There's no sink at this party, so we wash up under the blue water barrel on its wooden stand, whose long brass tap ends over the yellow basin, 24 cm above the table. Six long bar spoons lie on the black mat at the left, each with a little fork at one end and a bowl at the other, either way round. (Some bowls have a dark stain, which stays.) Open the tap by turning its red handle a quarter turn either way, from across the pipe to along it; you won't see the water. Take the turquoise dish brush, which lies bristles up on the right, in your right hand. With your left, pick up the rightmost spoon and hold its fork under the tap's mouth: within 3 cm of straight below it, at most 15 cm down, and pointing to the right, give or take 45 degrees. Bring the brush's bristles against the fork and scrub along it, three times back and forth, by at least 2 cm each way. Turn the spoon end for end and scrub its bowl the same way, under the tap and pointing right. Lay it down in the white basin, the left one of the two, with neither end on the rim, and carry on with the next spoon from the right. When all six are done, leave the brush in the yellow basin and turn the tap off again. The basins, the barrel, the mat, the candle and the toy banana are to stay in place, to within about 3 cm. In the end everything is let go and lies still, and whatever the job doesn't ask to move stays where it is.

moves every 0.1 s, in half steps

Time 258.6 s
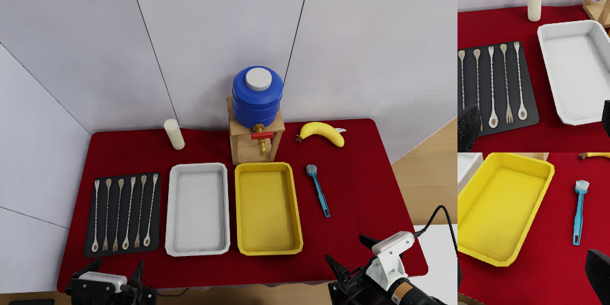C563 R568670274461565565589508545100 L431667265509559580600497491100

R497498520494504494493 L505484520504504500494
R494496540488506489493 L508468540508506498494
R493498564485510485486 L515454561510508498487
R492498582485512485489 L520444573514510499489
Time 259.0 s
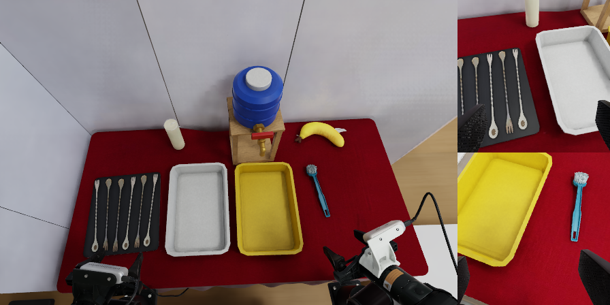C563 R567671279468573560591506541087 L432664271511558581599498488087

R496500590483512483494 L522438577516510497495
R502510592485510483489 L530440578518514497489
R502520588485508487489 L534442580518514495490
R506526588485510487495 L534444580518512497495
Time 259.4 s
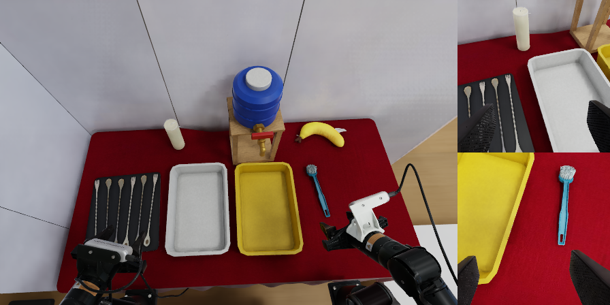C563 R567674293479582553594502534074 L437656283517552584598499481075

R505516564488506491500 L525456557514508497500
R509522563490506494491 L529458557514508495489
R517534565488506493491 L537460564514510495489
R518544573486508491495 L546456574514512495495
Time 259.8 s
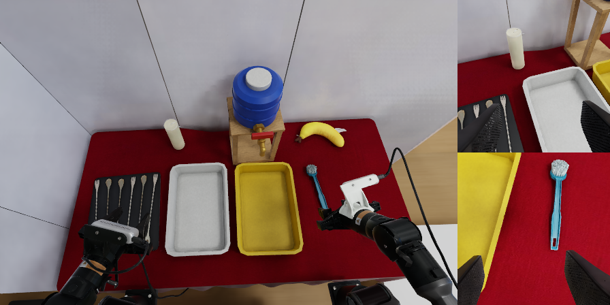C563 R569680302485588545595501530065 L441652292521547586597499476065

R513530557490506494500 L537462556512510495500
R515534553490506496491 L541466556514510495489
R523544555488506495491 L547468560514512495489
R529556563486506493500 L557466571516514495495
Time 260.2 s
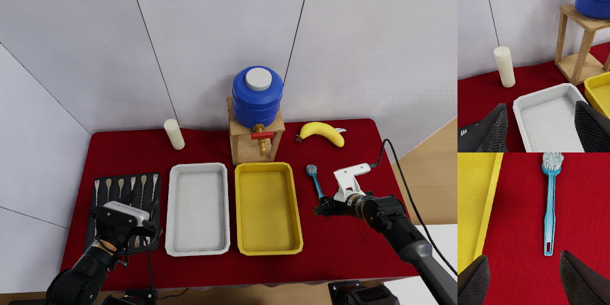C563 R571688310489592537596501527056 L448649302527542586596499471055

R520540549492504496500 L541470554514510497500
R522542543492504496493 L548472550514510495490
R526550543492506496493 L557476555514510493490
R532560548488506495500 L567476563514512491495
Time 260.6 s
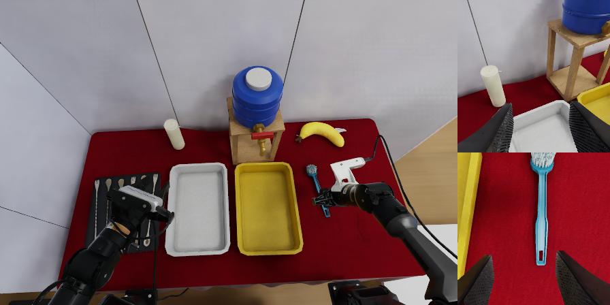C563 R574696316492595531597501523050 L455647310533537587594500465046

R524544537492504498500 L550476548512510493500
R521536529494502498500 L554480545512510493489
R519534525496502498500 L564486547512512493489
R521538525494504500500 L575484554514514491494
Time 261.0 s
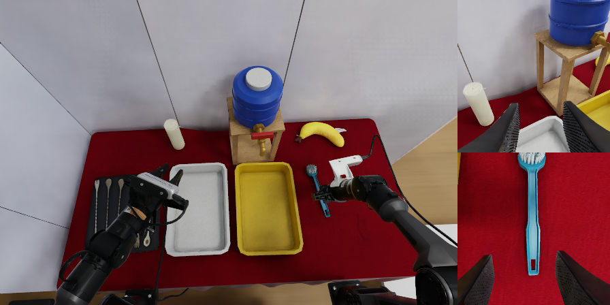C563 R577703320494596526598501521050 L464648318539534586591500459035

R517528521 L556484541512510493500
R511514517 L560488537512510491490
R507504512 L568492539512512491490
R506500510 L580496544515514489495
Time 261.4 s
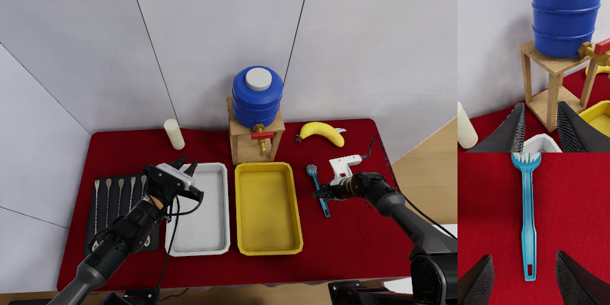C563 R578706321494597524598501520050 L474649325545529585588500453026

R506500508 L560492533512510491500
R506502508 L563494527512512491489
R504500506 L573498526512514491489
R502500504 L585504528513516489495
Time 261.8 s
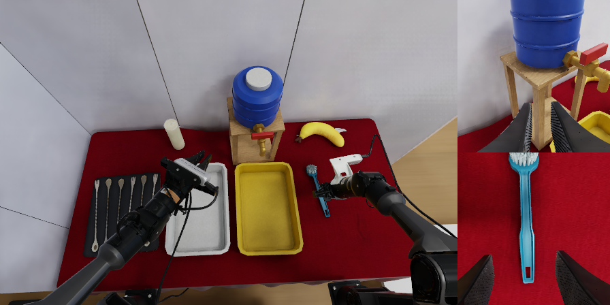C563 R579706322494597525598501520050 L485652329551523583585500447015

L565500521510512490500
L563502517511510488493
L563504513511510488493
L566506511510512490500
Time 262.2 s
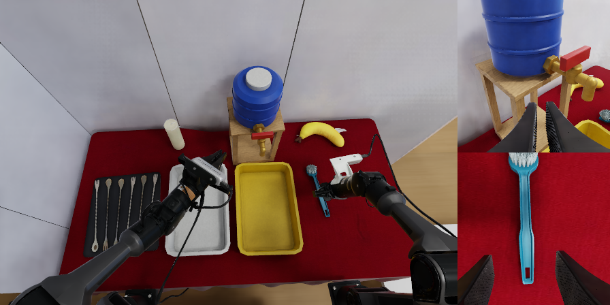C563 R579706322494597525598501520050 L495655332557519580581499442007

L558504511510510490500
L544498510508508492500
L536496506508506492493
L532494504506506492493
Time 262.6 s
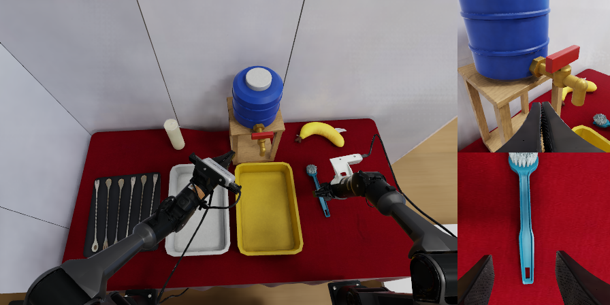C563 R579706322494597525598501520050 L501658333561515578579499439000

L530494501506506492500
L528494501506506494500
L528494501504504494500
L528494501504504494500
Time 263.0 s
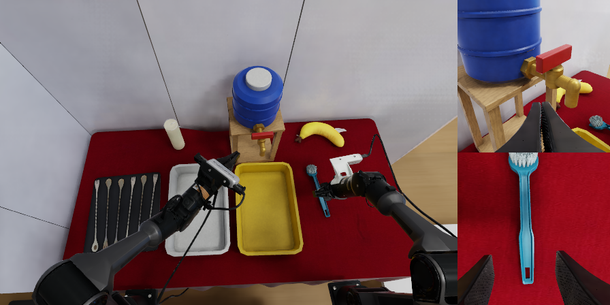C563 R579706322494597525598501520050 L504660333563514577577499437000

L526494501504504494500
L520492503504504494500
L514490503504502494500
L512488503504502494500
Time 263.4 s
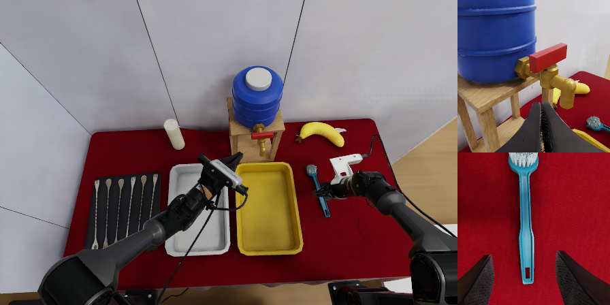C563 R579706322494597525598501520050 L506660333564513576577499436000

L510488500504502494500
L510488500502502494500
L508488500
L508490500
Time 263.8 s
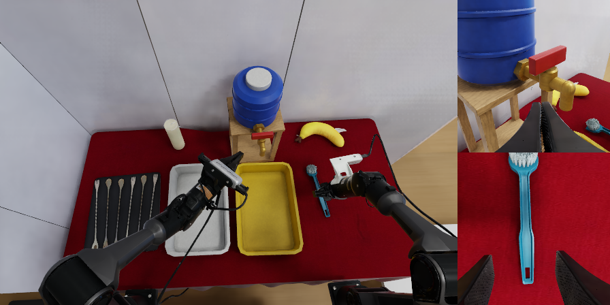C563 R579706322494597525598501520050 L506660333564512576577498436000

L508490500
L506492500
L504496500
hold
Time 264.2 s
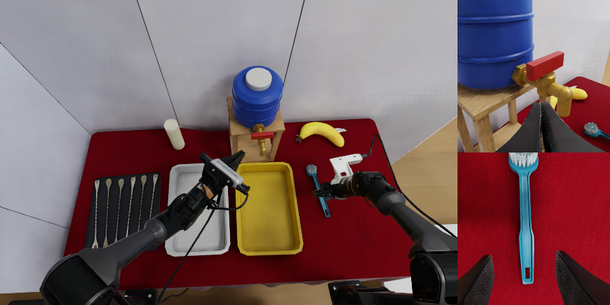C563 R579706322494597525598501520050 L507659333565510576576498435000

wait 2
R502518496498500498495 L511500515
R502536494494500498495 L525500529
R504552490492500498500 L534502540
R505562482488500497500 L536506544500498502500
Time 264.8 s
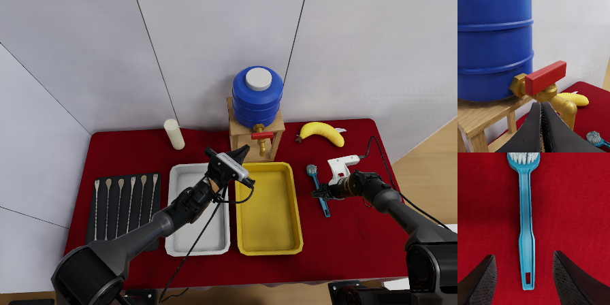C563 R579711323494597523598501520045 L511658338565508576576498435000

R505566478488500495500 L528510537
R507564480488500495500 L519512531
R507560482490500496500 L507510530
R505554484492500498500 L500508532
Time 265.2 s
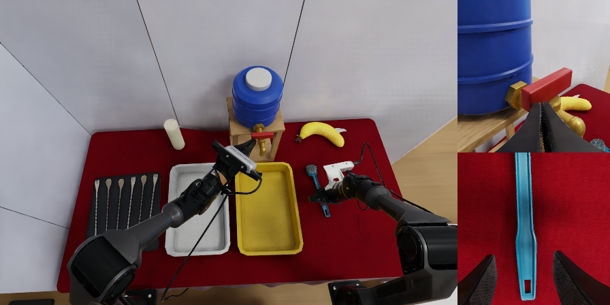C563 R579721321496598517598501520045 L516659343565508575576498435000

R505536486 L495508524
R505532488 L497506526
R505532488 L494506532
R503526488 L493506530496496502500
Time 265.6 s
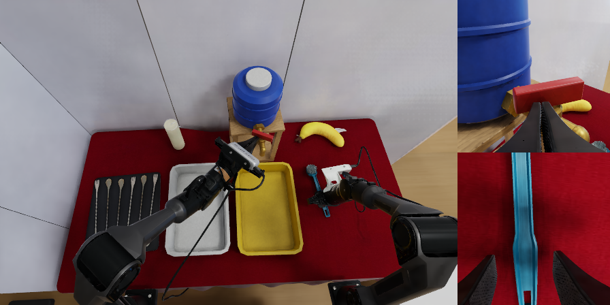C563 R580726320496599516598501520045 L518659346566508575575499434000

R503524488 L495506528
R502524490 L499506526
R503524488 L501506524
R503518488 L501506520
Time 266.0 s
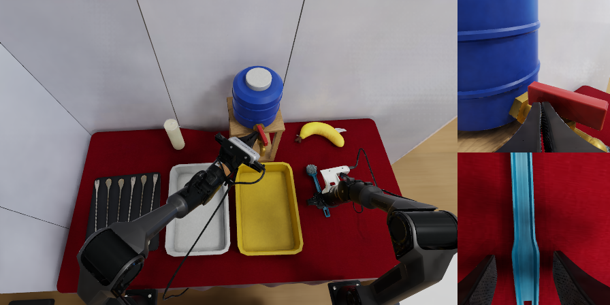C563 R580729320496599517598501520045 L518658349565509576576498435000

R505512488 L503506514
R505508488 L510506508
R503506488 L514506507
R503506488 L512506503
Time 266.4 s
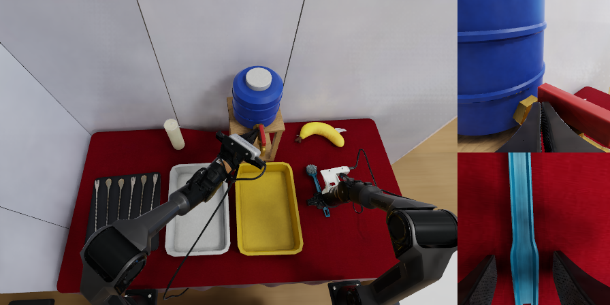C563 R580729320496599517598501520045 L518659351564509576577497436000

R503506486496500498460 L512506499
R502504490496500498460 L512506497
R500502494498500500470 L512506495
R498502494498500500482 L512506495
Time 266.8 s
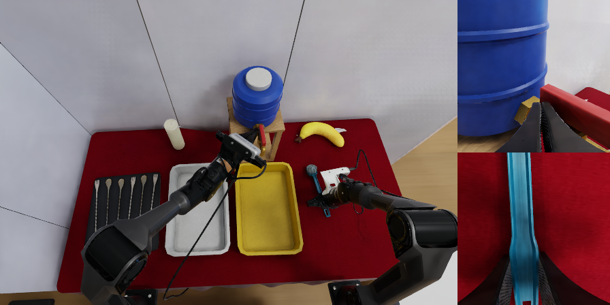C563 R580730320497599516598500520020 L518659352563509577577497437000

R498502496498500500482 L512506495
R498500496498500500482 L512506495
R498500496 L512506495
R500502496 L512506495
R500502496 L512506495
R500500496 L512506495
L512506495
L512506495
L512506495
L512506495
L512506495
L512506495
L512506495
L512506495
R500476500504498498490 L495504476
R500450500506496496490 L480502457
R500424502510494494490 L458510448496500508514
R497408512516492495490 L440510453496496508506
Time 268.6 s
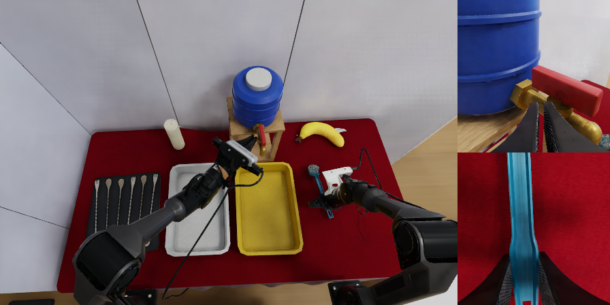C563 R581723317498599516598498521020 L515661345564513576577497436006

R497402514518490493490 L430510459494494508500
R497430514516492495490 L445508475496494506500
R489430512516492495490 L442520495492490510500
R479420513520492495490 L437536509485488515500
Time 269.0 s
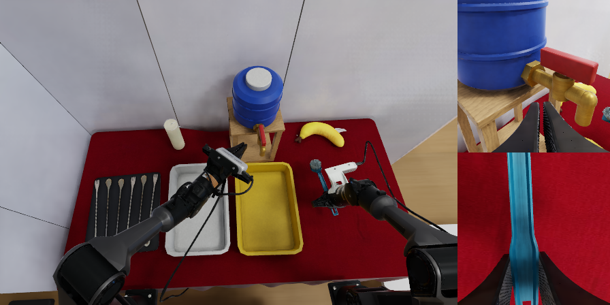C563 R580712317501598522597494525020 L507662341562517577578497438003

R473406511522490493490 L427552514479486519500
R479426513518492495490 L443544511483488515500
R463436510518492495490 L445546509483488515505
R446440507522490495490 L441548513479486515505
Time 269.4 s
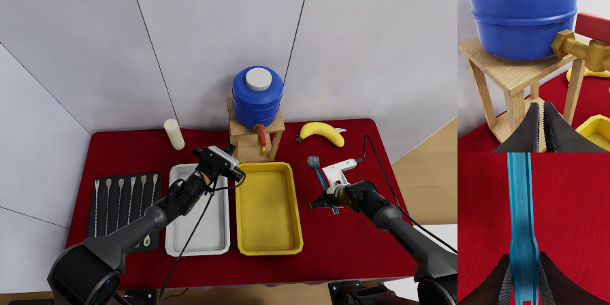C563 R575702316504596528595488529020 L499669344555529578582498443004

R430434503524490493490 L433556517475484517505
R450450506520494497490 L443542513481488513500
R444464499518494497490 L443540509481488513500
R432472497518494497490 L442544507479486513500
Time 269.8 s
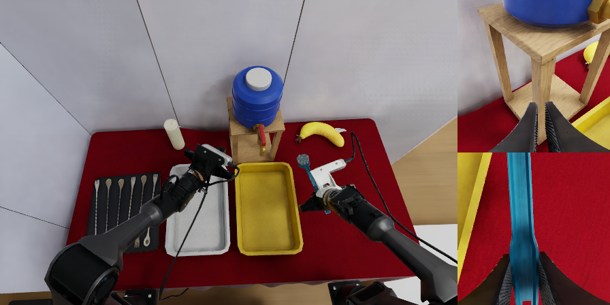C563 R566697314506593536593481532020 L491676346548541578586498449006

R416476492520492497490 L433552509475484515500
R438480497516494499490 L446538507481488511500
R438492495516494499490 L444540503481488511505
R428504493516492497490 L440544503477488513505
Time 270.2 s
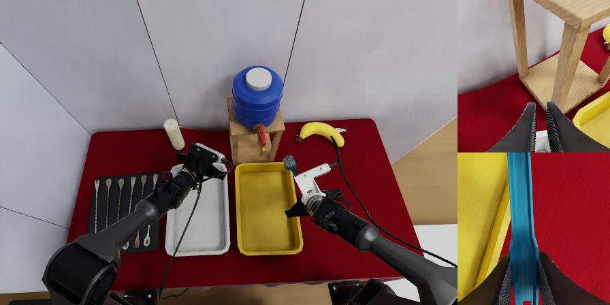C563 R555695312507590544591476534020 L483682347540551576589498454009

R414510488516492495490 L432552501473486515500
R438506495512494497490 L446540499479488511500
R452524500514494499490 L446540495479488511500
R456544504516494499490 L440544493477488511500
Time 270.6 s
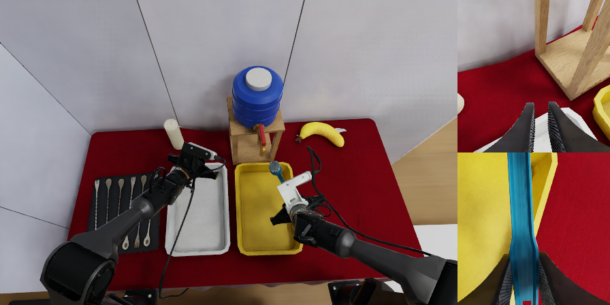C563 R547699310510586550589470535020 L475688346532561572592499460010

R448562503516492497490 L430552491471486513500
R454544504512490501490 L446540491478488509500
R460536504510490502490 L443540485476488509506
R466538504510492502490 L435544481471486511506
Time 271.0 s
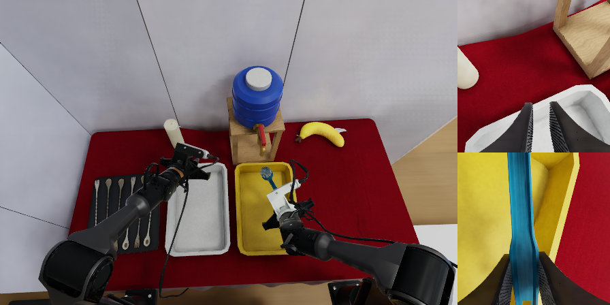C563 R542708310510582556586465536020 L467694345524571566594499466014

R468538502508494502490 L435544479471486511500
R474524501504494504490 L427548472469484511500
R480508501502496504490 L424550466465484512500
R484500501 L432544467469486511500
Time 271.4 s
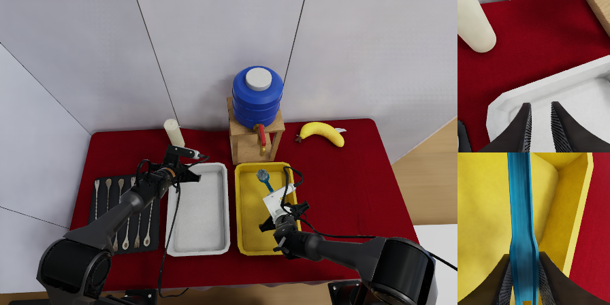C563 R540712311510581558586463536020 L457701341515582556596500474016

R486500499 L430542461467486510505
R488498501 L428542456466484508505
R488498501 L436536459468486506500
R488498501 L436534453466486506500
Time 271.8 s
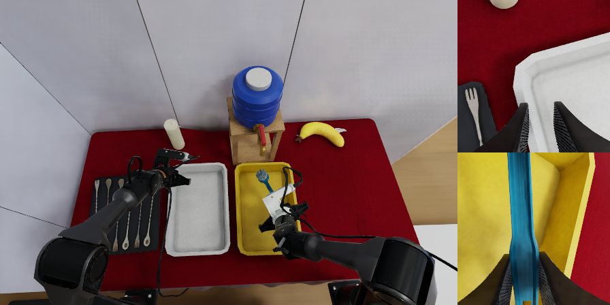C563 R539712310510581558586464537020 L447706336508590543598500482020

R490498502 L435534445462484506500
R492498502 L444530449468486504500
R494498502 L445528441466486504506
R496498502 L445526437464484504506
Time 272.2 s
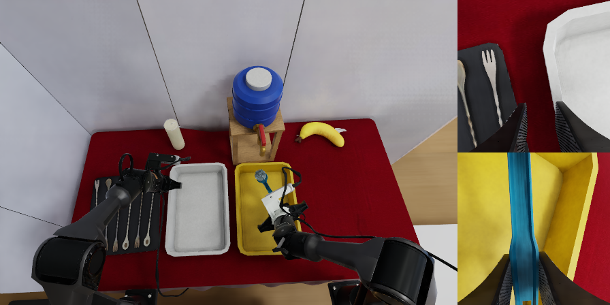C563 R538712310508581558586464537020 L438710329502596528599501489024

L451522442466486502500
L457518444468488500500
L462512448472490501500
L468510450474490501500
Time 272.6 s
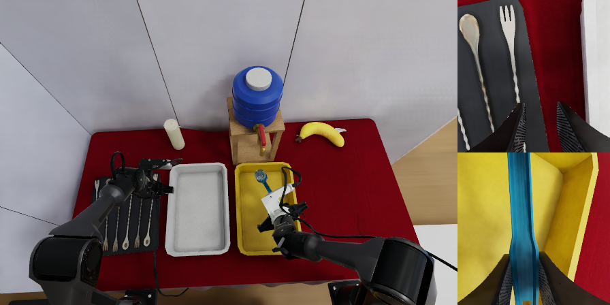C563 R538712311508581558586464537020 L431712322500599514600501496025

L474510455476492499500
L480508463480492499500
L482506467482494499505
L485504469484494499505
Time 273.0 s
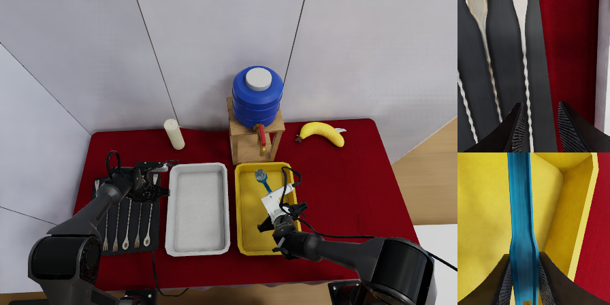C563 R538712311508581558586464537020 L428713319499600507600501499028

L485504469486496499500
L487504469484496499500
L485504469484494499500
L487504471486494497500
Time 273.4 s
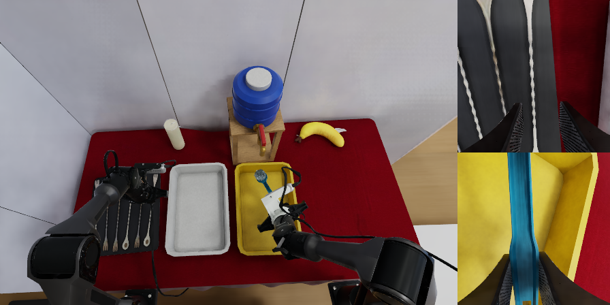C563 R538712311508581558586464537020 L427713316499600502600501501029

L491504476490496498500
L495504482492498498500
L497502482492498498500
L497502482492500498500
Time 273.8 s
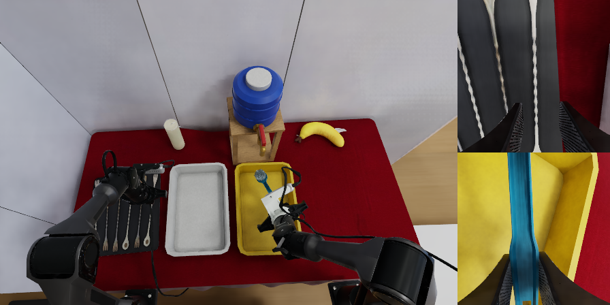C563 R538712311508581558586464537020 L426713316499600501600501502029

L497502482492500500500
L499502486494500500500
L500502490
L500502494
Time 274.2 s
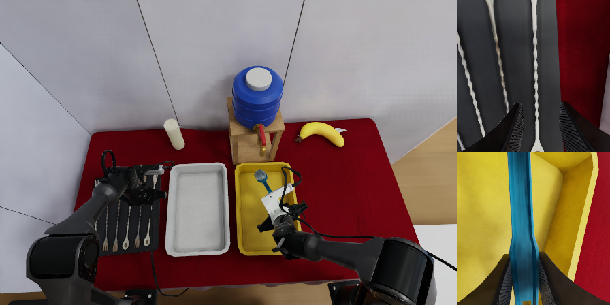C563 R538712311508581558586464537020 L426713314499600499600501502029

L500502494
L500502496
hold
hold
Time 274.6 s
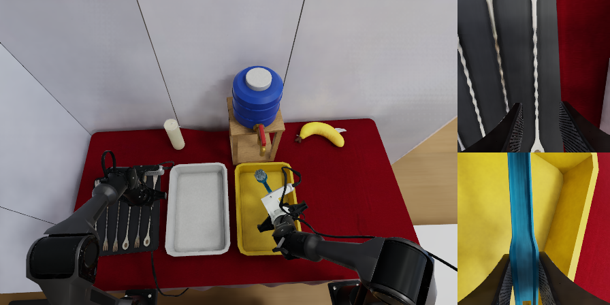C563 R538712311508581558586464537020 L426714314499600498600501502029

hold
L498506500
L498512500
L498516502
L500520504
L500520508
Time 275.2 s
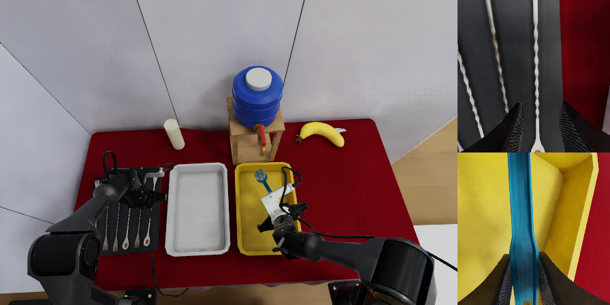C563 R538712311508581558586464537020 L426716313499600497600501502029

L498518510
L498518508
L498518508
L498520508
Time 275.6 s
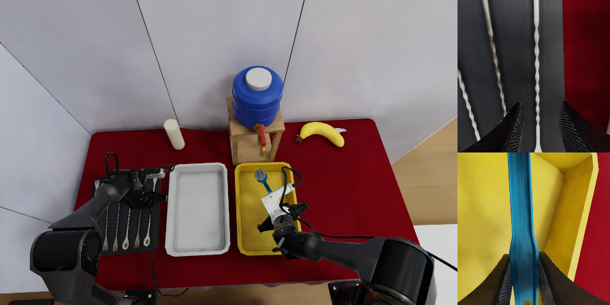C563 R538712311508581558586464537020 L426719313499600497600501502029

L498520510
L498520510
L498520510
L498520510
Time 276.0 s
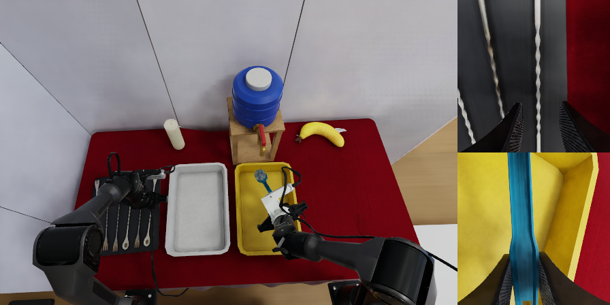C563 R538712311508581558586464537020 L425722313500600497600501503029

L498520508
L498516508
L498516508
L498518508
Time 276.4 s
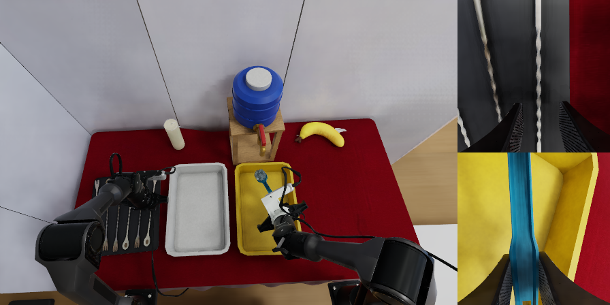C563 R538712311508581558586464537020 L425724313500600497600500503029

L498520508
L498518508
L498518508502502500492
L498516508502502500492
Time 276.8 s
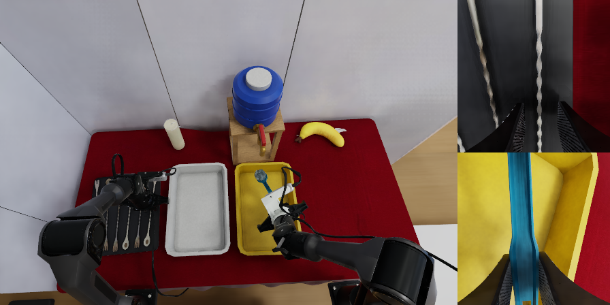C563 R538712311508581558586464537020 L425727313500600496600500502024

L498516506
L500514508
L500516508
L500500500500500500500
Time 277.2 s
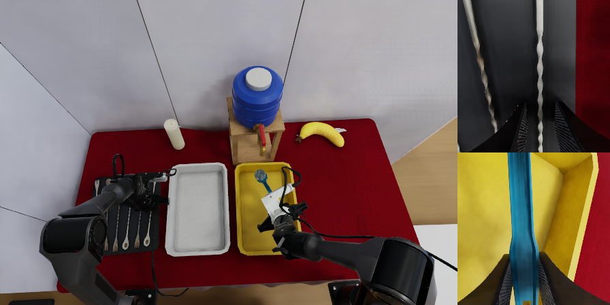C563 R538712311508581558586464537020 L425728313500600496600500502022

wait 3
L500502502500500500495
L500504502500500500495
L500502502500500500480
L500502502500500500482
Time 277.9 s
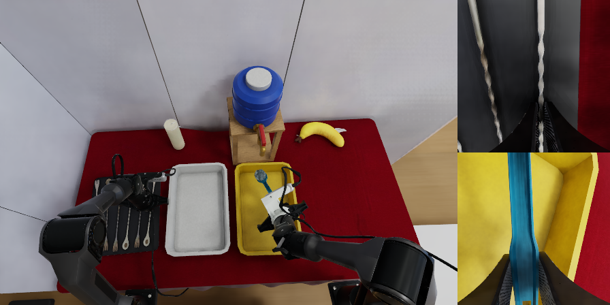C563 R538712311508581558586464537020 L425728313500600496600500503005

L502504500500500500495
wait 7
L502478500500502500496
L502452500500504500496
L510416504504518498496
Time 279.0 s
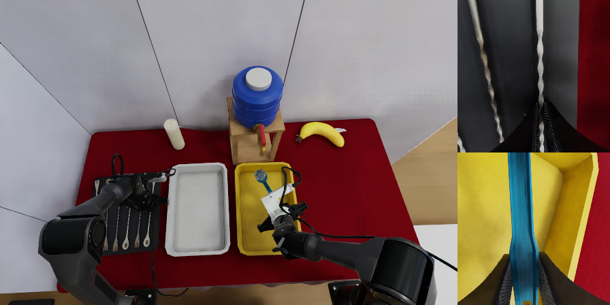C563 R538712311508581558586464537020 L425726312500600495600500502005

L515384513510532496496
L523372521514542495496
L527372519514548495496
L543388516514548495496
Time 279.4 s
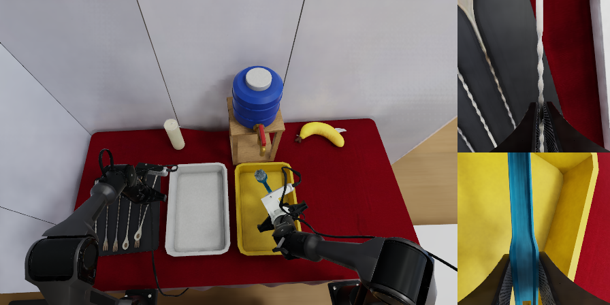C563 R538712311508581558586464537020 L428709315502600500598498479005

L555400515514550495496
L569420517514548495496
L577434518512546495496
L559450513510532496496
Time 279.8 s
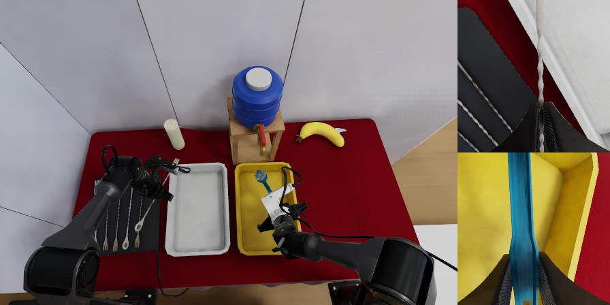C563 R538712311508581558586464537020 L439700318506600504589497454005

L563458513510530494496
L571464513512532495496
L569466513512532495496
L575472516512532495496
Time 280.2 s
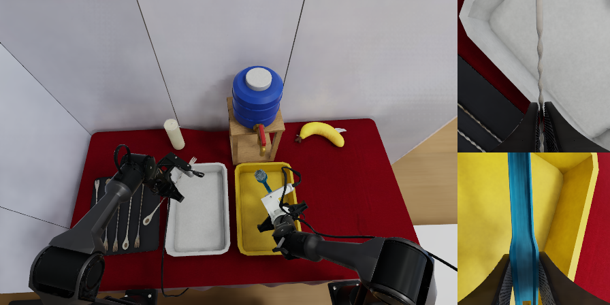C563 R538712311508581558586464537020 L450696319509599507580497440005

L579474516510534494496
L575476516510530496496
L577476518510532494496
L581476520512534495496
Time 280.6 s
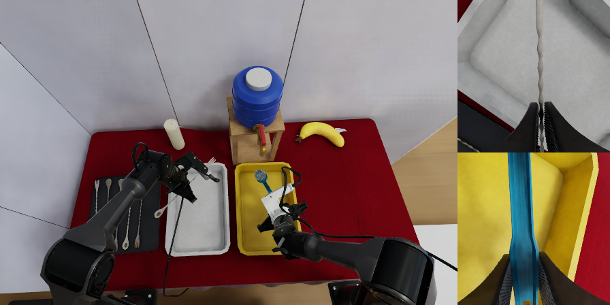C563 R538712311508581558586464537020 L462696321512599508567498426005

L575478520512532495496
L579478520512532495496
L583478524512532495496
L577478522512530495496
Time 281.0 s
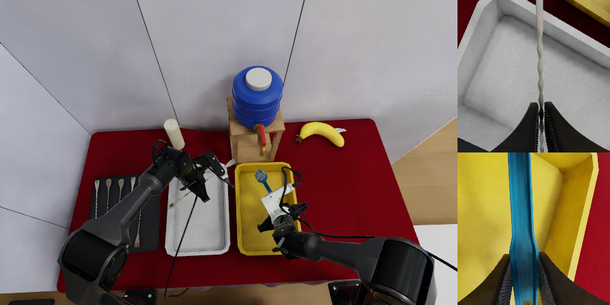C563 R538712311508581558586464537020 L475696324515598509552500415005

L573476520510530492496
L565478517510526494496
L557478517510524494496
L548478510508520494496
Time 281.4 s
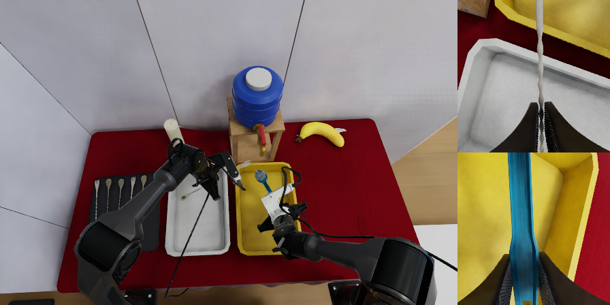C563 R538712311508581558586464537020 L485696327519598510540502408005

L538478510506516496496
L532476508506512496496
L526478505504510496496
L524478505504510496496
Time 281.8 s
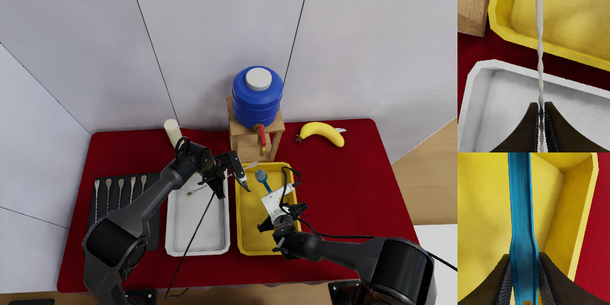C563 R538712311508581558586464537020 L490696328521597511533503406005

L522478505504510496496
L522478503504508496496
L522476503504508496496
L518476503504506498496
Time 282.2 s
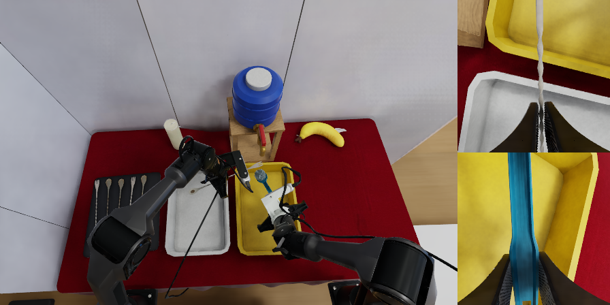C563 R538712311508581558586464537020 L493696329522597511530504405005

L512476501504506498496
L506478500
L504478500
L502478500
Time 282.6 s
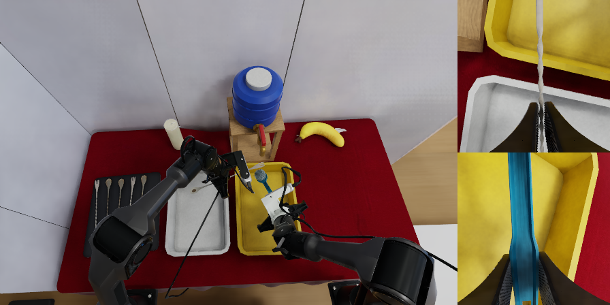C563 R538712311508581558586464537020 L493696329522597510528504404005

L502478500
L502480500
L502482502
L502486502
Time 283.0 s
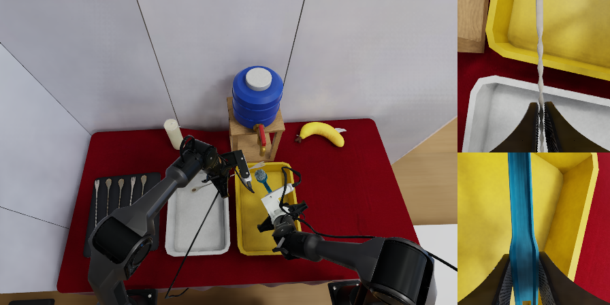C563 R538712311508581558586464537020 L494694329522597511528504404005

L502490500
L500496500
hold
hold
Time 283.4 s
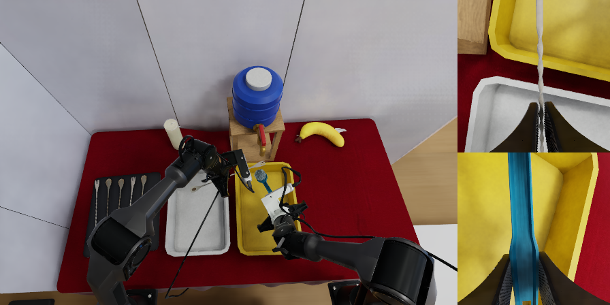C563 R538712311508581558586465537020 L494693329523597512527505404005

hold
R500496504
R498494510
R497490512
R497488512
R502490510
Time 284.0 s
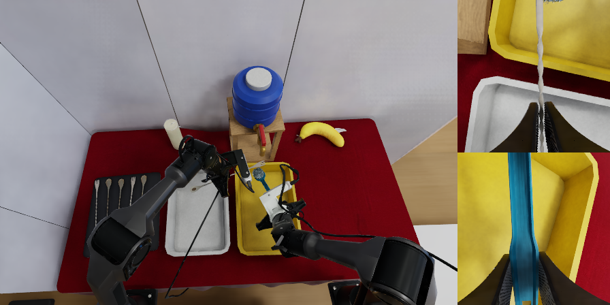C563 R536711312507581558585465539020 L494693329523597512527505404005

R504490510
R503488512
R504488510
R503486512
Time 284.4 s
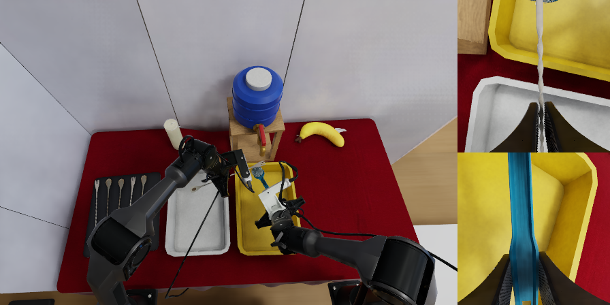C563 R536710313507581558585465539020 L494693329523597512527505404005

R505484512
R505484512
R506482508
R506480504
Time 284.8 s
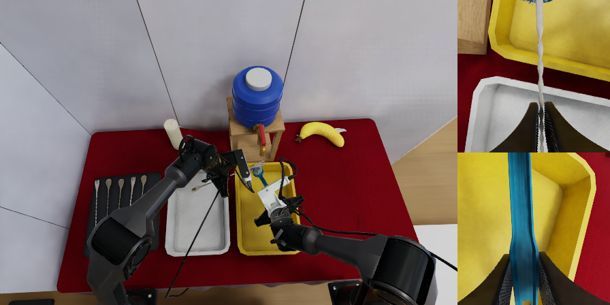C563 R535708315507581558585465539020 L494693329523597512527505404005

R508478502
R506478502
R506478502
R504478502
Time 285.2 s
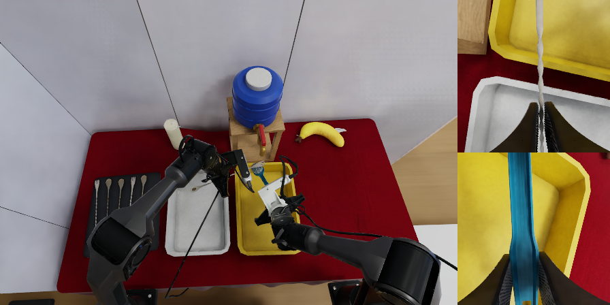C563 R535706315507581558585465539020 L494693329523597512527505404005

R504476500
R502476500
R504478500
R502478500
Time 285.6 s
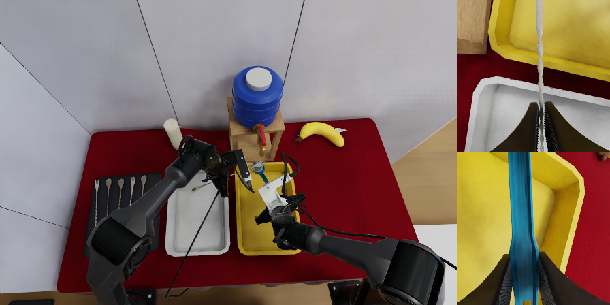C563 R536704315508581558585465538020 L494693329523597512527505404005

R502478498
R500478498
R500478498
R500478498
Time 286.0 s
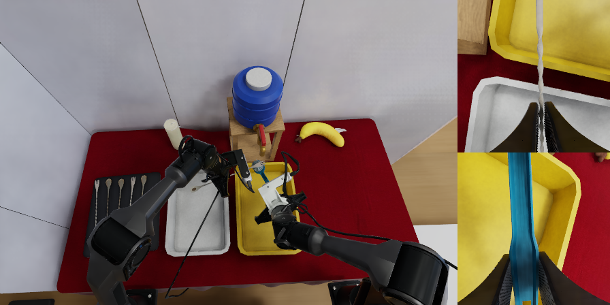C563 R536702315509581558585464538020 L494693329523597512527505404005

R500476498
R498474500
R500500500500500500490
R500500500
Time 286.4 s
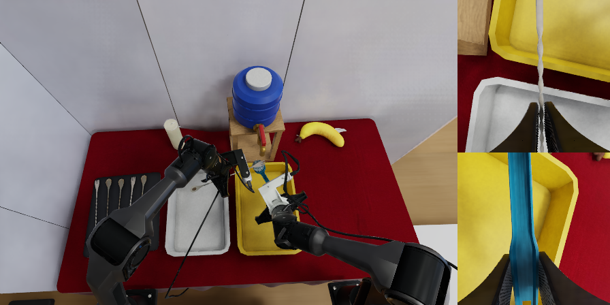C563 R536701314509582557585464538020 L494693329523597512527505404005

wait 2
R498490502502504506490
R498484502503510512490
R498484502505520520490
R498486502507530528490
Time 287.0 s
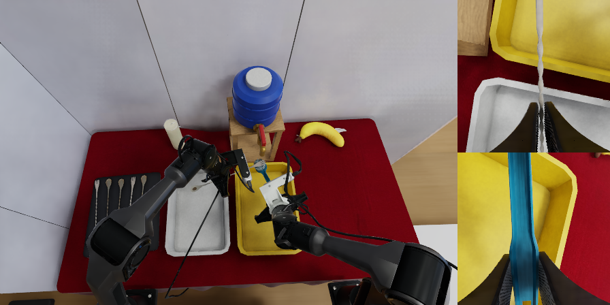C563 R536701314509582557589467533020 L494692329524596512527505404005

R498486502507532528490
R498486502505528524490
R498488502504510510490
R498488502502494500490
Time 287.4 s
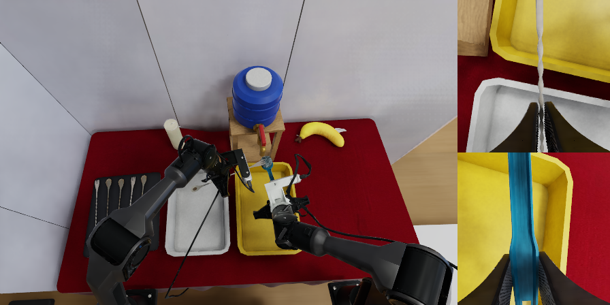C563 R536701314509581557595475521020 L494693329523596512527505404005

R498488502501478488490
R496488502499466478490
R496488502499464478490
R496488502499470482490
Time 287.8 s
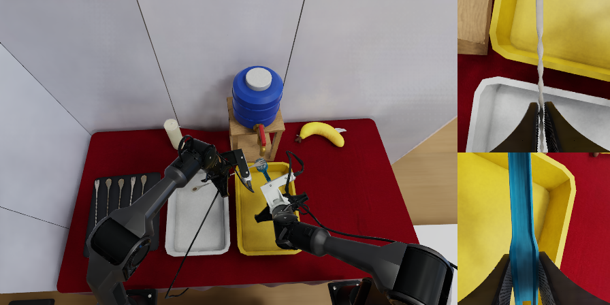C563 R536700314509581557587466535020 L494693329523597512527505404005

R496488502502488496490
R496488502504504506490
R496488502505520520490
R496488502505532528490
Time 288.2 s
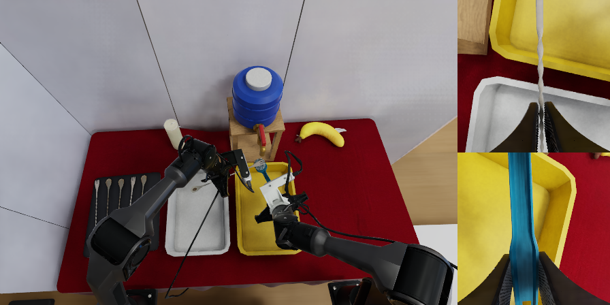C563 R536700314509581557589468533020 L494693329523597512527505404005

R498488504505532528490
R498488504505528524490
R496488502503510512490
R496488502502496500490
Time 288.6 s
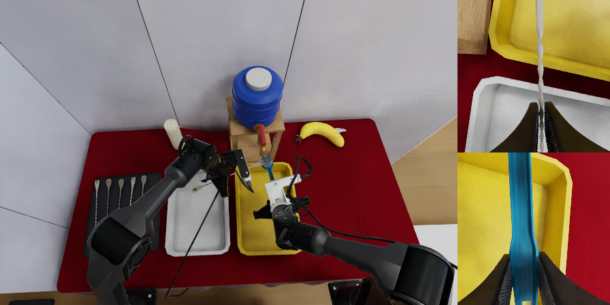C563 R536700314508581558595476521020 L494693329523597512527505404005

R496488504501478488490
R496488504499466478490
R496488504499466478490
R496488504501470482490
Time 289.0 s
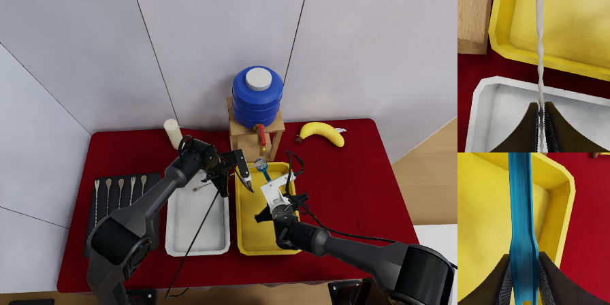C563 R536700314509581558587466535020 L494693329523597512527505404005

R496488502502488496490
R496488502504504506490
R496488502505520518490
R496488502505532528490
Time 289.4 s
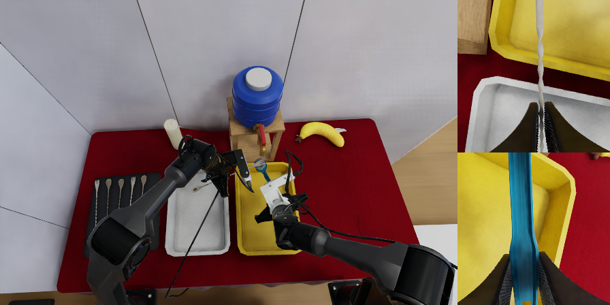C563 R536700314508581558589468532020 L494693329523597512527505404005

R498488504505532528490
R498488504505526524490
R498488504503510512490
R496488502502496500490
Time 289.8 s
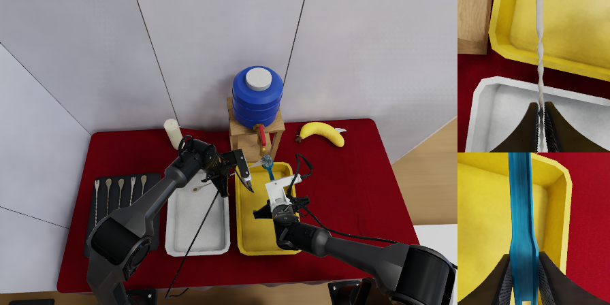C563 R536700314508581558595476521020 L494693329523597512527505404005

R496490502501478488490
R498490504499466478490
R498490504499466478490
R498488504501470482490
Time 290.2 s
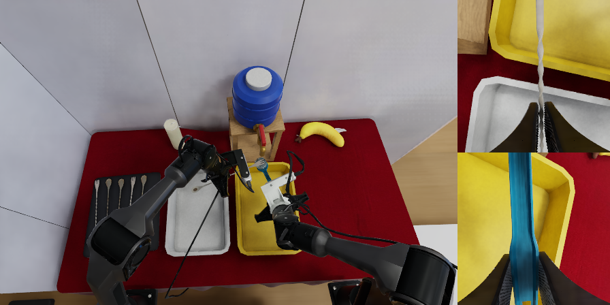C563 R536699314508581558588467534020 L494693329523597512527505404005

R496488504502488496490
R496488502502502506490
R496488502503518518490
R496488504505530528490
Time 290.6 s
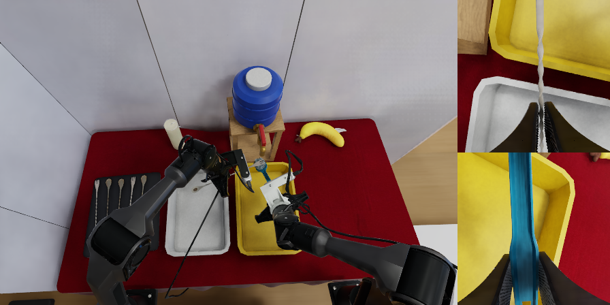C563 R536699314508581558589468533020 L494693329523597512527505404005

R498488504505534530490
R496488504505528526490
R496490502503510512490
R496490502502496500490
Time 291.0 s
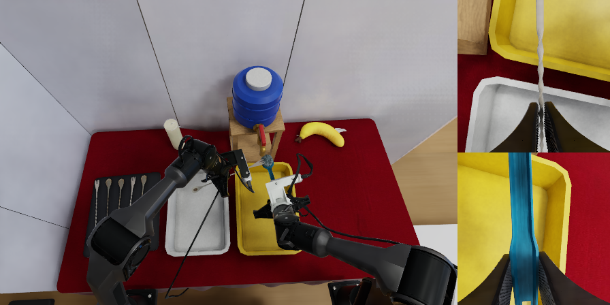C563 R536699315508581558595476520020 L494693329523597512527505404005

R496490502500480490490
R498490504499470482490
R498496502499472480490
R498502502499476482490
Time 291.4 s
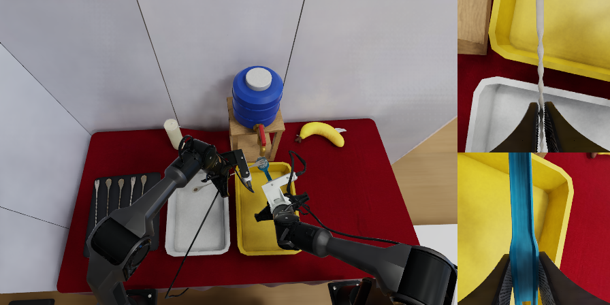C563 R536699315508581558589468532020 L494693329523597512527505404005

R498502502498486490490
R498502502498490494490
R498500500500494498490
hold
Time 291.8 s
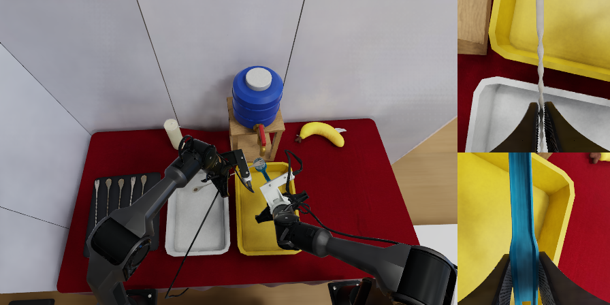C563 R536699315508581558587466536020 L494693329523597512527505404005

hold
hold
R492512496 L494500500498496500496
R486524491 L488500497498494498496
R483534487 L460502494494482496496
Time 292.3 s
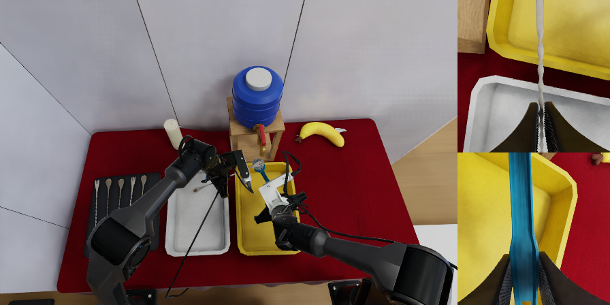C563 R534701314507581559586465537020 L493694328522597510528504404005

R481540483 L436500493492472492496
R485538483 L420492496493462486496
R487536483 L416488500495458484496
R493528486 L438488503497466486496
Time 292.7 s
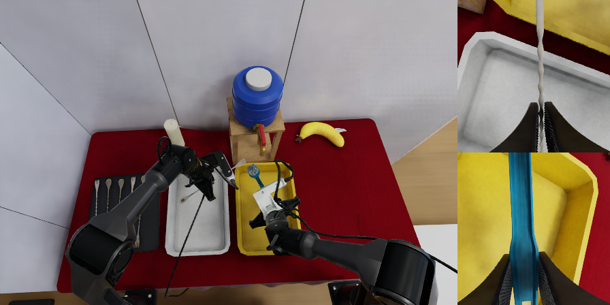C563 R531706312506581559586466538020 L480695325524597508544496410005

R491528486 L450488504497462486496
R489532485 L456490504495458486496
R495526488500506498490 L472490505487438485496
R500516492502510500490 L486490507481422485496
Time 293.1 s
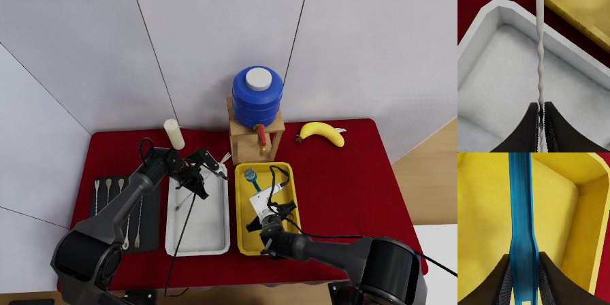C563 R529711310507581558586466537020 L473695324527596508565488425005

R504506496504516500490 L496488510475400483496
R506500498506520500490 L498488508471386483496
R508498502508522500490 L500488508467378480496
R508496502508524500490 L500490508467376480496
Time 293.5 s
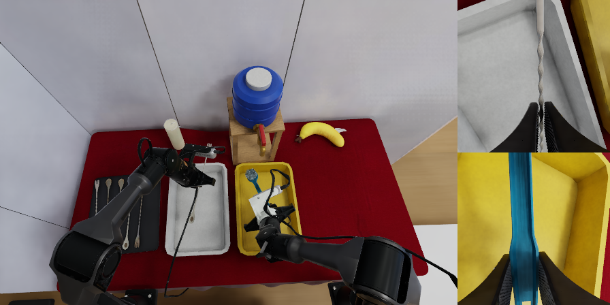C563 R528711310510579560589466530020 L473695325528596508594474479005

R510498500508524502490 L500490508467376480496
R510498500506524502490 L498490510467376482496
R510498498506522500490 L500488510467376482496
R510496498506520500490 L500488510467374482496
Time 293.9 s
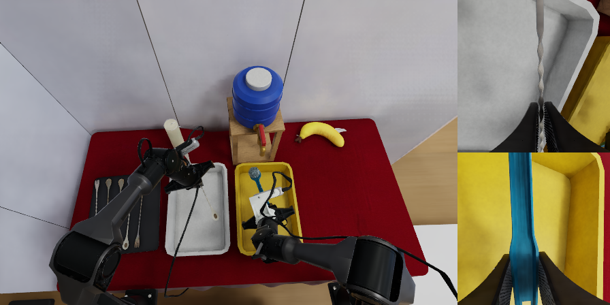C563 R529711310515578561592466521020 L473695325528596508582471549005

R510502498504516500490 L500488510469386482496
R510506500502512498490 L500488510473396485496
R510510500502508498490 L513488517481418485496
R510510500502508498490 L525486525485434485496
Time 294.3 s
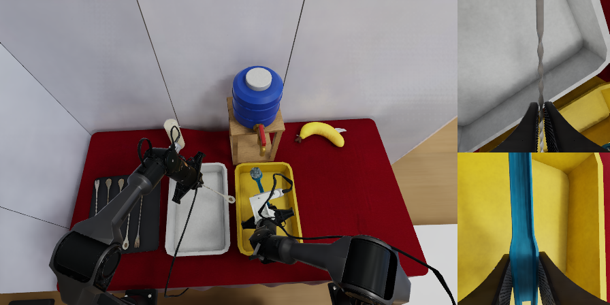C563 R529713310517577561593467517020 L473695325529595509542479588005

R510506500502506498490 L548486540489450485496
R510502500 L566490547491460488496
R510500500 L570494543490466490496
R510500500 L549494528492478492496
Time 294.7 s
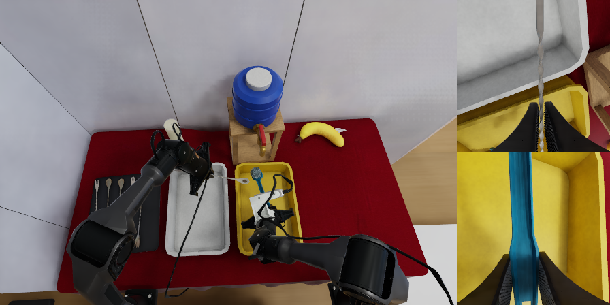C563 R529713310517577561593467516020 L482694332532594511520482596005

R510500500 L539494522494482494496
R510500500 L535494522494484494496
R510500500 L537494524494484494496
R510500500 L533494520496486494496
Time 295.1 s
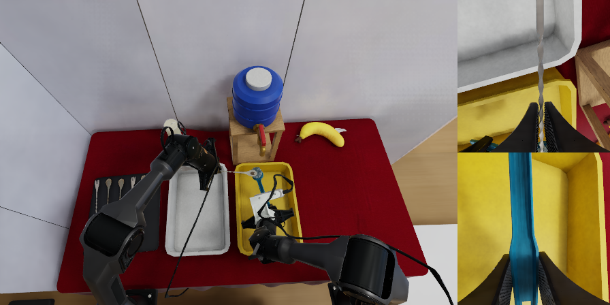C563 R529713310517577561593467516020 L488694336533594511512484598005

R508500500 L527494515496488496496
R504502498 L523494513498490496496
L519494511498492496496
L517494511498492496496
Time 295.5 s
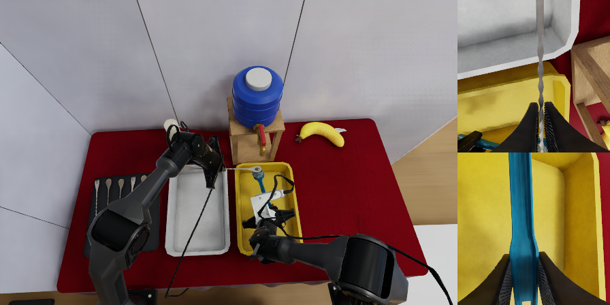C563 R530713310519577561593466515020 L491694337534594511507486599005

L517494513498490496496
L519492513496490496496
L516492509498492496496
L510494504
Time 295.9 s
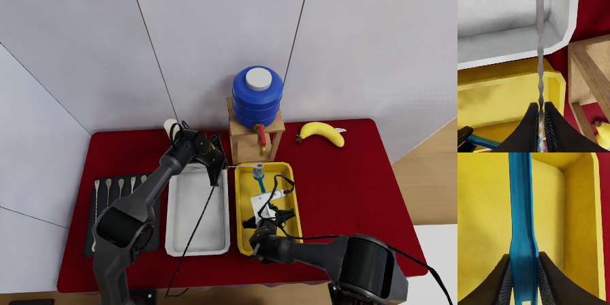C563 R530713310519577561593466515020 L493694339534593511503487599005

L506494502
L506494502
L506494502
L506494502
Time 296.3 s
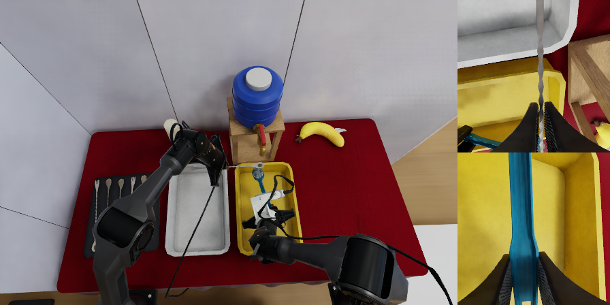C563 R530713310519577561593466515020 L493694339534593511502487599005

L504496502
L502496502
hold
hold
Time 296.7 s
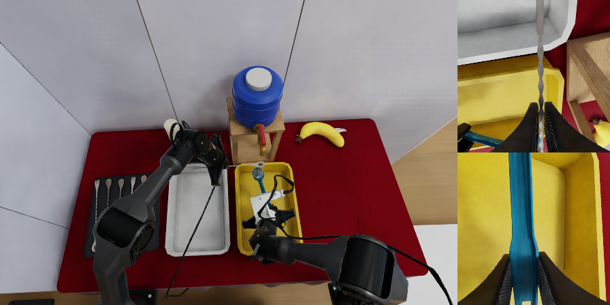C563 R530713310519577561593466515020 L494694339535593512502487599005

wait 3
R500496506
R499494512
R499492514
R499488516
R497484520
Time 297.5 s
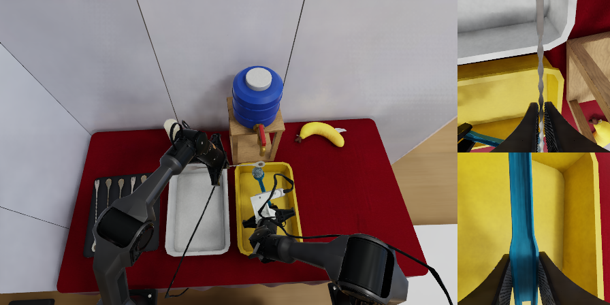C563 R530713311519577561592465516020 L494694339535593512502487599005

R495482522
R495480516
R496478510
R496476508
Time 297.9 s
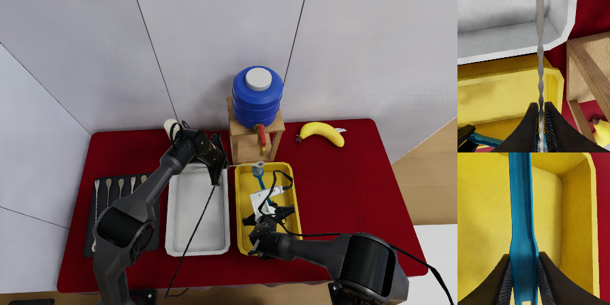C563 R530712312519577561592464516020 L494694339535593512502487599005

R494474508
R494474506
R494474506
R494474506
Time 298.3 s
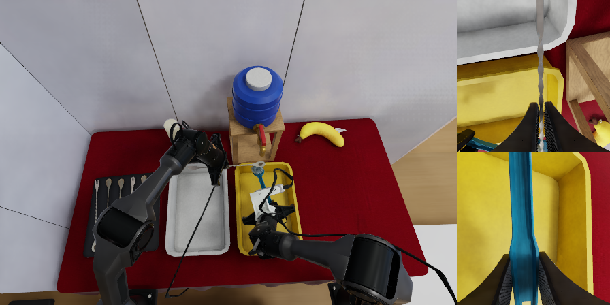C563 R530709313520577561592464516020 L494693339535593512502487599005

R492474504
R492474504
R492474504
R492474504
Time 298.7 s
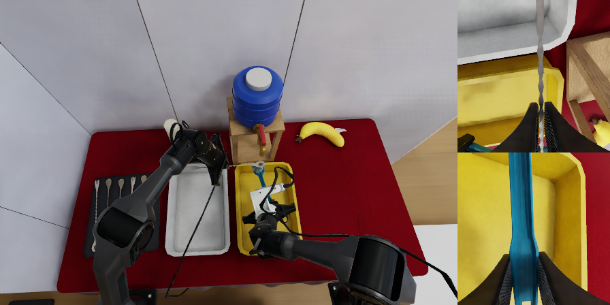C563 R530707313520577561592464515020 L494693339535593512502487599005

R490474504
R500500500500500500490
R500500500
hold
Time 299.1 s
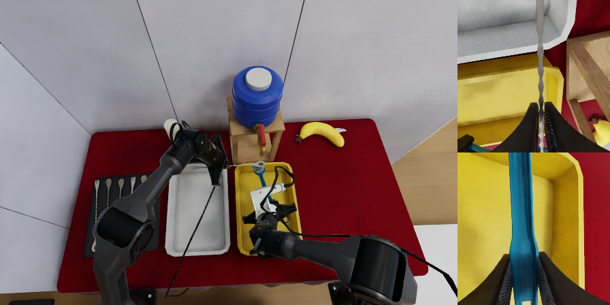C563 R531707312521577561592463515020 L494693339535593512502487599005

hold
R498498502
R496490504502502504490
R494482506504504508490
R494482504505514518490
R494484504509524526490
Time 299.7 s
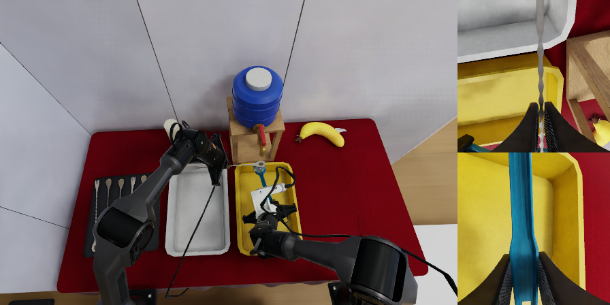C563 R531707312521577561593466512020 L494693339535593512502487599005

R494484504509528528490
R494484504509526526490
R494486504505510514490
R494486504502496502490
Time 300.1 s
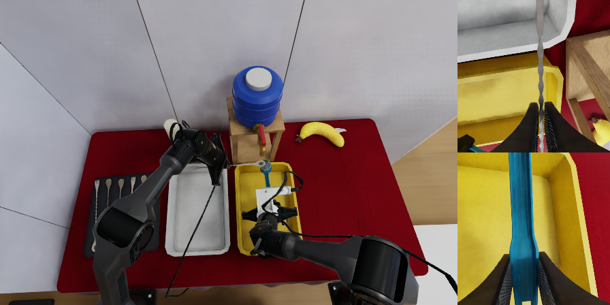C563 R530706312520577561597474500020 L494693339536593512502487599005

R494486504497480488490
R494486504495468478490
R494486506495468478490
R494486506495472482490
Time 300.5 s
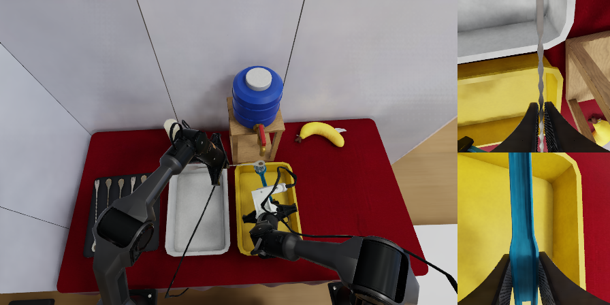C563 R530706313520577561592465514020 L494693339535593512502487599005

R494486504498488496490
R494488504502504508490
R496488504507520520490
R496488504511532531490
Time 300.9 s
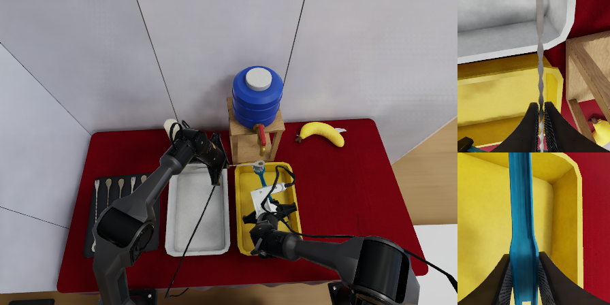C563 R530706313520577561593466512020 L494693339535593512502487599005

R494488504510532533490
R494486506509528528490
R494486506503510512490
R494486506500494500490
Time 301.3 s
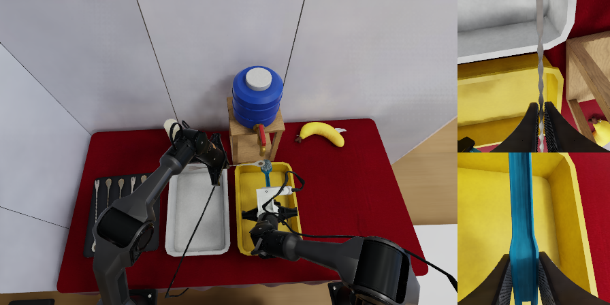C563 R530706313520577561597475500020 L494693339535593512502487599005

R494486506497480488490
R494486506495468478490
R494486506495468478490
R494488506495474482490
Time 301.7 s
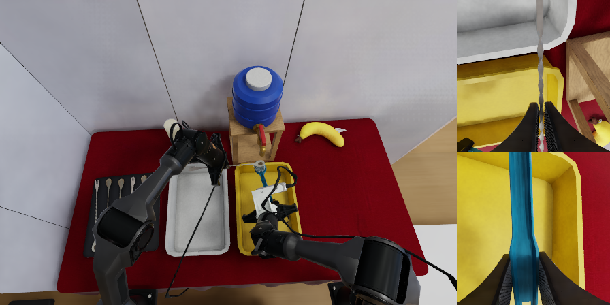C563 R530706313520577561592465514020 L494693339535593512502487599005

R494486506500490496490
R494486506504504508490
R494486506507520522490
R494486506511532531490
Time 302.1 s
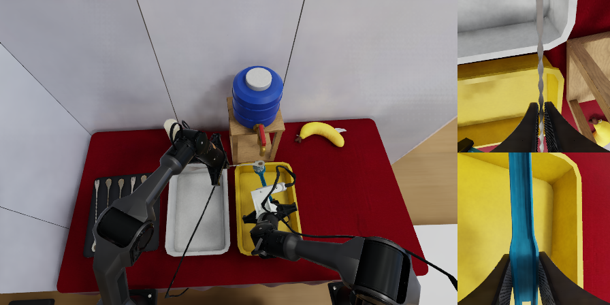C563 R530706313520577561593466512020 L494693339535593512502487599005

R494486506511532531490
R494486506509526528490
R494486506505510514490
R494486506502496502490
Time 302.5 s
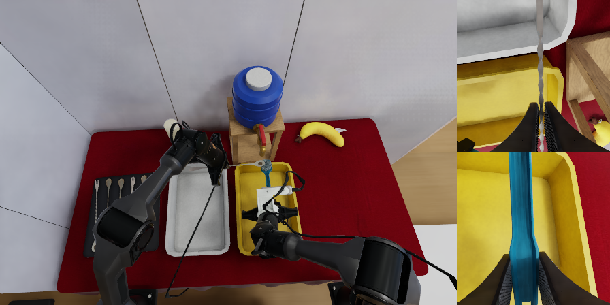C563 R530705313519577561597476499020 L494693339535593512502487599005

R494486506497480488490
R494486506495468478490
R494486506495466478490
R494486506495472482490
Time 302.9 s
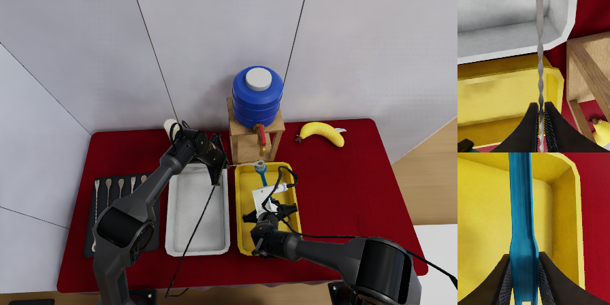C563 R530705313519577561593466514020 L494693339535593512502487599005

R494488506500488494490
R494488506504502506490
R494488504507520522490
R494488504509532530490
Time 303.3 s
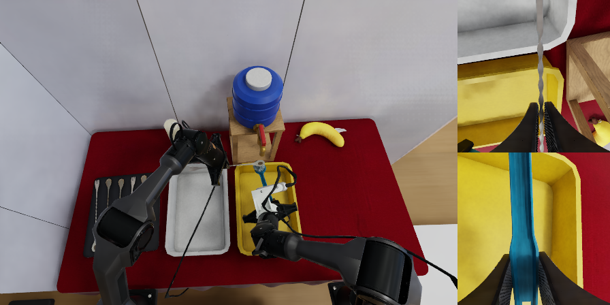C563 R530705313519576562594467512020 L494693339535593512502487599005

R494488504509530530490
R494488506509526526490
R494486506505510512490
R494486506502496502490
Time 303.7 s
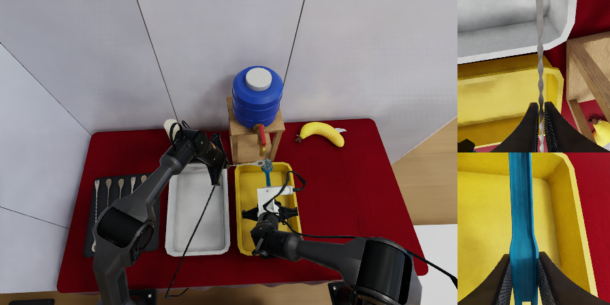C563 R530705313519576562597477499020 L494693339535593512502487599005

R494486504499480488490
R494486504495472482490
R494494504495472480490
R496500504495478482490
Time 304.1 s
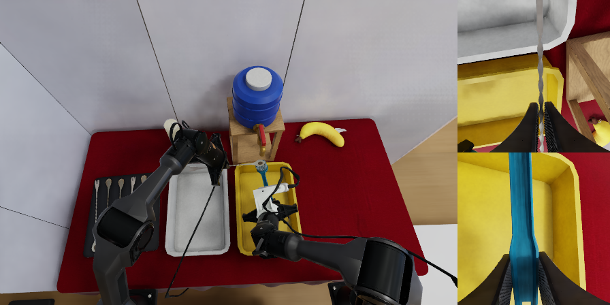C563 R530705313519576562594468511020 L494693339535593512502487599005

R496500504497486488490
R496500504498492494490
R496500504
R496498504
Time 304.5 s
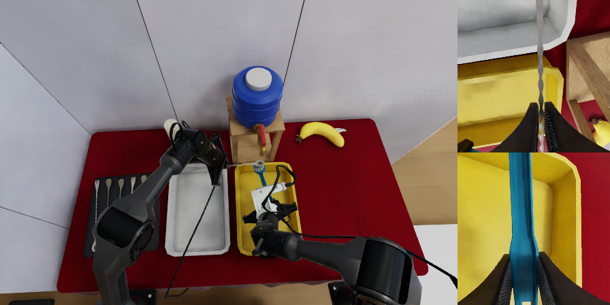C563 R530705313519576562592465515020 L494693339535593512502487599005

R496498504
R496498504
R496498502
R496498502
R496498502
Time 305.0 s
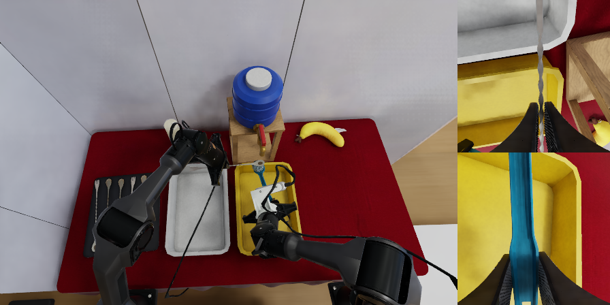C563 R530705313519576562592464516020 L494693339535593512502487599005

hold
hold
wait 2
R496512502 L478504501
R490524504 L454504502
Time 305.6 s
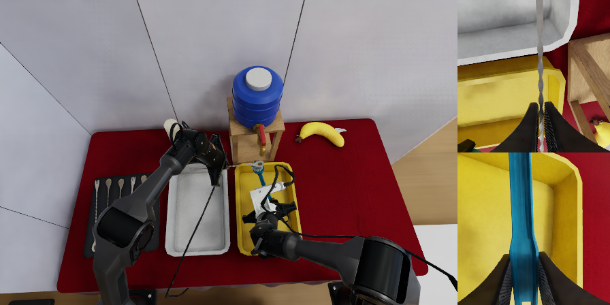C563 R530706313519576562592463516020 L493695338534593510502488599005

R490520502500502502490 L436504491502514504496
R492510502502504508490 L425496486506526506496
R494508500502504508490 L441490477508538506496
R496510500502502506490 L455488472508544508496
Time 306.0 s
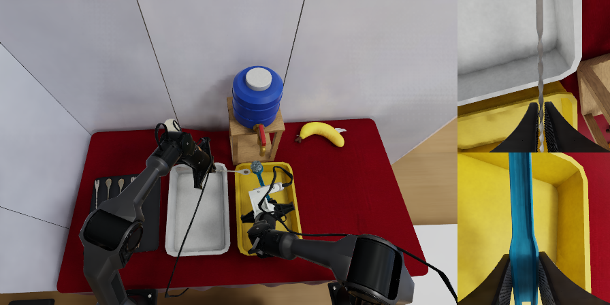C563 R529708314519576562592464515020 L482696336532595507517487598005

R500514498 L466490466506546508496
R502518498 L470490464508546510496
R504516496 L468492466508546510496
R504512494 L467492468507546512496
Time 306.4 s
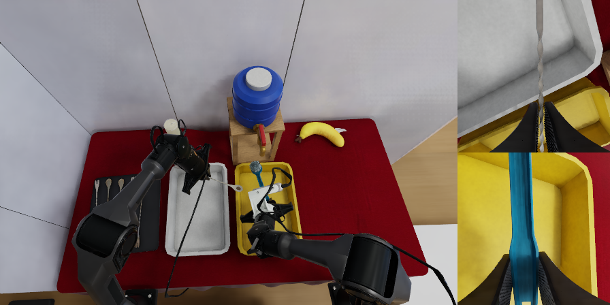C563 R528709314518575563592465515020 L478696330528596501543487589005

R504508494 L471494469507546512496
R504508494 L475498469507546512496
R504508494 L481500471507546512496
R504508494 L487502471507548512496
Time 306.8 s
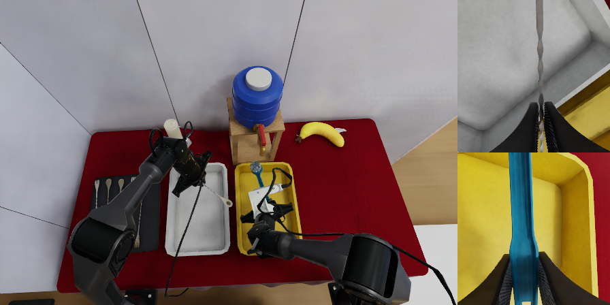C563 R528709314518576563593465515020 L474697325521598497565488575005

R504506496 L495506470507548512496
R502502498 L501508472508548510496
L507512474508548510496
L511514479508548510496
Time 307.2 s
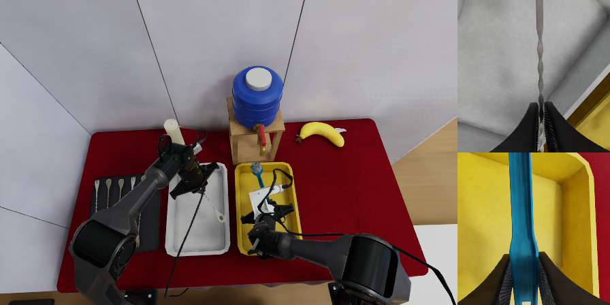C563 R529710314518576562593466515020 L474699320513599494583492555005

L517516481507548512496
L521520485507548512496
L525526485507548512496
L525532485507548512496
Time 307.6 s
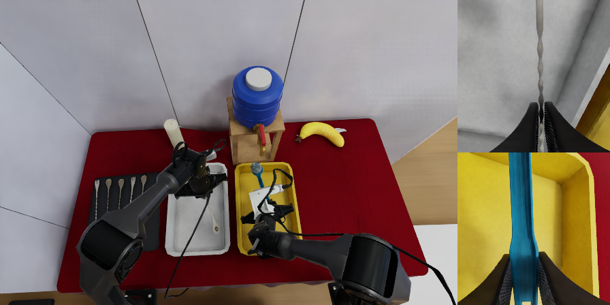C563 R529710314518576562593466515020 L477702316505600494595497531005

L525544487508546510496
L525552489508546510496
L518568495506532506496
L512574499506518502496
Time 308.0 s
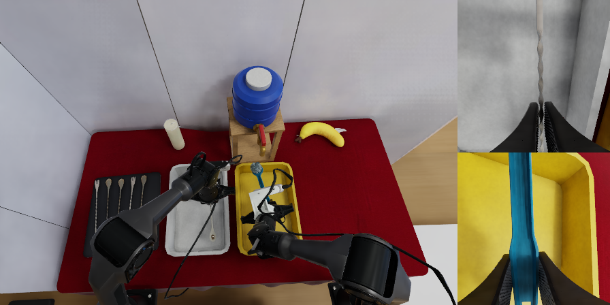C563 R529710314518576562593466515020 L481711314498600496600502509005

L506566502504508500496
L506556504
L506546506
L506540504
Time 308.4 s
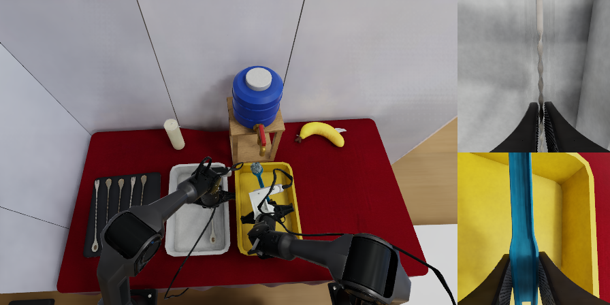C563 R529710314518576562593466515020 L481721314498600496600502507005

L504534504
L504528504
L504518504
L502516504
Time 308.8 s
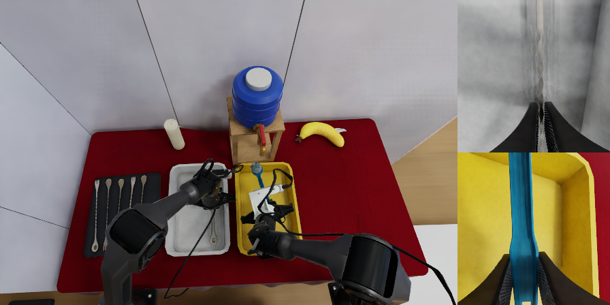C563 R529710314518576562593466515020 L481725314498600496600502507005

L502516504
L502520502
L502520502
L502516504
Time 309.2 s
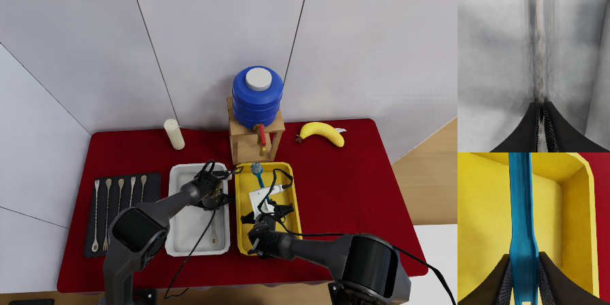C563 R529710314518576562593466515020 L481727313498600496600502507005

L502508504
L502506504
L502506504502502498514
L502506504502502498511
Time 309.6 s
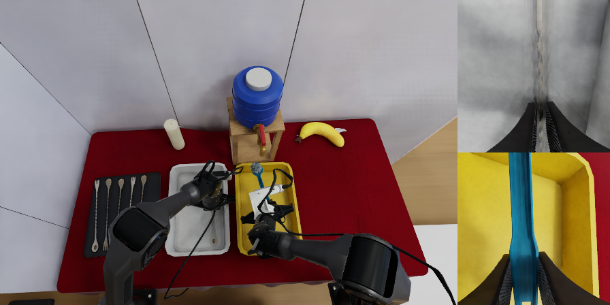C563 R529710314518576562593466515020 L481728314498600497600502506011

L502506504502502498507
hold
hold
hold
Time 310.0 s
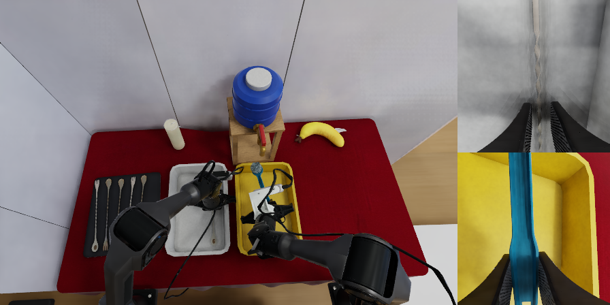C563 R529710314518576562593466515020 L481728314499600497600502505015

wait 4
L500474500
L500448500502498500500
L494406500
L490372502
L462392502
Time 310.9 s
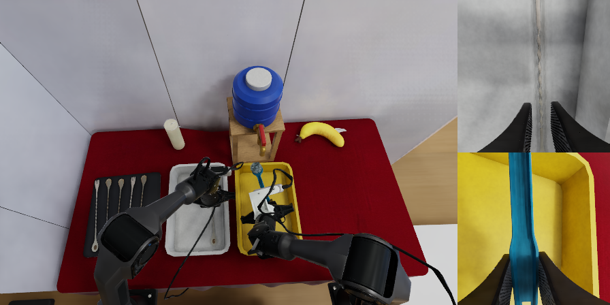C563 R529710314518576562593466515020 L480716314499600498600501506015

L436428501
L416460500
L438478495
L438488495498500502505
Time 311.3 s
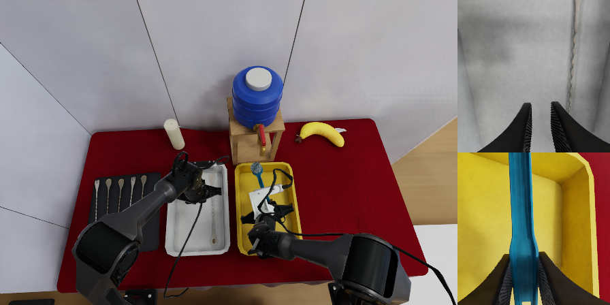C563 R529710314518576562593466515020 L469710315499600499600501507016

L430494497498500502505
L416496496
L434494499
L436494503
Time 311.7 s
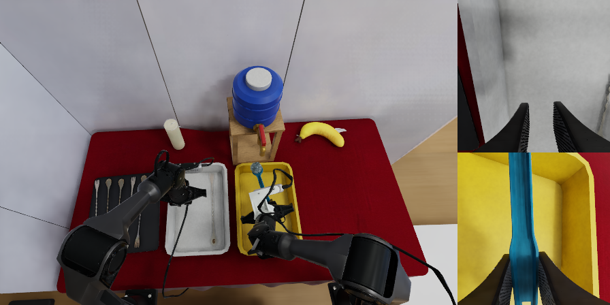C563 R529710314518576562593466515020 L457710313499600496600502507019

L430494505
L420496504
L436496503
L436496503504502500507
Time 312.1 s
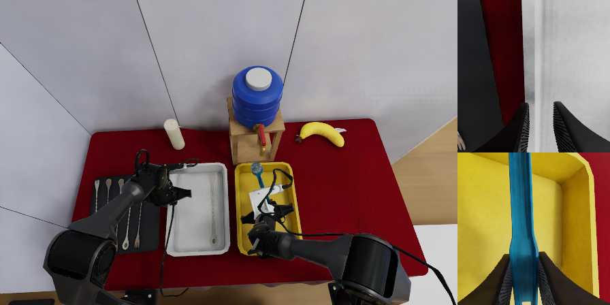C563 R529710314518576562593466515020 L446711313499600496600501507021

L430496503504502500507
L420496504
L436494505
L436496503
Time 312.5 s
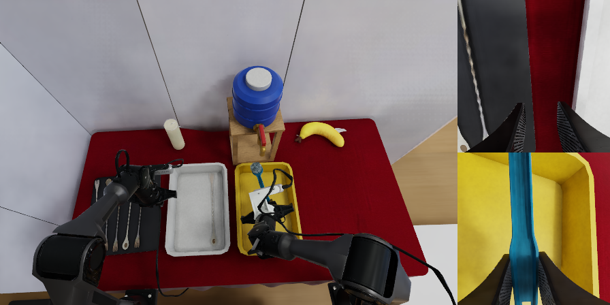C563 R529710314518576562593466515020 L434712313500600496600501507026

L436496503
L436496503
L442494503
L458494502
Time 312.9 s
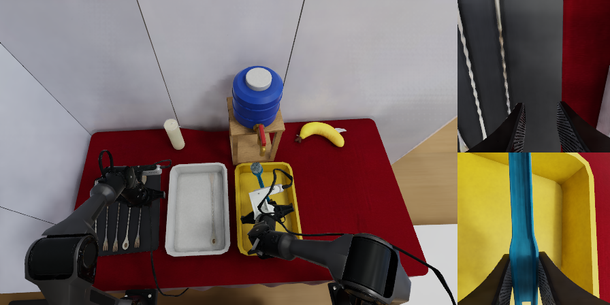C563 R529710313518576562593466515020 L424713313500600496600500507026

L466494502
L472494503
L474494503
L478494503
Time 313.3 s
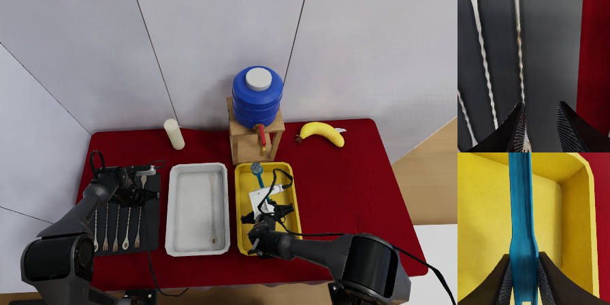C563 R529710313518576562593466515020 L420713312500600497600500506026

L480494503
L480496503
L480496503
L482496505
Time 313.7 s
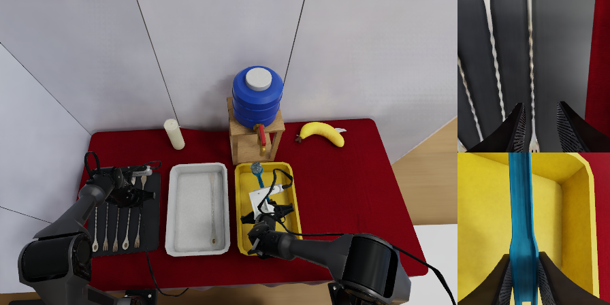C563 R529710313518576562593466515020 L417713312500600497600500506026

L488494503
L494494504
L498494506
L498494506
L498494506
L498496504
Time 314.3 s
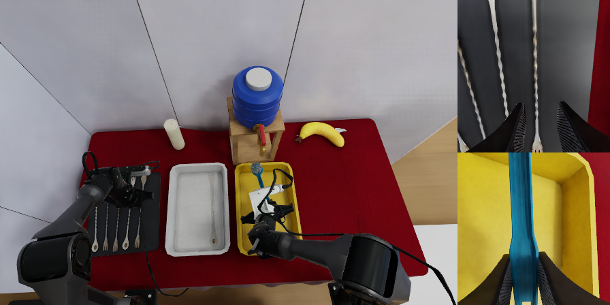C563 R529710313518576562593466515020 L416713312500600497600500506026

L498496504
hold
hold
hold
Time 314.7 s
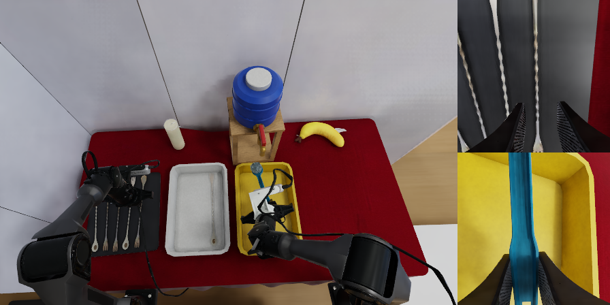C563 R529710313518576562593466515020 L416712313500600498600500506026

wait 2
L498526500
L498546500
L498546498
L500546496
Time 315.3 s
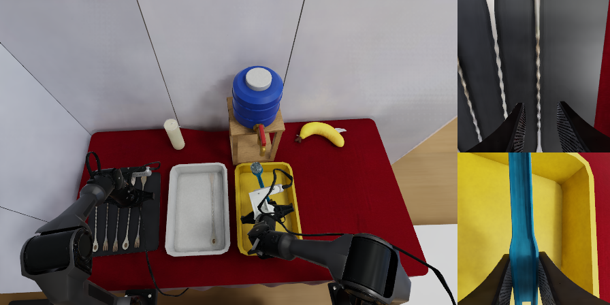C563 R529710313518576562593466515020 L415717314500600498600500506026

L500544494
L500544496
L498540494
L498534494
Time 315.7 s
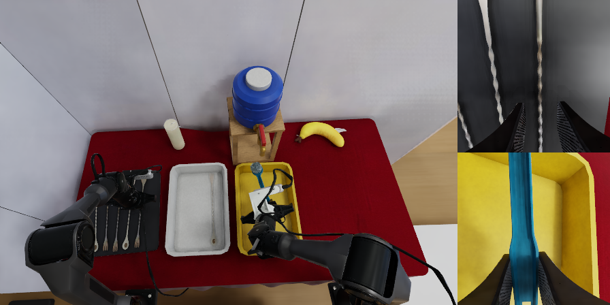C563 R529710313518576562593466515020 L415723314500600498600500506026

L500528494
L502524494
L502524494
L502524494
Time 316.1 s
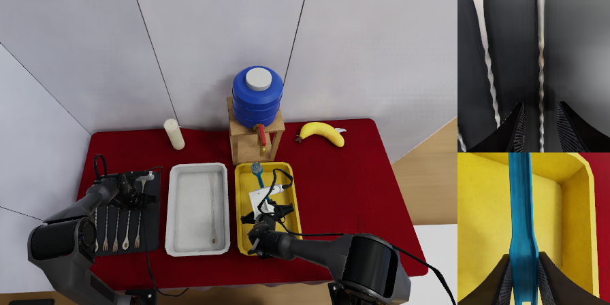C563 R529710313518576562593466515020 L415726314500600498600500506026

L502524492
L502518492
L502512492
L500508492
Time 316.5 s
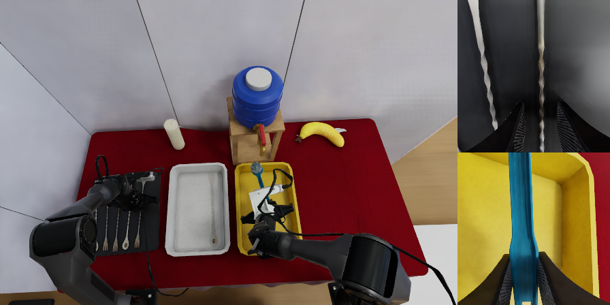C563 R529710313518576562593466515020 L415728314500600498600500506026

L500508492
L502508492
L502506494498500500491
L502504496498500500491
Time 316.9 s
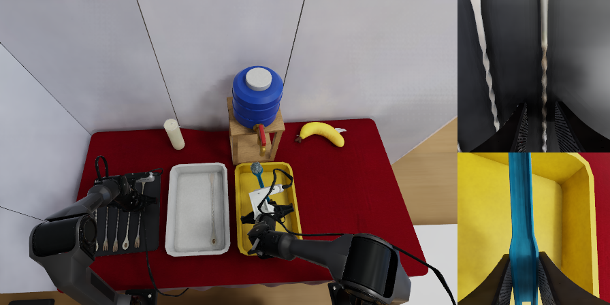C563 R529710313518576562593466515020 L414728313499600498600501506020

L502504496498500498495
L504504496
L504504496
L504504496
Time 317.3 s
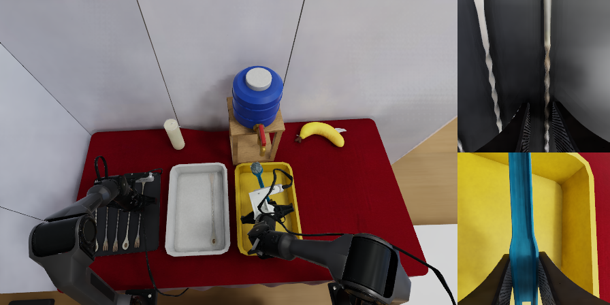C563 R529710313518576562593466515020 L414728313499600498600501506018

L504504496498498498482
L504504496498498498482
L506504496
L504504496
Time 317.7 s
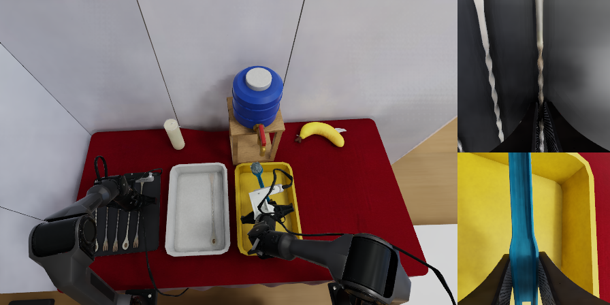C563 R529710313518576562593466515020 L414728313500600498600500506005

L504504496
L504502496
L504502496
L502504496
L502502496
L502502496
L502504496
L502502496
L502502496
L504478496
L504454496498498500496
L510418502498482496496
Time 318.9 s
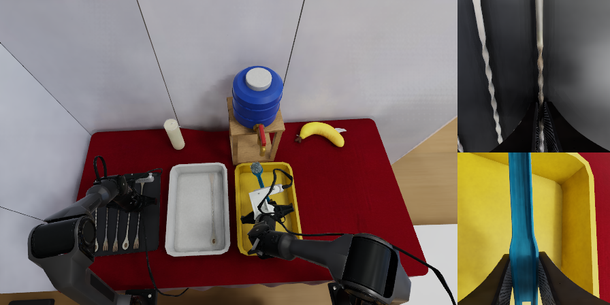C563 R529710313518576562593466515020 L415726312501600496600499508005

L515384513500468494496
L521370523504458494496
L527370521502454492496
L543388520502452492496
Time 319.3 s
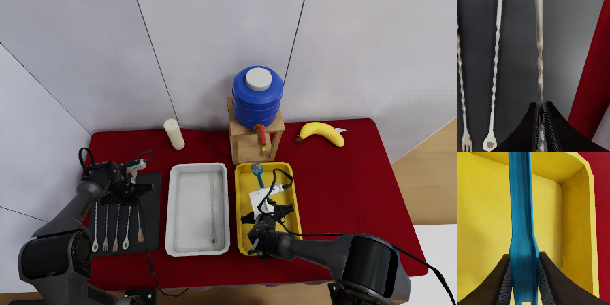C563 R529710313518576562593466515020 L419709315506600496595496530005

L555402519500452492496
L571422517500452492496
L577436518502454492496
L561452515502466494496
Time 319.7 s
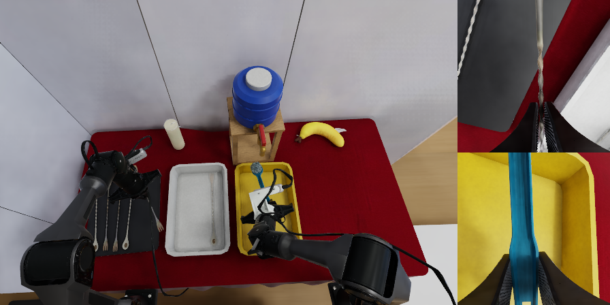C563 R529710313518576562593466515020 L430700317511599495584493554005

L563462517504468496496
L571466517504466496496
L571468517504468496496
L575470520504466494496
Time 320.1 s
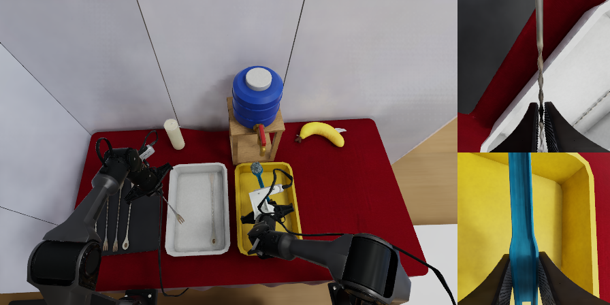C563 R529710313518576562593466515020 L441697319514599497573492567005

L579474522504464494496
L575478520504466494496
L577478524502466494496
L581476530504464492496
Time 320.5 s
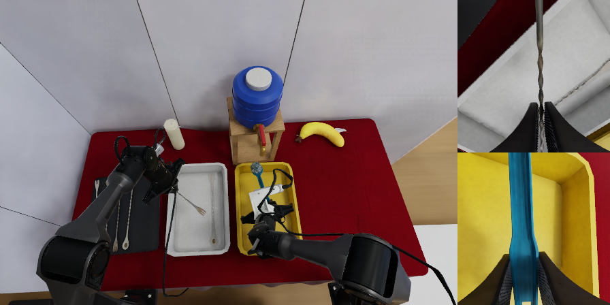C563 R529710313518576562593466515020 L454696320517599498559491580005

L575476530506466494496
L574478534506466494496
L578478540504464492496
L572478540504466492496
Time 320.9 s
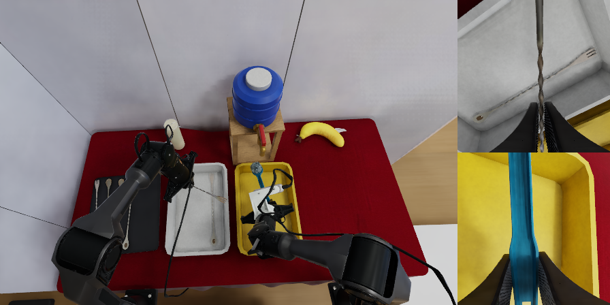C563 R529710313518576562593466515020 L466695324519598501543491590005

L572476542506466492496
L576476546506464492496
L570476545506466492496
L566478545506468494496
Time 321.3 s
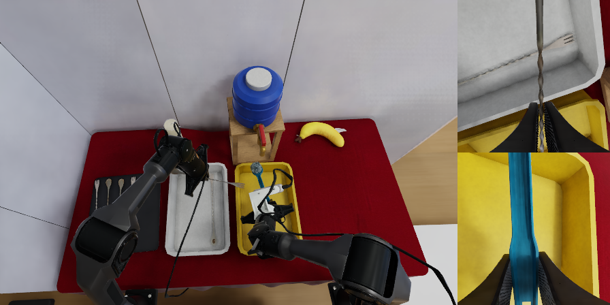C563 R529710313518576562593466515020 L478695330522598505525490596005

L556478543506472494496
L548478538504476496496
L539478532504480496496
L529478523504486498496
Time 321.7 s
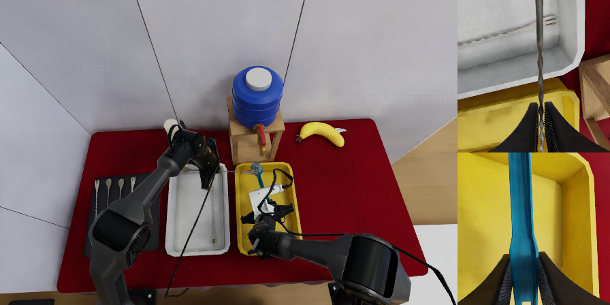C563 R529710313518576562593466515020 L487695336524597508511489599005

L521478517504488500496
L517478515504490500496
L515478515506492500496
L513478515506492500496
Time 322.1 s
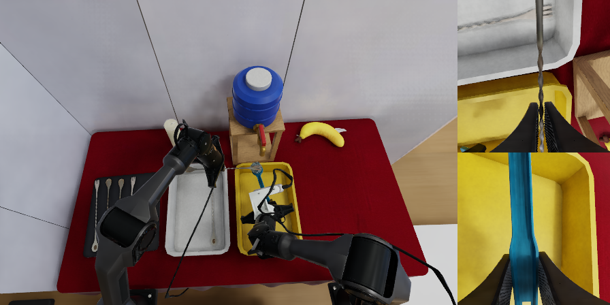C563 R529710313518576562593466515020 L490695338524597509505489599005

L513478515506494500496
L513478515504494500496
L509478512504494500496
L504480508504496500496
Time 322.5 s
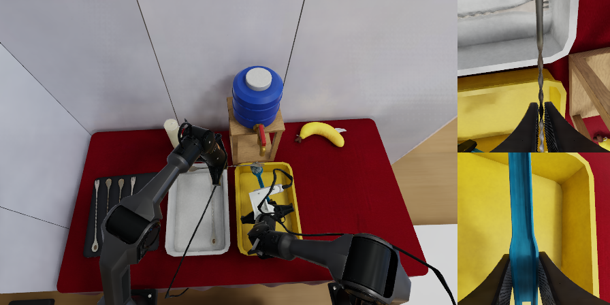C563 R529710313518576562593466515020 L492695339524597510502490599005

L500480506
L500478506506500502496
L500478506506500502496
L500478504506500500496
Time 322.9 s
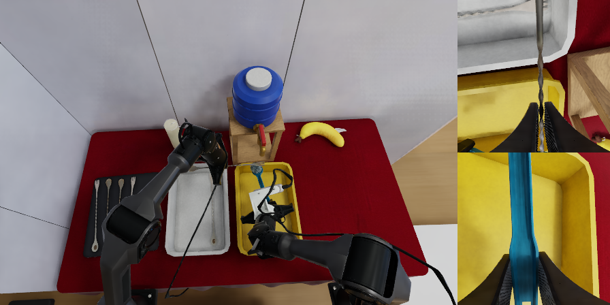C563 R529710313518576562593466515020 L492694340524597510501489599005

L498482504
L498484502
L498486502
L500490502
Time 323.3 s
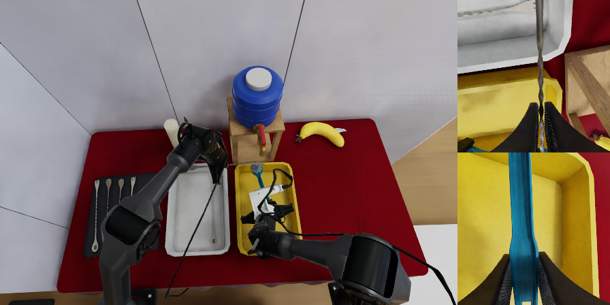C563 R529710313518576562593466515020 L492693340524596512501488599005

L500494500
hold
hold
hold
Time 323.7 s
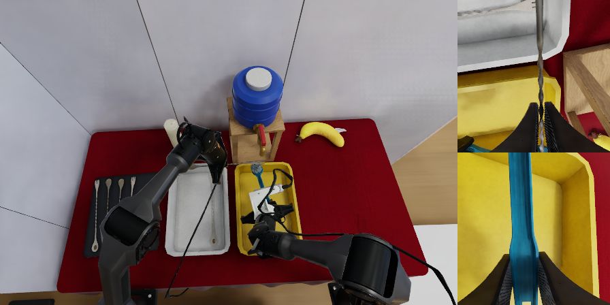C563 R529710313518576562593466515020 L492692340524596512501487599005

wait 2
R502498498
R504494498
R502490498
R500486498
R502484498
R500482500
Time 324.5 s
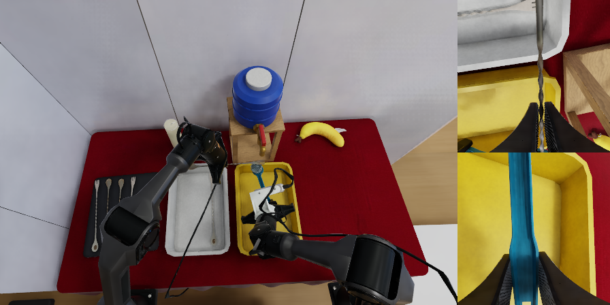C563 R529709313518576562593466515020 L492692340524596512501487599005

R500480500
R498480502
R496478502
R494478502
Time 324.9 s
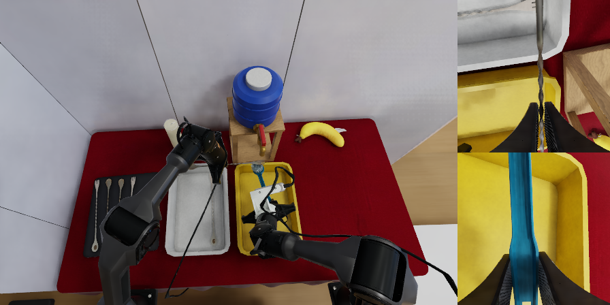C563 R529707313518577562593466515020 L492692340524596512501487599005

R494478502
R494478500
R494478500
R494478500
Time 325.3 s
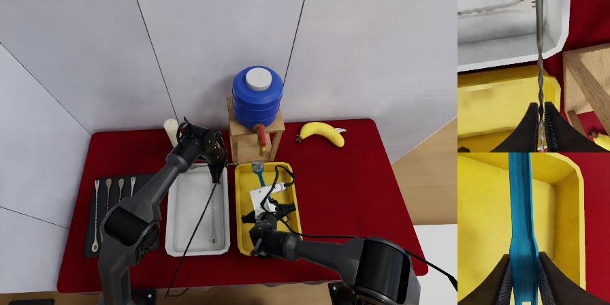C563 R529705313519577561593465515020 L492692340524596512501487599005

R494476502
R492474504 L500504500
R490472504 L500506500
R500500500500500500490 L498506500
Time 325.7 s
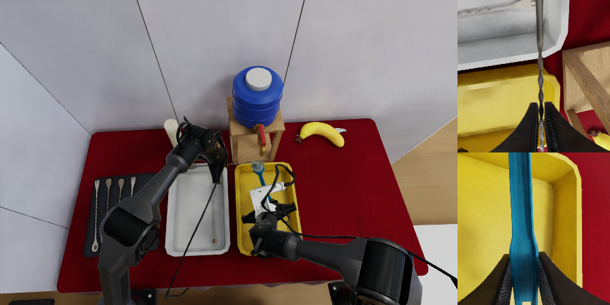C563 R529704312519577560592465515020 L492691340524596513501487599005

R500500500 L498506500
L498506500
L498504500
R498496502 L498504502
R496490502504502506490 L498504502
R494482504506504510490
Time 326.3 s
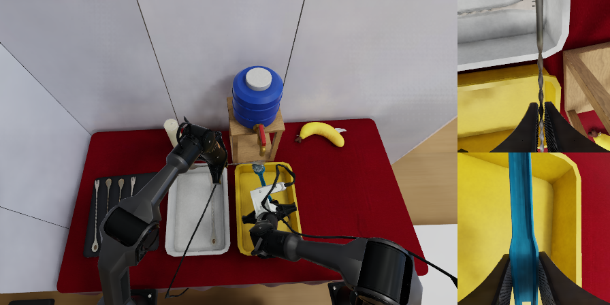C563 R530704312519577560593465515020 L492692340524596512501487599005

R494482504507516518490
R494482506509526526490
R496482506511528527490
R496484506509526524490
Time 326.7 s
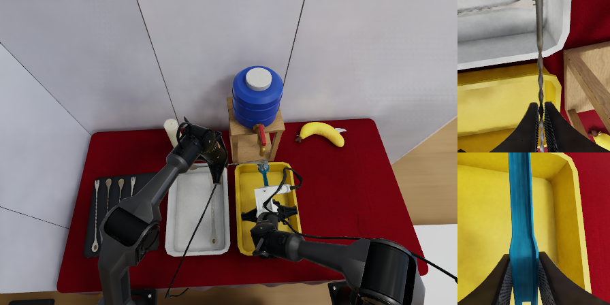C563 R529703312518578560597475503020 L493692340525596512501487599005

R496486506506510510490
R496488504502496500490
R496488506499482486490
R496488506497470476490
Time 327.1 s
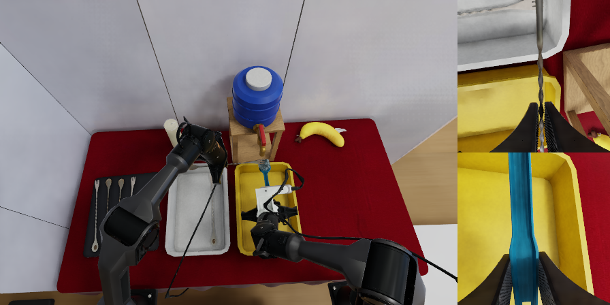C563 R530703312518578560596474504020 L492692340524596512501487599005

R496486506495468476490
R496486506497470478490 L504498498
R494488506500488492490 L506496498
R494488506504502504490 L504496498
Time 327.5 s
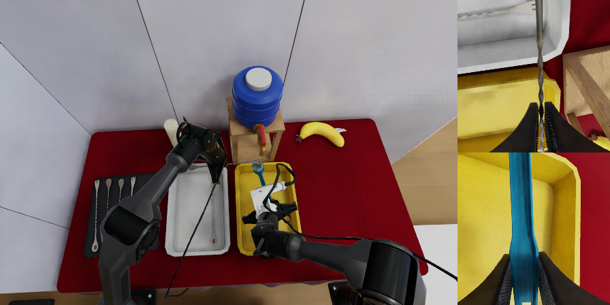C563 R530703312518578561592465517020 L492692340524596512501487599005

R496488506507518518490 L504496498
R494488506511530529490 L504496498
R496488506511532529490 L504496498
R496488504509526524490 L502496498
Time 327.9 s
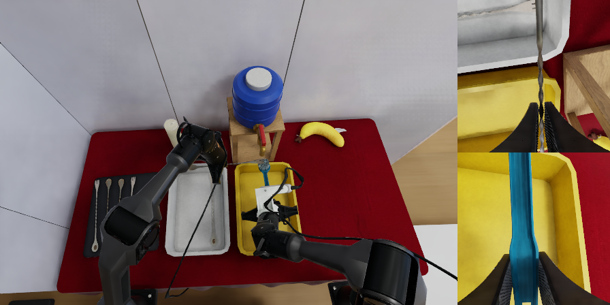C563 R530703312518577561597476502020 L492692340524596512501487599005

R494488504506508510490
R494490504502494498490
R496490504499480484490
R496490504495468476490
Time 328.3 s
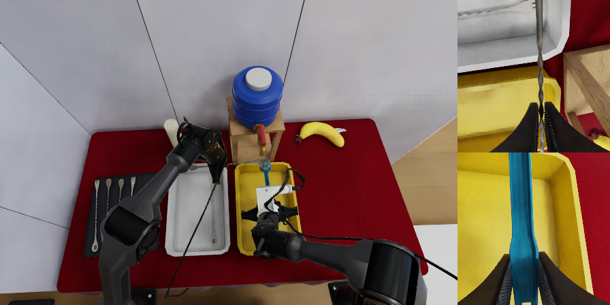C563 R529702312518577561597475504020 L492692340524596512501487599005

R496490504495466474490
R496490504497470478490
R496490504500488492490
R496490504504502504490
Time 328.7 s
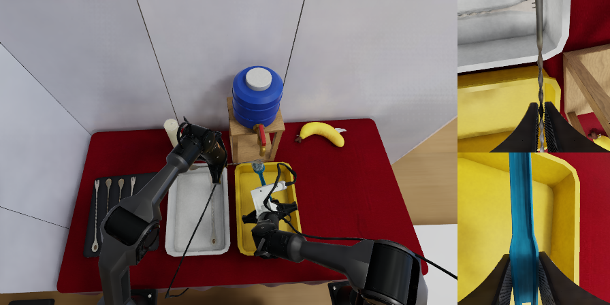C563 R529702312517577561593466516020 L492692340524596512501487599005

R496490504507518516490
R496490504509530526490
R496490504509530526490
R496490504509526524490
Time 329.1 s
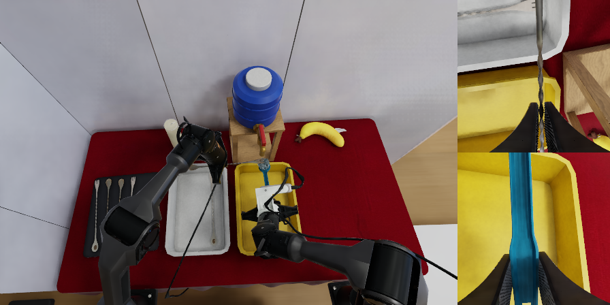C563 R529702312517577561597477502020 L492692340524596512501487599005

R496490504506510510490
R496492504502496498490
R496492504497478484490
R496492504495466474490
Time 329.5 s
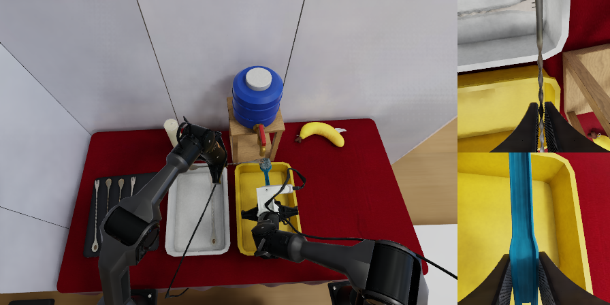C563 R529702312517577561597476504020 L492692340524596512501487599005

R496492504495466474490
R496492504497472478490
R496492504500488492490
R496492504502502504490
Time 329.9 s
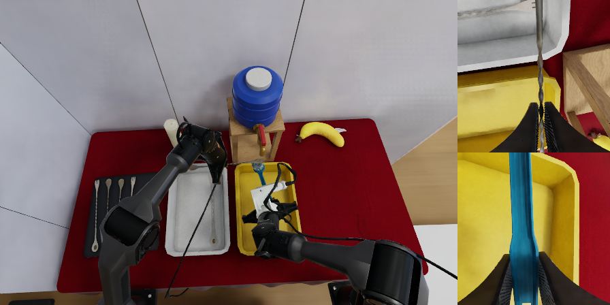C563 R529702312517577561593467516020 L492692340524596512501487599005

R496492504505518516490
R496490504509530526490
R496490504509532528490
R496492504509528524490
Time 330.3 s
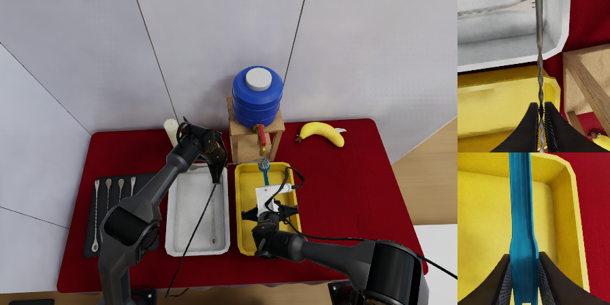C563 R529701312517577561597477502020 L492692340524596512501487599005

R496492504504510510490
R496490504502496498490
R496490504499480486490
R496490504497472478490
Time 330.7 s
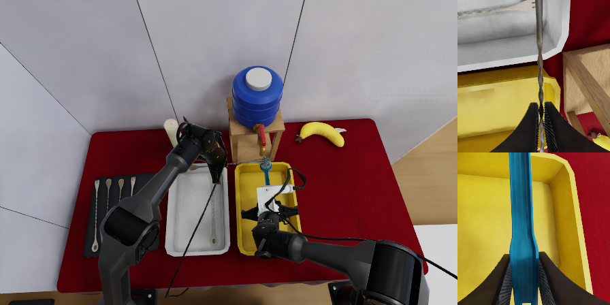C563 R529701312517577561597477503020 L492692340524596512501487599005

R496498504495472478490
R498504502495478480490
R498504502497486486490
R496504502498492492490
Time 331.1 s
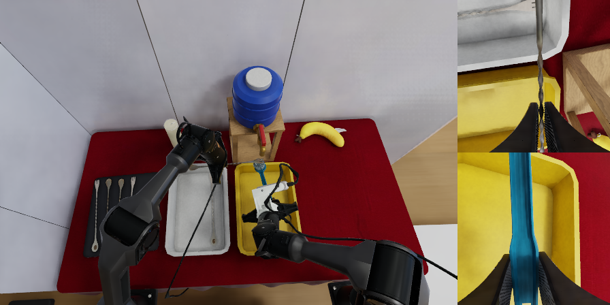C563 R529701312517577561594468514019 L492692340524596512501487599005

R498504502500496494490
R498504502
R498502502
R498502502
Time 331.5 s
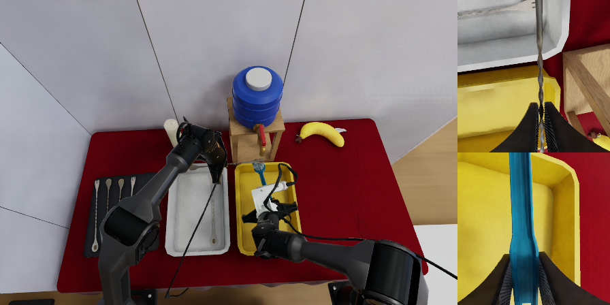C563 R529702312517577561593467515019 L492692340524596512501487599005

hold
hold
hold
hold
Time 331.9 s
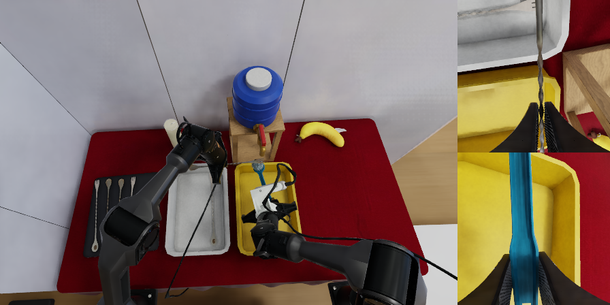C563 R529702312517577562593466515019 L492692340524596512501487599005

hold
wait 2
R512506505 L494502496500504502496
R524514509 L488502491502506502496
R536520510 L465504476506516502496
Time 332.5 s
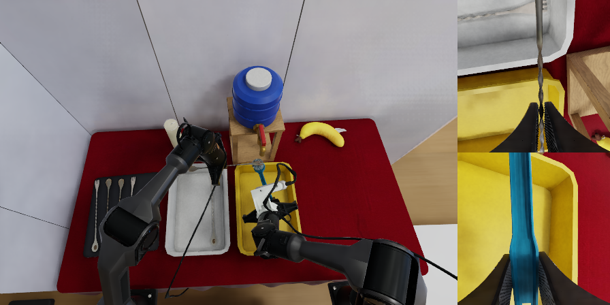C563 R531703313518576562592465516019 L491693338523597510503489599005

R539522512 L444502465510526500496
R528516507 L455494482510520498496
R514506505498498506490 L449490486512522497496
R504500500498494506490 L443492477514526495496
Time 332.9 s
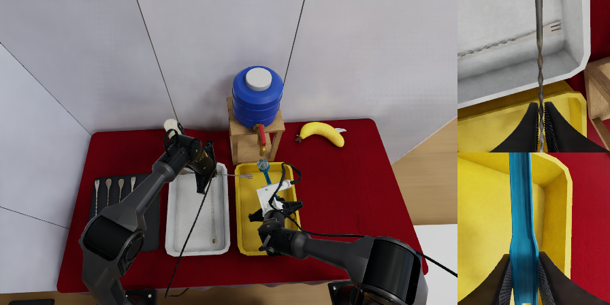C563 R534705315518576562592464517019 L482694331523597509518486597005

R502500500498494504490 L445494473514528495496
R502500498498490502490 L451494480516532497496
R504500498496486502490 L455494484518538497496
R504500498496484502490 L470492493524556501496
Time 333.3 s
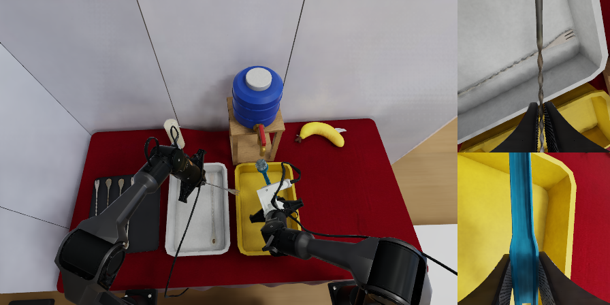C563 R534705315514577563590464523019 L474694325526596510538481590005

R502500498496482502490 L486492503528572505496
R502502498496482500490 L498490510534592510496
R502502498496482500490 L501490512537606512496
R502500498496484502490 L499492512539616514496
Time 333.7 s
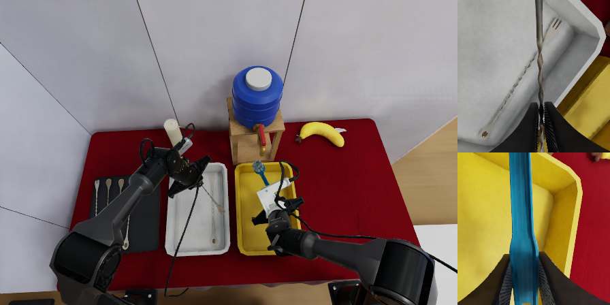C563 R534705315509577563587463532019 L473694325526596510579473555005

R502500498498486502490 L500492510541618514496
R502504498498490502490 L500490510541618514496
R504510498498494504490 L500492510541618514496
R504512498 L499490512541618514496
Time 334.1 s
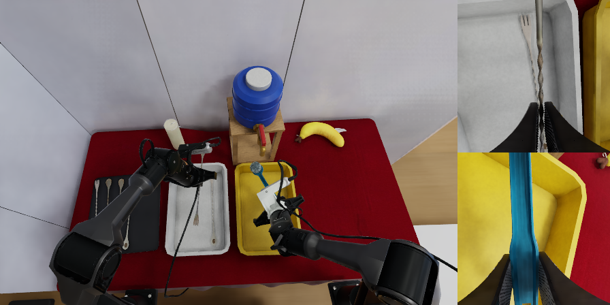C563 R534705315506578563585463538019 L473694325526596510596476486005

R506514498 L499490512541618514496
R504512498 L499490512537608512496
R504510496 L499490512534598510496
R504510496 L511490515530576505496
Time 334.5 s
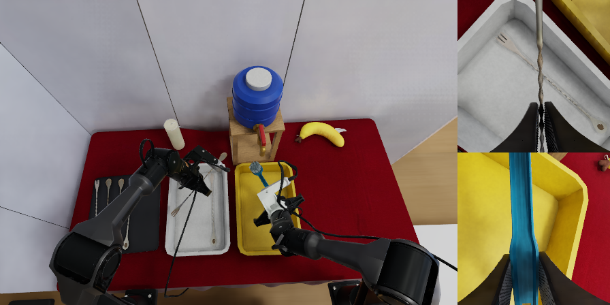C563 R534706315505577563585463538019 L473694324526596510569489429005

R506510494 L525492515524560501496
R506510494 L551492520520544499496
R506510494 L571494525518538499496
R504506496 L575496526516530497496
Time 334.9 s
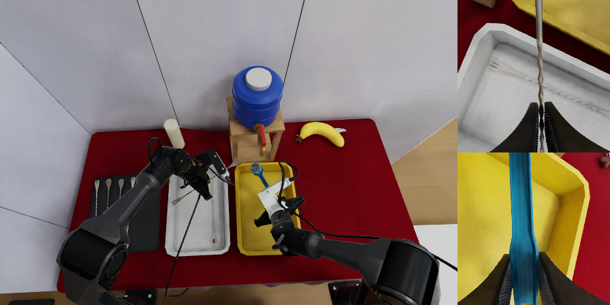C563 R535707315505578563585464538019 L480694326528596511547496412005

R502504498 L565496523514524497496
L553496523512518499496
L545494520510514498496
L537494520510512498496
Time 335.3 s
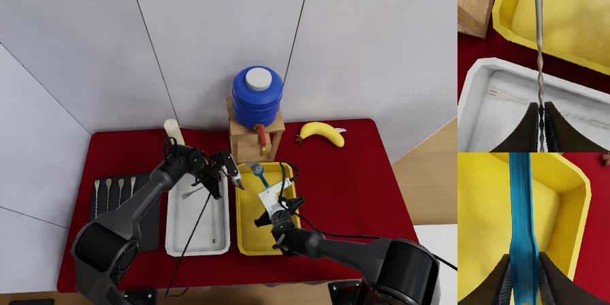C563 R535707315504578562586465538019 L488695328529595511537500407005

L529496517508510498496
L525496515508508498496
L519496513506506498496
L519496513506508498496
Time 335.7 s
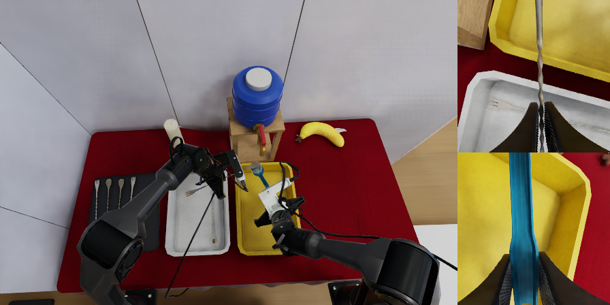C563 R535707315504578562586465538019 L492695328529595512533502406005

L521494515506508496496
L521494513506510498496
L517496511506506498496
L512496509
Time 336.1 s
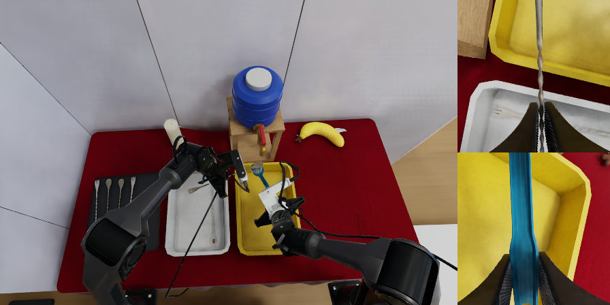C563 R535707315504578562586465538019 L494695329530595512529503404005

L508496506
L506496508
L506496508
L506496508
L504496508
L504496508
L504498506
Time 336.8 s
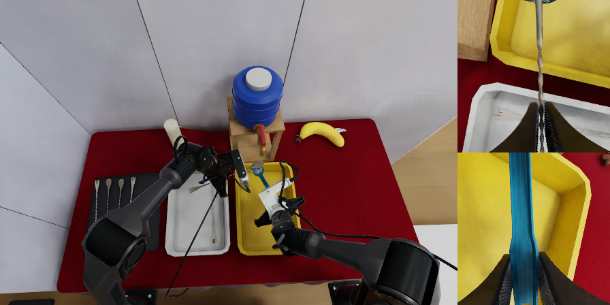C563 R535707315504578562586465538019 L494695330530594513528504404005

L502498504
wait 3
R500496500
R500492498500502498490
R498488498
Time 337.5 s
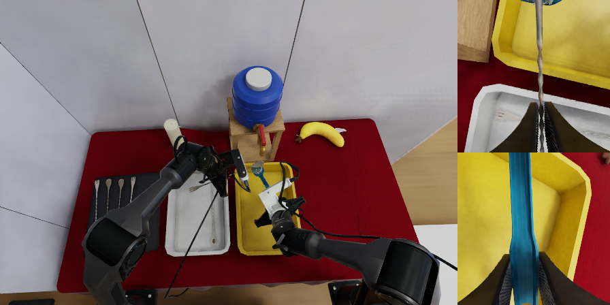C563 R535707314505579561586465538019 L494694330530594514528505404005

R498484500
R496478502
R494474502
R492472502
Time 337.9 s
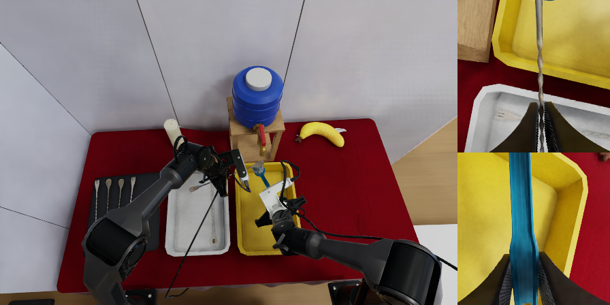C563 R536706314506579561586465537019 L494694330530594514528505404005

R492474502
R492474502
R492474502
R492472502
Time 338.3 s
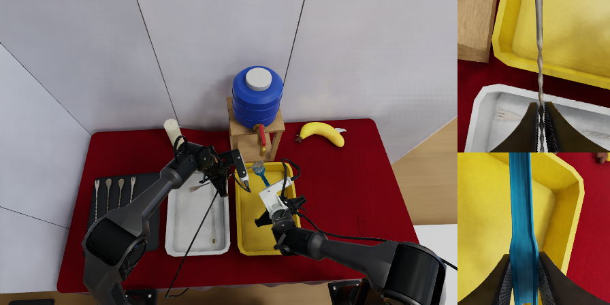C563 R535704314507579561586464537019 L494694330530594514528505404005

R492472502
R490470502
R488468503
R500500500500500500490
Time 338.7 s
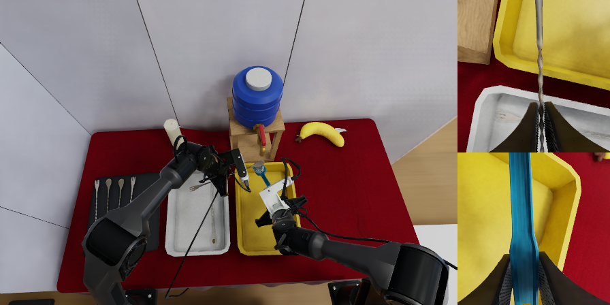C563 R536703313508580560586464537019 L495694330531594514528505404005

R500500500 L498504498
hold
R496498500
R496496500
R496496500
R496498500
R496496500
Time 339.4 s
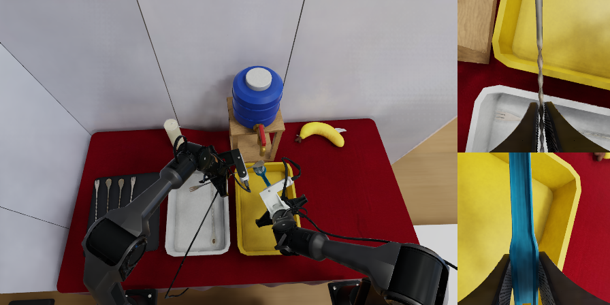C563 R536703313508580560586464537019 L495694330531594514528505404005

R494488502502500504490
R494480506504500506490
R494480506505512514490
R494480504505524524490
R494484504505528526490
R494484506505526524490 L498504496
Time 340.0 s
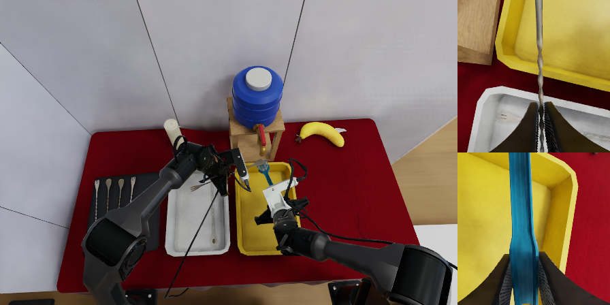C563 R536702313507579560592471528019 L495694331531594515529506404005

R496486504503510512490 L498504496
R494488504502496500490 L498502496
R494488504501480488490 L498502496
R494486506501468478490 L498502498
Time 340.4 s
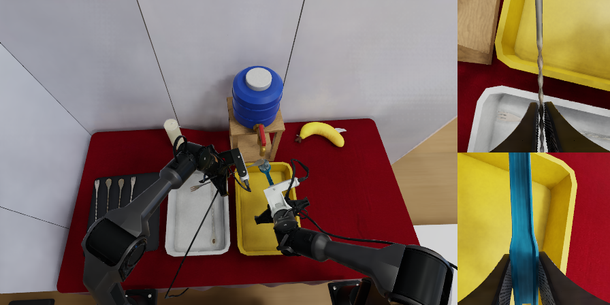C563 R536702313507579561591470529019 L495694331531594515529506404005

R494488506501468476490
R494488504501472480490
R494488504502488492490
R494488506502502504490
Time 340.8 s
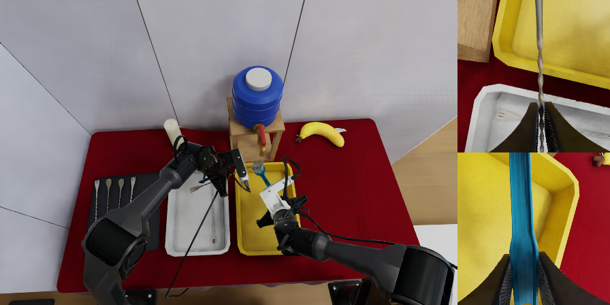C563 R536702313507579561584463540019 L494694330530594514528505404005

R494488506503518518490
R494488506505530528490
R494488504505532530490
R494488504505528526490
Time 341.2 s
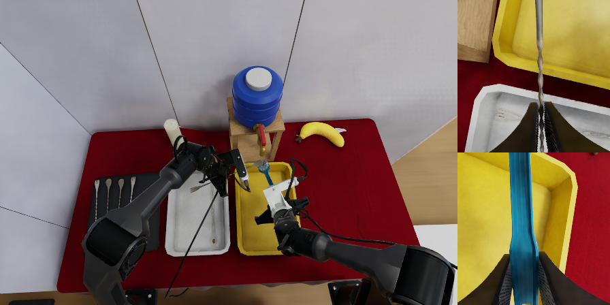C563 R536702313506579561592472528019 L494694330531594514528505404005

R494488504504510510490
R496488506502496498490
R496488506501480484490
R496488506501468476490
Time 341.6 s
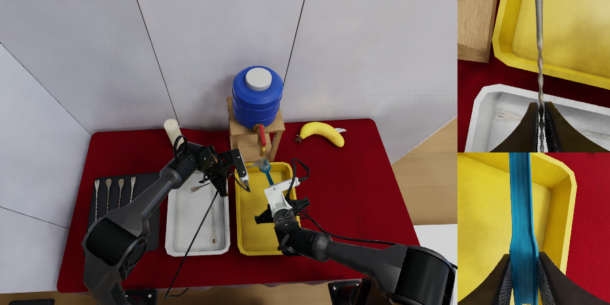C563 R536701313506579561591471529019 L494694330530594514528505404005

R494488506501468476490
R494488506501472480490
R496488504502488492490
R496488504502504504490
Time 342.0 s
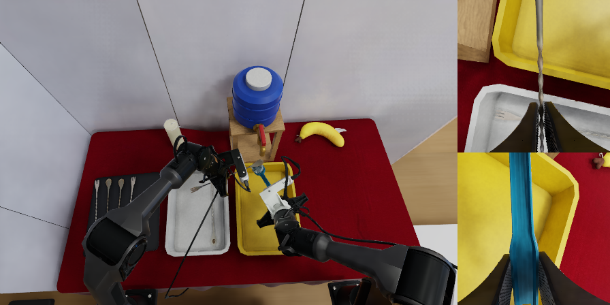C563 R536701313506579561584463540019 L494694330530594514528505404005

R494488506503520518490
R494488506505532528490
R494488506505534528490
R494488504505528526490
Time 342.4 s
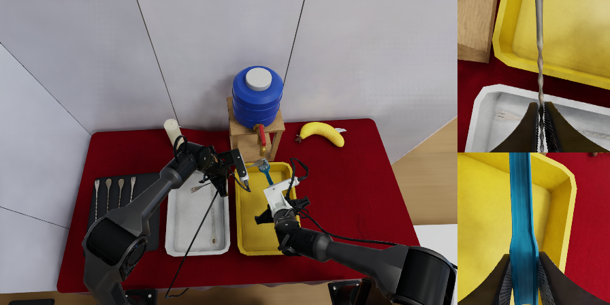C563 R536701313506579561592472527019 L494694330531594514528505404005

R494488504504510510490
R496490504502496498490
R496490504501480484490
R496490504501466474490
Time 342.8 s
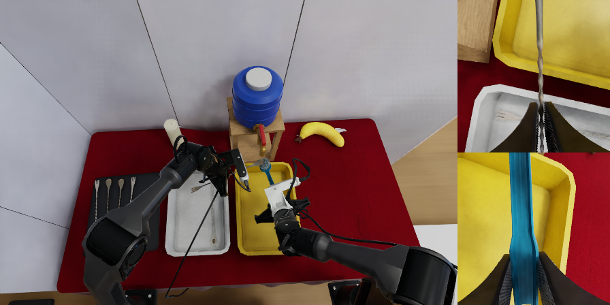C563 R536701313506579561591471529019 L495694330531594514529505404005

R496490504501466474490
R494490504501472478490
R496490504500488492490
R496490504502502504490
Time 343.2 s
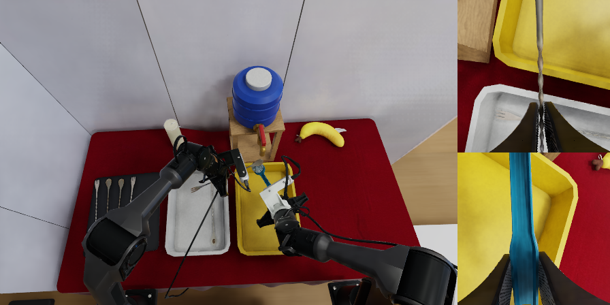C563 R536701313506579561584463540019 L494694330531594514529505404005

R496490504503520518490
R494490504505532528490
R496490504505532528490
R496490504503528524490
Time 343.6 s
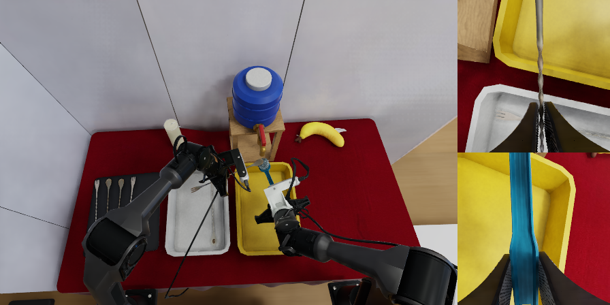C563 R536701314505579561592473527019 L495694330531594514529505404005

R494490504502510510490
R494490504502496498490
R494490504501482488490
R494490504501474480490
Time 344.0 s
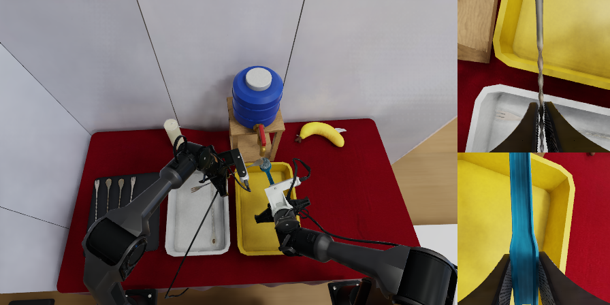C563 R536700314505579561592472528019 L495694330531594514529505404005

R496496502499474480490
R496502502499480482490
R496504502499486486490
R496504502498490490490
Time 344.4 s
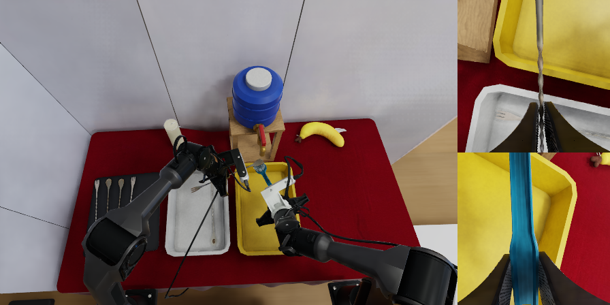C563 R536701314505579561586465537019 L495694330531594514529505404005

R496502502498494494490
R496502502
R496500502
R496500502
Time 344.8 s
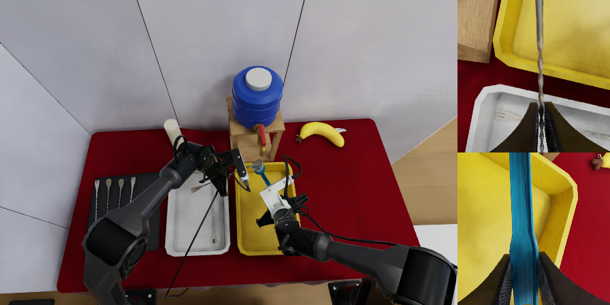C563 R536701314505579561584463539019 L495694330531594514529505404005

hold
hold
hold
hold
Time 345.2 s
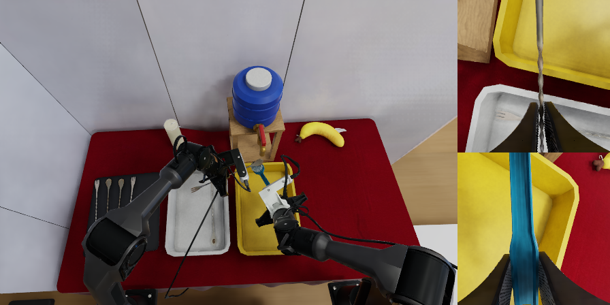C563 R535701314505579561584463540019 L495694330531594514529505404005

hold
R496512500 L478502493
R492522502 L455506486
R492518502502502502490 L443508481496486500496
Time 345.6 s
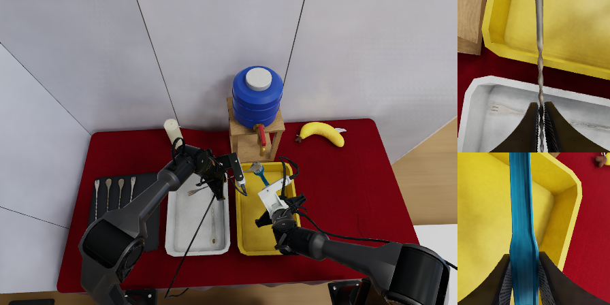C563 R535703314507579560584463539019 L491696327529595511527503404005

R492508504506500504490 L443504487496470500496
R494500502506500506490 L458502492496456502496
R496502500506500506490 L470502495494452502496
R500508498 L480504495494450504496
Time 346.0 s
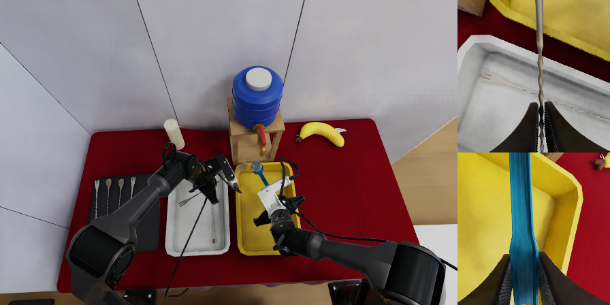C563 R534703315506578563585464537019 L483698324524596512547499412005

R500512496 L486506493494450504496
R502516496 L490506492494452504496
R502518496 L490504492494452504496
R502514496 L490504492492452504496
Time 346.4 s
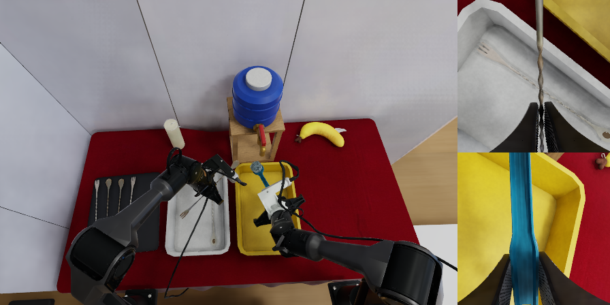C563 R534705315505577563586464537019 L481701322517598512569497428005

R502510496 L490504492492452506496
R502506496 L489506487490452506496
R502506496 L487510485490452506496
R502506496 L487514485490452508496
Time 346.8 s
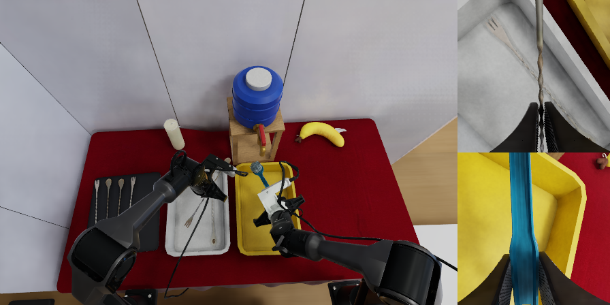C563 R534705314505577563586464537019 L479702320511599510586496449005

R502506496 L487516483488452507496
R502504498 L487518483488452507496
L487518483488452507496
L487520483488452507496
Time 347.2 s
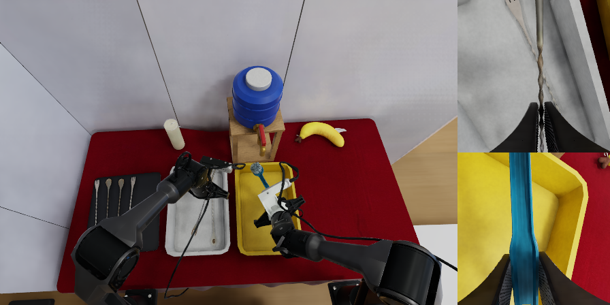C563 R534706314505577563585464538019 L478704318505600506596497474005

L487522483488454507496
L487530483488454507496
L487536483488454507496
L491558488490466506496
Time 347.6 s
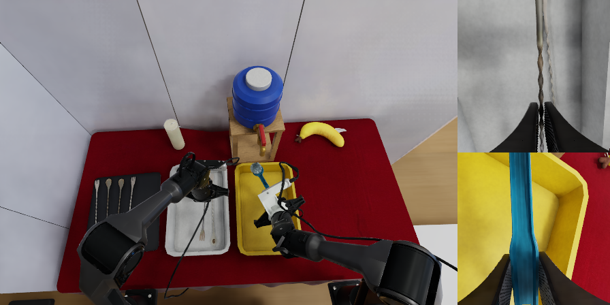C563 R534706314505577563585464538019 L476709315500600500600500499005

L494570492494480504496
L496564496498490502496
L500556504
L502546506
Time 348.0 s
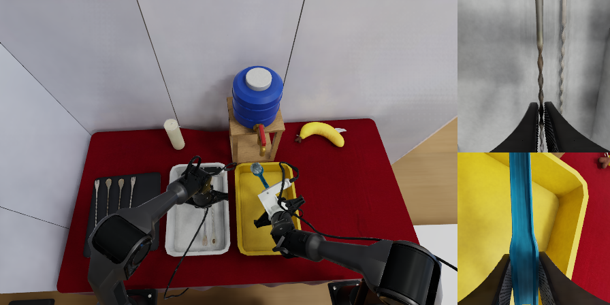C563 R534706314505577563585464538019 L475719313499600497600501504005

L502540508
L500534506
L500528506
L498522506
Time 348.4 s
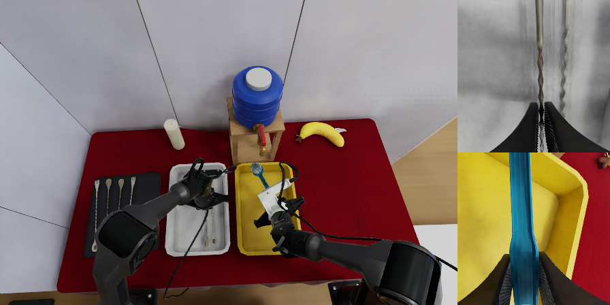C563 R534706314505577563585464538019 L475724313499600497600501505005

L498520506
L498520506
L498520506
L498522506
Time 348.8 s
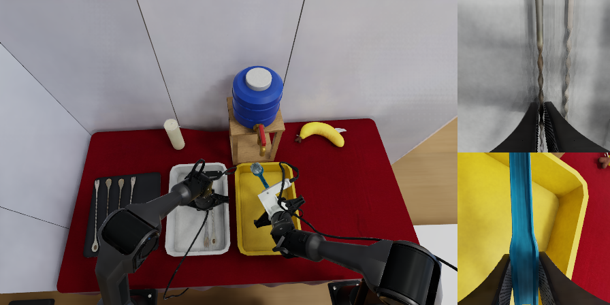C563 R534706314505577563585464538019 L475727313499600497600501505005

L498516506
L498510506
L496506504
L496504504502498500514
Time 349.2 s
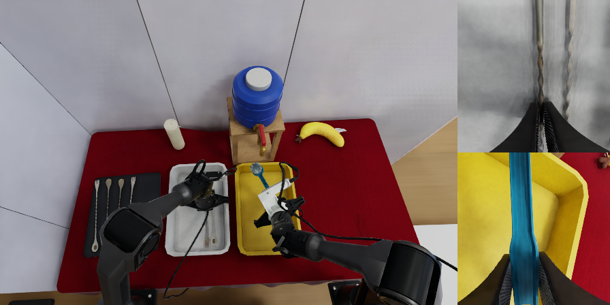C563 R534706314505577563585464538019 L475728313499600497600501505006

L496504504500498500511
L498502504500498500507
hold
hold
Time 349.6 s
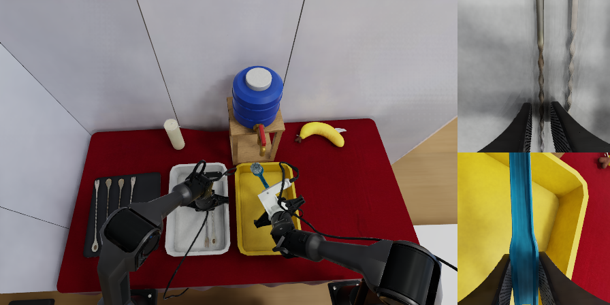C563 R534706314505577563585464538019 L475728313499600497600501505015

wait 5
L500476500
L502454500
L500414500
L496382500
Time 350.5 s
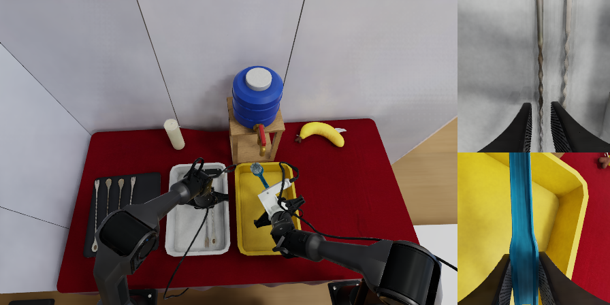C563 R534706314505577563585464538019 L475721314499600498600501506015

L468396496
L442424493
L430452491
L421478486496504502504
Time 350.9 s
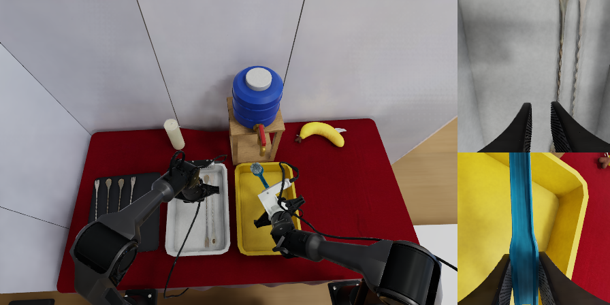C563 R534706314505577563585464538019 L467709316500600499600500507016

L417492486
L413500486
L412502488
L414502492502502500500
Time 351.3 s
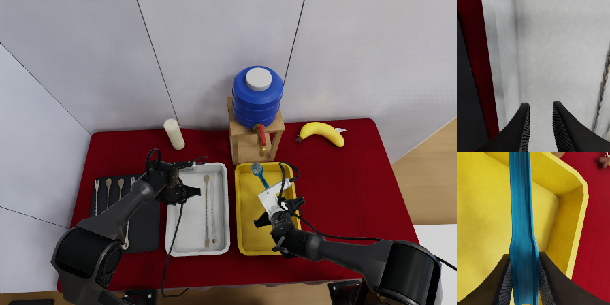C563 R534706314505577563585464538019 L452710314499600496600501507018

L416502494
L416500496502504500506
L414500496502504500506
L416502496
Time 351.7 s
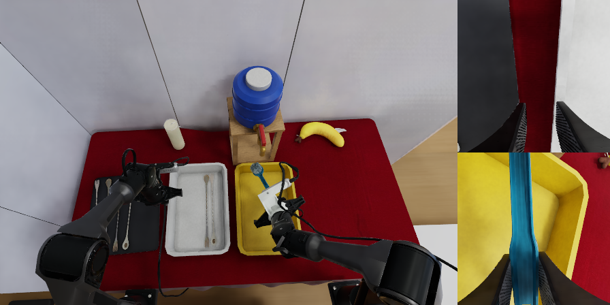C563 R534706314505577563585464538019 L438711313499600497600501508024

L416502494
L416502494
L416502494
L418502496502504500505
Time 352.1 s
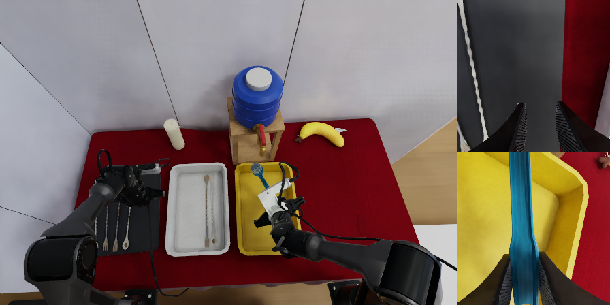C563 R534706314505577563585464538019 L423712313500600497600500509025

L428502495502504500505
L440502495
L452502496
L466502498
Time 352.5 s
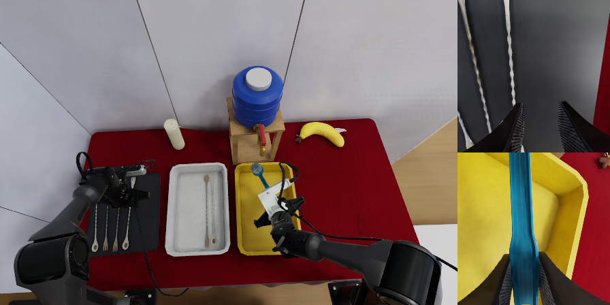C563 R534706314505577563585464538019 L413712312500600497600500509028

L472502501
L476500503
L480500503
L482500503
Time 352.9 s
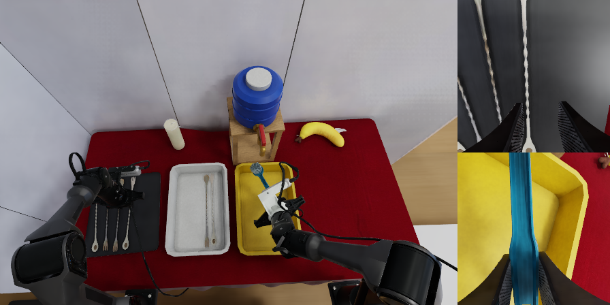C563 R534706314505577563585464538019 L409713312500600497600500508028

L484500501
L484500503
L484498503
L490498504
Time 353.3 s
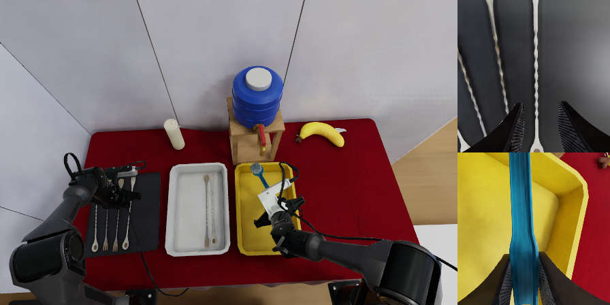C563 R534706314505577563585464538020 L406713312500600497600500508028

L496498502
hold
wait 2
L500524500
L500544500
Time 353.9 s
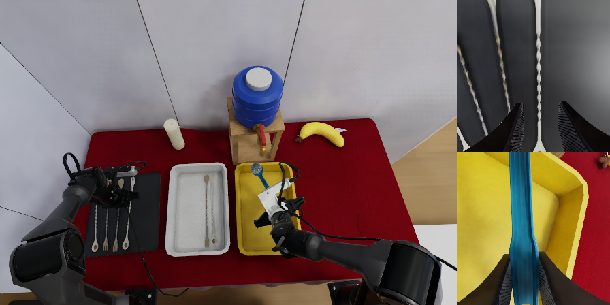C563 R534706314505577563585464538020 L405714313500600498600500507028

L500544498
L502544492
L502540492
L502540492
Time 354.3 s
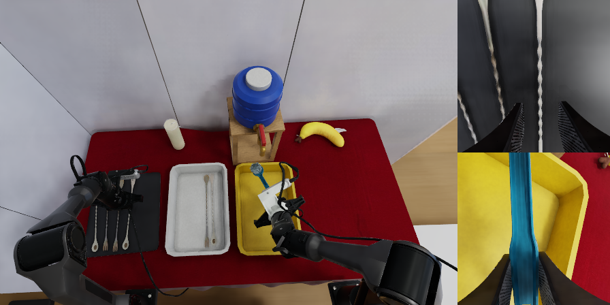C563 R534706314505577563585464538020 L405721313500600498600500507028

L502536492
L502530492
L502524492498502500500
L502520492
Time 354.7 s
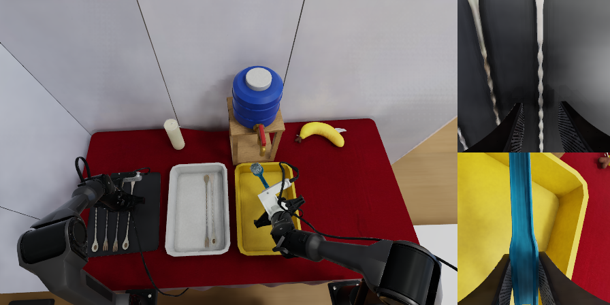C563 R534706314505577563585464538020 L405725313500600499600500507028

L502520492
L502522490
L502520490
L502514490498502500494
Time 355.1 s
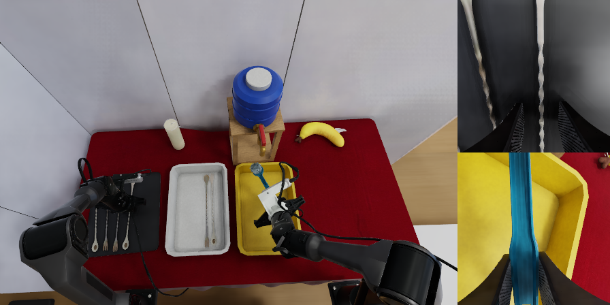C563 R534706314505577563585464538020 L405728312500600498600500507027

L502508492498502500494
L504506492
L504506492
L504506492
L504506492
L504506492498500498494
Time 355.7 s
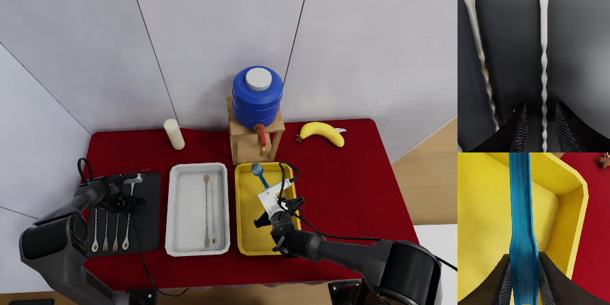C563 R534706314505577563585464538020 L405728312500600499600500507022

L504506492498500498494
L504504492
L506504492
L506504492
L508504492
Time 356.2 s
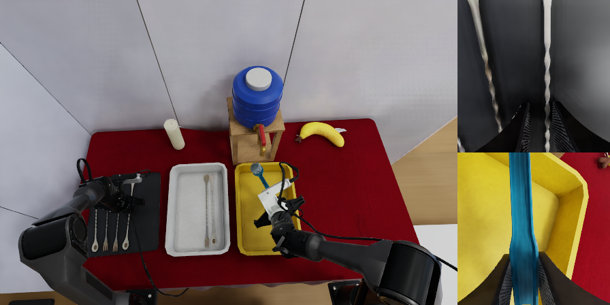C563 R534706314505577563585464538020 L404728312500600499600500506018

L508504492498500498482
L506504492498500498482
L508506492
L508504492
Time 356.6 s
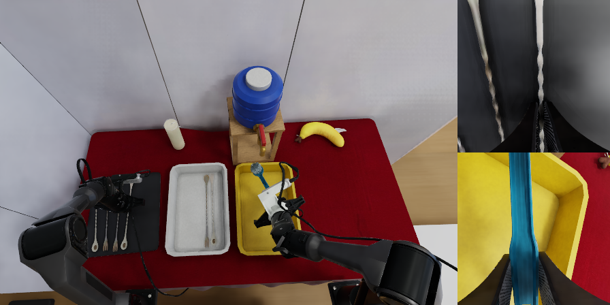C563 R534706314505577563585464538020 L404728312500600499600500506005

L508504492
L508504492
L506504492
L506504492
L508504492
L508504492
L506504492
L506504492
L508504492
L508480492
L508454492498502498496
L516412499500516496496
L524376507506530496496
L537362518510542494496
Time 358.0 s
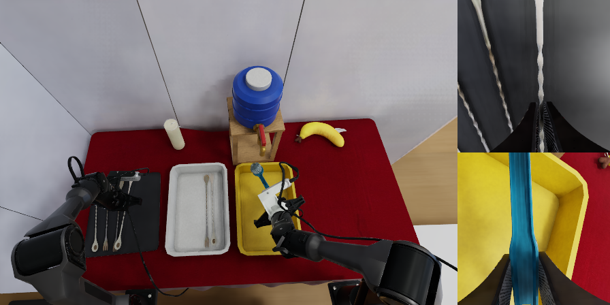C563 R534706314505577563585464538020 L406716312501600499600499496005

L547364520512548495496
L571388519510550494496
L589410518510550494496
L599438517510544494496
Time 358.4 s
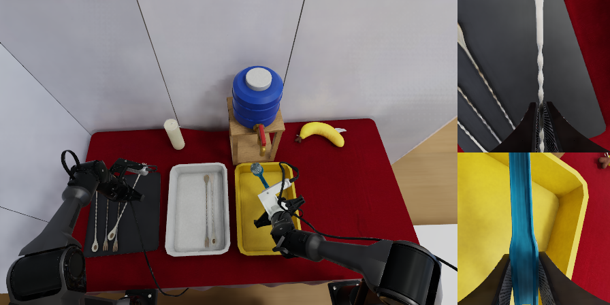C563 R534706314505577563585464538020 L416700315503600504595498469005

L597456517510540494496
L595464517510536494496
L595468517510532494496
L595470517510532494496
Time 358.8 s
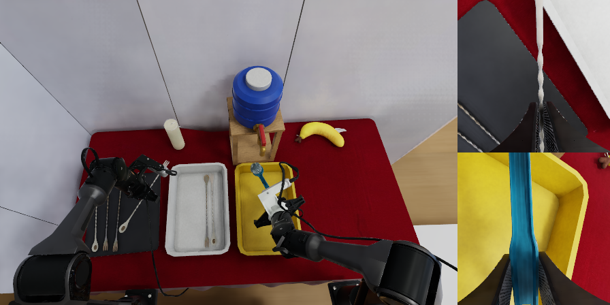C563 R534706314505577563585464538020 L431698317507600506586498449005

L595472517510530494496
L571476513508522494496
L571478513508522494496
L579480516508524494496
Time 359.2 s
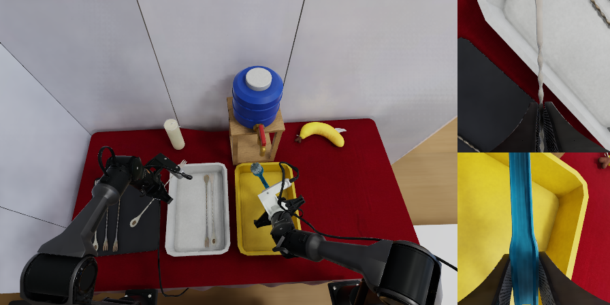C563 R534706314505577563585464538020 L443696319509599508578498437005

L591482518508530494496
L573484516506522494496
L573484516508522494496
L581482518508524494496
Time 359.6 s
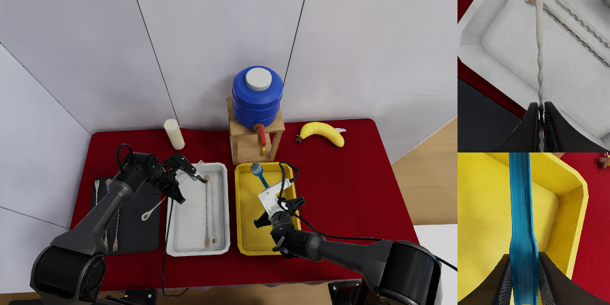C563 R534706314505577563585464538020 L454695321512599509568498427005

L593482521510530494496
L573482516508522494496
L573484516508522494496
L581484518508524494496
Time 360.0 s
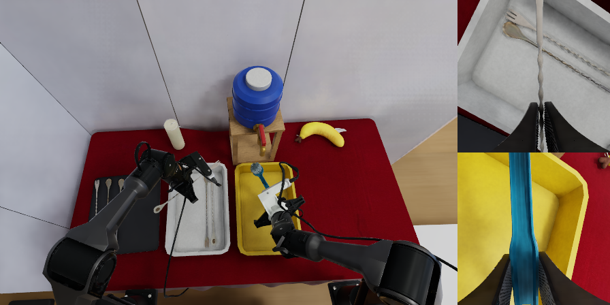C563 R534706314505577563585464538020 L466695323514598510557500418005

L595484521508530492496
L575484516506522492496
L573484514506522494496
L571484513506522494496
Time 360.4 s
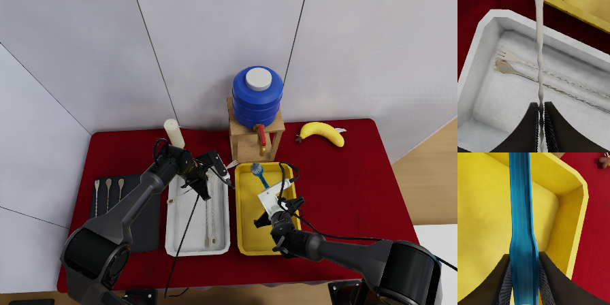C563 R534706314505577563585464538020 L477695326518598511545502411005

L574484512506524494496
L564484507504520496496
L550484502502516496496
L542484502502512496496
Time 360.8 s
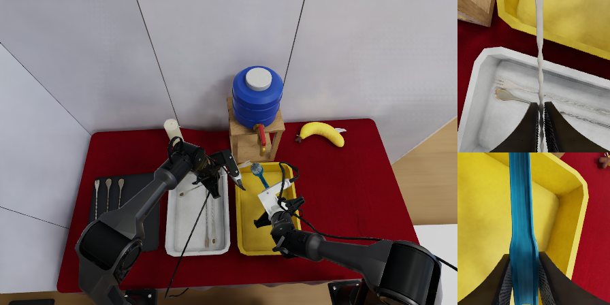C563 R534706314505577563585464538020 L486695328520597512536504407005

L536484500502512496496
L534484500502510496496
L532484500500508496496
L530484499500508496496
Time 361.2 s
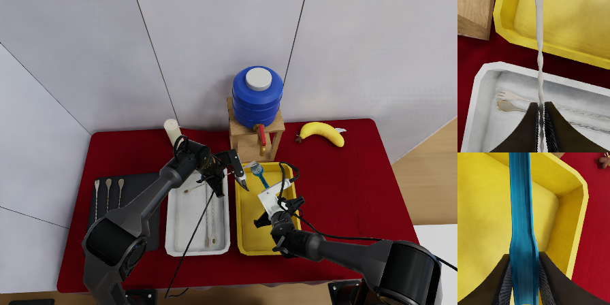C563 R534706314505577563585464538020 L490695329521597512531505405005

L530486497500508496496
L530486497500508496496
L524484495500506496496
L518484495
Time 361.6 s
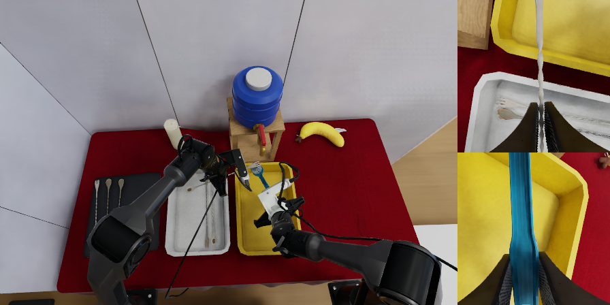C563 R534706314505577563585464538020 L492695330522597511528505404005

L514484495
L512484495
L512484495
L512484495
L510488494
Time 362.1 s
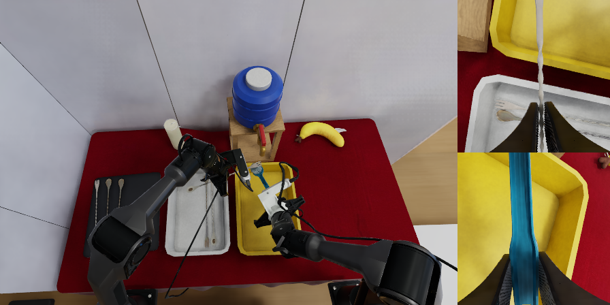C563 R534706314505577563585464538020 L493694330523597511528504404005

L506492496
L502494498
L500494500
L500494502
L500494502
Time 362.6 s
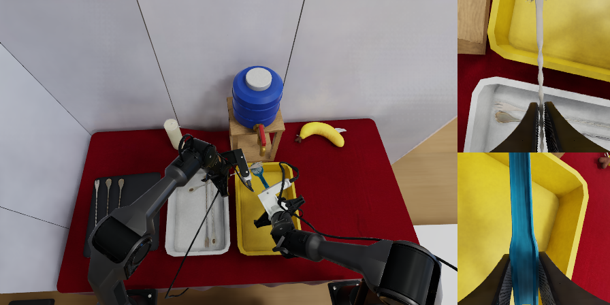C563 R534706314505577563585464538020 L494693329523597511527504404005

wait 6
R498498498
R496496498
R496490498
R496486498
R496482500
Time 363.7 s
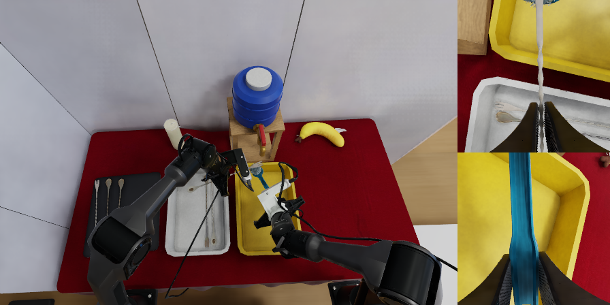C563 R534706313505578562585464539020 L494693329523597511528504404005

R496478502
R496476502
R496476502
R496476502
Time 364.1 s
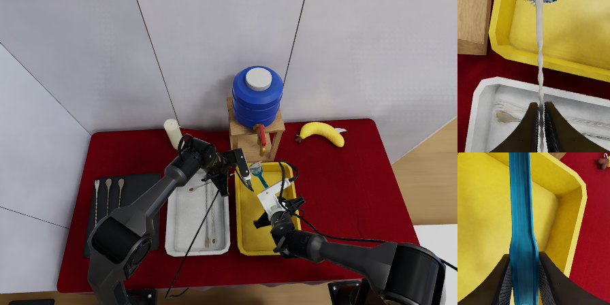C563 R534704313505578563585464539020 L494693329523597511528504404005

R496476502
R496474502
R496476502
R496474502
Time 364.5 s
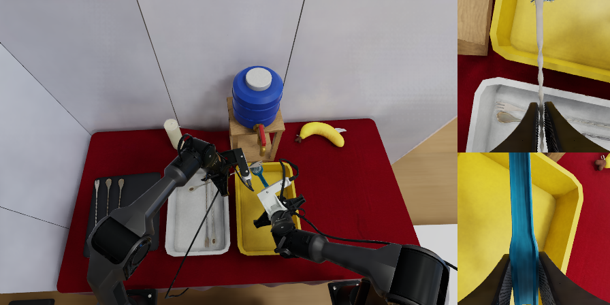C563 R534702313505578562585464538020 L494692329524596511527504404005

R494474502 L500504498
R494472502 L500506498
R492470504 L498506500
R490468504 L498506500
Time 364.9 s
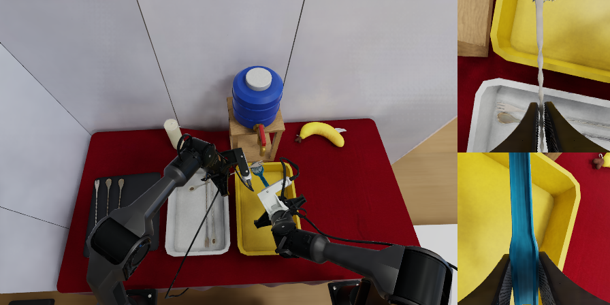C563 R534701313506579561585463539020 L494692329524596511527505404005

R500500500500500500490 L498506500
R500500500 L498508500
L498506498
L498506498
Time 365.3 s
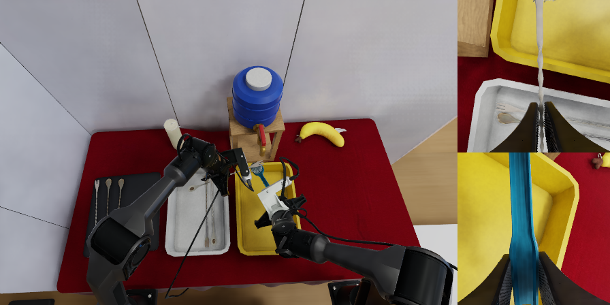C563 R535700313507579561584463539020 L494692329524596511527505404005

R496490502502504508490 L498506500
R496482504503508512490 L498506500
R496484504505520520490 L498506500
R496484504505530528490 L498504500
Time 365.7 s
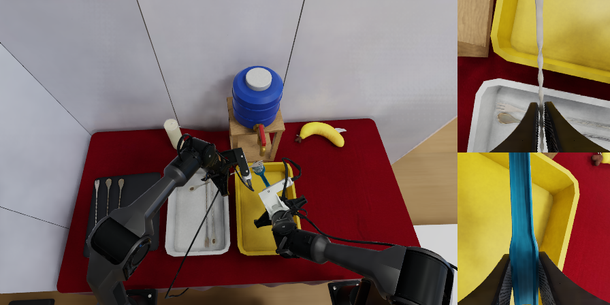C563 R535700312506579561588466534020 L494692330524596512527505404005

R496484504505532530490 L498504498
R496484504505528526490 L498504498
R496484504503512514490
R496484504504498502490
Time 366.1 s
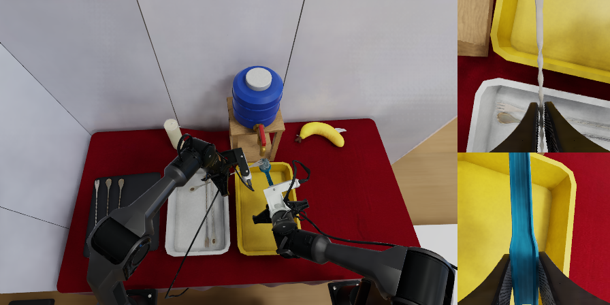C563 R535700312506579561594475523020 L494692329524596511528505404005

R496486504503480488490
R496486504501468478490
R494484506501466476490
R494484506501470480490
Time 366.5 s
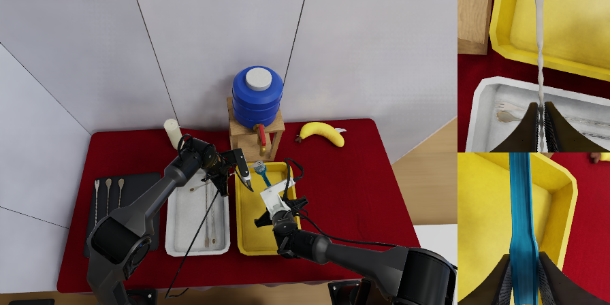C563 R535700312506579561587465536020 L494693329523597511527504404005

R492484506502488494490
R492484506504504508490 L502498500
R492484506505520522490 L502496500
R492484506506532532490
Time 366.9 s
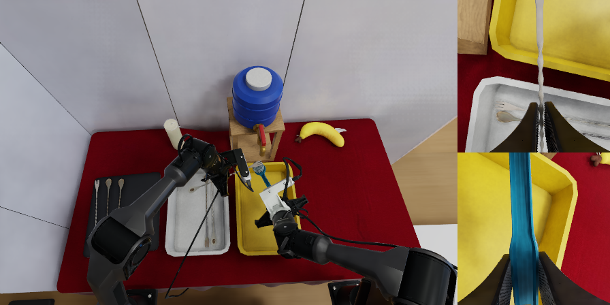C563 R535700312506579561588467534020 L494693329523597511527504404005

R492484506504532532490
R492486506505528528490
R492486506503510512490
R492486506502496500490
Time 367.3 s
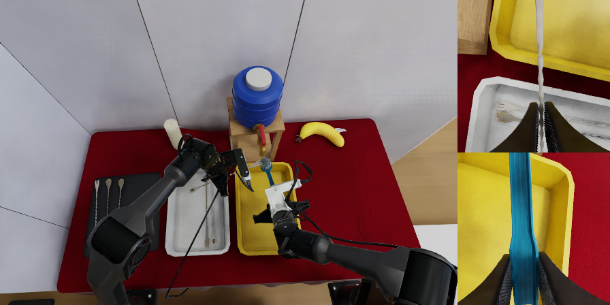C563 R535700312506579562594476522020 L494693329523597511527504404005

R492486506503478486490
R492486506501468478490
R492486506501468478490
R492486506501470480490
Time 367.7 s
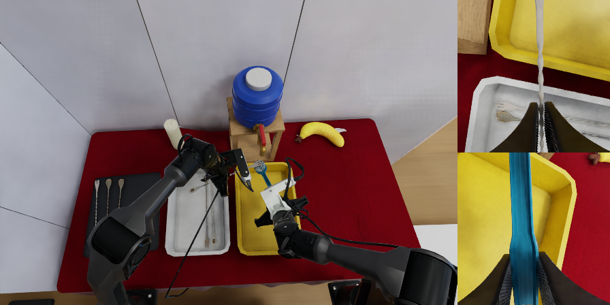C563 R535699312506578562587465536020 L494693329523597511527504404005

R492486506502488494490
R492486506504504508490
R492486506505520522490
R492486506504532532490
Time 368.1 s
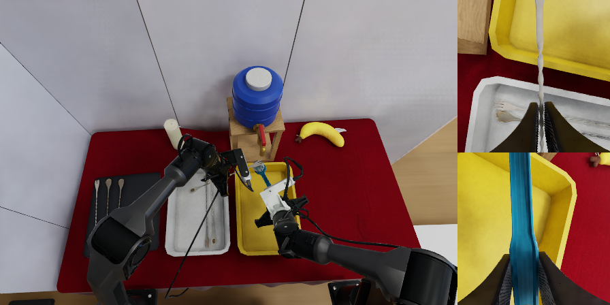C563 R535699312506578562588467534020 L494693329523597511527504404005

R492486504505532530490
R492486504505526526490
R492486506503510512490
R492486504502496500490
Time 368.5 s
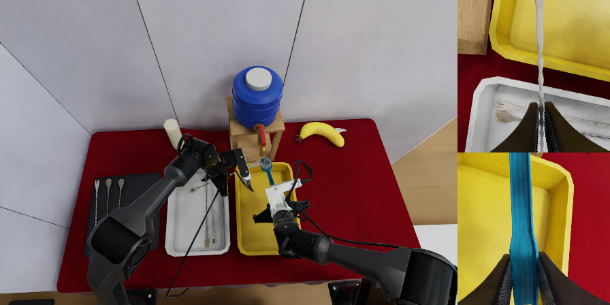C563 R535699312505578562594476522020 L494693329523597511527504404005

R492486504503478486490
R492486506501468478490
R492486504501468478490
R492486504501470480490
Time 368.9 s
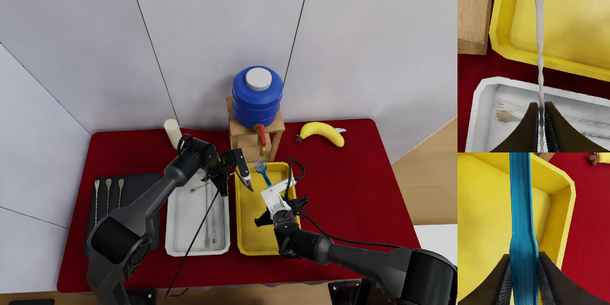C563 R535699312505578562587466536020 L494693329523597511528504404005

R492486504502488494490
R492486506504502506490
R492488504505520522490
R492486504504532532490
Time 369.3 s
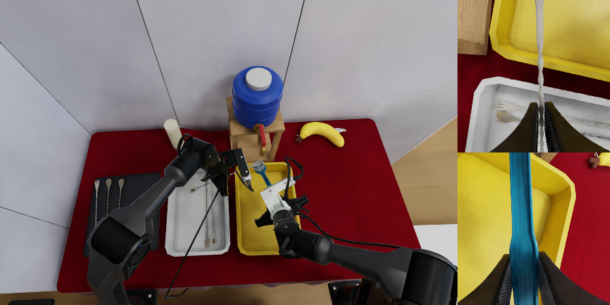C563 R535699313505578562588467533020 L494693329524597511528504404005

R492486504504532532490
R492488504505526526490
R492488504503508512490
R492488504502494500490
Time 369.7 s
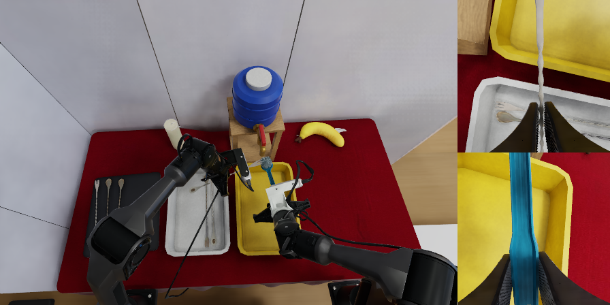C563 R535698313505578562595477521020 L494693329524597511528504404005

R492488504501480488490
R492488504501470480490
R492494504499472480490
R494500502499478482490
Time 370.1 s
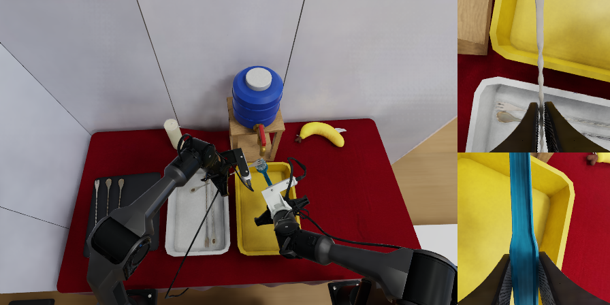C563 R535698313505578562588467534020 L494693329524597511528504404005

R494500502498486490490
R494500502500492496490
R494500502
R494500502
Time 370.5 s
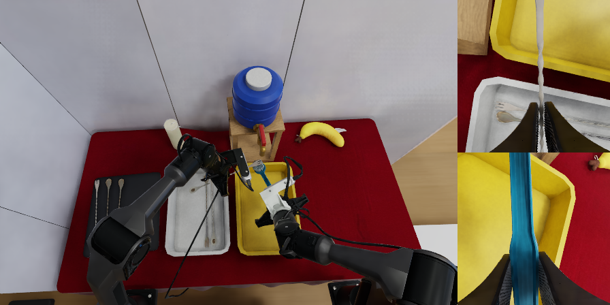C563 R535698313505578562586465537020 L494693329524597511528504404005

R494500502
R494500502
R494500502
R496498502
R496498502
hold
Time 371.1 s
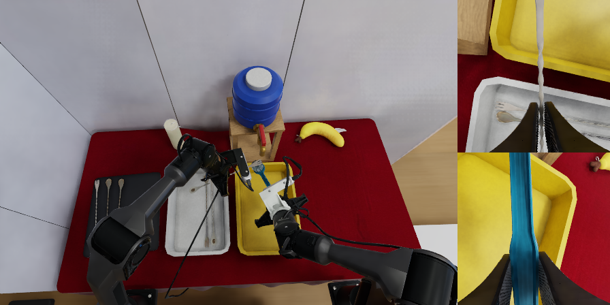C563 R535699313505578562586465538020 L494693329524597511528504404005

hold
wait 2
R492510502 L494502500500498500496
R484522499 L488502497498494500496
R480532499 L462502494496484496496
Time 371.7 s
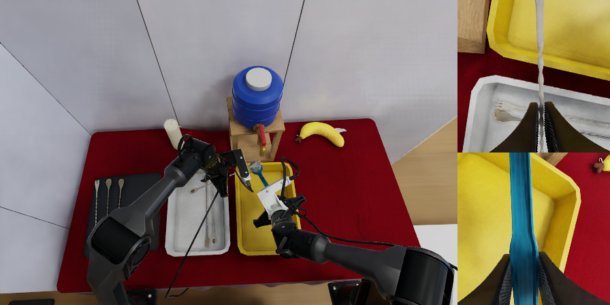C563 R533701313504578563585464539020 L493694328523597510528503404005

R478536497 L436498495494472492496
R480536497 L418494496495462488496
R482534497 L412492500495458486496
R488524497 L434492503497466488496
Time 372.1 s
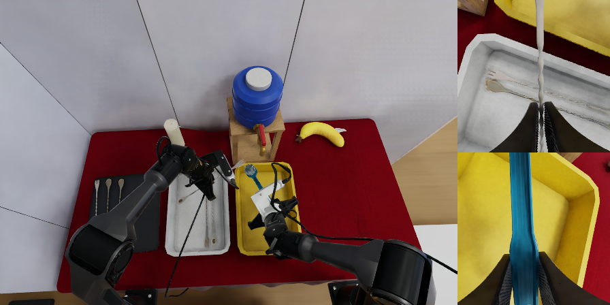C563 R529706313504578563585464539020 L480694325525596508544497410005

R496514498500508502490 L448492503495464488496
R502506498502512502490 L454492504493458488496
R504502498504516502490 L470490505487438485496
R510502498504520500490 L482490507481422485496
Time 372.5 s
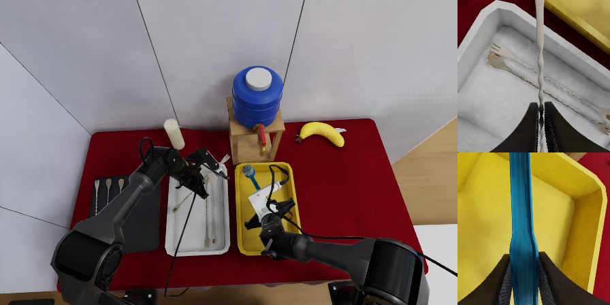C563 R527707313504577563586465537020 L474694325528596508565488425005

R514500499504524500490 L494490510475400485496
R516500499506526500490 L498492508471386483496
R516502497504526500490 L498492508467378482496
R516502497504526500490 L498492508467378482496
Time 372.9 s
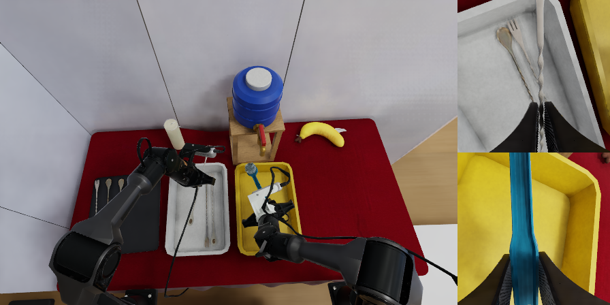C563 R527707313510576564590466527020 L473694325528596509594474479005

R516502497504524500490 L498492508465376482496
R516500497504522500490 L500492508465376482496
R518506497504518500490 L500492508465376482496
R518510497502514500490 L500492508467378482496
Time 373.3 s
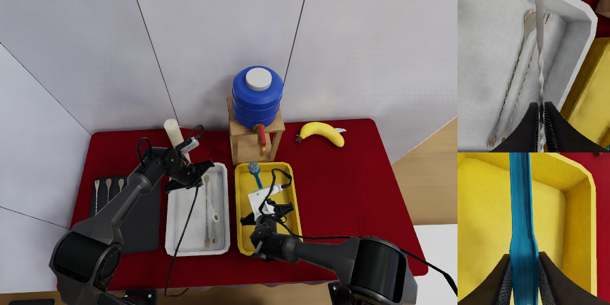C563 R527708313514575565592467520020 L473694325528596509582471549005

R518514497500510498490 L500490508469388482496
R518514497500506498490 L500490508473396485496
R516510499500506496490 L511490517479418485496
R516508497 L521492523485434485496
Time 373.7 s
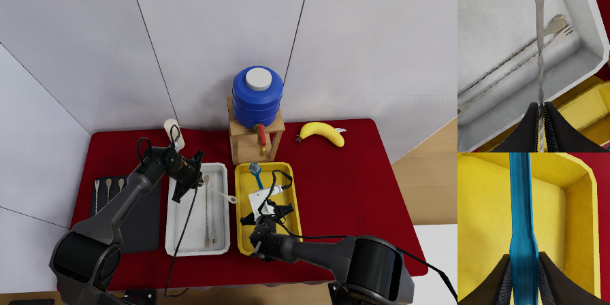C563 R528709313514575564592467518020 L473694325529595509542479588005

R516506497 L546492540489450487496
R516504497 L562496549491458488496
R516504497 L564496547490466490496
R516504497 L554498539490472492496
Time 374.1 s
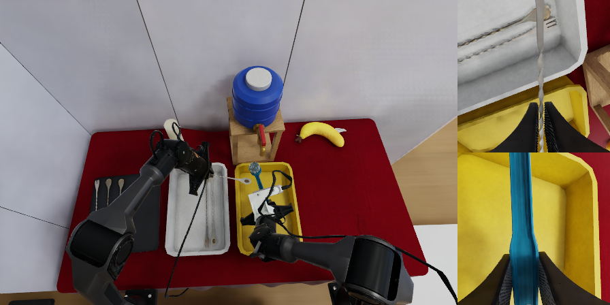C563 R528709313515575564593467518020 L482694333532594512521481596005

R514504499 L543498530492478494496
R514504499 L535498524494482494496
R510502498 L527498519494484496496
R506500498 L523498517496488496496
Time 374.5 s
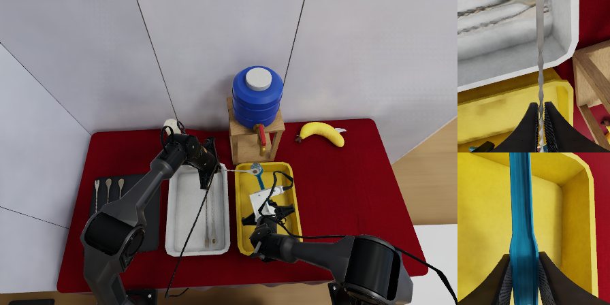C563 R529709313516575564592465517020 L488694337533594511511484598005

L519496515496490496496
L515496513498492498496
L515496511498492498496
L515498511496490496496
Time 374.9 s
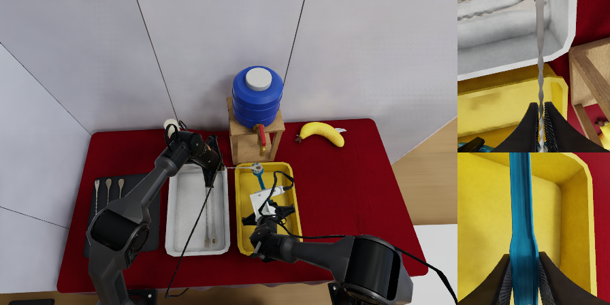C563 R529709313517575564592465516020 L490694338534593511507485599005

L515498513496490496496
L510498510498492498496
L508496506
L504496504
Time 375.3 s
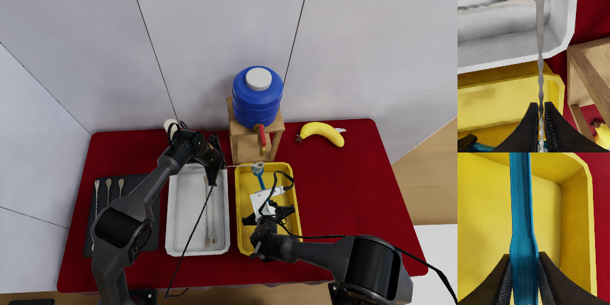C563 R529710313517575564592465516020 L492694339534593511503487599005

L502496504
L502498504
L502496504
hold
hold
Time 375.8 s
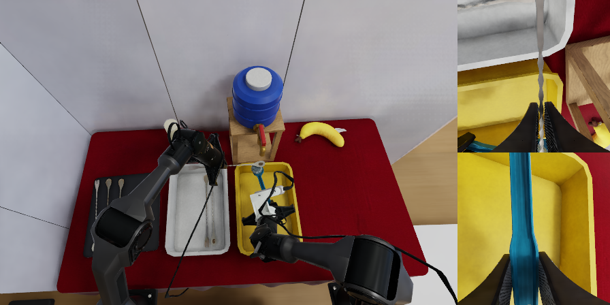C563 R529710313517575564592465516020 L492694340534593512502487599005

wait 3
R502498500
R502494498
R500490498
R500486498
R498482500
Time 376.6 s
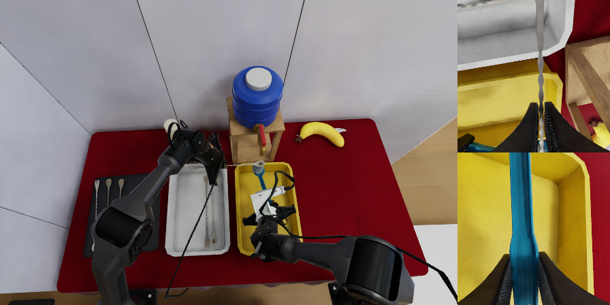C563 R530709312518575564592465516020 L492694340534593512502487599005

R496480500
R494478502
R490478502
R488476501
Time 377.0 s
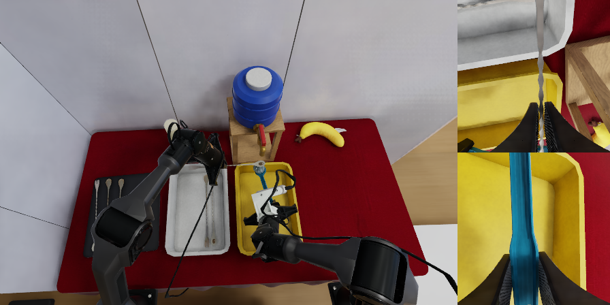C563 R531707312519575563592464516020 L492694340534593512502487599005

R486476501
R488476501
R488476501504498504490
R488476501504498504490
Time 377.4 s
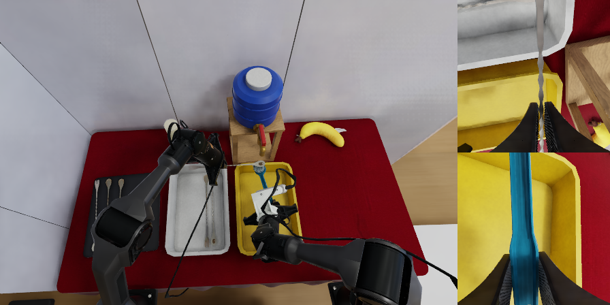C563 R531705312519575564592464515020 L492694340534593512502487599005

R486476501
R486476503
R486474503
R484470503502496504490
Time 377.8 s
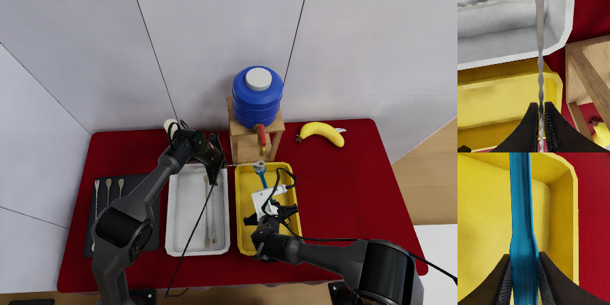C563 R531704311519575563592464516020 L492694340534593512503487599005

R500500500500500500490
R500500500
R498498502
R496498502
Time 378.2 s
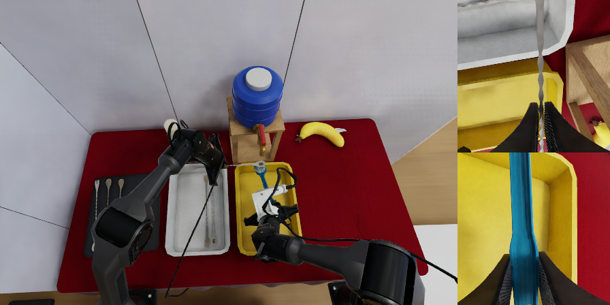C563 R531704311520576562592464515020 L492694339534593512503487599005

R496498502
R496498502
R494488506
R494480508502496504490
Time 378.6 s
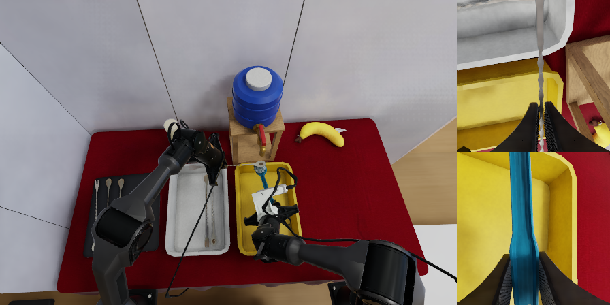C563 R531704311520576562592464515020 L492694339534593512503487599005

R494482506505508514490
R492484506509520524490
R492484506509524528490
R492484506509524526490
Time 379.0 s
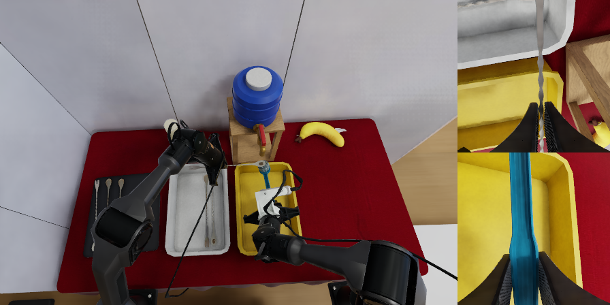C563 R531703311519576562595471506020 L492694339535593512502487599005

R492486506505508512490
R492486506502496502490
R492486506499480488490
R492486506495468478490
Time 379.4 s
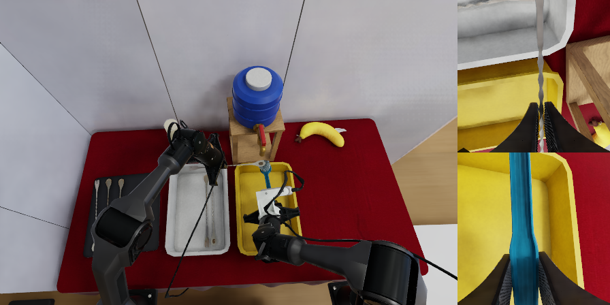C563 R531703311519576563595470508020 L492694339534593511502487599005

R492486506495466476490
R492486508497470480490
R492488506500488496490
R492488506504502508490
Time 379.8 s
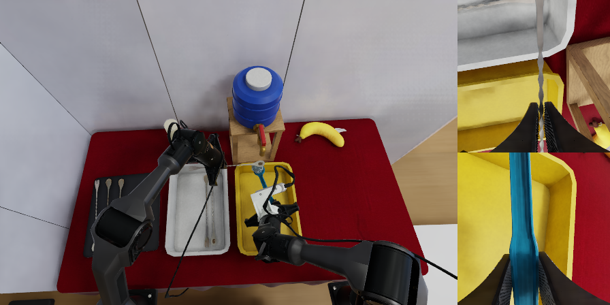C563 R531703311519576563590461520020 L492694339534593511502487599005

R492488506507518522490
R492488506510530533490
R492488506510530533490
R492488506509526528490
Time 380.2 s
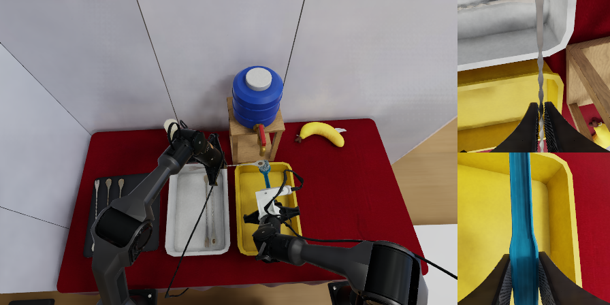C563 R531703311519576563596472506020 L492694339534593511502487599005

R492488506505508512490
R492488506502494500490
R492488506499478486490
R492488506495466476490
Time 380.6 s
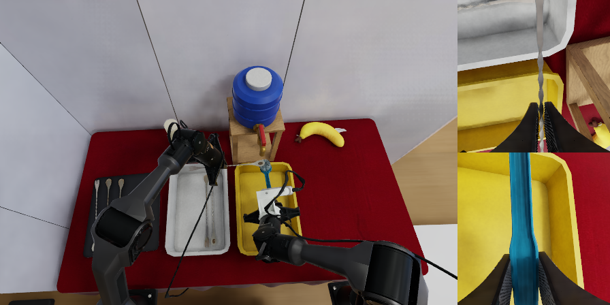C563 R531703311518576563595470508020 L492694339534593511502487599005

R492488506495466476490
R492488506495470480490
R492488506500488494490
R492488506504502508490
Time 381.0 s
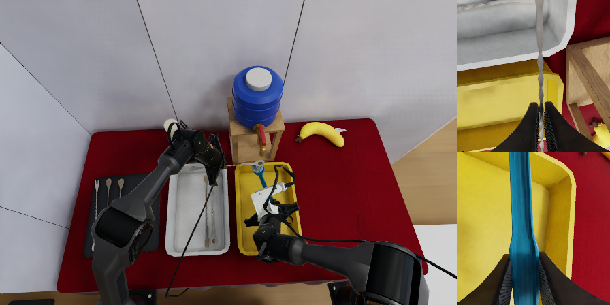C563 R531702311518575563590461520020 L492694339534593511502487599005

R492488506507520522490
R492488506508530532490
R492488506508530532490
R492488506509526528490
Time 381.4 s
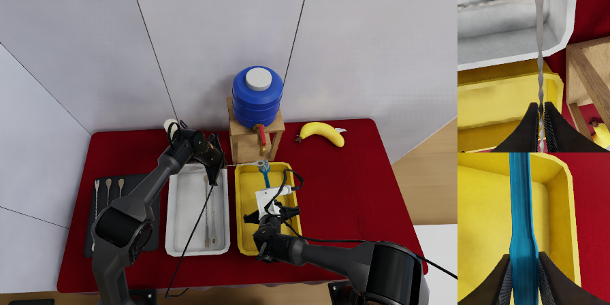C563 R531702311518575563596472506020 L492694339534593511502487599005

R492488506505510514490
R492488506502496502490
R492488506499478486490
R492488506495466476490
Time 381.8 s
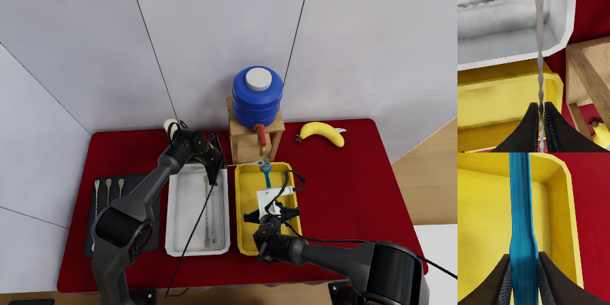C563 R531702311518575563595471508020 L492694340534593511502487599005

R492488506495466476490
R492488506497472480490
R492490506500488496490
R492490506504502508490
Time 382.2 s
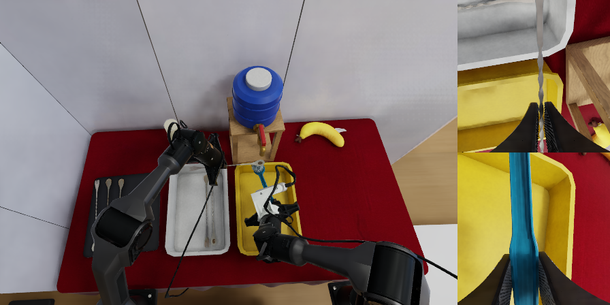C563 R531702311518575563590462520020 L492694340534593512502487599005

R492490506507518520490
R492488506509530530490
R492488506509530530490
R492488506509524528490
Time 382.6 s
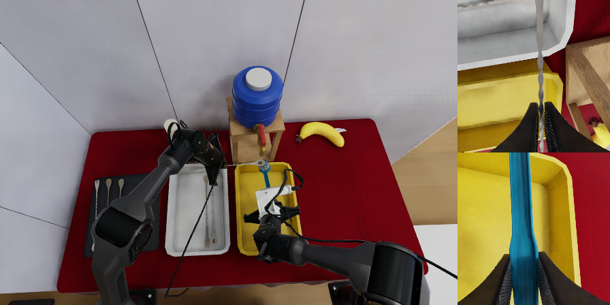C563 R531702311518575563596472506020 L492694340534593512502487599005

R492488504505508514490
R492488504502496502490
R492490506499482488490
R492488506497472480490
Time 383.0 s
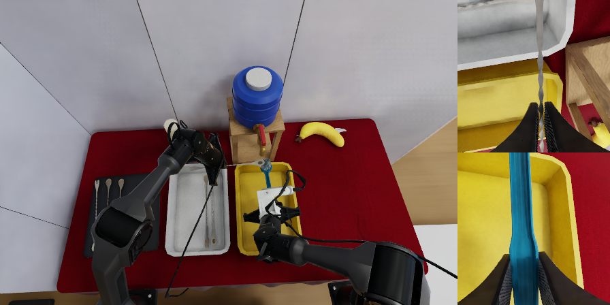C563 R531702311518575563596472507020 L492694340534593512502487599005

R492494504495472480490
R494500504495478482490
R494502504497484488490
R494500504498490494490
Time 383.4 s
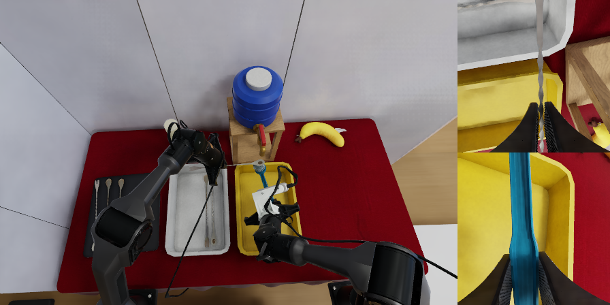C563 R531702311518575563591464518020 L492694340534593512502487599005

R494500504
R494500504
R494500504
R494500504
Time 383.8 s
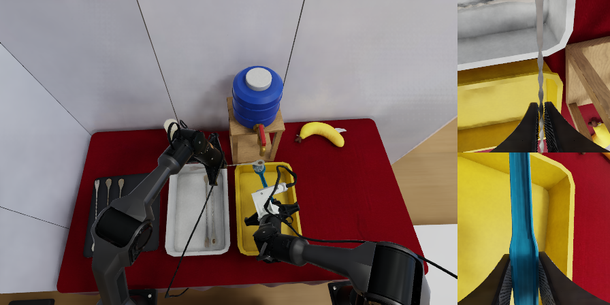C563 R531702311518575563591463519020 L492694340534593512502487599005

R494500502
R494500502
R494500502
R494500502
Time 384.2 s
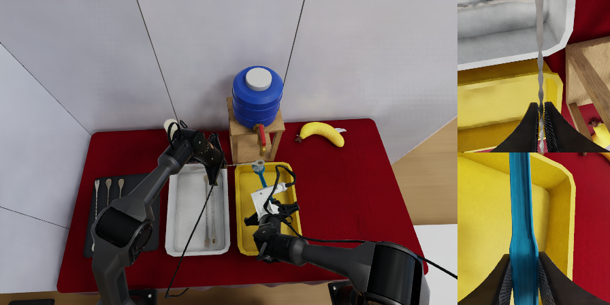C563 R531702312517575564591462520020 L492694340534593512502487599005

R496500500
hold
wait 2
R494512502 L474504501
R488526503 L448506499
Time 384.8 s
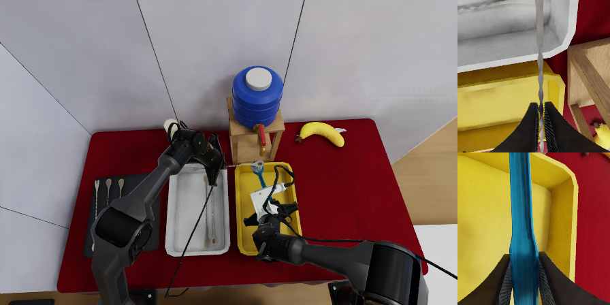C563 R530703312517575563590462521020 L491695338534594510503488599005

R488522503504502504490 L432504491502516504496
R492510504506504508490 L426494488506530506496
R500508502504506508490 L443486481510542506496
R504512498 L459486472510546508496
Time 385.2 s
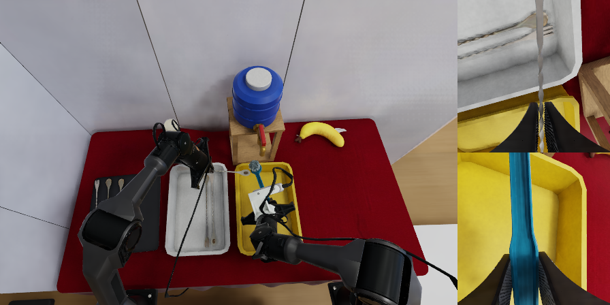C563 R528704313515574565592465519020 L480696336531595506520487597005

R508518496 L470488466508548510496
R510520496 L472490467507550512496
R510516496 L470490466507550512496
R510510496 L472492467507550512496
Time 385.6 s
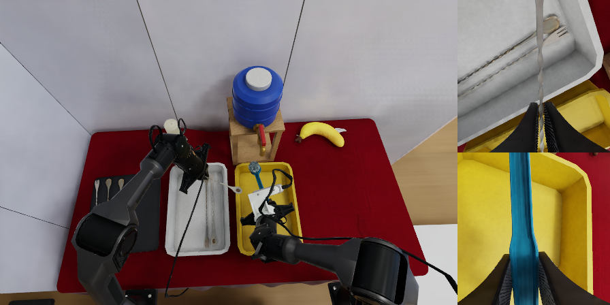C563 R527706313514575565592466519020 L476696330526597500547487588005

R510508494 L474494467507550512496
R510506494 L476496467507550512496
R510506494 L479500469507550512496
R510506496 L481502469507550512496
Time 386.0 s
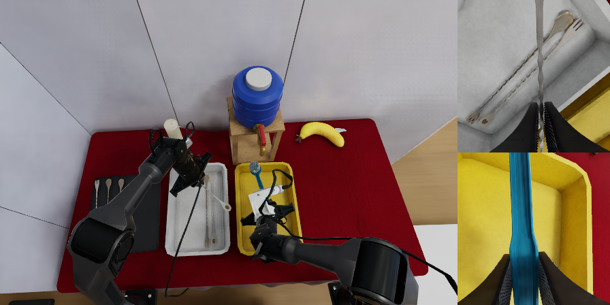C563 R528707313515575565592466519020 L472697325519598496570489571005

R508506496 L485506471507552512496
R506504498 L487508471509552512496
R504502498 L489514473509552512496
L493518478509550512496
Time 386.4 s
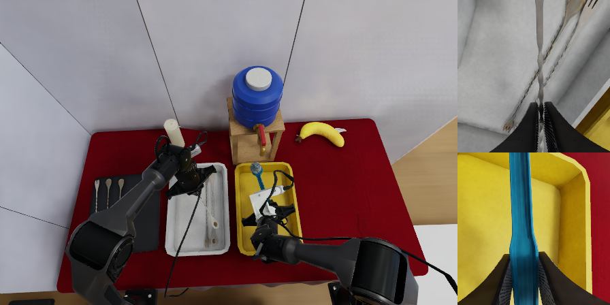C563 R529707312515575565592465518020 L470700318510599493588494547005

L497522484509550512496
L499524488512550511496
L501532488512550511496
L501540488512550511496
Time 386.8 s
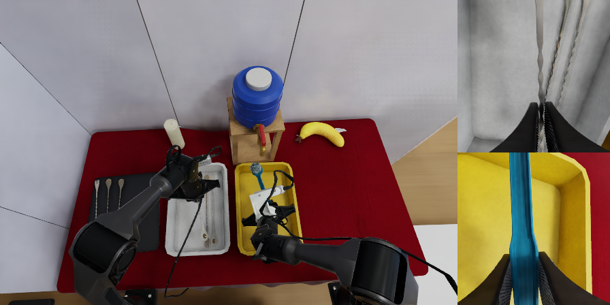C563 R529707312515575565592465518020 L470706314502600494598500521005

L502556494510538506496
L502568500508524504496
L502564504504514502496
L502558506504506500496
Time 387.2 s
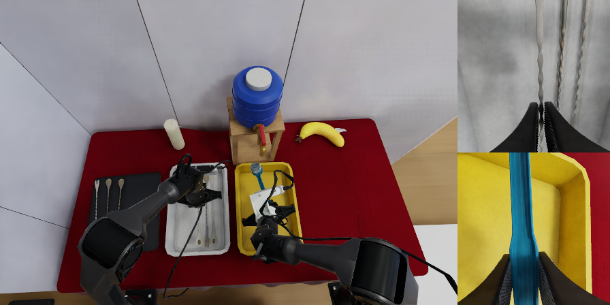C563 R529707312516575565592465518020 L470716313498600496600502507005

L502550508
L504544508
L502536508
L502530506
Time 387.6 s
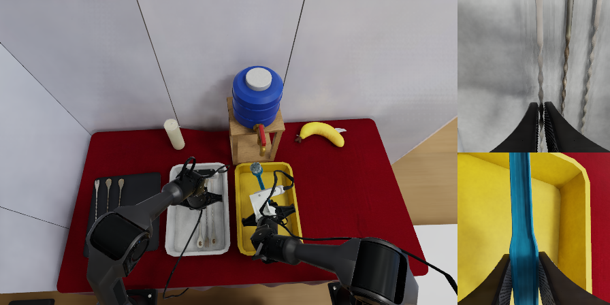C563 R529707312516575565592465518020 L470723313498600496600502506005

L502520506
L502518506
L500518506
L500518506
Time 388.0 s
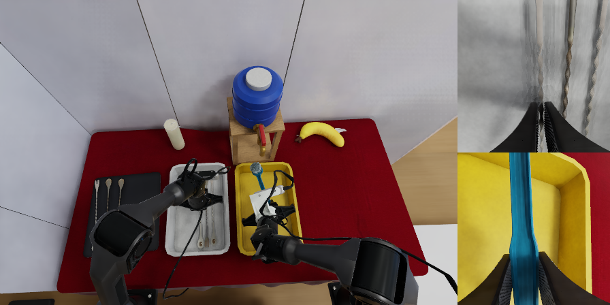C563 R529707312516575565592465518020 L470726313498600497600502506005

L500520506
L500516506
L500510506
L500506506
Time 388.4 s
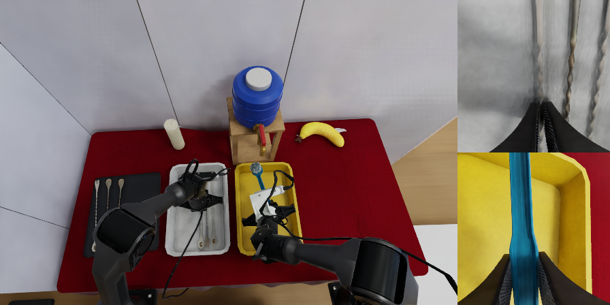C563 R529707312516575565592465518020 L470728313498600497600502506005

L500504506502500498514
L500502504502500500511
L498502504502500500507
hold
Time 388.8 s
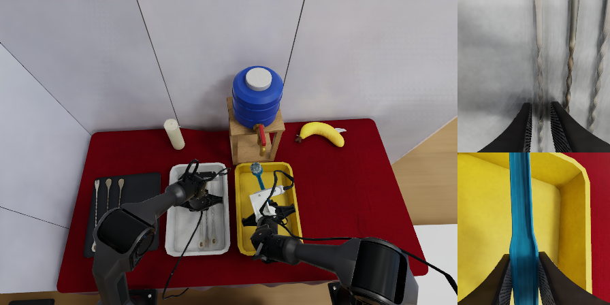C563 R529707312516575565592465518020 L470728313498600498600502506015

hold
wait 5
L502474500
L502450500
L498408500
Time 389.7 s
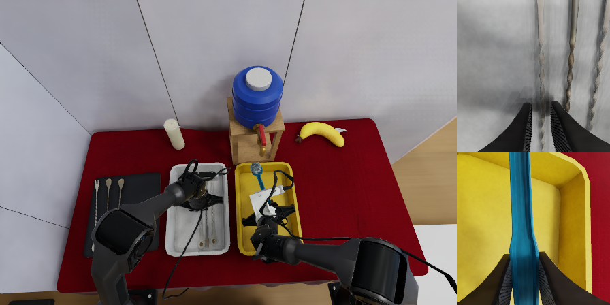C563 R529707312516575565592465518020 L470725313498600497600502506015

L494374504
L468394502
L440428499
L422456496
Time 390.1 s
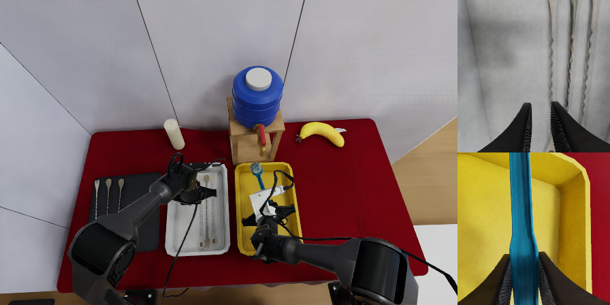C563 R529707312516575565592465518020 L464711314499600499600501506015

L414478492498498500505
L414488490498498500505
L414494492
L440494495
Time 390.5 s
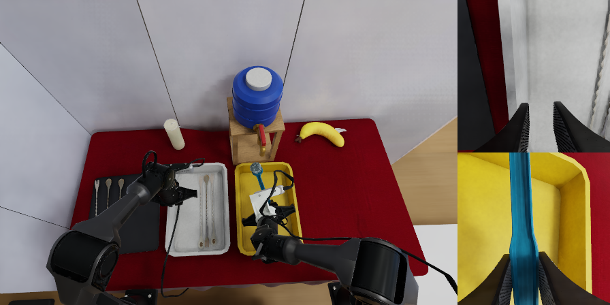C563 R529707312516575565592465518020 L449710312498600496600502508019

L440496499
L434496501502500498500
L422496500
L442494501
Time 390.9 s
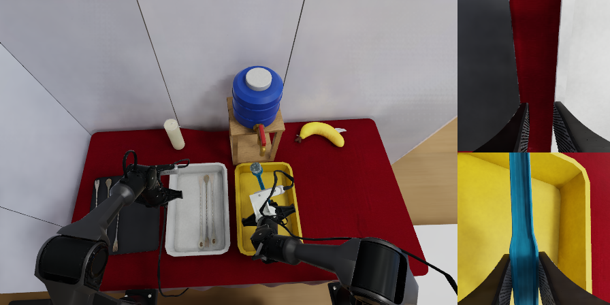C563 R529707312516575565592465518020 L438710312499600495600502508019

L442496501504498498505
L434496501504498498505
L420498500
L440496501
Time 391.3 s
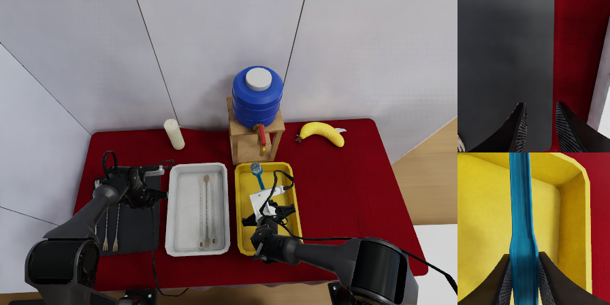C563 R529707312516575565592465518020 L426711311499600496600501510023

L440496501
L434496501
L420498500504500500500
L440496501
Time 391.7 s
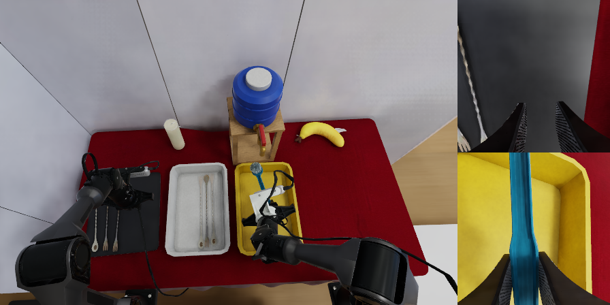C563 R529707312516575565592465518020 L415712310500600496599501510023

L442498501502500500505
L442498503502500498505
L440500505
L446498505
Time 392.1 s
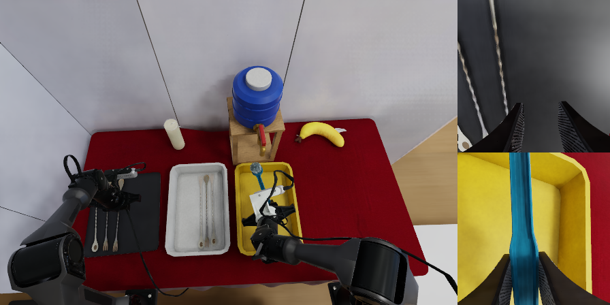C563 R529707312516575565592465518020 L405712309500600496599500511028

L462498506
L470496507
L474496507
L478496507
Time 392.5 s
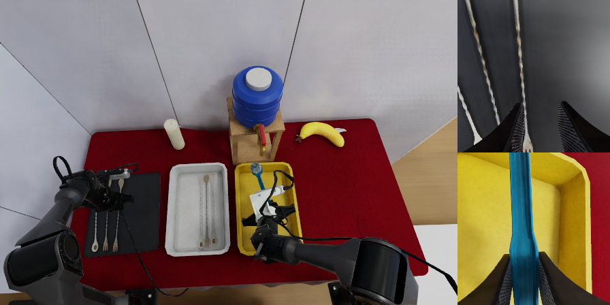C563 R529707312516575565592465518020 L400713309500600496599500510028

L480496507502498500500
L482496507
L484496507
L482496507
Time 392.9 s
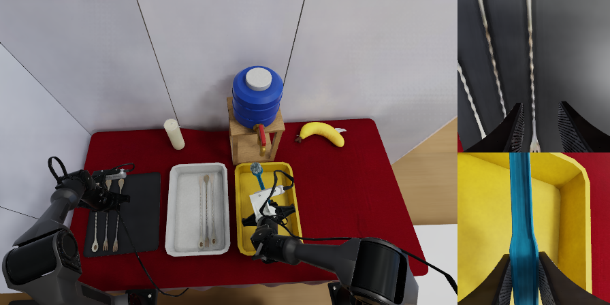C563 R529707312516575565592465518020 L397713309500600497599500511028

L486496505
L490494506
L496494506
L498494508
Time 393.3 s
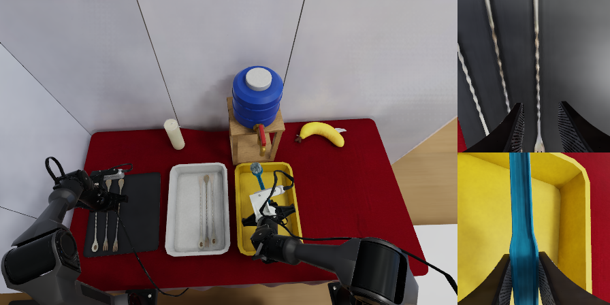C563 R529707312516575565592465518020 L396713309500600497599500511028

L498494506
L498494506
L500496506
L500498504
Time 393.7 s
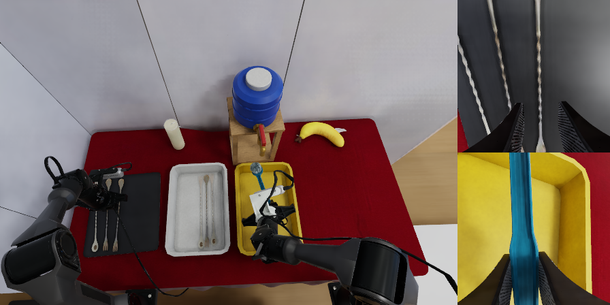C563 R529707312516575565592465518020 L395713310500600498599500511028

hold
hold
hold
L502524496
L502546492
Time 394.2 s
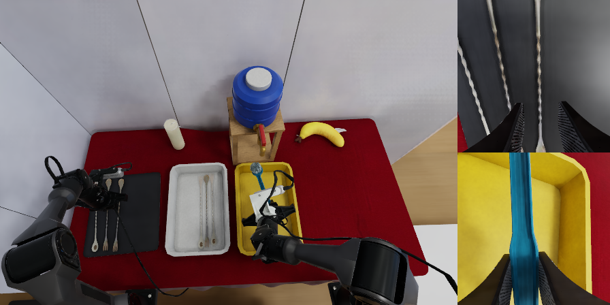C563 R529707312516575565592465518020 L395714310500600497599500511028

L502544492
L502544494
L502540496
L502540496
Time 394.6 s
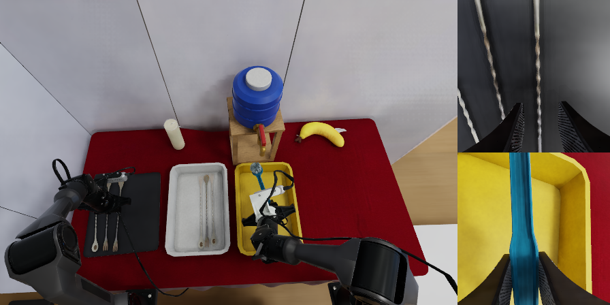C563 R529707312516575565592465518020 L396721309501600497599500511028

L502536494
L500530494
L500524496
L500522496
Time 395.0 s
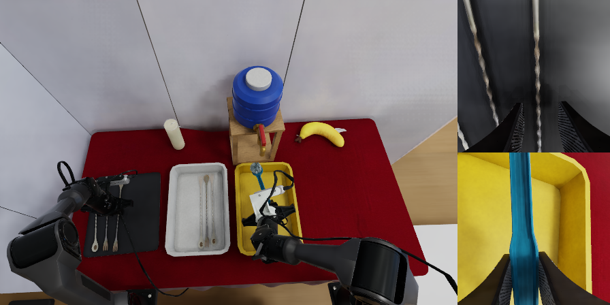C563 R529707312516575565592465518020 L396725309501600497599500511028

L500522496
L500522496
L500520496
L500514496500500500494
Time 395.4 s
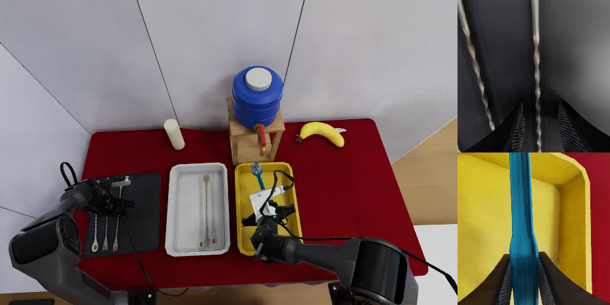C563 R529707312516575565592465518020 L396728309501600497599499511027

L500510496500500500494
L500506496
L502506496
L502506496
L502506496
L500506496500500500494
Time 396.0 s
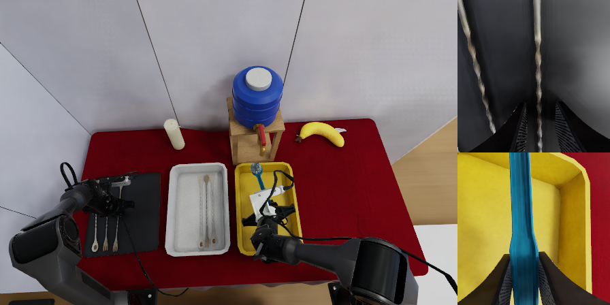C563 R529707312516575565592465518020 L396728309501600497599499511021

L500506496500500500494
L502504496
L504504496
L504504496
L504504496
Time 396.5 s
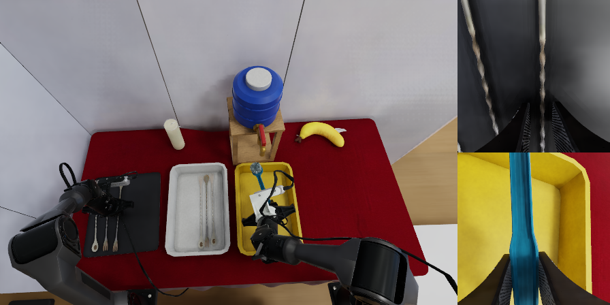C563 R529707312516575565592465518020 L395728309501600498599500512018

L504504496500500500483
L504504496500500500483
L504504494
L504504494
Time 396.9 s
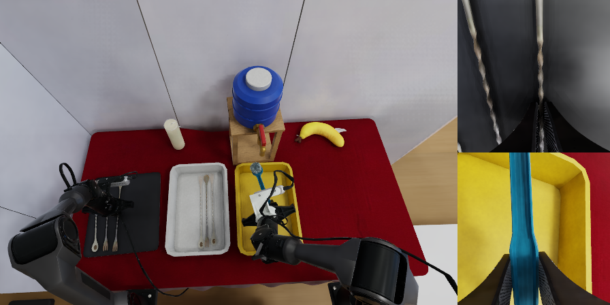C563 R529707312516575565592465518020 L395728309500600498599500512005

L504504494
L504504494
L504504494
L504504494
L504504494
L504504494
L504504494
L504504494
L504504494
L504480494
L506454494498498498496
L514414499498484496496
L518378509498470494496
L531362520500460492496
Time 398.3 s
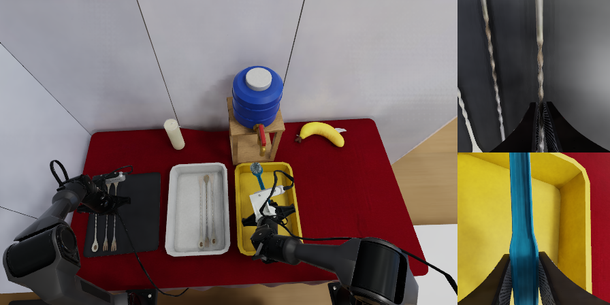C563 R529707312516575565592465518020 L397717309503600497598498521005

L543360522500454490496
L571384521499452488496
L591404520499450488496
L599436519498456490496
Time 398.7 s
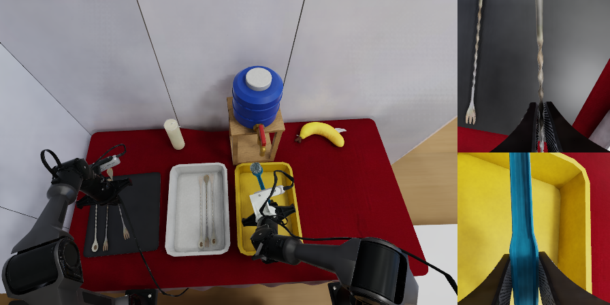C563 R529707312516575565592465518020 L407701313509600497589494546005

L597454519498462492496
L591466518500466494496
L563472515502476496496
L563474515502476496496
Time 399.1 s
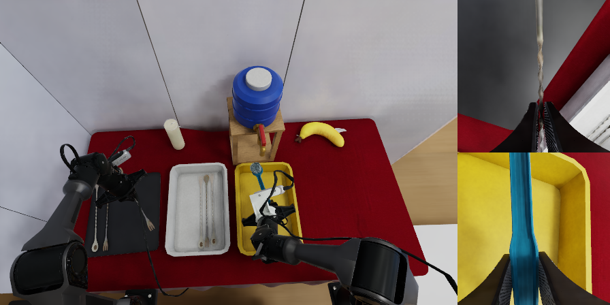C563 R529707312516575565592465518020 L421698315512599497579493561005

L571474517502474494496
L585474520502470494496
L565476517504478494496
L565476517504478494496
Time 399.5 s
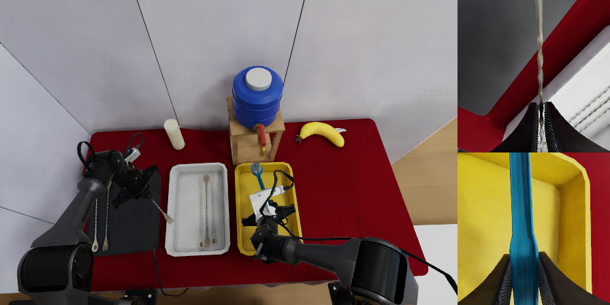C563 R529707312516575565592465518020 L432697316515599497570492571005

L573478520504474494496
L587476524504470494496
L567478521504478496496
L567482521504478494496
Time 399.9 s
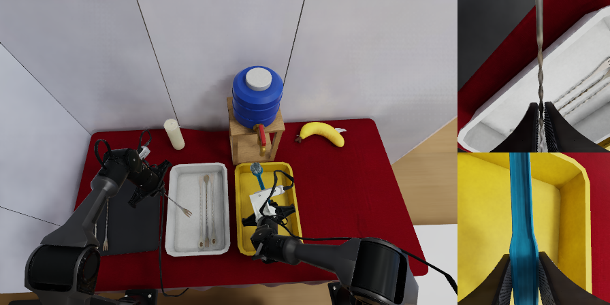C563 R529707312516575565592465518020 L443695318517599499560491579005

L573484522502474494496
L587482526502470494496
L567484521502478494496
L567482523504478494496
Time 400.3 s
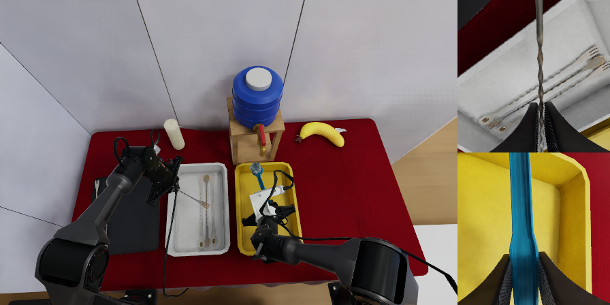C563 R529707312516575565592465518020 L454695321518598501549490587005

L573482528504474494496
L586482534502470492496
L567484527502478494496
L565484529502478494496
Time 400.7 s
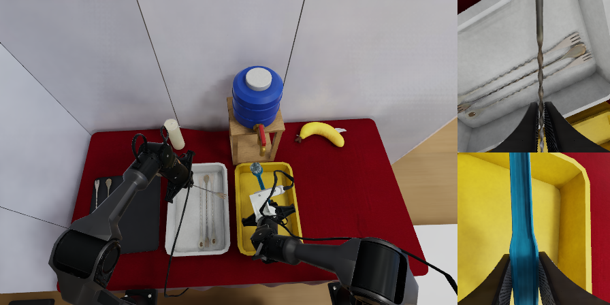C563 R529707312516575565592465518020 L465695325520598503536490593005

L570482535502474494496
L582480542502470492496
L563482531502478494496
L559482531502478494496
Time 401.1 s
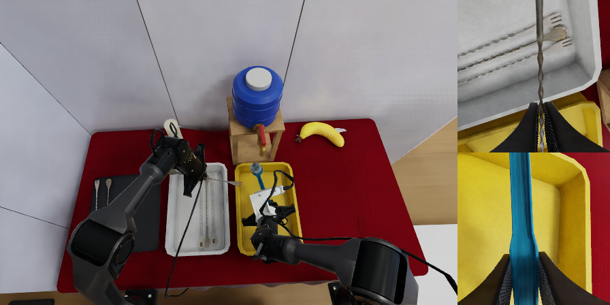C563 R529707312516575565592465518020 L476694330522597506523489597005

L556482533502478496496
L558482533502478496496
L551482526500482496496
L537484518500488498496
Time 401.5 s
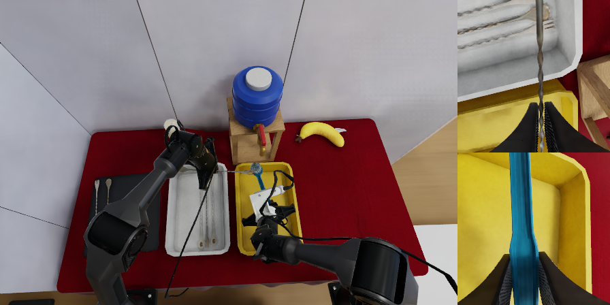C563 R529707312516575565592465518020 L485694336524597510511487599005

L529484513500490498496
L525484511500492500496
L523484511502492500496
L520484509502494500496
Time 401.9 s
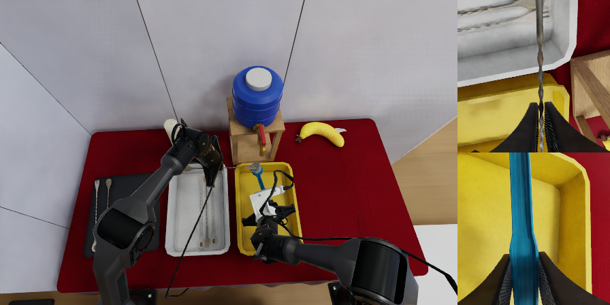C563 R529707312516575565592465518020 L489694338524596510505488599005

L518484507502494500496
L518484507
L518484507502494500496
L516484505
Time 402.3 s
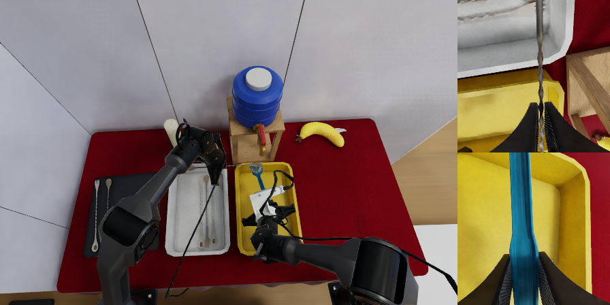C563 R529707312516575565592465518020 L492694339524596511502488599005

L510484502
L506484500
L502484500
L502484498
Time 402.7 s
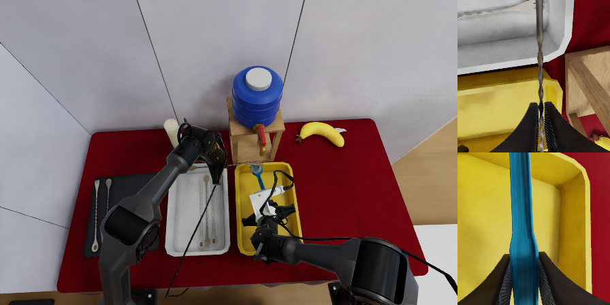C563 R529707312516575565592465518020 L492694340524596512501488599005

L502484498
L502486498
L502490500
L502492500
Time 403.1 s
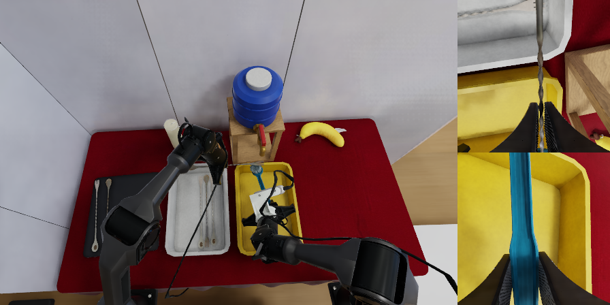C563 R529707312516575565592465518020 L492693340524596512502488599005

L500494500
L500494500
L500496500
hold
hold
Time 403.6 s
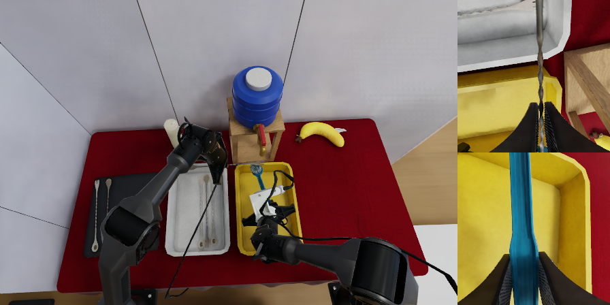C563 R529707312516575565592465518020 L493692340524596512502487599005

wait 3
R498496500
R498494498
R498490498
R496486500
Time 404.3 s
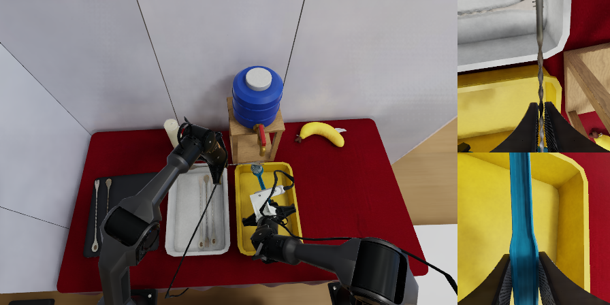C563 R529707312516575565592464518020 L493692340524596512501487599005

R494484500
R492480500
R490478500
R490476500
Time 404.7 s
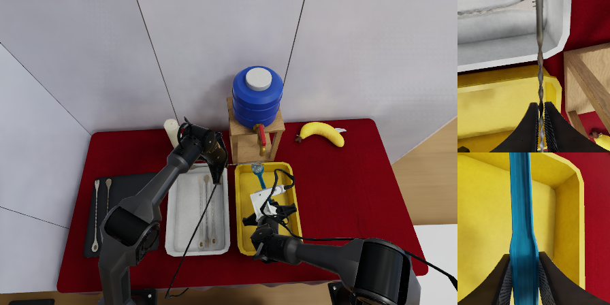C563 R530705312517575564592464517020 L493692340524596512501487599005

R490476500
R488476497
R488478497
R488478499
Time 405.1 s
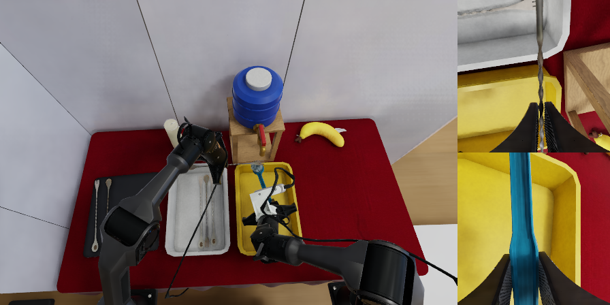C563 R529703312517575564592464517020 L493692340524596512501487599005

R488478499
R488474499
R488472499
R500500500500500500490
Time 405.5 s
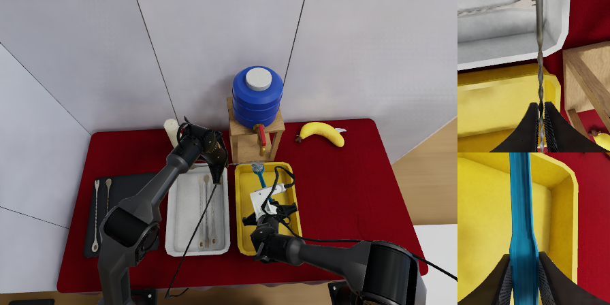C563 R530702311518575563591463517020 L493691340524596513502486599005

R500500500 L498504500
L498504500
L498504500
R496490502502500504490 L498504502
R494482502504502508490 L500504502
R496484502505514518490 L500504500
R494484502509524526490 L498504502
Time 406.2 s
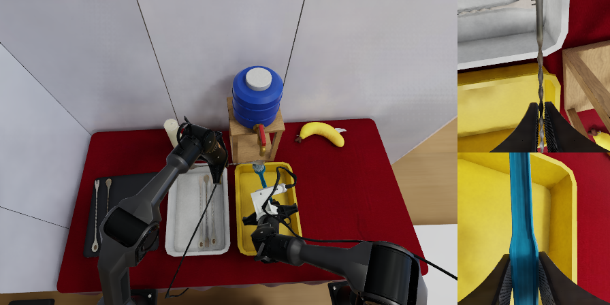C563 R530702311518575563593466514020 L493691340524596513502486599005

R494486502509528530490 L498504500
R494486502509524528490 L498504500
R494486504503508512490
R494488504500494500490
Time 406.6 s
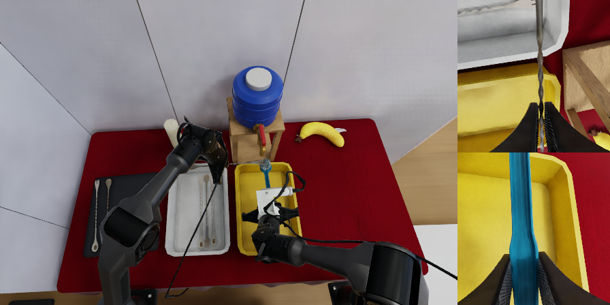C563 R530701311517575564597475503020 L493691340524596513501486599005

R494488504499478486490
R492488504495468478490
R494488504495468476490
R492488504497472480490
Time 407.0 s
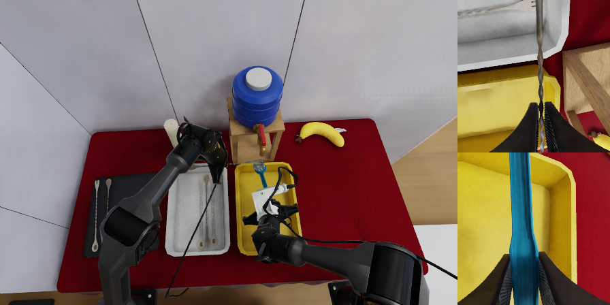C563 R530701311518575563592465517020 L492692340524596513501487599005

R492488504500488494490
R492488504504502506490
R492488504507518520490
R492486504508530532490
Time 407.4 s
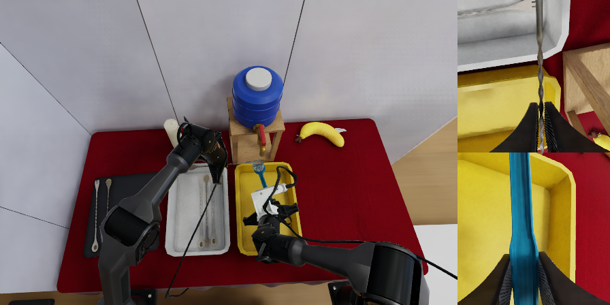C563 R530701311518575564593466514020 L492692340524596512501487599005

R492486504508530532490
R492486504509524528490
R492488504505508514490
R492488504502496500490
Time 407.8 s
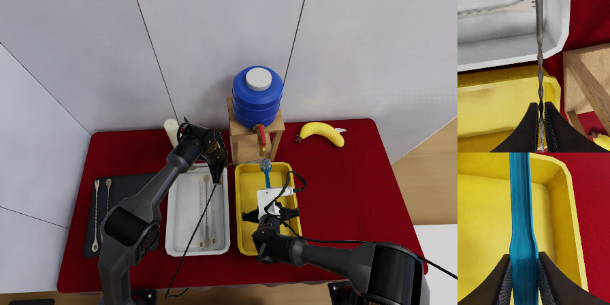C563 R530701311517575564597476502020 L492692340524596512501487599005

R492488504499478486490
R492488504495466476490
R492488504495466476490
R492488504497470480490
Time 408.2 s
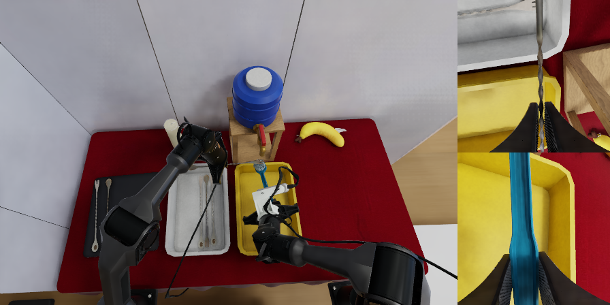C563 R530701311517575564592465516020 L492692340524596512501487599005

R492490504500488494490
R492490504502502506490
R492490504505518520490
R492488504508528532490
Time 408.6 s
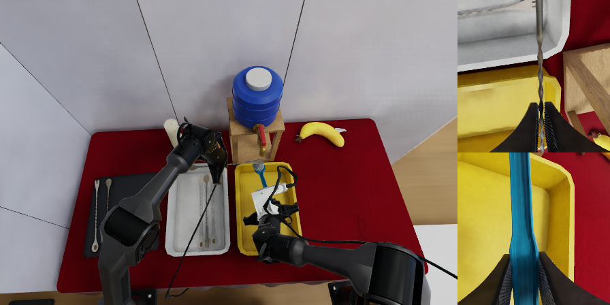C563 R530701311517575564593466515020 L492692340524596512501487599005

R492488504508530532490
R490488504509526528490
R490490504503508514490
R492490504502494500490
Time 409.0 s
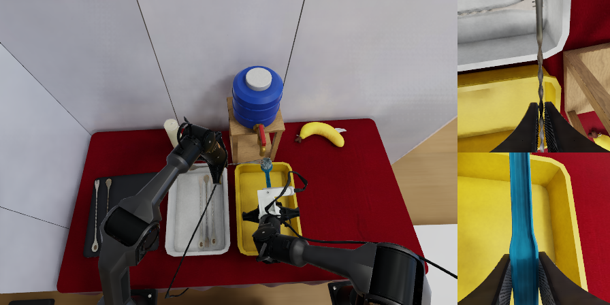C563 R530700311517575564597477502020 L492692340524596512501487599005

R490488504497478486490
R490488502495466476490
R490488504495466476490
R492490504497472480490
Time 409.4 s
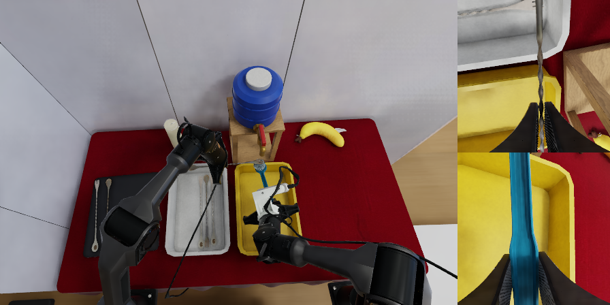C563 R530700311517575564592465516020 L492692340524596512501487599005

R492490504500488496490
R492490504502502508490
R492490502505518522490
R490488502508530532490
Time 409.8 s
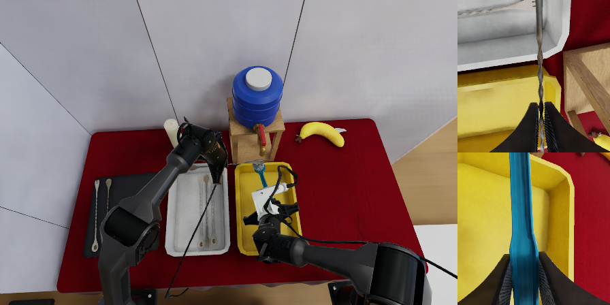C563 R530700311517575564593467514020 L492692340524596512501487599005

R490488504508530532490
R492490504507524528490
R490488504503508514490
R490488502502494502490
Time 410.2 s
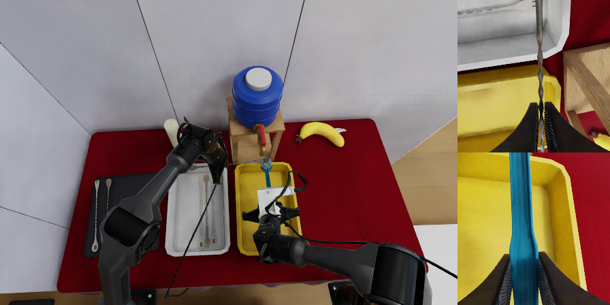C563 R530700311517575564597477502020 L492692340524596512501487599005

R490488504498482490490
R490490504497472480490
R492496502495472480490
R492500502495476482490
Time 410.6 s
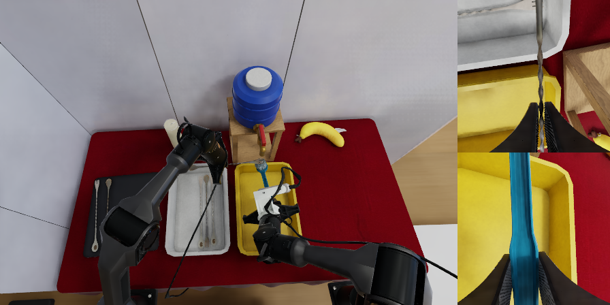C563 R530700311517575564594468514020 L492692340524596512501487599005

R492502502497484488490
R492502502498490494490
R492502502
R492500502
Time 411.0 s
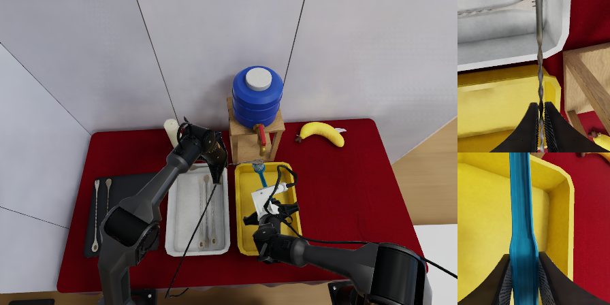C563 R530700311517575564592464518020 L492692340524596512501487599005

R492500502
R492500502
R492500502
R494500502
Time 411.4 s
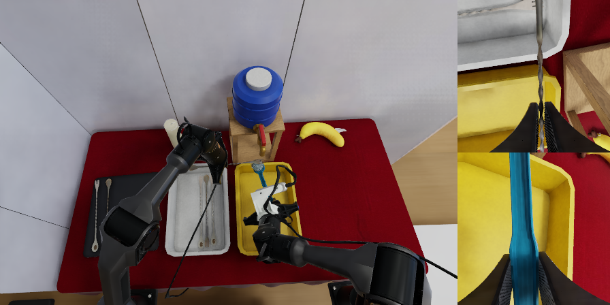C563 R530700311517575564591464519020 L492692340524596512501487599005

R494500500
R494500500
hold
hold
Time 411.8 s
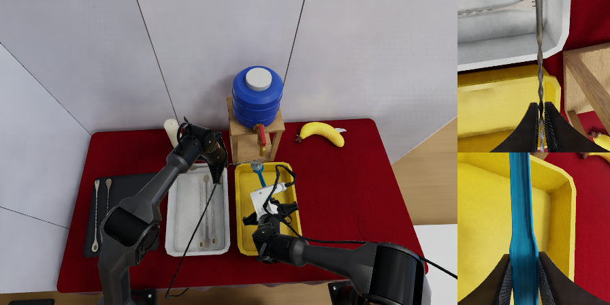C563 R529700312516575564591464519020 L492692340524596512501487599005

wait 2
R508506502 L494500496500504500496
R516512507 L488502491500506500496
R524518509 L463504476504516500496
R529520511 L442502465508526500496
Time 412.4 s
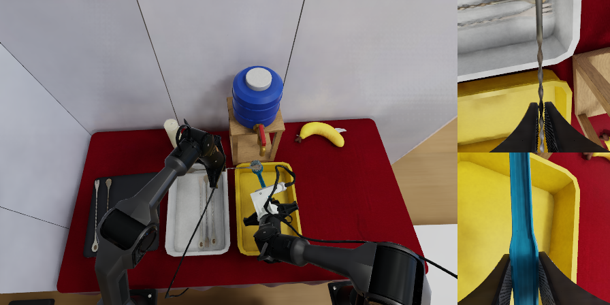C563 R530702312514575565591464521020 L489694335523597510508488599005

R528516509 L453496478508520498496
R528516505 L451492482512522497496
R528518505 L445492477514526495496
R528518505 L445494473514528495496
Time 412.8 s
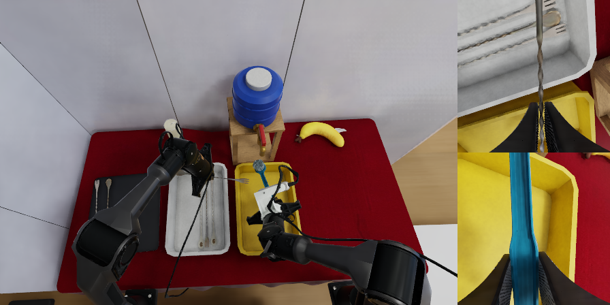C563 R532704313514575565591464521020 L480694329524597509523485596005

R524512503500502500490 L451494480516532497496
R518508501498498498490 L455494484518538497496
R514506501498492498490 L470492493524556501496
R514504501498490498490 L486492501528572505496
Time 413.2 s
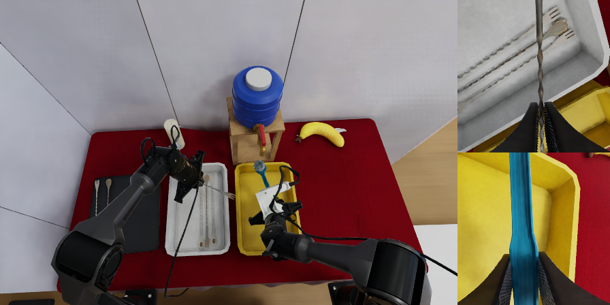C563 R533705314512575565590464524020 L473694325526596510547479586005

R512500501498488500490 L498490508534592508496
R512498501500486500490 L502490510537606512496
R512498501500486500490 L502490510539614512496
R512498501500486498490 L500490510539616512496
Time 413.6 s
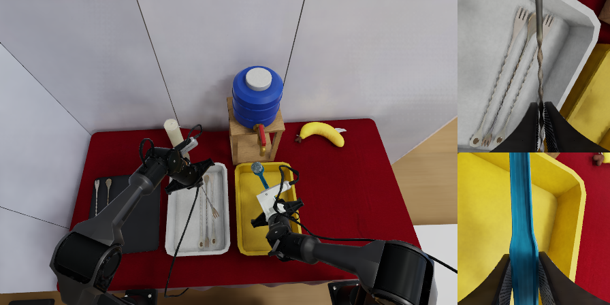C563 R533705314506575565588465533020 L473694325526596510588472539005

R512498501500488498490 L500490510541618514496
R512498501498490498490 L500492508541618514496
R512502501 L500492508541618514496
R512508501 L500490510541618514496
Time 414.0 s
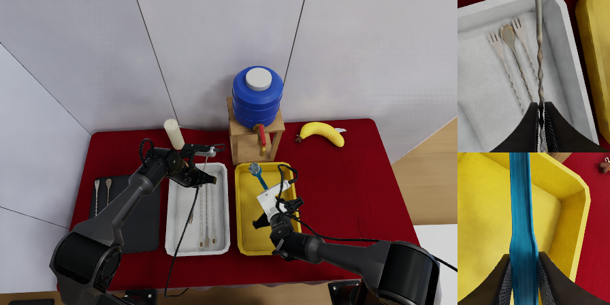C563 R533705314503576565585464538020 L473694325526596510592478468005

R514510501 L500490510537608512496
R516514501 L499490512536598510496
R516512501 L511490513530576505496
R516512499 L523490515524560503496
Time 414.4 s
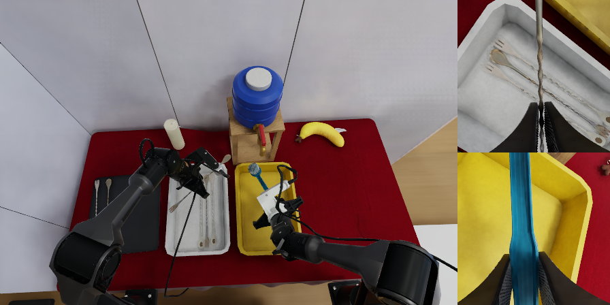C563 R533706314502575566585464539020 L473694325526596510562491422005

R514508499 L549492520520546499496
R516508499 L569494523518538499496
R516508499 L573498522514530497496
R516508499 L565496521512524497496
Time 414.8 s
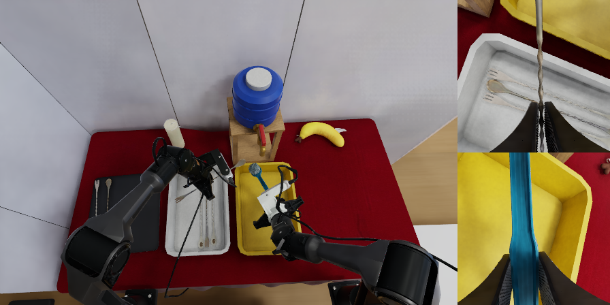C563 R534707314502576565585464539020 L482694326528596510544497410005

R512506499 L551496520512518497496
R506504498 L543494518510516496496
L537496516508512496496
L531496516508510496496
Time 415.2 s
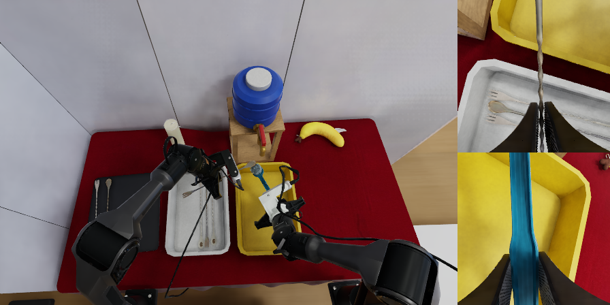C563 R535707314503576565585464538020 L488695328529595511535500406005

L527494513508508498496
L521494513506506498496
L521494515506506496496
L521494513506508496496
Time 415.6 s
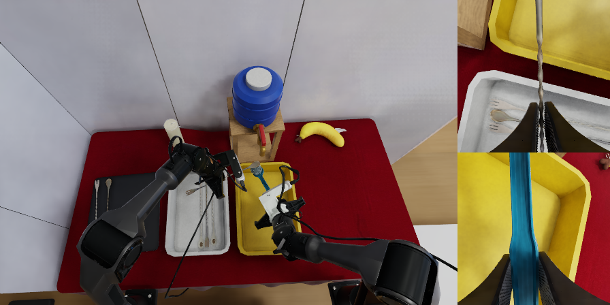C563 R535707314503576565585464538020 L491695328529595511531502405005

L521496511506508498496
L520496509506506498496
L514494509504502496496
L508494508
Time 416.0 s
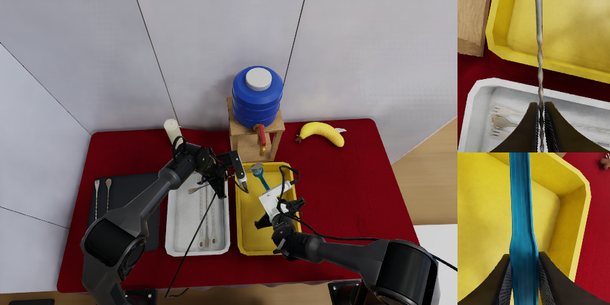C563 R535707314503576565585464538020 L493695328529595511528503404005

L506494510
L506494510
L506494510
L506494510
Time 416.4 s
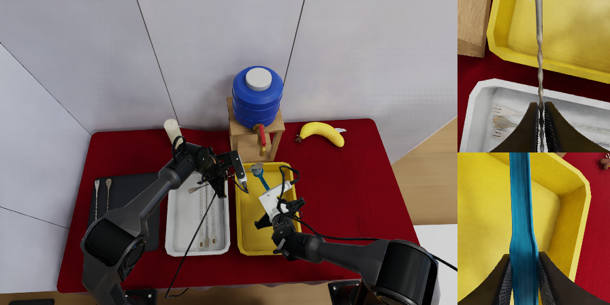C563 R535707314503576565585464538020 L493695329530595512528503404005

L506496508
L504498504
hold
hold
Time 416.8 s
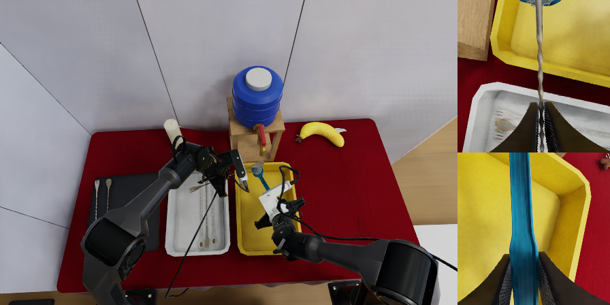C563 R535707314503576565585464538020 L494694330531594513528504404005

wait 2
R502496500
R504492500
R502488500
R502484500
R500480500
R498476502
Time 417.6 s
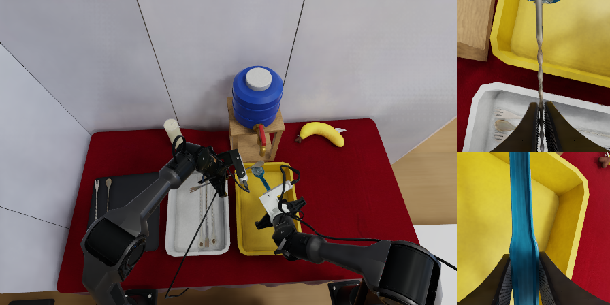C563 R535707313504577564585464538020 L494694330531594513528504404005

R496476502
R492474504
R492472504
R490472504
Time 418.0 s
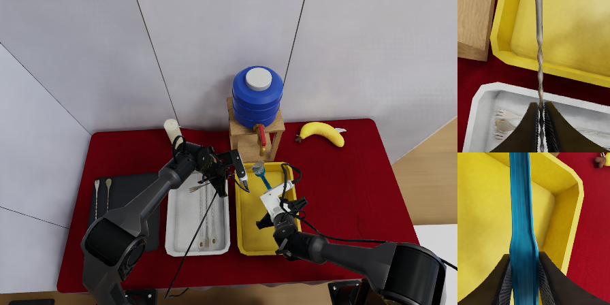C563 R536705313505577564585463538019 L494694330531594513528504404005

R490472504
R490472504
R488472501
R488472501
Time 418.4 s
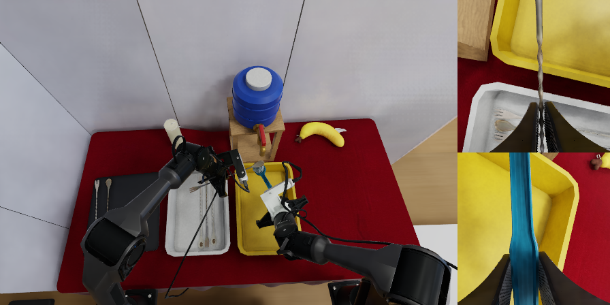C563 R536703313505577564585463537019 L494694330531594513528504404005

R488472501
R488470501504498504490
R486468503504498506490
R484466503506498506490
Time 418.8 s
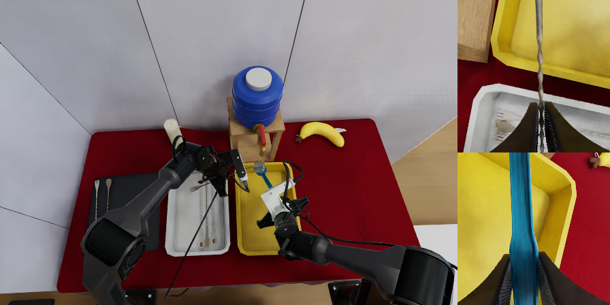C563 R537702313506577563585463537019 L494694330531594513528504404005

R482464505506498506490
R500500500500500500490
R500500500 L496502500
R498496502 L496502498
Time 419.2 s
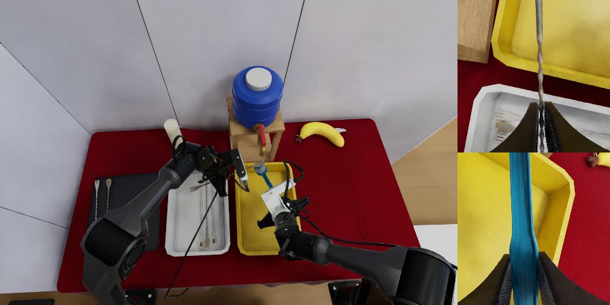C563 R537701313507577563585462537019 L494694330531594513528504404005

R496496500
R496496500
R494488504502498502490
R490478506504496504490
R490478508505508514490
R492480506505520524490
R490480506507524528490
R490480506507524528490
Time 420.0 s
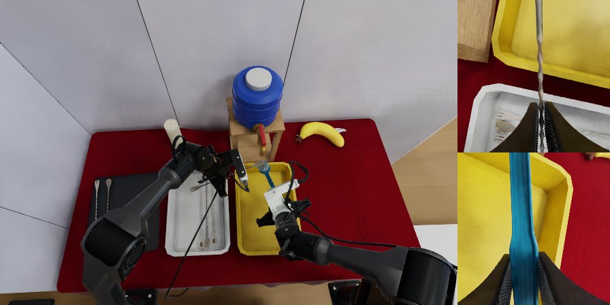C563 R537701312507577563591469529019 L494694330531594513528504404005

R490480506505508514490
R492480506504494502490
R492480506503478488490
R490482506501466478490
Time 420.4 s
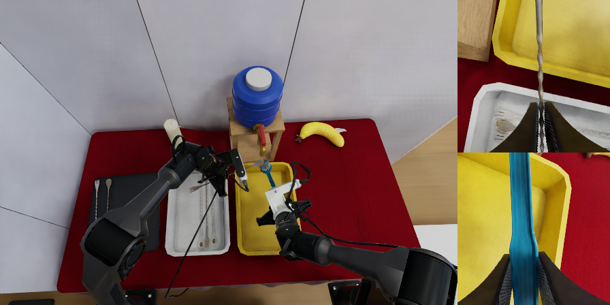C563 R537701313507577563590468530019 L494694330531594513529504404005

R490482506501464476490
R488482505503470480490
R488482505504486496490
R490482506504502508490
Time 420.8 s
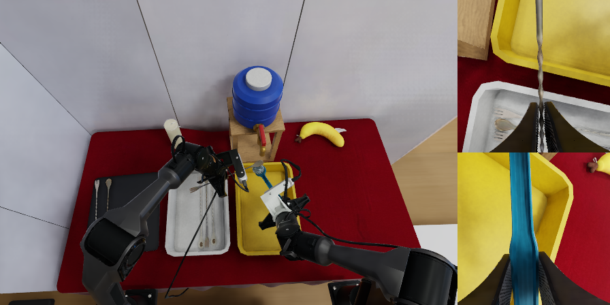C563 R537701313507577564582459541019 L493694330531594513529504404005

R490482506505518522490
R490482506506530534490
R488482505506530534490
R488482505505524530490
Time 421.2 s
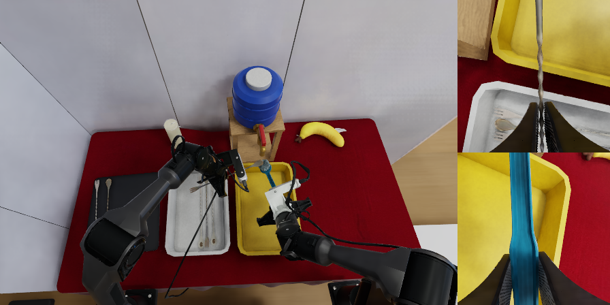C563 R537700313506577564591469528019 L493694330531594513529504404005

R488482505503506514490
R488482505504492502490
R488482505503478488490
R488482505501466478490
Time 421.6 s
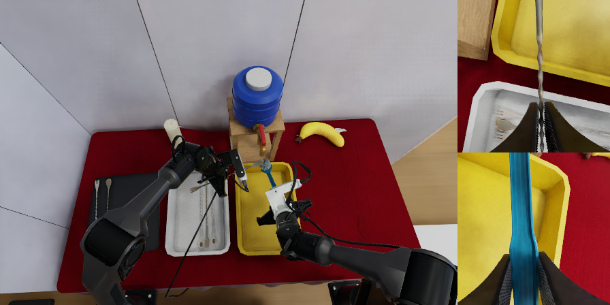C563 R537700313506577564590468530019 L493694330531594513529504404005

R488482505501466478490
R488484505503470482490
R488484505504488496490
R488484505504502508490
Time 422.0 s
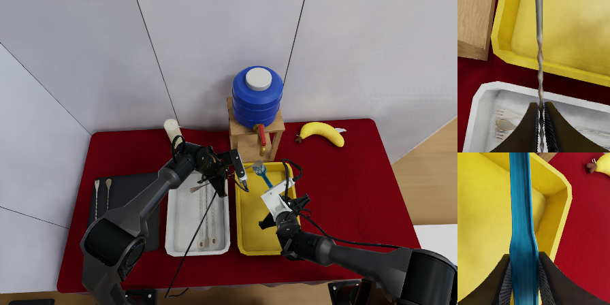C563 R537700313506577564582460540019 L494694330531594513529504404005

R488484505505516522490
R490484506504528532490
R488482505504530534490
R488482505505524530490
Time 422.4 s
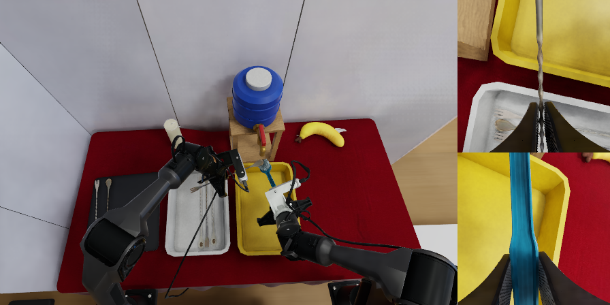C563 R537700313506577564591469528019 L494694330531594513528504404005

R488484505505508514490
R488484505504494502490
R488484505503478488490
R488482505501466478490
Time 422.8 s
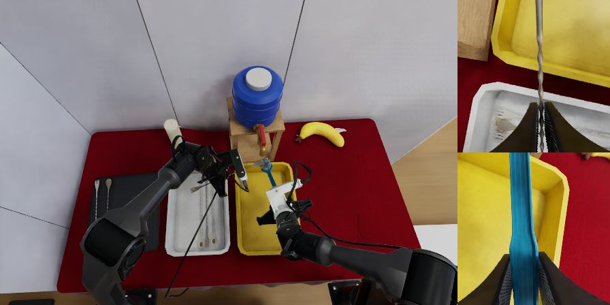C563 R537700313506577564590468530019 L494694330531594513528504404005

R488482505501464476490
R488484505503470480490
R488484505502488496490
R488484505504502510490
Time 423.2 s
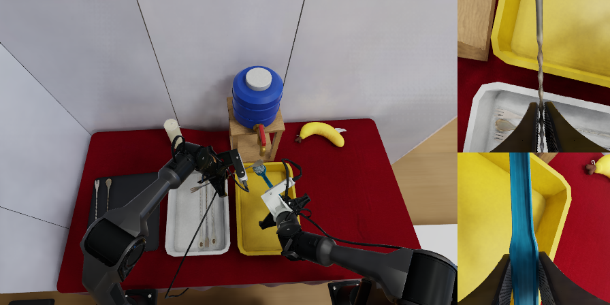C563 R537700313506577564582459541019 L494694330531594513528504404005

R488482505505518524490
R488482505504530534490
R488482503504528534490
R488482505505524530490
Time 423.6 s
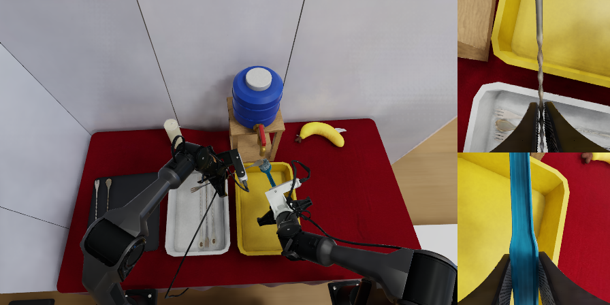C563 R537699313506576564591469528019 L494694330531594513528504404005

R488484505503508516490
R488484505504494504490
R488484503502480490490
R488484503503472482490
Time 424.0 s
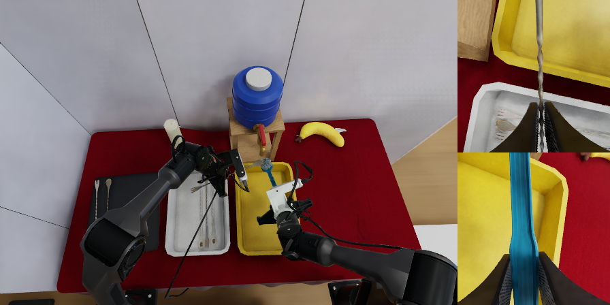C563 R537699313506576564591469529019 L494694330531594513528504404005

R488490503501472480490
R490496504499476484490
R490498504499482488490
R490498504500488494490
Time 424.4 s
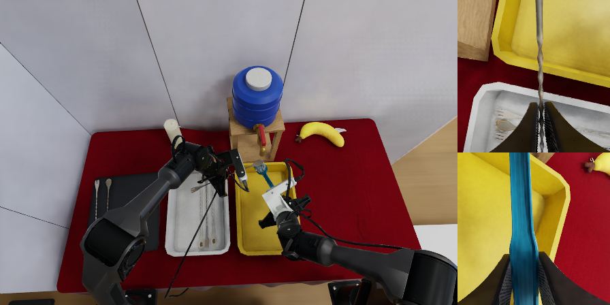C563 R537699313506576564583461539019 L494694330531594513528504404005

R490498504500494498490
R488496503
R488494503
R488494503
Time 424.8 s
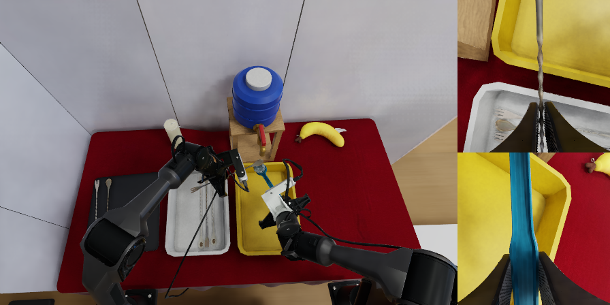C563 R537700313506577564583460540019 L494694330531594513528504404005

R488494503
R492496502
R494496502
R494496502
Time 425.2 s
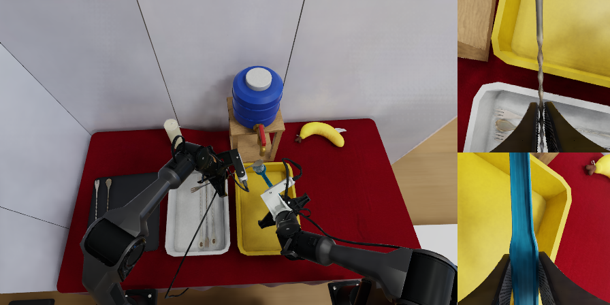C563 R537699313506576564583460540019 L494694330531594513528504404005

R494498500
R496498500
R498498502
R498498502
hold
R496498500
R496498500
hold
R488506499 L478502495
R476512497 L455506488
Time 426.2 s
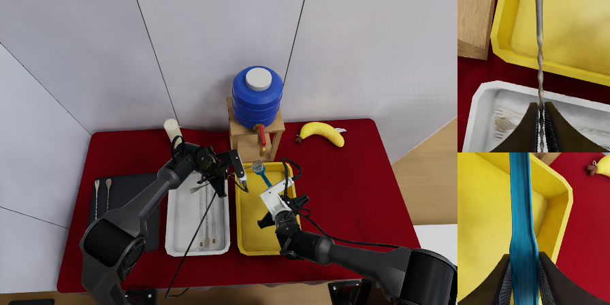C563 R536700313505577564582460541019 L492695329531594512528504404005

R468518494 L439510481498486502496
R468522492 L435510479494472504496
R472524493 L447508483492460504496
R474524493 L458506490494454504496
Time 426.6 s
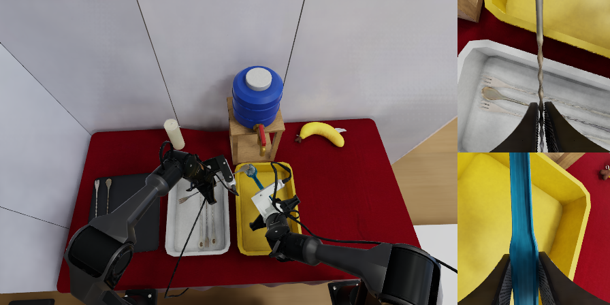C563 R529703312504577564582461542019 L483698324526596511540499409005

R486518493502508500490 L466506494494450504496
R498510496502512500490 L472504497494450504496
R508506498504516502490 L474504497494450504496
R514504499504520500490 L478502495494450504496
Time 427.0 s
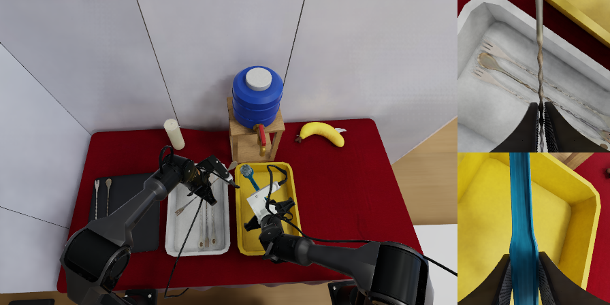C563 R526704312504576565585463538019 L477701322518598511564496423005

R516504499504524500490 L480502493494450504496
R518504499506524500490 L480502491494452504496
R518506497504526502490 L481502489494452506496
R520506495504526502490 L479504487492452506496
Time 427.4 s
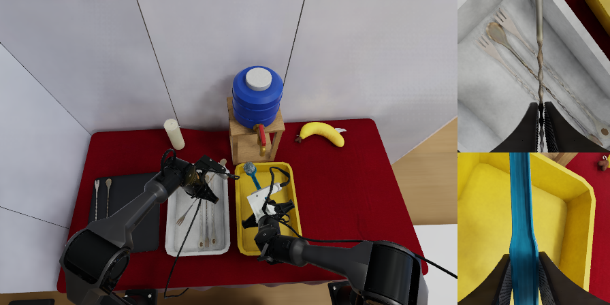C563 R526704312508575566589465528019 L474703320511599510582496443005

R518506495502524500490 L479504485492452506496
R518506495502522500490 L477504485490452506496
R520510495502516498490 L477506485490452506496
R520516495500512496490 L477506485490452506496
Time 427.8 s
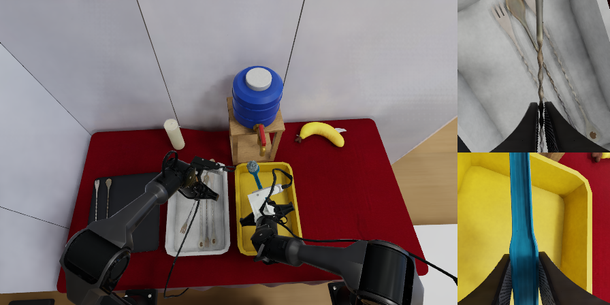C563 R526704312511574566592467521019 L470704318506600506594497467005

R520518495500508494490 L477510485490452506496
R520518497500506494490 L475514485490452506496
R520514497500506494490 L473526485490452508496
R520512497500504494490 L473536485488452507496
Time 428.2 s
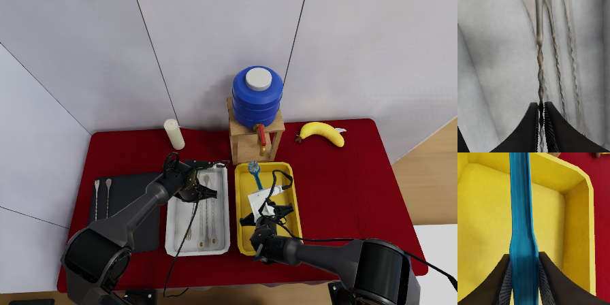C563 R527706312512574566593467519019 L467707315501600501600499492005

R520510497500504494490 L478558491492466506496
R518510495500504494490 L484568495496478504496
R520510495500504494490 L492562502500488502496
R520510495500504494490 L496554508502494500496
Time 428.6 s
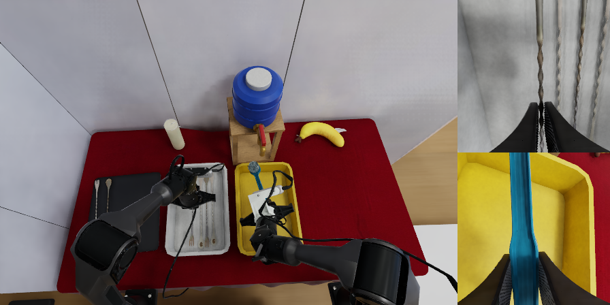C563 R527706312513574566593467519019 L465717312498600496600502503005

R518506497500502494490 L497544512
R512502499 L497538512
R508500498 L498532510
R504500500 L498526508
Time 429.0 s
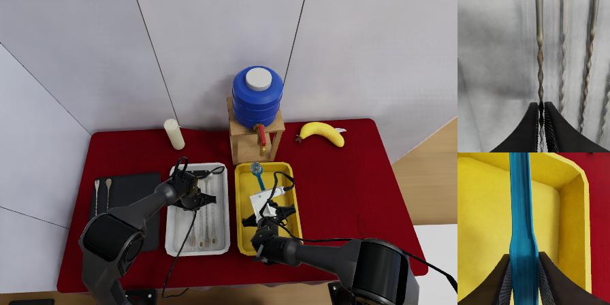C563 R529707312515574566592465518019 L465723312498600496600502504005

L498520508
L498518508
L498518508
L498518508
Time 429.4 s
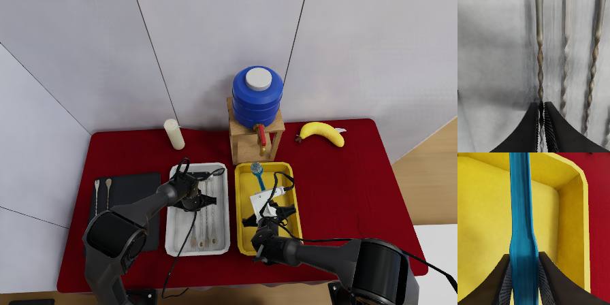C563 R529707312515574566592465518019 L465726312498600496600502503005

L498518508
L498514508
L496508508
L496504508
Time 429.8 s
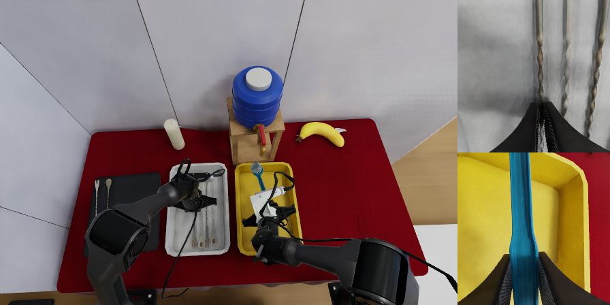C563 R529707312515574566592465518019 L465728312498600497600502503005

L496504506502496498514
L496502506502496498511
L496502506502496498507
L498502504
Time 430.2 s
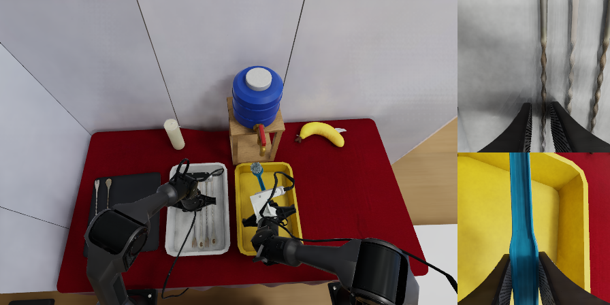C563 R529707312515574566592465518019 L464728313499600497600501504015

hold
hold
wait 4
L502478500
L502454500
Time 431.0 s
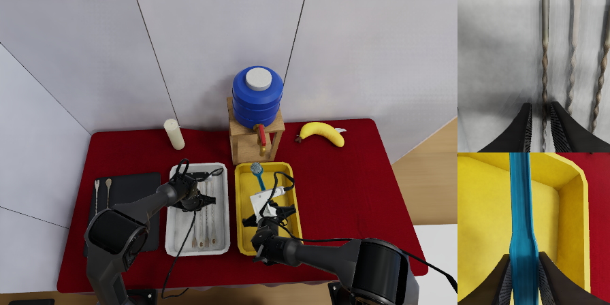C563 R529707312515574566592465518019 L464727313499600498600501505015

L500416502
L500384504
L474396503
L448420499
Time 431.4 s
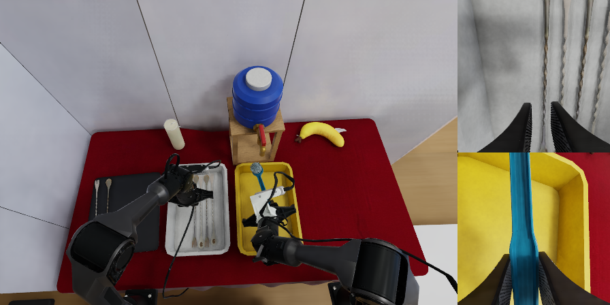C563 R529707312515574566592465518019 L462713314499600499600501506015

L438448497500500500500
L428470495500498502500
L420488490
L416496490
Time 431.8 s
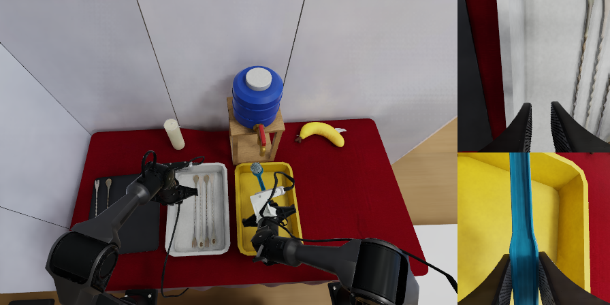C563 R529707312515574566592465518019 L450709313499600498600501510015

L414498494500500500506
L414498498500500500506
L416498500
L416498500504502500500
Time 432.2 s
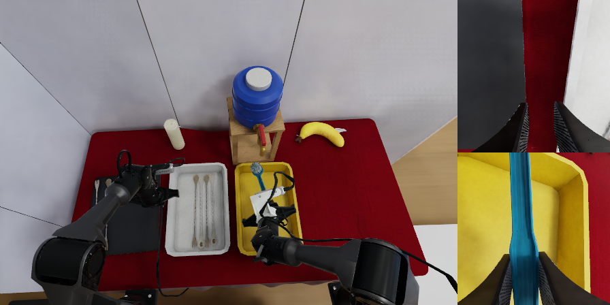C563 R529707312515574566592465518019 L435710312499600496599501512020

L414498500504502500500
L416498502504500500500
L414496502504500500505
L414498502502500500505
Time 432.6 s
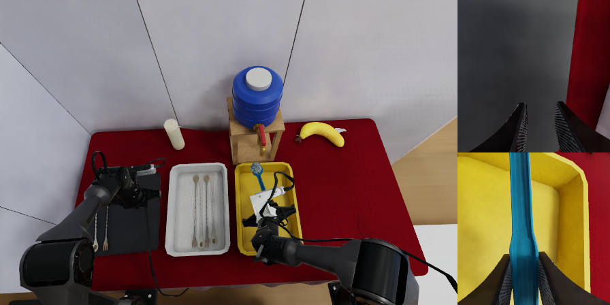C563 R529707312515574566592465518019 L421711311500600496599500514023

L416498500
L416498502
L414500504502502502500
L414502504502500502500
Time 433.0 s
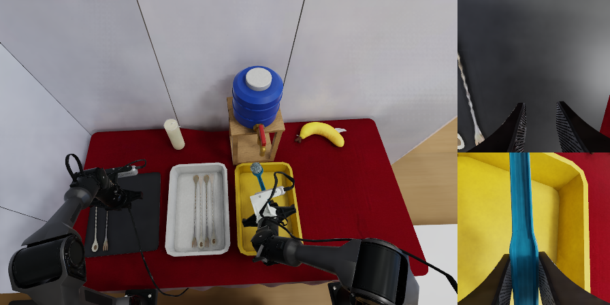C563 R529707312515574566592465518019 L407711310501600497599500516024

L418502504
L426500504
L436500505502502500500
L448498503
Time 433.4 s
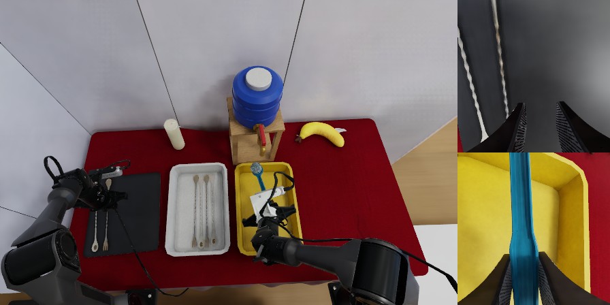C563 R529707312515574566592465518019 L395712310501600498598500518024

L462498504
L470496505500502500505
L474496505500502500505
L478496503
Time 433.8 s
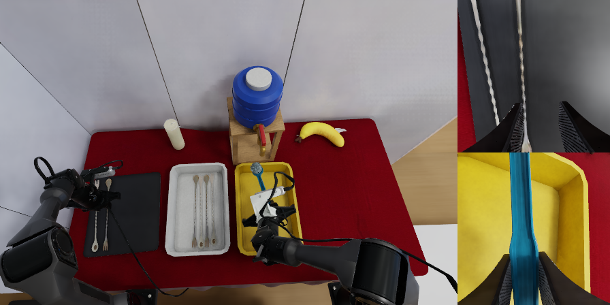C563 R529707312515574566592465518019 L389713311500600498598500518029

L480498501
L482498501
L484496501
L484496501
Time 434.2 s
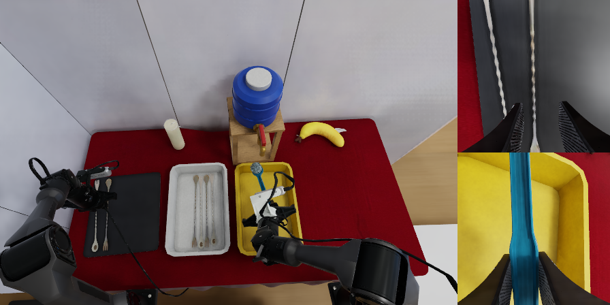C563 R529707312515574566592465518019 L386713311500600498598500518029

L490496502
L494496502
L498496502
L500496502
L500496502
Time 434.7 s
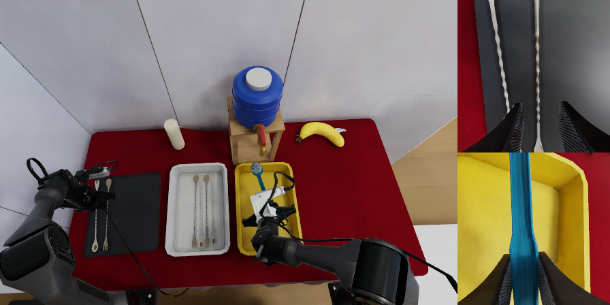C563 R529707312515574566592465518019 L385713311500600498598500518029

L500494502
L500496500
hold
hold
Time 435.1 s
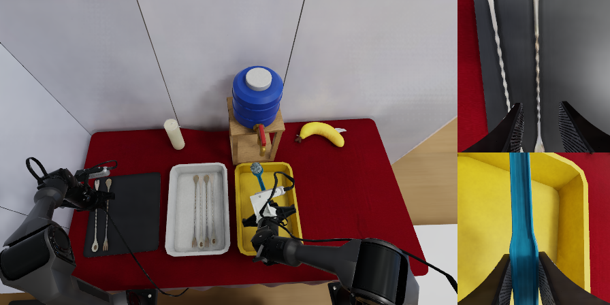C563 R529707312515574566592465518019 L385713311500600498599500517029

hold
hold
L500524498
L500546496
L500544496
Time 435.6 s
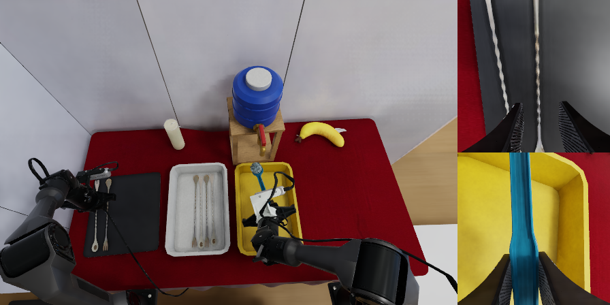C563 R529707312515574566592465518019 L385716310501600497599500517029

L502546496
L500542496
L500542496
L500536496
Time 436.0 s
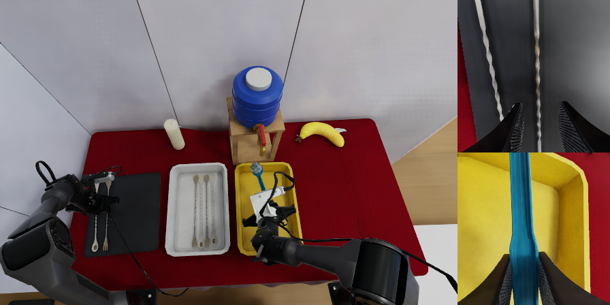C563 R529707312515574566592465518019 L386722310501600497599499517029

L500530496
L500526496
L500524496
L500524498
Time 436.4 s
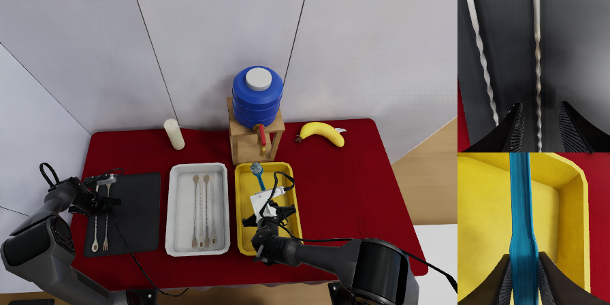C563 R529707312515574566592465518019 L386726309501600497599499517029

L500524498
L500520496
L500514496500500500493
L500510496500500500493
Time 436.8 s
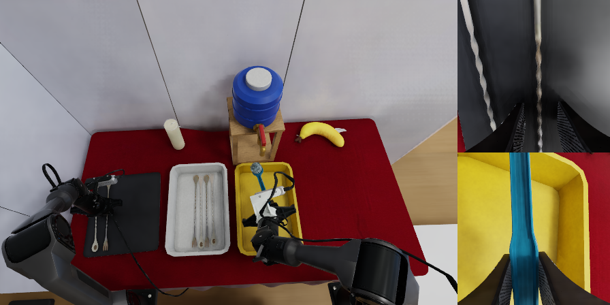C563 R529707312515574566592465518019 L386728309501600497599499517024

L500506496
L502506498
L502506498
L502506498
L502506498500500502494
L502506498500500502494
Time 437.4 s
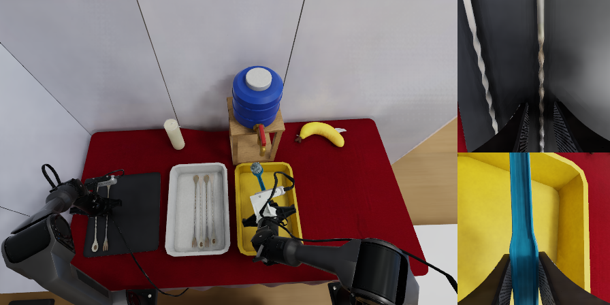C563 R529707312515574566592465518019 L385728309501600497599499517019

L500504498
L504504498
L504504498
L504504498
L504504498500500500483
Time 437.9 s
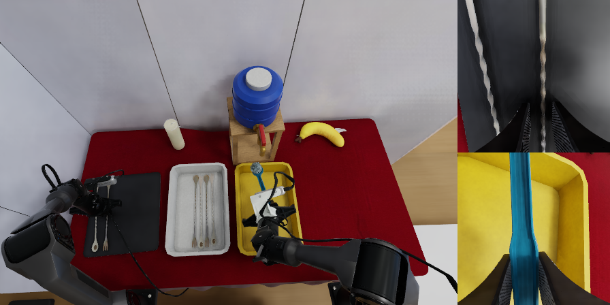C563 R529707312515574566592465518019 L385728309500600498599500517011

L504504498500500500483
L504504496
L504504496
L504504496
L504504496
L504504496
L504504496
L504504496
L504504496
L504504496
L504504496
L504504496
L506480496
L506456496498498498496
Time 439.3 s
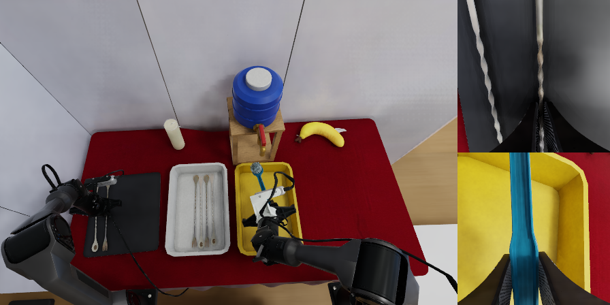C563 R529707312515574566592465518019 L385728309500600498599500517005

L514416501498486496496
L518380509500476494496
L531360520500464492496
L543358522500460492496
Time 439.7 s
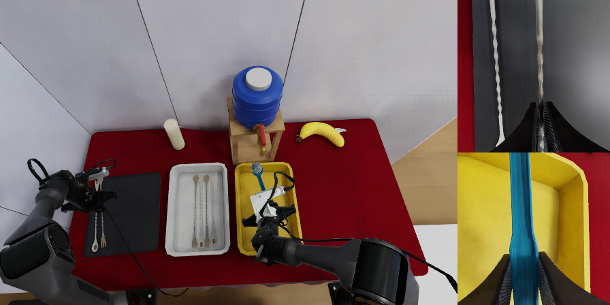C563 R529707312515574566592465518019 L388712310504600497595498530005

L561386521500460490496
L573414518502462492496
L577434516502466492496
L583452516502468492496
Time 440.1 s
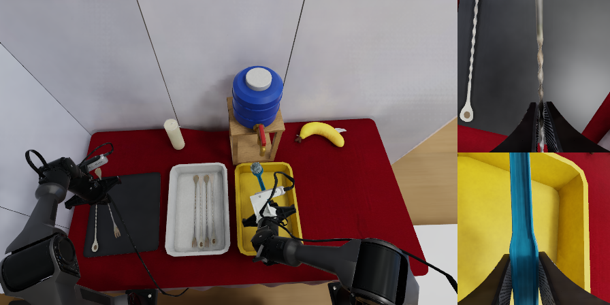C563 R529707312515574566592465518019 L398700313508600497587494549005

L587462516500470492496
L591468516500472492496
L566476509500480494496
L566480507500480494496
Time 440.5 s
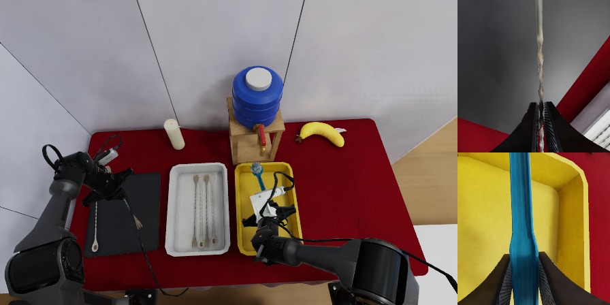C563 R529707312515574566592465518019 L411697316511599499579492561005

L572480507500478494496
L588480510498474494496
L564482507500482496496
L566482509502480496496
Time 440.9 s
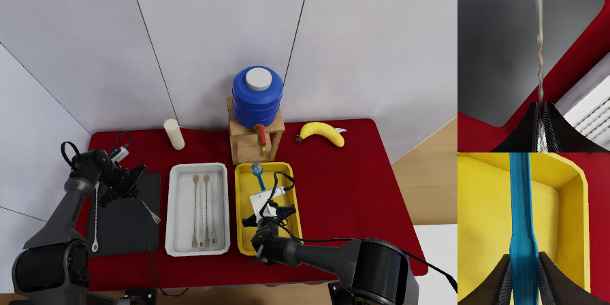C563 R529707312515574566592465518019 L422697317513599498571492570005

L572480509502478494496
L586480512502474494496
L564482511504482494496
L563482513504480494496
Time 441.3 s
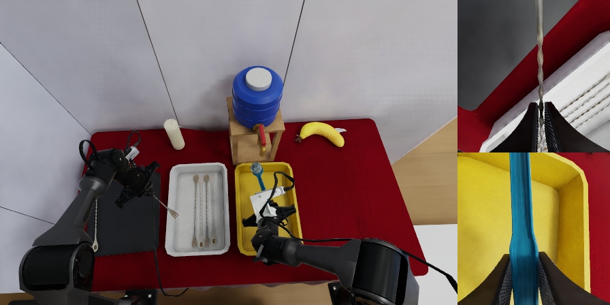C563 R529707312515574566592465518019 L433696318515599498562492578005

L571480515504478494496
L587480516502474494496
L565480515504482494496
L565482519504480494496
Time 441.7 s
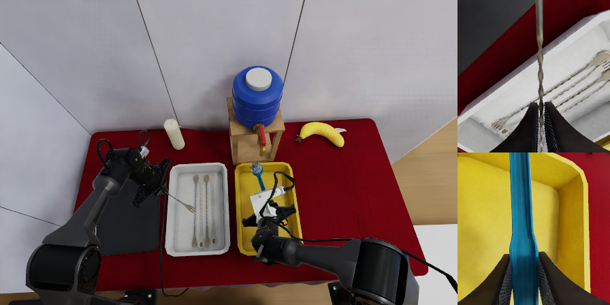C563 R529707312515574566592465518019 L445695319517599500553491584005

L573484522504478494496
L587482524502474494496
L565484519502480494496
L565484523502480494496
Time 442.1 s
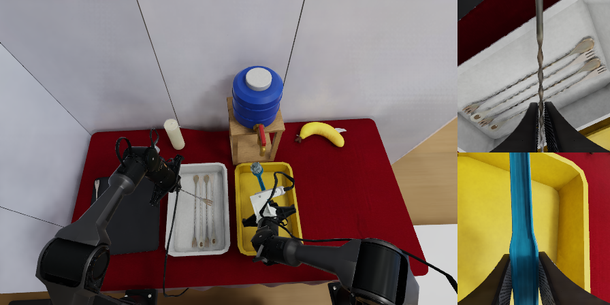C563 R529707312515574566592465518019 L456695321518598502543490590005

L571482527502478494496
L587482532504474492496
L563482525504482494496
L563482529504480494496
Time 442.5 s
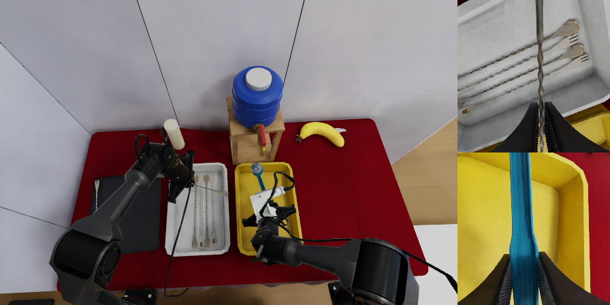C563 R529707312515574566592465518019 L466695325520598505531489594005

L568482537502478494496
L582482542502474492496
L559484529502482494496
L555484529500484496496
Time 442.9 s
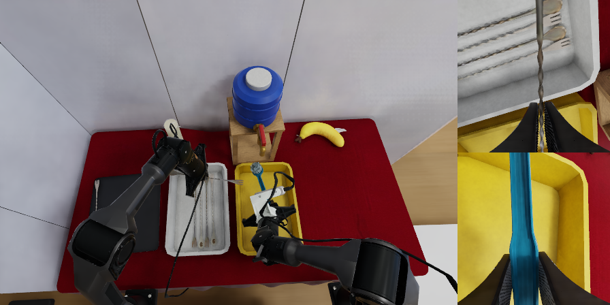C563 R529707312515574566592465518019 L477694331522597507519488597005

L552482533502484496496
L554482533502482496496
L547482524500484496496
L535484518500488498496
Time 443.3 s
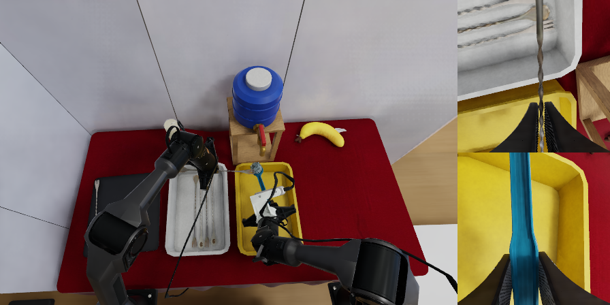C563 R529707312515574566592465518019 L485694336524597510509487599005

L527484513500492498496
L523484511500494500496
L522484509500494500496
L520484509
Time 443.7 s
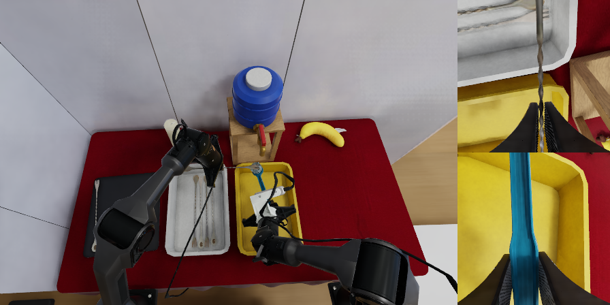C563 R529707312515574566592465518019 L489694338524597511505488599005

L518484507500496500496
L518484507502496500496
L518484507502496500496
L514484505
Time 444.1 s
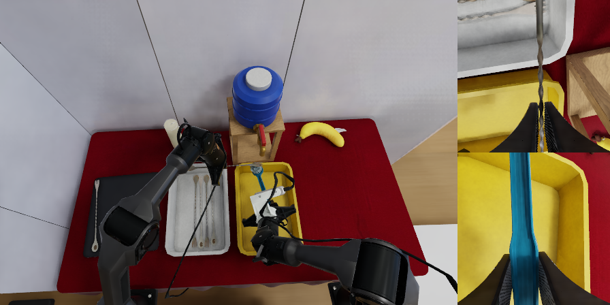C563 R529707312515574566592465518019 L492694340524596512502488599005

L508484502
L502484500
L502484500
L502484500
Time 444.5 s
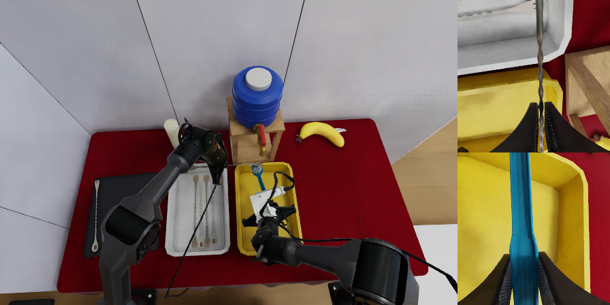C563 R529707312515574566592465518019 L492693340524596512502488599005

L502488500
L502492498
L500494500
L500496500
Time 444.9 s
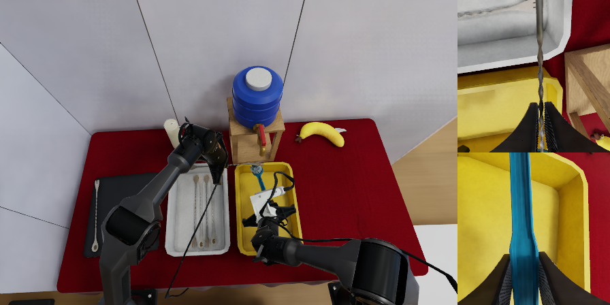C563 R529707312515574566592465518019 L493693340523597512502487599005

L500496500
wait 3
R498498500
R498494498498502500490
R496490498
R496486498
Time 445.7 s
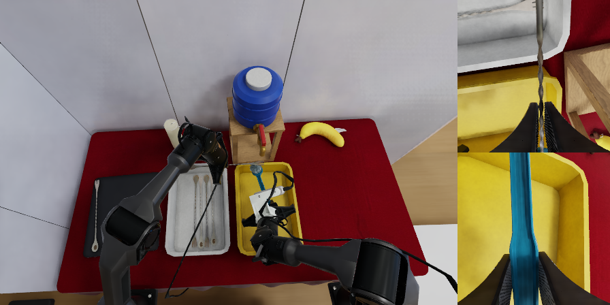C563 R529706312516574566592465518019 L493692340523596512502487599005

R498484498
R498482500
R498478500
R496478500
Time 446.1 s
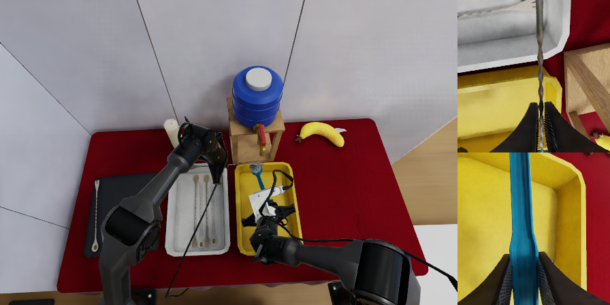C563 R528705312516574565591464518019 L493692340523596512502487599005

R496476498
R496478498
R498478498
R496476500
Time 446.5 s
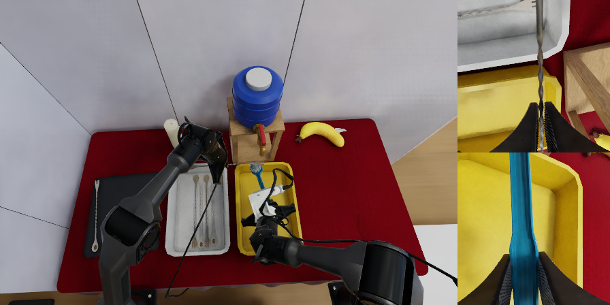C563 R528703311517574565591464518019 L493692340524596512502487599005

R496476500
R494474500 L500504500
R500500500500500500490 L500504500
R500500500 L498506500
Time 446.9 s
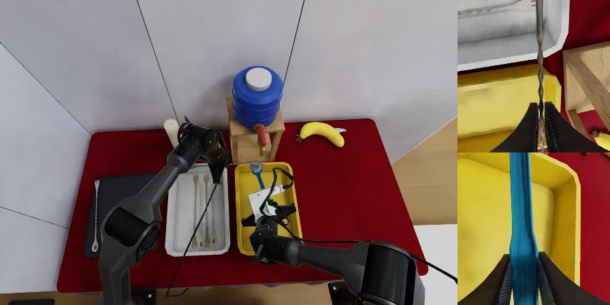C563 R529702311517575564591463518019 L493691340524596513502487599005

L498504502
L500504502
R498490502504506508490 L498504500
R496480502505510516490 L500504502
R496482502507520524490 L500504502
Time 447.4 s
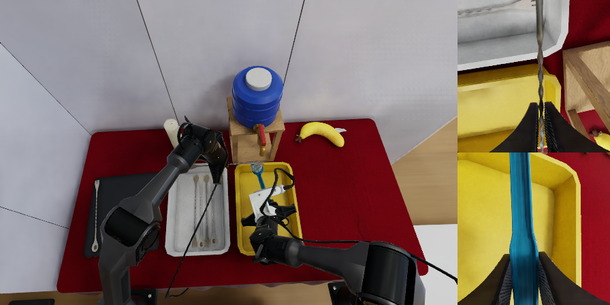C563 R528702311517575564593466516019 L493691340524596513502486599005

R496482502508528532490
R498484502508530532490 L498506500
R498486502509526528490 L498506500
R498488502505510514490 L498504500
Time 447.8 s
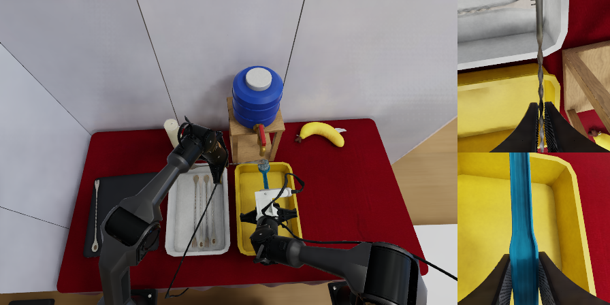C563 R528702311516575565598478501019 L493692340524596513502487599005

R498486504502496500490
R498486504499480486490
R498486504495470476490
R498486504495468476490
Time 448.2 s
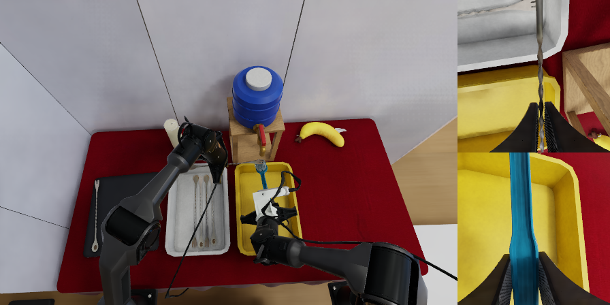C563 R528702311516575564595471511019 L493692340524596512501487599005

R498486504497472480490
R498486504500490494490
R498488504504504506490
R498488504507520520490
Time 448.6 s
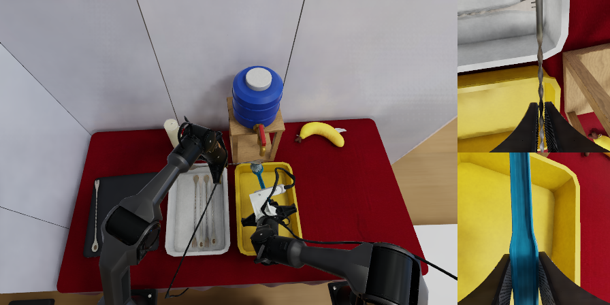C563 R528701311516575565593466516019 L492692340523596512501487599005

R498488504508530532490
R498488504508532532490
R498488504507526528490
R498488504503510512490
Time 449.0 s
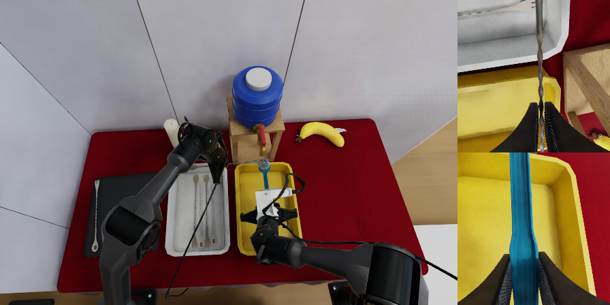C563 R528701311515575565598479501019 L492692340523596512501487599005

R498488504502496500490
R498488504499480486490
R498488504495470476490
R498488504495468474490
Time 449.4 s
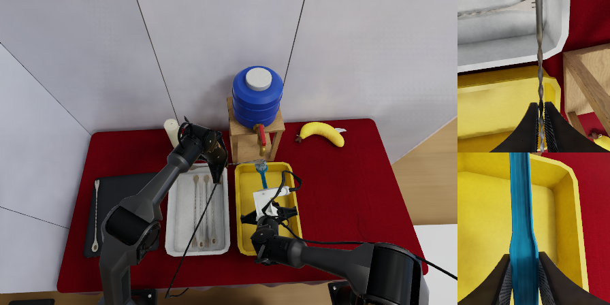C563 R528701311515575565595471511019 L492692340523596512501487599005

R498488504497474478490
R498488504500490494490
R498488504504504508490
R498488504507520522490
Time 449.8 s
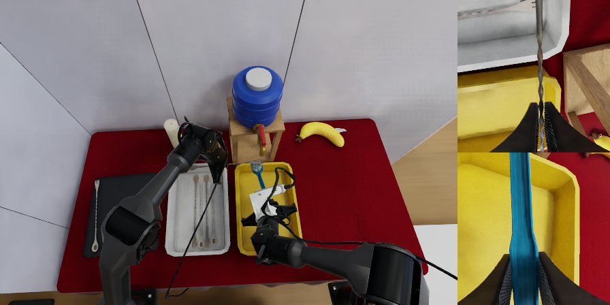C563 R528701311515575565593467516019 L493692340523596512501487599005

R498488504508532532490
R498488504508532532490
R498488504507526528490
R498488504503510512490
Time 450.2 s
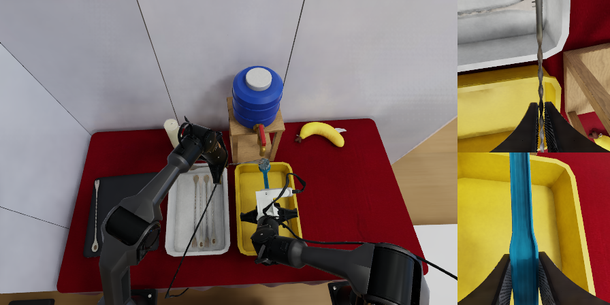C563 R528701311515574565598479501019 L493692340524596512501487599005

R496488504502496500490
R496488504499480486490
R498488504495470476490
R498488504495468476490
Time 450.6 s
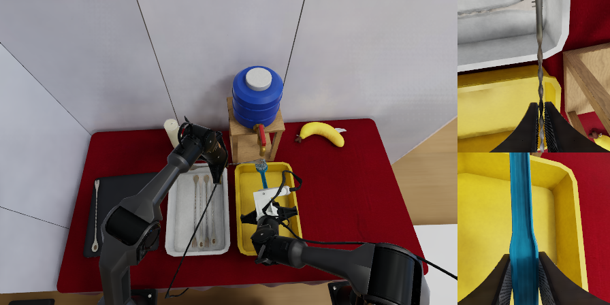C563 R528700311515574565595471510019 L493692340524596512502487599005

R498488504497474480490
R496488502500490494490
R496488502504504508490
R498488504505520522490
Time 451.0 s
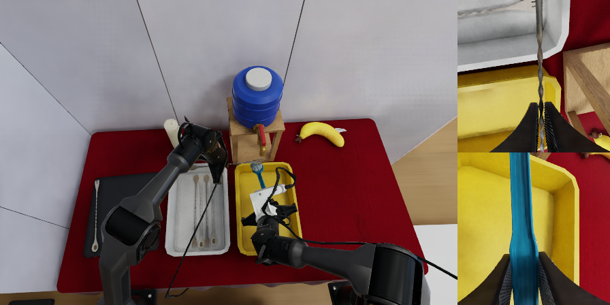C563 R528700311515574565593467516019 L493692340524596512502487599005

R498488504508532532490
R498488504508530532490
R498488504507526528490
R498488504503510512490
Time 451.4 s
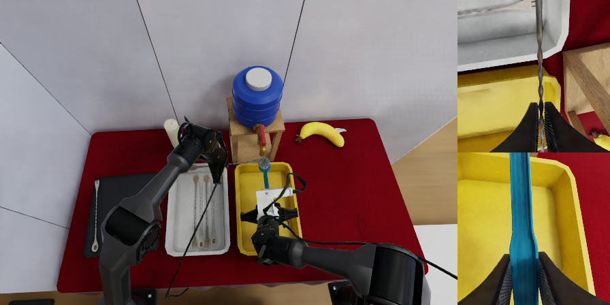C563 R528700311515574565598480501019 L493692340524596512502487599005

R498488504500496500490
R498488502499484488490
R498488504497474480490
R498496502497476480490
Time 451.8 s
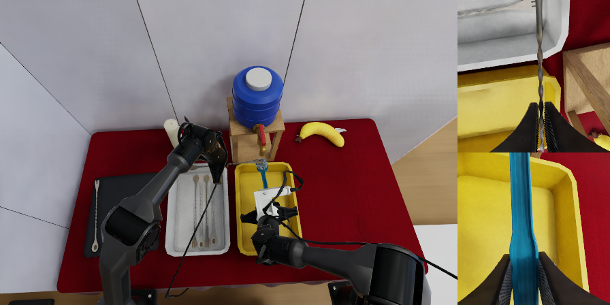C563 R528700311515574565596473509019 L493692340524596512502487599005

R498502502497482482490
R500504502497488486490
R500502502498492492490
R498500502498496496490
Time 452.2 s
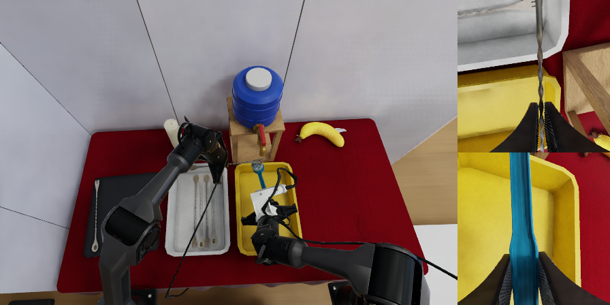C563 R528700311515574565593467516019 L493692340524596512502487599005

hold
hold
hold
hold
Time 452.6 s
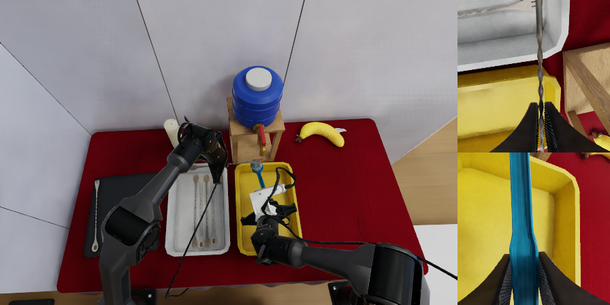C563 R528700311515574565593467517019 L493692340524596512502487599005

hold
hold
hold
hold
R512508503 L494502496500502500496
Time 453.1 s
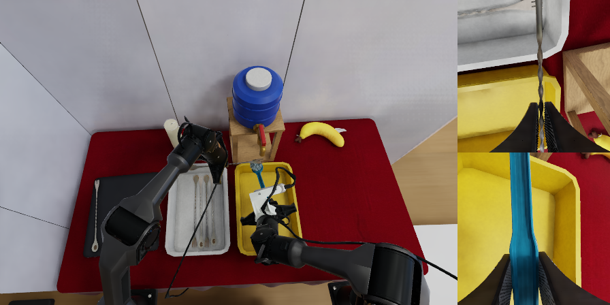C563 R528700311515574565593467517019 L493692340523596512502487599005

R520512507 L486502491500506500496
R530518509 L463502476504516500496
R529520511 L442498467510524498496
R520514509 L455490482512518495496
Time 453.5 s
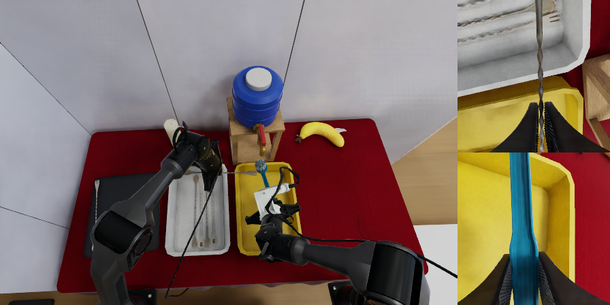C563 R532703312517575565592465516019 L486695333522597508513489598005

R516510507 L453486484514520493496
R518510507 L445488477516526493496
R518510507 L447490475514526495496
R512506505502494502490 L451488480516532495496
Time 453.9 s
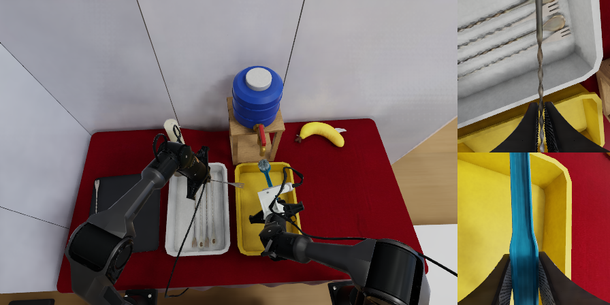C563 R535705313517574565592465517019 L478695328525596509528484595005

R504502502502490502490 L457488484518536495496
R500498502500486502490 L472488493524556499496
R498496502500484502490 L488488503530570503496
R500496500500482500490 L497488512536590508496
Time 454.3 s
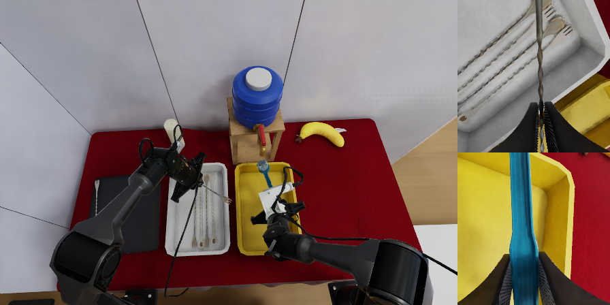C563 R535705314513574566591465522019 L473695325527596509558476578005

R500498500498478500490 L501486512540604510496
R500498500498478500490 L501486512541612512496
R498498500498480500490 L502488510543616512496
R498498498500482500490 L502488510543616512496
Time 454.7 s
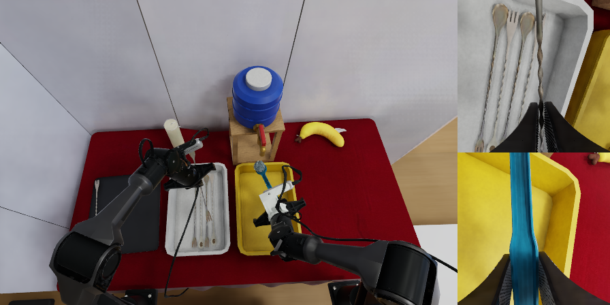C563 R535705314507575566588464531019 L473695325527596509594472521005

R498498498500482500490 L499486512543616512496
R500502498500488500490 L501486512543614512496
R500506500500492500490 L501486512543614512496
R502510500 L501486512539606512496
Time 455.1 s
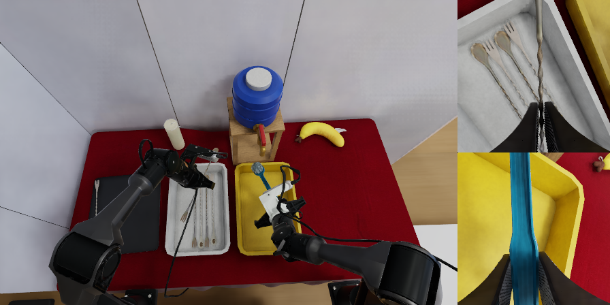C563 R535705314504574567586463536019 L473695324527596510585481452005

R502514498 L501486512536596510496
R504514496 L513486513530576505496
R504512496 L523488515526558501496
R502508496 L549488522522544499496
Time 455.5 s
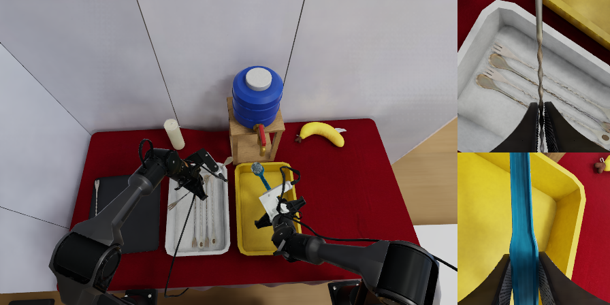C563 R535706314503574567585463537019 L474695325527596510556493417005

R502508496 L569490525520536497496
R502508496 L575492526516530495496
R502508496 L565494523514524495496
R502506498 L553492521512518495496
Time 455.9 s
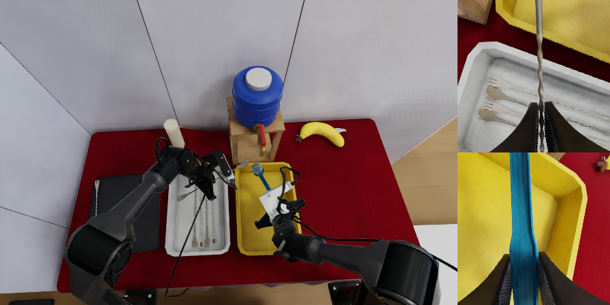C563 R535707314503575567585464537019 L484695327529595511540498408005

L545490520512512495496
L539490518510510494496
L535490518510508494496
L531490518508506494496
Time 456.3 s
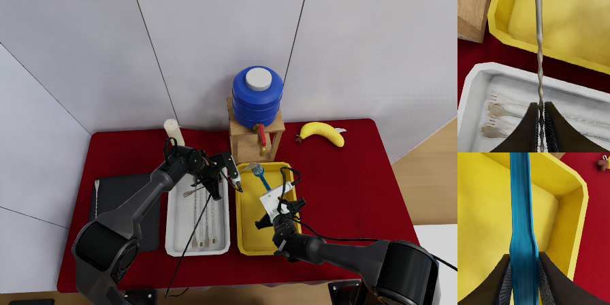C563 R535707314503575566585464537019 L489696327530595511533501406005

L525490517506504494496
L523490515508504494496
L525490515508506496496
L527490513508506496496
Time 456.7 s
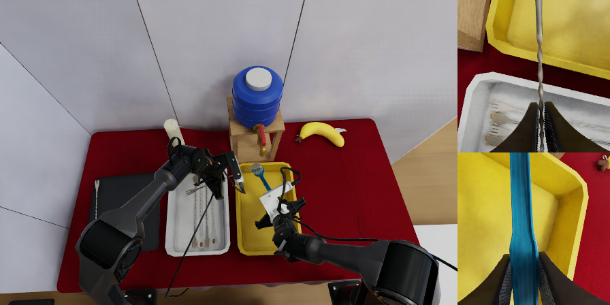C563 R535707314503575566585464537019 L491696328531594512529502404005

L521490513506504494496
L513490513506500496496
L509490512506498496496
L509488512504498494496
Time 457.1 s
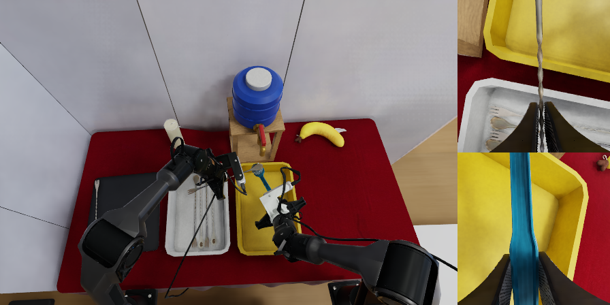C563 R535707314503575566585464537019 L493696328531594511527503404005

L509488514504498494496
L509488514504498496496
L507490512504498496496
L504496506
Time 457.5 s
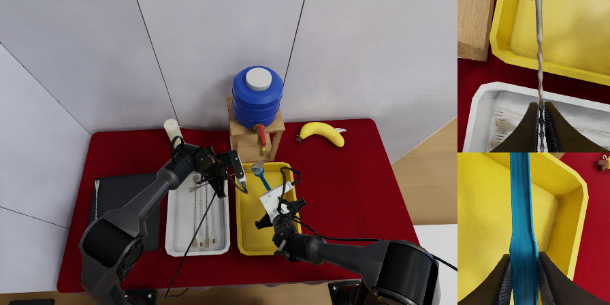C563 R535707314503575566585464537019 L493695330532594513527504404005

hold
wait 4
R500496500
R502492498
R502488498
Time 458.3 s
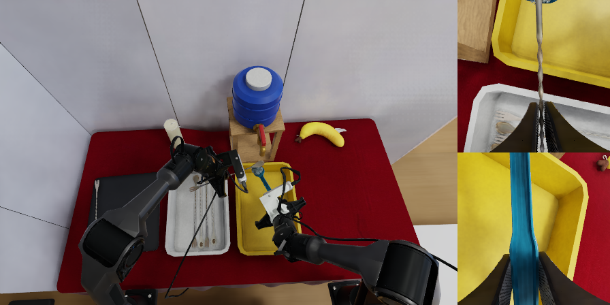C563 R535707314503575566585464537019 L494695330533594514528505404005

R500484498
R498480498
R498478500
R496474502
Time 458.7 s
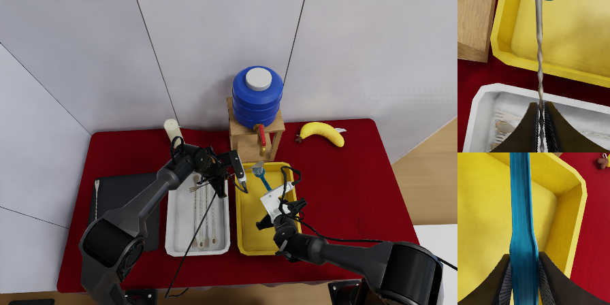C563 R536706313503576565585464538019 L494695330532594514528504404005

R494472504
R494470504
R494470504
R494470504
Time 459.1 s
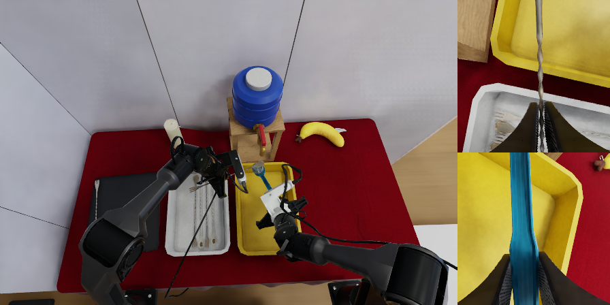C563 R536704313503576565585464538019 L494695330532594514528504404005

R494472502
R494472502
R492472502
R492468502
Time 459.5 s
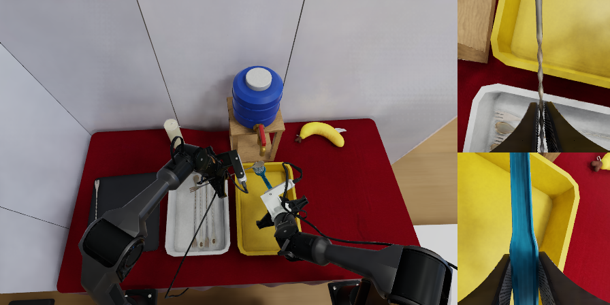C563 R536702313504576565585463538019 L494695330533593514528504404005

R490466502
R500500500500500500490
R500500500
hold
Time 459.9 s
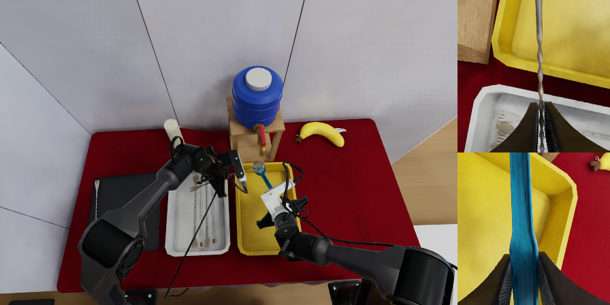C563 R536702313505576565585463538019 L494694330533593514527505404005

R496498500
R496498500
R496488500502500504490
R494478502504502508490
R494480502503514518490
R494482502505524528490
R494482504504528532490
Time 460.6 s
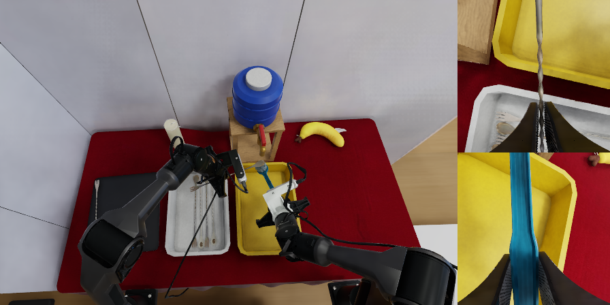C563 R536701313504576565590469531019 L494694330533593514528505404005

R494482504505526528490
R494482504503510512490
R496484504504496500490
R496484504503480486490
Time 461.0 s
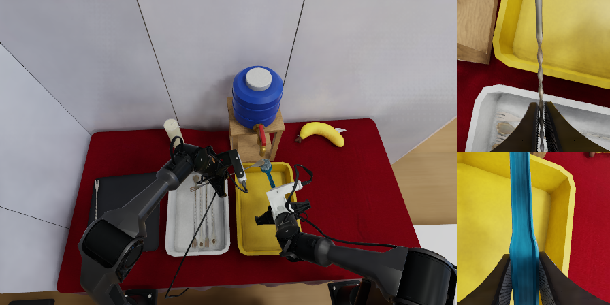C563 R536701313503576565593474526019 L494694330533593515528505404005

R496484504503468476490
R496482504503468474490
R494484504503472478490
R496484504502488492490
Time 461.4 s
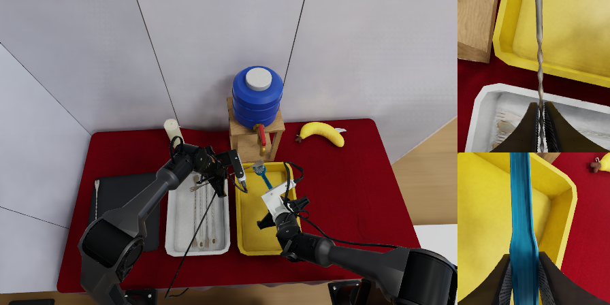C563 R536701313503576565584463539019 L494694330533593514528505404005

R496484504504502506490
R496484504505518520490
R494484504505530530490
R496484504504532532490
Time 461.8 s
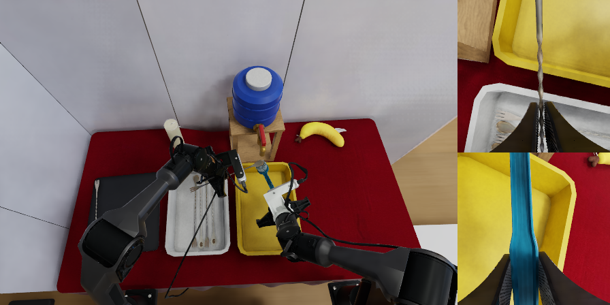C563 R536701313503576565590470531019 L494695330533593514528505404005

R496484506505526528490
R496484506503510512490
R494484504504496498490
R494484504503478484490
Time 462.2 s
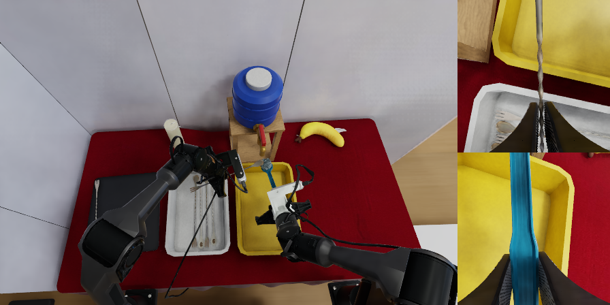C563 R536701313503576565593475525019 L494695330533593514528505404005

R494484504503468474490
R496482506503468474490
R496484506503472478490
R496484504502488492490
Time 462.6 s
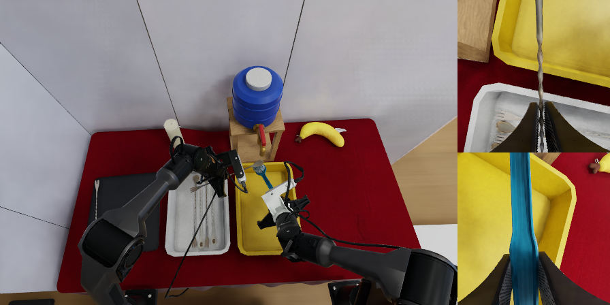C563 R536701313503576565584463539019 L493695330533593514528505404005

R494484504504502506490
R494484504505520520490
R494484504504532532490
R494484504504532532490
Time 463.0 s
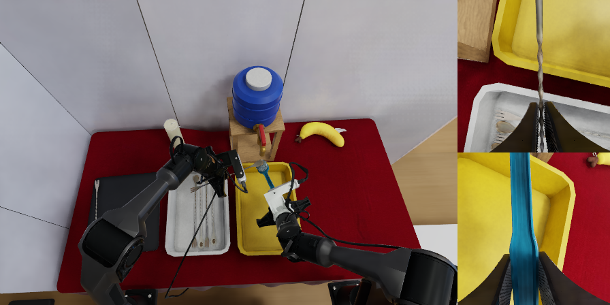C563 R536700313503576565590470531019 L494695330533593514528505404005

R494484506505526528490
R494484506503510512490
R494484504504494498490
R494484504503478484490
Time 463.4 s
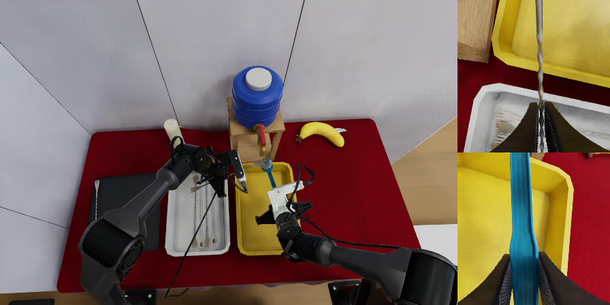C563 R536700313503576565594475525019 L494695330533593514528505404005

R494482504503468474490
R494482504503468474490
R494484504503472478490
R494484504502488492490
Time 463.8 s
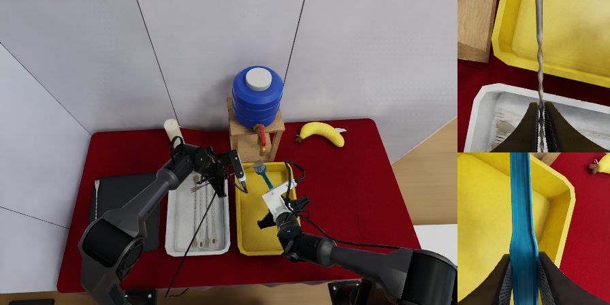C563 R536700313503576565584463539019 L494695330533593514528505404005

R494484504504502506490
R494484504505520520490
R494484504504532532490
R494484504504530532490
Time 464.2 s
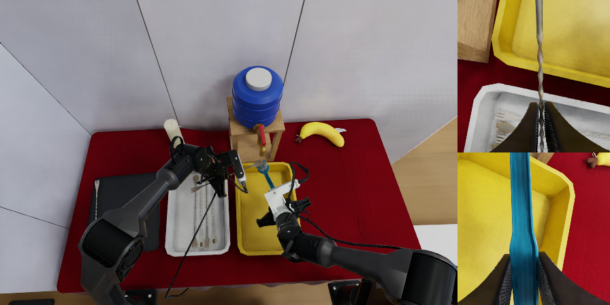C563 R536700313503576565591471530019 L494695330533593514528505404005

R496484506505526528490
R494484506503510512490
R494484504504496498490
R494484504503480486490
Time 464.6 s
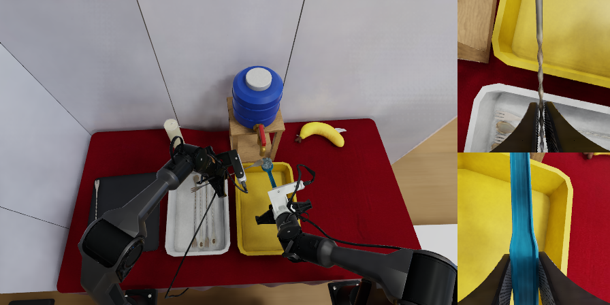C563 R536700313502576565594475525019 L494695330533593514528505404005

R494484504503472478490
R496490504501474478490
R496496504501480482490
R496500502501486486490
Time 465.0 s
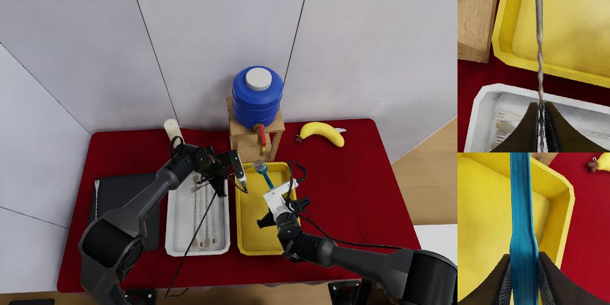C563 R536700313502576566587466536019 L494695330533593514528505404005

R496498502500492492490
R496498502500494494490
R496496502
R496496502
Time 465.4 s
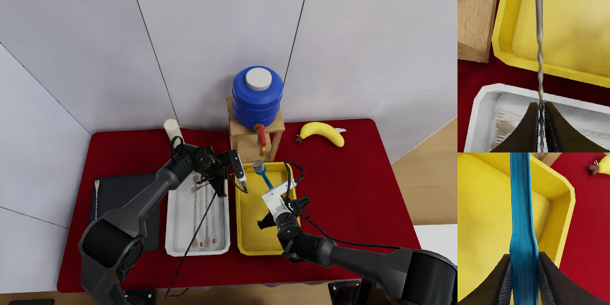C563 R536700313503576565585464539019 L494695330533593514528505404005

R496496504
R496496504
R496496502
hold
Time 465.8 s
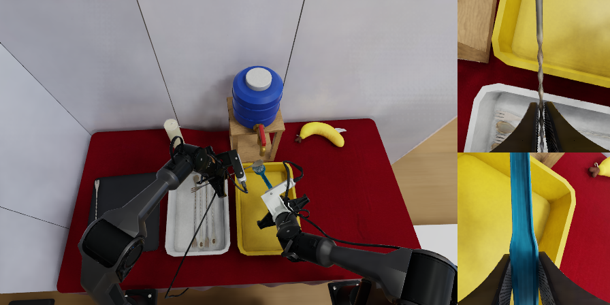C563 R536700313503575566584463539019 L494695330533593514528505404005

hold
hold
R494512502 L478502495
R488524501 L455504488
R490520502502502504490 L435508481496484502496
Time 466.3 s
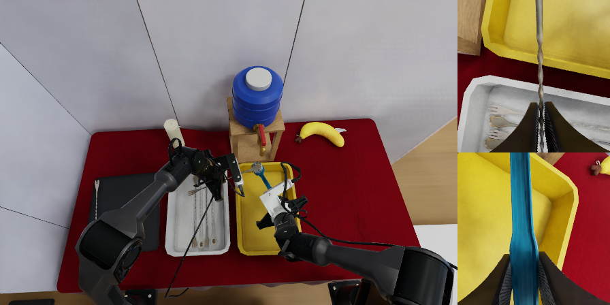C563 R535702313504576565584462539019 L490697327531594511527502404005

R492510502504504506490 L429504487496468502496
R494508500502502506490 L440500491496456502496
R498514498 L452500496496452502496
R500518498 L460502498494450504496
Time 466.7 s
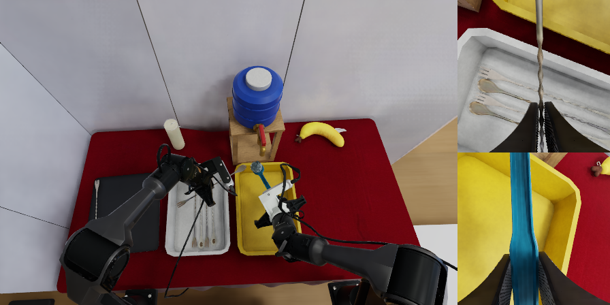C563 R534703314503574567585463537019 L481699323526596511546498411005

R502520496 L464502498494448504496
R504518496 L466502498494448504496
R504514494 L464502496494448506496
R504510494 L466502496494450506496
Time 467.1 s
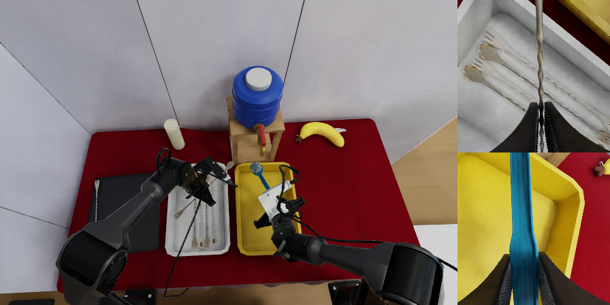C563 R534704314503574567585463537019 L475701321518598512569496427005

R504508494 L466502494492450506496
R506510494 L468504490492450506496
R504510494 L467504486490450506496
R502506496 L465504486490452506496
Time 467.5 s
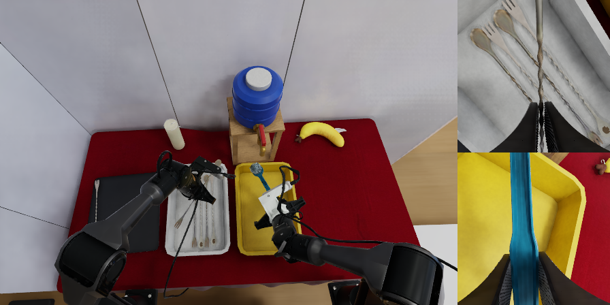C563 R534705313502575566585463538019 L471703319511599509586496448005

L467504486490452506496
L465504488490450506496
L463506488490450508496
L463508488490450508496
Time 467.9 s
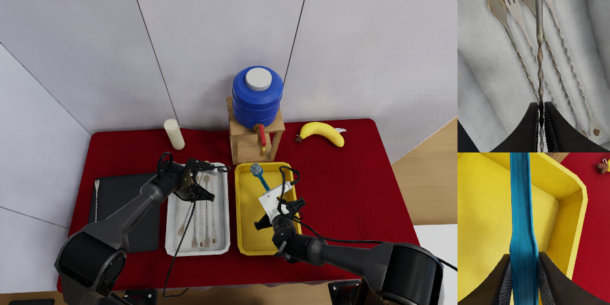C563 R534705313502575566585464538019 L467705316505600505596496472005

L461510486490450508496
L461522486488450507496
L463532484488452507496
L470554491492464506496
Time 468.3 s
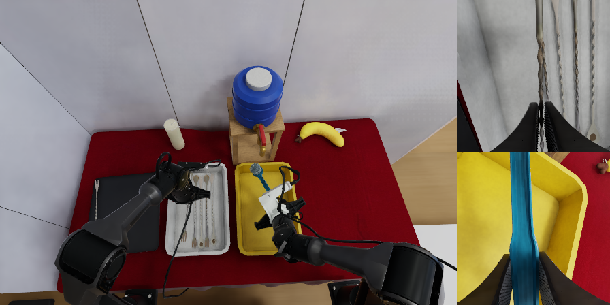C563 R534705313502575566585464538019 L462708313500600499600500498005

L480568495496478504496
L488564501500488502496
L494554508502494500496
L493546512
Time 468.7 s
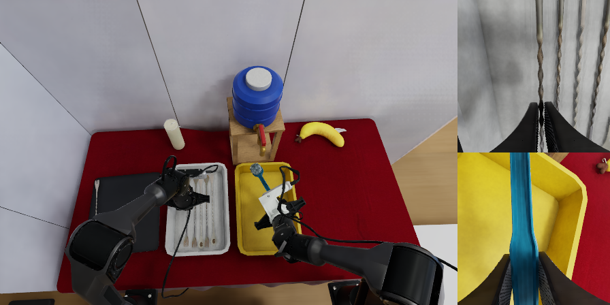C563 R534705313502575566585464538019 L460719311499600496600501504005

L493540512
L494534510
L496528508
L494518508
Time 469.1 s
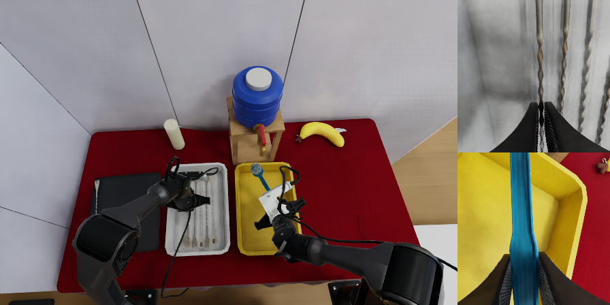C563 R534705313502575566585464538019 L460724311499600496600501504005

L494516508
L494516508
L494520508
L494520508
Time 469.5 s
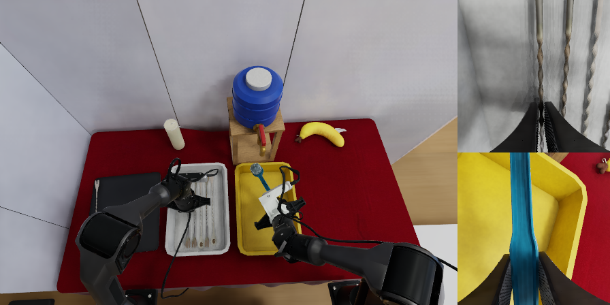C563 R534705313502575566585464538019 L460726312499600496600501504005

L494516508
L494508508
L494506506
L492506504502496500514
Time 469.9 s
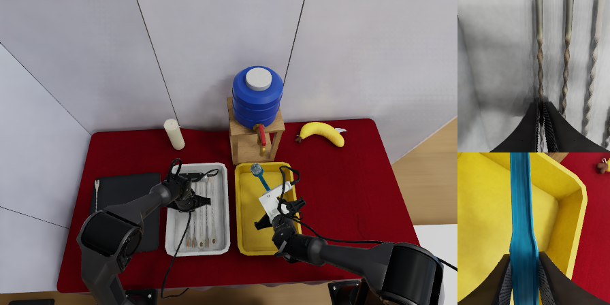C563 R534705313502575566585464538019 L460727312499600497600501504006

L492506504502496500511
L494506504502496500507
L496502504
L498500504
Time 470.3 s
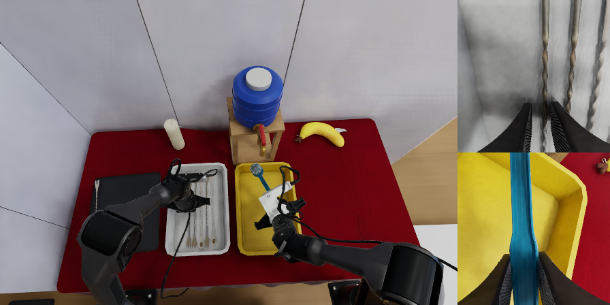C563 R534705313502575566585464538019 L460728312499600497600501505015

hold
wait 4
L500476500
L500452500500502502500
L498412502
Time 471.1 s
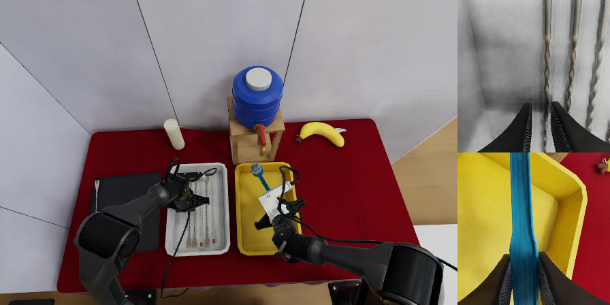C563 R534705313502575566585464538019 L459725312499600498600501505015

L494380504
L468396502500498500500
L442426499
L428454495498498500500
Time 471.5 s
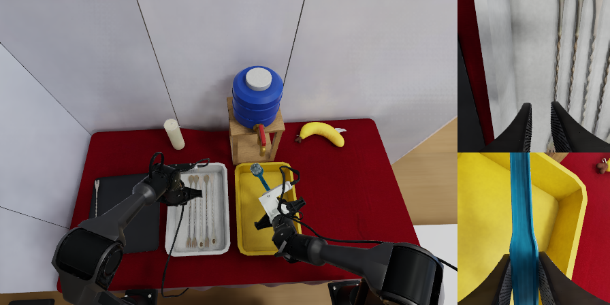C563 R534705313502575566585464538019 L453710314499600499600501508015

L420474494498498500500
L418488490498498500500
L414496488498498500500
L442496491
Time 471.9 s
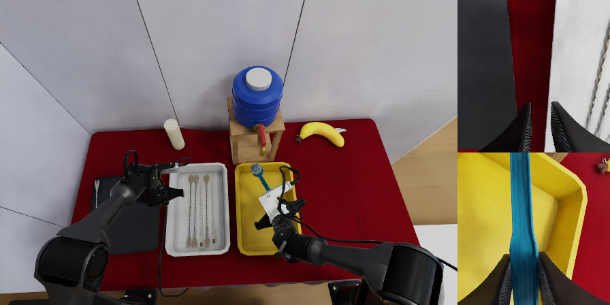C563 R534705313502575566585464538019 L439709312499600497599502511015

L444496495500500498506
L436496497502500498506
L422498498
L444496499502500500500
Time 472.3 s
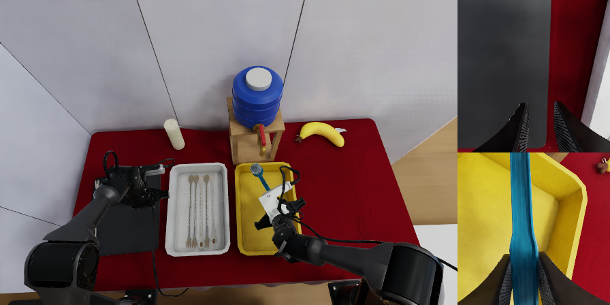C563 R534705313502575566585464538019 L428710311499600496599501513020

L444496501502500500500
L436498501504498500500
L420498498
L442498499
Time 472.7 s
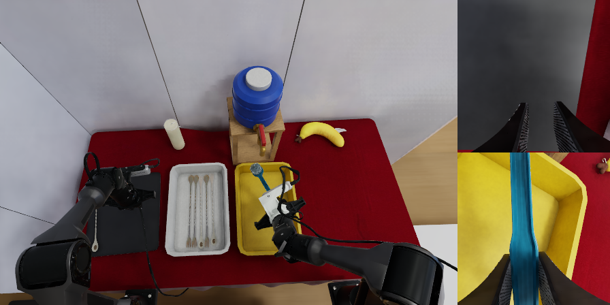C563 R534705313502575566585464538019 L417710310500600496599501516020

L442498499502500500505
L434498501502500498505
L420500500502500498500
L442500505
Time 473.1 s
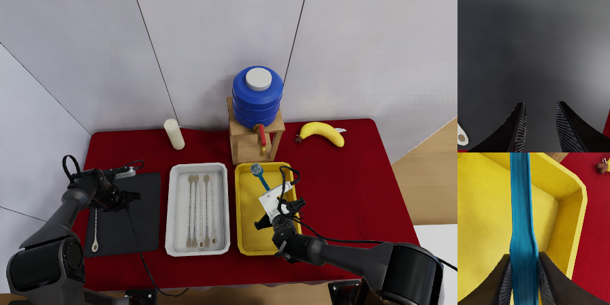C563 R534705313502575566585464538019 L405711309500600497599501517025

L444500505502500500500
L436500505502498500500
L420500504
L440500505
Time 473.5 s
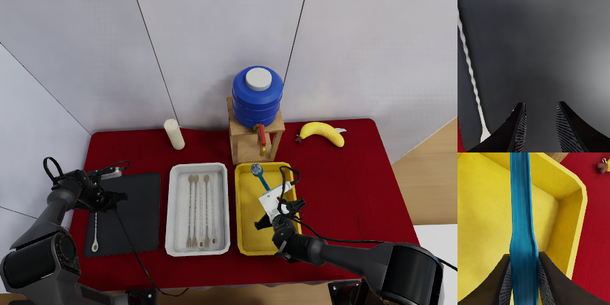C563 R534705313502575566585464538019 L394712309500600497598501519025

L444500503500500498500
L446500503
L444500503500500498500
L450498500
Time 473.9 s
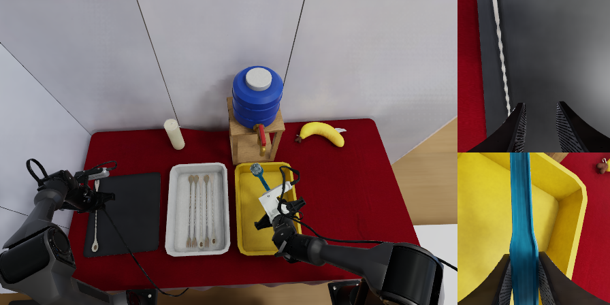C563 R534705313502575566585464538019 L384712309500600498598501520025

L466498500
L474498501500500498505
L478498503500500498505
L482496503
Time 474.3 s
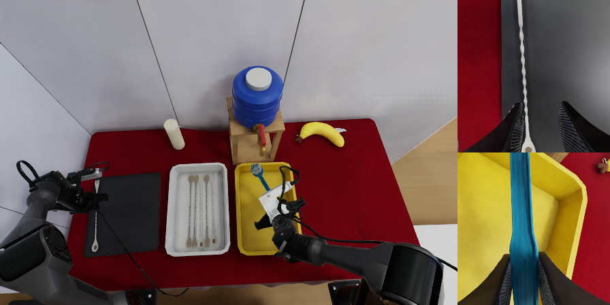C563 R534705313502575566585464538019 L379713309499600498598501521029

L484496503
L484496503500500498500
L484496503
L486496501
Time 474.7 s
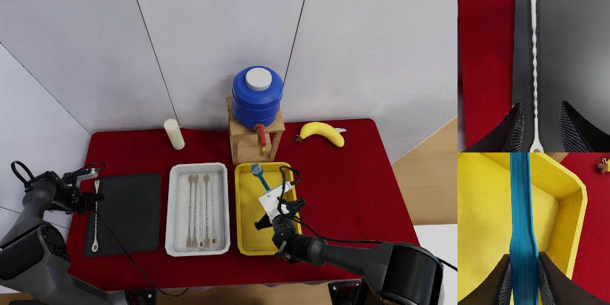C563 R534705313502575566585464538019 L376713309499600498598501522029

L490496502
L496496502
L500496504
L502496504
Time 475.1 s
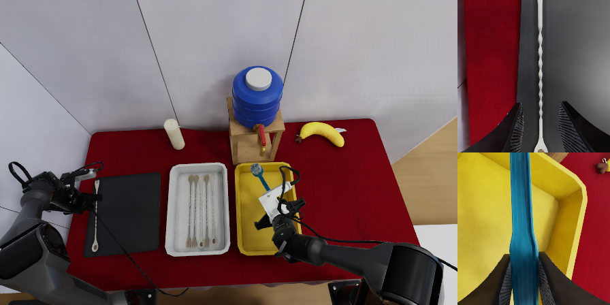C563 R534705313502575566585464538019 L375713309499600498598501522029

L504496504
L504496502
L502498502
hold
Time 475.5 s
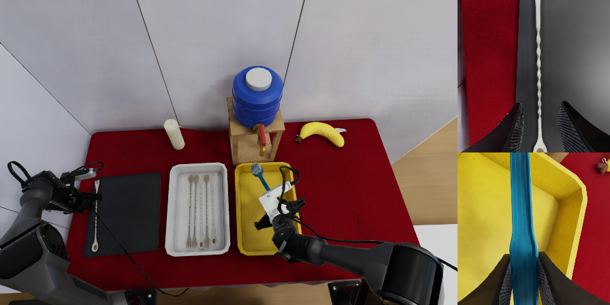C563 R534705313502575566585464538019 L375713309500600498598500521029

hold
hold
hold
L500524500
L500546498
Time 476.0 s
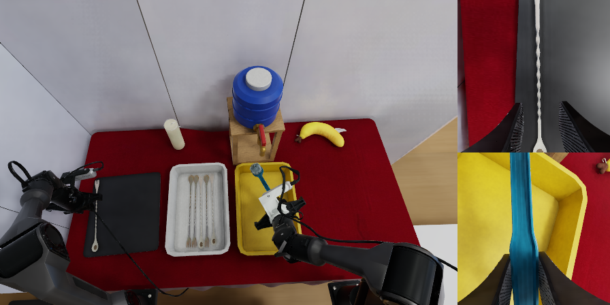C563 R534705313502575566585464538019 L375714309501600497598500521029

L502544498
L500546498
L500542498
L498540498
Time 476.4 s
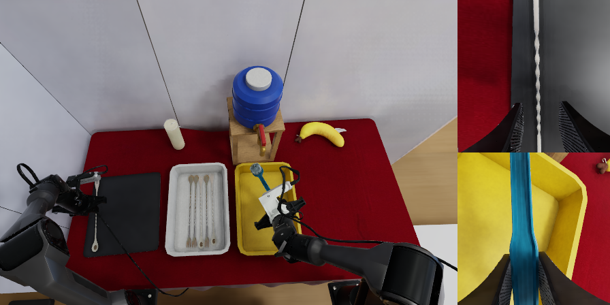C563 R534705313502575566585464538019 L376721309501600497598499521029

L500536498
L498530498
L498524498
L500522498
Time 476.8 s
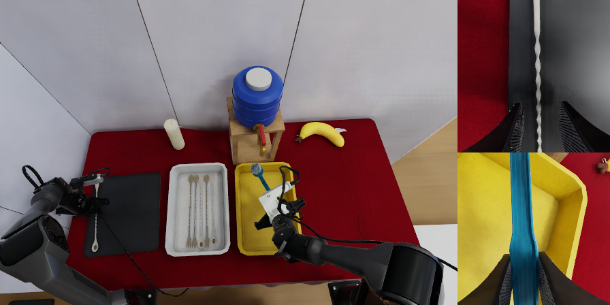C563 R534705313502575566585464538019 L376725309501600497598499521029

L500522498
L500522498
L500520498
L500514496500500500493
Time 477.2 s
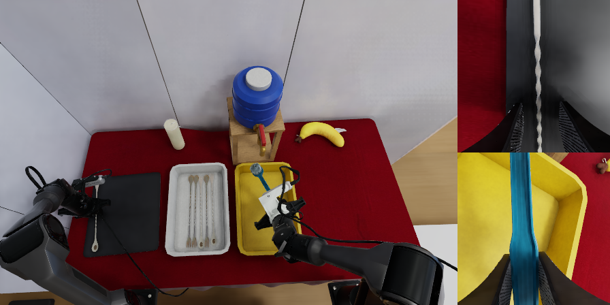C563 R534705313502575566585464538019 L376728309501600497598499521028

L500510496500500500493
L500506496
L502506496
L502506496
L502506496
L502506498500500500494
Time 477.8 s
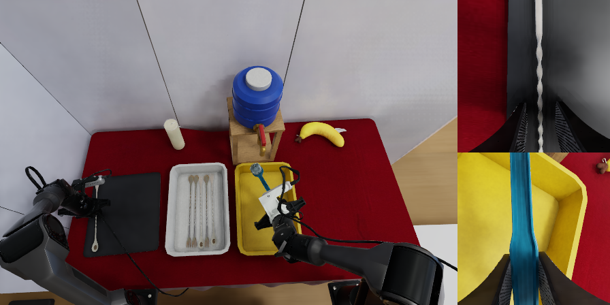C563 R534705313502575566585464538019 L375728309501600498598499521021

L502506498500500500494
L502506496
L504506496
L504506496
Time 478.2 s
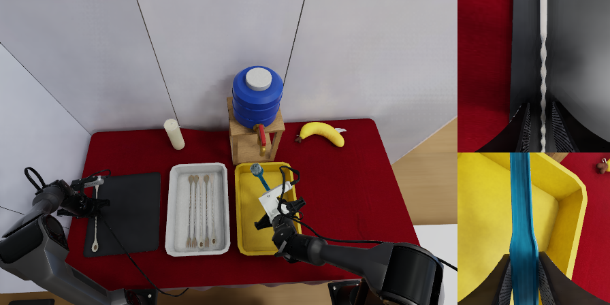C563 R534705313502575566585464538019 L375728309501600498598500522018

L504506496
L504504496498500500483
L504506496498500500483
L504506496
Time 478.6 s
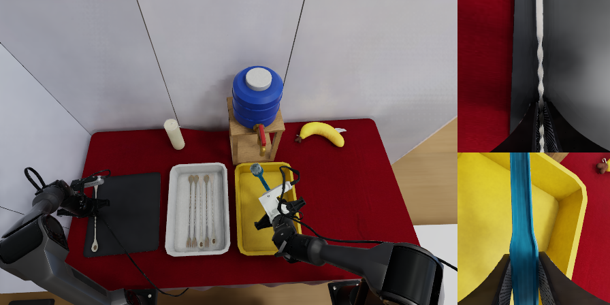C563 R534705313502575566585464538019 L375728309501600499598500522005

L504504496
L504504496
L504504496
L504504496
L504504496
L504504496
L504504496
L504504496
L504504496
L504504496
L504504496
L504480498
L504458498498502498496
L512418503500514498496
L515380511504526498496
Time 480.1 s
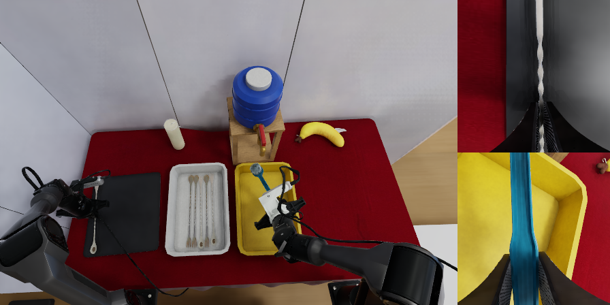C563 R534705313502575566585464538019 L376723307503600496598498519005

L523356525512536501496
L533352530514542501496
L561374529514546499496
L583394526514546497496
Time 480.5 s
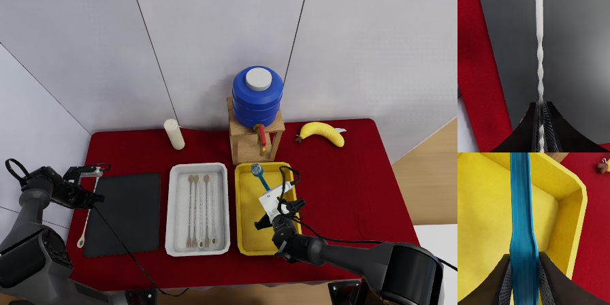C563 R534705313502575566585464538019 L383704311503600501600497495005

L593426525512542497496
L593448523512536499496
L591464516510532498496
L589472514510528498496
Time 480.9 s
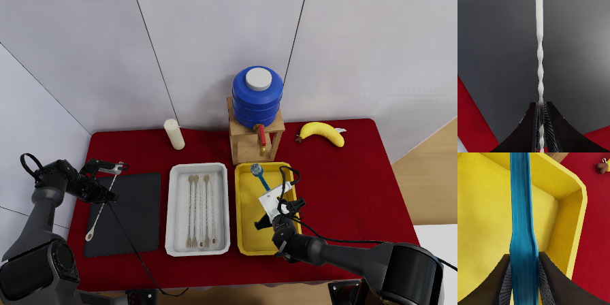C563 R534705313502575566585464538019 L398698313506600503597495475005

L587474518510526498496
L587474520512526499496
L557476519512518501496
L557476519512518501496
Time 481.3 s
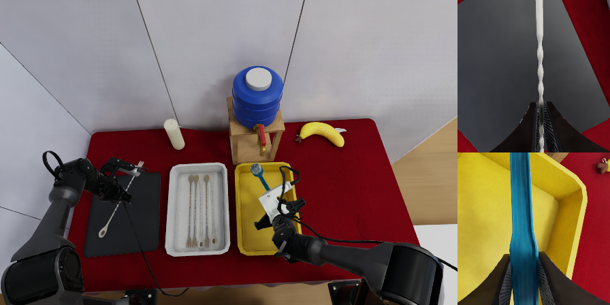C563 R534705313502575566585464538019 L411698314508600504592494462005

L567476521512520499496
L581476522512524499496
L589476522514526499496
L589474522514526499496
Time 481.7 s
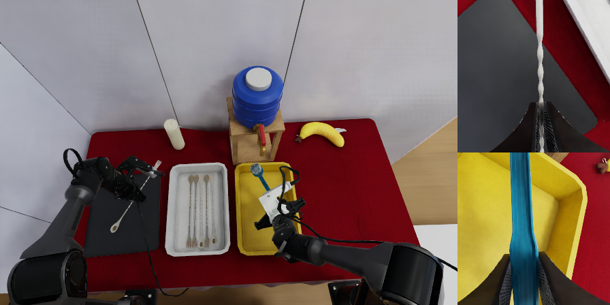C563 R534705313502575566585464538019 L424697316509599505586495449005

L589474522514526497496
L589474522514526497496
L591474524514526497496
L591474524514526497496
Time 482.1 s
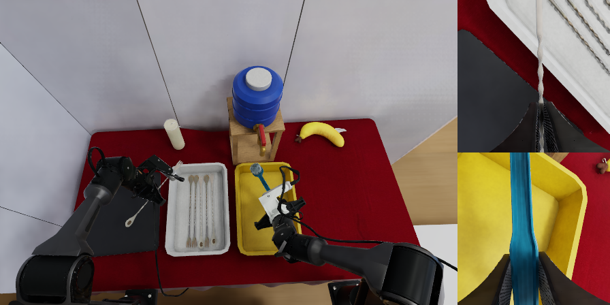C563 R534705313502575566585464538019 L438696318511599507576496436005

L591474528512526497496
L591476528512526497496
L593476529512526495496
L593476529512526495496
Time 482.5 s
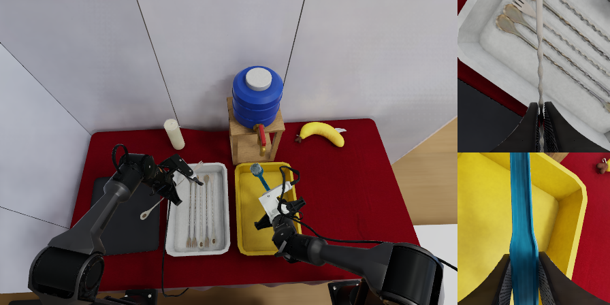C563 R534705313502575566585464538019 L453696320514599508565497424005

L595476529512526495496
L595476531514526495496
L565476525512518495496
L567476525510518494496
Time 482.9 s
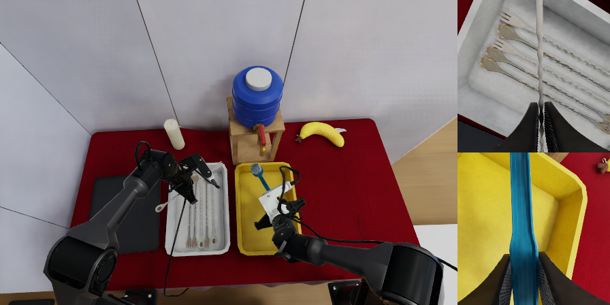C563 R534705313502575566585464538019 L465696322516598509555498416005

L575476528510520494496
L591476528512524495496
L591476524510526494496
L583476522508524494496
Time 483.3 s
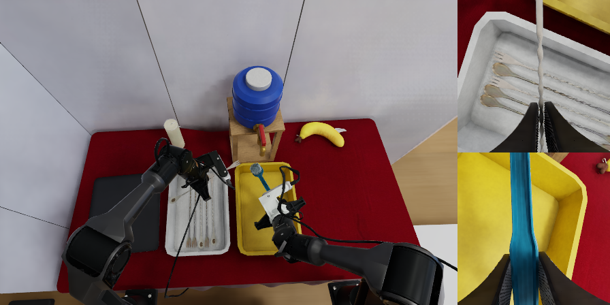C563 R534705313502575566585464538019 L478696326519598510544501410005

L571476519508520494496
L559476515506516496496
L545476512506512496496
L537476512506510496496
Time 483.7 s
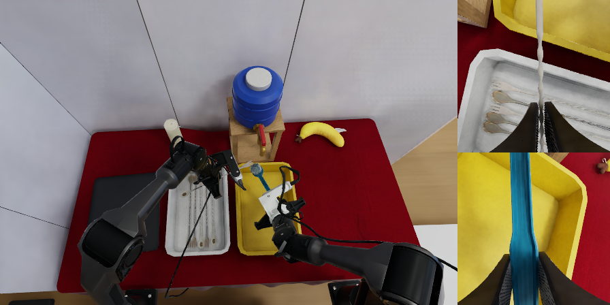C563 R534705313502575566585464538019 L487696328520597510536502407005

L531476512506510496496
L530476509504508496496
L528476507504508496496
L528474507504508496496
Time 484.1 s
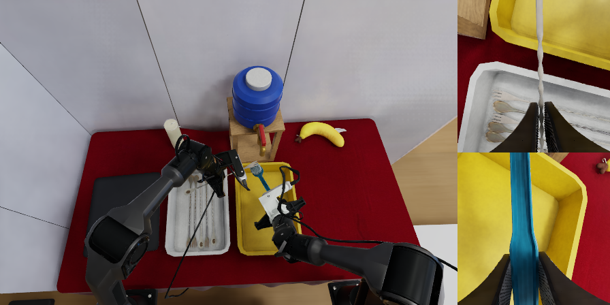C563 R534705313502575566585464538019 L490696329521597510532503405005

L528474507504508496496
L528474507504506496496
L522476505504504496496
L514476505504502496496
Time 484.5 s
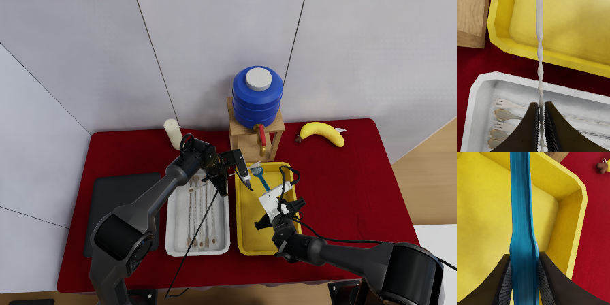C563 R534705313502575566585464538019 L492696330521597509529503404005

L510476504504502496496
L510474504504502496496
L510474504504502496496
L510476504504500496496
L508480504
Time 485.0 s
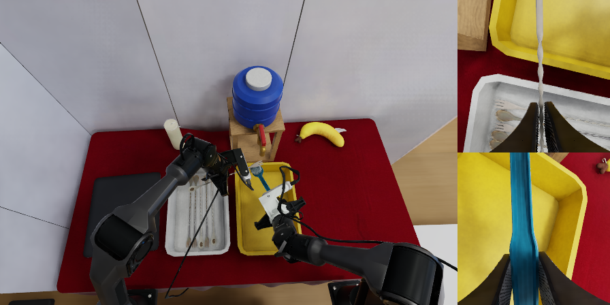C563 R534705313502575566585464538019 L493695330522597510529504404005

L504484502
L502488500
L500492500
L500494500
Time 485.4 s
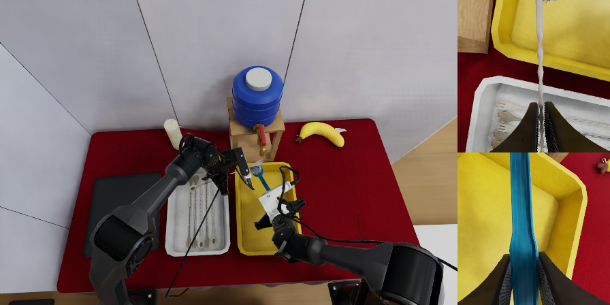C563 R534705313502575566585464538019 L494694330522597511529504404005

L500496500
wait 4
R504496500
R506492502502502502490
R506488502
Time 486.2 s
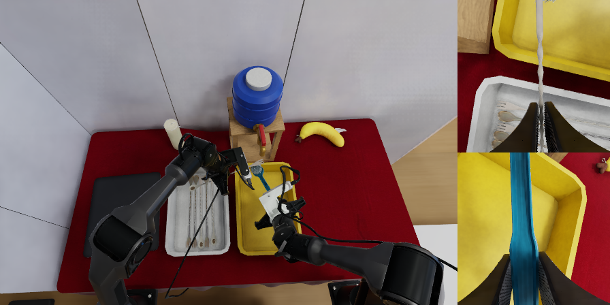C563 R534705313502575566585464538019 L494693330523597511529504404005

R504484500
R502482498
R502482498
R502480500
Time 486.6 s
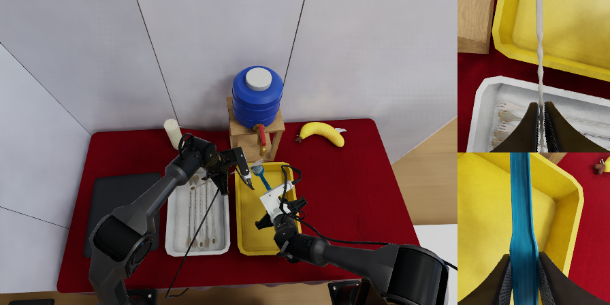C563 R535703313502575566585464538019 L494693330523597511529504404005

R500478500
R496476500
R496476502
R496476502
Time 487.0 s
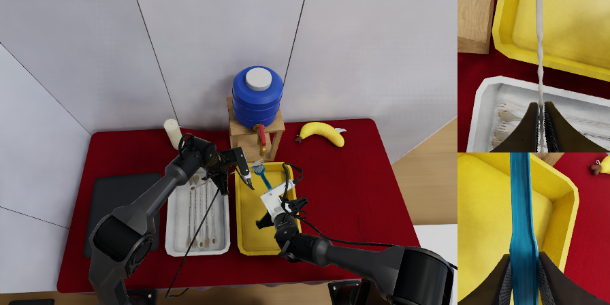C563 R535702313503575566585464538019 L494693330523597511529504404005

R494476500
R494476500
R494474500
R492472502
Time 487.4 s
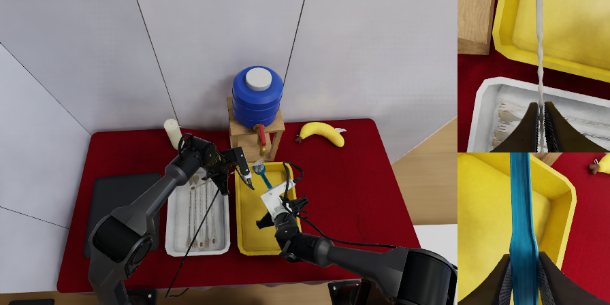C563 R536700313504576565585463538019 L494693330523597511528504404005

R490470502 L498504502
R500500500500500500490 L498504502
R500500500 L498504502
L498504502
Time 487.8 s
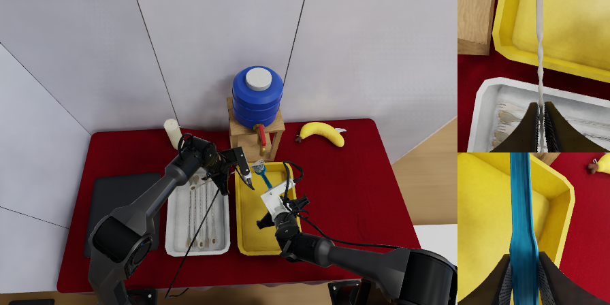C563 R536700313504576565585463538019 L494692330523597511528504404005

R496498500 L498504502
R494490500502502506490 L498504502
R494480502504504510490
R494482502505514520490
R494484502505524528490 L498504500
R494484502505528530490 L498506498
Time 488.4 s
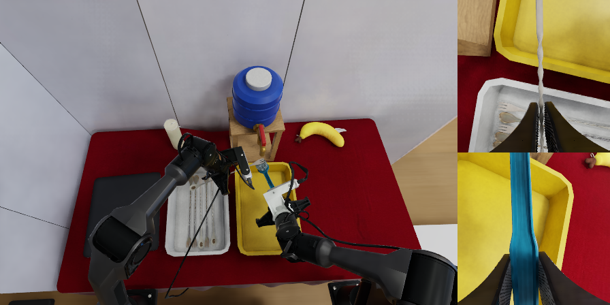C563 R536699313504576565590470530019 L494692330523596512528505404005

R494486502503524526490 L498504498
R496486502503508512490 L498504498
R496486504502496500490 L498504498
R494486502503480486490
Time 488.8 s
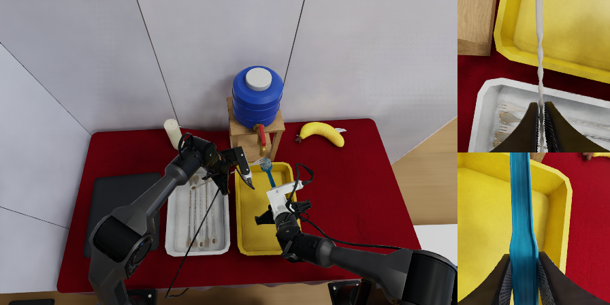C563 R536699313504576565593474525019 L494692331523597512529505404005

R494486502501468476490
R494486502501468476490
R494486504503472478490
R494486502502488494490
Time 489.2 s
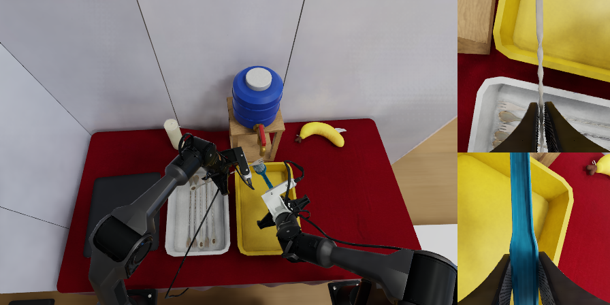C563 R536699313504576565584463538019 L494693330523597511529505404005

R494486502504502506490
R494486504503518522490
R494486504504530532490
R494486504504530532490
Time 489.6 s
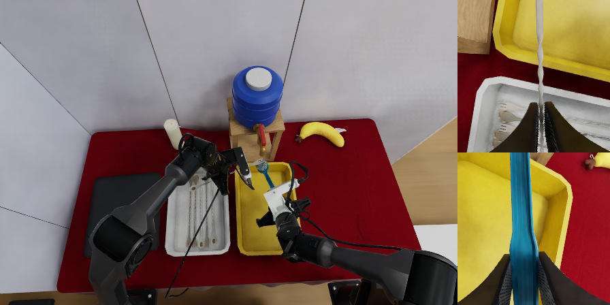C563 R536699313503576565590470530019 L494693330523597511529504404005

R492486502505526528490
R494486502503508514490
R494486502502494500490
R494486504503478484490
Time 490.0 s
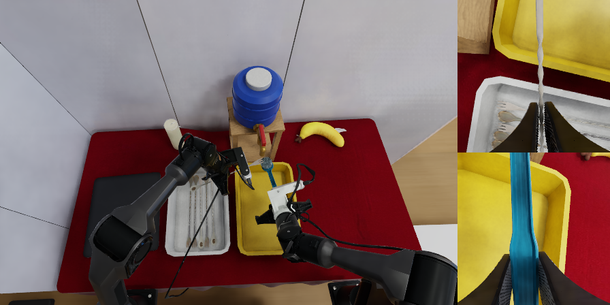C563 R536699313503575566593474525019 L494693330523597511529504404005

R492486504501466474490
R492486502501468474490
R492486504503472480490
R492486504502490496490
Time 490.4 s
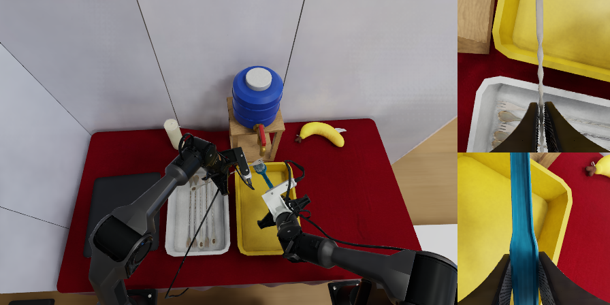C563 R536698313503575566584463538019 L494693330523597511529504404005

R492486502504504508490
R492486502503518522490
R492486504504530532490
R492486504504530532490
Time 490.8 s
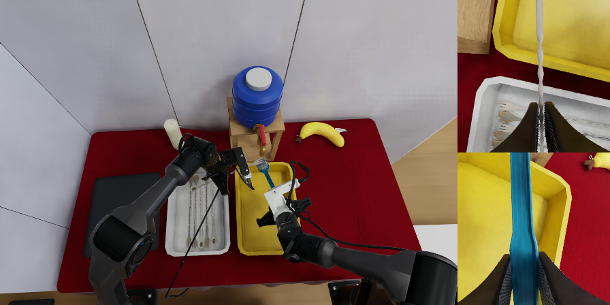C563 R536698313503575566591470530019 L494693330523597511529504404005

R492486502503526528490
R492486502503508512490
R492486502502494500490
R492486502503480486490
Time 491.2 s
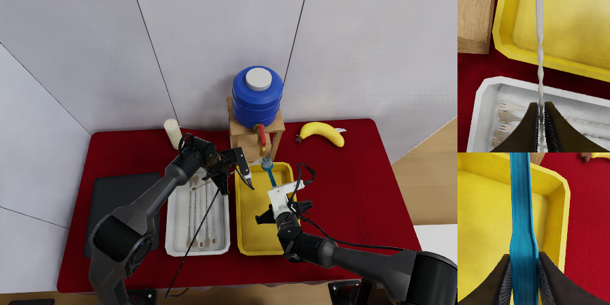C563 R536698313503575566593475525019 L494693330523597511529504404005

R492486502501468476490
R492486502501468474490
R492486502503472478490
R492488502502488494490
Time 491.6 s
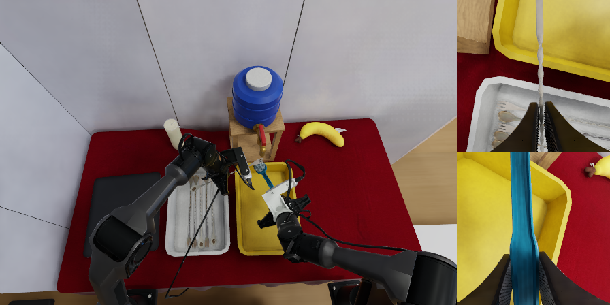C563 R536698313503575566585463538019 L494693330523597511529504404005

R494488502504504508490
R492486502503518522490
R492486502502530532490
R492486502502528532490
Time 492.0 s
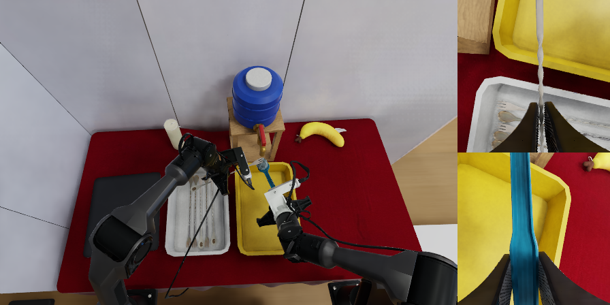C563 R536698313503575566590470530019 L494693330523597511529504404005

R492486502503526530490
R492488502503510514490
R492488502502496500490
R492488502503482488490
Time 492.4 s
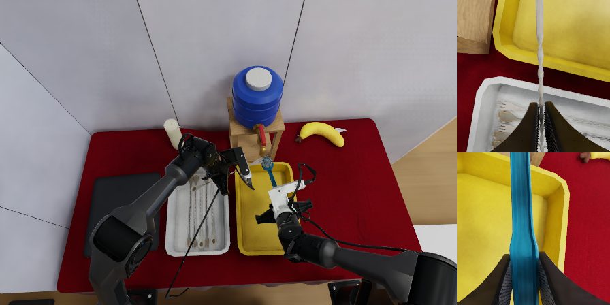C563 R536698313503575566594475524019 L494693330523597511529504404005

R492488502503472478490
R494494502501474478490
R494500500499478480490
R494502500499484486490
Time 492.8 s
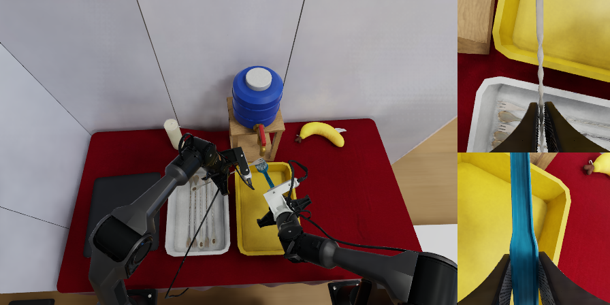C563 R536698313503575566587465536019 L494693330523597511529504404005

R494500502500490492490
R494500502
R494500500
R494500500
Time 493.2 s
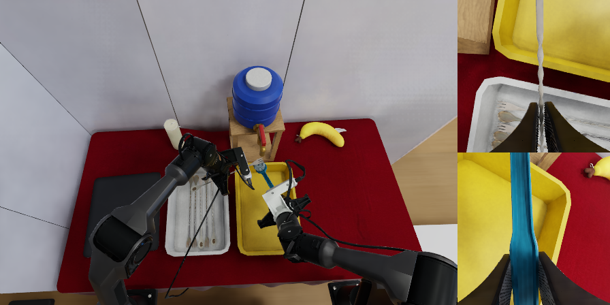C563 R536698313503575566585463538019 L494693330523597511529504404005

R494500500
R494498500
R494498500
R496498500
hold
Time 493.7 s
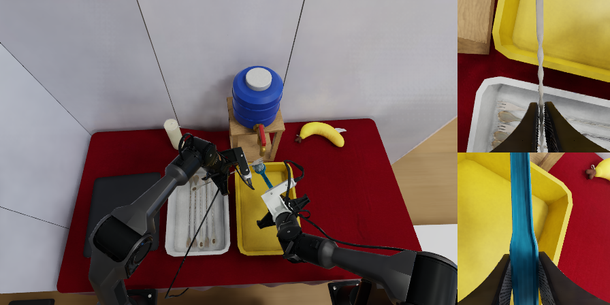C563 R535698313503575566585463538019 L494693330523597511529504404005

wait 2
R490508500 L492500500500498500496
R482520497 L486500497498496498496
R478528495 L460500494496484496496
R476528495 L438496493494474492496
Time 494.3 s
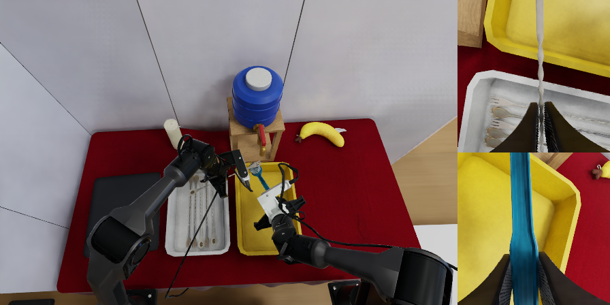C563 R533701312503575566584462540019 L491695328522597508531501405005

R476528495 L420492496495464488496
R476526495 L414490498495458486496
R484520495 L434490501497464488496
R492510498500506504490 L448490501497462488496
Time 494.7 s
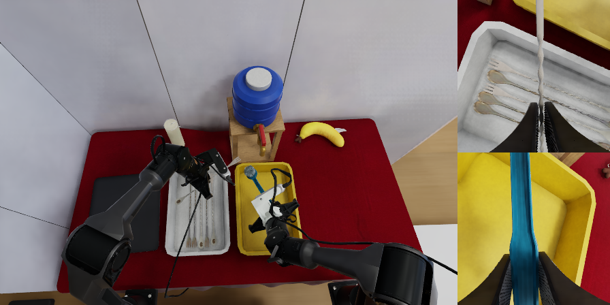C563 R529705311503575566584462539019 L478695326525597508549495413005

R498504500500510504490 L454490502495458488496
R500502500502514504490 L470490503489438485496
R504502500502518504490 L484490507483422485496
R510502500502522504490 L494490510475400485496
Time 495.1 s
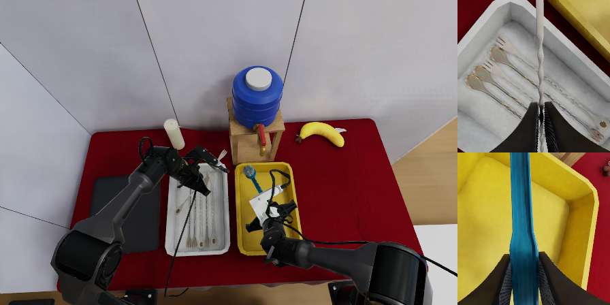C563 R528705312504574567586463536019 L473694325527596509574485435005

R512500499500524504490 L498490510471388483496
R512500499500524502490 L498490510469378482496
R512500499500524502490 L498490508467376482496
R512502499502522502490 L498490508467376482496
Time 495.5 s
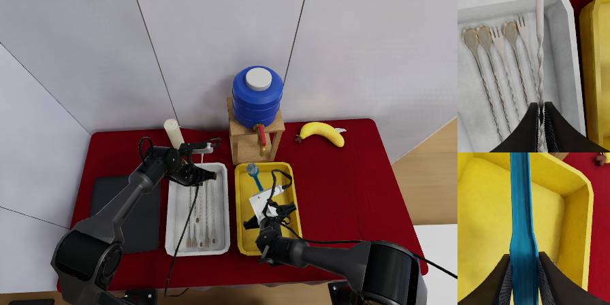C563 R528705312510574566589464527019 L473694325527596508596473498005

R512502499502520502490 L498490508467378482496
R512506499500516502490 L498490508467378482496
R512510499500510502490 L498490508467376482496
R512512499500508500490 L500490510471386483496
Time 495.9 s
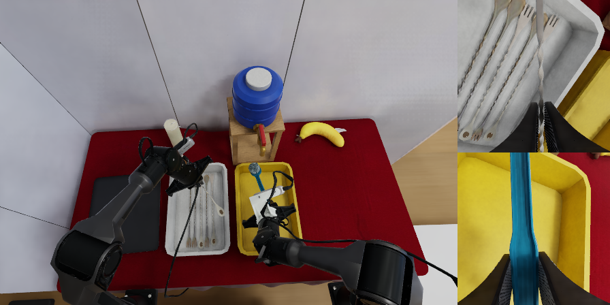C563 R528706312513574566591465522019 L473695325527596508573474563005

R512514499500506500490 L500490510473396485496
R512512501 L511490517481418485496
R510508500 L521490525485434487496
R510506498 L546490540489450487496
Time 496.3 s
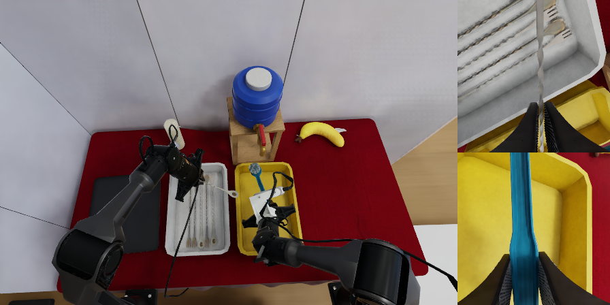C563 R528707312513574566591465521019 L475694327529595510535480591005

R512506499 L564492547490458490496
R512506499 L566494543490466490496
R512506499 L543496526494478494496
R508504496 L533498522494482496496
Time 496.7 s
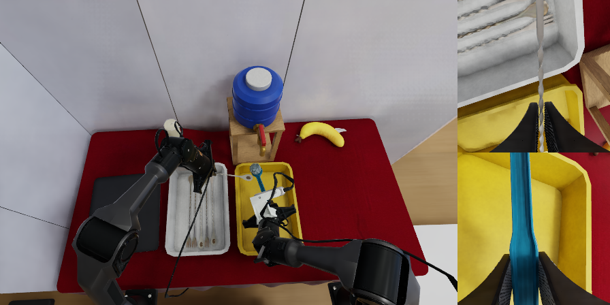C563 R529707312513574566591465520019 L484694334531594511518483597005

R506502498 L533496522494484496496
L533496524496484496496
L529496519496486496496
L523496517496488496496
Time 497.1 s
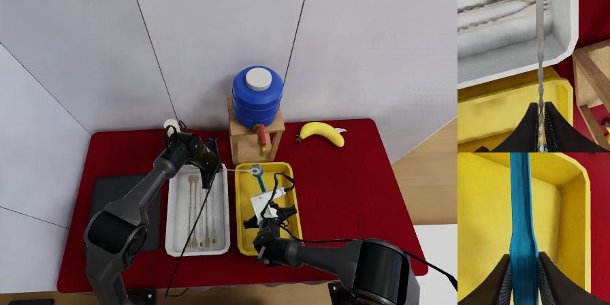C563 R529708311514574566591465520019 L489694337532594511511485598005

L519496515498490498496
L515496513498492498496
L514496511498492498496
L514496511498492498496
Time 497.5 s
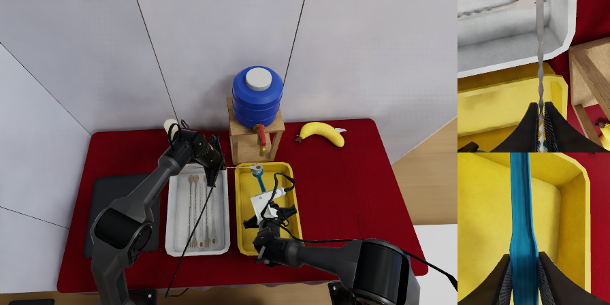C563 R529708311514574566591465520019 L491694339533594511506486599005

L515496513498490498496
L512496511498492498496
L506496506
L502496504
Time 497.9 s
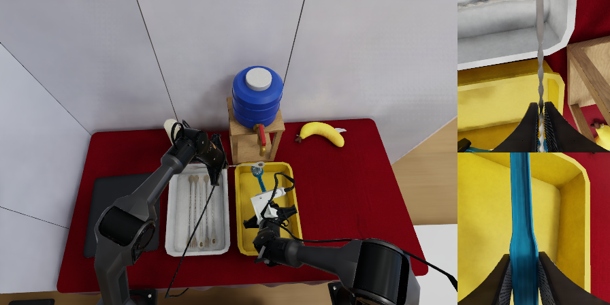C563 R530708311514574566591465520019 L493694339533594511503488599005

L502494504
L502494504
L502494504
L500496504
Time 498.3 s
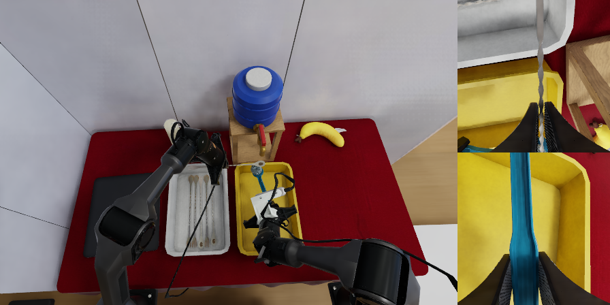C563 R530708311514574566591465520019 L493694340533594511502487599005

hold
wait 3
R500496500
R500494500
R500490500
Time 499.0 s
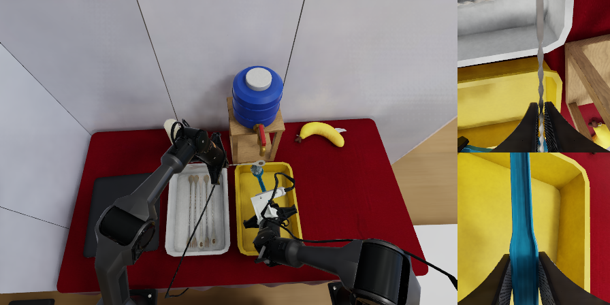C563 R529707311514574566592465520019 L493694340533594511502487599005

R500486500
R498486498
R498484498
R498482500
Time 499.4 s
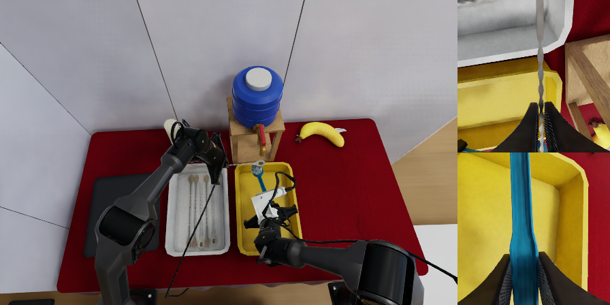C563 R530706311513574565592465521019 L493694340533594511502487599005

R496478502
R496478502
R496478502
R496478500
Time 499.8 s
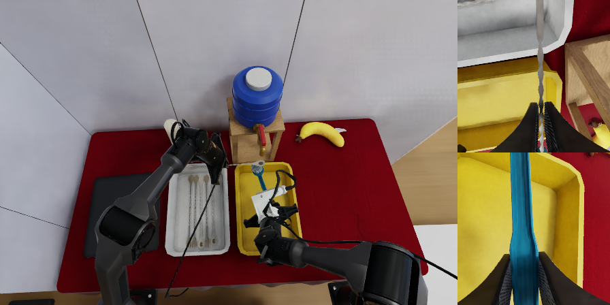C563 R530704311514574565592465520019 L493694340533594511502487599005

R496478500
R494478500
R492476502
R500500500500500500490
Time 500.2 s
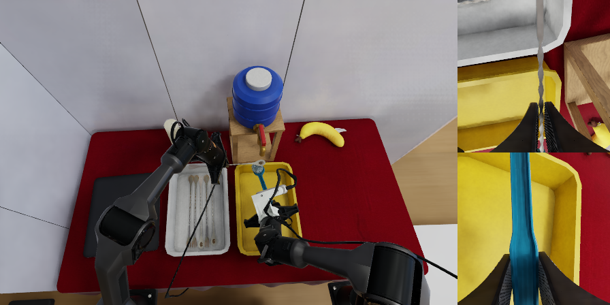C563 R530703311514575564591465520019 L493693340533594512502487599005

R500500500
hold
R496498500
R496498500
R494490500502500504490
R494482502504504508490
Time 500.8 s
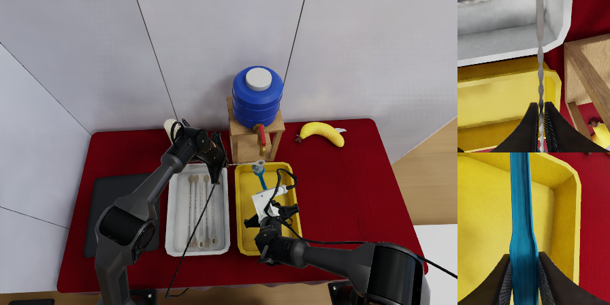C563 R530703311514575564592465520019 L493693340533594512502487599005

R494482502505514518490
R496484504507526528490
R498484504509528528490
R498486504507528526490
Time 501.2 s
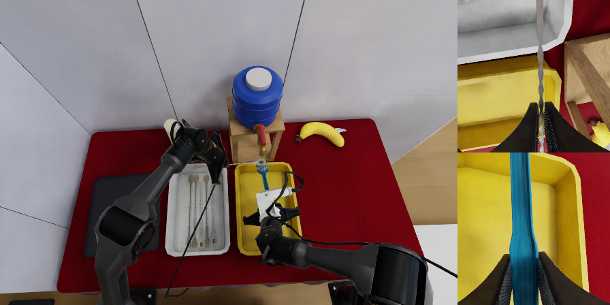C563 R529702310512575565597476509019 L494693340534593512501487599005

R498488504506510510490 L498504498
R500488504502496496490 L498504498
R500488504499480482490
R498488504497470472490
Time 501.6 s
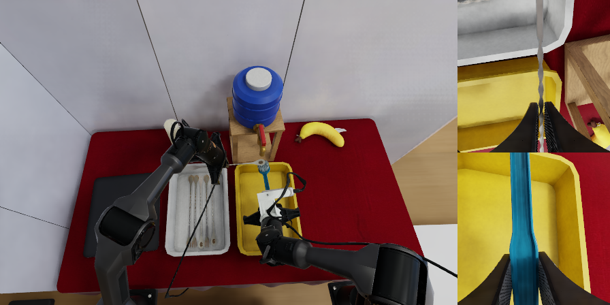C563 R530702310512576564596475511019 L493694340533594511501488599005

R498488504499468472490
R498488506499472476490
R498488506502488490490
R496488506504502502490 L504498500
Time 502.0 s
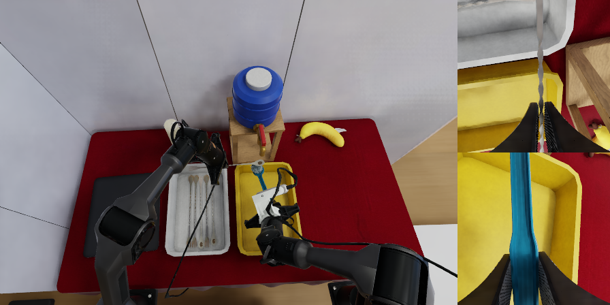C563 R530702310513575564591466522019 L493694340533594511502488599005

R496488506507518518490
R496488506509530528490
R496488506509532528490
R496488506507526524490
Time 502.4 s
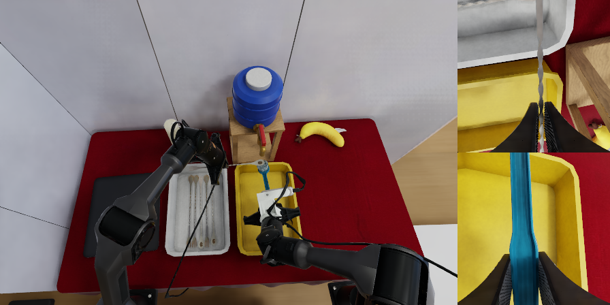C563 R530702310512575565597477508019 L493694340533594511502488599005

R496488504504510510490
R496488504502496496490
R496488504501480484490
R496488506499468472490
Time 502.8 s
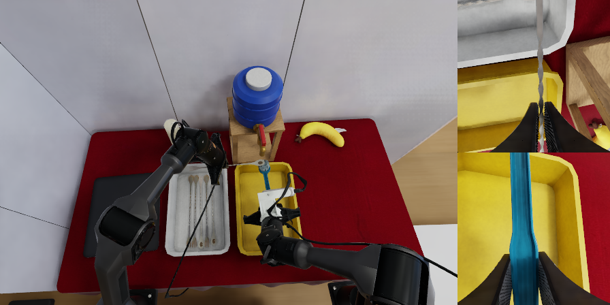C563 R530702310512575565596476510019 L493694340533594511502488599005

R496488506497468472490
R496488504499472474490
R496488504500488490490
R496488504504504504490
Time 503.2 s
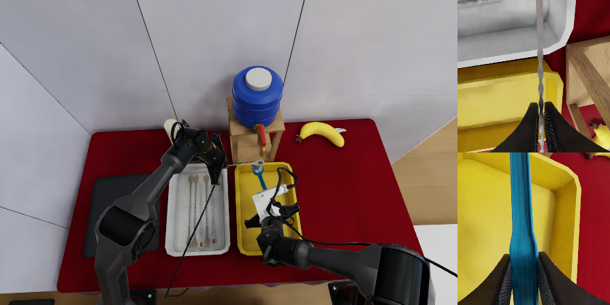C563 R530701311512575565591466522019 L493694340533594511502488599005

R496488504505520518490
R496488504509532530490
R496488504509532530490
R496488504507528526490
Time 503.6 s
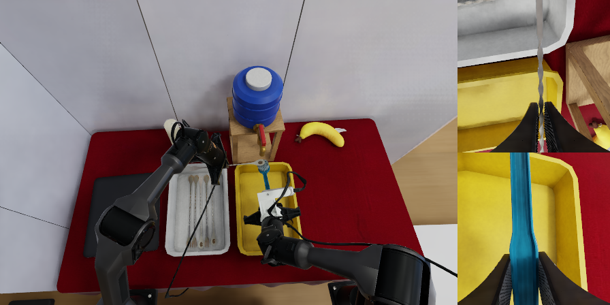C563 R530701311512575565597478508019 L493694340533594511502488599005

R496490504504508510490
R496490504502494496490
R496490504499480482490
R496490504497468472490
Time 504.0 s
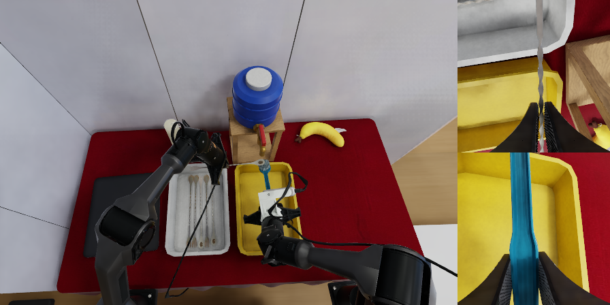C563 R530701311512575565597476510019 L493694340533594511502488599005

R496490504497468472490
R496490504499472476490
R496490504500488490490
R496490504504502504490
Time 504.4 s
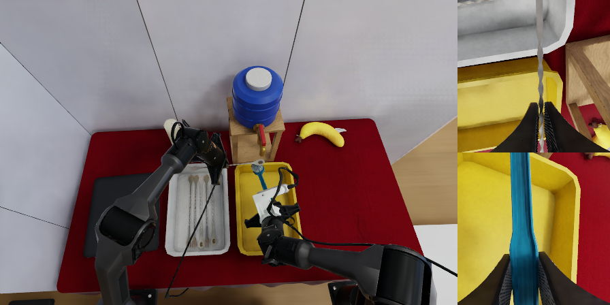C563 R530701311512575565592467522019 L493694340533594511502488599005

R496490504505518518490
R496490504507530528490
R496490504507530528490
R496490504507526526490
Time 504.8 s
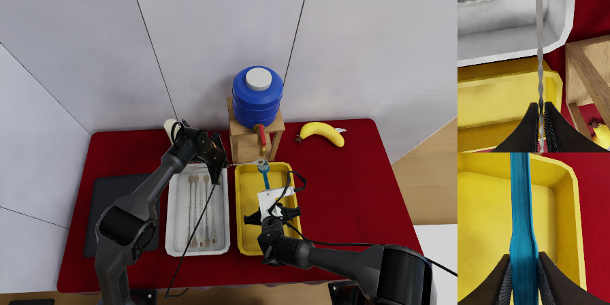C563 R530701311511575565597478508019 L493694340533594511502488599005

R496490504504510510490
R496490504502496496490
R496490504501482484490
R496490504499472476490
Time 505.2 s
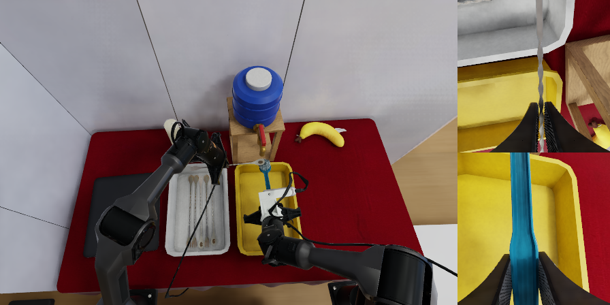C563 R530700311511575565597477509019 L493694340533594511502488599005

R496496504497474476490
R498502504497478476490
R498504504499486484490
R498502502500492490490
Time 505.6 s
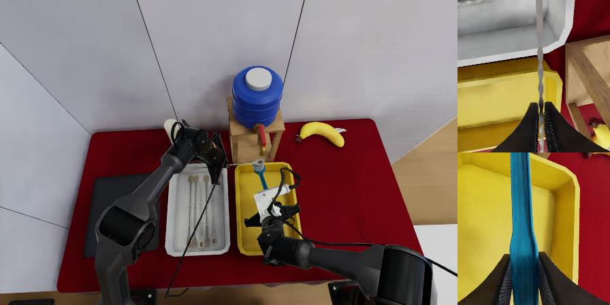C563 R530700311511575565593469520019 L493694340533594511502487599005

R496502502500496494490
R498502502500498494490
hold
hold
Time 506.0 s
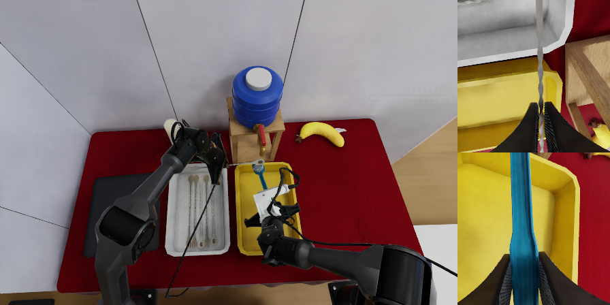C563 R530701311512575565592468521019 L493694340533594511502487599005

hold
hold
hold
hold
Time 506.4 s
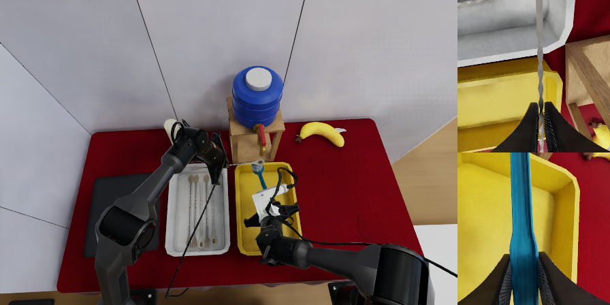C563 R530701311513574566592466521019 L493694340533594511502488599005

hold
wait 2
R510504504 L476500501
R520508509 L452502502
R527512511 L434504489502514504496
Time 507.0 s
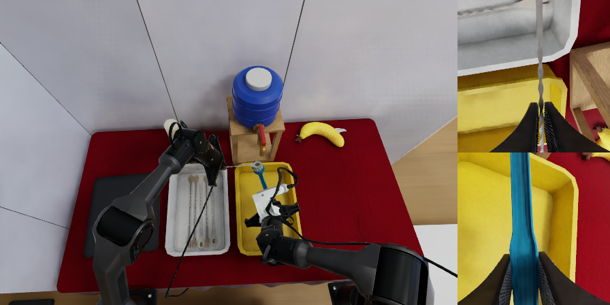C563 R531701311513574566591465521019 L489696338532594509504489599005

R531514514 L423500484506526504496
R522510509500494504490 L441490477508536506496
R510504504500490504490 L457486472510542506496
R502500502500486504490 L468486466508544508496
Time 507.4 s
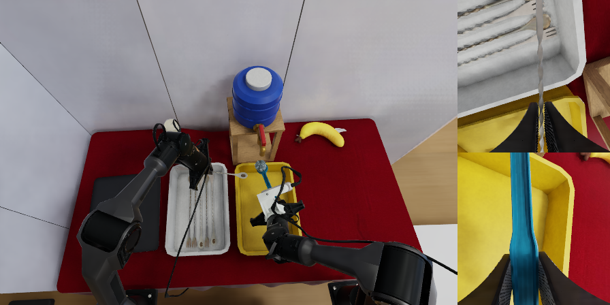C563 R534703313512574566590464525019 L480696335529595505524487596005

R500498502502484502490 L470490462508546510496
R502498500502482502490 L468492464508546510496
R502500500502480502490 L466492466508546510496
R502500500500482502490 L465496468508544510496
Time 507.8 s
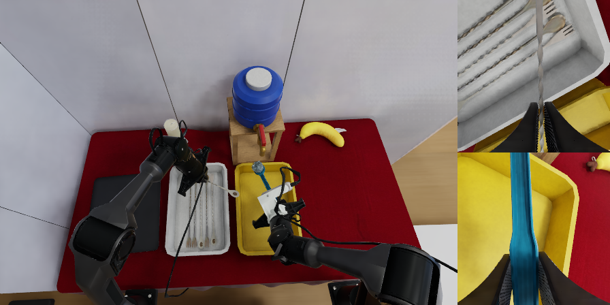C563 R534703313506573568587463533019 L475696328525597500550487586005

R500500500500484502490 L465498468508544510496
R502504500500490502490 L463502470508544510496
R502508500500494502490 L463502472505546512496
R504512498 L463506476507546512496
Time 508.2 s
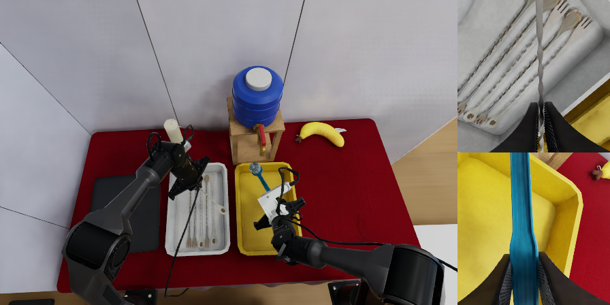C563 R533703313502573569584462538019 L470698322518598497571489569005

R506514498 L461508478507546512496
R506514498 L461512480508544510496
R506512498 L463514484508544510496
R506510496 L463516488510544510496
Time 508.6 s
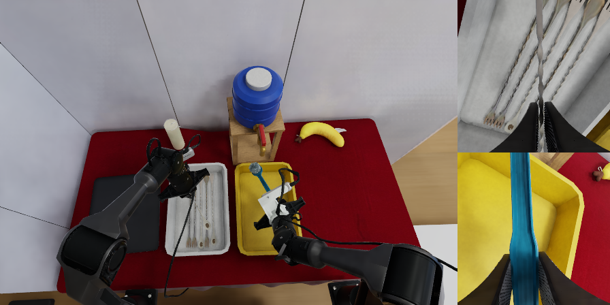C563 R533704314501572569585462538019 L465701317510599493588494547005

R506510496 L462518492512544511496
R506510496 L462518494512546509496
R504506498 L462518494512546509496
R502504498 L464528494510544508496
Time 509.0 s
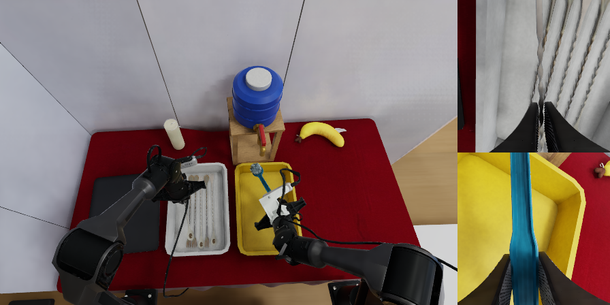C563 R534705313501573568585463538019 L459705313503600494598499522005

L464538494510542510496
L474556501510528506496
L486564507508516502496
L493560512506506500496
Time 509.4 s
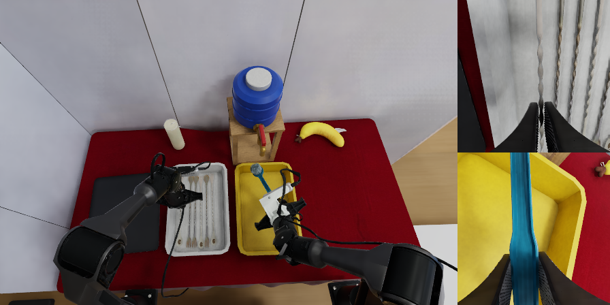C563 R534705313501573568585463538019 L455714311498600496600502505005

L497554512
L498546510
L498540510
L498534508
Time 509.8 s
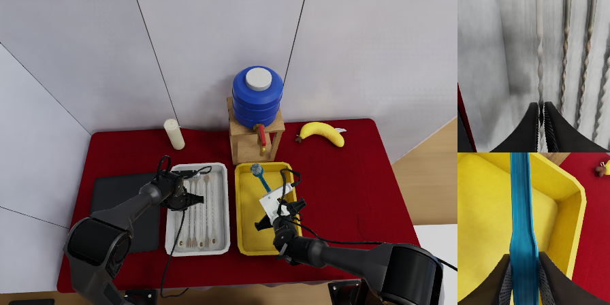C563 R534705313501573568585463538019 L455722312498600496600502504005

L498528508
L498518508
L498516508
L498516508
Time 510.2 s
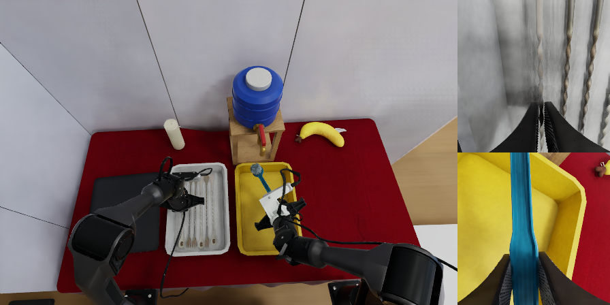C563 R534705313501573568585463538019 L455725312498600496600502504005

L498520508
L498520508
L496516506
L496510506
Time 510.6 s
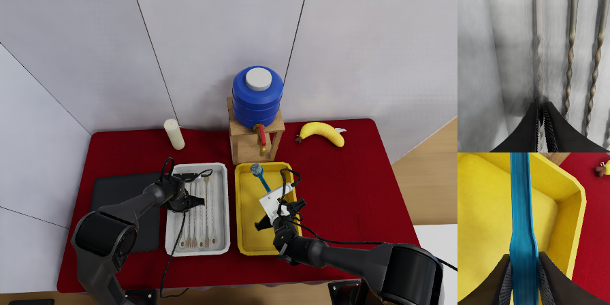C563 R534705313501573568585463538019 L455727312498600497600502504005

L496504506
L496504504502498498514
L496504504502498498511
L498504504502498500507
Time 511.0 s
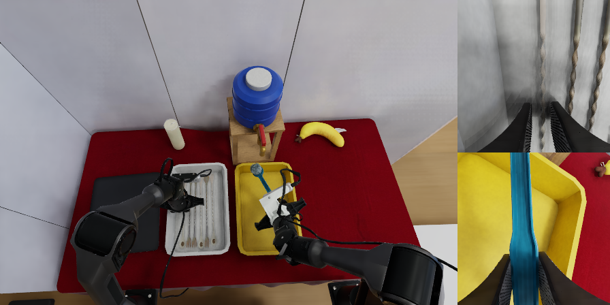C563 R534705313501573568585463538019 L454728312499600497600501505015

hold
hold
hold
hold
hold
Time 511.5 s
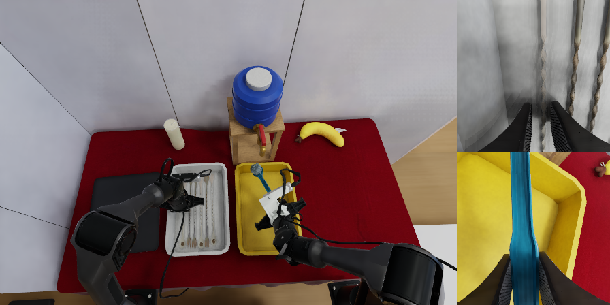C563 R534705313501573568585463538019 L454728312499600498600501505015

hold
hold
R498504496494504502490 L500472500
R496510494488506505490 L500446500
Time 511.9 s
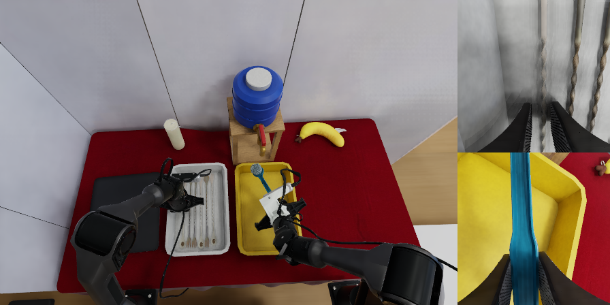C563 R534705313501574567585464538019 L454727312499600498600502505015

R492514490480510509490 L504422502502500498500
R489514487477512511490 L506406506504502496500
R489514487475512511490 L510400506504502496500
R490510492484508509490 L508428504
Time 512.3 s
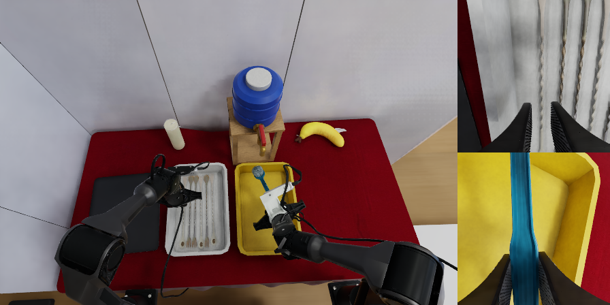C563 R534708311502581558589472536019 L454714314499600500600501506015

R489514487479510511490 L529442515512510493500
R485520483473514515490 L549448528525518487500
R485514487477512511490 L547458524523516487500
R483518485473512513490 L554462533531518483500
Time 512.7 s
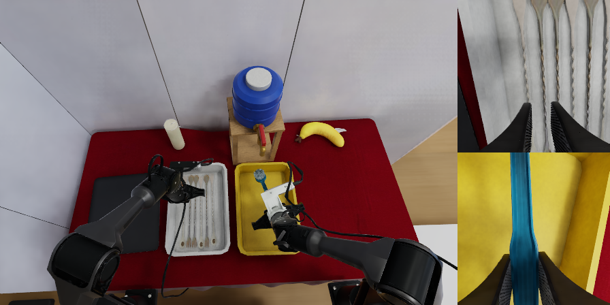C563 R533711308502588547593481532019 L459708317503600509600497499015

R483520483471514515490 L562466539535522482500
R481528481467516518490 L572464542541526482500
R479534479467518518490 L578462540543526480500
R479538483473514517490 L578456536545524480495
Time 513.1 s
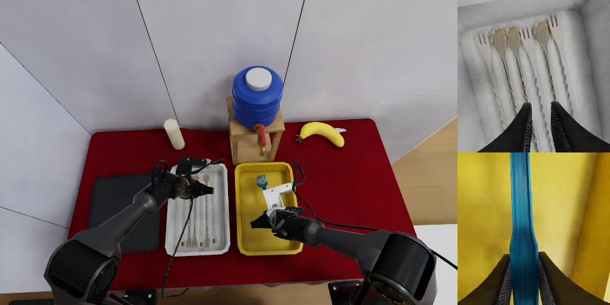C563 R533716304500595531597492525019 L469704324515595528598489485014

R479538489477512515490 L578450534545524480495
R482538495487506511490 L577442532545524480500
R484536501494504510490 L575438528547524480500
R484536505500502508490 L573432524547522480500
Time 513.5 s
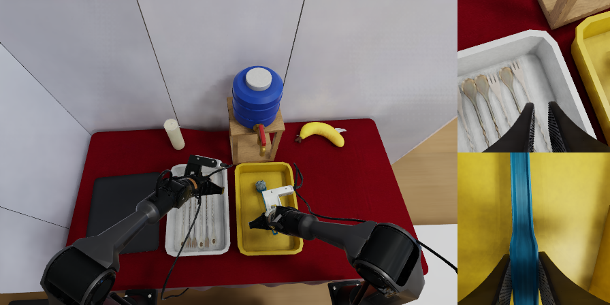C563 R531723303497597523598498521019 L480698328528584547594485469011

R490538504 L573426520547522480500
R496528502 L571420513547520478500
R500520496 L568416509549520478500
R504514494496498498524 L564410505549518478500
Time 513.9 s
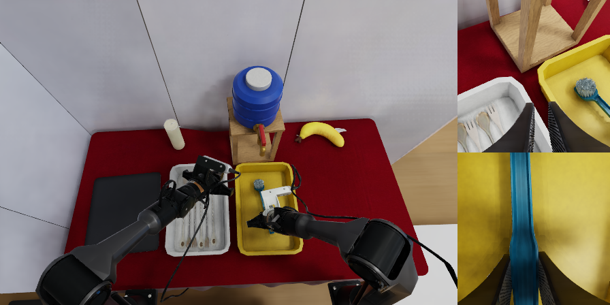C563 R529726304495597525598500520022 L491688331542566562588485455011

R506514492496498498524 L560406501549518480500
R506512492496498498518 L542430498533512486500
R502504496 L538428494535512484500
L541420488537512482500
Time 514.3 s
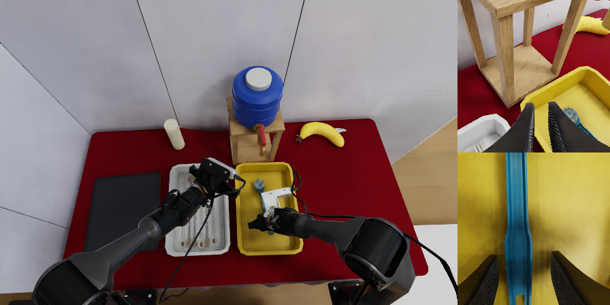C563 R530727303496597523598499521042 L497678331552550570584488447011

L535432490531510485500
L533422486535510486495
L531416481539510484495
L527428483533508486500
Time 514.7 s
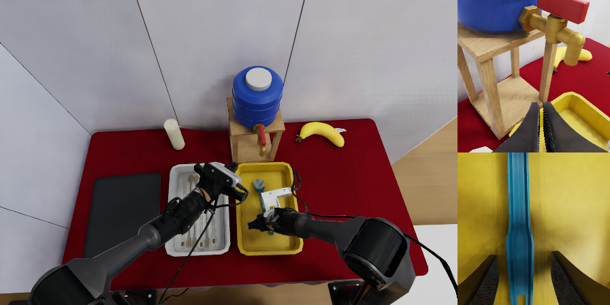C563 R530727303496597523598499521042 L503668329559533574580492440003

L529430489531506485496
L530436493529506485500
L530438495529506485500
L526452497523504489500
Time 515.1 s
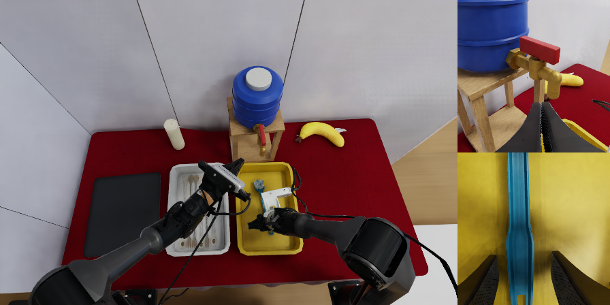C563 R530727303496597523598499521042 L507660328563518576577496437000

L526472505516502493500
L523482511510502494500
L521484515508500494500
L521484513506500496500
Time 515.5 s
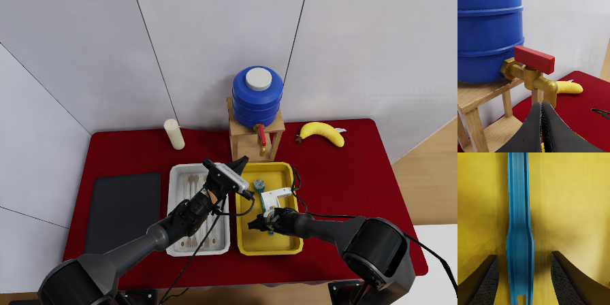C563 R530727303496597523598499521042 L510660330564514576577497436000

L519482513506500496500
L519482513506502496500
L519484513506502496500
L516484509506502496500
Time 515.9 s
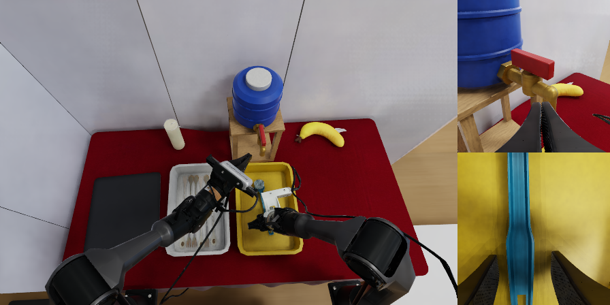C563 R530727303496597523598499521042 L512660332564513576576498435000

L512484505506500496500
L508482502506500496500
L506482502506500496500
L506482500504500496500
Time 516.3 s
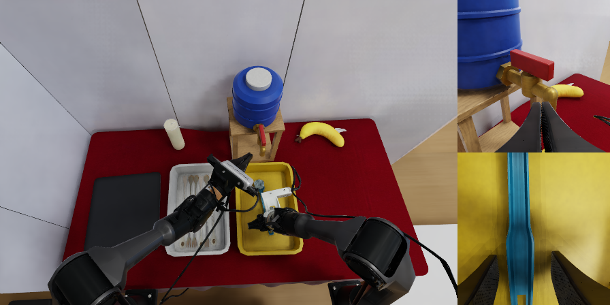C563 R530727303496597523598499521042 L512660332564512576576498435000

L506482500
L506486500
L504490500
L502494500
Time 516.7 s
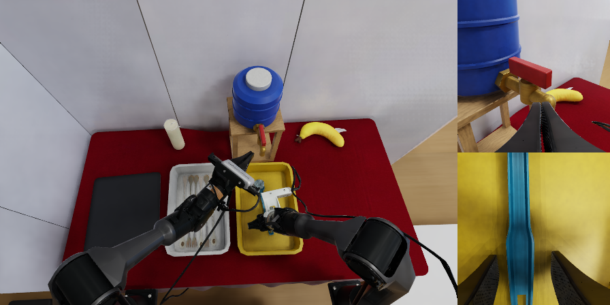C563 R530727303496597523598499521042 L513658332565511576576498435000

hold
hold
hold
R500476500 L513500515
R500452500 L527502531
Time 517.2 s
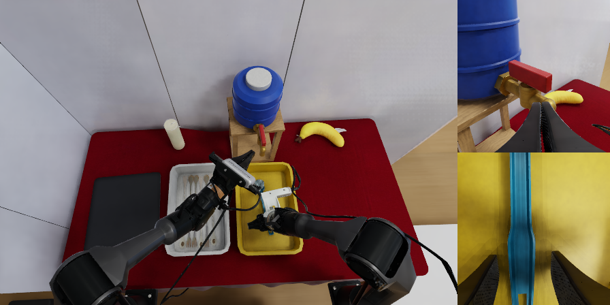C563 R530726303495597523598500522042 L514657334564509576576498435000

R500428500 L528504533
R502414500 L523512527
R502412500 L519514523
R516414495502500498508 L517514517
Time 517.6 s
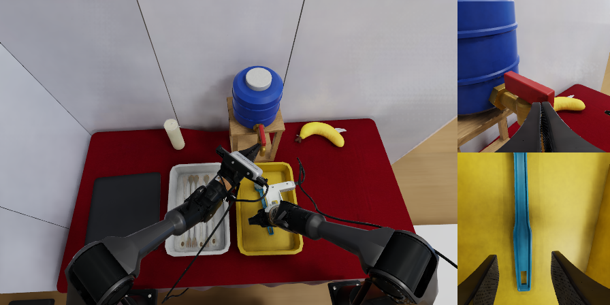C563 R530713304494597524598501521044 L519657338565508576576498435000

R528416491504498500508 L517512511
R537418490 L518512507
R555434485508496500517 L520510509
R571450481510496500517 L519510513
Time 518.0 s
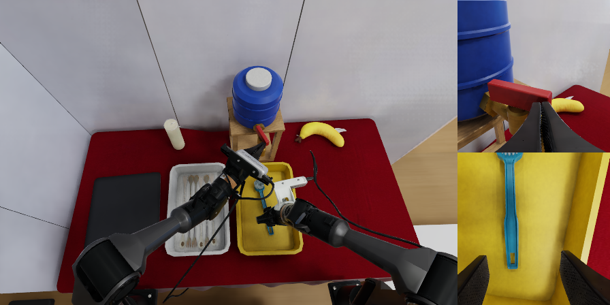C563 R536700302492596527597502522061 L522657339565509576576498435000

R581460480510494500508 L517512515
R581466482512494499516 L513512517
R575470484510494498516 L511512517
R565478483508494498508 L509512514
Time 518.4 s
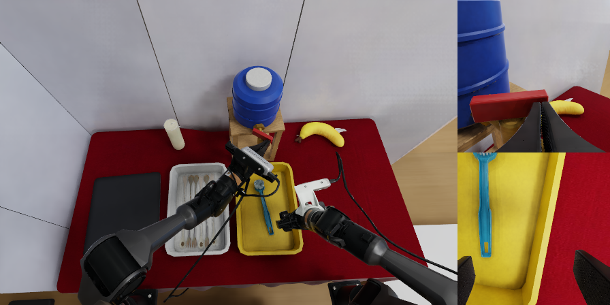C563 R548694300490594534597501525081 L525657341565508576576499435000

R553482485506494498500 L507512512
R539488486 L504512510
R533490488502498500509 L502512508
R529492489502498500509 L500512506
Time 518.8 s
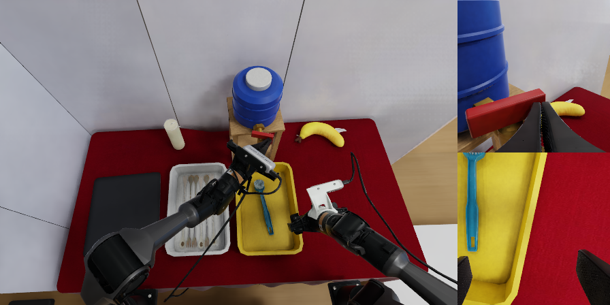C563 R554691299488592537596501527087 L526657342565508576576499435000

R524494491502498498505 L498512504
R522494491 L498512504
R520496491502498498500 L498512504
R520496491 L498512504
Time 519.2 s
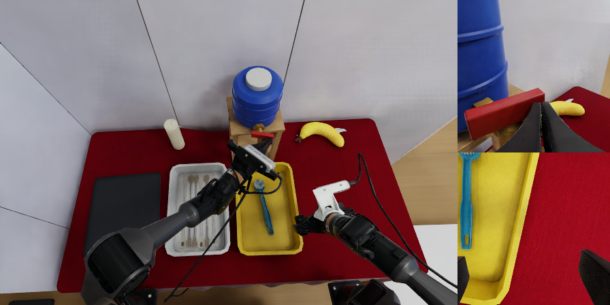C563 R557690298488592539596501528090 L526658342565509576576499435000

R520496491 L498510504
R514498493 L498508502
R510500492 L498504502
R506502492
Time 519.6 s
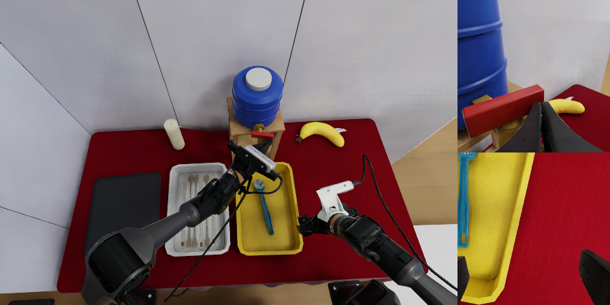C563 R559689298488591539596501529090 L526658342565510575576499435000

R504502494
R504502494
R504502494
R504502494
R502500496
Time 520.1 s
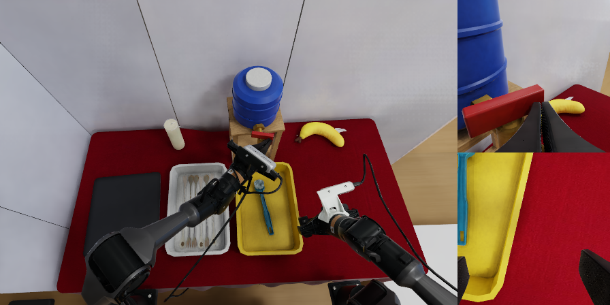C563 R560689297488592538596500529090 L526658342565510575576499435000

hold
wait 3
L500502502
L500502506
L500502508
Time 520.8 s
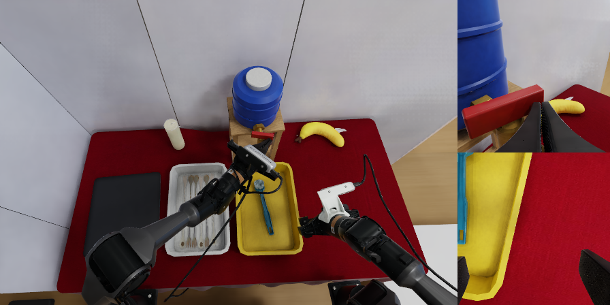C563 R560689297488592538596500528090 L527658343565510575576499435000

L499502512
L498502510
L496502508
L496502506
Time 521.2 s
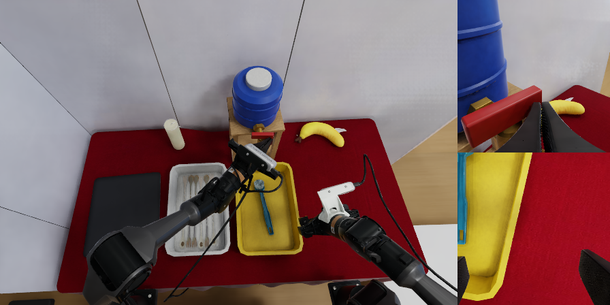C563 R560689297488592538596500528090 L527658343565510575576498435000

L496502506
L496502506
L496504506
L496504504
L496502504
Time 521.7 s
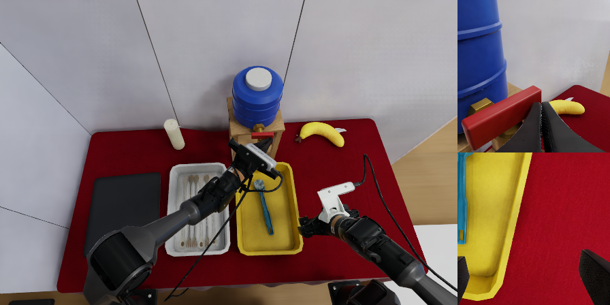C563 R560689297488592538596500528090 L527658344565510575576499435000

L496502504
L496502504
L496502504
L496502502
L498502502
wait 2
L485500485
L473498471
L456498450500500500514
L451492432500502498506
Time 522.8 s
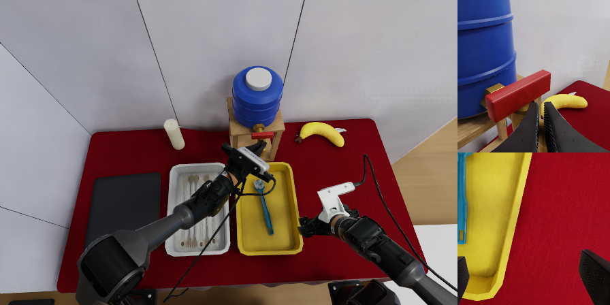C563 R560689297488592538596500528090 L521660340564512576577498436006

L459484434
L463472438504504496511
L461454442510504494516
L459444446512504493525
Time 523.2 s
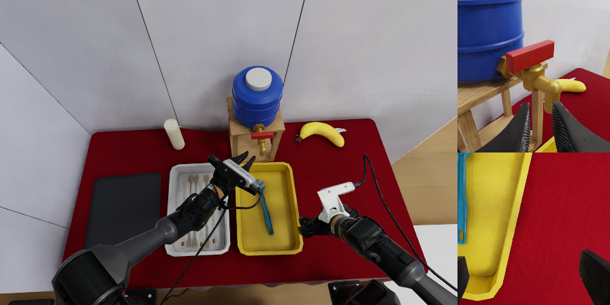C563 R560689297488592538596500528090 L512662332563516576578497437022

L464444450512504493518
L478450459510506492509
L486452463510506492517
L488456465510506494516
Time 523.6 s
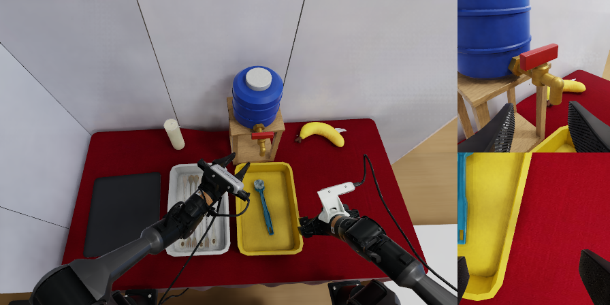C563 R560689297488592538596500528090 L506659328563515577578497437047

L490460467510506494508
L491462470510506494500
L497466472510506494500
L499464474510506496509
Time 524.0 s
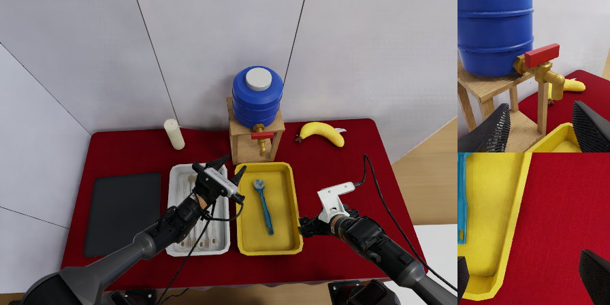C563 R560689297488592538596500528090 L502658326562514577578497437053

L499462474510506494509
L497462474510506494500
L499466474508506496500
L503468476508506496500
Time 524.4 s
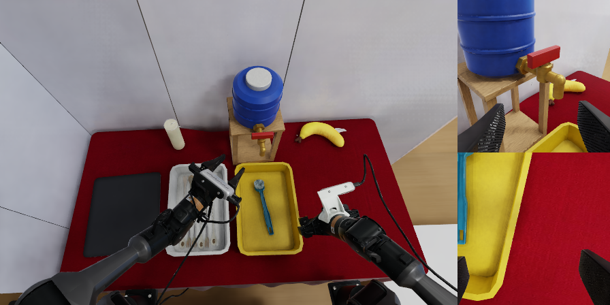C563 R560689297488592538596500528090 L500657325563514577578497437059

L507470480508506496500
L509472480508506496500
L511472483508506496500
L511472481508506496500
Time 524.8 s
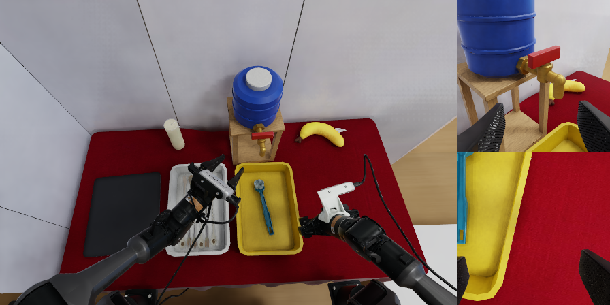C563 R560689297488592538596500528090 L500656325563513577578497437059

L511472483508506496500
L509476486508504496500
L509484488506504498500
L508490490
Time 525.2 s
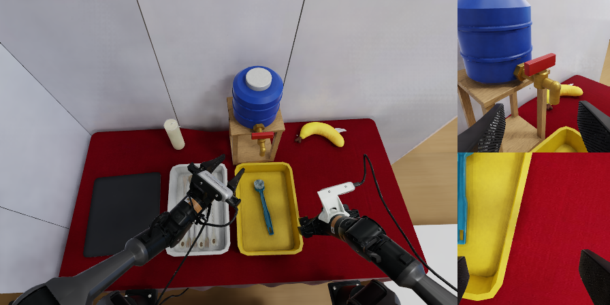C563 R560689297488592538596500528090 L501654323564511576577498436059

L504494496
L502496498
hold
hold
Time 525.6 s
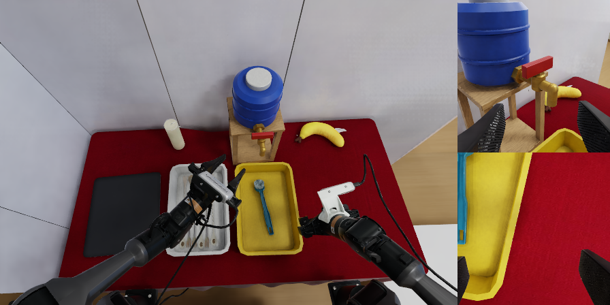C563 R560689297488592538596500528090 L501653323564510576576498436059

hold
hold
hold
hold
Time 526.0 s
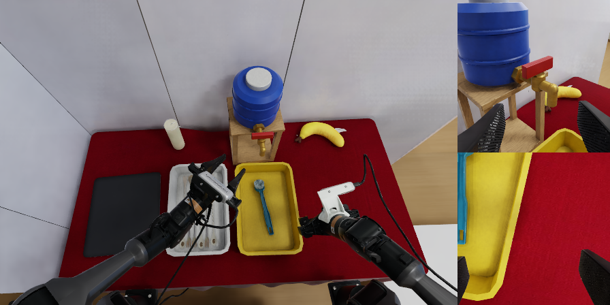C563 R560689297488592538596500528090 L501653323564510576576498436059

hold
hold
hold
hold
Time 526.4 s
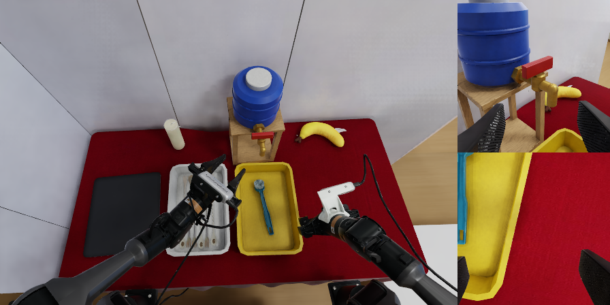C563 R560689297488592538596500528090 L501653323564510576576498436059

hold
hold
hold
hold
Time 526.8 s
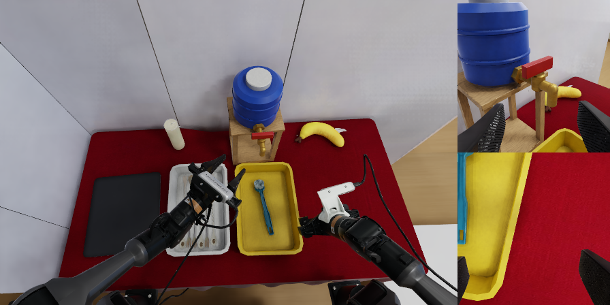C563 R560689297488592538596500528090 L501653323564510576576498436059

done
